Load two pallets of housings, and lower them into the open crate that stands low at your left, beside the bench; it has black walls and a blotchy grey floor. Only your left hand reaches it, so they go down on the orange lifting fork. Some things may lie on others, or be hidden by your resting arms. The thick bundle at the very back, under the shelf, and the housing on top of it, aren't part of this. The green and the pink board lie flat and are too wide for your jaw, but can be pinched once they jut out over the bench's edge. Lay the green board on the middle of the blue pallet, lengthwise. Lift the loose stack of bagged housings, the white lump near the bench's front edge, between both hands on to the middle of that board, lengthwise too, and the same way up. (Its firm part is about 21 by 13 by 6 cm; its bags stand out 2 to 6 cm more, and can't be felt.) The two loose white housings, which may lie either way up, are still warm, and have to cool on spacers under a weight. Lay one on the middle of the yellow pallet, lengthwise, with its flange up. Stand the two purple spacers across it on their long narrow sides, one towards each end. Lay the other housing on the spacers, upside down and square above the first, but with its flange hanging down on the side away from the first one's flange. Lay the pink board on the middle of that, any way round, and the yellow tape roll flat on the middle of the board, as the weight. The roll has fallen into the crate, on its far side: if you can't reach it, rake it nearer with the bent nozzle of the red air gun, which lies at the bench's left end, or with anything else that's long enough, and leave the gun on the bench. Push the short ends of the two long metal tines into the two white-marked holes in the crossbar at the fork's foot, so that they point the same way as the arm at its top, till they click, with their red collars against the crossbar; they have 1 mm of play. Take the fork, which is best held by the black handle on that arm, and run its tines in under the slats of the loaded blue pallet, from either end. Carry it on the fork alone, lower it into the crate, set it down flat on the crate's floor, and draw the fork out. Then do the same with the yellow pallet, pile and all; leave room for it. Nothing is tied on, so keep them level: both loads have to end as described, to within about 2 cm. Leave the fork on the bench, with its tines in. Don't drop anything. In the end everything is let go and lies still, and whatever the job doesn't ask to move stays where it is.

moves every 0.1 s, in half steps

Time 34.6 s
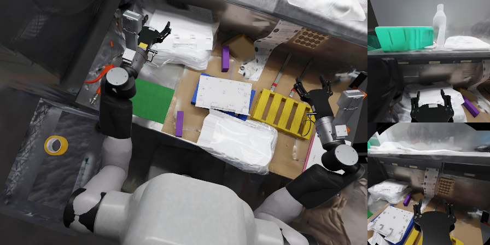C580 R606675318490526596600503509070e573702199 L483672366533527590594500465071e445700241

R473514495497488494460
R447528489496474489460
R436538485494468487472
R438540483492470487492
R436540485494470487500
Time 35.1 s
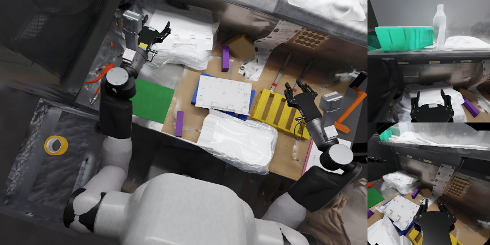C580 R593682315472531591595494531030e579700193 L483672366533527590594500465071e445700241

R434540485494470487500
R436540483492470489500
R436538483494468487500
R436540485494468487500
R438540485492470487500e552476486
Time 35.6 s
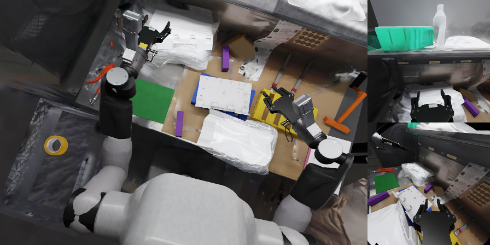C580 R578689311454538580583486554030e585697189 L483672366533527590594500465071e445700241

R438538485494470487500e557474490
R438540483493468485500
R436540483492468487500
R436536485494470487500
R436534485496470487500e552472517
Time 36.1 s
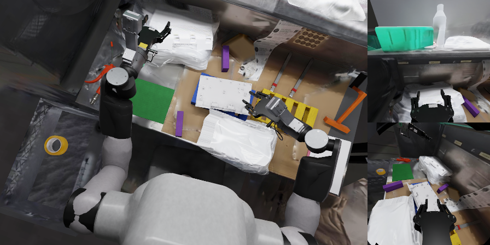C580 R560699307438549561561481577030e596692191 L483672366533527590594500465071e445700241

R436534485496470487500e557468524
R440538484493468485500
R438534485494468487500
R443530488496472487500
R452524490496476489500e534476541
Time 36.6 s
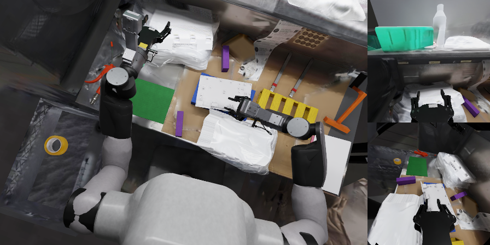C580 R545707303431559543539479590030e605688198 L483672366533527590594500465071e445700241

R462520493497480492500e535474536
R485512497499490494500
R485510497499492496500
R481510495499490496500
R479510496499490496500e518482523
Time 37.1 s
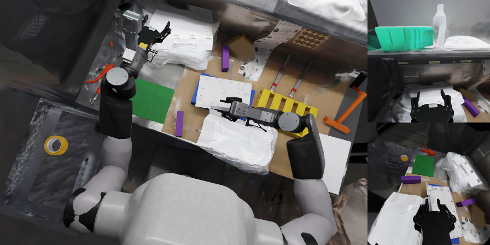C580 R538711302430563533526479594030e609684205 L483672366533527590594500465071e445700241

R484508499499492496500e522478522
R491510497497492494500
R489508498497494496500
R487506498500494498500
R487508496500494498500e511488514
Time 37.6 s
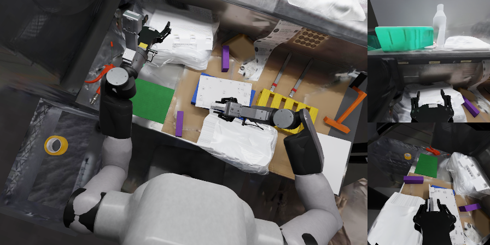C580 R535713301429565528519480596030e612682209 L483672366533527590594500465071e445700241

R492506499e515482514
hold
hold
hold
hold
R490516500500496500500
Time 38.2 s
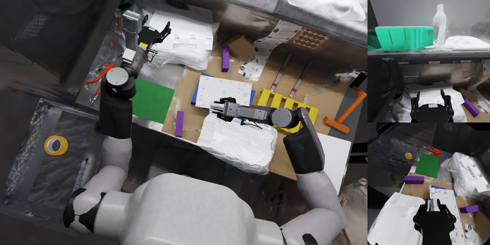C580 R534714301430566527518479596030e613680210 L483672366533527590594500465071e445700241

R480534502500494500500
R472536505
R473528507
R477518506
R487510504e502496512
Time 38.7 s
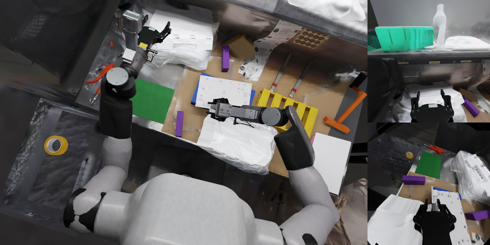C580 R528720302429565525516480597030e610683213 L483672366533527590594500465071e445700241

R489508504e504494513
R493510505
R491512504
R489510504
R489510504
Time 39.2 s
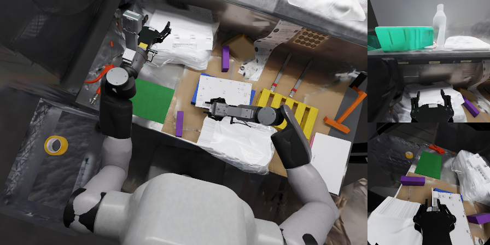C580 R526723303429566525516480597030e610683214 L483672366533527590594500465071e445700241

R489508506
R491506504
R494502501
hold
hold
hold
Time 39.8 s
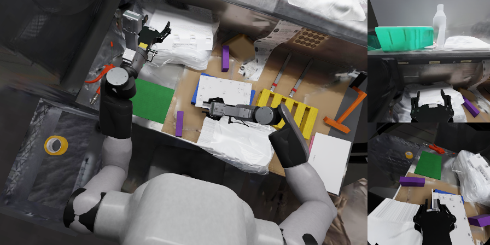C580 R525724303429566525516480597030e609684215 L483672366533527590594500465071e445700241

R500500502500498500469
R500500500500498500469
R500500500500500500482
R500500500500500500494
R500500500500500500494
R500500500500500500494
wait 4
R500472500
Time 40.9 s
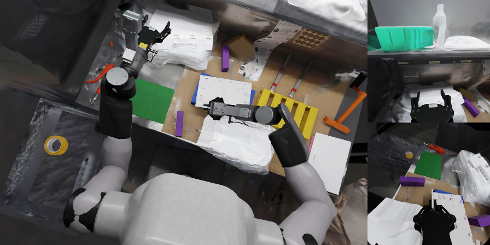C580 R525724303429566525515480597007e609683215 L483672366533527590594500465071e445700241

R500442500
R511426502
R524430500502502500494
R548460495502506500494
R562484493502508500494
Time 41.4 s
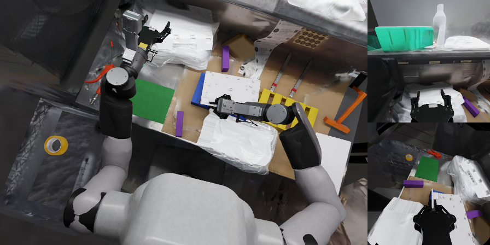C580 R531711302429566527518480596007e613679214 L483672366533527590594500465071e445700241

R571506487500510500494
R571508487500510500494
R572510485500510498494e532462454
R572508485500510498494e530460454
R572510485500510498494
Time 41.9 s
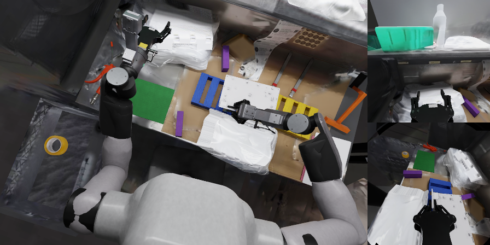C580 R548712299432565533526479594007e621671202 L483672366533527590594500465071e445700241

R573510487500510500494
R573512487498510500494
R575514486498510498494
R575512486498510498494
R575512486498510498494
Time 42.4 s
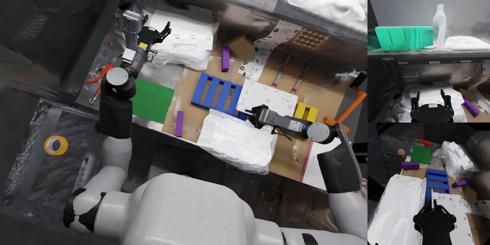C580 R565714296434565538533480592007e625662193 L483672366533527590594500465071e445700241

R575512486500512498494
R574512484500512500494
R570514483498510500494
R563514487498508498494e500488478
R547508491498506498494e497498484
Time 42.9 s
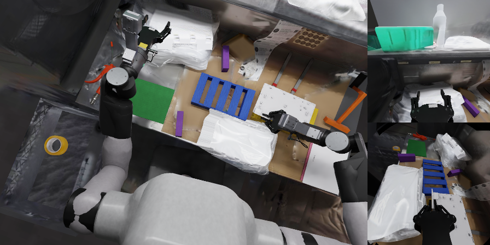C580 R580716293437566542539480590007e627656187 L483672366533527590594500465071e445700241

R531514494
R524518496500504500494
R520520496
R516516499
R512512500
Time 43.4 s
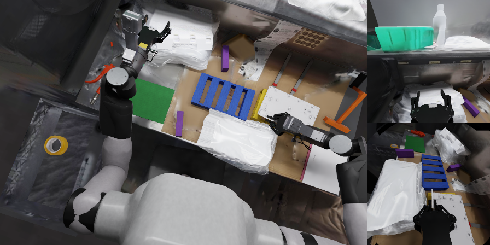C580 R587720292439566543542480589007e626657185 L483672366533527590594500465071e445700241

R506510501
R502512502
R500512502
R500512502
R502508502
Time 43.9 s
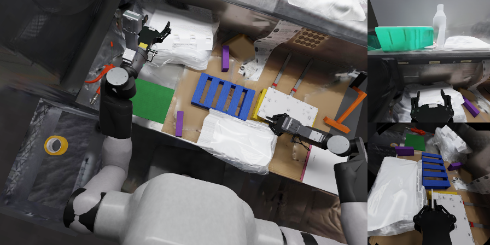C580 R587723292439566543541480589007e625658186 L483672366533527590594500465071e445700241

hold
R503498504
hold
hold
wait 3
R500500500500502500540
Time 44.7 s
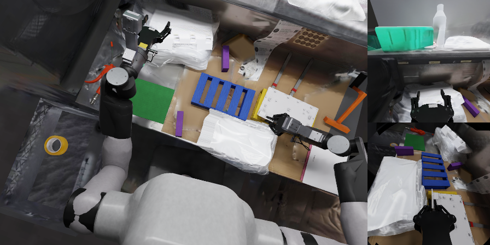C580 R587724292439566544542480589011e625658186 L483672366533527590594500465071e445700241

R500500500500502500540
R498500498500500500531
R498500500500500500511
hold
hold
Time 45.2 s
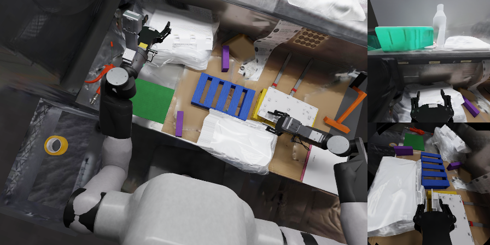C580 R587724292439566544542480588045e625658185 L483672366533527590594500465071e445700241

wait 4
R518480487
R534460474
R516452477496508501500
R485452482490516502500
R456454492488520502500
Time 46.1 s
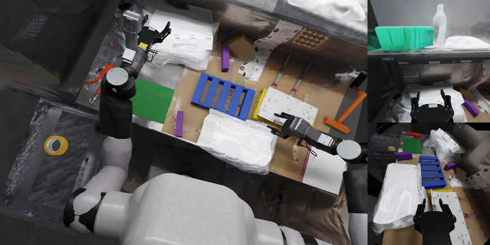C580 R588713288443568546550485585045e625653179 L483672366533527590594500465071e445700241

R445456500489522504500
R438456503489522504500
R440456505491522504500
R437456511492522503500
R438458517492524503500
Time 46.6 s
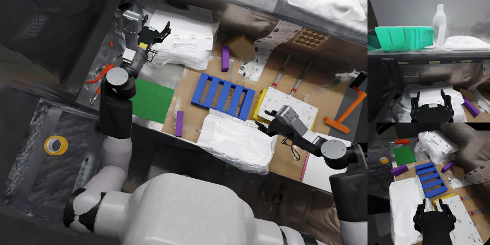C580 R574704290452571551569496572045e623657178 L483672366533527590594500465071e445700241

R438470528492524503500
R440478539497526505500
R451492554501524504500e482572558
R456500563505522503500
R465508567507522505500
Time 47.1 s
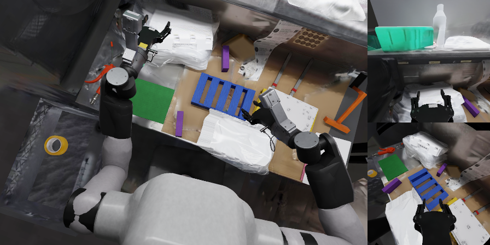C580 R563703301464572559585499553045e619670190 L483672366533527590594500465071e445700241

R472516568507520505500
R478524567507520505500e464554547
R477526565507520505500e463544545
R481530562505520503500
R479530565505518503500
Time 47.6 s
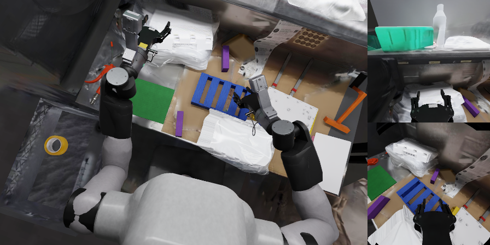C580 R559710317474568569593498536045e608685201 L483672366533527590594500465071e445700241

R479530565505518503500
R479530565507520503500
R479530563507520503500
R477532561505520505500e455524543
R479532563505520503500e455518545
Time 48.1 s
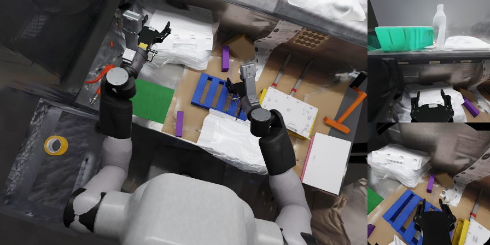C580 R555718333487563576598498518045e595694211 L483672366533527590594500465071e445700241

R481534562504520501500
R487520539502512502500
R488518533503508504500
R493518540504512501500
R488522537502512502500
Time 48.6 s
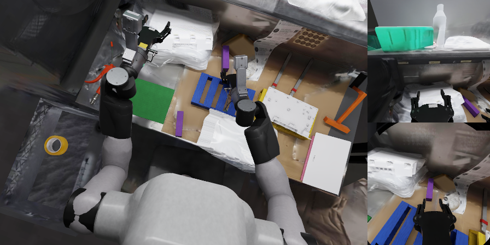C580 R552723344496560580600499506045e585697218 L483672366533527590594500465071e445700241

R490512522500506502500
R495510519500506500500
R498510523502508500500
R494510521502506502500
R497510517500506500500
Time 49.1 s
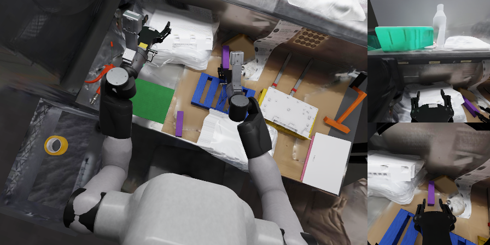C580 R550726349500560580600500501045e580698222 L483672366533527590594500465071e445700241

R499508514
R496506513502504502500
R499506514
R498510513500504500500
R500506510
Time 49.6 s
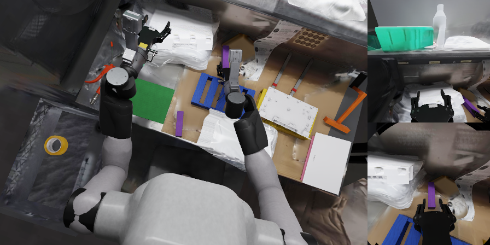C580 R549727352502559581600500497045e577698224 L483672366533527590594500465071e445700241

R499502504
hold
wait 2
R501512518
R499520531
R499520531
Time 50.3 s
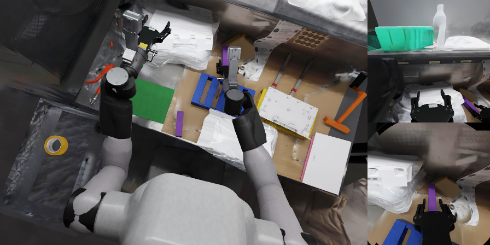C580 R549730356503559581600500497045e576697227 L483672366533527590594500465071e445700241

R499510518
R501510514
R499512516
R501512516
R501508514
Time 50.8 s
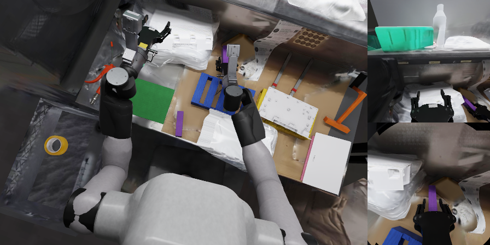C580 R549733360503559581600500497045e575696230 L483672366533527590594500465071e445700241

R500508512
R498508513
R500508512
R500506510
R501506504e509496506
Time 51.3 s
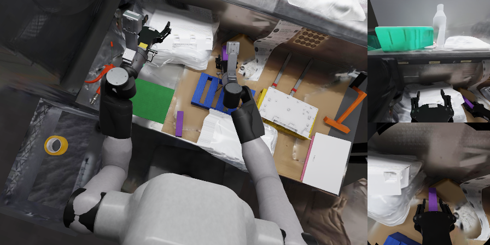C580 R549734363502558581600500497045e575695233 L483672366533527590594500465071e445700241

R500506498e511496502
R504506497
R504506497
R504506497
R504506497
R504506497
R504506497
R504506497500500500460
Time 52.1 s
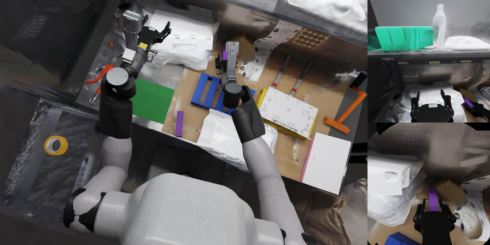C580 R549734363502558581600500497039e576695233 L483672366533527590594500465071e445700241

R504506497500500500460
R502506498498500498468
R499506496498500498475
R500506498498500500475
R500506498500500500475
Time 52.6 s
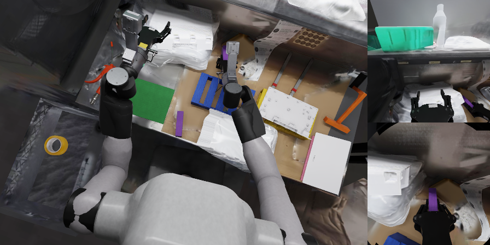C580 R549734363502558581600500497026e576695233 L483672366533527590594500465071e445700241

R500506498
R499506496
R499506496
R499506496
R499478496
R499448496
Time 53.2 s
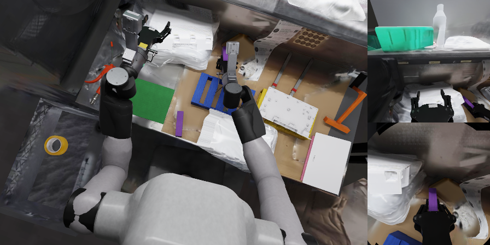C580 R549732362503560580600499497026e576695233 L483672366533527590594500465071e445700241

R511428494
R521424490502502502490
R540450474500506502490
R546468463500506502490
R555482455498506500490
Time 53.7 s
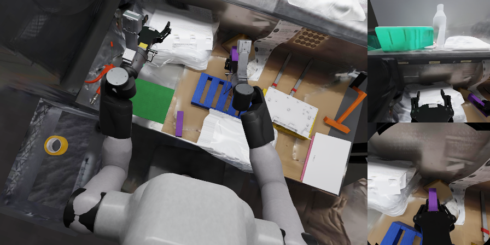C580 R558722355505561579600499494026e580696228 L483672366533527590594500465071e445700241

R553484456498506502490
R553484456498506502490
R555484455498506500490
R555482457498506500490
R555484455498508500490
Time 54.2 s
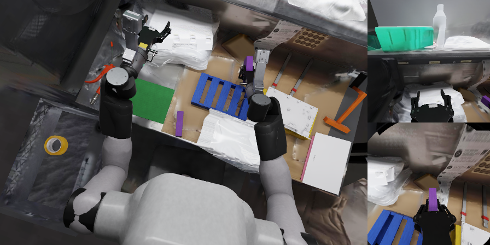C580 R570720344508564576599500490026e585697219 L483672366533527590594500465071e445700241

R555484455498508500490
R553486456498506502490
R555484455500506502490
R555486454500508500490
R553488454500508500490e537486455
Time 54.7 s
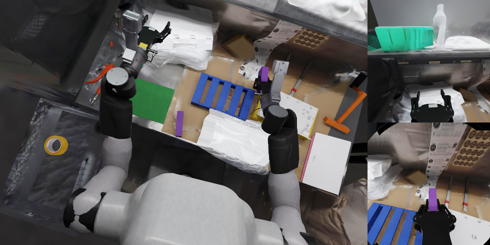C580 R585718331513567574598501483026e590696207 L483672366533527590594500465071e445700241

R553488454500508500490e540482454
R559488453502510498490
R553488454504510499490
R550492452506510499490
R550492450506510499490e525476438
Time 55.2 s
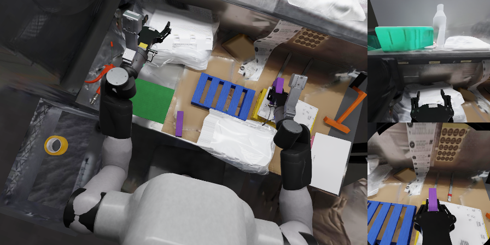C580 R598717319519565573597500474026e597693194 L483672366533527590594500465071e445700241

R550496448504510497490e523474439
R552494450506512497490
R550494450506512499490
R550496448506510497490
R550494450506510497490
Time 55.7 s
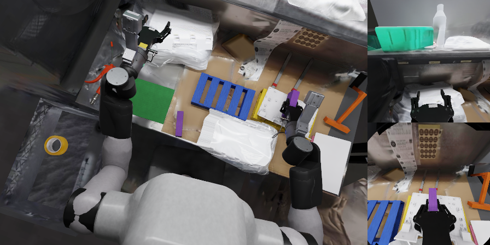C580 R610716308527562573594500466026e599687180 L483672366533527590594500465071e445700241

R550496448504510497490
R548494453504510499490
R542494460506510499490
R531494470506508499490
R518506478
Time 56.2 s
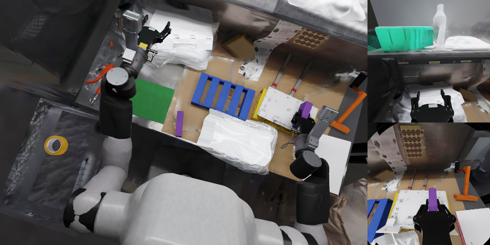C580 R622717297534560573591500458026e598682168 L483672366533527590594500465071e445700241

R514510485502504500490
R512514488
R511510492
R507506495502502500490
R504506499
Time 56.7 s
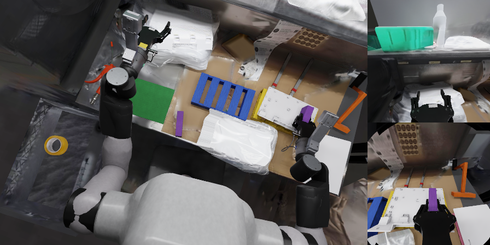C580 R625720294536560572590500456026e597680166 L483672366533527590594500465071e445700241

R500508502
R498510502
R497510505
R496508503
R496508501
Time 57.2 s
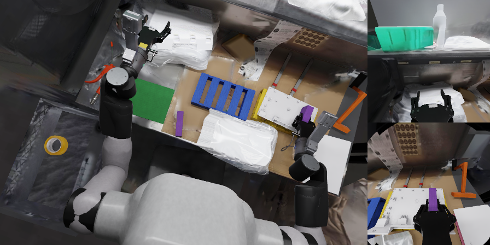C580 R625721294536558573590499455026e597681166 L483672366533527590594500465071e445700241

R496508499
R496508499
R496506499
R496506499
R496508499
R496508499
R496506499500500502519
R496506499500500502519
R496506499500500500516
R496506499
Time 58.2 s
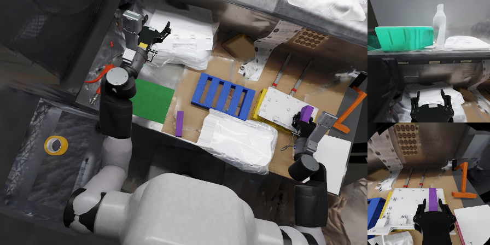C580 R625721294537558573590499455043e597680165 L483672366533527590594500465071e445700241

R496506499
R498506498
R498506498
R498506498
R498506498
R489482484
R482458469
R488434480498498502500
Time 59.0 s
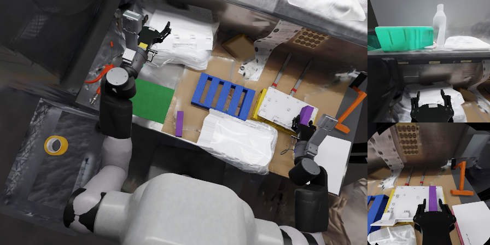C580 R623718290535560571590500456043e596679164 L483672366533527590594500465071e445700241

R500426498496496503500
R515426528496494501500
R525430548494494499500
R524446567494496499500
R518458578496498501500
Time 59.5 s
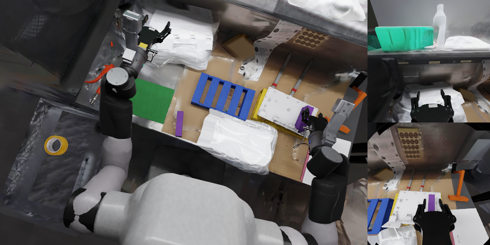C580 R626707295531568567591498459043e602682174 L483672366533527590594500465071e445700241

R498486578e546500583
R487504575504502501500e539492568
R481524564500502500500
R477526565500504502500
R478524567
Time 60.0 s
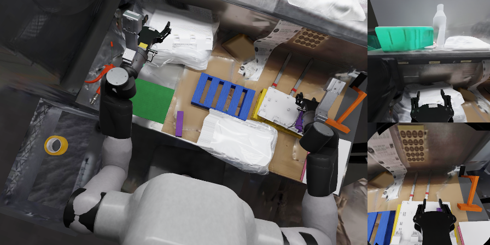C580 R623713313532570564590498457043e608685193 L483672366533527590594500465071e445700241

R476524567502504502500e498510565
R475524565e495510564
R475526565500502502500
R475526565501504504500
R475524565502506502500
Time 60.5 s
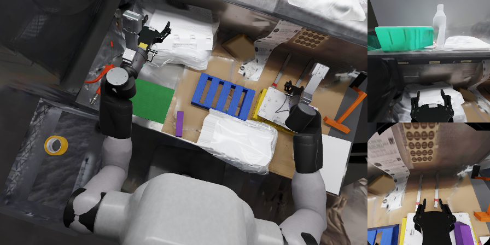C580 R617722328533571562589498454043e604688208 L483672366533527590594500465071e445700241

R483510542
R484508537
R489512541502502502500
R483514542
R491502528
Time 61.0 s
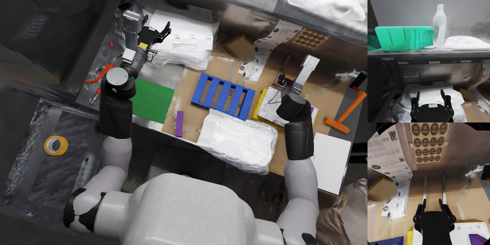C580 R614727336533572561588499453043e600690217 L483672366533527590594500465071e445700241

R492500524502502502500
R492502524
R490502524
R493500519
R493498518502502500500
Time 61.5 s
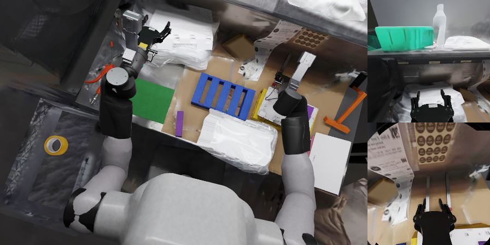C580 R613729340534572560588499452043e598690221 L483672366533527590594500465071e445700241

R495498517
R493498519
R495498519
R494496513
R497492509
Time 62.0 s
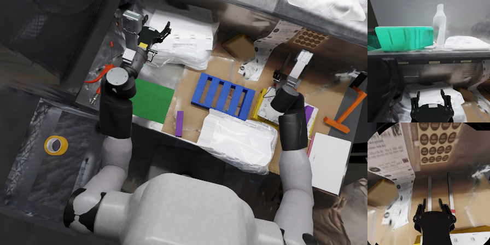C580 R612731342534572560587499452043e597690223 L483672366533527590594500465071e445700241

R499492506
R499492506
R499492506
R499492506
R499494504
R498496502
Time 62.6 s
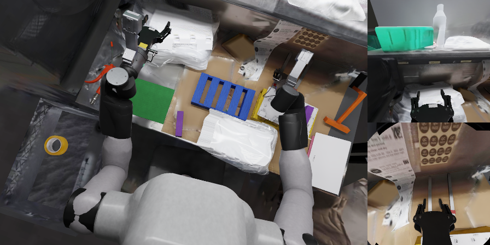C580 R612730343534572561587499451043e597690223 L483672366533527590594500465071e445700241

R498496502
hold
hold
hold
hold
R500504502500502502489
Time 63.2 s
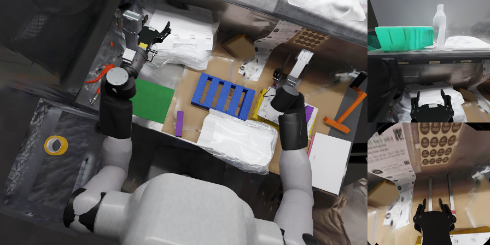C580 R612730343534572561587500451043e597690224 L483672366533527590594500465071e445700241

R501510506500500502489
R501516506498500500493
R503516506
R501516506
R501516506
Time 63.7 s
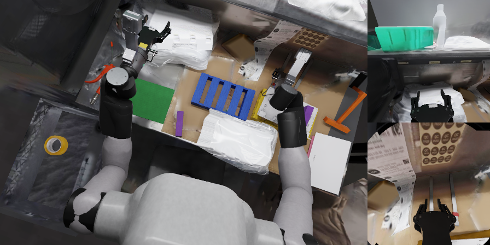C580 R611732345534572561587500451033e596690225 L483672366533527590594500465071e445700241

R499514504
R499514504
R501516504
R501518504
R501516504
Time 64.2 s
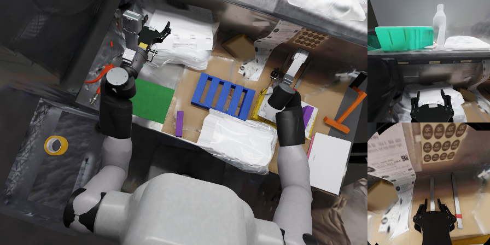C580 R611735347534572561587500451033e596690226 L483672366533527590594500465071e445700241

R500516502
R502516500
R502518498
R502520498
R499520496
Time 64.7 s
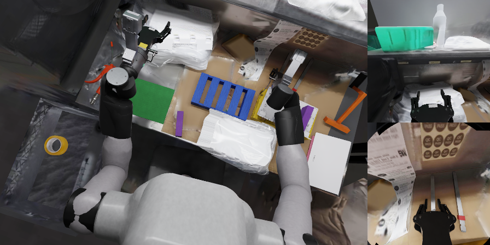C580 R611738347534571561587500451033e595690227 L483672366533527590594500465071e445700241

R499520496
R499518496
R500500500500500500500
R500500500
hold
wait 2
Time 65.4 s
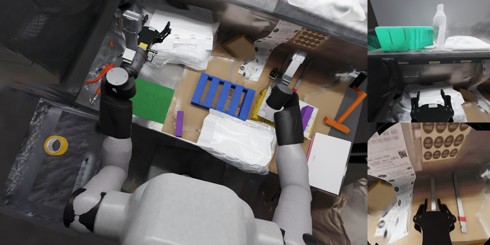C580 R611738348534571562587500451033e595690227 L483672366533527590594500465071e445700241

R500504498500500500467
R500502498500500500467
R500502498500500500481
R500502498500500500487
R500502498500500500487
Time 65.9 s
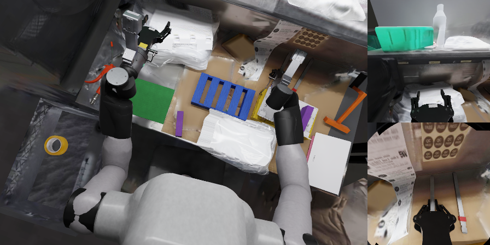C580 R611738348534570562587500451014e595690227 L483672366533527590594500465071e445700241

R502502500500500500487
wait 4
R490478502500502502490
R481454506500506502490
R454454514505514507490
R436468518508520513490
R424484516507522515490
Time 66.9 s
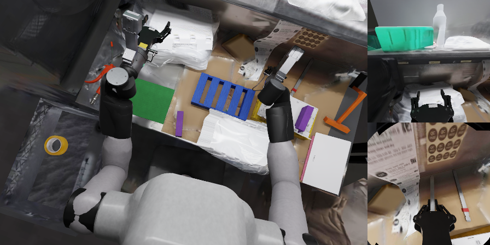C580 R603733348538572558581505441014e587692230 L483672366533527590594500465071e445700241

R426482516509524515490
R426484516509524515490e416512527
R427486513507524515490e418508527
R425490514506522513490
R430488517506518509490
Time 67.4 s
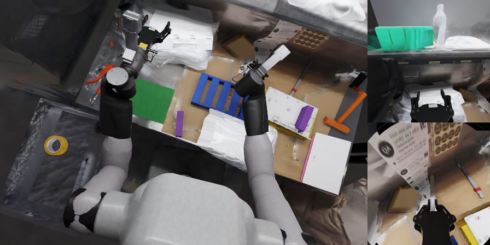C580 R588731350543573554566515427014e570695236 L483672366533527590594500465071e445700241

R429492521501506506490
R430492527500498500490
R437494532499488494490
R435498534496480491490
R442498537494474487490
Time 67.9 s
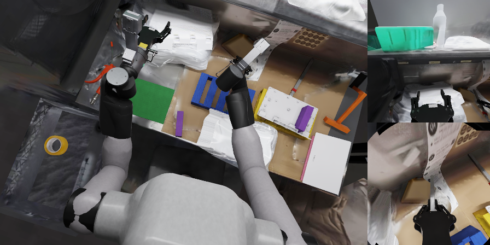C580 R570732357541573554571511431014e562691243 L483672366533527590594500465071e445700241

R444498539494470487490e508478533
R468494526497482492490e514484524
R480494522498484490490
R478498522498484490490
R475500521497484492490
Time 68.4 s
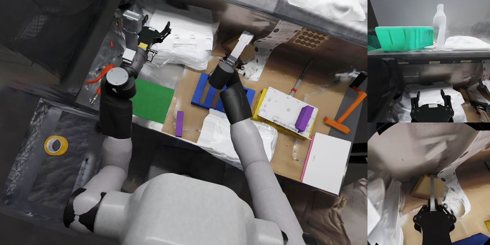C580 R561734362537573558583502445014e563688248 L483672366533527590594500465071e445700241

R477498518497486494490
R486500513501492496490
R493504507e512490510
R499508504e514490510
R505506505
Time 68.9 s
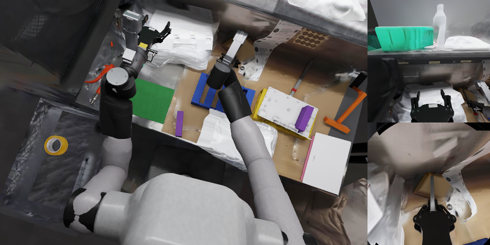C580 R559737364535572559586500449014e565686250 L483672366533527590594500465071e445700241

R501506506
R499508504
R497500505
R496498503e505494507
R496496503e507494507
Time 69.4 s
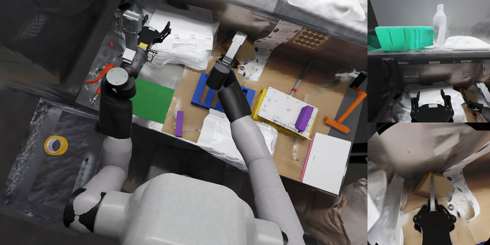C580 R558738364535572560586500449014e565686250 L483672366533527590594500465071e445700241

R501496504
R503496504
R500496502
R500496502
R500496502
R500496502
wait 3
R500498500500500500519
R500500500500500500519
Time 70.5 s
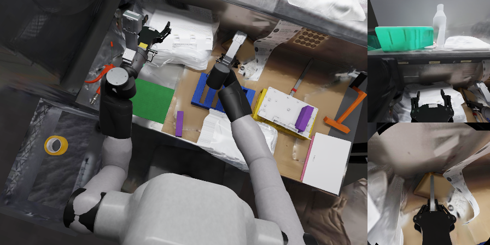C580 R559738364536572560586500449022e566685251 L483672366533527590594500465071e445700241

R500500500500500500515
hold
hold
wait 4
R497472494
R494444491
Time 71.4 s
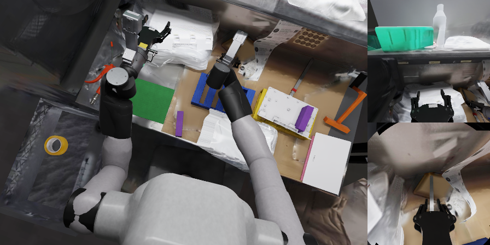C580 R558734363536572559586499449031e567686250 L483672366533527590594500465071e445700241

R505438485500498502500
R522450474
R545482467498498502500
R553506466499496504500
R564518462497496505500
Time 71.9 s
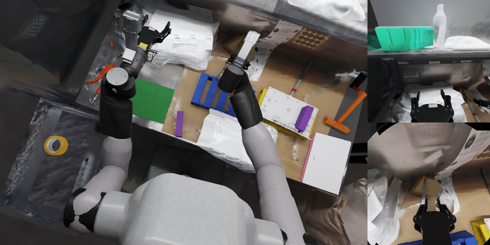C580 R567727357532574559587501451031e575689244 L483672366533527590594500465071e445700241

R562518462497496505500
R565516464
R562516462496498503500
R565510468e521512462
R569500475498504500500e513510469
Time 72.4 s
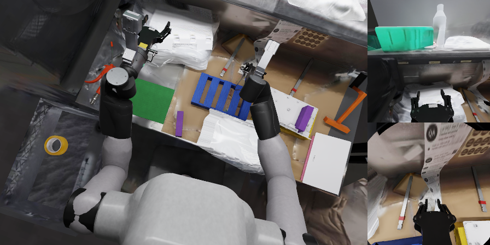C580 R581730349529576559588502453031e584692235 L483672366533527590594500465071e445700241

R567490486498512500500
R565478498498514498500
R567474502500512498500
R571480499499510496500e500498502
R573494489501508496500e506504487
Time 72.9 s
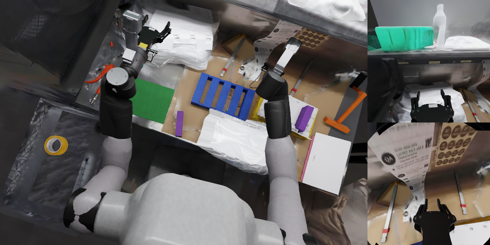C580 R600725348536576555583500445031e587691233 L483672366533527590594500465071e445700241

R564506482
R569512475
R571508475502500498500
R569508475503498495500
R570510473
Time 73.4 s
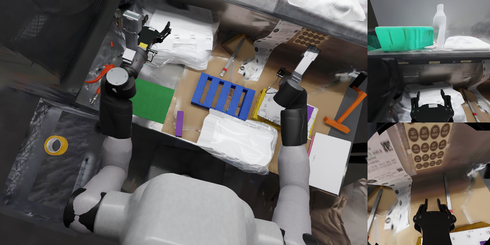C580 R614727343537574556583501445031e595690227 L483672366533527590594500465071e445700241

R567510476
R555506480502500498500e518496476
R544508484e513500479
R524508487
R523506490
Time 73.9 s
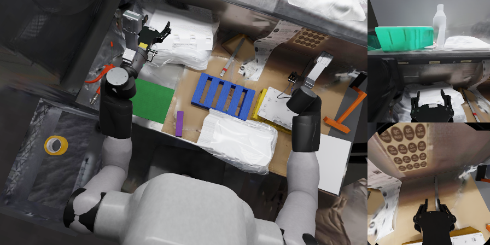C580 R626728339537573557583501445031e600689221 L483672366533527590594500465071e445700241

R523506490
R525506489500502498500
R519504493
R515506493
R517504493
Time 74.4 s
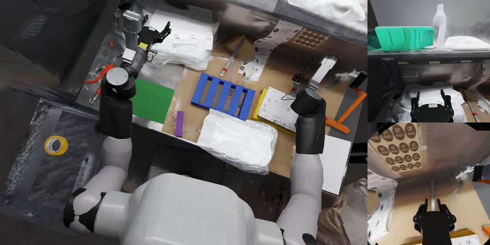C580 R631729337538573557583500445031e602688220 L483672366533527590594500465071e445700241

R517504493502500498500
R517504495
R511506494
R506504497
R502502498
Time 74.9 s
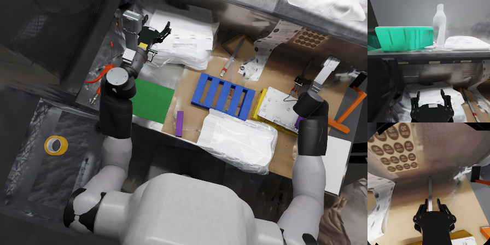C580 R633729337538572558583500445031e603687218 L483672366533527590594500465071e445700241

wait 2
R502506502
R501512506
R499514508
R496514509
R497514509500498500500
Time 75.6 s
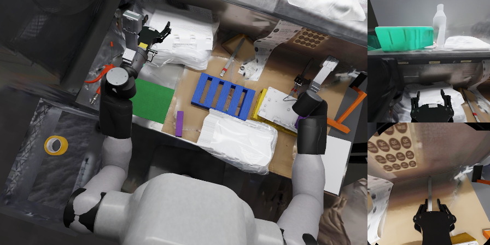C580 R634732338539572558583500445031e603687219 L483672366533527590594500465071e445700241

R496514509
R497510507
R497510507
R497514507
R497516507
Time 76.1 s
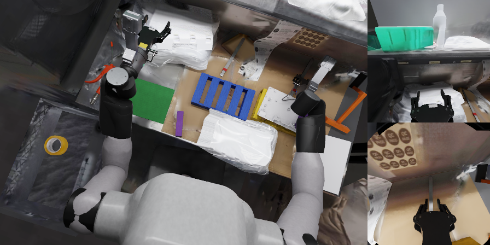C580 R634735339538572558584500445031e603687220 L483672366533527590594500465071e445700241

R495514507
R495508505
R496510503
R496512503
R496516501
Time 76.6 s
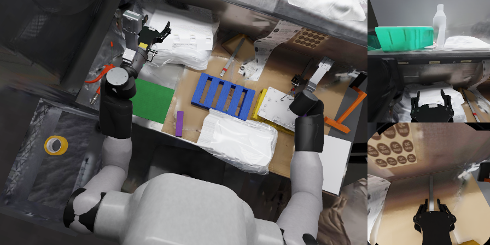C580 R634738340539572558584500445031e602687221 L483672366533527590594500465071e445700241

R496516501
R496516501
R496520499
R493520497
R500500500500500500500
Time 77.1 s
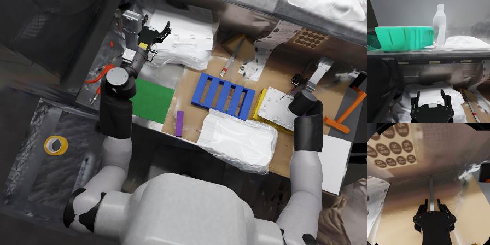C580 R635738341539570559583500445031e602687221 L483672366533527590594500465071e445700241

R500500500
R498500500
hold
R498500498500500500469
R498500500500500500469
R498500500500500500481
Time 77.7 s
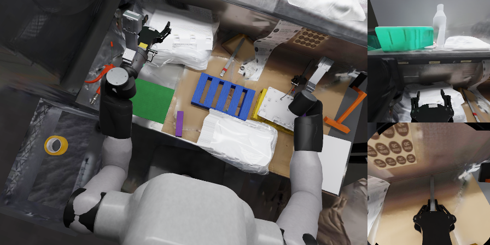C580 R635738341539570559583500445014e602687221 L483672366533527590594500465071e445700241

R498500500500500500487
R498500500500500500487
R498500500500500500487
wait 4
R492472501
R485444505502504502490
R474430503509512503490
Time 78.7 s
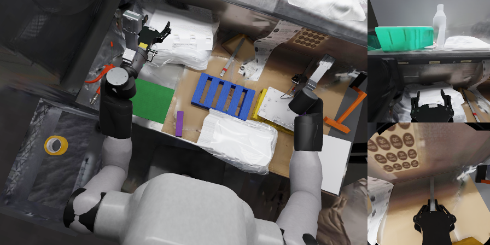C580 R633732340541570558582500442014e601688222 L483672366533527590594500465071e445700241

R463434497513518502490
R454442492511520504490
R453446490511520504490
R456442492513520504490
R456444492513520504490e430528515
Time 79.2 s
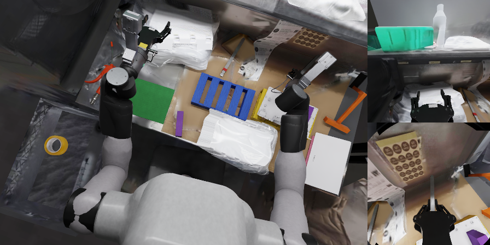C580 R623718338549566557571507430014e591693223 L483672366533527590594500465071e445700241

R456442492513520504490e420526521
R452446490511520506490
R450448493511520504490
R451446497513518504490
R438460507509512503490e419504527
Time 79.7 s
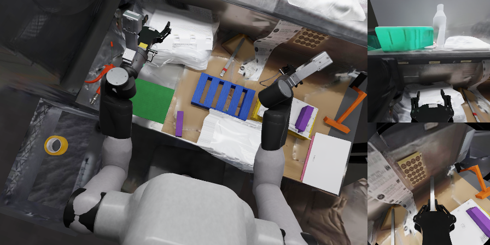C580 R612705336558562553557516419014e575697228 L483672366533527590594500465071e445700241

R435472514506508501490e418500527
R431504523501496504490
R440524527494488501490
R448538530491484497490
R453542533491482497490
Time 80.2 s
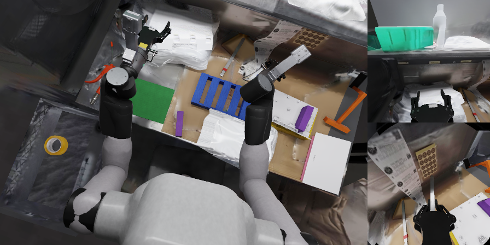C580 R595707342555563555561515422014e564697232 L483672366533527590594500465071e445700241

R457546532489482498490e492496510
R459546532489482498490e492496512
R455546533489482498490
R457546532489482496490
R457546532491480497490
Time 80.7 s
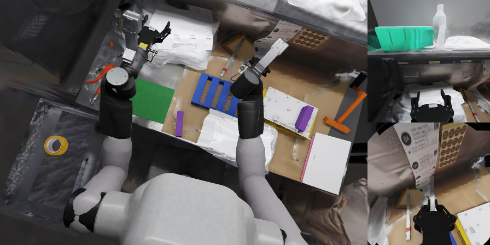C580 R583718350546567558574508433014e563696235 L483672366533527590594500465071e445700241

R459546532491480497490
R463546531489482496490
R463542531489482496490
R477526520493488497490e518488519
R484522515496492499490e521490516
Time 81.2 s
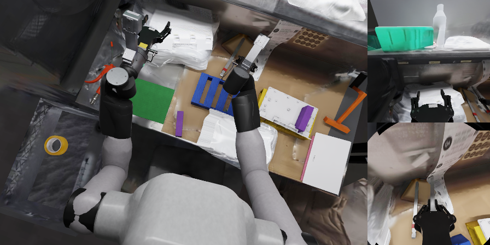C580 R574728357538571560583503444014e564693240 L483672366533527590594500465071e445700241

R489524516495492497490
R486524515495492497490
R488520512498494498490
R493512507
R501512504e518494507
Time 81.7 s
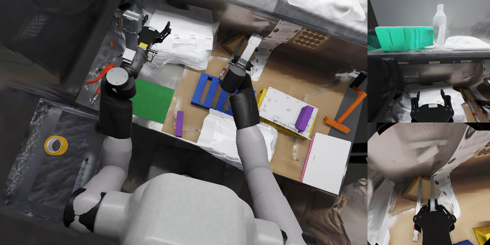C580 R570733360535572560586501448014e566692242 L483672366533527590594500465071e445700241

R502514502e521494506
R510514500499498496490
R506514501
R504516501
R504516501
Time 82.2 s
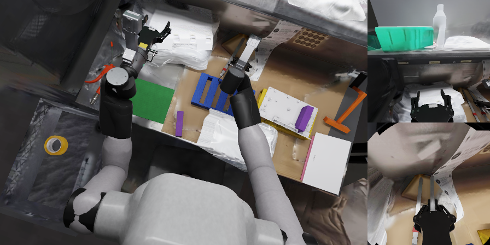C580 R570737360535572560586501449014e569691243 L483672366533527590594500465071e445700241

R504510499
R504504499e513494506
R504500499e513494506
R509498503
R506498501
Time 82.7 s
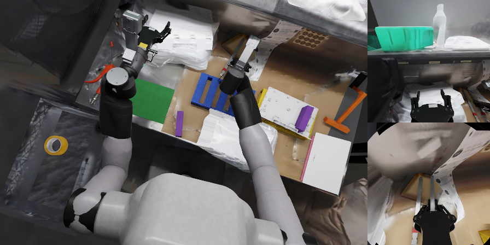C580 R570738360535572560586500449014e570690243 L483672366533527590594500465071e445700241

R504500501
hold
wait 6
R500500500500500500533
R500500500500500500533
R500500500500500500526
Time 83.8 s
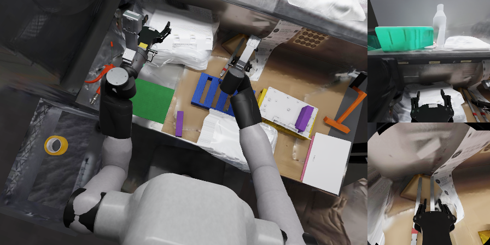C580 R571737360535572560586500449041e570690243 L483672366533527590594500465071e445700241

R500500498498500500507
hold
hold
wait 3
R495472495
R492444491
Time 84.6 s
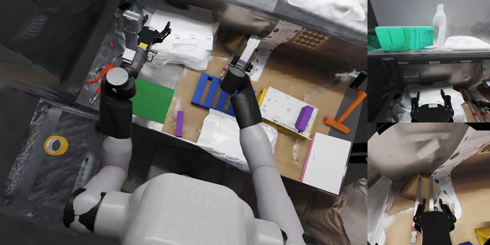C580 R571734359536573559586499449045e571691243 L483672366533527590594500465071e445700241

R483432487502494502500
R476438478502490502500
R468454467500482500500
R456466461498476500500
R453476456498472500500
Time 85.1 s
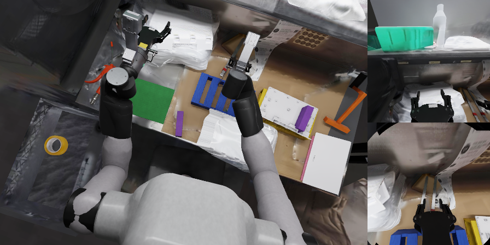C580 R562721352526573563593500462045e572693238 L483672366533527590594500465071e445700241

R449478454498470500500
R451480452496470499500
R451478454496472499500
R451478454498472500500
R449478454498470500500
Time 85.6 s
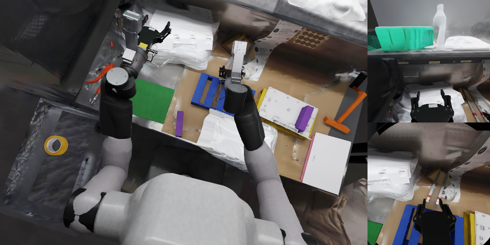C580 R549716341509575565599499488045e576696232 L483672366533527590594500465071e445700241

R449478454498470500500
R449476454498470500500e535494492
R451480452498472500500e542490494
R457480455500474498500
R453486452498474498500
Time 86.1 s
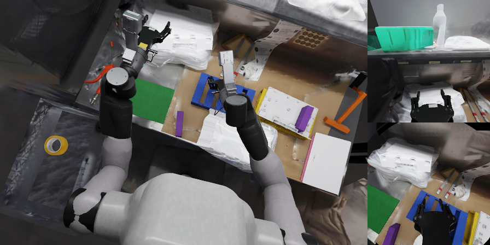C580 R536710329492577563599500513045e582695229 L483672366533527590594500465071e445700241

R452492448498476498500e534490496
R452500446498478500500e542486494
R460504448500480498500
R457512445500484500500
R455518441500486500500e530490488
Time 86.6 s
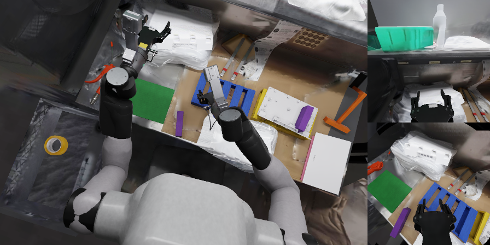C580 R526711317482577561596500529045e588694226 L483672366533527590594500465071e445700241

R457524441498488500500e535486492
R463524444500488498500
R461524444500490498500
R457528441500490500500e519492493
R457528441500490500500e524488496
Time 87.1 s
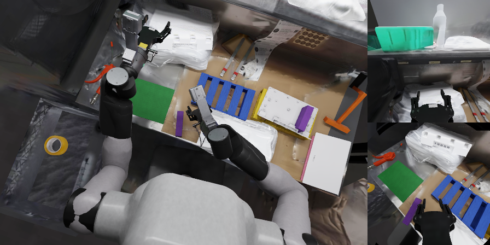C580 R514717302476578558593501538045e593692223 L483672366533527590594500465071e445700241

R463526442500488498500
R464522448500490500500
R467520453498492500500
R472518460498492500500
R484510477
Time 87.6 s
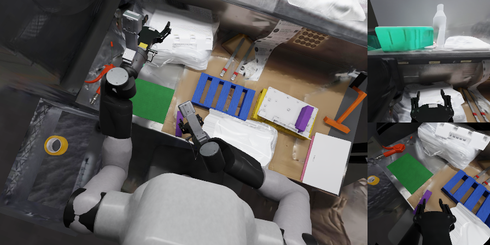C580 R507722292472578556590500544045e594693220 L483672366533527590594500465071e445700241

R488508480
R488508480500498500500e505496503
R484508479e505496503
R489506486500496500500
R490504488
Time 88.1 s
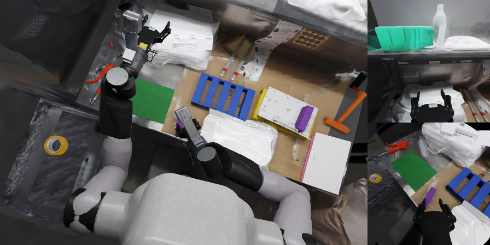C580 R504724288471578556589500546045e595692220 L483672366533527590594500465071e445700241

R492504487500496500500
R491504485
R491506485
R494504489
R495502495
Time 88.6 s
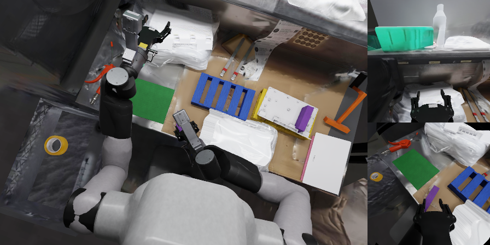C580 R503725285470578555588500547045e594693220 L483672366533527590594500465071e445700241

hold
hold
hold
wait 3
R495504507500498500525
R489508516500498500525
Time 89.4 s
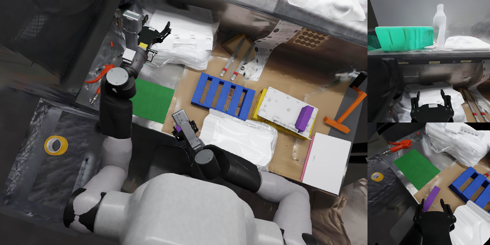C580 R502725286470578555588501548061e594693220 L483672366533527590594500465071e445700241

R488510523502500498515
R486510523
R489518518
R494522513
R497522509
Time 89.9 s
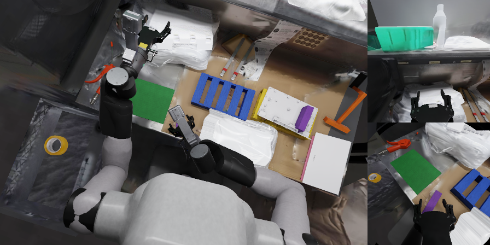C580 R499729290470578555588500548069e591693223 L483672366533527590594500465071e445700241

R497518505
R498516502
R500516502
R501516504
R503516504
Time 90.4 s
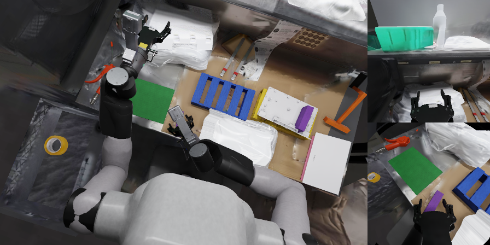C580 R499733291470578555588500548069e591693224 L483672366533527590594500465071e445700241

R502512502
R502506502
hold
Re499502492
Re499502492
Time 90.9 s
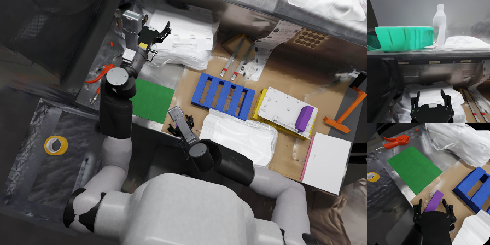C580 R499734291470578556588499548069e591693223 L483672366533527590594500465071e445700241

hold
hold
hold
R502500500500500500460
R500500500500500500460
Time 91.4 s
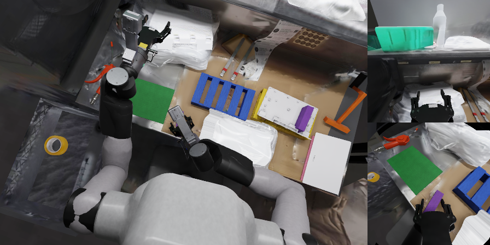C580 R499734291470578555588500548057e591693223 L483672366533527590594500465071e445700241

R500500500500500500460
R500500500500500500462
R500500500500500500474
R500500500500500500475
R500500500500500500475
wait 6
R500470500
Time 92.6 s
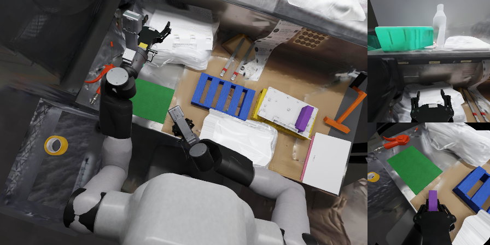C580 R499734291471578555588499548026e591693223 L483672366533527590594500465071e445700241

R500442500
R506426509503502504490
R517432515505506505490
R536452528509512504490
R549470534511516504490
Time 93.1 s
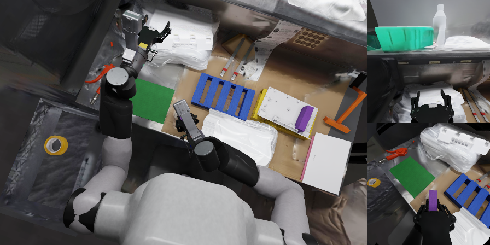C580 R504720295472575560591499542026e591694222 L483672366533527590594500465071e445700241

R558480538511520502490
R558482538511520502490
R558482538511518504490
R558482538511518504490e513500473
R560482538511520502490e505504471
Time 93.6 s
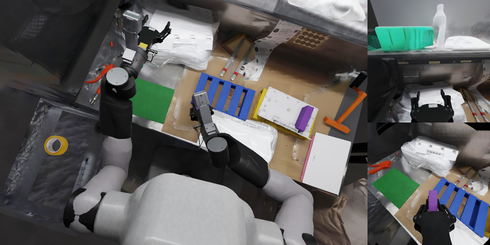C580 R518715305481568570596498528026e596692219 L483672366533527590594500465071e445700241

R555486533509520504490
R555484537509518504490
R558482538509518503490
R560482540511520502490e501502482
R560484540511520502490e496506478
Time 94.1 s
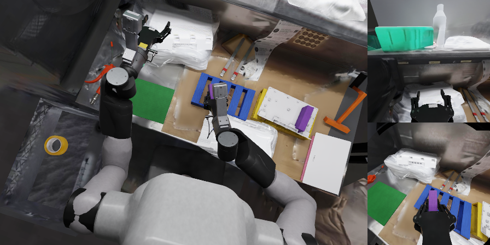C580 R533710315493560579600500509025e598691215 L483672366533527590594500465071e445700241

R557490536509518504490
R558486538511518504490
R560484538511520502490
R560484538509520503490e491508494
R560484540511520502490e486510492
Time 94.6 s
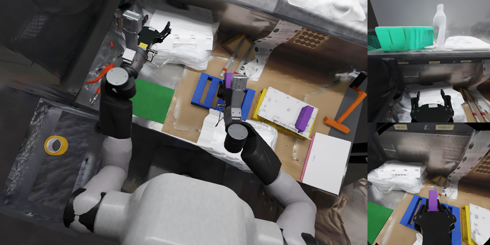C580 R548706325505553585600502493025e598692213 L483672366533527590594500465071e445700241

R558486538511520504490
R557488534509518504490
R561486532507518505490
R567490524505520503490
R570494516501520504490e486508492
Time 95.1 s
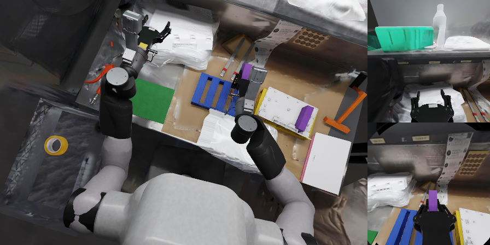C580 R562703332516548586597507478026e597692213 L483672366533527590594500465071e445700241

R569504498494516503490e487510484
R566512484491514504490
R560516471487512504490
R558516463482510503490
R556518459482508503490
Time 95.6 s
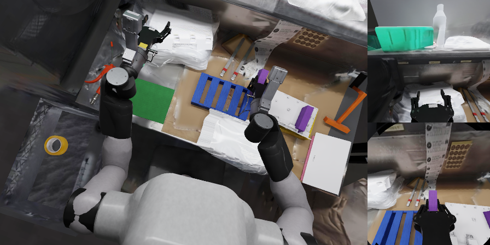C580 R579707327525558577594506465026e597693208 L483672366533527590594500465071e445700241

R555518457482506503490e488508468
R553520456482506503490e480512469
R549522457483508505490
R547518459484508503490
R541514466486506502490
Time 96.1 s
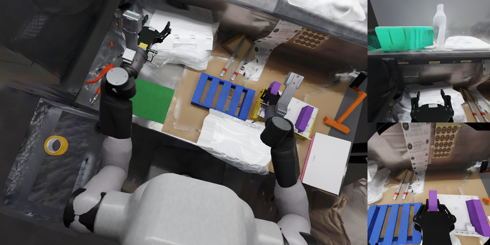C580 R592713316527571565591503460026e595694202 L483672366533527590594500465071e445700241

R532510474488504502490
R520504486494502501490
R516504489496502501490
R516506487494502501490
R518506487494504501490
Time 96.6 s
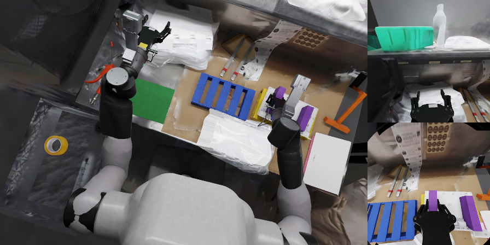C580 R597715312527575560591501458026e596694200 L483672366533527590594500465071e445700241

R514506489e524486496
R512506490496502501490e530482495
R512506490
R511504492496500499490
R510504490496502501490
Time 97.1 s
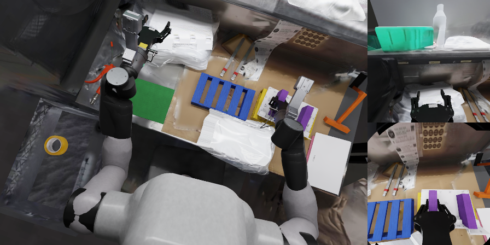C580 R599716310527577557590501456026e600691199 L483672366533527590594500465071e445700241

R509502494e524484500
R506502497e524484500
hold
hold
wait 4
R498508502502500498490
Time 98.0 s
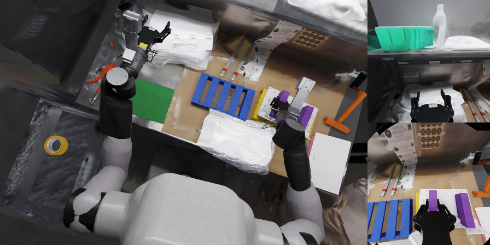C580 R600716309528577557590500456026e603689199 L483672366533527590594500465071e445700241

R498514502
R498520498502498498490
R502518500504500497490
R501514496
R499512496
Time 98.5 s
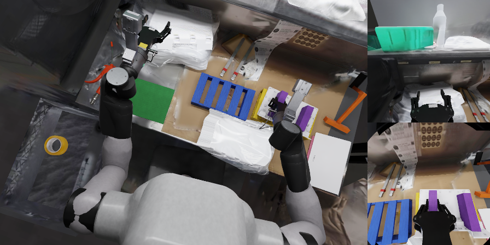C580 R600719310529575559590500456026e603689197 L483672366533527590594500465071e445700241

R500514498
R502514498
R502508498
Re491506497
Re491506497
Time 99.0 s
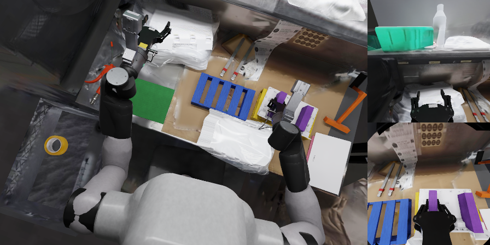C580 R600721310529575559590500456026e603689196 L483672366533527590594500465071e445700241

hold
hold
hold
R502500500500500500519
R500500500500500500519
R500500500500500500516
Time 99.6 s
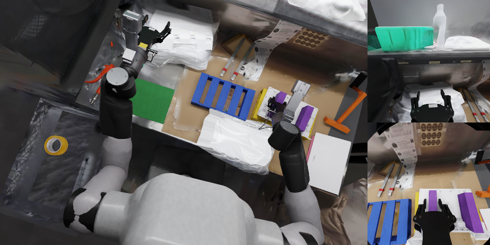C580 R600721310529575559590500456042e602690196 L483672366533527590594500465071e445700241

hold
hold
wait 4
R494474489
R489448475
R496430480510500498500
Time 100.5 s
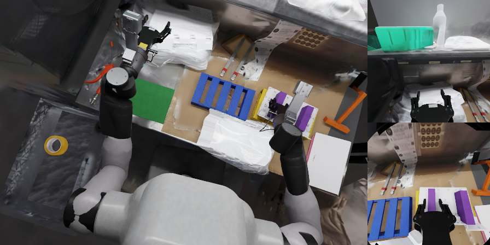C580 R599715307530575559590500455043e602689194 L483672366533527590594500465071e445700241

R510430486516502497500
R533440494524506496500
R549448503530508495500
R557458502531510492500
R558460504531510492500e497484450
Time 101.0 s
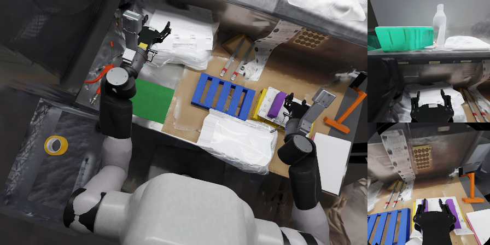C580 R610700308537556574587507450043e604685184 L483672366533527590594500465071e445700241

R556464504529508493500e492488455
R558464504531510494500
R558468498531510494500
R559470491532512496500
R554480472533512500500
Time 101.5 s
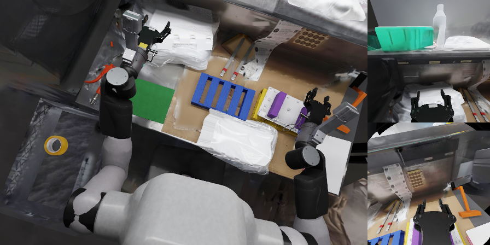C580 R625689308547529584583519447043e600683173 L483672366533527590594500465071e445700241

R545490455535512504500
R529512438528512507500
R517526428523510512500
R507528426519508513500
R505530424515506514500
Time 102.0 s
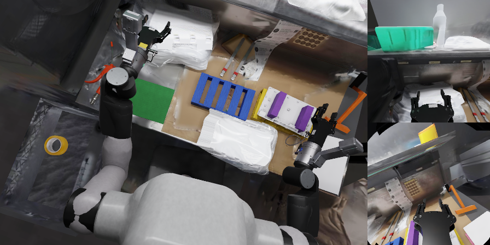C580 R630690293552512585576539448043e587679157 L483672366533527590594500465071e445700241

R499528427515506514500e429478444
R501528425517506513500e426478450
R501526425517506513500
R505530424515508514500
R501528427515508514500
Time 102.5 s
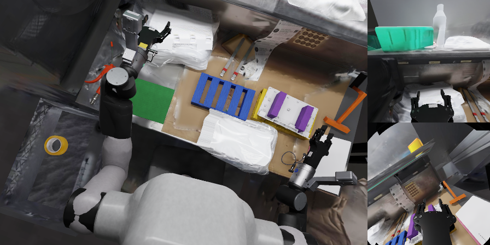C580 R630696275554504584569555453043e572672146 L483672366533527590594500465071e445700241

R501530427514508512500
R501528425516506511500
R501530425515506514500
R501530427515506514500
R501526429517506513500
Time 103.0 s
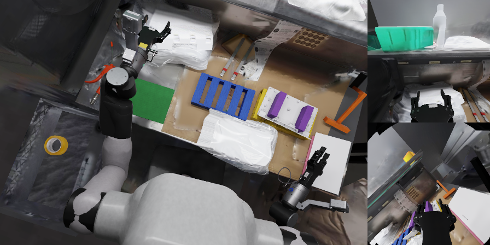C580 R630701257558497581560570460043e562665140 L483672366533527590594500465071e445700241

R503528426515508514500
R503526426514508512500
R501526427516506511500e490476490
R501526427516506511500e496478491
R498528431514504512500
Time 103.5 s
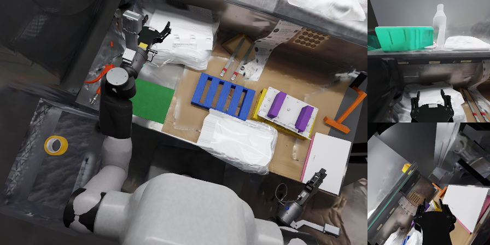C580 R630706241562491578551580469043e557660138 L483672366533527590594500465071e445700241

R497528429515506514500
R501526427517508513500
R501524429517508513500e499488496
R501524429516506511500e509488494
R496528434514502512500
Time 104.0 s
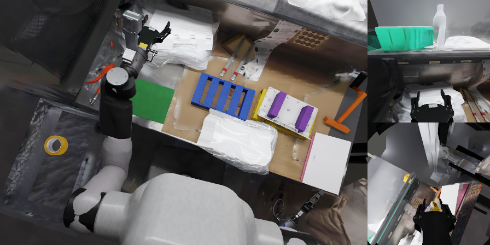C580 R630712221568486572539590482043e554658137 L483672366533527590594500465071e445700241

R502532433515506514500
R506532434515510516500
R523542459513516516500
R536552483509522517500e513536516
R539546513506520513500e523538516
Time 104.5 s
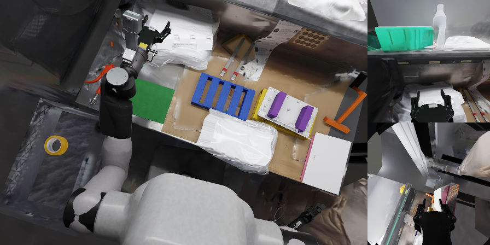C580 R635722210579489561524596487043e553662139 L483672366533527590594500465071e445700241

R530536531499512508500
R526526530499510506500
R513514518501506504500
R511512516501506504500e521512504
R513514514501508504500e525512506
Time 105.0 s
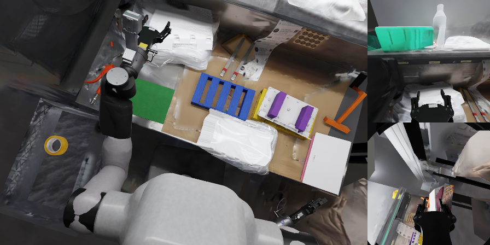C580 R640728214584493554518597484043e556668142 L483672366533527590594500465071e445700241

R510512521501504504500
R509512517
R508508513500504502500
R508510511
R508508513501504504500
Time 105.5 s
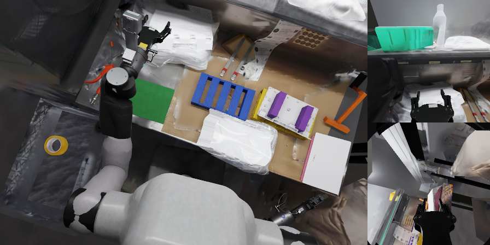C580 R643731217586495551516597483043e558671143 L483672366533527590594500465071e445700241

R508510511499504504500
R506504509
R501500508
R501500504
hold
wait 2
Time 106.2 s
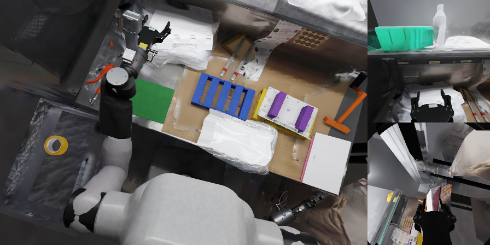C580 R644732218586496550514597483043e559672144 L483672366533527590594500465071e445700241

R503500506502502500474
R507498507502502500474
R510498508500500500484
R514498508
R518496509
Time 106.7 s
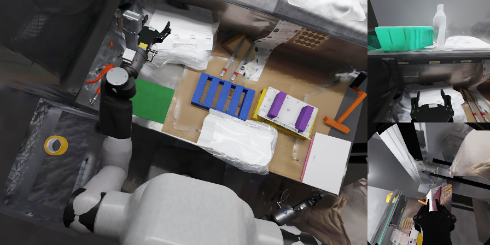C580 R646732220587496550514598483018e560673144 L483672366533527590594500465071e445700241

R520496511
R518496509
R516498507
R515498505
R515498505
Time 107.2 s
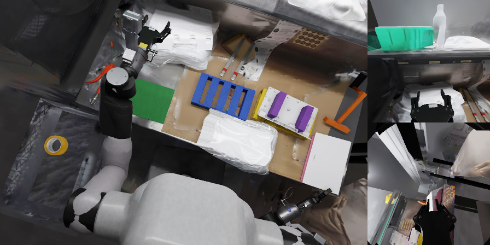C580 R649731222587496550514598483018e563674145 L483672366533527590594500465071e445700241

R515498505
R513500504
R506500501e492506503
Re490504502
hold
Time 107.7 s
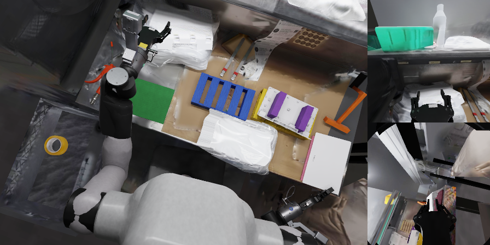C580 R651731223587496550514598483018e563675146 L483672366533527590594500465071e445700241

hold
hold
R502500498500500500482
R502500500500500500482
R500500500500500500492
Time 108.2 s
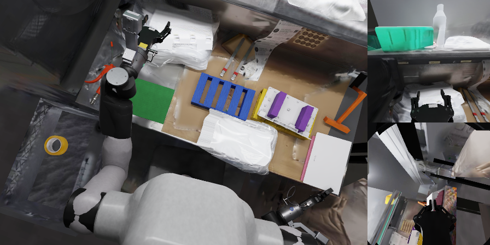C580 R651731223587495550515597483005e563675146 L483672366533527590594500465071e445700241

R500502498500500502495
R500502498500500502495
R500502498500500500495
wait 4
R500480500
R500458500501500496495
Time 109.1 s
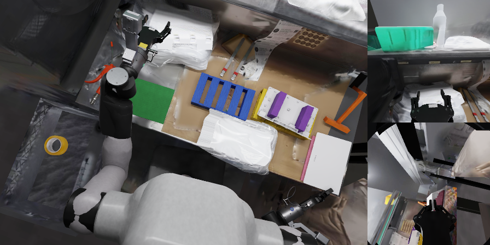C580 R651729223587496550514598483005e563673145 L483672366533527590594500465071e445700241

R500438502504498491495
R501430506504496491496
R501424518505490493497
R499420531505482495497
R500424543506476497497
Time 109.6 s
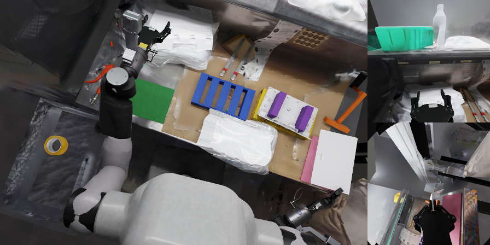C580 R651714226582492557518598488004e564665140 L483672366533527590594500465071e445700241

R499430549504472499497e521462482
R500432555504472499497e520466486
R499430553504472497497
R498430555504470499497
R498432555504470499497
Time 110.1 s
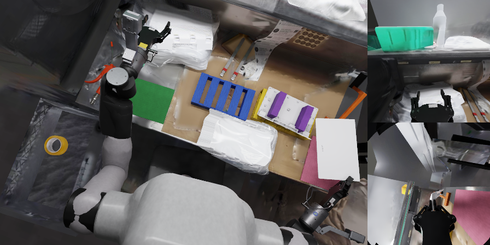C580 R651700238566492575518598495004e571656137 L483672366533527590594500465071e445700241

R498432555504470499497e513484496
R496434556504470501497e506496499
R498434555506472499497
R495438562504468499497
R490454571502464502497e539512513
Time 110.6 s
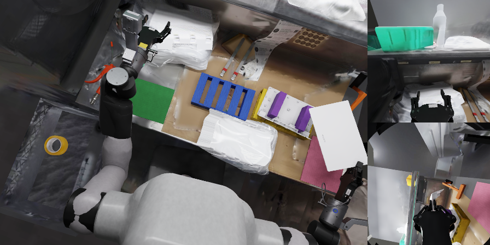C580 R649688252543493590514599501004e579653137 L483672366533527590594500465071e445700241

R487468575500462502497e540528521
R491482573502462502497
R487494574502462502497
R485510572500464502497e569526542
R481516573499464504497e564532549
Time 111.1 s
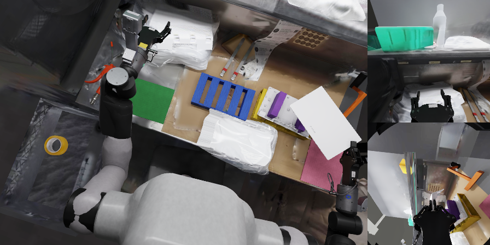C580 R645690269512496599509600503004e593658145 L483672366533527590594500465071e445700241

R482518570499466504497
R482518570500466502497
R480522571498464502497
R480522571498464502497
R483516566500468502497e555520577
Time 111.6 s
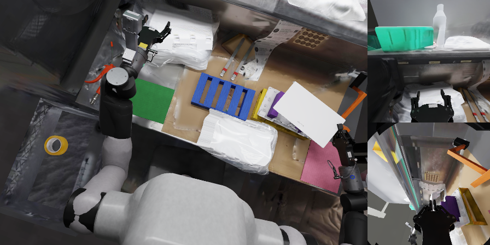C580 R641697284484499599504600501004e610661160 L483672366533527590594500465071e445700241

R488512557500474502497e541522570
R492504548502480502497
R495496529502488500497
R494496525502490500497
R492500524502488502497
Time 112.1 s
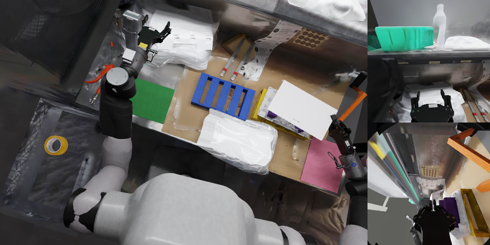C580 R638702293467501595501600500004e617665173 L483672366533527590594500465071e445700241

R494498525502488502497
R496494523502492500497
R495494519502492500497
R495496517502492502497
R497494517502494500497
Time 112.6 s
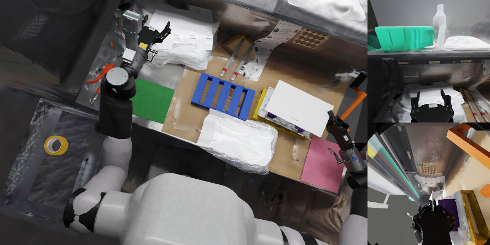C580 R637704297461501592500600499004e619666180 L483672366533527590594500465071e445700241

R495494517502492500497
R496492513502494500497e514490520
R500490510e512488510
R499490504
R498490502
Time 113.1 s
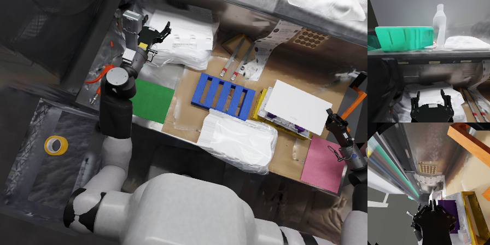C580 R637704298458501591500600499004e621665183 L483672366533527590594500465071e445700241

R501488504
R501490504
R498492502
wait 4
R504518499
R508534499
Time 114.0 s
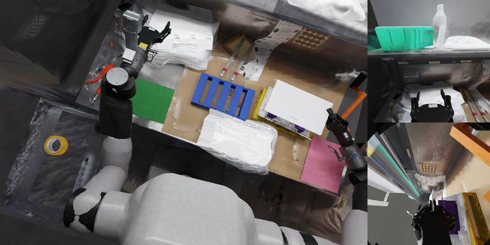C580 R637704299458500591501600500004e621666183 L483672366533527590594500465071e445700241

R508534499
R504526499
R500526498
R499528496
R500520498
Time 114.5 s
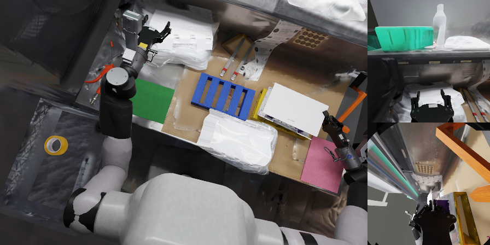C580 R637711298458500591501600500004e620670187 L483672366533527590594500465071e445700241

R500518498
R500512498
R500514498
R499516496e505496503
R497518496e503496504
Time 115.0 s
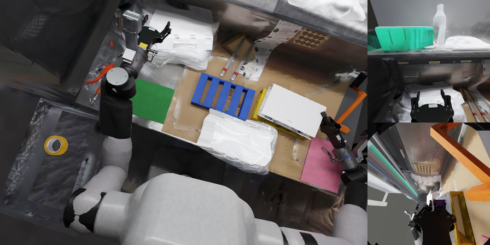C580 R637714297458500591500600500004e619670188 L483672366533527590594500465071e445700241

R499514496
R502506498
R500504500
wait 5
R502500500500502500519
R502500500500502500519
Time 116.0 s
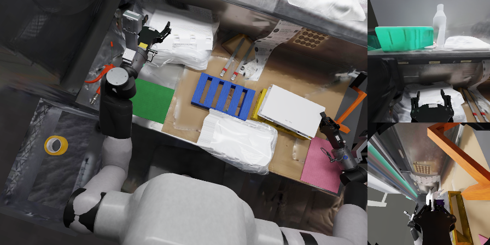C580 R637715297459500591500600500013e620670189 L483672366533527590594500465071e445700241

R498502498500500500515
hold
hold
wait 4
R520500484
R539500469
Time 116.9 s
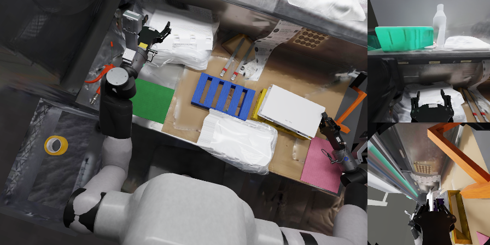C580 R638715296458499591500600501022e620670189 L483672366533527590594500465071e445700241

R554506462494506499500
R558510463490510500500
R560516461482516499500
R561520465475524498500
R542522464471524497500
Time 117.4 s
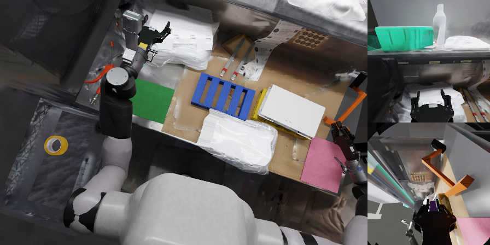C580 R654719287473513595499599486022e621664182 L483672366533527590594500465071e445700241

R526524465471522499500
R514522467469520499500
R506522468469520499500
R497520472469520499500e471488438
R495522472468520502500e458510438
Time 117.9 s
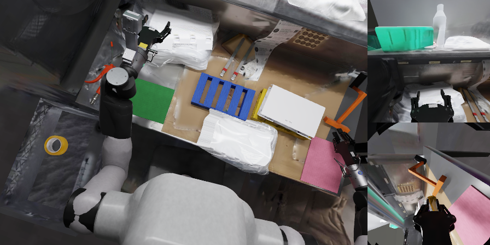C580 R658725280490538592496592462022e620655169 L483672366533527590594500465071e445700241

R500506480474524501500
R499506482473522499500
R494510481474520501500e451542466
R501508484476524500500e453548478
R500494498490514500500
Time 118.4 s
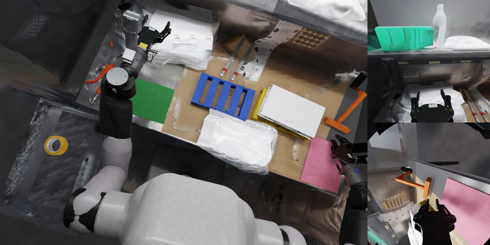C580 R659729274510562578485578440022e609662160 L483672366533527590594500465071e445700241

R496494501492510499500
R503506491484514499500e478532502
R497506492482512499500e474542505
R502498498488514500500
R502498498488514500500
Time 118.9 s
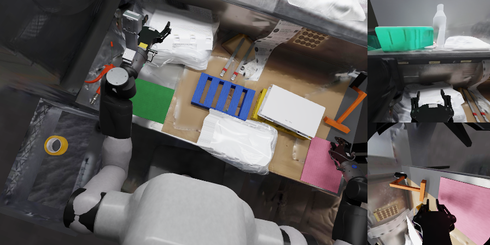C580 R659731271519573566477569431022e605668160 L483672366533527590594500465071e445700241

R499504494486512499500e484534513
R496502499488508500500e477544516
R497496509
R499494508
hold
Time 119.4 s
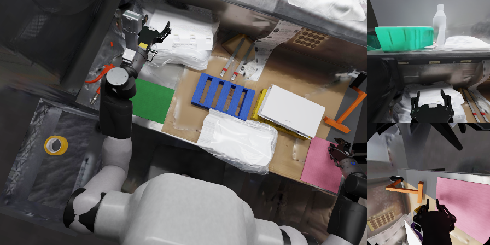C580 R659732270522577560473564428022e603673162 L483672366533527590594500465071e445700241

hold
hold
R504508511502500500478
R507516519502498500478
R507524519500498500489e487538531
R507524517e480546534
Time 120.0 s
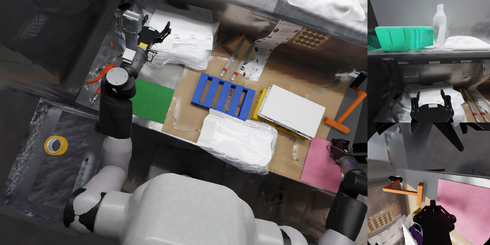C580 R660735272522577560475564427000e602676165 L483672366533527590594500465071e445700241

R501522514
R501522506
R500516500e488518510
R498508500e487516508
R496500491
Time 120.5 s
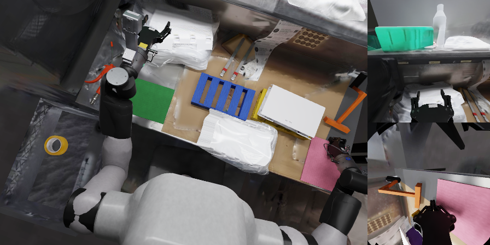C580 R660739274522576561474565428000e598681168 L483672366533527590594500465071e445700241

R494500477
R490502469
R490504467e465514488
R490504467e462518491
R488504468
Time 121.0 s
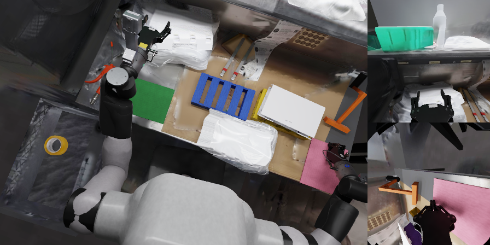C580 R658738268522576561474565429000e593683165 L483672366533527590594500465071e445700241

R488504468
R490506467
R494506479e477508496
R494506479e475512498
R492504479
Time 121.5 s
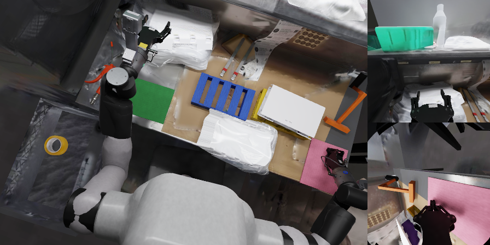C580 R656738263522576561474565429000e588684163 L483672366533527590594500465071e445700241

R492504479
R495504485
R498504490
R499504494e492506503
R500502500e496510509
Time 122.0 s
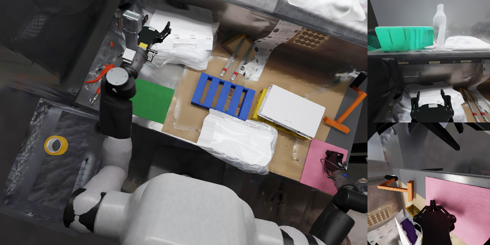C580 R655738260522576561474565429000e586684161 L483672366533527590594500465071e445700241

R503502508
R504500511
R504500513
R503500508
hold
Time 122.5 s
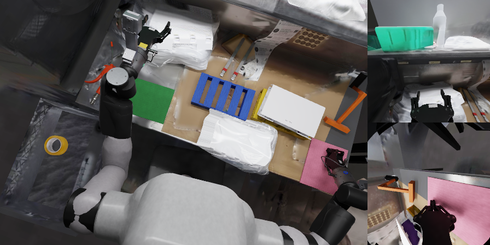C580 R656738263522576561474565428000e587685164 L483672366533527590594500465071e445700241

R500502500
hold
R500500500
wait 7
R507492517494500503500
R512484530489500504500
R510482531492500501500
R507492527492498501500
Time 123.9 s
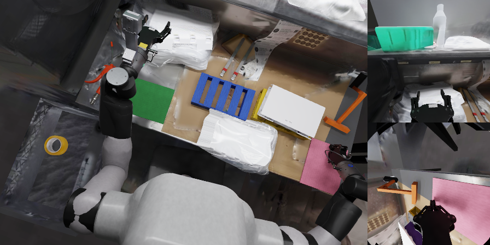C580 R658736266521580556472560425000e592685168 L483672366533527590594500465071e445700241

R506504523491500504500e521510537
R509502527494500503500e519510537
R507502525496500503500
R505502517494500503500
R502500512
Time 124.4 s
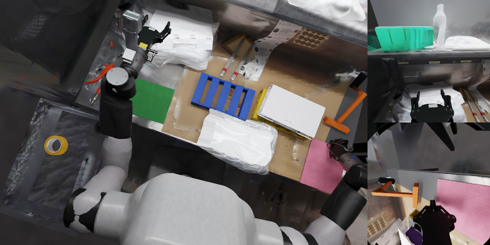C580 R660737271518584551471554421000e597686175 L483672366533527590594500465071e445700241

R501506506
R498514502
R498516500
R498510500
R498506500
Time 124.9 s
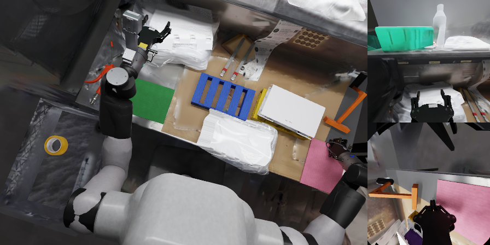C580 R660739271518585550471553421000e598686175 L483672366533527590594500465071e445700241

hold
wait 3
R498506500
R496506491
R493506481
R491504475
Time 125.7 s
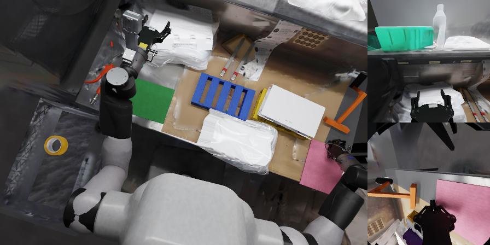C580 R659740270518584551471554421000e596686174 L483672366533527590594500465071e445700241

R491506473
R491506471
R488506470
R488506470
R488506470
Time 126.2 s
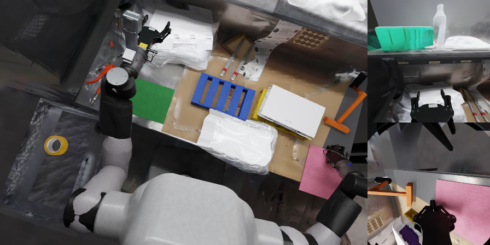C580 R657740264518584551471554421000e593686169 L483672366533527590594500465071e445700241

R492506479
R493506481
R492506479
R492506477
R495506483
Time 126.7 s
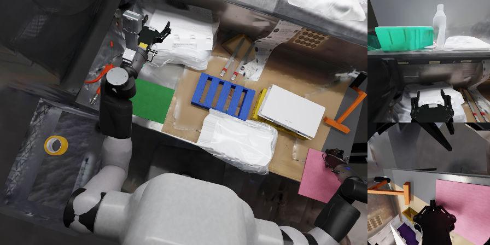C580 R656740261518584551471555421000e591685167 L483672366533527590594500465071e445700241

R496508491
R497506492
R498506498
R501506504
R502504510
R501506506
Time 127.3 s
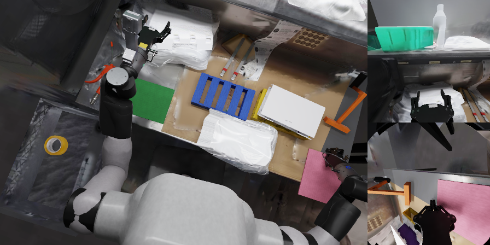C580 R656740262518584551471554421000e591686168 L483672366533527590594500465071e445700241

R500506500
R499506496
R499504496
R499504496
R500500500
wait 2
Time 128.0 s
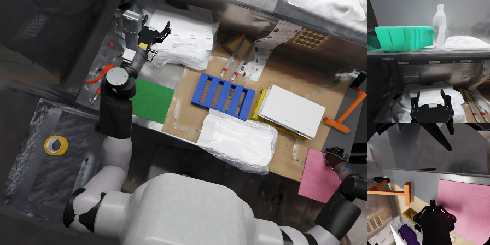C580 R656740263518584551471554421000e591686168 L483672366533527590594500465071e445700241

hold
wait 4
R491476496504500497530
R482452491507498495530
R464454480515496491523
R450470468518496489505
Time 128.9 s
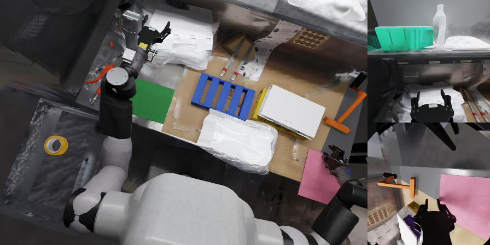C580 R651733260521580557475561425029e585685163 L483672366533527590594500465071e445700241

R440484458518498489500
R438482460520498486500e389488451
R438484460518498487500e390478455
R436484461518498489500
R438482460518496489500
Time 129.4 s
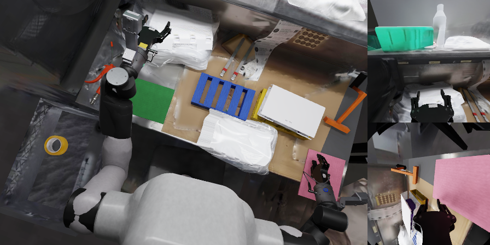C580 R636728252527565571485576436029e559679151 L483672366533527590594500465071e445700241

R438484460518496489500
R438486460518498489500e427424454
R436486459520498488500e437414453
R436496451518504487500
R444502449520512488500
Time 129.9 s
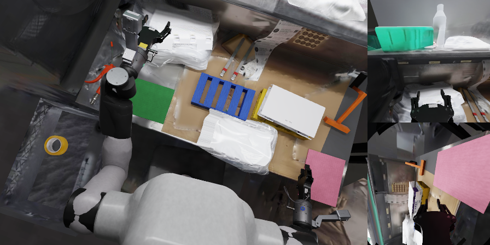C580 R623724244534548581496587450029e541665143 L483672366533527590594500465071e445700241

R455510451525520489500e482420467
R462524446521524490500e501438473
R469532453517524493500
R483530460519528493500
R494530465519532493500e505516505
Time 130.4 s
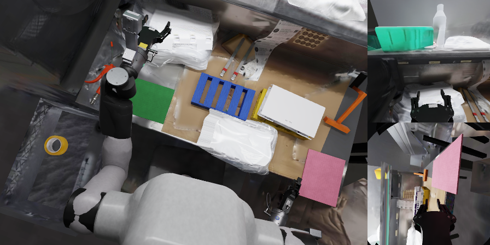C580 R617728231559524577497596473029e537656140 L483672366533527590594500465071e445700241

R494532469519532494500e509526506
R497530472519530494500
R499530474519530494500
R502526475519530494500e508544521
R501524482515524495500e511540518
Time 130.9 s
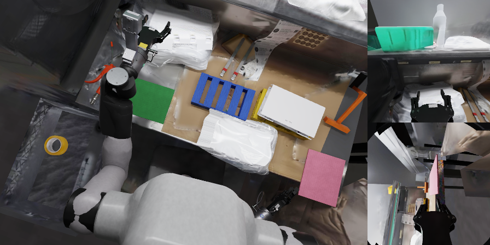C580 R617735222580509560497599490029e538664144 L483672366533527590594500465071e445700241

R500518488511518496500
R501508494508510497500
R501506494508510497500e519516503
R503506491508510497500e527516501
R500508498506508497500
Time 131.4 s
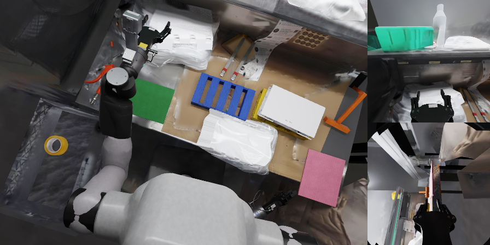C580 R617739219586503551498600497029e541670146 L483672366533527590594500465071e445700241

R503506493506510497500
R503506491508512497500e516518507
R504506489508512497500e523518504
R499502504
R501498504
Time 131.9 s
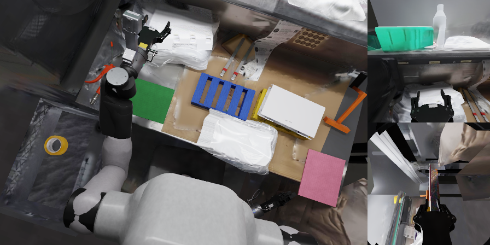C580 R617741217590500544500600501029e542673148 L483672366533527590594500465071e445700241

R502496502
R502496502
R502496502
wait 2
R511494504
R519492507
R522490508500498500500
R513494504e521498492
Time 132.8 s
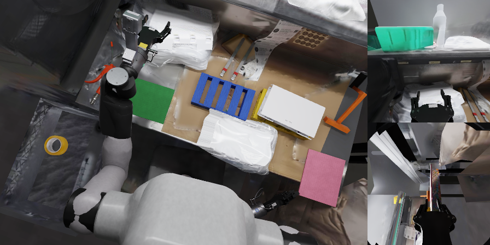C580 R620739219589500545500600501029e544674148 L483672366533527590594500465071e445700241

R511496502e519500494
R510498508
R512498508
R514498508
R516498507
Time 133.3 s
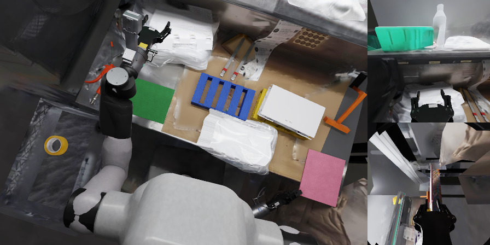C580 R623739220589500545500600501029e547674147 L483672366533527590594500465071e445700241

R509498506
R505498503
hold
hold
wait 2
R500500500500500500470
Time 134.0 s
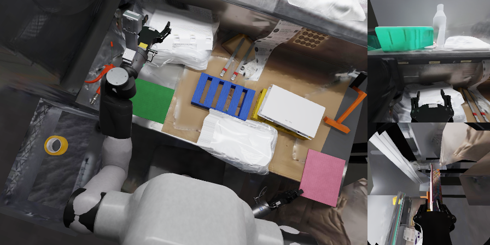C580 R624739220589500545500600501023e548674147 L483672366533527590594500465071e445700241

R500500500500500500470
R500500500500500500483
hold
hold
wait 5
R502470500500498500496
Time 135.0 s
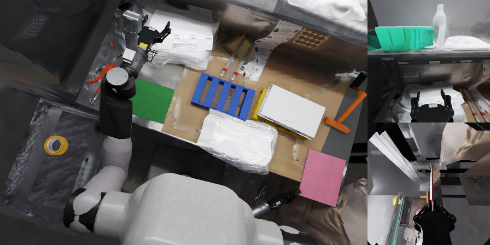C580 R624738221589500545500600501004e548673146 L483672366533527590594500465071e445700241

R504440499500496498496
R511426496499486496496
R519430494499478496496
R525430493497476494496
R526430495497476494496
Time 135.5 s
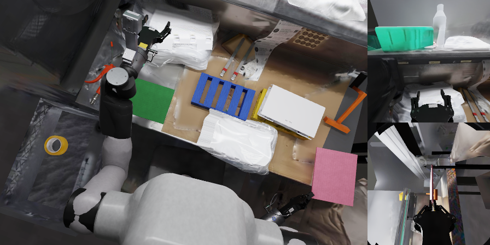C580 R628721220582498557502600501004e554660138 L483672366533527590594500465071e445700241

R524430496499474494496
R525432493499474494496
R525432493497474492496e511438482
R526432495497474492496e496444487
R529430491499478494496
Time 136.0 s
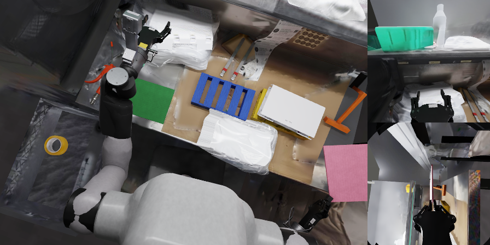C580 R635704220566494575506600502004e561645133 L483672366533527590594500465071e445700241

R527430493499476494496
R521432506497470494496e505458495
R517438515495466495496e500474498
R509454529497464494496
R498476545497462496496
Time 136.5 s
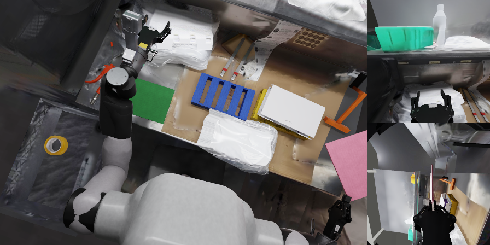C580 R638690225542494591509600503004e566637132 L483672366533527590594500465071e445700241

R486500559496464499496e532532506
R479516563496468501496e516554507
R481516562500474502496
R477522565498472502496
R473526564498472502496e528558519
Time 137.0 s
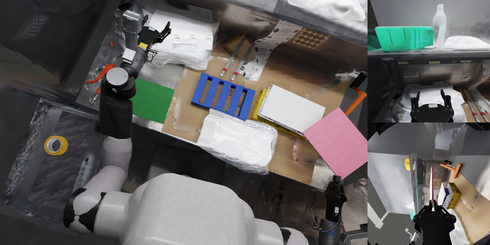C580 R633694239518497598507600502004e575644134 L483672366533527590594500465071e445700241

R473528564498472502496e520566521
R481518564500476502496
R479520565498474502496
R473526564498472502496
R473528564498472502496e556540539
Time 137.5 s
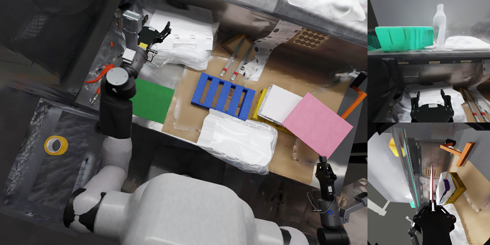C580 R625701257491499600504600501004e587656141 L483672366533527590594500465071e445700241

R485516539498484502496e529528525
R488512535500486502496
R484518535498482502496
R483514540498482502496
R490508524498490500496
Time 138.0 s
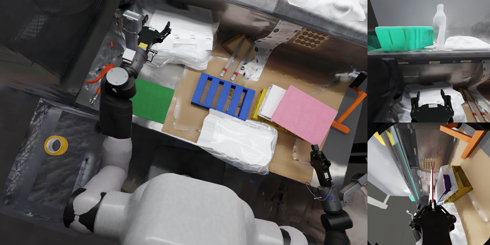C580 R622704265478500597502600500004e595661147 L483672366533527590594500465071e445700241

R493510518498492500496
R491512518498492502496
R491510520500492502496
R493508516500492502496
R494508513500494500496
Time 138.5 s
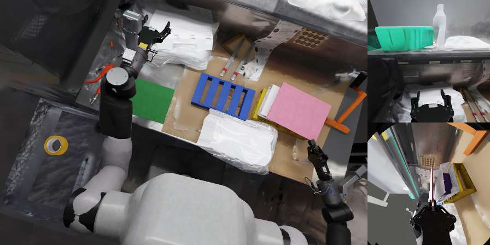C580 R620706270471500596501600500004e600663152 L483672366533527590594500465071e445700241

R494506511498494500496
R494506511498494500496
R494508511500494500496
R495506507
R498504502
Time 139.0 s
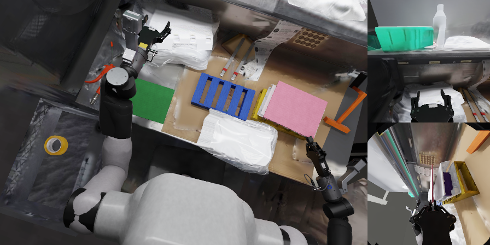C580 R619707273467501594501600500004e602664154 L483672366533527590594500465071e445700241

hold
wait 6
R502510500
R502516500
R504518499
R504514499498500500496
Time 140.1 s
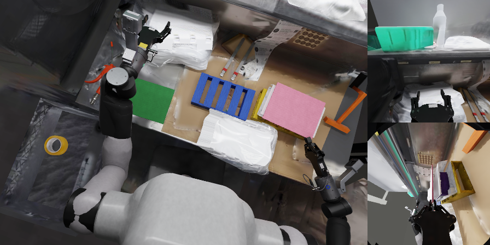C580 R619710273466501594501600500004e603665155 L483672366533527590594500465071e445700241

R504510501
R502510502
R500514500
R500514500
R502508502
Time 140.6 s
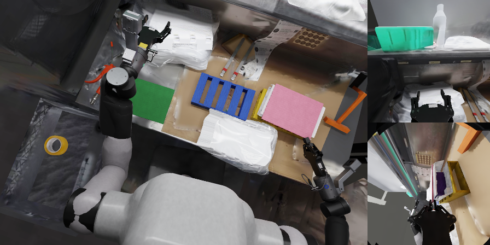C580 R619713273466502594501600498005e603666157 L483672366533527590594500465071e445700241

hold
hold
hold
hold
R500500500500500500522 L500500500500500500460
R500500500500500500522 L500500500500500500460
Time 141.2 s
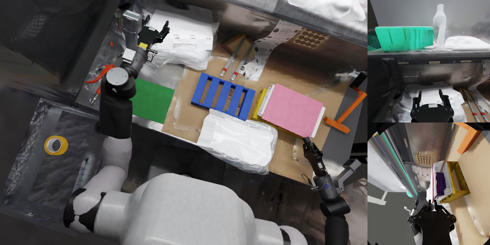C580 R620713273466502594501600499008e603666157 L483672366533527590594500465059e445700241

R500500500500500500517 L500500500500500500460
L500500500500500500460
L500500500500500500472
L500500500500500500488
hold
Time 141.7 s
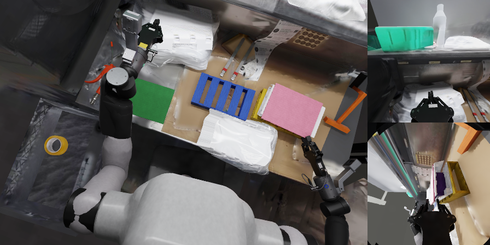C580 R620713273466502594501600499025e603666157 L483672366533527590594500465000e445700241

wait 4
R493500485
R487500472
R475498476
R467494486
R454488504
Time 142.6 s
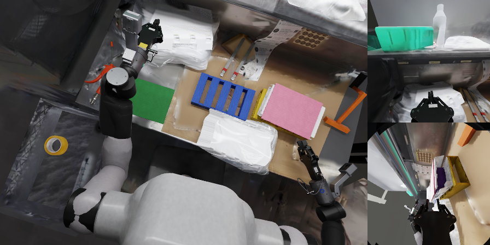C580 R614713269467502594501600498025e600665153 L483672366533527590594500465000e445700241

R447486520
R454482527 Le486498502
R463486523 Le484498503
R484492521e488516502
R498494521e496518509
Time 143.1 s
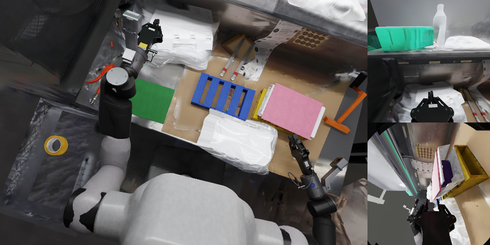C580 R606711275466502594501600498025e597666152 L483672366533527590594500465000e444699242

R508496521
R512498520
R506498513
R501498504
R489498475502498498500 L494526487491506506500
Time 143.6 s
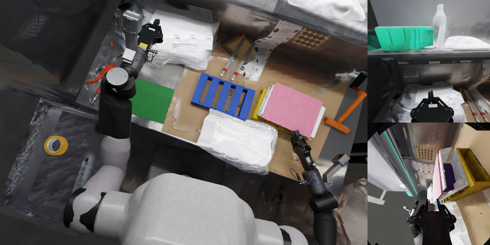C580 R608710278467501594501600499025e598668154 L483672366533527590594500465000e443699242

R479498453501496494500 L487554474482512511500
R492494465501490482500 L478566469480512516500
R506488487503484471500 L478566469480512516500
R517482503506482464500 L483552475484510511500
R519484505504484465500 L486538480487508508500e455486498
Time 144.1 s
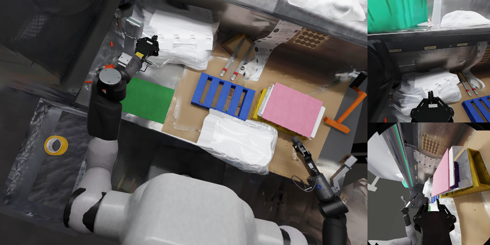C580 R607708272456507590523597503025e601663153 L480687359540545580589503454000e431697240

R521484506504482467500 L489536484489506508500e457486500
R519484507504482467500 L487538484490506510500
R519484507504482467500e528486517 L491538483487508508500
R518484507504482467500 L491536483487508508500
R522482508504484467500 L489536484489506508500
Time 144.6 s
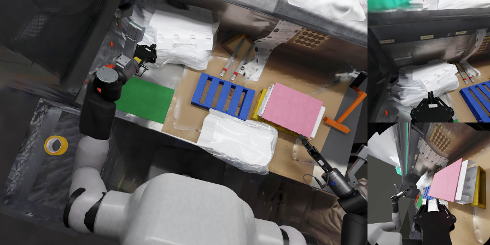C580 R611705273446519582550586513025e609658157 L478695355541555573585505448000e423693240

R520482509504482467500 L491536483489506506500
R519484507504482467500 L491538481487506506500
R519484507504482467500 L491536483489508508500e464480502
R519484507504482467500 L491536483489508508500e462476503
R519484507504482467500 L487538482490506510500
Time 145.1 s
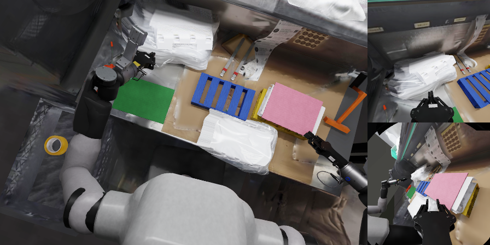C580 R615701275441533573570567526025e615652161 L476703351542564565582505443000e416689240

R519484507504482467500 L489536482489506508500
R518484507504482467500 L491536481487508506500
R518484507504482467500 L489538484487506508500
R518484507506482466500 L489534486489506508500
R516482507506482466500 L491532483489508508500e469474510
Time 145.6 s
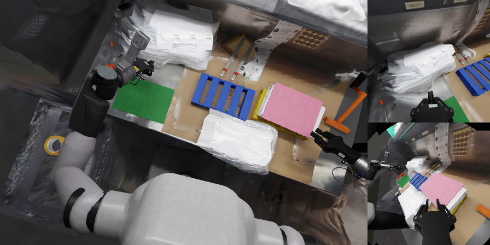C580 R620698276442549565581542540025e620647165 L474712346541573555578504437000e411686241

R516482507504482467500 L489532486489508508500e467470510
R514480510504482467500 L488532488492506510500
R514482510504482467500 L489532486489506508500
R512482508505482471500 L488540480487508508500
R509484506504484475500 L486542480486510511500
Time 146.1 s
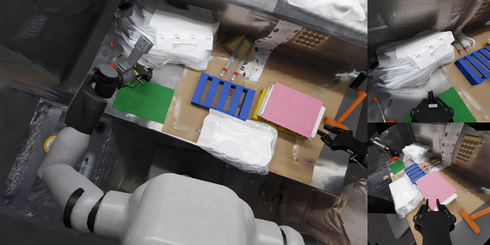C580 R624694278448562559583519553025e622644168 L472720342539580546573503432000e405681243

R509488504502488479500 L488540480487508508500e475468519
R503492504502494489500 L490522492493504505500e480474514
R502494502503494491500 L489518494495504507500
R502494502502494489500e504486501 L493518493495504505500
R503492504502494489500e505484503 L492520491493504505500
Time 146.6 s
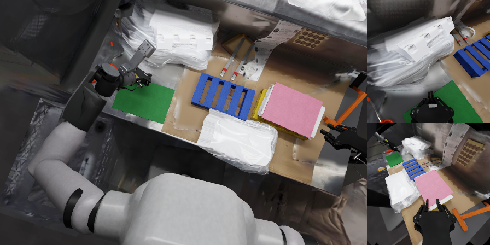C580 R626692279452567557580506560025e623642169 L470728339537585537569501428000e402675246

R502496502501494492500 L495516493494504503500
R502498502501496492500 L495512495496504503500
R502496502501496494500 L495512495496502503500e490480512
R500494502501496494500 L495512495496502503500e488478514
R502496502501496494500 L491512497497502505500
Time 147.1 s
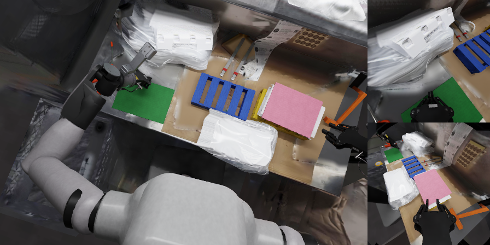C580 R627692279455570555578501563025e624641169 L469731337536588532567500426000e400672248

L496508499
hold
hold
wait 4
L505508507
L513522516
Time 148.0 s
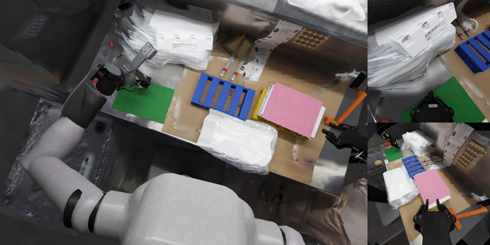C580 R627692279455570555577500563025e624641169 L468733338535588532567500426000e400672250

L519528515
L519530513
L510528508e508500513
L505528503e502496510
L498520500
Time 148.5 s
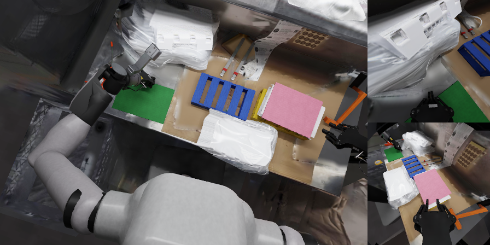C580 R627692279455570555577500563025e624641169 L472739340536588532567500426000e403673252

L498514498
L491514483
L486512468
L482510457
L484514454
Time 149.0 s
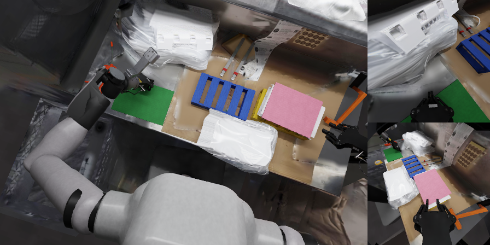C580 R627692279455570555577500563025e624641169 L470739337536587533567501426000e401673249

L484512456
L484510456
L484512456e476478480
L486512458e477476484
L488510470
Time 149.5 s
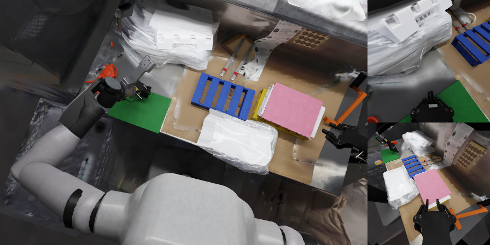C580 R627692279455570555577500563025e624641169 L467740329536587533567501426000e395668243

L491510471
L491508471
L491508471
L492506477
L493508485
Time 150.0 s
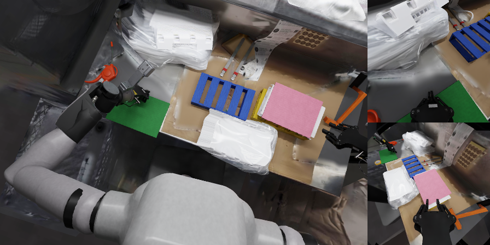C580 R627692279455570555577500563025e624641169 L466740325536588533567500426000e393666241

L496512491
L500510498
L501508504e502496514
L501504508e503496518
L504510511e506500523
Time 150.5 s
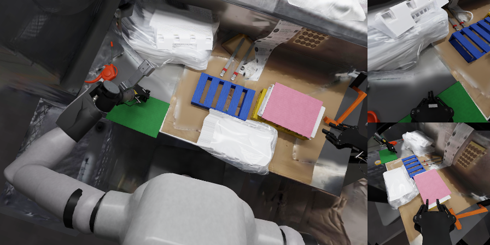C580 R627692279455570555577500563025e624641169 L466740326536588532567500426000e393666242

L500506510
L498506500
L499508496
L499506496
L500500500
hold
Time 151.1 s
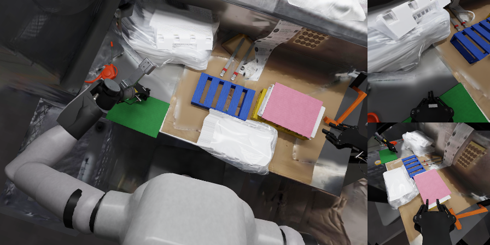C580 R627692279455570555577500563025e624641169 L466740327535588532567500426000e393665243

hold
hold
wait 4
L497478492501496494530
L493454485500492488530
L481462475499486482524
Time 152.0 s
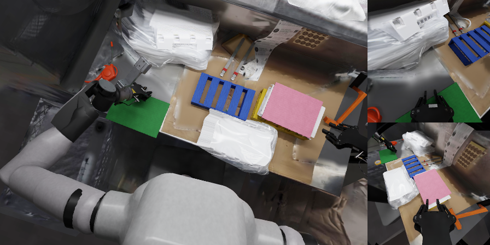C580 R627692279455570555577500563025e624641169 L466734324540585533570494429027e391662240

L477482465498482476506
L469498455495480474500
L469500455495478472500
L469502453493478475500
L470502448493480475500
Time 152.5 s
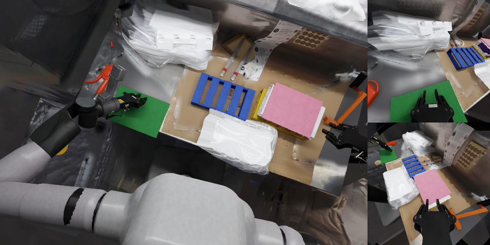C580 R627692279455570555577500563025e624641169 L461731316555573540578472445030e384648228

L472502448493480475500
L476506445493480473500e499496427
L477502449493478471500e508516409
L475498454493478471500
L476494458495476470500
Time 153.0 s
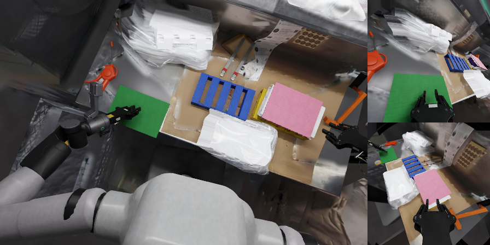C580 R627692279455570555577500563025e624641169 L456731305564562546577451459030e384646212

L474494460495476470500
L474496458495476470500
L474496460497476472500
L474496458495476470500
L474496458495478470500
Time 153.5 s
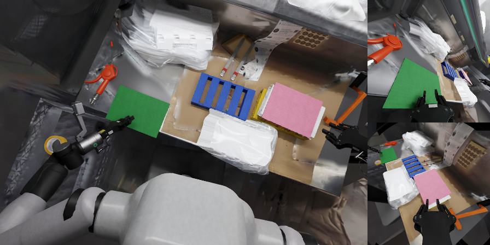C580 R627692279455570555577500563025e624641169 L450729293568544559565427479030e391648193

L474496458495478472500e539510434
L474496458495476472500e543514435
L473496464495476470500
L473500464495478470500
L472506468495480470500
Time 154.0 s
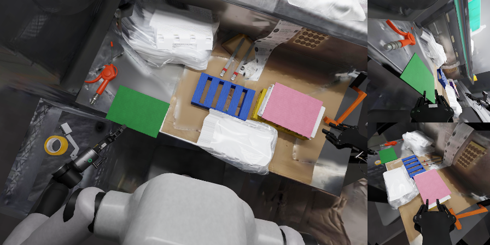C580 R627692279455570555577500563025e624641169 L444728284565528570545411494030e399650181

L468510471496482468500e532524474
L465518488498484468500e525542491
L460524503498484466500
L462530517499492470500
L465532523500496476500
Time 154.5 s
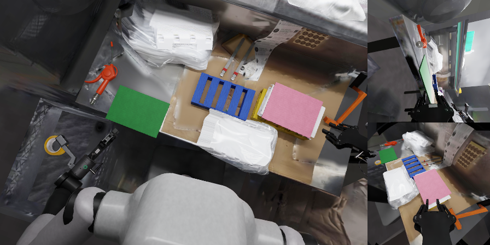C580 R627692279455570555577500563025e624641169 L436732281562513577519402500030e403659181

L472526525503498481500
L485516517503500491500
L486512515501500494500
L486510515503500491500
L486510515503500491500
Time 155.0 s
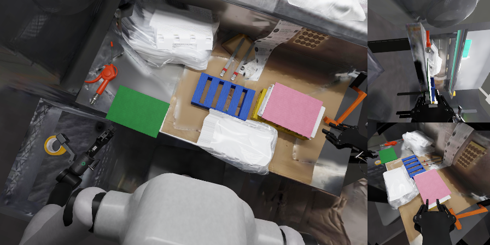C580 R627692279455570555577500563025e624641169 L431737284562504578507400500030e403667188

L490508514501500494500
L490508512501500494500e508522513
L490506512501500494500e510522512
L488506512503498493500
L490504512503498495500
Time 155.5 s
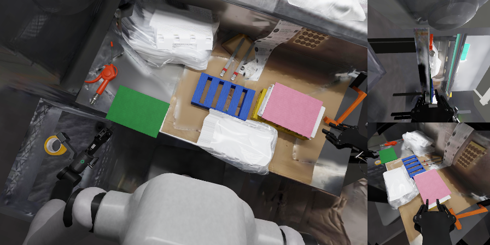C580 R627692279455570555577500563025e624641169 L428740287562500578500400499030e404672192

L497504507
L501500504
hold
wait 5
L506496511
L512492520
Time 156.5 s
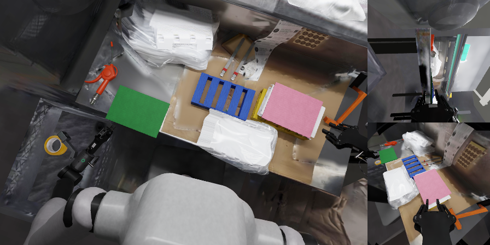C580 R627692279455570555577500563025e624641169 L428740288562499579500400499030e405673193

L512490522500502500500
L506494513
L504498509
L506500511
L509498515
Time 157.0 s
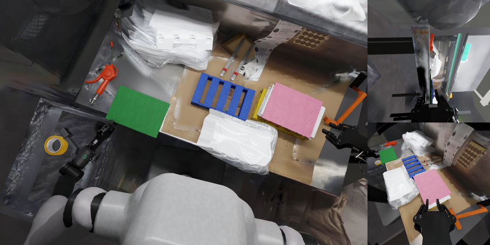C580 R627692279455570555577500563025e624641169 L430739292563499578500400499030e405674193

L511498514
L510500512
L507500507e511508496
L503500504e509506494
hold
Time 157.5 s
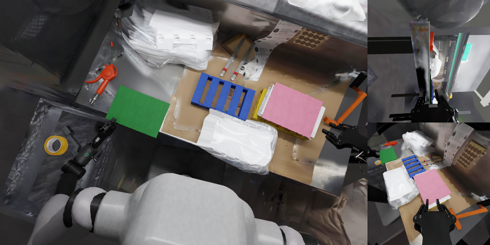C580 R627692279455570555577500563025e624641169 L432739293563499578500400499030e406676193

hold
hold
hold
L500500500498498500470
L500500500498500500470
L502500498500500500482
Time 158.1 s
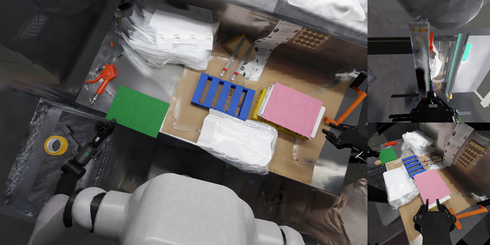C580 R627692279455570555577500563025e624641169 L432739294562499578500400499005e406675193

hold
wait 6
L506474497500500498496
L511446494499498496496
L530436488504494489496
L549446481505492483496
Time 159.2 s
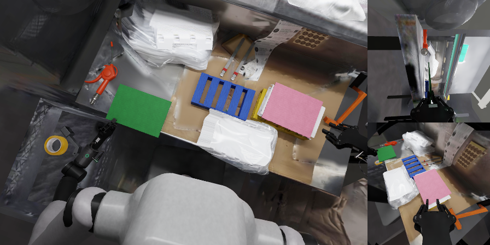C580 R627692279455570555577500563025e624641169 L435732293561498580497400499005e407672188

L557456478503490481496
L557456479503490481496
L559456479504490479496e549500455
L560456481504490479496e553500456
L560458485503492483496
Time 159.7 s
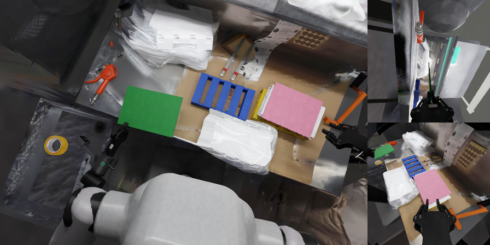C580 R627692279455570555577500563025e624641169 L451721287551486585480402496005e418671176

L563460489503492485496
L566466494502494489496
L569472500501496494496
L569476508
L569482512500502500496
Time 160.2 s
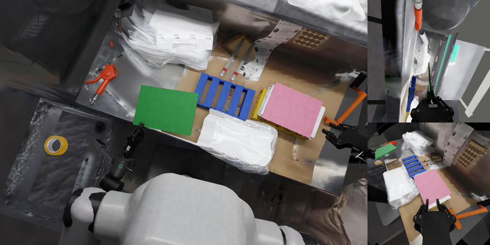C580 R627692279455570555577500563025e624641169 L468716287548485587476403496005e427671170

L569486520499504504496
L569488524499504506496e527518503
L570488526501504506496
L568488528501504508496
L568490528499504508496
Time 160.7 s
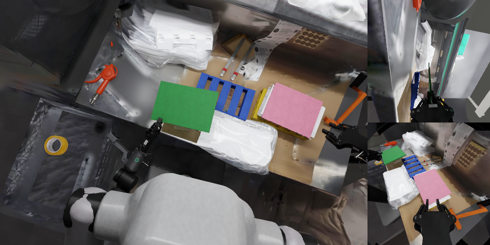C580 R627692279455570555577500563025e624641169 L485717292552492585485401500005e433675171

L568488528499504508496
L568488528499506508496e504526522
L568488528499506506496e499528527
L572488526501506508496
L572490526501506508496
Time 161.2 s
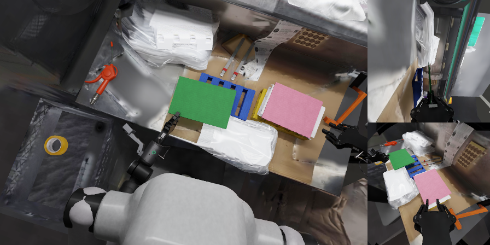C580 R627692279455570555577500563025e624641169 L502718298556500583494400504005e436681176

L570488528499506506496
L568488528499504508496e507532537
L566486529499504508496e501532540
L561488522501506506496
L544488518503504504496
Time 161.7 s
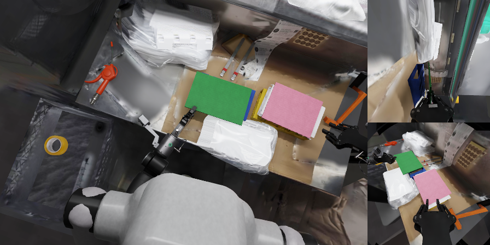C580 R627692279455570555577500563025e624641169 L518718303559507581503400507005e439688183

L533502514500504502496
L524508512500502502496e488518533
L520510509e481516532
L517508505502504502496
L513506504
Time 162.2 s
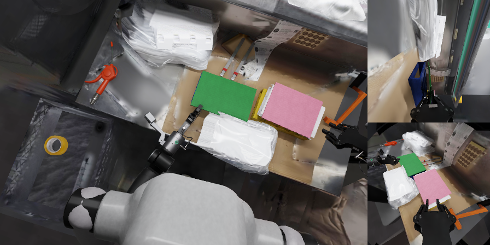C580 R627692279455570555577500563025e624641169 L523721305560509580505400507005e439692189

L505506505
L503508504
L501508504e485506517
L501508504e483506517
hold
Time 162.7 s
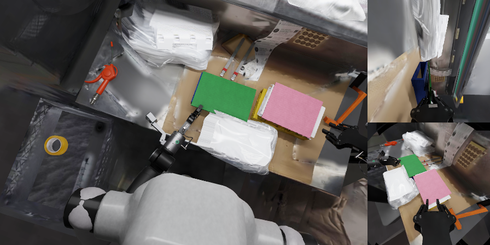C580 R627692279455570555577500563025e624641169 L524724305560508580505400507005e437693192

hold
hold
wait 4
L499500506
L496500511
L494500513
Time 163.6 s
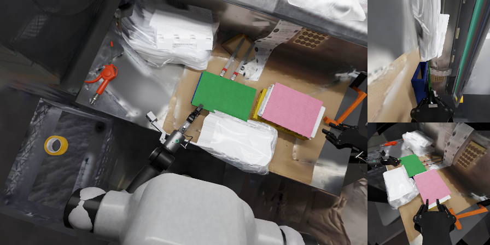C580 R627692279455570555577500563025e624641169 L524724307560508579504400507005e437693193

L496500509
hold
hold
hold
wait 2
L500500500500500502540
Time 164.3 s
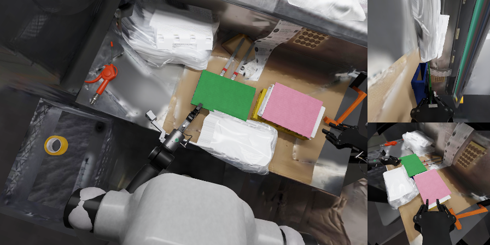C580 R627692279455570555577500563025e624641169 L523724307560508579505400507009e437693193

L500500500500500502540
L500498500500500500536
L500502498498500500517
L500504498498500500506
hold
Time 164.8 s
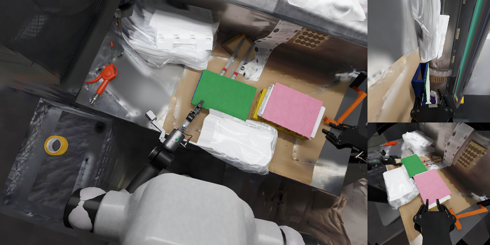C580 R627692279455570555577500563025e624641169 L523724307560509579505400507048e437693193

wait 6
L482500479
L462500456500500502500
L445496463504502513500
L436488481510506521500
L430482494513506524500
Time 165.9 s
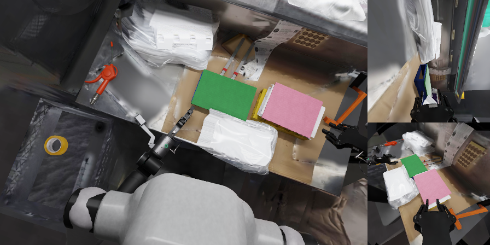C580 R627692279455570555577500563025e624641169 L513722301561510579512401503048e428687188

L430484494513506526500
L432482496513506524500
L432482496513508524500
L432482496513508526500
L430482494513506526500e453452490
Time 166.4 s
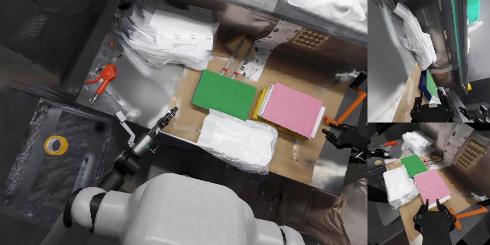C580 R627692279455570555577500563025e624641169 L494717300563516576536407490048e412676187

L432482494513506524500e459450489
L432482496513506524500
L432482496513508526500
L432482496513508526500
L430484496513506526500
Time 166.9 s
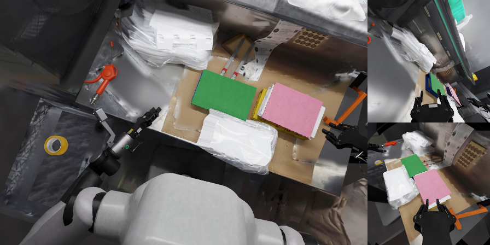C580 R627692279455570555577500563025e624641169 L477713300563521575554419477048e401663186

L430484496513506526500
L431488498511506526500
L429492503511506526500e490460488
L430498509511506526500e496474491
L426504516511504526500
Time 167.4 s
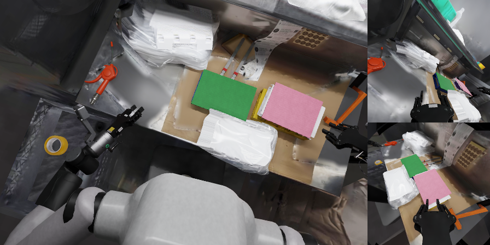C580 R627692279455570555577500563025e624641169 L460710301562528574569437466048e397653184

L429510521511504526500
L431516525511504526500
L434520528511504525500e496510511
L437524532511504525500e497516515
L438522538512502522500
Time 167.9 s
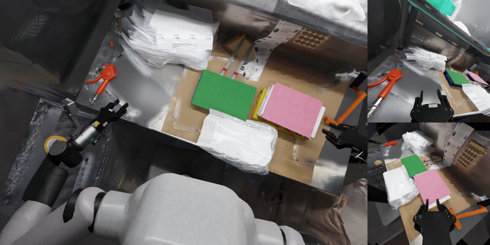C580 R627692279455570555577500563025e624641169 L445715306558534574579455459048e395652187

L440522539510502523500
L442524537510502523500
L442522537510502523500
L442526537510502523500
L444524537510504523500
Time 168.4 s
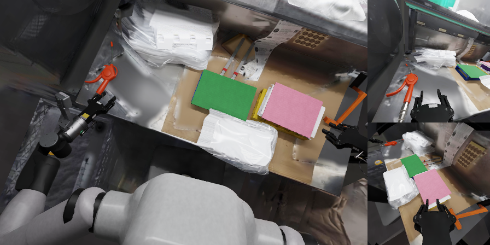C580 R627692279455570555577500563025e624641169 L429721316551539576586478453048e392655195

L467516522506502513500
L471512519504502511500e500514512
L467516520504502513500
L462514523506500513500
L480508514505500507500
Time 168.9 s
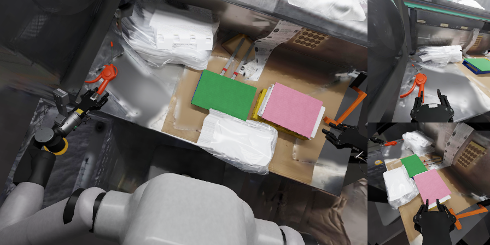C580 R627692279455570555577500563025e624641169 L420725321548541578587490452048e391657199

L484508511503502506500
L482510511503502508500
L482508513503502508500
L488506510503500506500
L487504508503500506500
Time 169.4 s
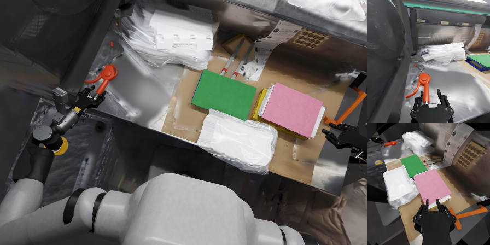C580 R627692279455570555577500563025e624641169 L417726323546542578587496451048e391658201

L487506508501500506500
L487506508501500506500
L489506508503502504500
L493504505
L496502503
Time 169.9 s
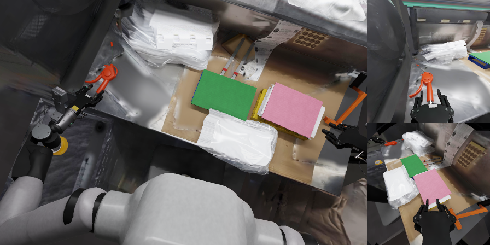C580 R627692279455570555577500563025e624641169 L414728325545542579587500450048e390659203

hold
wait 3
L506514511500498502500
L512524520500496502500
L514524522
L506512513
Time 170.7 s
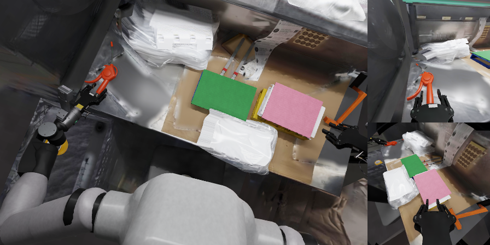C580 R627692279455570555577500563025e624641169 L416732328544542579587500451048e391662206

L502510510
L500514510
L500514512
L500512512
L502512510
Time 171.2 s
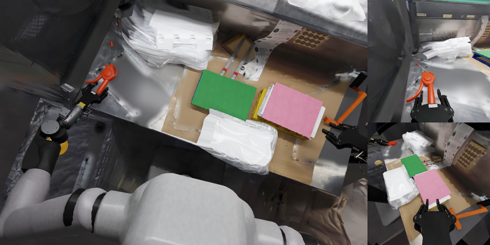C580 R627692279455570555577500563025e624641169 L416735330544543579587501451048e391664209

L501512508
L501512508
L501506504
hold
hold
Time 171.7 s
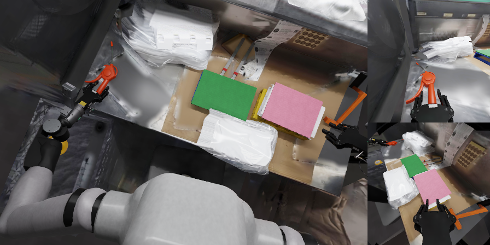C580 R627692279455570555577500563025e624641169 L417736332544542579587501451048e392665210

hold
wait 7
L500502500498498498460
L500502500498498498460
L502502498500500500464
L500502498500500502477
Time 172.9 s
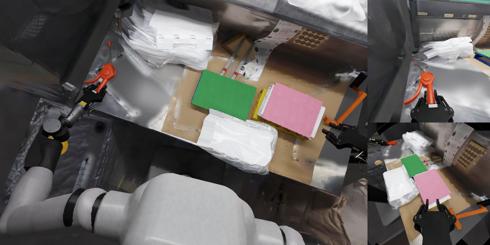C580 R627692279455570555577500563025e624641169 L417736332544542579588500452024e392666210

L500502498500500502477
L500502498500500500477
L498502498
hold
hold
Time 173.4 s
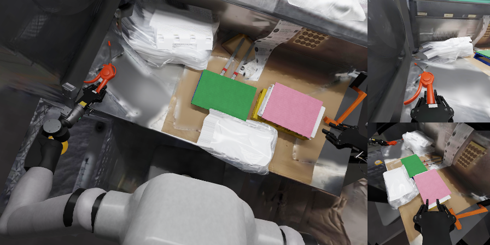C580 R627692279455570555577500563025e624641169 L417736331544542580588500452025e392665209

hold
L493476495
L486448490
L477434484498496498490
L469438477495492497490
L461462464491484496490
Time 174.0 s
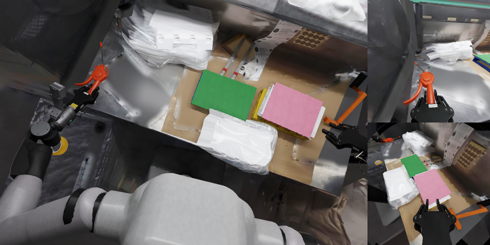C580 R627692279455570555577500563025e624641169 L412728327541545579589497455025e390658204

L454478460488480492490
L451488456488478490490
L450486458488478492490
L450486458486478492490
L450484460486478492490e522492453
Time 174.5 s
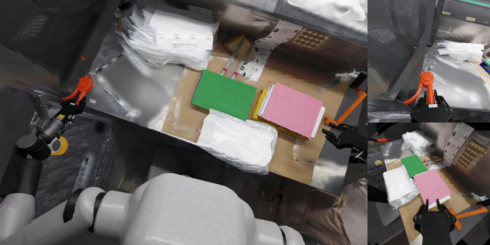C580 R627692279455570555577500563025e624641169 L399727315529554579596484475025e393652192

L450484460488476492490e524496455
L450484460490476490490
L450486460488478492490
L448486461486478492490
L450484460486478492490e525504469
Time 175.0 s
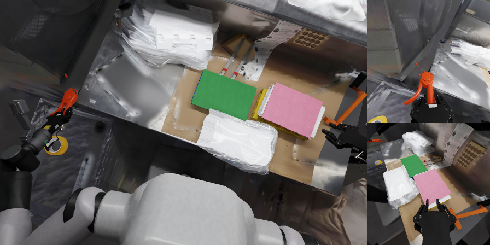C580 R627692279455570555577500563025e624641169 L386726302518564575597474499025e397650182

L448486461487478494490e527512471
L447484465490476492490
L450482468490476492490
L445492463484474493490
L443498464482474493490e513518494
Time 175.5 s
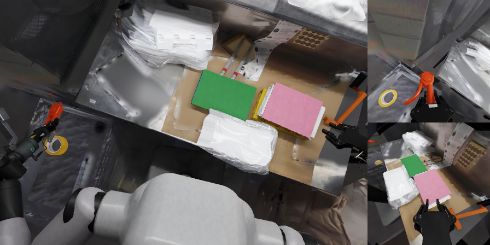C580 R627692279455570555577500563025e624641169 L372727289507576565591469527025e402651177

L446506469482474493490e509530504
L448512481482472493490
L455522490481474493490
L459526497481476493490
L464534504481476493490
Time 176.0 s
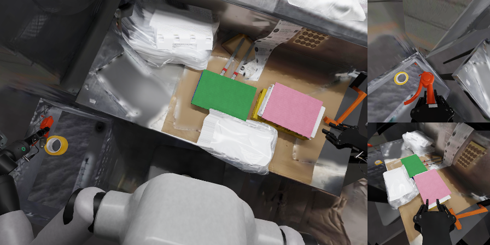C580 R627692279455570555577500563025e624641169 L360735280499588547579472555025e401657182

L465540506479476494490e465508553
L468544512479476494490e456494561
L465548508475478494490
L469550508475478494490
L468546512477476494490
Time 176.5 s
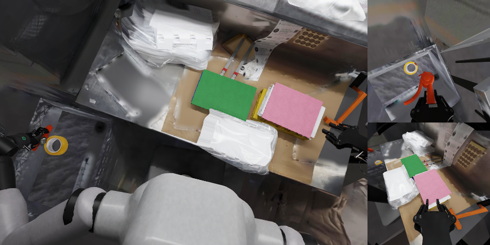C580 R627692279455570555577500563025e624641169 L353747278497597526564482575025e394659195

L470542514479478496490e466488579
L472534513481482497490e469482575
L475526509484488499490
L484512513494492499490
L488508514496492499490
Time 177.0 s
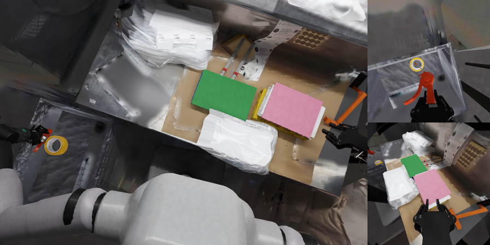C580 R627692279455570555577500563025e624641169 L347757277498600508551494586025e388658211

L488510512494492499490
L488510514494492499490
L490508514496494499490
L490506514498494498490e495498529
L490504514498494498490
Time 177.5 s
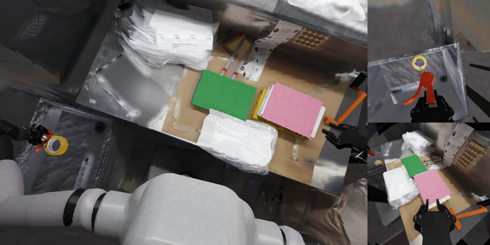C580 R627692279455570555577500563025e624641169 L346761277500600501546499589025e387659219

L488504514496494501490
L490504514
L495498515
L497494515
L499492514
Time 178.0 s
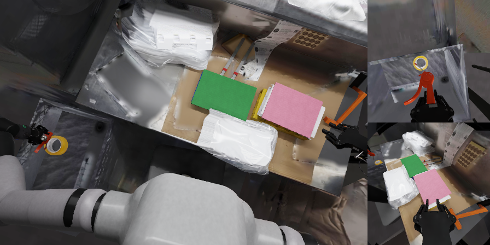C580 R627692279455570555577500563025e624641169 L345763277500600499544501590025e388660222

L499492514
L496492513
L496492513
L498494511
L499498508
L501498506
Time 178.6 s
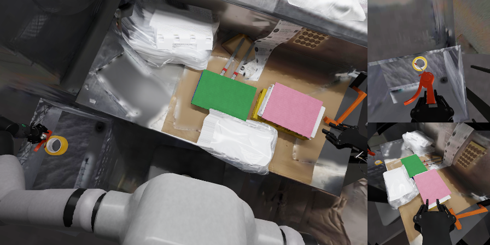C580 R627692279455570555577500563025e624641169 L344762279500600500544500590025e388660222

hold
hold
hold
hold
L508526499
L516554501
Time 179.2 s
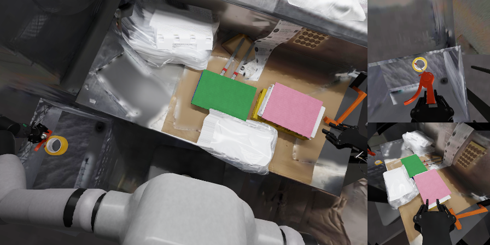C580 R627692279455570555577500563025e624641169 L344765279499600500544501590025e388661223

L521568502
L517566503
L513562502
L514562499
L536538487
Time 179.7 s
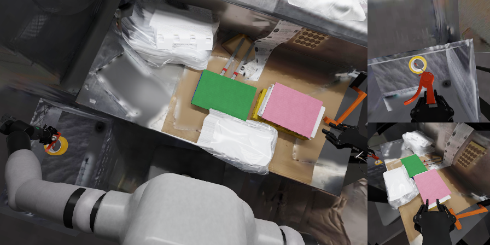C580 R627692279455570555577500563025e624641169 L346779278499600500544501590025e393669229

L557516478
L565506464
L566504458
L568504459
L566504460
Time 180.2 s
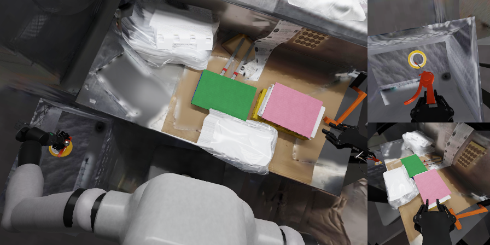C580 R627692279455570555577500563025e624641169 L361780272499600501544500590025e392668215

L566504460
L566504460
L566504462
L566504462
L566502462
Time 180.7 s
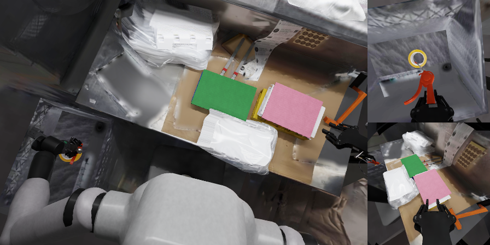C580 R627692279455570555577500563025e624641169 L377781263499600500544500590025e395666202

L566502462
L550494471
L533486480
L507464495
L492450501
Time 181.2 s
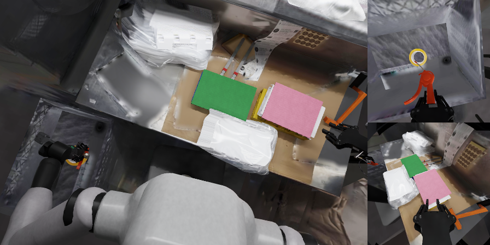C580 R627692279455570555577500563025e624641169 L386777259500600500544500590025e396664195

L487438504e502482477
L494432501e507486472
L502460500
L502488498
L503502495
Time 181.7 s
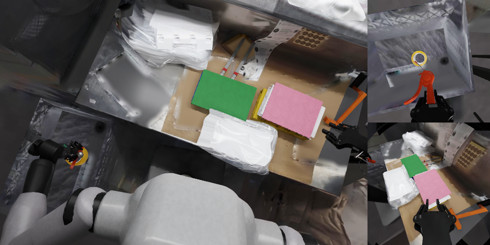C580 R627692279455570555577500563025e624641169 L384766259499600500544500590025e396660191

L504502497
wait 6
L489484508509512504490
L480468514520524509490
L476460513522528510490
L475460507520528511490
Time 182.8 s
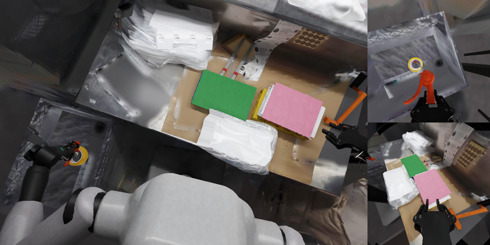C580 R627692279455570555577500563025e624641169 L381760263495599514559492580025e398655185

L475460511522530510490
L475460509522530510490
L475460509520528511490
L475460509520528511490e528486462
L475460511523530512490e532494462
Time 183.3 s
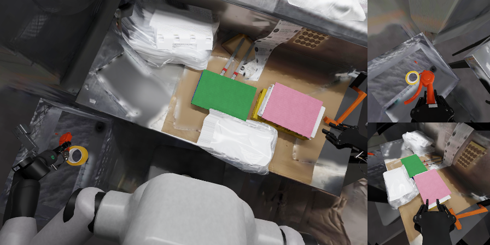C580 R627692279455570555577500563025e624641169 L376751266493594533579485560025e401648177

L474460511524528510490
L474460513522528510490
L471462507521528513490e518492478
L473462507522528510490e525506479
L474460513524526508490
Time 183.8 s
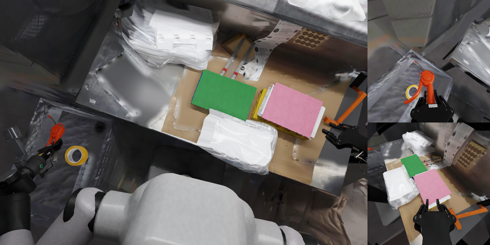C580 R627692279455570555577500563025e624641169 L370739271498582557594483529025e406646171

L479458516522528510490
L484460515522530510490e511512494
L495460519521532506490e513528496
L502458524523528504490
L517458527523530502490
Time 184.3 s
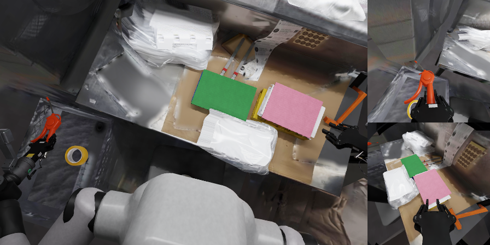C580 R627692279455570555577500563025e624641169 L370729276512570571599485498025e408647171

L534462528518532499490
L546466530513530496490e502528510
L556472528511526492490e505536507
L559470532512522490490
L563472531511524492490
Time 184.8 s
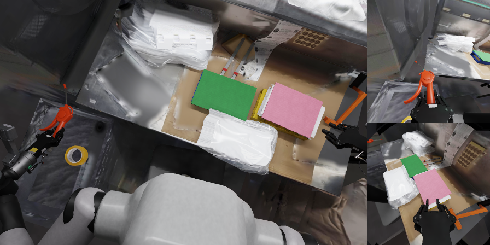C580 R627692279455570555577500563025e624641169 L384722282533560573594481473025e407651173

L567474531509524492490
L568474530508524490490e495522515
L568474530510524490490e493524518
L565472533510524490490
L567474531508526490490
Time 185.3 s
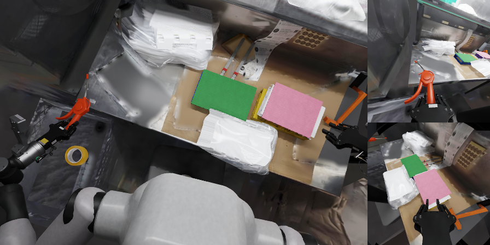C580 R627692279455570555577500563025e624641169 L400716289553552568585476452025e404654177

L568474530508524490490
L568474528510524490490
L568474528510526490490
L568476528509526492490e470496538
L568476528509524492490e467492541
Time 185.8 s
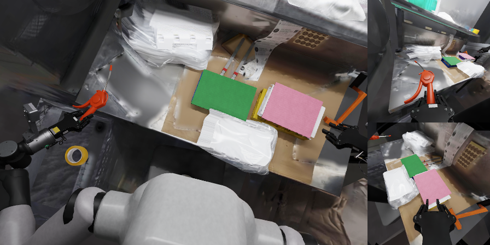C580 R627692279455570555577500563025e624641169 L417710296570542558570475434025e398656185

L571484520509528492490
L572488517509532494490
L572496513509536496490
L571502510510538498490e462490572
L568510504510538500490e461482578
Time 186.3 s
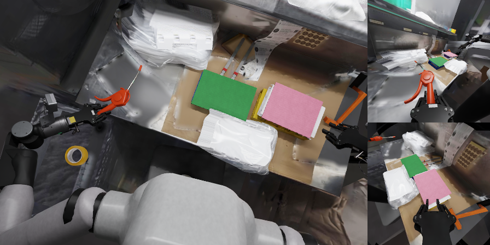C580 R627692279455570555577500563025e624641169 L436709298586534538546479414025e391655199

L564518496509540503490
L561524491509540503490
L559524491511540504490
L557524490511540504490e477474596
L555524490509540504490e482470601
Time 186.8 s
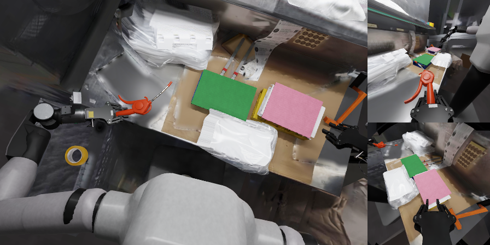C580 R627692279455570555577500563025e624641169 L450714296593534512517488402025e385653217

L553530488508540509490
L553526490511540506490
L557520498513538504490
L559518501513536502490e527548558
L559522500512536500490e522522575
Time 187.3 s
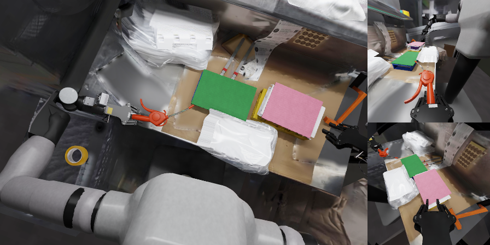C580 R627692279455570555577500563025e624641169 L464722292590540482483495402025e389661233

L550526497511534502490
L533518500507522503490
L515518503504510501490
L502528502
L502530500e508500521
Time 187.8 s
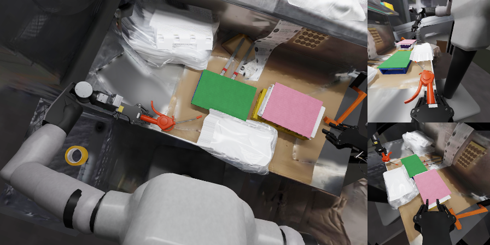C580 R627692279455570555577500563025e624641169 L472730291585542469466500406025e393664243

L504524501500502500490e505494526
L498518502
L497508505
L498508502
L498512502
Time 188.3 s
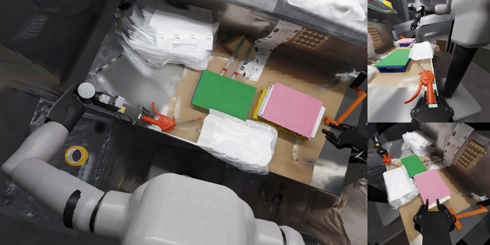C580 R627692279455570555577500563025e624641169 L472733291585542469465500406025e393664246

L500516502e504492520
L500514502e502488524
L494510501
L494504503
L494502503
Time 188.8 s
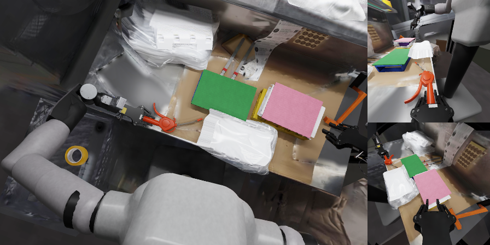C580 R627692279455570555577500563025e624641169 L472736291585542468465500406025e394663249

L494500503
L496500503
L496500501
L496500501
hold
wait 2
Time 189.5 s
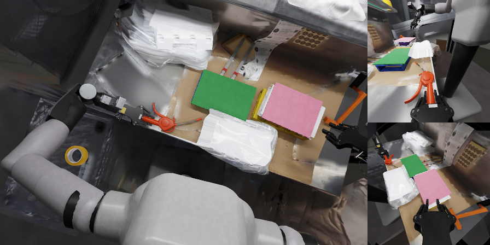C580 R627692279455570555577500563025e624641169 L472736291585542469465500406025e394663249

L500500500500500500521
L500500500500500500521
L500500500500500500518
hold
hold
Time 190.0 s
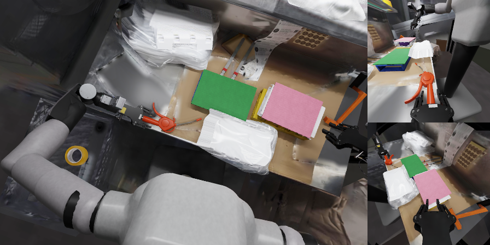C580 R627692279455570555577500563025e624641169 L472736291585542469465500406044e393662249

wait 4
L494472503
L489442504
L474438515496492499500
L465448521489482498500
L456474524483474497500
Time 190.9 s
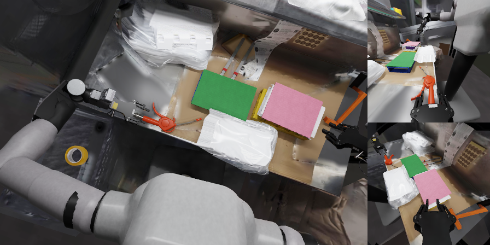C580 R627692279455570555577500563025e624641169 L468724294588540473472497404044e390655247

L450494525479470498500e486472492
L448506526477468498500e491476494
L446508528479466498500
L448508530479466498500
L445510524477468498500
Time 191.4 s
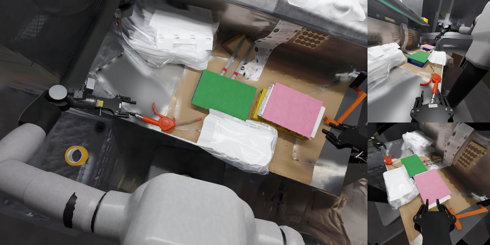C580 R627692279455570555577500563025e624641169 L454723303595532495503478403044e387650244

L446508526479468498500
L445510524479466498500
L443510521480466500500
L437512513478466500500
L431512511480466500500
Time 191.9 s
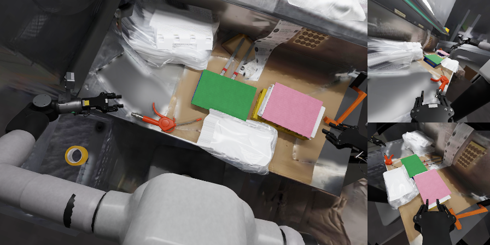C580 R627692279455570555577500563025e624641169 L440723310593530520531461413044e385645241

L427516503480468502500
L426518495482470503500
L426518487487474504500
L427518481489478506500
L427518479489478508500
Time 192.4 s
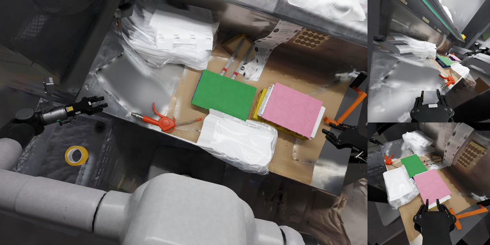C580 R627692279455570555577500563025e624641169 L422726310585535538552452429044e383638239

L427518477489478508500
L430516472489480506500
L430518474489480506500
L428518474489480506500
L428516474491480506500
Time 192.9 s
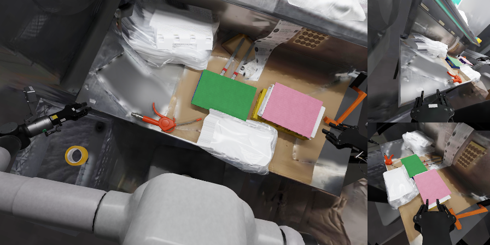C580 R627692279455570555577500563025e624641169 L406729306576542550565450443044e382633238

L430516472491480508500
L430516472489480508500
L428516474489480506500
L428516474491480506500
L430518474491480506500
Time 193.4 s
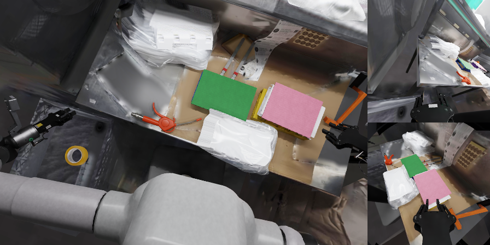C580 R627692279455570555577500563025e624641169 L386732301562550561578451462044e382631238

L434524471489478506500
L436530471487478508500
L445542467483476509500
L453550466483472509500
L471558465483474507500
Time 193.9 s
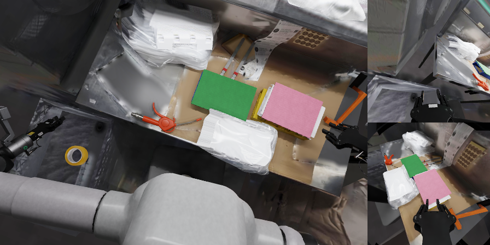C580 R627692279455570555577500563025e624641169 L371741295542561567588454486044e382631237

L481566465483476507500
L492570465483474507500
L500572465483476505500
L504570467483476505500
L502572467483476505500
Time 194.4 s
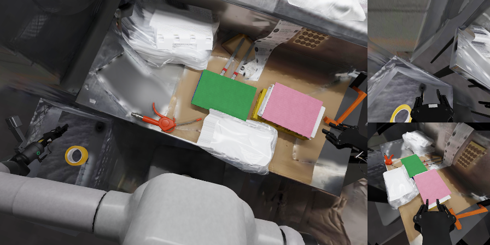C580 R627692279455570555577500563025e624641169 L367758287522574564591462513044e382634237

L504570469485476505500
L503570471485476507500
L503570473485476507500
L506570475485476505500
L506570475485476505500
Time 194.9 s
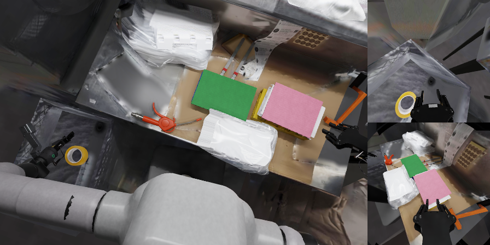C580 R627692279455570555577500563025e624641169 L365775279502583555588472538044e383642235

L504568475485476507500
L502568477485476507500
L502568477485478505500e511552480
L502568477487478506500e514558477
L496570468485474509500
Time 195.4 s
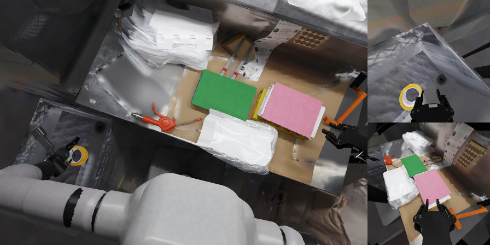C580 R627692279455570555577500563025e624641169 L363792273485590542580486559044e386654232

L503566469485476505500
L503554485491482504500
L500542490493486505500
L503526493494492503500
L505520495496492501500e511524484
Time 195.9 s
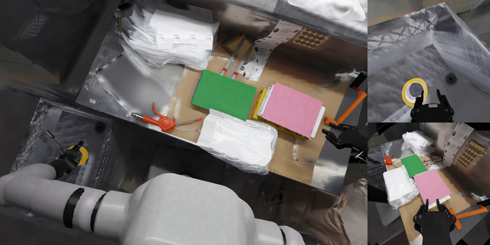C580 R627692279455570555577500563025e624641169 L363803269476592532572494569044e390664231

L501522492496492501500e513526481
L501526484494490501500
L499520486494492503500
L503516495498494500500
L504516497498496500500
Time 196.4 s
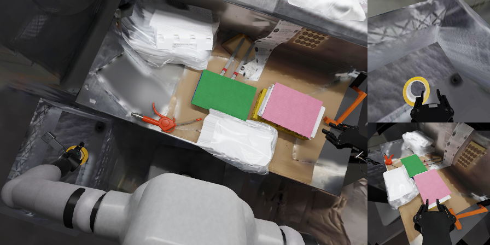C580 R627692279455570555577500563025e624641169 L362807267473592527567498574044e393669229

L503516495496496501500
L505516495496494501500
L503510495e508514488
L504506497e506508487
L501504494
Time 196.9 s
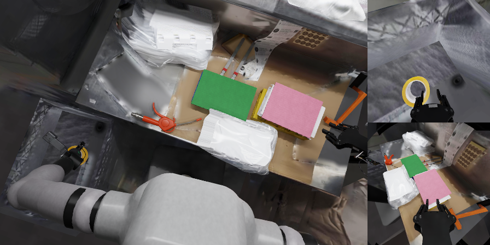C580 R627692279455570555577500563025e624641169 L362809267472593525565500576044e395672228

L503504491
L503504493
L503502493
L503502495
hold
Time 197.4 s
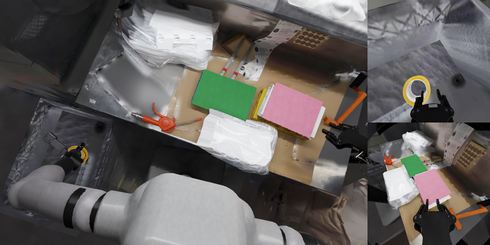C580 R627692279455570555577500563025e624641169 L363810266472593524565500576044e395672228

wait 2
L493502483500486502500
L483504464501470504500
L484506454501464504500
L482506455503464504500
L480504455503464504500e514516463
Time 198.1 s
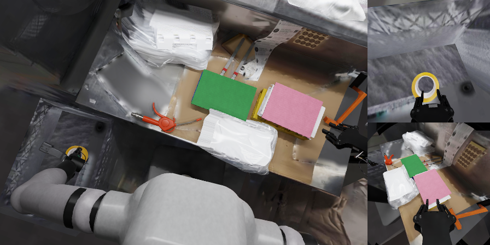C580 R627692279455570555577500563025e624641169 L359810257463591517543500590044e396674225

L477504453501464504500e517520458
L479506451503462504500
L479504451503462504500
L481516463501470504500
L483526475500480502500e539540493
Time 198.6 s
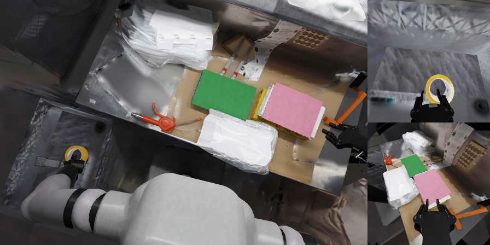C580 R627692279455570555577500563025e624641169 L354812247457590507516501599044e400678219

L492524489500486500500e540538495
L495522493502490500500
L494520503
L497518505
L499514506
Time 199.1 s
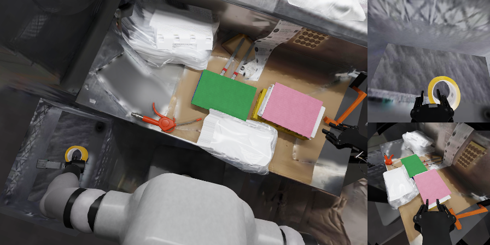C580 R627692279455570555577500563025e624641169 L352818244457590504510500599044e408686221

L499514506
L499516506
L499516506
L499508506
L499502506
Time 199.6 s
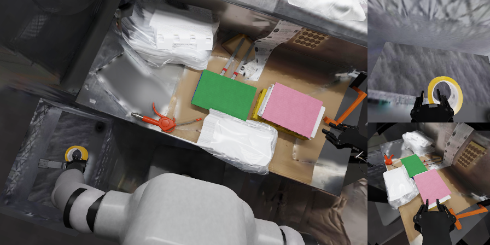C580 R627692279455570555577500563025e624641169 L352821245457590504510500599044e413690226

L499500504
L501500504
L503500504
L501500504
hold
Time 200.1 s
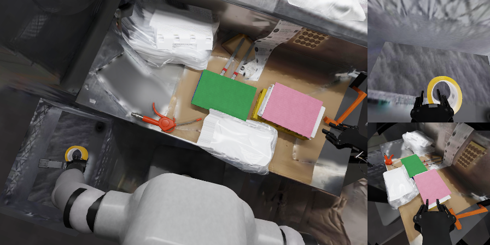C580 R627692279455570555577500563025e624641169 L352821245457590505510500599044e413690226

hold
L501500504
hold
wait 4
R500500500500500498512 L500500500500500500460
R500500500500500498512 L500500500500500500460
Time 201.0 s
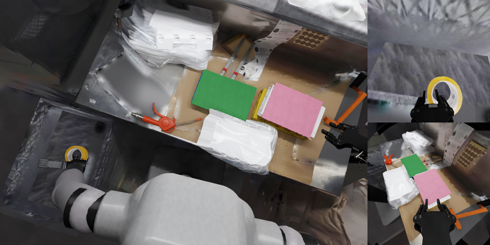C580 R627692279455571555577500563033e624641169 L352821245457590505510500599026e413690226

R500498500500500500508 L500500500500500500469
L500500500500500500482
L500500500500500500482
L500500500500500500482
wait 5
R486498476511504496500 L500470500
R469494453523506492500 L500442500
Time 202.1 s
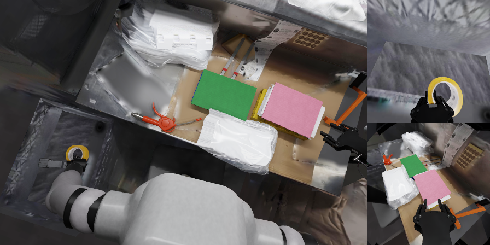C580 R626691278457569558578497562037e622642166 L353820246457590504509500600019e410688223

R460494438527506491500 L491424497
R460492438527508491500 L495424495
R470494457519506494500 L499426504502508500490e455436445
R481496473512504498500 L500428510502514498490e466438447
R487498484508502497500 L502430512503516495490
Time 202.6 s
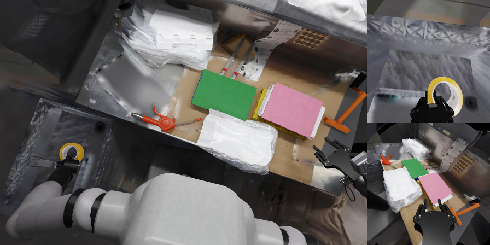C580 R619690265464559572581480556037e603649147 L353800248459591509516498599019e395669209

R487500484508502497500 L500428520505520495490
R485498484508502497500e464518482 L502430522505522495490
R487500482508502497500e462518482 L502430524505524495490e475434476
R485496486510500498500 L504432524505524495490e483438473
R485498486508502499500 L504432522507520495490
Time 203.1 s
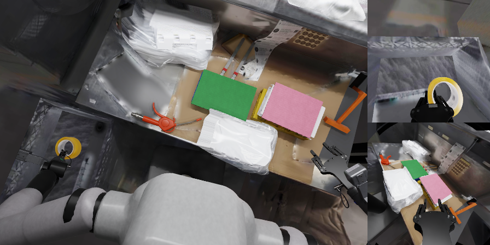C580 R616689261467555576581475553037e595652143 L355785255466592520533491594019e388654204

R481498487508502497500 L504432522505522495490
R480498489508500497500 L504430524505524495490
R482500489506500499500 L504432524505524495490e500450467
R482500489506502499500 L504434522505522495490e511466449
R482500489508502497500 L502432520507518495490
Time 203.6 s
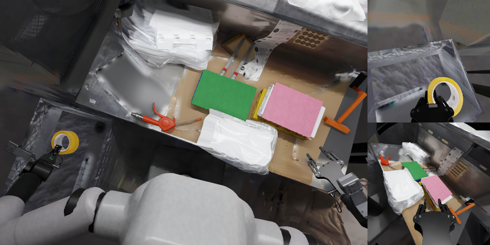C580 R613688258469551580581470550037e587653140 L358768262477592531551484584019e386640199

R482500489508502497500 L502430524508520497490
R481500493 L502432524506522497490e520482452
R480500500504500499500 L502432524505520495490e525496445
R478500504e484516501 L499428531509518494490
R479502508e486516502 L502428534509520496490
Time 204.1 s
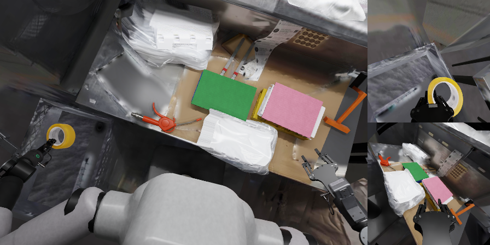C580 R608689257471549582581467548037e580654138 L360749270491591541567475570019e390634189

R477498510504498499500 L503432526507520495490e520502466
R477500510 L503430526507522495490e522512465
R477500510 L500428535509520496490
R480500512 L504428536509520496490
R482500513500498502500 L505430530507520495490e510514486
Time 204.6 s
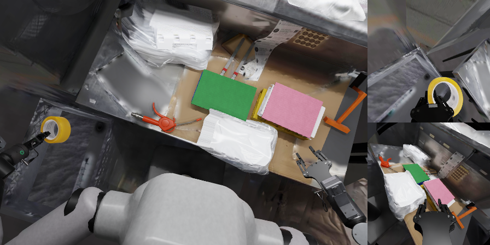C580 R604689259471548583581467548037e578656138 L363733276505589546578468554019e393633185

R482500515 L505434528507520495490e512528486
R483500519500496500500 L511434541516518497490
R481502520 L520438543516520499490
R483500519498496500500 L527444538514520498490e507528495
R483500519 L535454538516518499490e514546489
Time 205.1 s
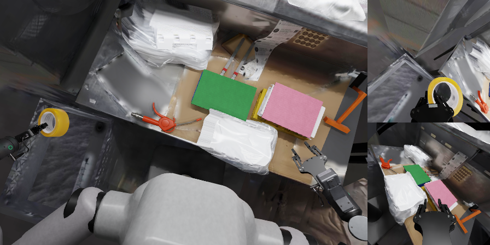C580 R601690263469549582581468550037e581657139 L369719285517583552585461535019e395638183

R484498521498496500500e516514511 L544456551524514500490
R483500519e516514511 L547462546522516500490
R483498519498496500500 L550470542521514502490e517544491
R483500519 L555476543521512502490e523556490
R483500519498496500500 L561474548524512500490
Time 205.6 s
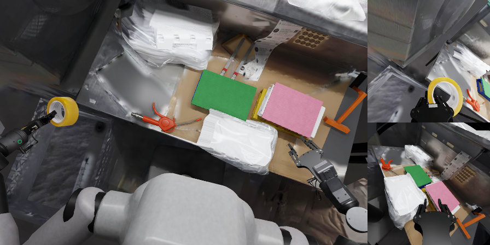C580 R598690267467550580580470552037e586658141 L381711296523572565589457516019e398648180

R483500519 L559476546525512502490
R485500521498496500500 L558480540523512502490
R483500519 L558480540520514500490e513534502
R485500519498496502500 L558480542521514502490e511536506
R483500519 L559476546525512502490
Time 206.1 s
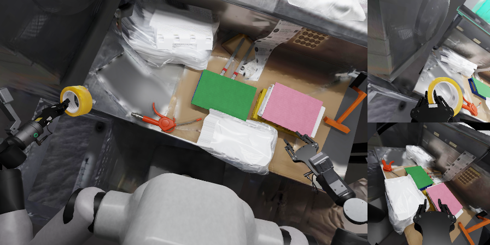C580 R595691271465552578580473554037e591659144 L396706307530559575591458497019e401655181

R485500521498498500500 L560478542522512500490
R485500519496498501500 L558480540522512500490
R483500519 L560478542523514502490
R483500519498496500500 L560478542521514502490
R483500519 L560478542523514502490
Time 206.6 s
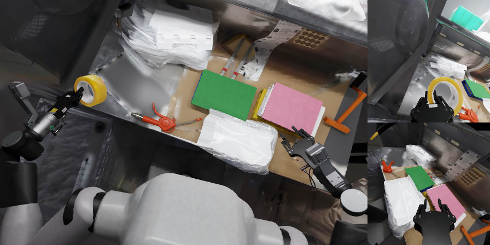C580 R593692275464554576579475555037e596659147 L409702316537546581590461481019e401659184

R485498519498496500500 L561478544523514502490
R485500519 L560480542520512500490
R485500519498496502500 L560478542523512502490e501534530
R485500519 L560478542523514502490e502534532
R487500519498498500500 L558476542522514500490
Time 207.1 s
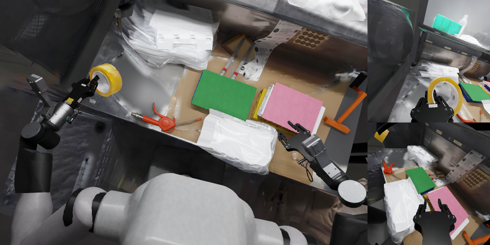C580 R590692280461555574579478558037e602660152 L425696327547529584587470462019e400667191

R487500519496496501500 L556478543521512502490
R485500519 L560478542521512502490
R487502521498498500500 L560480540521512502490
R487502519 L561484536517512505490
R487500519498496500500 L565486531513512506490
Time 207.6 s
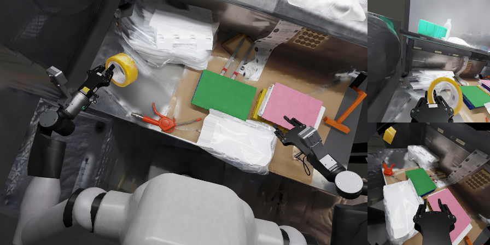C580 R587692284460557572578480560037e607660156 L441692337555517582583480448019e399672202

R487500517 L564486527511512506490
R487500519498498502500 L566492518504512509490
R487502519496498503500 L571496512500510512490
R489502518 L574492507500512512490e498510533
R487500519498498500500 L575496501494512513490e500508533
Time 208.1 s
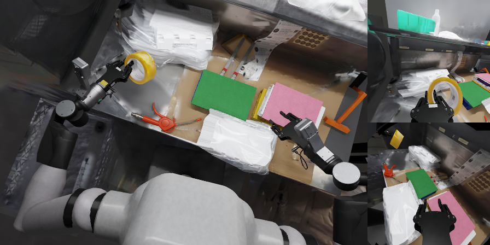C580 R584693288458558570577483561037e612659162 L458692340561523576579487440019e397674211

R487500519 L573496499492508514490
R489500520498498500500 L575496497495508515490
R489500518496498501500 L576498494493510516490
R489500520 L576498494490510514490
R489500520498498502500 L575496497492510514490
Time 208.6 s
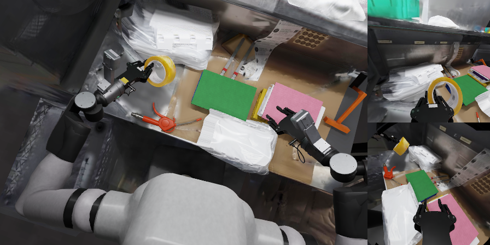C580 R581693293456559568577485562037e617658168 L476694338562538569576492436019e397675222

R489500518 L575496497492510514490
R491500520 L577496496493510516490
R489498518498498500500 L577492496494510513490
R489498518498500500500 L577492496494508511490
R492496522498502500500 L577494496492508514490
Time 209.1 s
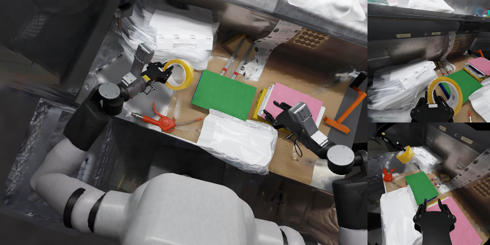C580 R579693297456560566577488563037e621657174 L494697336560553560572496431019e403680237

R491498520 L579494496492510514490
R491496520500500502500 L577492498492510512490
R491496520 L577496500492508512490
R493498519498502502500 L577496498492508512490
R493496519 L577496498492508512490e553492580
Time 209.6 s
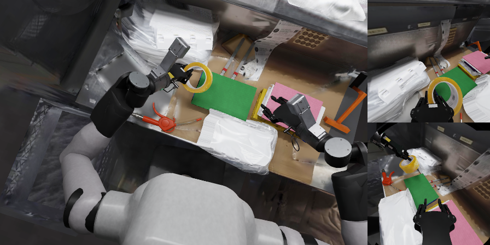C580 R577692302455560566578491562037e624655179 L512698335556566549567498426019e419685254

R493494519500502500500 L577496498490508514490e532458596
R493494519500502502500 L571500501493508518490
R493496519500504502500 L570498504495508515490
R496494521 L575500499492510514490e548444583
R493494519500502502500 L571500499493510516490e553440580
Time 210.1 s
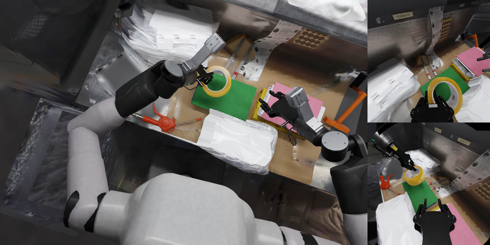C580 R576691307456559567580492559037e627654184 L530700333551578538561499421019e429674275

R495490527500506502500 L570498504493508518490
R494488534499508504500 L573498501493508516490
R492486534501506504500 L569498500492508514490e568444553
R496488525e498518521 L541498503496504509490e539450538
R493486528503506504500e494530523 L532496506499502508490
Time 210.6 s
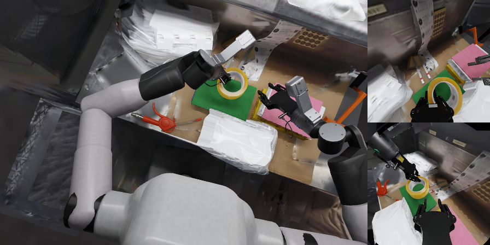C580 R574690313458558569584496555037e628655191 L545701332543585529557500418019e443662288

R492484534501510506500 L531500504497502509490
R492484534501508504500 L536500498495504507490e536458522
R493484530503506504500 L529500501497502505490e524452522
R494486523503506504500 L519496507501502506490
R493490519 L517498503
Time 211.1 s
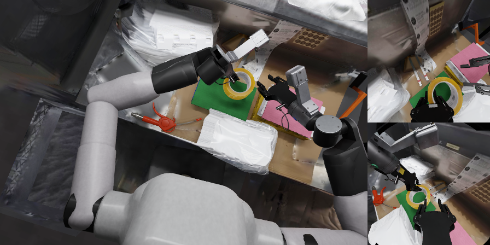C580 R573687320460557572587498549037e626662197 L552701332539588526555500416019e450655292

R495492517502504502500 L518500499498502502490e515464514
R497494517502504502500 L516500499496502503490e513454516
R496494513500504502500 L512496508
R497494515 L513496506501500504490
R496494511 L510498500e512464508
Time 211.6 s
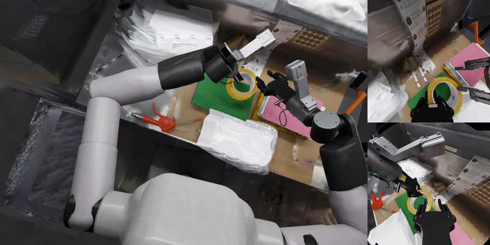C580 R572686323462556573589500546037e624665200 L555702331537590523553499416019e454649294

R499498504 L506496501e501468508
L497496509
L497500507
L499500504
L499498504
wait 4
R495520505500502502500
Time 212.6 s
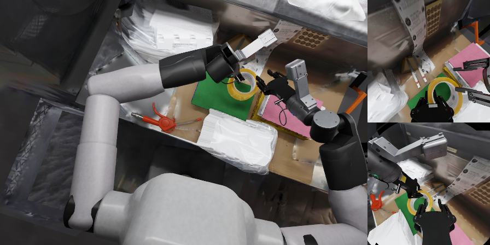C580 R572686324462556574589499546037e624666201 L555701331537590524553500415019e454645295

R490542510
R492536503
R495532505
R496532509
R493536507
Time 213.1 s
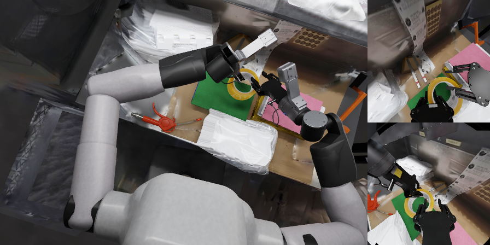C580 R570695326462555574589499546037e622669201 L555701331537590524554500416019e454645295

R497518505
R497514505
R497516507
R497518507
R499514504
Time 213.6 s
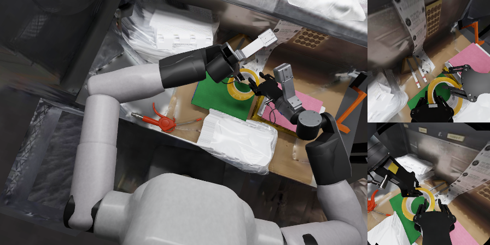C580 R570699327462556574589500546037e621671202 L555701331537590524554500416019e454645295

R499512504
R499514504
R497514505
R501510504
R502506502
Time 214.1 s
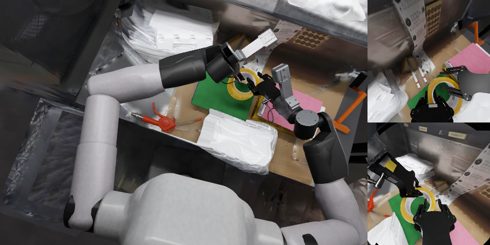C580 R569701328462555574589500546038e620672203 L555701331537590524554500416019e454645295

R504506501
R504506499
R504504499
R504504499
R504504499
R504504499
R502504500
R502504500498500500462
R504504499498500500462
R506504501500502498475
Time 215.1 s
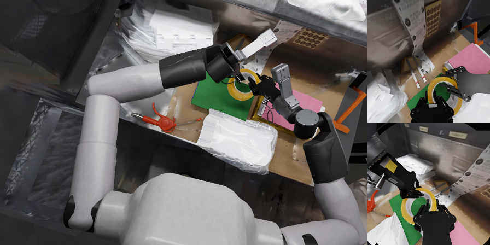C580 R568701328461555574589501546023e620672203 L556701331537590523553500415019e454645295

R506504501500502498478
R506504501500502498478
R506504501500502498478
R506504501
R506504501
R506504499
R506504499
R506504499
R506504501
R506504501
R506504499
R506504499 L498500502500500500514
R506504501 L498500502500500500514
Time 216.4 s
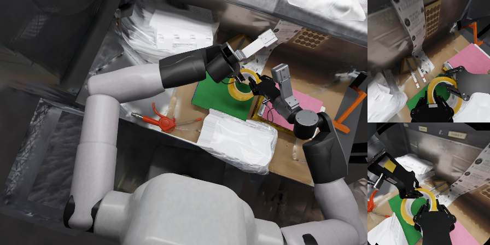C580 R569702328462555574589500545021e620672203 L556701331538590523553499415025e454645295

R504502499 L496502503500500502511
R498496500500498500480 L496504503
R498496500500498500480 L498502500
R498494500502500502480
R498496500
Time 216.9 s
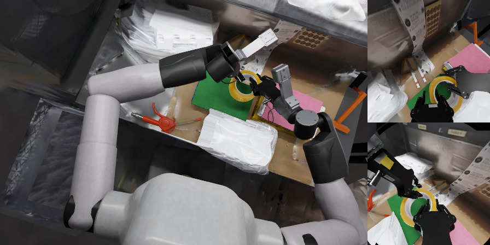C580 R569702328462556574589500545020e620672202 L556701331537590523553500415033e454645295

R498496500
R498496500
R498496500 L494474499
R498496500 L489448496
L487428496
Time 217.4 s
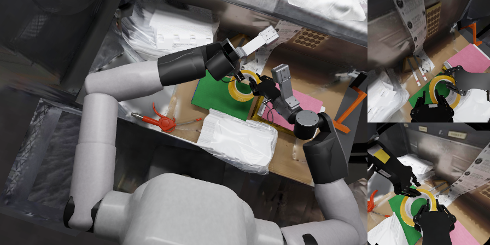C580 R569701328462555574589500546020e621671202 L554695331536591523554500416033e453641295

R504504501 L485426497e475428509
R527496491498502500490 L467446498e456430504
R551490481498506502490 L446462506
R565486476500508502490 L447496510502496498500
R560488471500506502490 L459514511503492493500
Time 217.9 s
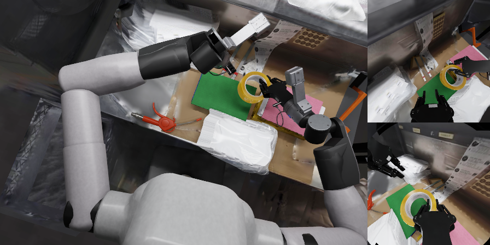C580 R579699324464554576591502542020e623666196 L543687334536589527556502417033e444632296

R554490474500506502490 L493540507503488493500e481502497
R550492475498506502490 L521556506503486491500e511506502
R546494475 L534560506505488493500
R547494477500504500490e500484465 L536562506503488493500
R551500477e496492466 L537564503503486493500
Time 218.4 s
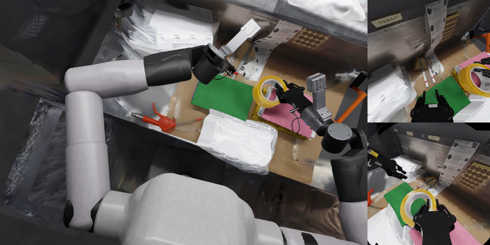C580 R592696319467554578592502538020e626659188 L547699339538585537568503426033e445637296

R550502475 L540564505503486493500
R553506476 L539566503503488493500
R553508476 L538564505503486493500
R550510475498498500490 L537564503503486493500
R550512475498496498490 L539564503503486493500e544556486
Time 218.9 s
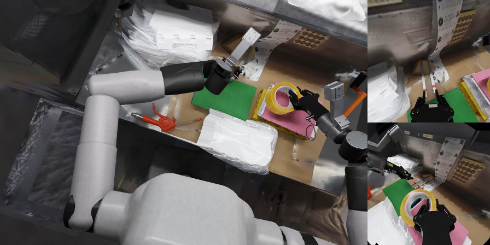C580 R604697313466554577592503539020e625656182 L555713345536580548578503437033e455647294

R553516476499496496490 L535560502501488494500e542554482
R547514479500496498490 L532552498499490492500
R539514481498496498490 L528540499501492494500
R525508489 L521526494
R519506493500498498490 L519522491499498496500
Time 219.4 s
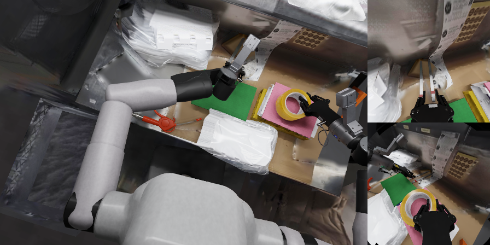C580 R613699309464555575591501542020e625655180 L560723347534578553582502443033e462655292

R519504491 L518520497499496496500
R521506490500498500490 L519522493497496496500
R515504493 L519516493
R515506493500498498490 L517516493499498496500
R513504494 L515516493
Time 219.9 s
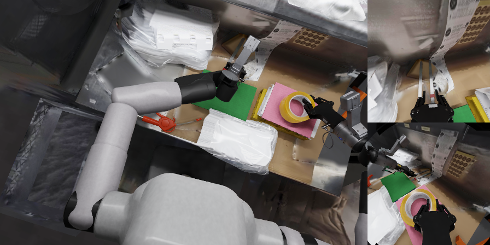C580 R617701307463556574590500544020e625654179 L562727349533576556585501448033e466657290

R513504494500498500490 L517516491500498498500
R511504494 L515514493
R509502496 L512510490
L510506490
L510502490
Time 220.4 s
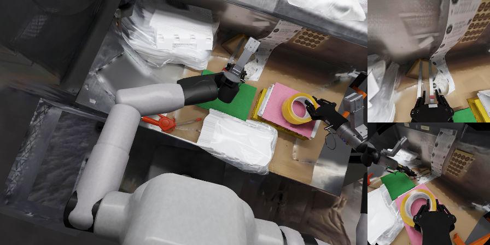C580 R619701306463556574589500545020e625654179 L563728349532576557586502449033e468658289

L510502488
L510502488
L510502488
L508502490
L505500495
L504500497
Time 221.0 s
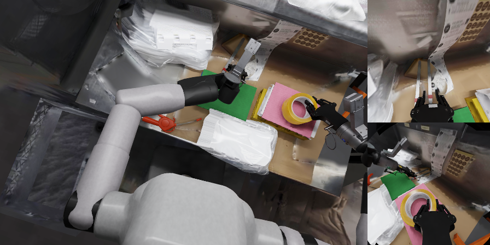C580 R619701306462556574589500545020e625654179 L564729348533576556586501448033e468658289

hold
hold
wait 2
R496506503
R493510505
R491512506
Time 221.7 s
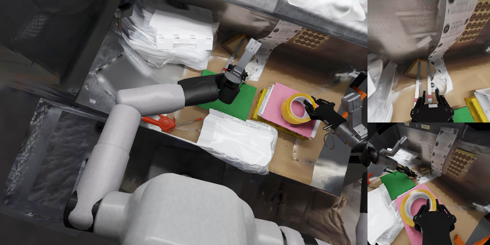C580 R618702306463556574589500545020e625654179 L564729348534576556585500448033e468658289

R493508505
R497510505
R498514502
R498510500
hold
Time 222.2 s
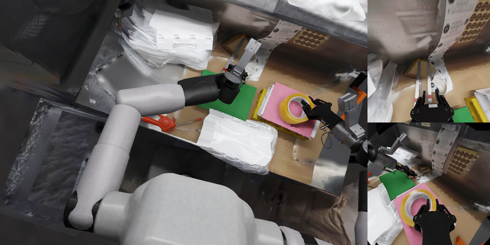C580 R618705307462556574589500545020e625654180 L564729348534576556585500448033e468658289

hold
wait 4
R500500500500500500518
R500500500500500500518
R500500500500500500515
hold
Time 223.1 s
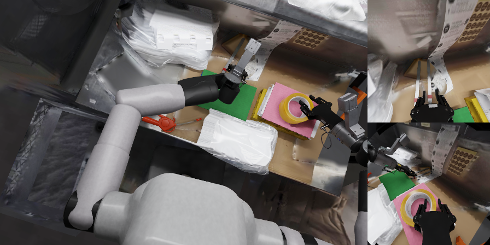C580 R618705307463556574589500545037e625654180 L564729348534576556586500448033e468658289

hold
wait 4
R503474493
R506446489
R524448486493512497500
R542468482487524496500
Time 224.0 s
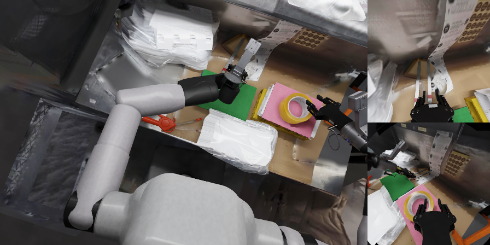C580 R621697305468559574592501539037e624654177 L564729348534576556586500448033e468658289

R548490483486528499500
R550506485486530499500
R552516484484532499500
R550514485484532499500
R550514487483532497500
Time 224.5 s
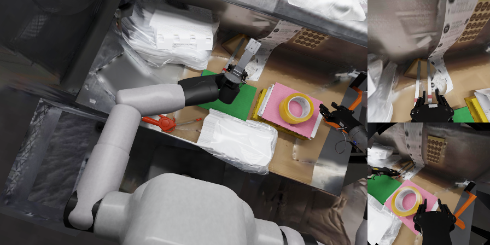C580 R635700300490570570599503510037e623656176 L564729348534576556586500448033e468658289

R553516488483532497500
R550524487484532499500
R554530484486532501500
R554536484486530502500
R552540484486528502500
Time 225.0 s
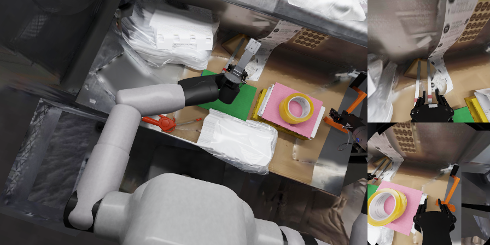C580 R649708296510580559598502481037e622660180 L564729348534576556585500448033e468658289

R548544485488526502500
R546546486490524502500e508492513
R527528491494514503500e515472503
R530526486492512499500
R532530486492514499500
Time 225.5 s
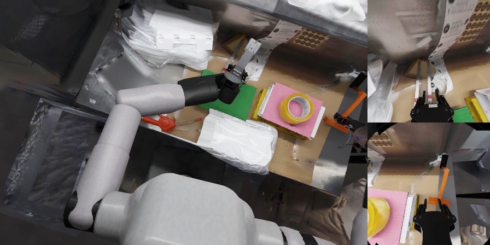C580 R658715293517584552594502466037e623660182 L564729348534576556585500448033e468658289

R528530489492514501500e510484510
R515516493496508503500e515472503
R519514491496506499500
R518518489494508499500
R517518493496508501500
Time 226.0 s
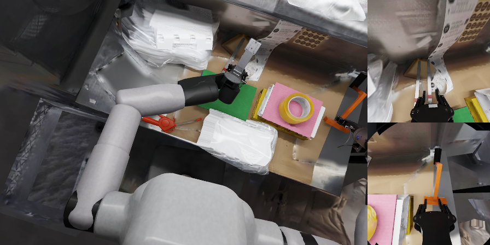C580 R663721291521586546590501457037e625657184 L564729348534576556585500448033e468658289

R514512498498506500500e513472506
R511510496498506500500e515464505
R514512489493504497500
R513514492496504499500
R513510496498504500500
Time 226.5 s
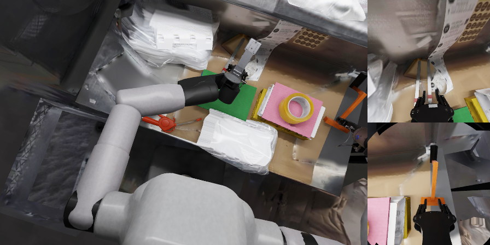C580 R666724290523587543588500453037e627653186 L564729348534576556585500448033e468658289

R509504496
R504500499e505486503
Re505486503
R503502495
R501502496
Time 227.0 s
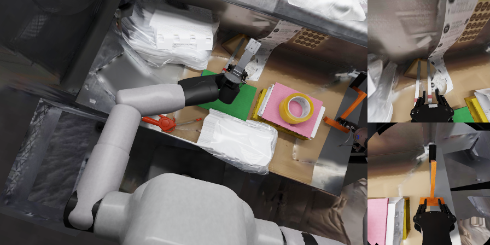C580 R666724290523587543588500453037e628652186 L564729348534576556585500448033e468658289

R502500500
hold
hold
R503518504
R505532507
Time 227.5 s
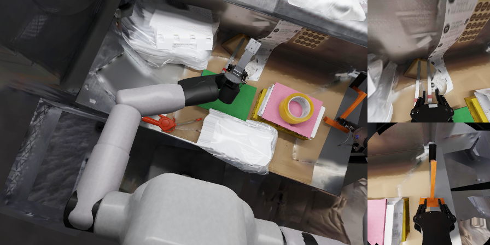C580 R667725290523587543588500453037e628652186 L564729348534576556585500448033e468658289

R503524506
R503516508
R504518509
R503522506
R501514508500502500500
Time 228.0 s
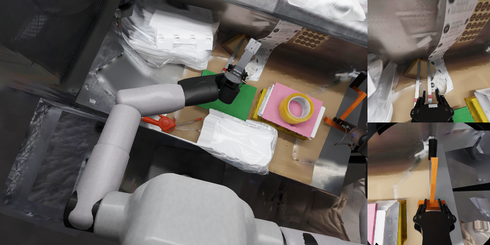C580 R668732291523588542588500452037e628654189 L564729348534576556585500448033e468658289

R501512506
R501512506
R503514506
R503514506
R501508506
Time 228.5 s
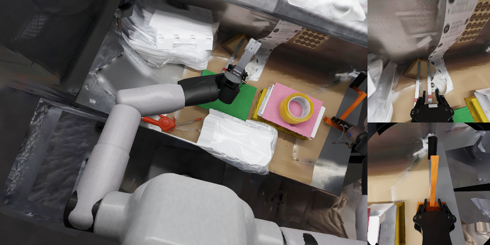C580 R668735293524588542588500452037e627656191 L564729348534576556585500448033e468658289

R498504502
hold
hold
hold
R500500500500500500463
R500500500500500500463
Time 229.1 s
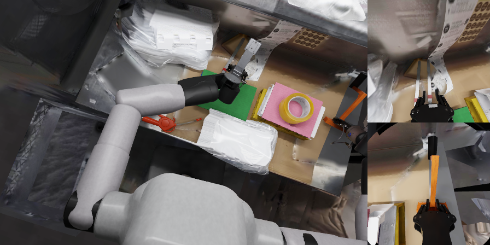C580 R668735293524588542588500452019e627656191 L564729348534576556585500448033e468658289

R500500500500500500476
R500500500500500500487
R500500500500500500487
R500500500500500500487
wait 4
R500472500
R500442500
R499422506504500501490
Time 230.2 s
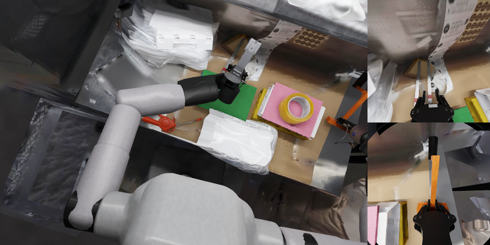C580 R668728293523588542587501451014e628654190 L564729348534576556585500448033e468658289

R495424505505500505490
R482432503508502513490
R472434505513504518490
R464438504519506525490e491506471
R458440506521506529490e489508472
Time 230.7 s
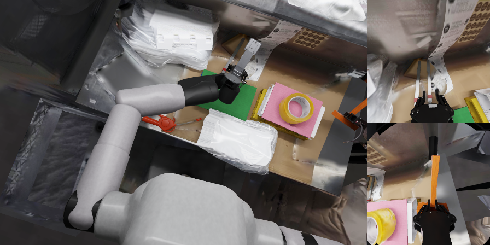C580 R662713294512586550585518450014e628652185 L564729348534576556585500448033e468658289

R460444503519506529490
R458444504520506531490
R459440507522508531490
R459440509522508531490e489502475
R455442508522506531490e493492473
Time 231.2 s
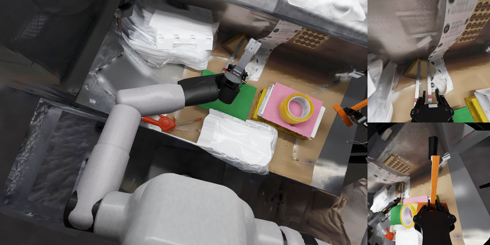C580 R649697296490574567570553452014e624657179 L564729348534576556585500448033e468658289

R456448506519506527490
R451454509519506529490
R446454514522506531490
R444462516521506529490
R440466519521504527490e486508478
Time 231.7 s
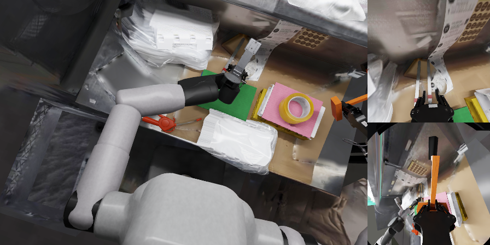C580 R636686299476555580549578461014e619661174 L564729348534576556585500448033e468658289

R435474522519502527490e487508482
R433482522517502525490
R431486525517504527490
R430482527519502527490
R430482527519502525490
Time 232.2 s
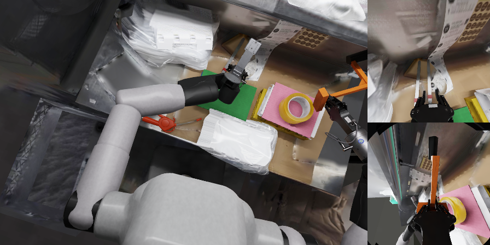C580 R621682304469538587530591471014e616665171 L564729348534576556585500448033e468658289

R432480527519502525490
R430480527519502527490e461556507
R430482527519502527490e453564511
R430478529521502527490
R432476529521504525490
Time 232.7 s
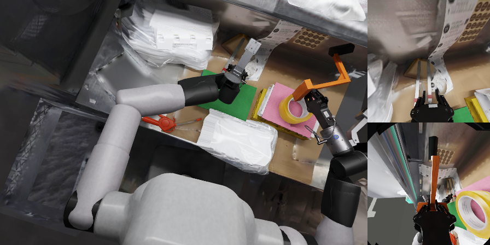C580 R603678312466514593505599487014e605678173 L564729348534576556585500448033e468658289

R432480527519504525490
R429480525519502527490e435562522
R456486516513500516490e449548519
R462482515513500514490
R460482517513502516490
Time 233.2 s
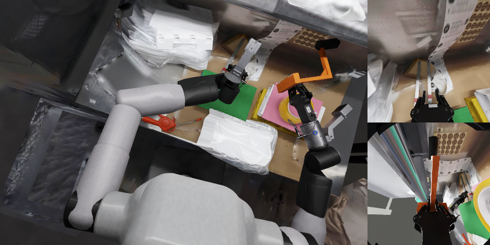C580 R591676317468497595488599500014e594689176 L564729348534576556585500448033e468658289

R454484516511500516490
R474486511508500509490e460526517
R479488508507500507490e458526516
R481486509508502509490
R479488508508502509490
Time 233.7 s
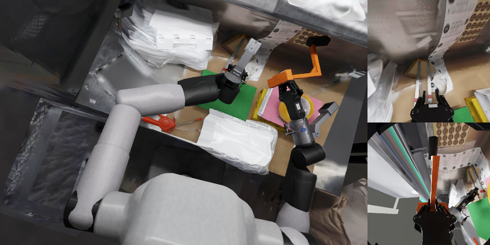C580 R584674319469489594479598505014e585694179 L564729348534576556585500448033e468658289

R483490507507500507490
R483490507505500505490
R485492507505500505490e472514511
R485492505505500505490e468514512
R487492506505502505490
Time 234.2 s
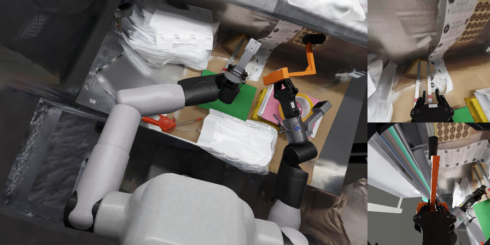C580 R581673321471484594475596509014e580697181 L564729348534576556585500448033e468658289

R492494503
R496494501
R498494500
R498494500
R498494500
R500494500
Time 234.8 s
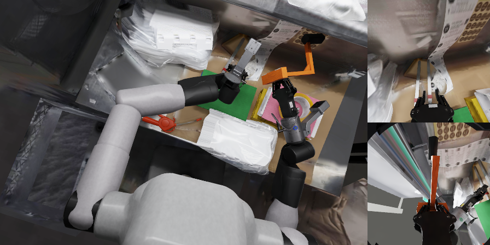C580 R580673321471483594474596510014e578697181 L564729348534576556585500448033e468658289

R500496500
hold
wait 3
L500504502
L501510506
L503514508
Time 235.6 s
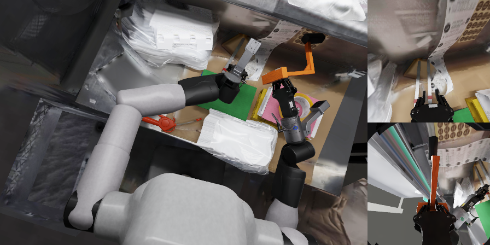C580 R580673321471482594474596510014e578697182 L564730349534576556585500448033e469659289

L503516508
L503514506
L501514506
L501510506
L501510504
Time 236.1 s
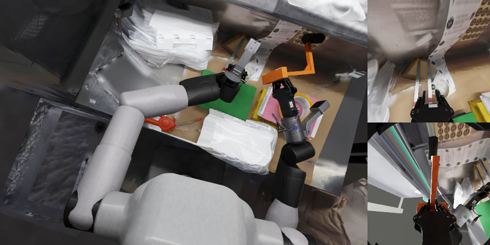C580 R580673321471482594474596510014e579697182 L565733350534576556586500448033e471660288

L501512506
L501516506
L501516506
L500510502
L500510500e501514492
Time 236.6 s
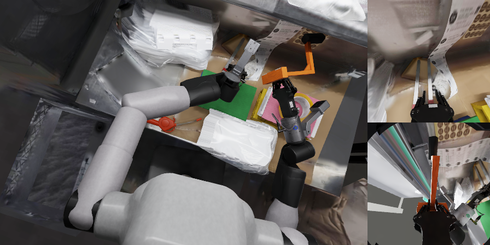C580 R580673321471482594474596510014e579697182 L565735351534576556585501448033e473661287

L500512500e501516492
L502518498
L500516500
L500514500
L498518498
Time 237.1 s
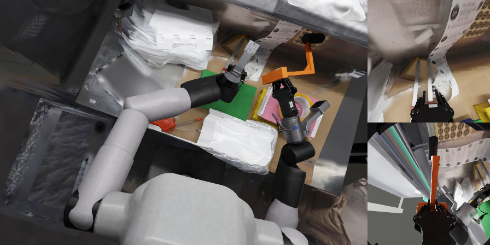C580 R580673321471482594474596510014e579697182 L566738352534575557586500448032e474663285

L495516497
L500500500500500500500
hold
L498500500
L498498498
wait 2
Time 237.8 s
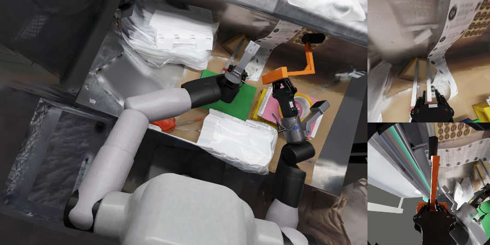C580 R580673321471482594474596510014e579697182 L567738351535575556585500448032e474663285

L497498505
L497498505
L497498505500500500468
L496498503500500500468
L498500502500500500480
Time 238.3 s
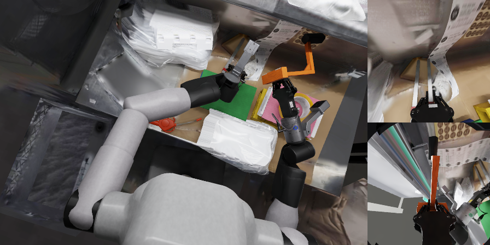C580 R580673321471482594474596510014e579697182 L566737352534575557585500448014e474662286

L502500500500500500487
L502500500500500500487
L502500500500500500487
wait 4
L502470498
L501442496
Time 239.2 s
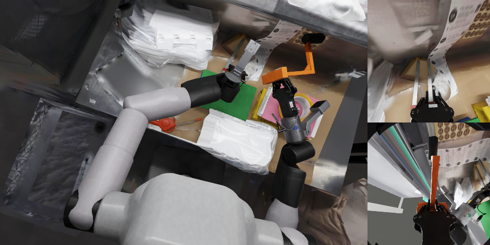C580 R580673321471482594474596510014e578697182 L566734351534576556585500448014e473662286

L502424500
L498424500
L493426493498498490490
Re487506506 L486428488497498482490e441504511
Re485506507 L475434484494496477490e426514505
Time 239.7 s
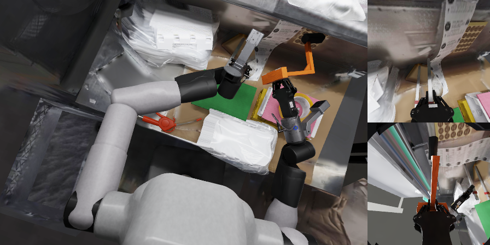C580 R580672321471482594474596510014e578698182 L565716349539573555586493449014e463658290

L473440476491496471490
L471442475491496471490
L471442475491494471490
L471440475493494471490
L469440475493496471490
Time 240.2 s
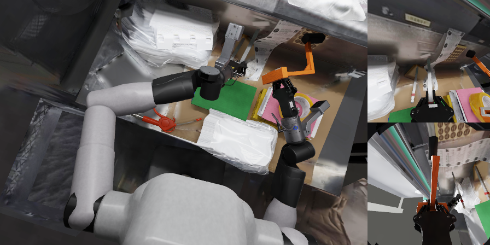C580 R580673321471482594474596510014e577698182 L559700342555565552582467454014e445661289

R471506509499496496490 L464444480490494469490
R444510518496494491490e479510518 L459446485492492467490e430526470
R429510521496492491490e477510520 L450456495492492465490e426532461
R429504521499494492490 L445466502491490463490
R427508521496494491490 L438480517493488463490
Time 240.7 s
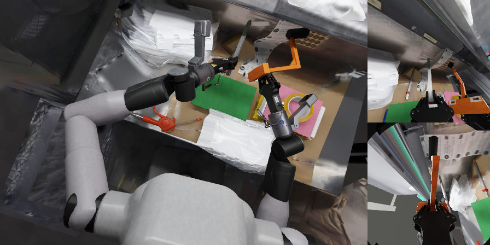C580 R566676326466488593482598506014e573700186 L549688341571548552570439462014e428666281

R427508521496492491490 L437488522494488465490
R429504521499494492490 L430500529494486467490
R429506521499496494490 L430502531496486466490
R427510521 L429510533494486469490
R427510521 L431510535494488469490
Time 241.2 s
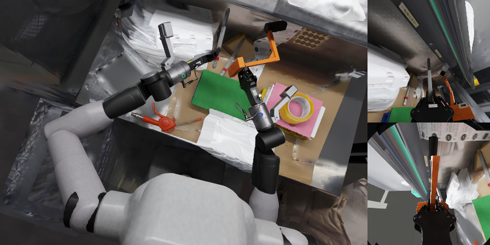C580 R549678331462492592489599504014e569701191 L533685348577526558549418471014e414670269

R427512523501500508490e483504517 L429510537494486469490
R429512523502502512490e487504517 L428510538494486469490e475522454
R433516520502504510490 L435510534497488472490e482522457
R442512517504504511490 L444512528496488476490
R452510515504502511490e495502515 L453508523496490480490
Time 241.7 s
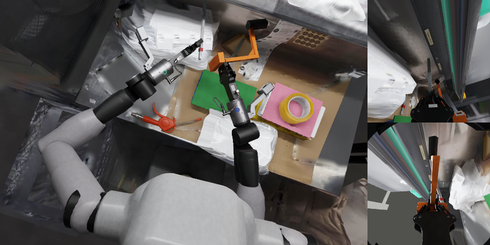C580 R535680336466486593481598508014e563702194 L520686355576509564530407478014e409674260

R471508509499502506490e521500513 L472506513498494490490
R475506507500500502490 L487506506
R475504507503500504490 L496502501
R475508507501502506490
R479506506e516500511
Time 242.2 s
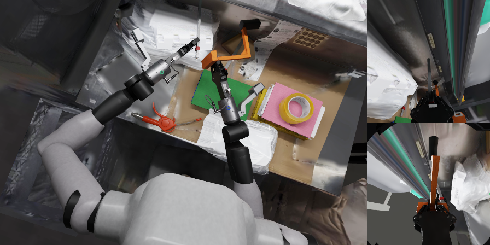C580 R529681338469484594477597509014e563703197 L517687357575506566526406479014e408674259

R481504506501500504490e527500513
R482504503
R484506503500502502490
R485506505
R486506502501500504490e516500511
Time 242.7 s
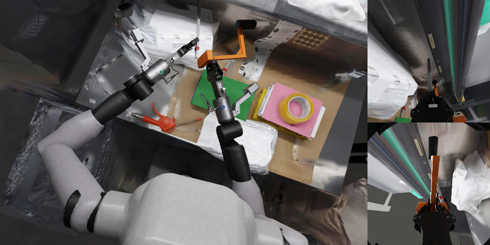C580 R525682339471482594474596511014e565703199 L517687357575506566527406479014e408674259

R494502501e522498510
R496504501
R496502501
R498504500
R498504500
hold
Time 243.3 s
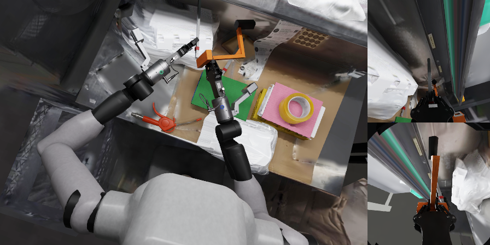C580 R525682339471481594474596511014e568703200 L517687357575506566527406479014e408674259

hold
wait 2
L508496501
L515492495
L515494491
L512496486
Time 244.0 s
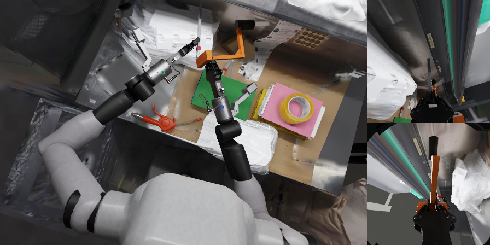C580 R525683339471481594473596511014e568703200 L518686356574506567527406479014e408674259

L508502486
L508504486
L510504488
L512504490
L515500491
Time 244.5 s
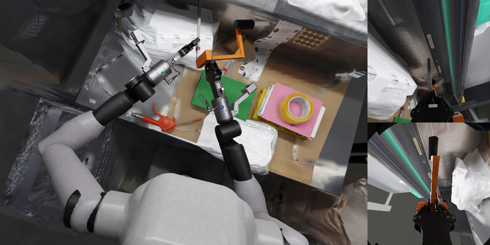C580 R524683339471481594473596511014e568703200 L517686356574506567527406479014e408675259

L519498491
L523494492
L523492492
L509496494497492496490
L499500494493480495490
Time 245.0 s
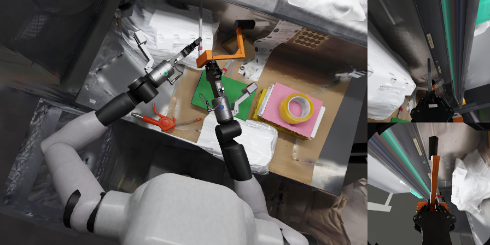C580 R525683339471481594474596511014e568703200 L519685356570507571527405482014e410676259

L498504486491480496490
L495502485493482495490
L499502486495486497490
L502500487498494498490
L503500485
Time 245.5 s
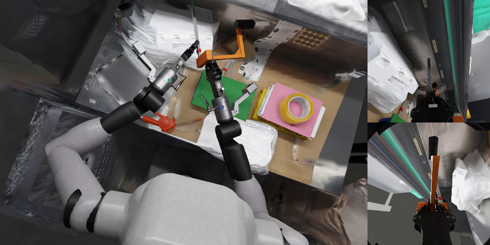C580 R525682339471481594474596511014e568703200 L517686354561509579527404490014e411679256

L502500489
L505500493e503508493
L505498495e505508493
L505500495
L500500500
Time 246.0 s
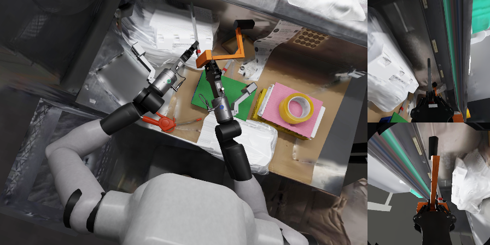C580 R524683339470481594473596511014e568703200 L516686353561509579527404490014e411679255

hold
hold
hold
hold
hold
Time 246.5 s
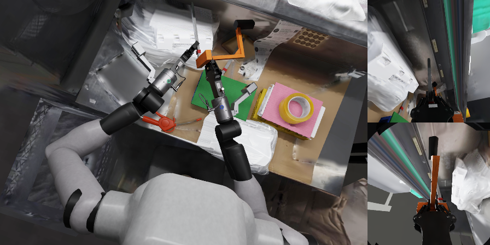C580 R524683339471481594473596511014e568703200 L516686353561509579527404490014e411679255

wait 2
L501502492
L503504485
L506506479
L510508474
L511508472
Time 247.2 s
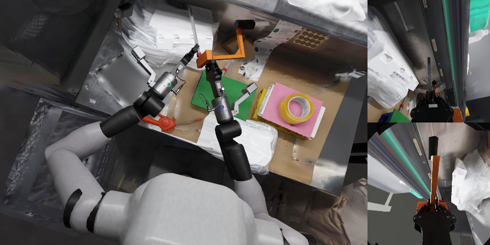C580 R525683339471482594473596511014e568703200 L516687350561508579527404489014e410680254

L508508478
L512508477
L510506486
L510506486
L509506492
L508504499
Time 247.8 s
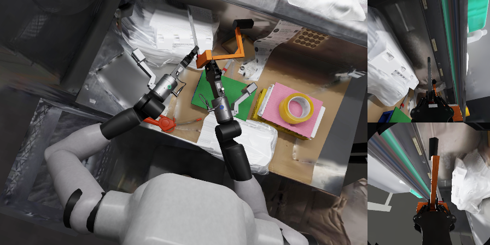C580 R524683339471482594473596511014e568703200 L516687349560508580527404489014e410680253

L509504503
L505502505
L503500506
R496496499 L501500506
R496498499 L501500504
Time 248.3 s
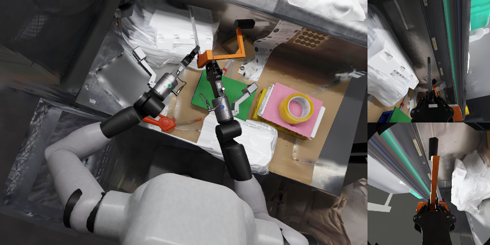C580 R525683340471482594474596511014e568703200 L517687350562508578527404489014e410680254

R496498499
R496498499
R496498499
R496498499
R496498499
R496498499
R498500498
R498500498
R498500498 L498502502500498500517
R498500498 L498502502500498500517
L500502500500500502514
L504500497
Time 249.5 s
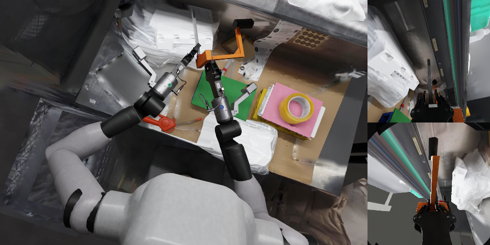C580 R524683339470482594473596511014e568703200 L517687350561509579527404490029e410680254

hold
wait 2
L501500494
L501500492
L474498482
Re519498505 L448494473
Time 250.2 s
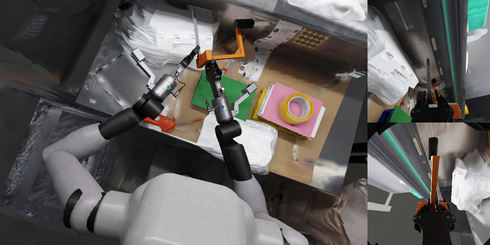C580 R525683339471482594473596511014e568703200 L515686347561508579527404489030e408679253

Re519498505 L460496483
R494498499 L484500493
R523492490499502494490 L501502486500504510500
R554488482498504490490 L506504477502506520500
R573486479498506488490 L533508482503510528500
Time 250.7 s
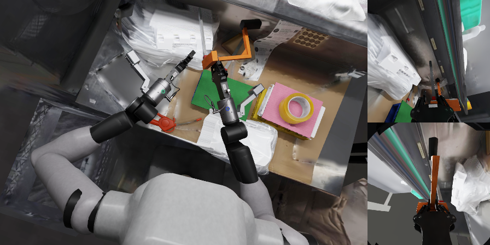C580 R531681337472483594478597510014e573702198 L513687343562515577537408488030e404675252

R571490477496506489490 L559514491503512530500
R569488475498504490490 L573510497503512528500
R571488477499504494490 L573512497503512528500
R571492477e528486466 L571512497503512528500e558520540
R569492477498500500490e526486465 L571514497503512528500e564520541
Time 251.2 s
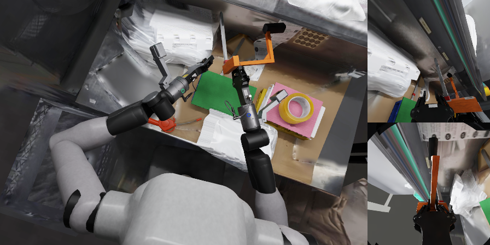C580 R547677332473486595484598510014e582699191 L528692342564530571557420482030e414678261

R571492477499498504490 L573514497503510528500
R573492479501498506490 L573516499503512530500
R573492479501500506490 L569522502504514532500
R571494479501500504490 L560528507504514534500
R571492477501498504490 L551536511504514536500
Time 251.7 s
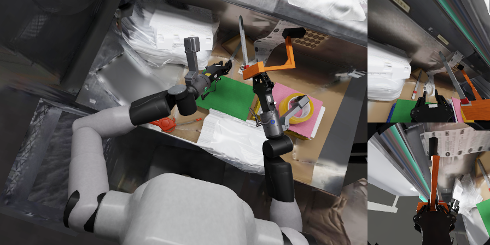C580 R565674325471483594478597511014e589694183 L545700342560548564577443472030e431677274

R573492479499498506490 L543540515504514536500
R574494481499500506490e509488480 L532548519504512536500
R574494481501500506490e501494484 L522552522504512536500e551488523
R549500489 L513558526502514536500
R520504500 L509560527502514536500
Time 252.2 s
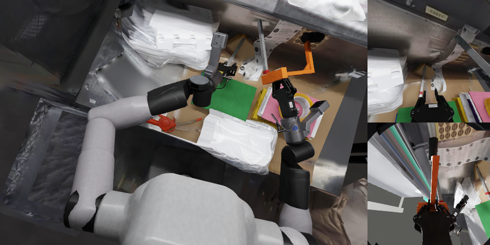C580 R579672321471481594474596511014e591691178 L551713346549564559587471460030e444674281

L505554528504512532500
Re483510505 L506546523503510526500
Re479512506 L504538520502508522500
R507498503 L502522512502506512500
L503516508502504510500
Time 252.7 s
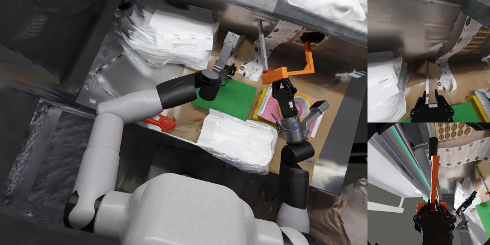C580 R580672321471481594474596511014e589693179 L552723351540571557587489452030e452670284

L501520508500504512500
Re477512506 L503518508500504512500
Re473514507 L502516510502504510500
L501514508501504508500
L501514506501502506500
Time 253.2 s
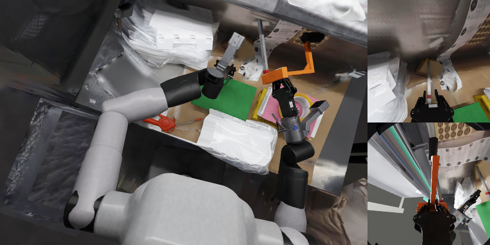C580 R580673321471481594473596511014e586694179 L552727352535574557586497450030e456669285

L501512506501502506500
L503514506499504508500
Re479510506 L503506504
Re481510506
hold
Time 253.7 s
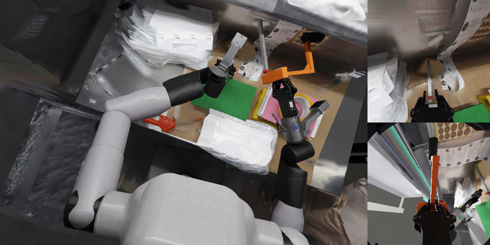C580 R580673321471481594473596511014e584695180 L553729353534576556585501448030e458668286

hold
hold
L500506502500496500500
L501512506500494500500
L503518504500492500500
L501518504500492500500
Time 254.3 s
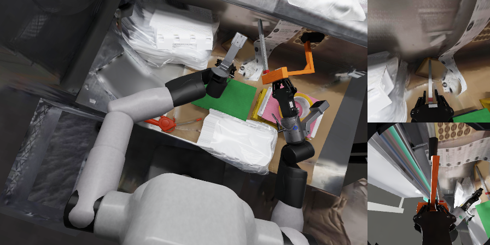C580 R580673321471481594473596511014e584695180 L553731354531575558588501452030e460668285

L502518502500494498500
L500518502500492500500
L500514500
L502512498
L498516502498496498500
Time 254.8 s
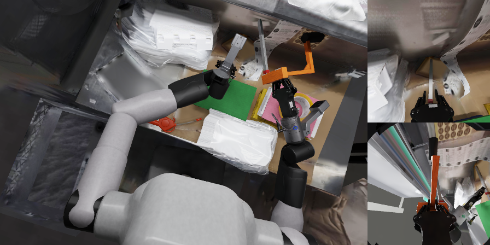C580 R580673321471481594473596511014e584695180 L553733355529575559590501456030e463669284

L500520502498494498500
L502516500
L502514498
L500516498
L500518498
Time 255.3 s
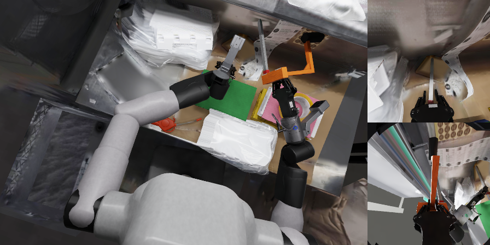C580 R580673321471481594473596511014e584695180 L553737356528575559591500458030e465670283

L500518498
L499518496
L500500500
L500500500500500500500
hold
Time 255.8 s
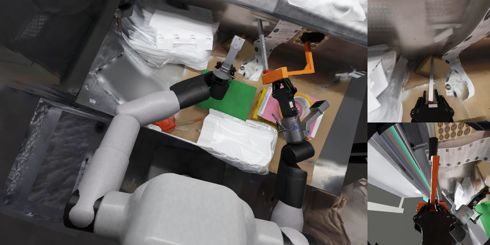C580 R580673321471481594473596511014e584695180 L554738356528575560591500458030e465670283

hold
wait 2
L500502500500500500471
L500502498500500500471
L500502498500500500482
L500502498500500500487
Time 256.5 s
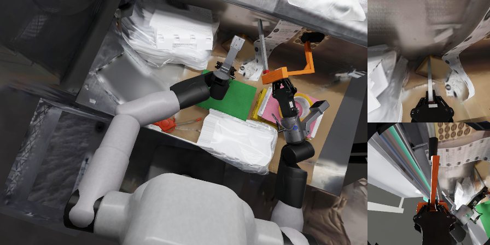C580 R580673321471481594473596511014e584695180 L554737356528575560591500458014e465671283

L500502498500500500487
L500502498500500500487
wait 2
L500472498
L499442496
L503416504
L503412506
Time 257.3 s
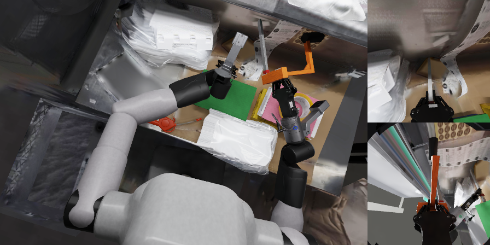C580 R580673321471481594473596511014e584695180 L553730354527576559591500458014e463669284

L503418491498500490490
Re483508505 L502420479495500485490
Re479510506 L497424474494500481490
L498428468494500477490
L496434464494500477490
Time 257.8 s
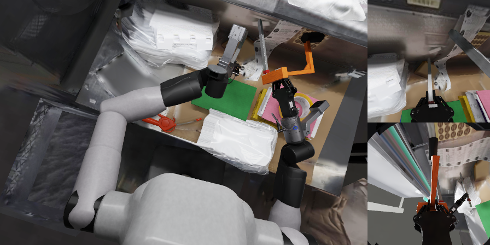C580 R580673321471481594473596511014e581696181 L553712348537575555590487458014e454668286

L495434462492500477490
L494432465491500475490
L490430469493498475490e463518484
Re481508507 L480430479495496470490e453522478
Re481508507 L477432484493494463490
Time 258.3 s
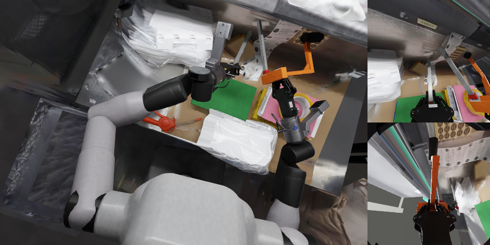C580 R580673321471481594474596511014e580697181 L551695338555567550583461461014e442672281

L464440502495492460490
L459448511495490460490
R471506509499500494490 L451456523497488462490
R444510518498500490490 L450462527499488462490
R424506520500498490490 L447468534499486464490
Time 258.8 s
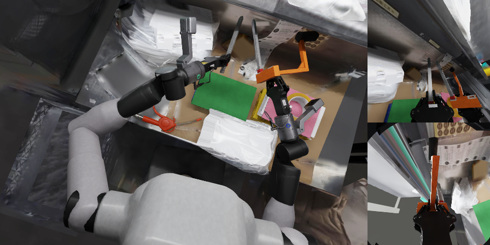C580 R573675324471484594479597510014e577698183 L541683341571546553567432469014e427677272

R426504519502500489490e460514517 L446470536498486464490
R426504519503500491490e460512517 L448468536499486462490
R427502521503500493490 L446470538499486462490e469522451
R427504521 L445472534498486464490
R427506521502498498490 L444472537498486464490
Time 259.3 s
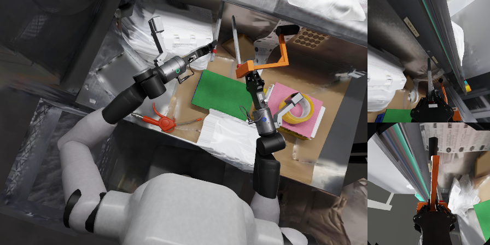C580 R558677328471486594487599511014e570700186 L531676348577524560545414476014e419681262

R427510523500498502490 L444470539499486462490
R427508523 L444472541499484462490
R427508523499498506490e492506524 L464486525498490480490
R427508523500498510490e498504525 L486496511499496494490
R452504513501496506490 L497494505
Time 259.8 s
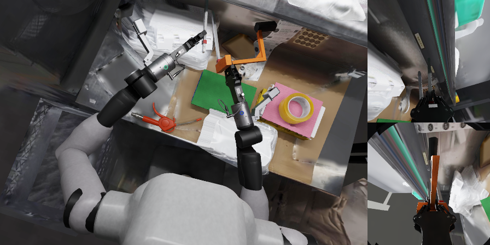C580 R540680334470485594483598511014e566702192 L522672354575507566526406480014e416683256

R457504512499498506490 L497494505
R458502516499500506490 L497494505
R450504515501498508490e504502524 L499494504
R471500509e524500518 L498494502
R475502507500496502490 L500496502
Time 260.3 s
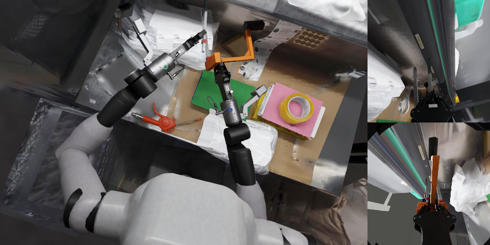C580 R532682337471483594478597511014e566702196 L521671355575506566526406480014e416683256

R475500507
R475500507499498504490
R479498506e511500514
R481498507501500504490e519500517
R481500506
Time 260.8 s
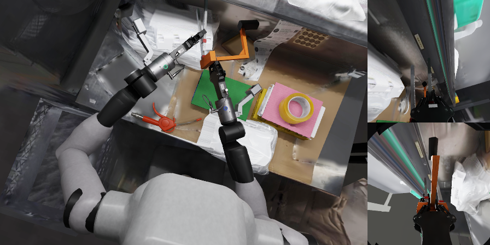C580 R527683338471482594476596510014e568702198 L521671355575506566526406479014e416683256

R479500506500498502490
R483500505
R487496504501498504490e510500512
R492496501e514500510
R494496501
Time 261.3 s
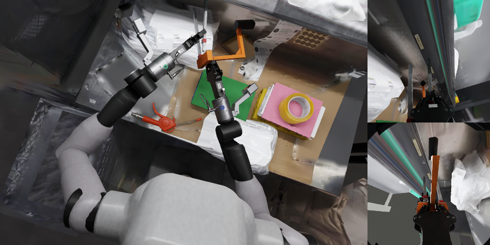C580 R525683339471482594474596510014e569702200 L521671355575506566526406479014e416683256

R494496501
R496496501
R496496501
R496498501
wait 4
L504494501500502502490
L509488503
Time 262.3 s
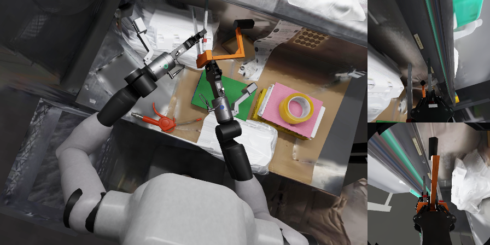C580 R525683339471482594473596510014e569703200 L522671355575506566526406479014e416683256

L507490503
L504498499
hold
hold
L500504498498498500490
L499506494
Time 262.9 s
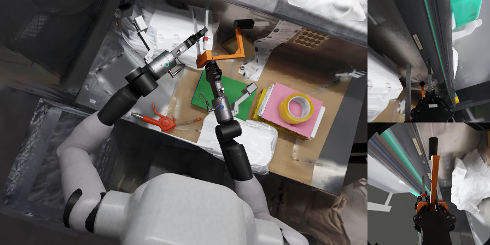C580 R525683339471482594474596510014e569703200 L522669355575507566527406479014e417683257

L502504487
L501506486
L501506486
L500506490
L501506492
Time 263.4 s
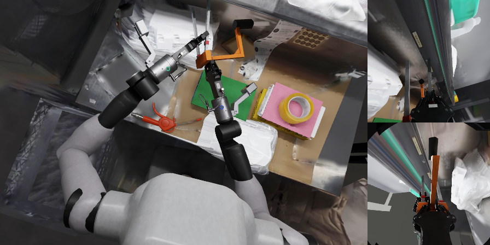C580 R524683339470482594473596510014e569703200 L523670353575506566526406479014e417684256

L499506494
L503504493
L507500493
L511498492
L513494494
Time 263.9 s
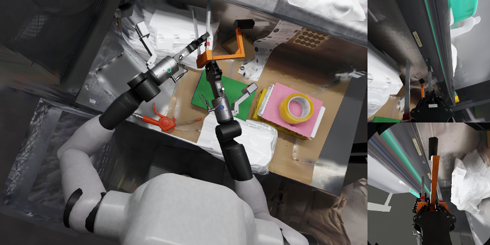C580 R525683339471482594474596510014e569703200 L524670352574507567527406480014e417684255

L505496493496490499490
R496498499 L497498492493480497490
R496500499 L494502487493478495490
L494504487493480495490
L498504486495486495490
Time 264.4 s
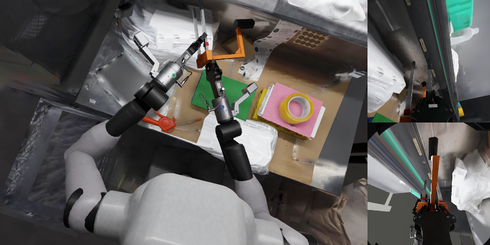C580 R525683339471482594474596511014e569703200 L521670351561509578528405490014e421688253

L499502486497496496490
L499502486
L500502490
L503502493
L501500496
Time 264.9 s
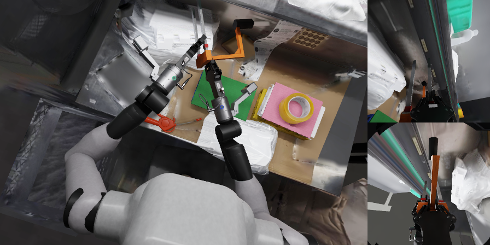C580 R524683339470482594474596510014e569703200 L521671350561509579527404491014e421688252

L501500496
L500500500
hold
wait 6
L501502492
L503502483
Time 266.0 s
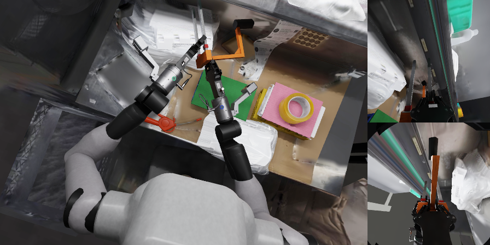C580 R524683339470482594474596510014e569703200 L521671349561509579527404490014e420688251

L504504477
L506506479
L505504483
L506504487
L508504488
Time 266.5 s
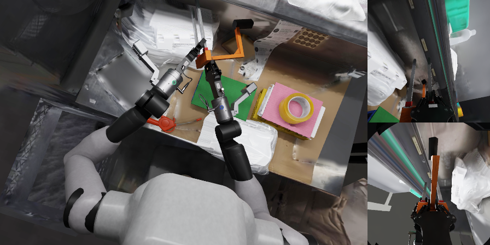C580 R524683339470482594473596510014e569703200 L521671347560509580527404490014e420689250

L508502497
L506502501
L505502505
L503500508
L501498508
L499498506
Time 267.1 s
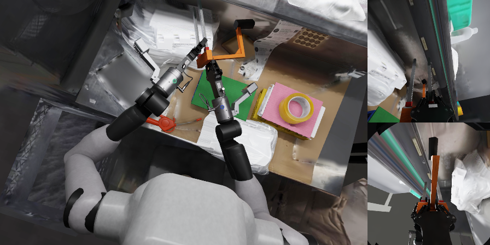C580 R525683339471482594474596510014e569703200 L522671348562509578527404490014e420688251

L497498505
L497498505
L497498505
L497498505
L497500505
L497500505
L497500505
L497498505
L497498505
L497500505500498500517
L496500503500498500517
L496500503500498500514
hold
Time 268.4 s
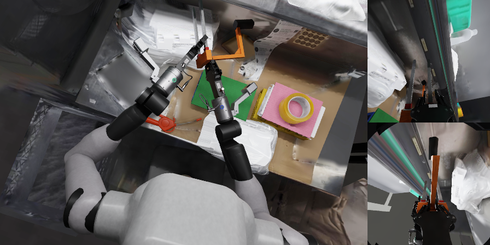C580 R525683339470482594474596510014e569703200 L521671349561509579527404491030e420688251

hold
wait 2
L503502493
L503502491
L480498481
L457492473
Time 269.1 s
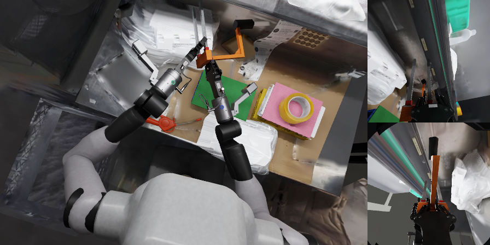C580 R525683339470482594474596510014e569703200 L521670347561509579526404491030e419688250

Re519498505 L443482476501500508500
Re521498506 L447474477502500512500
R488502490503502481490 L459460485502500522500
R480506479506504468490 L470454493501502530500
R473512472506502464490 L480436502506504531500
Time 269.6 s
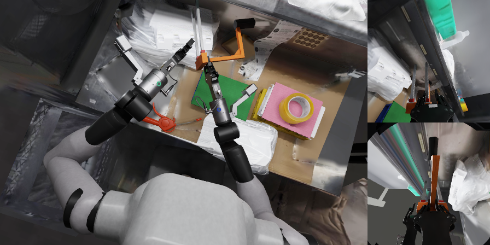C580 R522684337470484594489598514014e572702200 L509663342559521578543410491030e409680251

R475516472505504462490 L482436503506502533500e504472554
R474514470506504464490 L487434504506502533500e513472559
R472514470506504464490 L491432504507502529500
R473514472506504464490 L493436505510502531500
R473512472506502464490 L497442505508504533500
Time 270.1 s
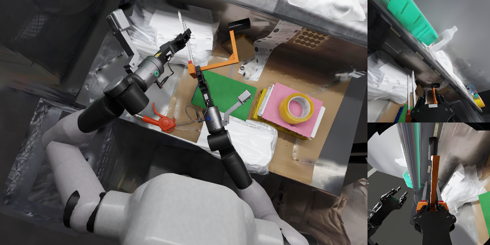C580 R515687330469489594524595519014e576701198 L505651342552535578568428487030e411671265

R475512472506502464490 L499448506508504531500
R477512472506504464490e504498489 L499450508512502530500e506436554
R477510472506504464490e500498490 L503458508514502530500e500432547
R475510474506504466490 L500464510514502534500
R478506478506504466490 L506470511514504532500
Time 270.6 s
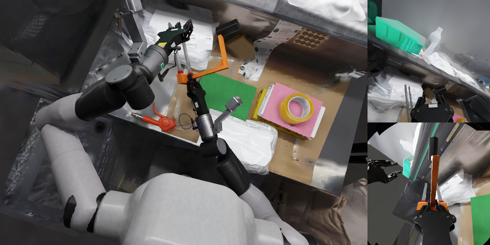C580 R510690324470495595555580522014e577701197 L506641344542542581586452480030e414658278

R480506481506504464490 L512472510516504530500
R484498489508504464490 L512478510518504529500e500442524
R487496494508504466490 L514480510519504529500e500442520
R492490503510504466490 L510484512519504529500
R498486511510504466490 L514488512519504529500
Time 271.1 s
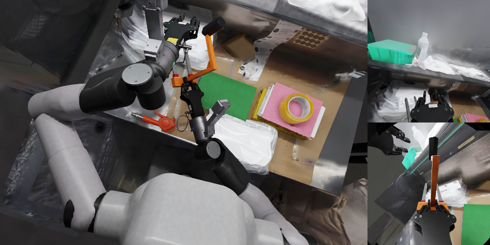C580 R507690323473498596580556523014e578701200 L509636346535538586594480471030e416647284

R509478527510504466490 L516490511519504529500
R515474536512504465490 L518490511518504529500e509456515
R520468543513504469490e503498538 L516490511517504527500e506456513
R520474541510504476490e500498533 L514488510516504523500
R521476537507504484490 L513494506513504518500
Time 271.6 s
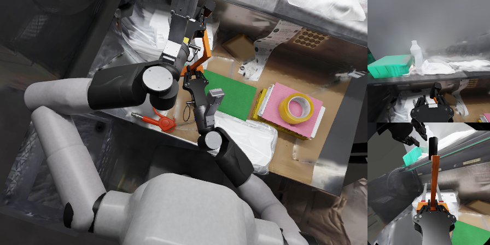C580 R510684332476498597592530524014e579700208 L512634349529532590594507467030e419639287

R512484522505502493490 L509496503508502509500
R509488519505502493490 L507498503506502509500e498470502
R509490517504502491490 L505496505506502511500e498462502
R511488518504502491490 L501494508506500511500
R511490516505502493490 L501496506505500507500
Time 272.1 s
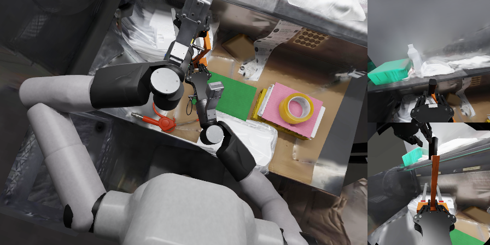C580 R512681336477497597595522523014e580700213 L514633350528529591593517466030e420634288

R511492514503502493490 L505498503505500507500
R508492513503502493490 L505500503503502508500e498474500
R508490513503502495490 L505498503503502506500e496468501
R508492513503502495490 L499494506505500507500
R507496507 L499498504
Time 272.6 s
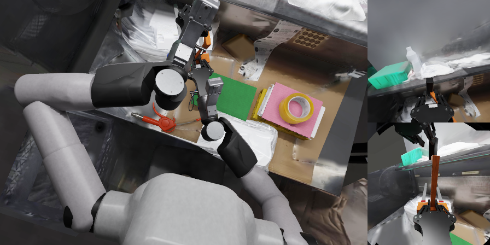C580 R514680339479496598596517522014e580699215 L515633350528527592591523466030e420631288

R505498503
Le498490498
Le498490498
hold
hold
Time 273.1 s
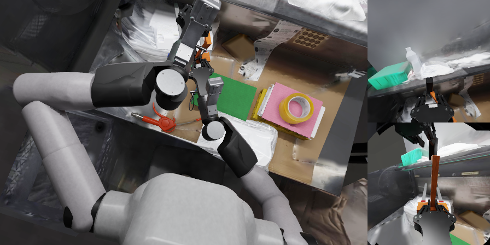C580 R514680339479496598596516521014e581699216 L516633350527527592591524466030e420629288

hold
hold
hold
hold
hold
L505502515500500500517
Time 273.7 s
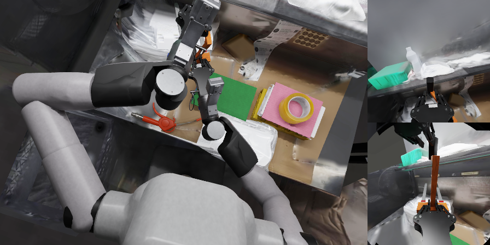C580 R515680339479496598596516522014e581699216 L515633350527527592591524466030e420629288

L510504531500500500517
L510506535500500500511
L511508528
L508508523
L508508511e502486502
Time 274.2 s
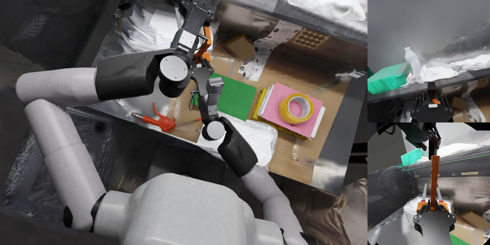C580 R514680339479496598596516522014e581699216 L517634358527527592591523466046e422629289

L506506509e502484502
L506500511
L506500513
L508502511
L508502511
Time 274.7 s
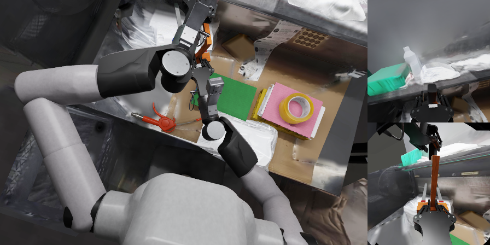C580 R514680339479496598596516522014e581699216 L518635361527527592591523466046e422627289

L508502509
L505502503
L504502499e500492500
L504502499
hold
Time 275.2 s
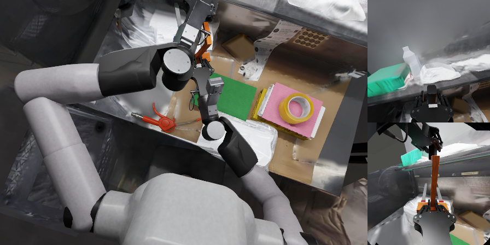C580 R514680339479496598596516522014e581699216 L518635362527527592591523466046e423627290

hold
L502498500500502500460
L502500500500502500460
L500500500500500500467
L498498500500498500473
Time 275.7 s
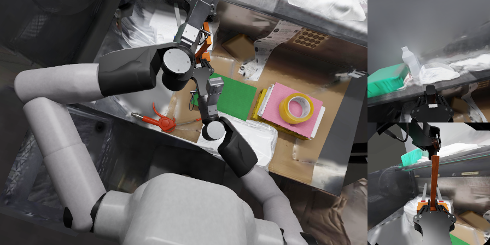C580 R514680339479496598596516522014e581699216 L519635362528527592591523465028e423627290

L498498500500500500473
L500498500500500500473
hold
hold
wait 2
R500500500500500500523
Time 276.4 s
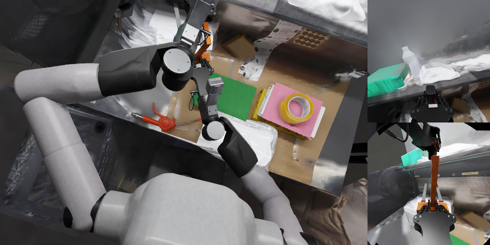C580 R514680339479495598596516522014e581699216 L519635362528528592591523465028e423626290

R500500500500500500523
R500500500500500498518
hold
hold
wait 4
R505502471
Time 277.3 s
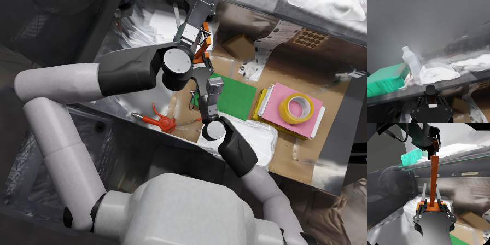C580 R515679340479496598596516521035e581699216 L519635362527528592591523466028e423626290

R512502443
R522518439487492496500
R530528450476486490500
R537526471475484486500 L475514496496510503490
R534524486475482486500 L450526493493520505490
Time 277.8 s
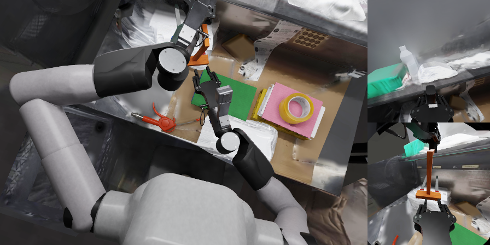C580 R520685327468513594595513530035e593695207 L517637361533530589588524459028e418627287

R536524496475484484500 L422532498493518505490
R538520497475484484500e536478510 L424536495491520506490
R536520498475482486500e533478512 L424536495489520506490
R536518498475484486500 L422532496489518506490
R538518497475484484500 L420524496489516504490
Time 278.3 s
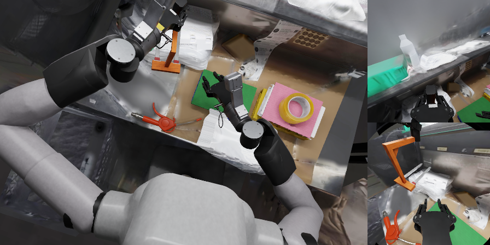C580 R527693324457541580590510543035e603689210 L501644359549539578576523440028e398627271

R536518496475482486500 L420518496487516504490
R542520496475484486500 L416512499484514503490
R544520494475484486500 L417506501482512503490
R545518490475482486500 L417504501482512503490
R546518486475482486500e551436533 L419498500482512501490
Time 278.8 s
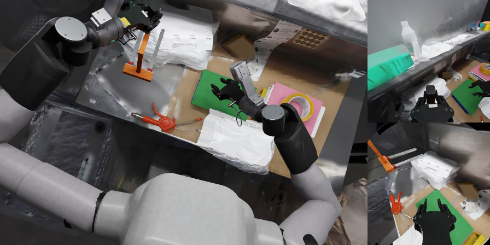C580 R534699321451562561583512555035e611681217 L485647357559551563565516426028e390627258

R549516479474482489500e556426528 L417500501480510502490
R552516472474480489500 L419498502480510502490
R555512468476482490500 L421498500480512500490
R554510464478484492500 L421500500482512499490
R554508460478484492500e541422501 L419502502482510501490
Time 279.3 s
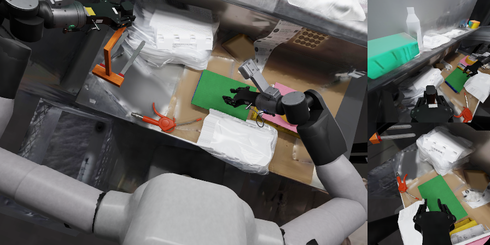C580 R546703310447578532571521567035e623663221 L464648355565563542553501415028e388626255

R553508458479484494500e536420499 L421504500482512501490
R558504459481484493500 L427510503484510499490
R555506457483486495500 L430518505487506496490e504506509
R551506456487486494500 L436532505491502496490e500514500
R549508455489486494500 L440544507495500493490
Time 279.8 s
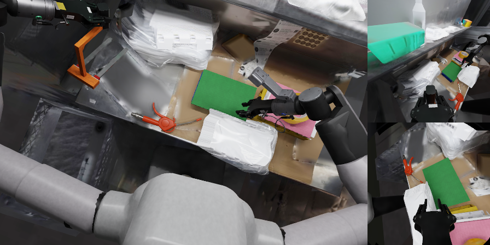C580 R558705297447584510561530573035e629649218 L447652355569565530546492412028e389626256

R547508455493488495500 L445556508499496492490
R547510455497488496500 L447562510503492491490
R546512449501488496500 L453568509504490491490
R544514449503488495500 L455570508506490491490
R543516447507488495500 L457572508506490491490
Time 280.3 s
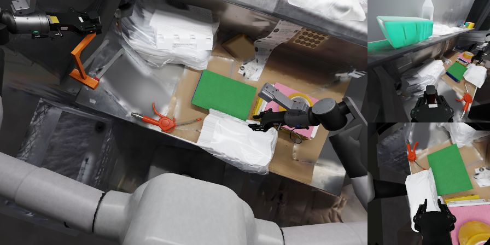C580 R569708285450586505553527581035e632640208 L436665358573557538550493414028e386630251

R541516446511490496500 L459574509506488489490
R543518444511490496500 L459574507506488489490
R544520441511490496500 L456576506506488491490
R543518444513492496500 L455574508506488491490
R542518442513492496500 L457574508506488491490
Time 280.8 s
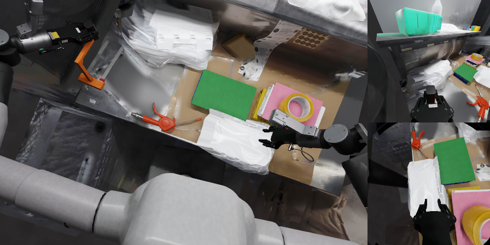C580 R578711273451587511546515588035e632630192 L428678361574546549557495418028e386632249

R528512462506494497500 L474550503501492496490
R525512467504496497500 L484546499500496498490
R525510467510494498500 L487542504503496495490
R529512460508494497500 L484550501
R518508474 L489534498
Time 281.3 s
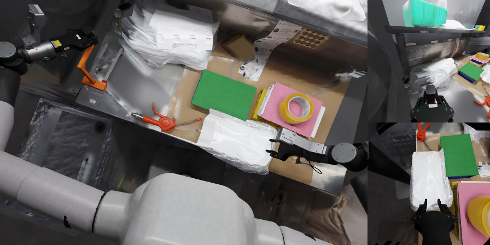C580 R586714264453587515540506591035e629621182 L423690363573542554561496421028e387635252

R513506481504498499500 L496520499
R511506484506496499500 L500516498
R515508479 L500516498
R509506484504498499500 L499516496
R510506486 L499514496
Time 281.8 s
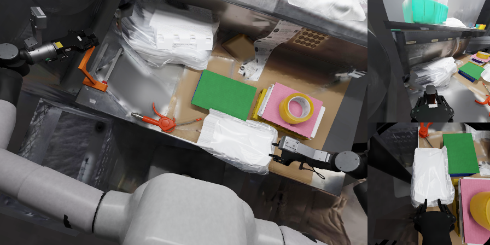C580 R588715260453587517538502592035e628618179 L423692363574541554560496420028e387635253

R510504486502498500500 L500514498
R510504488 L500514498
R510504488504498499500 L500514498
R509504492 L498510498
R505502495 L498508498
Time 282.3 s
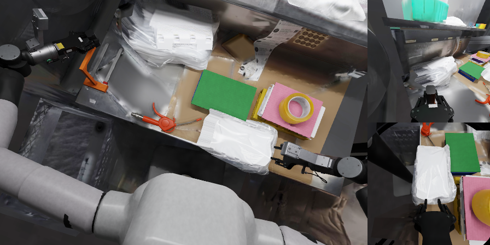C580 R590716258453586519536500593035e627616177 L423694363574542553560495420028e387636253

R502502500 L498506498
L499506496
L499506496
L499506496
L498504498
hold
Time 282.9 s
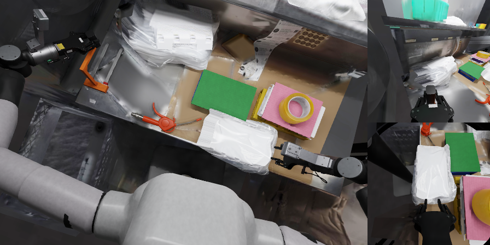C580 R590716257453586519537500593035e627615177 L423695363574542553560495421028e387636253

hold
hold
R500500500500500500465 L498500500502500500523
R500500500500500500465 L498500500502500500523
R500500500500500500478 L498500500500498500520
L500502498500500500505
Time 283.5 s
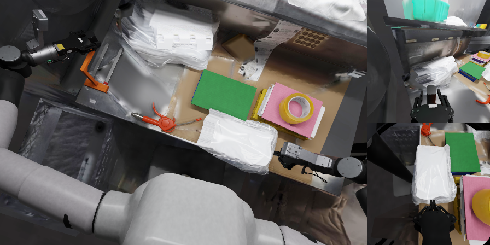C580 R590716257453586519537500593000e627616177 L422695363573541554561495421050e387636252

L480488481
L459478467
L457474453502502502500
L472476444505506503500
L486482435507510505500
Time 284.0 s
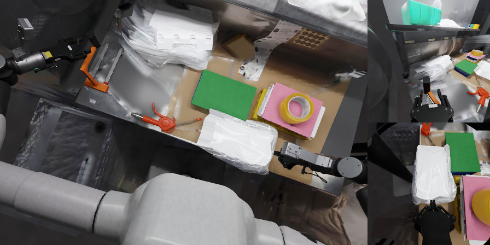C580 R590716257453586519537500593000e627616177 L415691352575542552558498419050e384633244

L492484432507512507500
L497488429507512507500
L502488431507512507500
L519492436504516511500
L536492443501520514500
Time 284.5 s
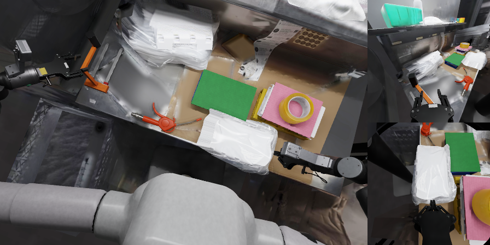C580 R590716257453586519537500593000e627616177 L415689336576546546549505413050e382629233

L557488467496520513500
L569492488495516515500
L578492502495516515500
L579492508494516513500
L579494512492516514500
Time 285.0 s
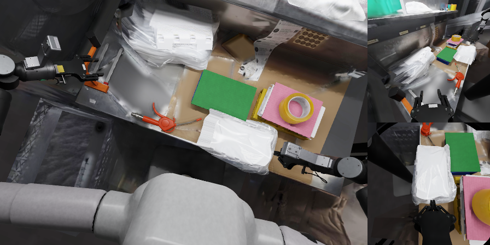C580 R590716257453586519537500593000e627616177 L430689332575559531535505406050e382629233

L577496510492516514500
L579494510494516513500
L579496510492516514500
L581496508492516514500
L581496508494516513500
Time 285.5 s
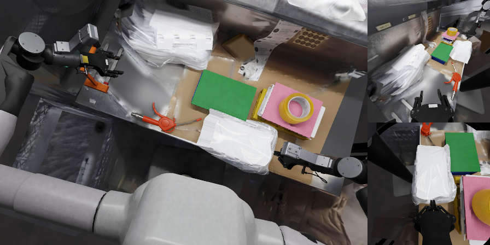C580 R590716257453586519537500593000e627616177 L450691334567572515522500402050e384632245

L578498502494516513500
L579500498494516511500
L577502488496516511500e521520547
L574506483497516509500e520520541
L572514471497516505500
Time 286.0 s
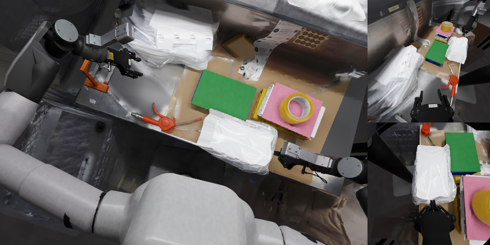C580 R590716257453586519537500593000e627616177 L467692332561579503510497401050e389635257

L567518464499516506500
L562520458501514506500
L559522455501514504500
L554524452500514502500
L554524452500514502500
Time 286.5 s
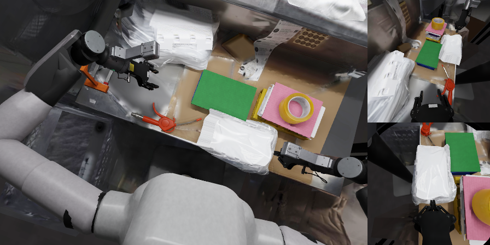C580 R590716257453586519537500593000e627616177 L481697322558582497499497400050e391636261

L554524450501514504500
L556524449501514504500
L556522449500514502500
L556522451502514502500
L554524452502512502500
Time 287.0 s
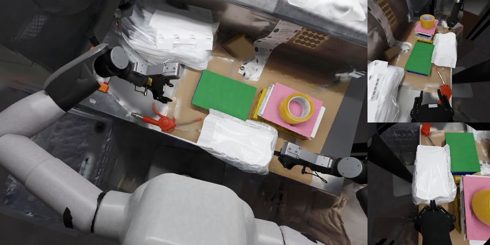C580 R590716257453586519537500593000e627616177 L493702312555583493489499401050e394639264

Re501510496 L556524449500514502500
Re501510496 L554524448500514502500
R499498504 L556522449500514502500
L554522450500514502500
L556522449502514502500
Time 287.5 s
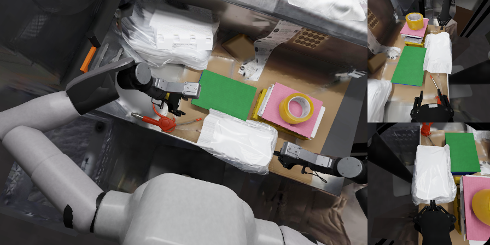C580 R590716258453586519537500593000e627617177 L507708300552585488478499402050e400643271

L555522447502514502500
L555522447500514502500
L533512468500508502500
L529510470500508502500e523524512
L533512472502508502500e525526514
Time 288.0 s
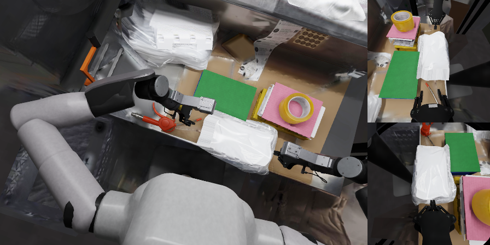C580 R590716258453586519537500593000e627617177 L517713291549586485470500404050e407647277

L538512463500510500500
L523506480
L517506483
L518506485500504500500
L519506480
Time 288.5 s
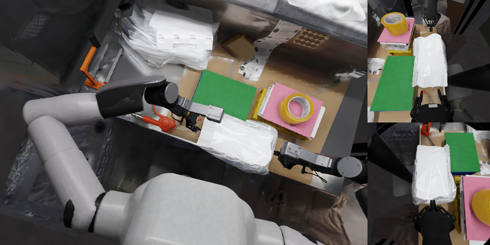C580 R590716258453586519537500593000e627617177 L522714286548586483466500406050e411650279

L516506485
L512506488500504500500
L512504488
L512504490
L512504490502504500500
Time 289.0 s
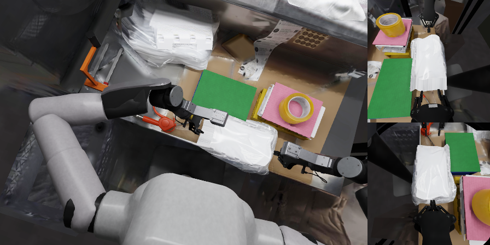C580 R590716258453586519537500593000e627617177 L525716284547586482464500407050e414652281

L508504490
L505502495
hold
hold
hold
R498522500 L506522497500500500460
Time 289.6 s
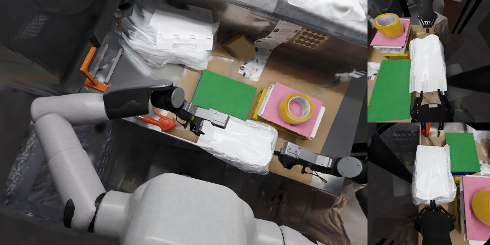C580 R590717258454587519537499593000e627617177 L526717283547587482463501407044e415652281

R494544501 L508544497500500500460
R492552499 L507552493498500500462
R492544499 L507544493498500500481
R496536499 L505536495
R492526501 L509526494
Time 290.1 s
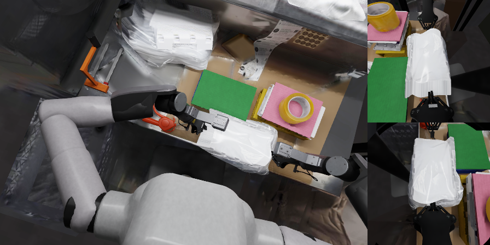C580 R589727258453586519536500593000e629621182 L527727282547586482463500407000e417657281

R489520504 L511520494
R489516504 L513514492
R492512501 L509512494
R492506503 L511506494
R491504504 L511502494
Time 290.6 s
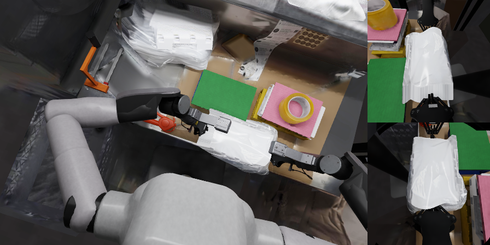C580 R586730259453587518537500593000e630623184 L530730281547586482463500407000e420659281

R487500506 L513500494
R487500504 L511500496
R491498504 L508500497
R496498503
R498498502
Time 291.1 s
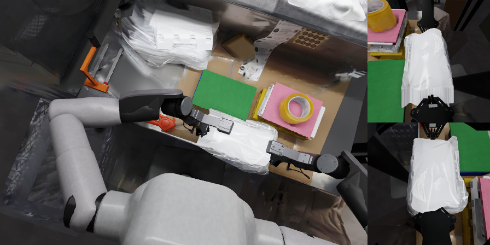C580 R584730259453587518537500593000e630624185 L532730280547586482463500407000e421660282

R499498504
R499498504
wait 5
R496500501 L504500499
R494500501 L506500499
R492500501 L508500497
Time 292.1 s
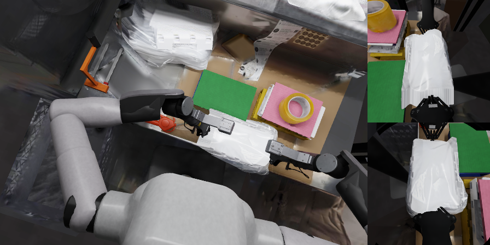C580 R584730260453587519537500593000e631624185 L532730280547586482463500407000e422660282

R492500503 L508500497
R491498504 L508500497
R489498504 L509498496
R487498504 L511498494
R486496502 L511496494
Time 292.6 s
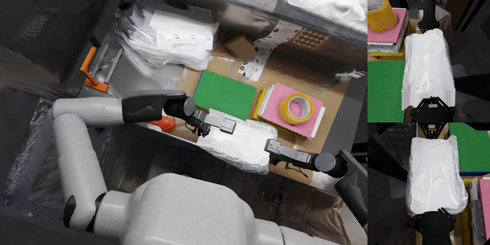C580 R584730260455587518538500593000e631625185 L533730281546587483464500407000e423660282

R486496502 L509496492
R486496502 L508494490
R486496502 L510494490
R486496502 L510494490
R486496502 L510494490
R486496502 L510494490
R486496502 L510494490
R486496502 L510494490
R486496502 L510494490
R486496502 L510494490
R486496502 L510494490
R486468502 L510468490
R486442502 L508440490
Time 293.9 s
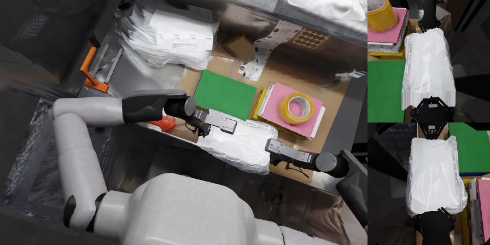C580 R584729260455587518538501593000e631624185 L533730280545587482465499406000e423660282

R485426505 L511422494
R483426505 L511422496
R483426505 L513422494
R482426503 L511422494
R482452503 L511448494501504496500
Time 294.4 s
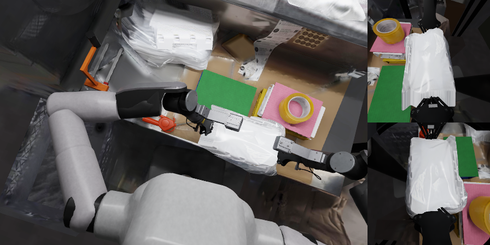C580 R584712261456588519538500592000e627618178 L534712280545587483465499406000e423654285

R482478503 L511474494501504496500
R479492498 L508488488
R481492497 L508490488
R481492497 L508490488
R482494499 L508490490
R480494500 L508490490
R480494500 L508490490
R482494499 L508490490
R482494499 L508490490
R480494500 L508490490
R480494500 L508490490
R458488514 L485486505
R434484530 L463482519
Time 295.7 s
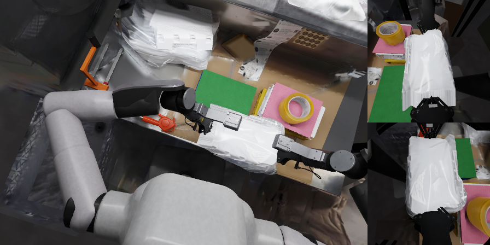C580 R582710263456588519539500592000e628620179 L531710282546587482465499406000e420652284

R422480539503494506500 L449482532
R421480537503492506500 L448480530
R424480540501494506500 L453482533
R429482543501494504500 L456484538
R443484555503494506500 L470488548
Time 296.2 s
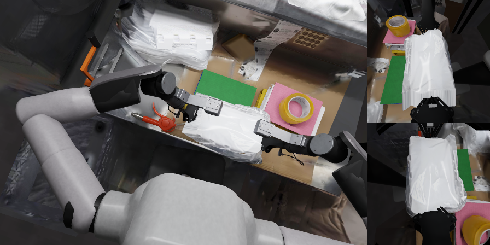C580 R570708272456588518539501592000e632628190 L519708291546587482465500406000e410646280

R459488564503494506500 L484490556500500498500
R478492567503494506500 L500492559
R490494569503494504500 L513496561
R500498569 L523498559
R501498571 L523498559
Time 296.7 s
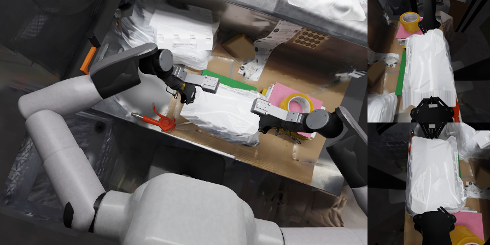C580 R568708289455588517537500593000e633639206 L517708309546587483466499406000e414644283

R499498571 L525498559
R499496571 L525498559
R498498567e485534553 L526496554
R496498558503496504500e486530547 L525496546
R491498542501496506500 L520496533
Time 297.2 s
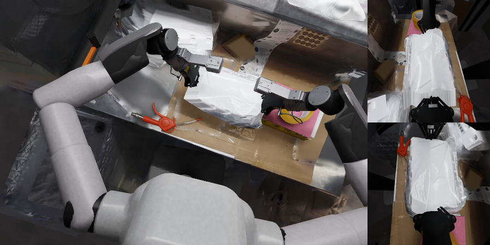C580 R571709305455588518537500593000e630646218 L520709324546587483466499406000e423643288

R488510524 L519506515
R489518516 L517514505e516492507
R487522508 L518518497e511492506
R487516506 L516512497
R487510504 L517504495
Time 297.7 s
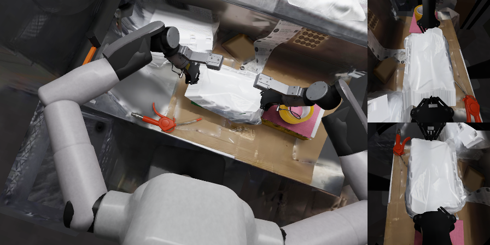C580 R572713309455587518536500593000e629648222 L521714328546587483466500406000e426643290

R486510501 L517504491
R484512499 L516506489
R483512497 L516508487
R483512497 L516508489
R484506499 L516504487e505490503
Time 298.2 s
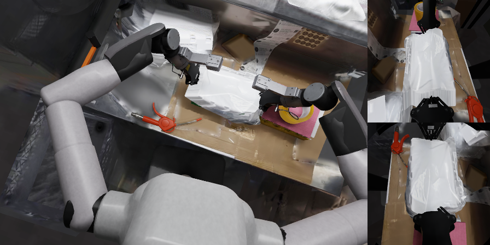C580 R572717309455587518537500593000e628649222 L521717328546587483466499406000e427644290

R484500499 L516498487e503488504
R484496499 L514492489
R486496499 L516492489
R486496499 L516492489
R483496497 L516492487
R483496497 L516492487
R483496497 L516492487
R483496497 L516492487
R483496497 L516492487
R483496497 L516492487
R483496497 L516492487
R483496497 L516492487
R499488492 L501482494
R512480488 L487474498
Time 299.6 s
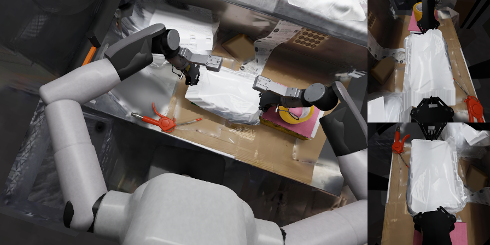C580 R572717309454587517536500593000e628649222 L521717327546587482465499406000e427643290

R513454492 L486450502501500496500
R512438498 L489434506
R516430509505498495500 L491448506502492498500
R528436517508498488500 L489470506503486495500
R542446529511496484500 L485486505503484493500
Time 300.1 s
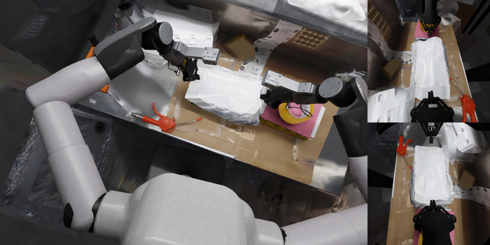C580 R576703309456588518534498594000e630644220 L519706328549586486470501404000e421639288

R549456534513492479500 L486488502501484494500
R553464537513492479500 L484496501501484494500e468498481
R551466537513492479500 L486502501501484494500
R555466537513494479500e502468510 L482508501501482496500
R553466535513494479500e501466508 L484508501501482494500
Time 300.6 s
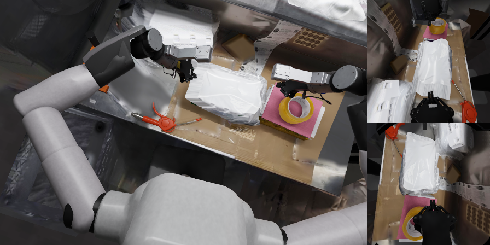C580 R589693318472592526524480595000e630639223 L516705329557582496487504401000e413640283

R563468531515494479500 L484506501501482492500
R565472525513492481500 L484506503501482494500
R571482512510492486500 L484506501501482494500
R572488505511492492500 L484504501501484494500
R575500490508492497500 L482502503501484494500
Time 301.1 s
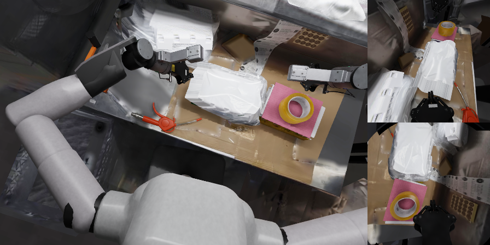C580 R605688322481592535512467594000e631635221 L513706331562578507504506400000e407643278

R576506482506494501500 L483496505501482494500
R573512475505494505500 L483496505499482494500
R572516471503494506500e507488462 L483494505499482494500
R571520467501496508500e506490466 L481488509501482494500
R571516467503496508500 L479482510501482492500
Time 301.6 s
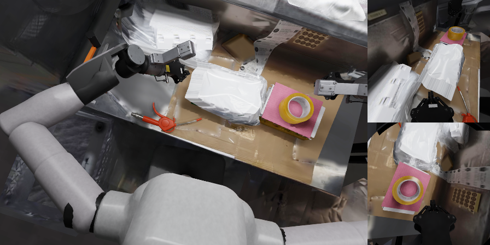C580 R621690316473589537506463593000e633634212 L509704333564574518521505402000e402644273

R571518467503496508500 L480480512501482492500
R569522465501494508500 L478480512499482494500
R569522465501494508500 L477480510499484494500
R569522465501494508500 L474478511501484494500
R568524461501496508500 L472478511501484494500
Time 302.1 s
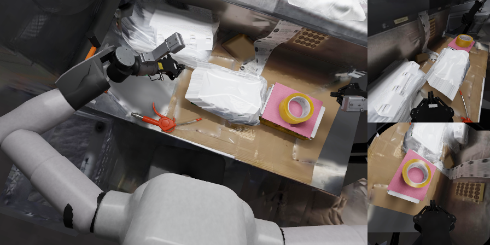C580 R634693309464585538502460592000e633634209 L504699336565571526535503406000e398644268

R564524460501498508500 L474478511501484494500
R557528453503500508500 L471480507503484493500
R554530448504502509500 L469482506503486495500
R544532439502506510500 L466484504501488496500
R537534436502510510500 L467484506501488496500
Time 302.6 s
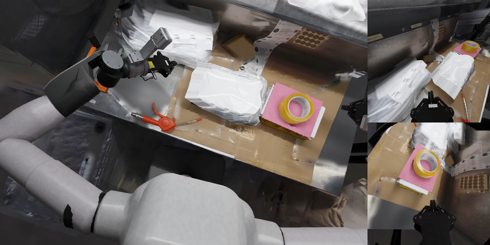C580 R647699298456579543506455589000e633635205 L497694338565567537548502412000e392642261

R526536430504512509500 L464486504503488495500e480498467
R521538427504514509500 L466486502503488495500e482496467
R510538423502512510500 L464490501501488496500
R506538424502514510500 L464490501501490496500
R504534430501514508500 L456486504503488495500
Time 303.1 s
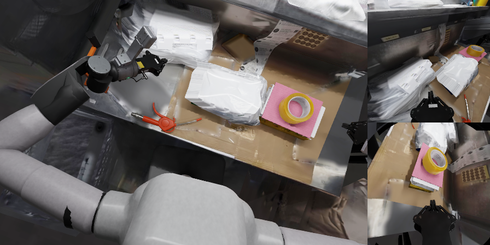C580 R650705284454572552519451585000e633631193 L489691339564563544556501417000e388640254

R503530438501510508500 L452484505503486495500
R501524451501508506500 L456484502503486495500
R502518467498506502500 L474492501502492498500
R501514471498504502500 L480494500502494498500
R502512475501504504500 L480492500502494498500
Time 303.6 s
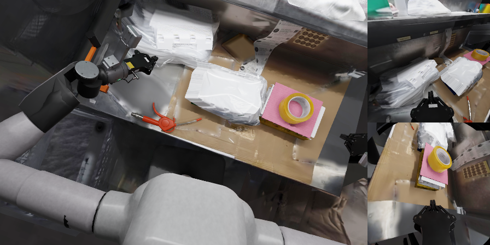C580 R651710274455568557528450582000e631628187 L480688340562560551564500423000e385636247

R501512473 L476494500502494498500
R502510477500504502500 L482494501502494498500
R502510479 L484496501
R502512477498502502500 L486494499502496498500
R500510480 L484494501502494498500
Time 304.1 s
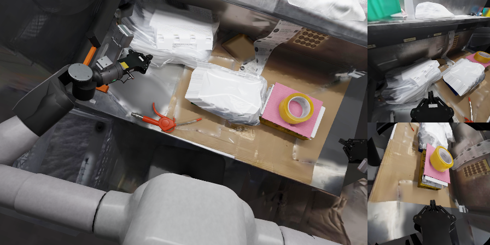C580 R651712270455567559531450581000e631627186 L476686341560557555567500426000e384633244

R505510481500504502500 L484496499
R503506485 L491498497
R502506489 L496500499
R501502494
R501502496
R501502496
R501504496
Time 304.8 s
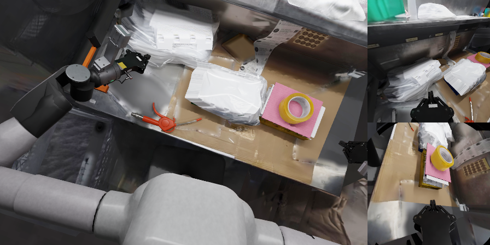C580 R651712268455566560533450580000e631627185 L475685341560557556568500427000e384633243

R501502496
hold
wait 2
Le500508498
Le500520498
Le501536494
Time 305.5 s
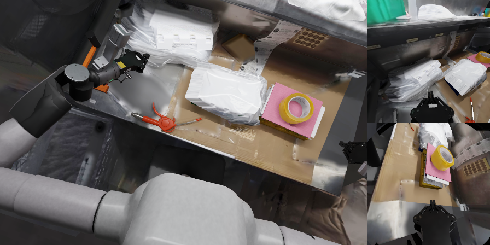C580 R651713268455566560533450580000e631627185 L474685341560557556568501427000e384634242

L503506495e502558487
L499506496e507578481
L495506497e510596476
L487506498e517608470
L482506499498494498500e523612467
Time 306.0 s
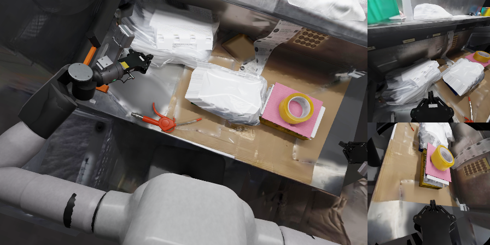C580 R651713268455566560533450580000e631627185 L477685340561558555566501425000e386647241

L478506502497492496500e527608467
L482504501499492496500e530588472
L482502501500494498500e531574478
L480502502498494498500e533568482
L478502504498492498500e537566481
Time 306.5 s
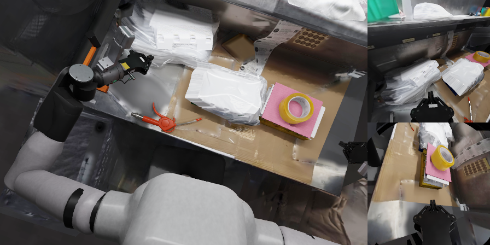C580 R651713268455566560533450580000e631627185 L477685340561557555567501426000e393667238

L476500504500492498500
L485506497
L486508499
L492506499
L494502501
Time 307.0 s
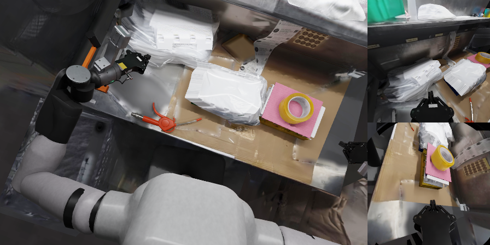C580 R651713268455566560533450580000e631627185 L475685340560557556569500427000e395670237

L496502501
hold
hold
hold
hold
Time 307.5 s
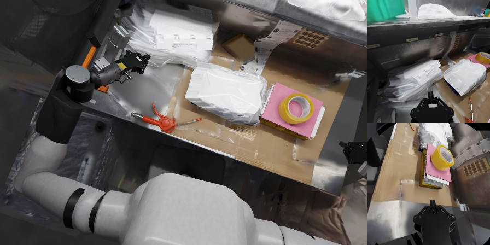C580 R651713268455566560533450580000e631627185 L475685340560557557569500427000e395671236

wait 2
L493504505500484500540
L483506509502468502540
L489504506504466499540
L489504508504464497523e544548486
L487504508502464498510e545544492
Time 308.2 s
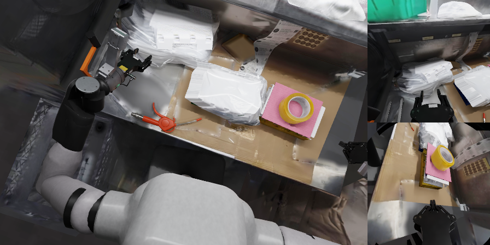C580 R651713268455566560533450580000e631627185 L469688344539557572587502451049e406683233

L489508504502466500500
L489502508504466499500
L492502510504464499500
L488500510504464499500e560534505
L486500511504466497500e546522508
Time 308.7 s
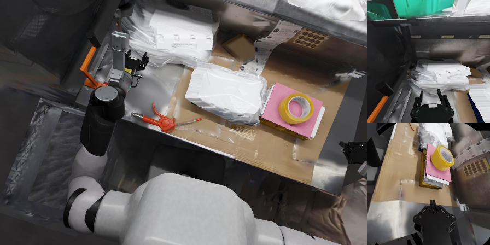C580 R651713268455566560533450580000e631627185 L464690346515556582598504480050e421694232

L474500513504464499500
L472502513502464500500
L466500514502464500500e540512519
L458498518502464500500e527504524
L446498518502466502500
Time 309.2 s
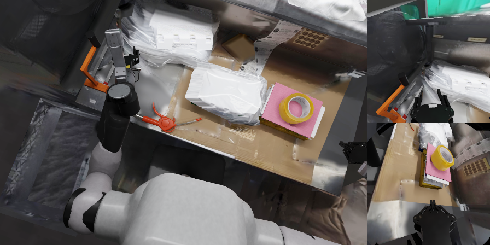C580 R651713268455566560533450580000e631627185 L451690350483554583598505517050e434699236

L442496519502466502500
L436494518502466502500
L435494520502468502500
L462496513500482500500
L467494510500484500500e537502516
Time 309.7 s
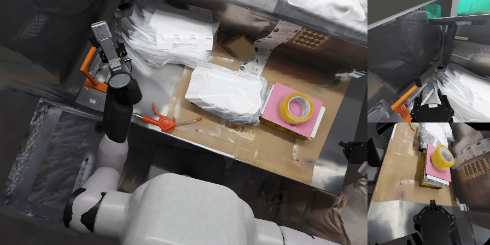C580 R651713268455566560533450580000e631627185 L437690353462552576591507541050e441699241

L459494511502478502500e542502517
L464498513502480500500
L479496508500490500500
L481494506502490500500
L479496506502488500500e526498511
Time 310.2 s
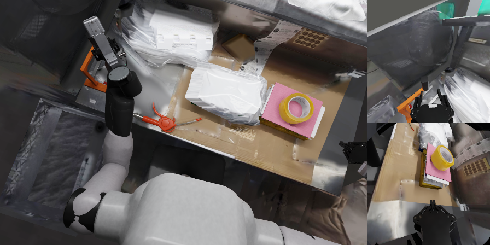C580 R651713268455566560533450580000e631627185 L430690355452552571585507552050e446699244

L479496506500490500500e528498511
L487498506500492498500
L485496507502492500500
L485496507502492500500
L485494505500492502500
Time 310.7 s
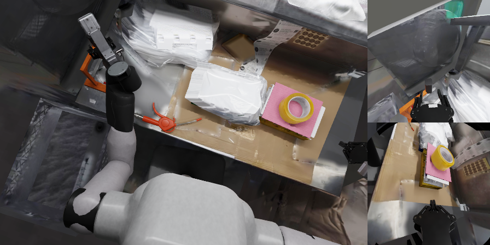C580 R651713268455566560533450580000e631627185 L425690356446552567581508559050e450699246

L487494504500494502500e520498509
L492496503e519500505
hold
L500496502
L500496502
L500496502
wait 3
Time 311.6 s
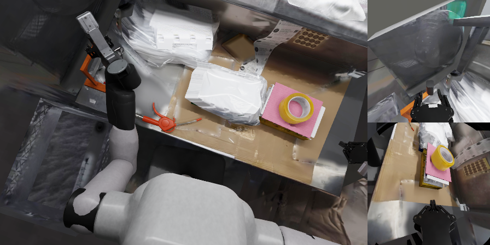C580 R651713268455566560533450580000e631627185 L424689356445551566579508560050e452699247

hold
L490506512
L482514522
L476514523
L486506513
L490506510
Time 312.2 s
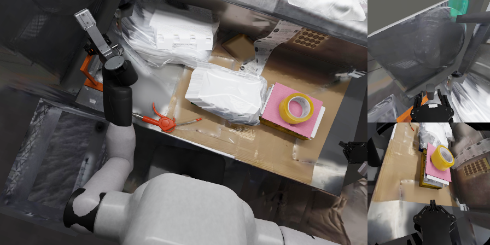C580 R651713268455566560533450580000e631627185 L421692360445551566579508560050e450698249

L490508510
L488508510
L488506510
L490506510
L490506510e501498504
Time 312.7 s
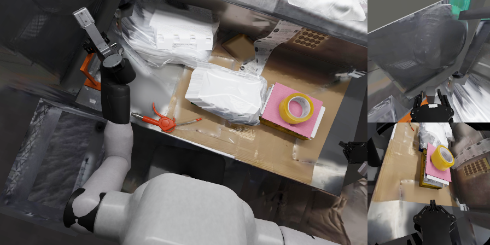C580 R651713268455566560533450580000e631627185 L419694363445551566579508560050e448697250

L492506510
L495504505
hold
hold
hold
hold
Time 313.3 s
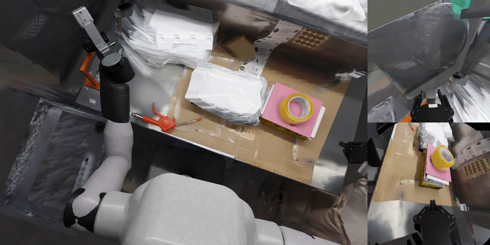C580 R651713268455566560533450580000e631627185 L418694364445551566579508560050e448697250

L500500500502500500460
L500500500502500500460
L500502498500500500462
L500502498500500500473
L500502498500500500473
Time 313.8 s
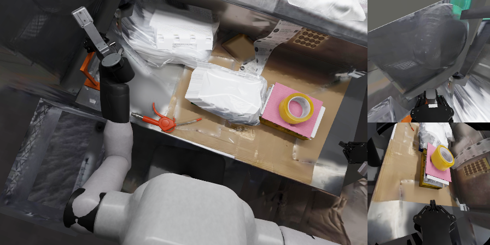C580 R651713268455566560533450580000e631627185 L418694364445551566579507560028e448697250

L500500498500498500473
hold
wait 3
L501472496500506500490
L503444491502510498490
L504436479508522497490
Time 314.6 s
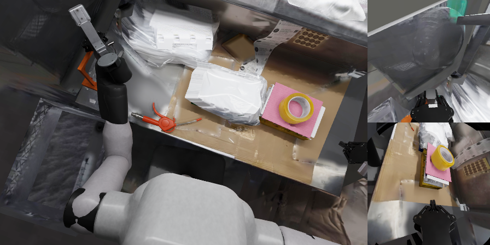C580 R651713268455566560533450580000e631627185 L419691363448552567582508557028e448697250

L508444466511532496490
L502458455510536498490
L502460455508536499490
L502458455508536499490e388482433
L504458455509536496490e375466425
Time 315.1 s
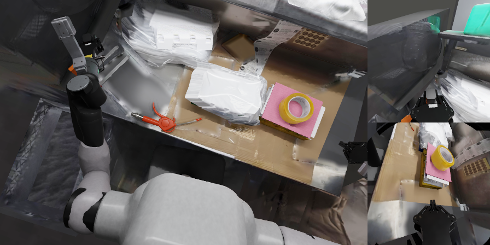C580 R651713268455566560533450580000e631627185 L424680354477549584596498527028e431697237

L498458454508536501490
L502460453508536501490
L504462457508536501490
L511466457508536499490e407420413
L517472458506536499490e420418419
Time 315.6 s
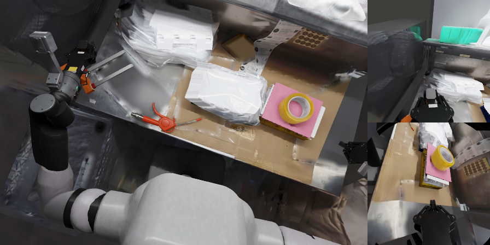C580 R651713268455566560533450580000e631627185 L428670343513541590599493489028e405683216

L523480461505538503490
L539488469504536501490
L548496475504534501490
L562508485502532502490
L564518495498526502490
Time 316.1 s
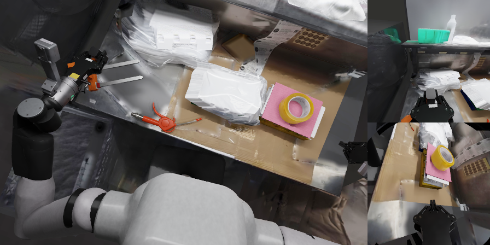C580 R651713268455566560533450580000e631627185 L438668336538538584592494461028e398673207

L571522499498522502490
L574520503500520502490
L574520505500520502490
L572520505498520502490
L572520503498520502490
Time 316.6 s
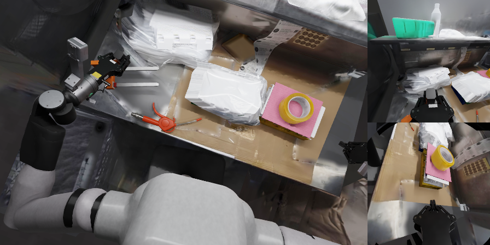C580 R651713268455566560533450580000e631627185 L456675337551541575584494446028e393669214

L574518505500520502490
L574518505500520502490
L572518503500520502490
L570518504500520502490
L570518506500520502490
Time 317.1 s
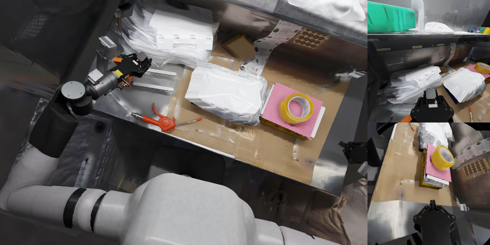C580 R651713268455566560533450580000e631627185 L475682338564543564573495431028e390665227

L566516504500518502490
L556510504500514502490
L545506504502512502490
L527500503502508500490
L525498502502506498490
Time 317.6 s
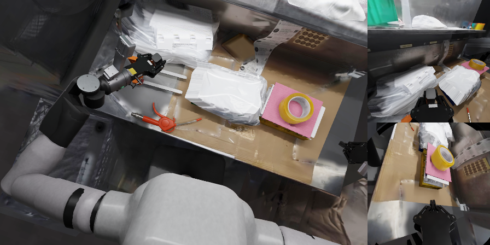C580 R651713268455566560533450580000e631627185 L485686339569544557565496425028e392666236

L525500502502506500490
L526500499500508500490
L521498502500506500490
L517498503
L518498501502504498490
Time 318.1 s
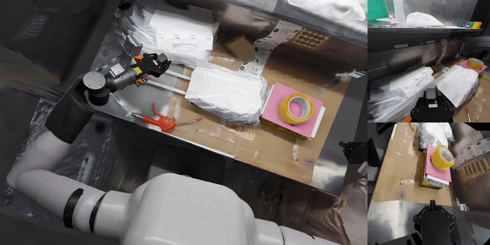C580 R651713268455566560533450580000e631627185 L490687339571545554562496422028e394668239

L518500501500506498490
L516498501
L511496502
L506494501
L502494502
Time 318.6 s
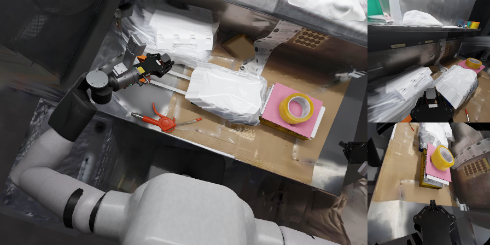C580 R651713268455566560533450580000e631627185 L492688339572545553561495421028e395669241

L502494500
L502494500
L502494500
L502496500
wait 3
L517500493
L534500486
L555502478
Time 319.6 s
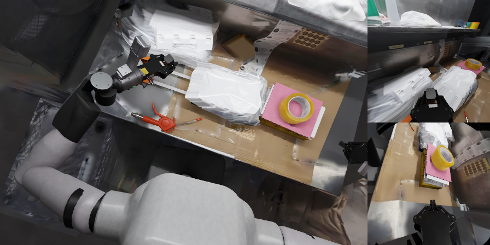C580 R651713268455566560533450580000e631627185 L495687338572544553561496421028e396671241

L565500476
L570498471
L570498471
L570500473
L570498473
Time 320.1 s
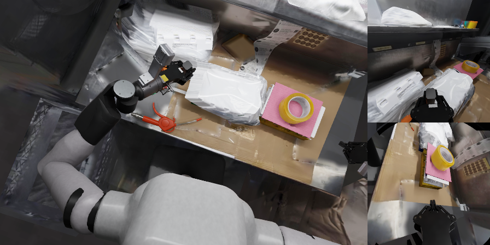C580 R651713268455566560533450580000e631627185 L513688332572545553561496421028e407681245

L570498471
L570498471
L570500471
L570498471
L570498471
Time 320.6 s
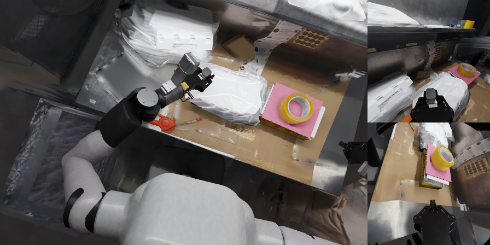C580 R651713268455566560533450580000e631627185 L529687326572544553561496421028e419689249

L570498471e547516522
L559500477e536508522
L549502481
L526494489
L511486494
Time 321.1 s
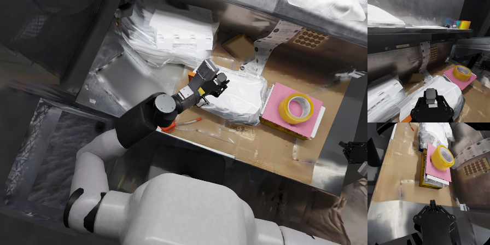C580 R651713268455566560533450580000e631627185 L540686321572544553561495421028e428691253

L498480500500502498490
L498476500e490490512
L490472502e487486517
L487460504
L469456508504498497490
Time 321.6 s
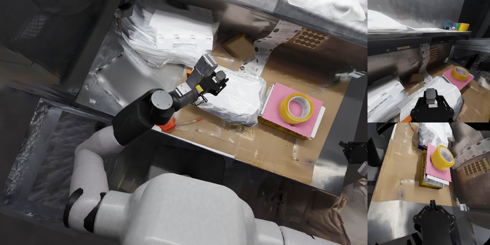C580 R651713268455566560533450580000e631627185 L538681321573545551560494420028e426689255

L455456510503498495490
L440474507504496497490e434468496
L433488502e419458488
L433494502
L443494502502496500490
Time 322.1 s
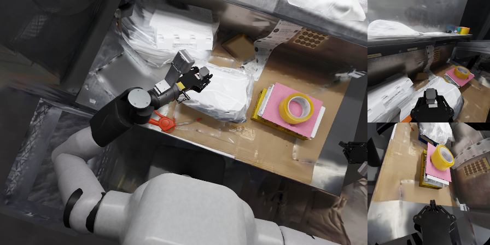C580 R651713268455566560533450580000e631627185 L523677323572544553562494421028e412682252

L457492500
L475494498e468476494
L482494499e471474497
L480492500
L478492502
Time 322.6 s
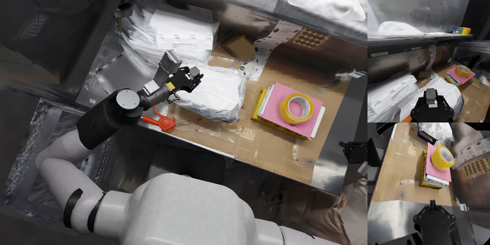C580 R651713268455566560533450580000e631627185 L516677323572544554562494422028e405677249

L482494501
L486494499
L487492498500498500490
L486492499
L486492501e482484493
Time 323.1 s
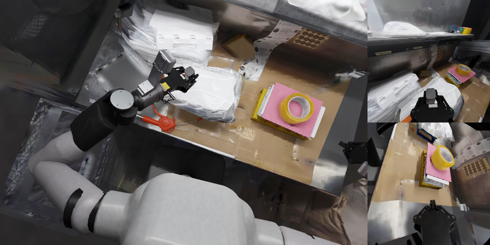C580 R651713268455566560533450580000e631627185 L512677323571544555563494423028e401675247

L492494501
L500494500
L502494500
L502494500
L502494500
L502494500
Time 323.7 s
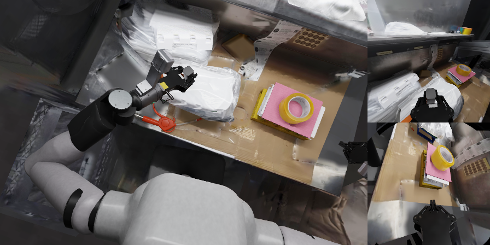C580 R651713268455566560533450580000e631627185 L512676323571544555563494423028e400673246

L502496500
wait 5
L473492507
L444488514
L423490524502494502490
L423494524500494502490
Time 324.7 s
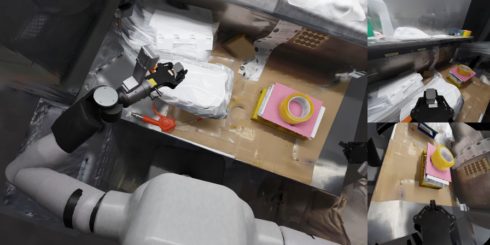C580 R651713268455566560533450580000e631627185 L502673325572542555563494423028e393665241

L425494522
L423494524498494502490
L421494526498492502490
L425494522
L425494522
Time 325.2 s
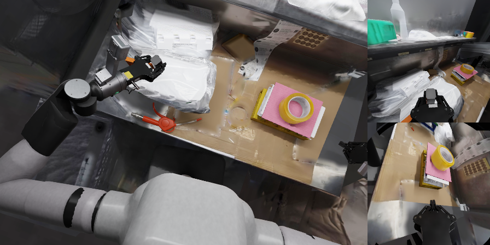C580 R651713268455566560533450580000e631627185 L485669329571543556564494423028e386654232

L421494522498494502490
L420494519498490500490
L421492514500490498490
L420496508500488498490
L419498502498486498490
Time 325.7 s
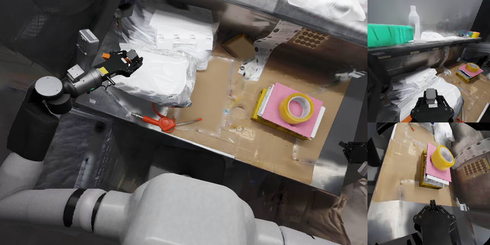C580 R651713268455566560533450580000e631627185 L467667332567543561569496428028e388660221

L422500494498486498490
L423502488498486498490
L423506481498482498490
L427506477498482498490
L430506472498482498490
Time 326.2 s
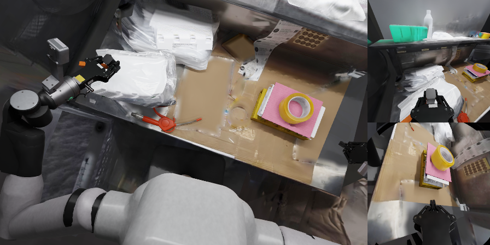C580 R651713268455566560533450580000e631627185 L448667328558543569578495437028e393665208

L430508470498480498490
L431510468498480498490
L431510468498482498490
L431510468498482498490
L431510468500480498490
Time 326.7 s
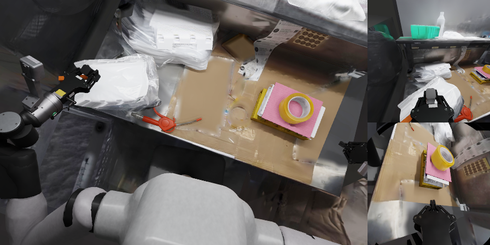C580 R651713268455566560533450580000e631627185 L431669320547543577587495450028e401668193

L431508468500480498490
L431508468498480498490
L431508468498482500490
L431510468498482500490
L431510468498480498490
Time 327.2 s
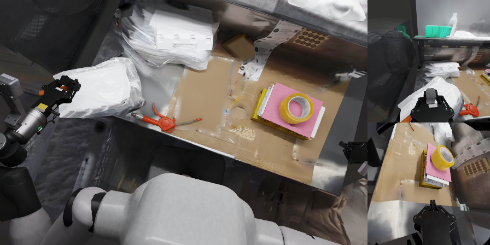C580 R651713268455566560533450580000e631627185 L415670313534543584593495465028e409669182

L429510466498480498490
L429510466500482498490
L427510466500480498490
L429510466498480498490
L431510466498480498490
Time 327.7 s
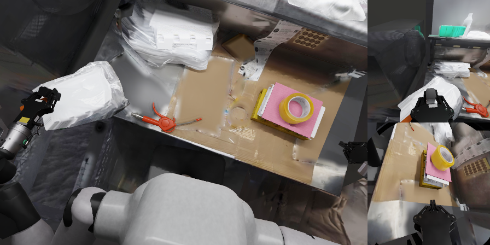C580 R651713268455566560533450580000e631627185 L398672305520543588598495480028e416668176

L429508466500480498490
L429508466500482498490
L429508466498482498490
L429510466498480498490
L429510466500480498490
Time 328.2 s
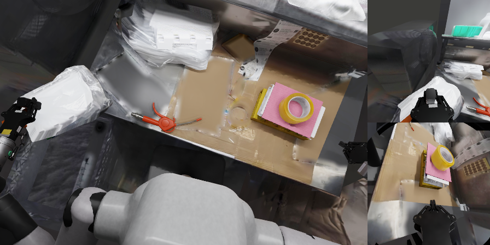C580 R651713268455566560533450580000e631627185 L383673298507543590600495494028e420668172

L429510466500480498490
L428508464500480498490
L428508464500480498490
L428508464498480498490
L429508466498480498490
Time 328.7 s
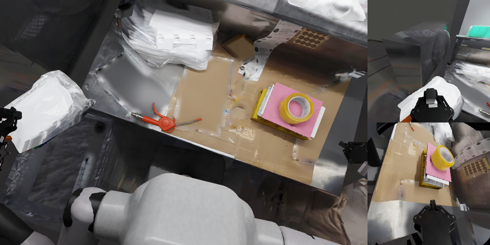C580 R651713268455566560533450580000e631627185 L366675290493543590599494511028e422668171

L431514466500480498490
L431518466500478498490
L433528469500476500490
L438534471500474500490
L447546475502474498490
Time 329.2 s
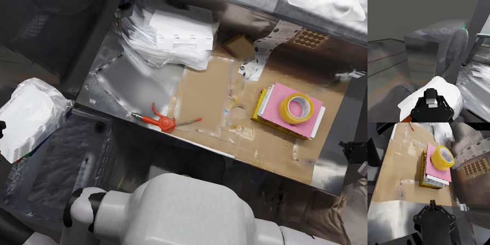C580 R651713268455566560533450580000e631627185 L349680282475543586595496530028e425671172

L453552478501474496490
L458558481501472496490
L463562484502472498490
L470564489502474498490
L474568490502476498490
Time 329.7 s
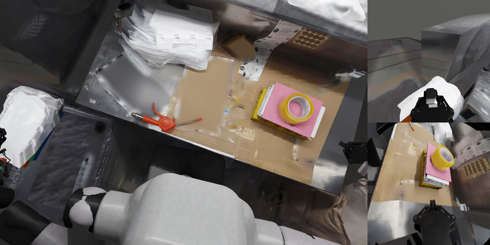C580 R651713268455566560533450580000e631627185 L337696277453543577584495554028e432680176

L474566490502476498490
L481570493501482496490
L487572496500490498490
L491574497500492498490
L495576497500494498490
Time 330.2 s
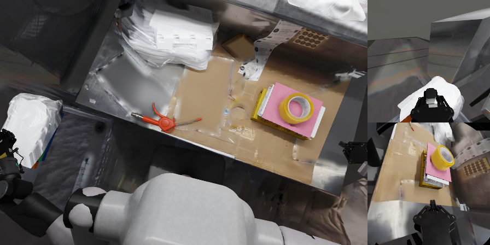C580 R651713268455566560533450580000e631627185 L333711275444543571577495564028e436685181

L500576500
L502576500
L502576500
L502578502
L502576502
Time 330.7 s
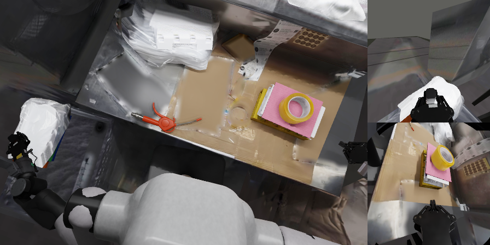C580 R651713268455566560533450580000e631627185 L333732275443543570576494565028e437688184

L500574502e486504511
L499572504e480504514
L498572502
L498574502
L499572504
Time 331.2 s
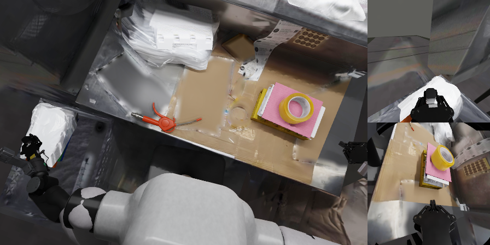C580 R651713268455566560533450580000e631627185 L333751275443543570576494565028e434690189

L499570504
L498572502
L496568503
L496556503
L496532503
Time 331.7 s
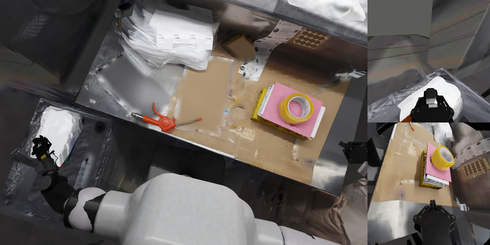C580 R651713268455566560533450580000e631627185 L334767275444544570576494565028e431694198

L497526505
L495524505
L496524503
L496514501
L494510503
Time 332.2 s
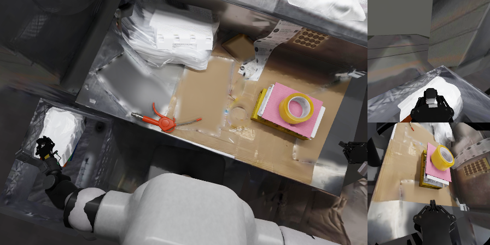C580 R651713268455566560533450580000e631627185 L334773275444544570576494565028e429695202

L495510505
L495510505
L497510505498500500490
L497512505
L500516502496500501490
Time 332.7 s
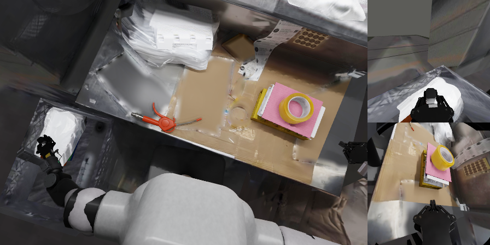C580 R651713268455566560533450580000e631627185 L333774277443543570576495565028e428695205

L502516498
L501512496
L499508494
L499508494
L499508494
L499508494
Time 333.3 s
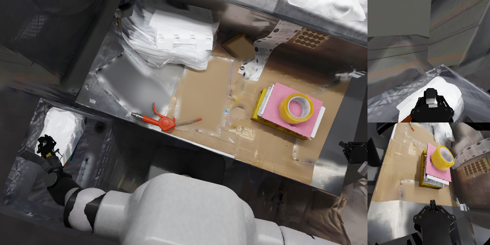C580 R651713268455566560533450580000e631627185 L333775277443543570576495565028e428695206

L499506496
L501504496
hold
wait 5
L493500471
L484498444498498500490
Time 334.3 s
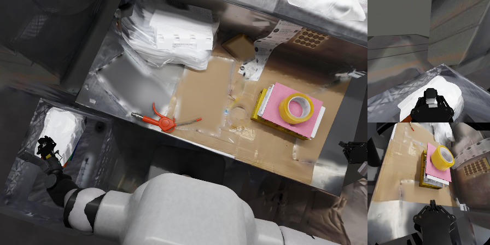C580 R651713268455566560533450580000e631627185 L333776273443544570576495565028e427695205

L478500423
L478500425
L478500425496498501490
L475496427
L477494427496496501490
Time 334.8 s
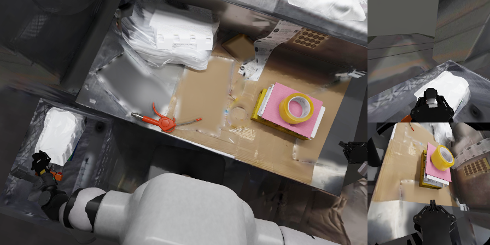C580 R651713268455566560533450580000e631627185 L328776255442545568575497566028e425692199

L478494425496494501490
L480494424494494501490
L482496422492492501490
L484496426494492501490
L483492428496494501490
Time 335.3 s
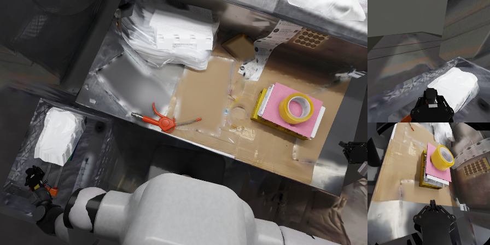C580 R651713268455566560533450580000e631627185 L323774238438548562571501570028e425689193

L481490426496494501490
L482490446496496503490
L481450475
L476410492504500499490
L478386500506504501490
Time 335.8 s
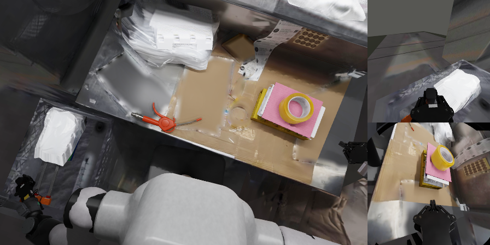C580 R651713268455566560533450580000e631627185 L320765229437548561569500572028e426685186

L483388507504506501490
L497396529504512501490
L507400548505518503490e500460457
L517408560504520501490e494460465
L522416565502522500490
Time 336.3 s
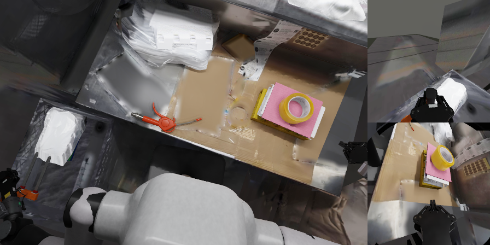C580 R651713268455566560533450580000e631627185 L320740238444546569577497564028e428676174

L527418568504524501490
L529418568507524503490
L537420571509524503490
L545424571511526502490
L555432567511526504490
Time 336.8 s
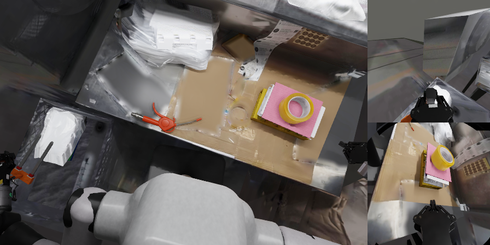C580 R651713268455566560533450580000e631627185 L331720257462540584590494544028e427671170

L561438566513526504490
L557448557513524502490
L549458546511520502490
L544462541509518503490
L549462544511518502490
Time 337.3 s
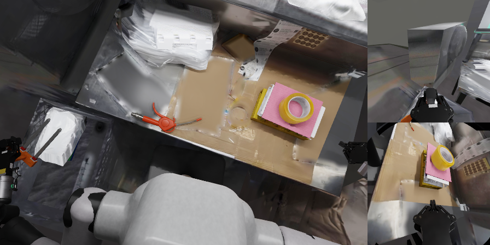C580 R651713268455566560533450580000e631627185 L344708271478531593596492525028e427669169

L549462544511518502490
L549464544511518502490
L547462546511518502490
L549460548511520502490
L547460548511520502490
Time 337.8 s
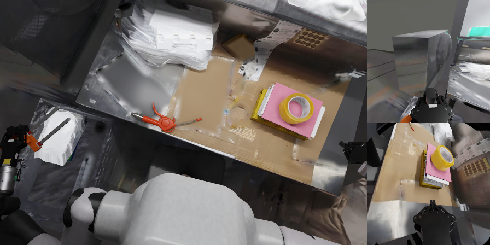C580 R651713268455566560533450580000e631627185 L356700281493523597599492509028e426670170

L547462546511518502490
L549460548511518502490
L551460546511520502490
L551462546511518502490
L553464545509518503490
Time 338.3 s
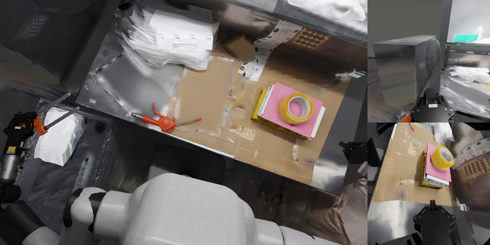C580 R651713268455566560533450580000e631627185 L367692291507516598600493494028e424671172

L553464545509518503490
L557468545504516501490
L561472544502514502490
L560474542503514504490
L560478540498512502490
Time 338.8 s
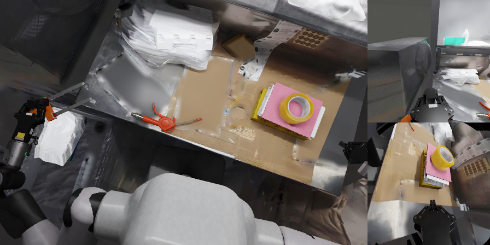C580 R651713268455566560533450580000e631627185 L381685301519513597598496481028e421671174

L562480540496512503490
L566480537497512505490
L565484535494510503490
L567486535494510503490
L565486533494510503490
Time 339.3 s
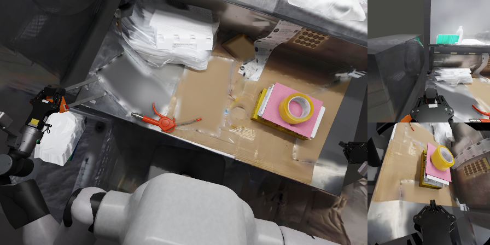C580 R651713268455566560533450580000e631627185 L397682310527519594596496473028e418670176

L565486533492510503490
L567484535493510505490
L568482537495510505490
L567482535496510503490
L570482536494510503490
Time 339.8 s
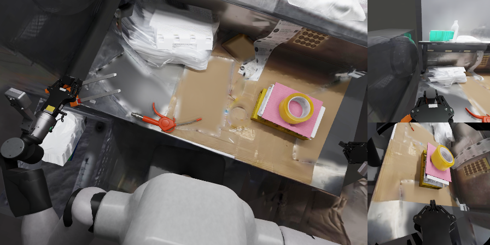C580 R651713268455566560533450580000e631627185 L414679319534527590594497466028e411670181

L567482535494510503490
L567480535496510503490
L568482537494510503490
L568482537494510503490
L568480537497510505490
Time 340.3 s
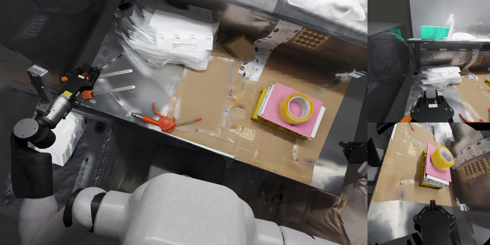C580 R651713268455566560533450580000e631627185 L430677328539534586591496460028e404671192

L569480534497510505490
L569480534494510503490
L567480535494510503490
L569480534497510505490
L569482532497510505490
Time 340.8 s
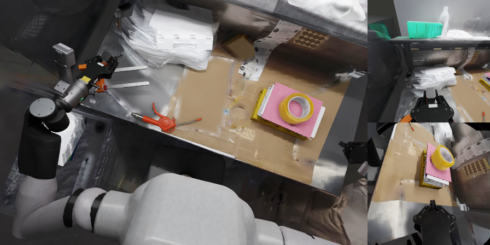C580 R651713268455566560533450580000e631627185 L447674336544541580588496453028e397672208

L571484524496510503490
L571488520498510502490
L572490517498510502490
L573492511498510502490
L572494505500510502490
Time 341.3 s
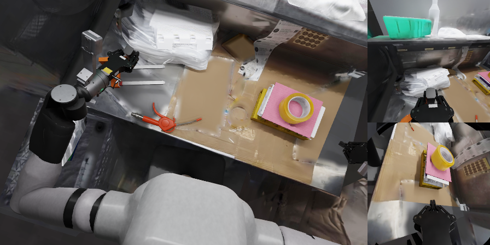C580 R651713268455566560533450580000e631627185 L465674339549545575585496447028e394672224

L573498501500510500490
L573500497502510500490
L574502493502510502490
L571502489502510500490
L573502489502510498490
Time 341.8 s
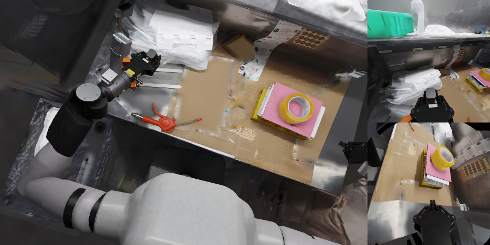C580 R651713268455566560533450580000e631627185 L483676337555545570580496440028e397674234

L573504489502508500490e517510540
L573504487502510500490e518510542
L573502487502510500490
L574504491502508500490
L573504489502510498490
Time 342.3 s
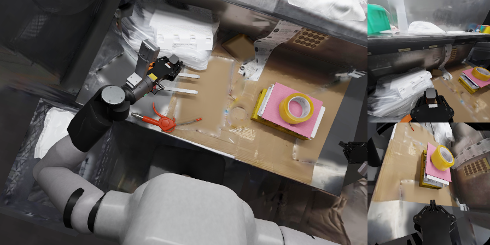C580 R651713268455566560533450580000e631627185 L501679333560545566575496434028e404679243

L573504489502510498490e531516539
L572506491502508500490
L572504491502508500490
L573504489500508500490
L573506489500510500490
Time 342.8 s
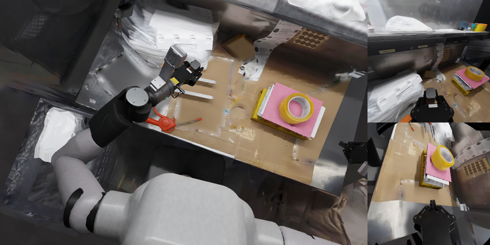C580 R651713268455566560533450580000e631627185 L519681330565545561570496428028e414684251

L573504489502510498490e537508536
L571506489502508498490e537504536
L573506489502508500490
L573506489502508500490
L574506491500510500490
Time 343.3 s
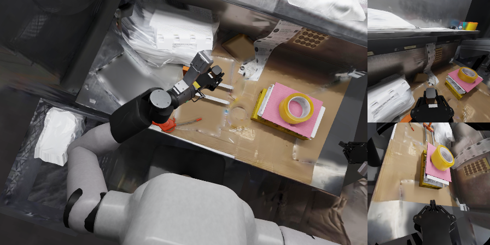C580 R651713268455566560533450580000e631627185 L535684327569545557565496424028e423687257

L571506489500510500490
L566504492502508500490
L544500494
L536500496502504500490
L534500498e518492521
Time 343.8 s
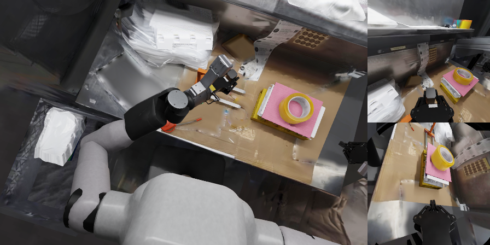C580 R651713268455566560533450580000e631627185 L548686324572545552560496420028e432688262

L534500498500504498490e518492521
L528498499
L522498500502502500490
L520498500
L516498501502502500490
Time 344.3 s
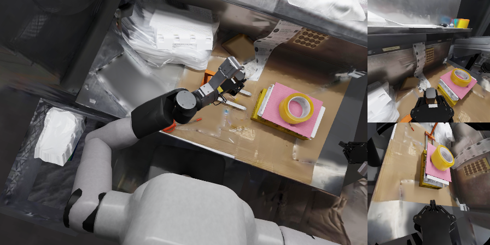C580 R651713268455566560533450580000e631627185 L555687323574545550558496419028e436688264

L516496501
L516496501
L516496501502502500490
L509496503e502492512
L503494504
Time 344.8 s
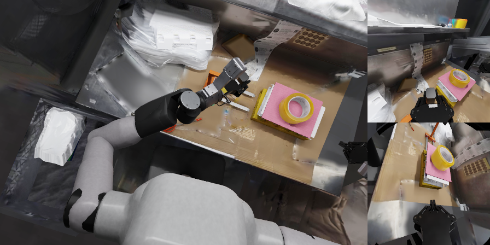C580 R651713268455566560533450580000e631627185 L558688322575545549557496418028e438687266

L499496506
L499496506
L499496504
L499496504
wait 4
L523502492
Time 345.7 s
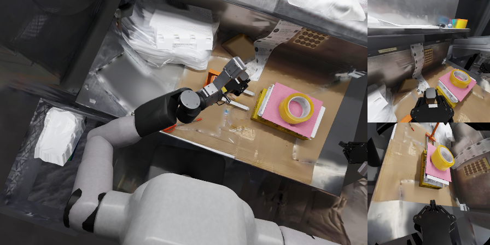C580 R651713268455566560533450580000e631627185 L558687322575544550557496418028e438687266

L543504482
L565502468
L569500467
L573498466
L573498464
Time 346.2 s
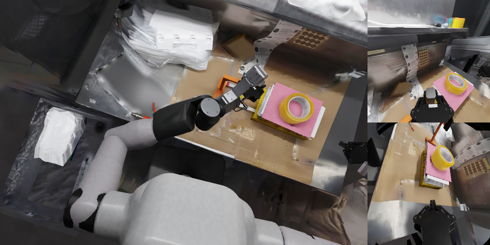C580 R651713268455566560533450580000e631627185 L573687317574544550557497418028e452689266

L573500464
L573500464
L571498467
L571498467e556484508
L571498467e555478510
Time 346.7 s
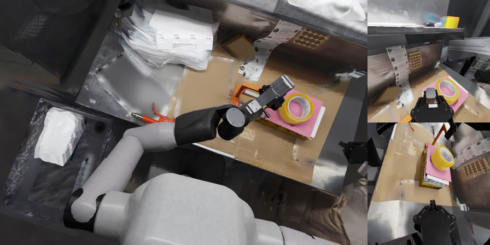C580 R651713268455566560533450580000e631627185 L590688310574544550558496418028e467687266

L571498467
L565498468
L556498472
L537492481e525470524
L524486487500502500490
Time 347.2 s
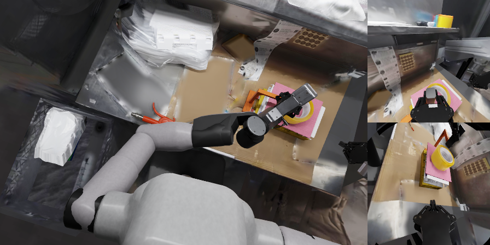C580 R651713268455566560533450580000e631627185 L602688304575545549557495418028e477683268

L509478496502502498490
L502476498
L494472499
L488466502500500498490e492478526
L477456506e481476532
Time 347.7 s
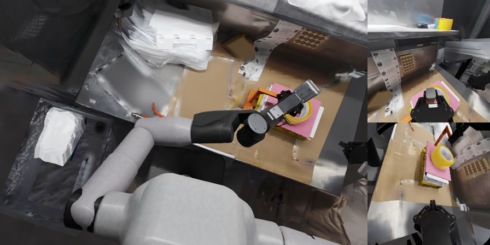C580 R651713268455566560533450580000e631627185 L601683305575545548557494418028e476679273

L467446510
L450460513501498496490
L437476513
L431488512e436502516
L431490511e434498516
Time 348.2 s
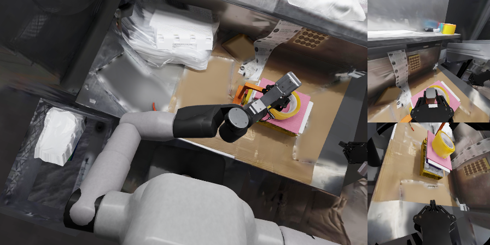C580 R651713268455566560533450580000e631627185 L587679308575545549557494418028e464679276

L431484512504498497490
L431482512
L433488510
L431490511500498498490
L431488512
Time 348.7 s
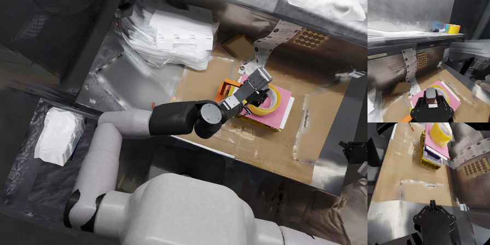C580 R651713268455566560533450580000e631627185 L569678312574545551559495419028e447679277

L431486512
L431488512502498498490
L429490513
L431490512502498498490
L429488513
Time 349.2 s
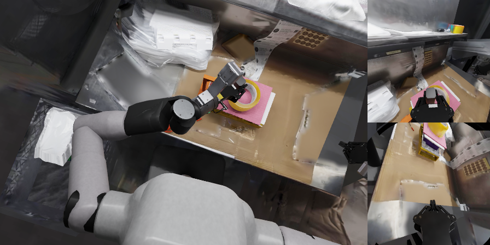C580 R651713268455566560533450580000e631627185 L553678315573545552560495420028e431677274

L431488512501496496490
L431488512e433488467
L431490512
L430490515
L428490517502496498490
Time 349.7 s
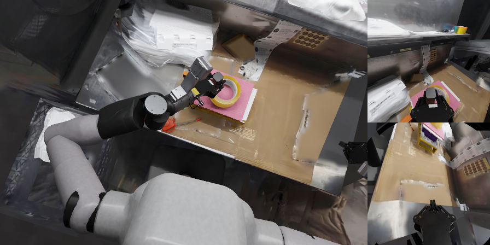C580 R651713268455566560533450580000e631627185 L533677319572544553561494421028e411671266

L430488515
L459490507
L465490506
L462488505
L457490510
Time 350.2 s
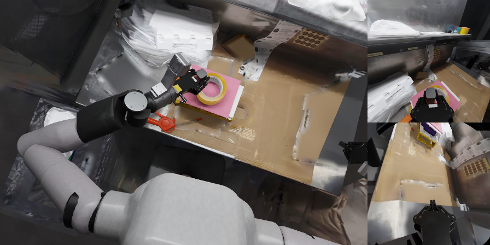C580 R651713268455566560533450580000e631627185 L521677321572544553562494422028e400664259

L475492507e483490483
L484490501502498498490e489494486
L484490501
L482490503
L484490503
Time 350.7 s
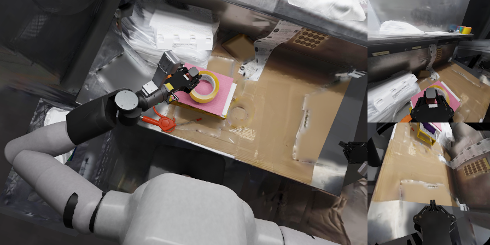C580 R651713268455566560533450580000e631627185 L515677322571545554563494422028e395660255

L488490502
L490490500
L488490502
L488490502
L494490501
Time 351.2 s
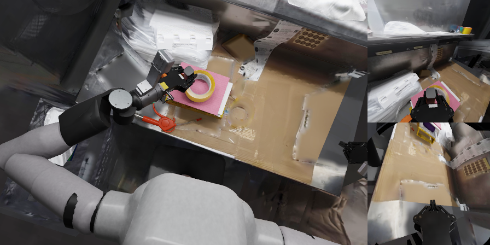C580 R651713268455566560533450580000e631627185 L511677323571545554563494422028e392656252

L500492500
L504490499
L504490499
L504490499
L504490499
L504492499
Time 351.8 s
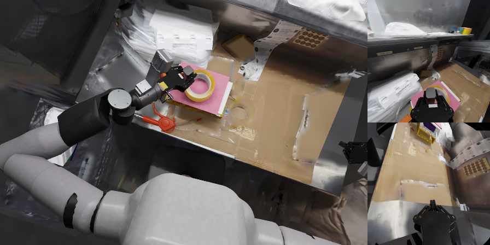C580 R651713268455566560533450580000e631627185 L511676323571544555563494422028e392656252

L504496499
hold
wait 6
Le509528492
Le519554482
Le526566477
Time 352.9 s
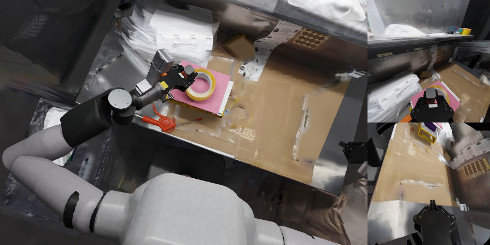C580 R651713268455566560533450580000e631627185 L512675323572543555562495422028e395662251

L499504496e530568474
L496504501e535572471
L492504501e543576468
L491504504e550578464
L489506504e554578464
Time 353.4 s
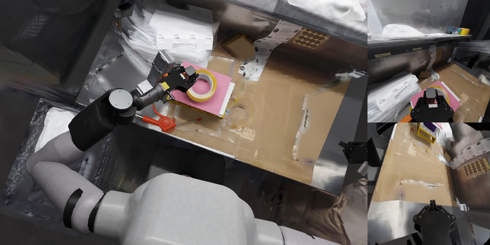C580 R651713268455566560533450580000e631627185 L513675322572543554561495421028e401674247

L491504504e561576465
L491506504e565572464
L490506502e571570465
L490506502e575566464
L490508502496496501490
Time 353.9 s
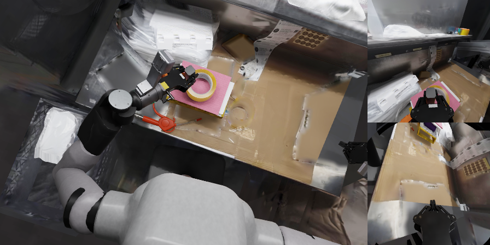C580 R651713268455566560533450580000e631627185 L513675323572542554562495422028e413687240

L494506501
L492508501
L494504503
L496502501
hold
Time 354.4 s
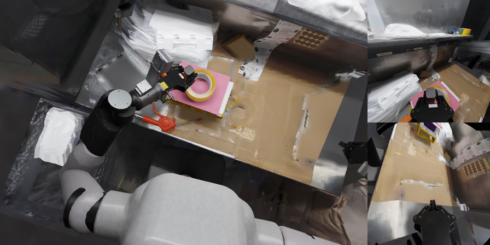C580 R651713268455566560533450580000e631627185 L512676323572543555563494422028e416690239

hold
hold
hold
hold
hold
L473496507
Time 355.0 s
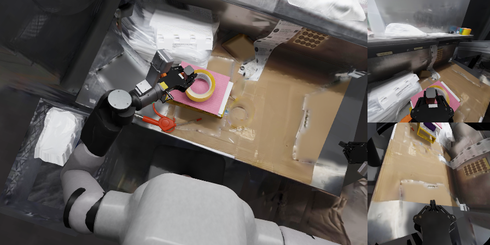C580 R651713268455566560533450580000e631627185 L511675323572543554562494422028e415690238

L444492514500498500490
L425490524500494502490
L423492524500494502490e430448484
L427492521e427440481
L421496524501496504490
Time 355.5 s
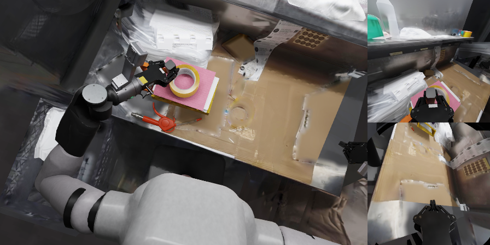C580 R651713268455566560533450580000e631627185 L497672326572542555563493423028e403681234

L419494525499494504490
L425492522
L423492524500494502490e459452475
L423492524500494500490e462452472
L422494520498494502490
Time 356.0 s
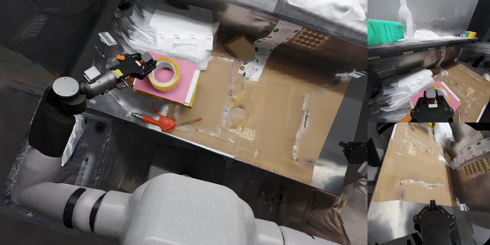C580 R651713268455566560533450580000e631627185 L477669331570543557566494425028e394671228

L422494518498492502490
L420492517500488502490
L419494515500486500490
L421496510500484500490
L422496508500482500490
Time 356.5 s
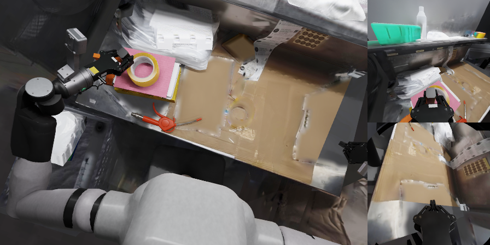C580 R651713268455566560533450580000e631627185 L459667334563543564573495432028e393670220

L419496504498478500490
L421498502498476498490
L423498500500474498490
L424498495500472500490e511504457
L424498494500472500490e509500458
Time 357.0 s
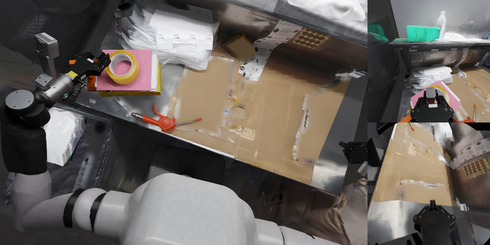C580 R651713268455566560533450580000e631627185 L440667333548543576586494450028e397673211

L426498493500472500490
L424500494500472500490
L426498495500472500490
L424498494500472500490e510498474
L426496493500472500490e505494473
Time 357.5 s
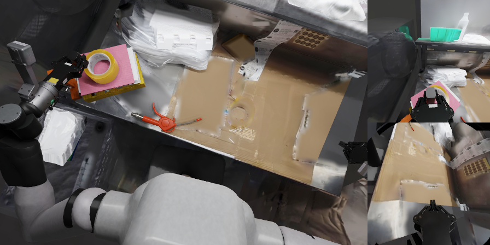C580 R651713268455566560533450580000e631627185 L421667332527544586596494473028e401675203

L427498489500474500490
L426500487500476500490
L428500483500480500490e504490469
L427502479500480500490e501480461
L428506470498482502490
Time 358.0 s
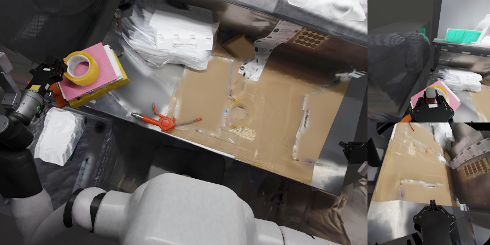C580 R651713268455566560533450580000e631627185 L405666328512543589599494490028e403674197

L427508466498486500490
L430506464500490500490
L432506461500490500490
L435510457500492500490e509466450
L437510456e509464450
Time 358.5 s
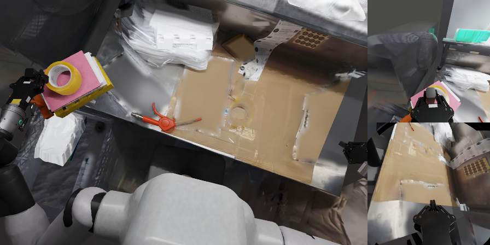C580 R651713268455566560533450580000e631627185 L389668317505543590600494498028e407669185

L437514453498496500490
L434512451498494500490
L437510453
L435510453500494500490
L435510453498494500490
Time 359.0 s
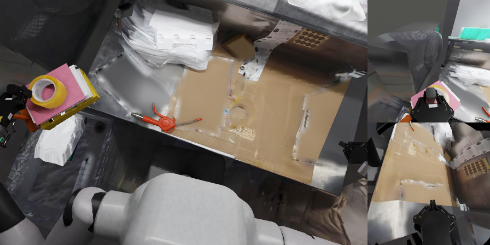C580 R651713268455566560533450580000e631627185 L376671307503543590600494500028e410664177

L437510453
L437508453500496500490
L437510453500494500490
L440512450500492500490
L444516447500490498490
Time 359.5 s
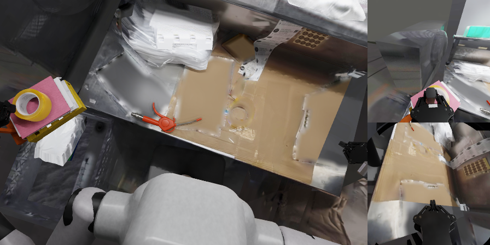C580 R651713268455566560533450580000e631627185 L361674294499543590600495504028e413660172

L446516449500490498490
L461526444500484500490
L477534441500478500490
L490538445500478498490
L511538457502476498490
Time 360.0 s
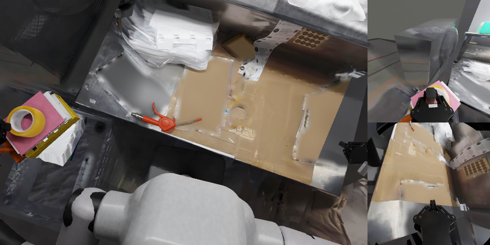C580 R651713268455566560533450580000e631627185 L354682279484544588598495520028e425662166

L528542462502474500490
L543546466502472498490
L545546469502472498490
L548544471502472498490
L550544473504472497490
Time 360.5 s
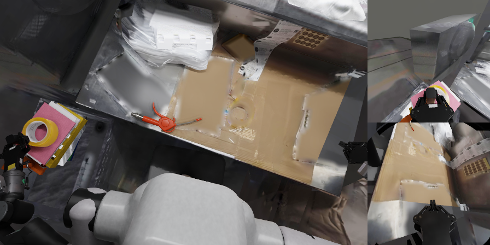C580 R651713268455566560533450580000e631627185 L363693270461544581589495545028e448667162

L548546475504474499490
L550554473500476498490
L550564464493478495490e487394462
L540570474495484495490e489450484
L530572486498492498490
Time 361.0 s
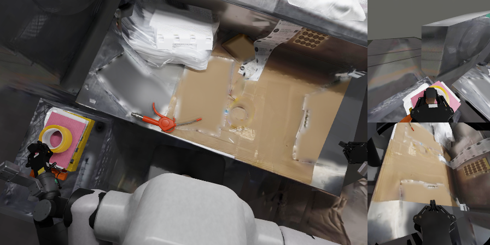C580 R651713268455566560533450580000e631627185 L372706263445543572578495562028e452650154

L521572490500492498490
L511574494500494498490e470512505
L504576501e450510507
L503576504
L502578500
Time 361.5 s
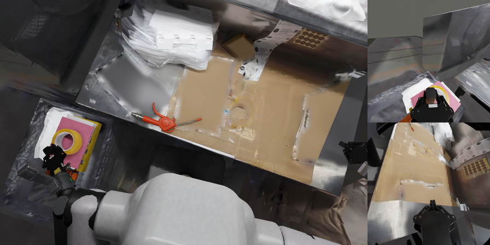C580 R651713268455566560533450580000e631627185 L374724262443543570576495565028e446655156

L500576502e454524516
L503574506e442520517
L503576506
L503578504
L501576504e460532526
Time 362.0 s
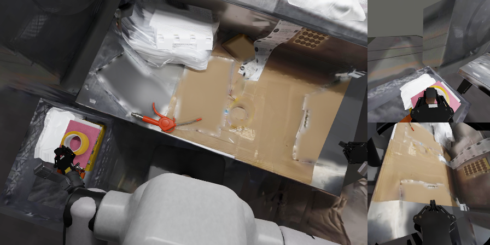C580 R651713268455566560533450580000e631627185 L374741262443544570576494565028e440662160

L501574504e454530529
L501574506
L500576502
L501572506
L499568506e480538536
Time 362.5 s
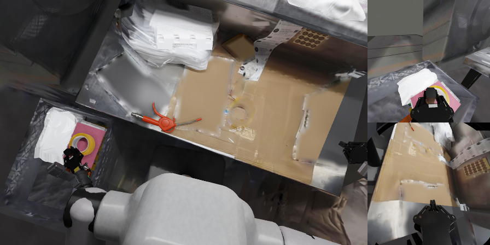C580 R651713268455566560533450580000e631627185 L374761262443544570576494565028e434672168

L499558506e477530533
L499536504
L499528504
L499528504
L499528504
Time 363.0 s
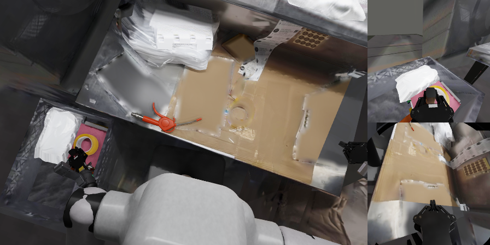C580 R651713268455566560533450580000e631627185 L374770262443544570576494565028e433677173

L497516505
L497512505e484504511
L497512507e482504511
L499514504
L499512504496500503490
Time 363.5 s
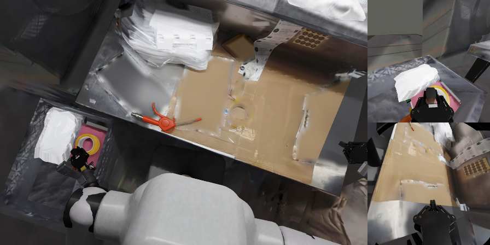C580 R651713268455566560533450580000e631627185 L375774262443544570576494565028e431679176

L497514507
L499518504
L500516500
L502510498
L502508498
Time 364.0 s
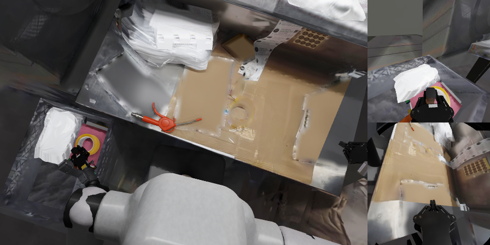C580 R651713268455566560533450580000e631627185 L374775264443543570575495565028e431681178

L501508496
L501506496
L501508496
L499506496
L499504496
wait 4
L491500471
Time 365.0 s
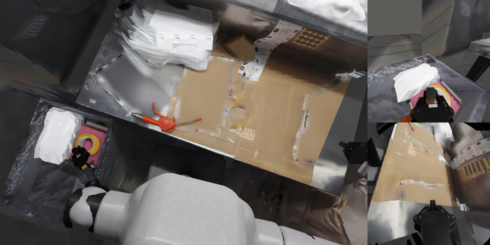C580 R651713268455566560533450580000e631627185 L374776263443544570576495565028e431681177

L481500442
L474502421
L476502421
L478502423
L478500423
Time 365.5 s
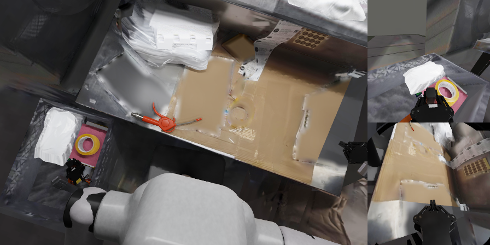C580 R651713268455566560533450580000e631627185 L370776248444544570576495564028e431677174

L478500423
L478500423
L478500421
L476500421e495488493
L476500421e493490495
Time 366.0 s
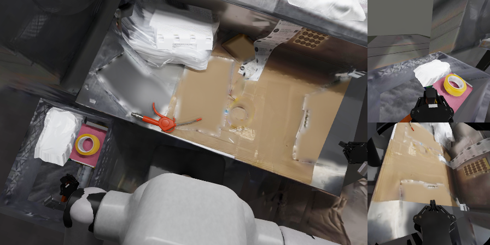C580 R651713268455566560533450580000e631627185 L364775228443544570576495565028e431674171

L478500425
L480500435
L479498441
L481480463496500501490
L480462477
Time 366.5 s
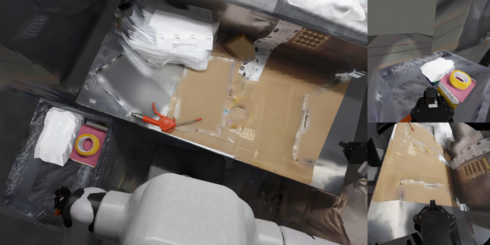C580 R651713268455566560533450580000e631627185 L359773215444545569576496565028e430671170

L479438494496500503490
L476430502
L480424512498502500490
L480426512496502501490
L485424517496508503490
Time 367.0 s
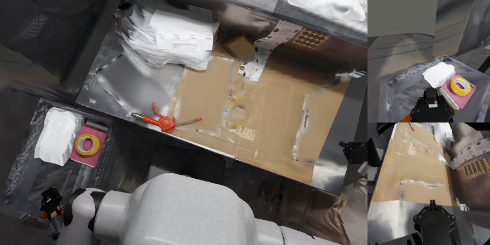C580 R651713268455566560533450580000e631627185 L355759216443547568576499565028e427657162

L490426522498510502490
L494428523498514502490
L499428529500518500490
L504430532500520500490e512456486
L504430534500520502490e521464484
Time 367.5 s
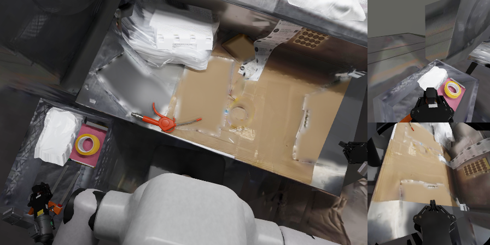C580 R651713268455566560533450580000e631627185 L355740225455548576586500551028e425642159

L501428528502518502490
L501428530500520502490
L504430532500522502490e517472491
L506432535500522502490e526484489
L500430533502518502490
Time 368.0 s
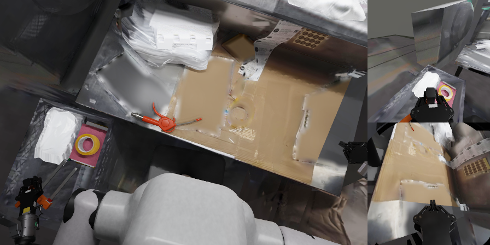C580 R651713268455566560533450580000e631627185 L357726232469548582593500536028e427635157

L505432538502520502490
L507436541502520502490e517500493
L511438547504520501490e515508495
L512442553506520501490
L514448556506520501490
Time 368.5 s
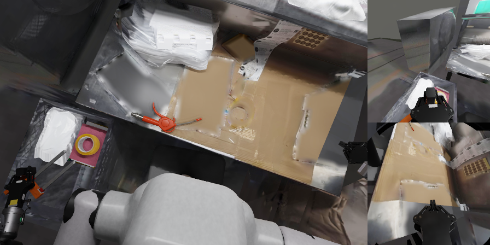C580 R651713268455566560533450580000e631627185 L360710245486546588599499516028e428634156

L519454560506520501490e496524503
L519458562506520501490e502540502
L518456566510518500490
L520460567510520500490
L525464569510520500490e484544513
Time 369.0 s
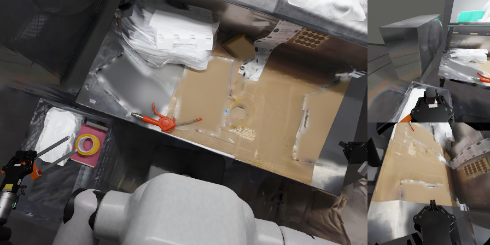C580 R651713268455566560533450580000e631627185 L366701260503542591600498497028e424638158

L524466567508520501490e490558514
L521462569512518500490
L521462569510518500490
L525466569508518499490e474544527
L524464567508518499490e477552529
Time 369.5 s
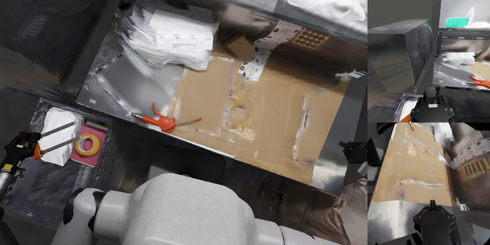C580 R651713268455566560533450580000e631627185 L372694276518537591598498481028e419648163

L525460571512516500490
L527466568508514501490
L532472565506510499490
L536474567506506499490e486528523
L540478566504502499490e493530519
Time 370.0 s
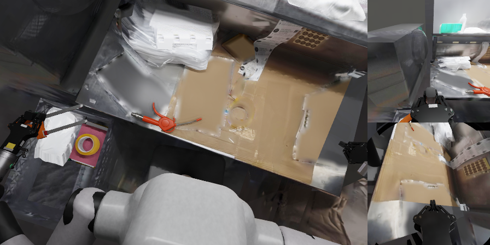C580 R651713268455566560533450580000e631627185 L379688292526533591596499473028e413655169

L540478566502498500490
L546482563500494500490
L550484560500492500490
L553486559500490500490
L551488560498488500490
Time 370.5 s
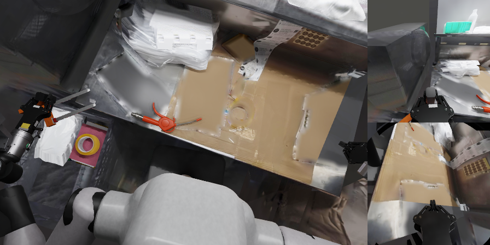C580 R651713268455566560533450580000e631627185 L388686307516535592598499483028e412659173

L555488559498488498490
L556486561498488498490
L556488561498486498490
L556486561500486500490e492550546
L558486561500488498490
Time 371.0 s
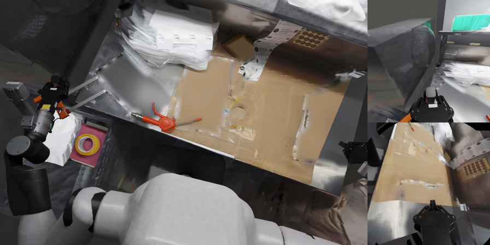C580 R651713268455566560533450580000e631627185 L399686321502540592600499498028e409668181

L558484563500488498490
L558482563500488498490
L558482563500488498490
L558482563498488500490
L558482565498488500490
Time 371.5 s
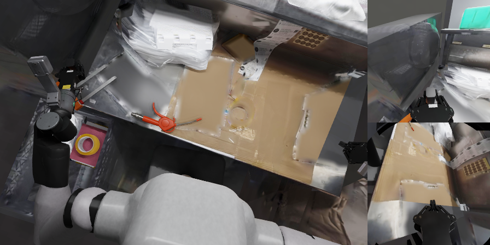C580 R651713268455566560533450580000e631627185 L411685336488544589599500513028e408681201

L558482565500488498490
L556484565500486498490
L556484563500486498490
L558484565499486496490
L551504556496490501490
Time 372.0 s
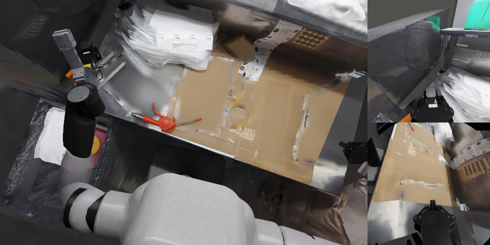C580 R651713268455566560533450580000e631627185 L422684350475547585596502527028e416691227

L543518545494496503490e515502562
L528526532494498503490e504496542
L521518525496498503490
L513512516496498503490
L512512510
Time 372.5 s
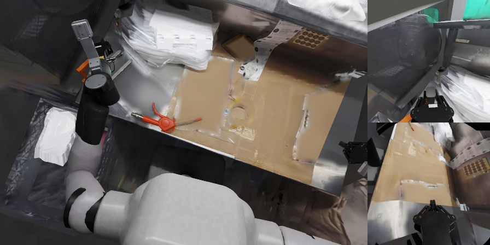C580 R651713268455566560533450580000e631627185 L427689356472550582595506530028e419692237

L505514507
L507516505498500500490
L507516503
L505514505
L505514505498500500490
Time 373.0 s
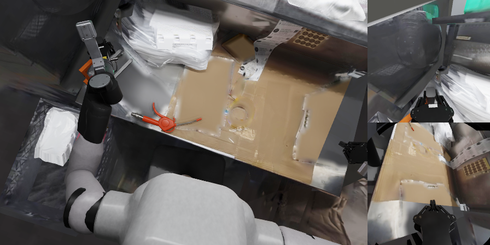C580 R651713268455566560533450580000e631627185 L428692357471550581595507530028e419692237

L505514503
L505506503
L504502501
L504502501
L504502501
L504502501
L504502501
L504502499
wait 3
R500500500500500500540 L502502500500500500523
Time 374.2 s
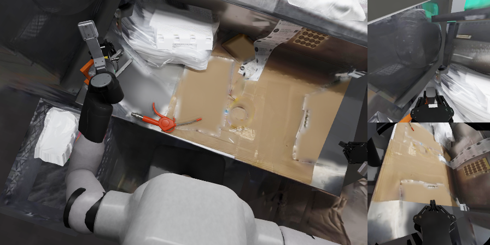C580 R651713268455566560533450580004e631627185 L429694358471551581595507530029e420692238

R500500500500500500540 L502502500500500500523
R500500500500500500540 L500502500500500500520
R500500500500500500521 L496498501500500500505
R500500500500500500508
hold
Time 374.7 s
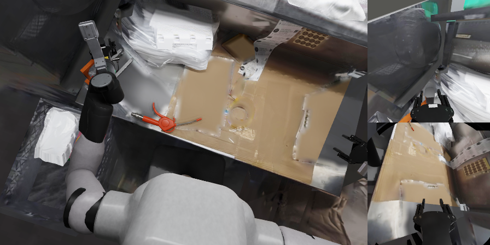C580 R651713268455566560533450580049e631627185 L429694358471551581595507530050e420693237

hold
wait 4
L505490483
L511482470
L515480469
L511490482
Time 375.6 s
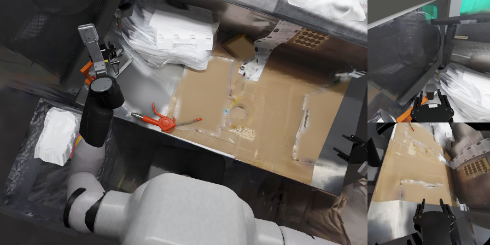C580 R651713268455566560533450580049e631627185 L430691353471551581595508530050e420693235

L508492486
L507492484
L507490484
L507492484
L508492486
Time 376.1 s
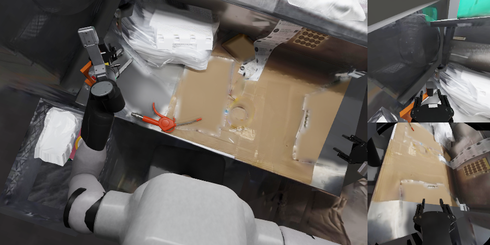C580 R651713268455566560533450580049e631627185 L431689350471551581595508530050e422694234

L508492486
L506492487
L504494491
L503498495
hold
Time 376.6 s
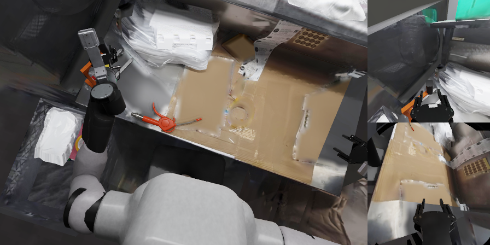C580 R651713268455566560533450580049e631627185 L432688348471551581595508530050e422695233

hold
hold
hold
hold
hold
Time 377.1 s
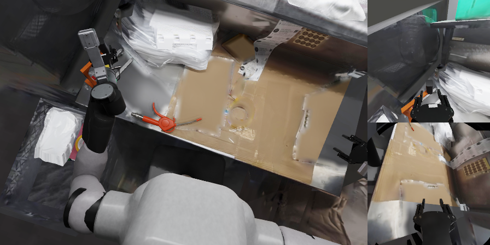C580 R651713268455566560533450580049e631627185 L432688348471551581595507530050e423695233

hold
hold
hold
hold
hold
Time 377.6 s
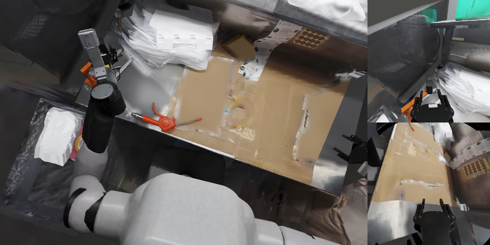C580 R651713268455566560533450580049e631627185 L432688348471551581595507530050e423695233

done
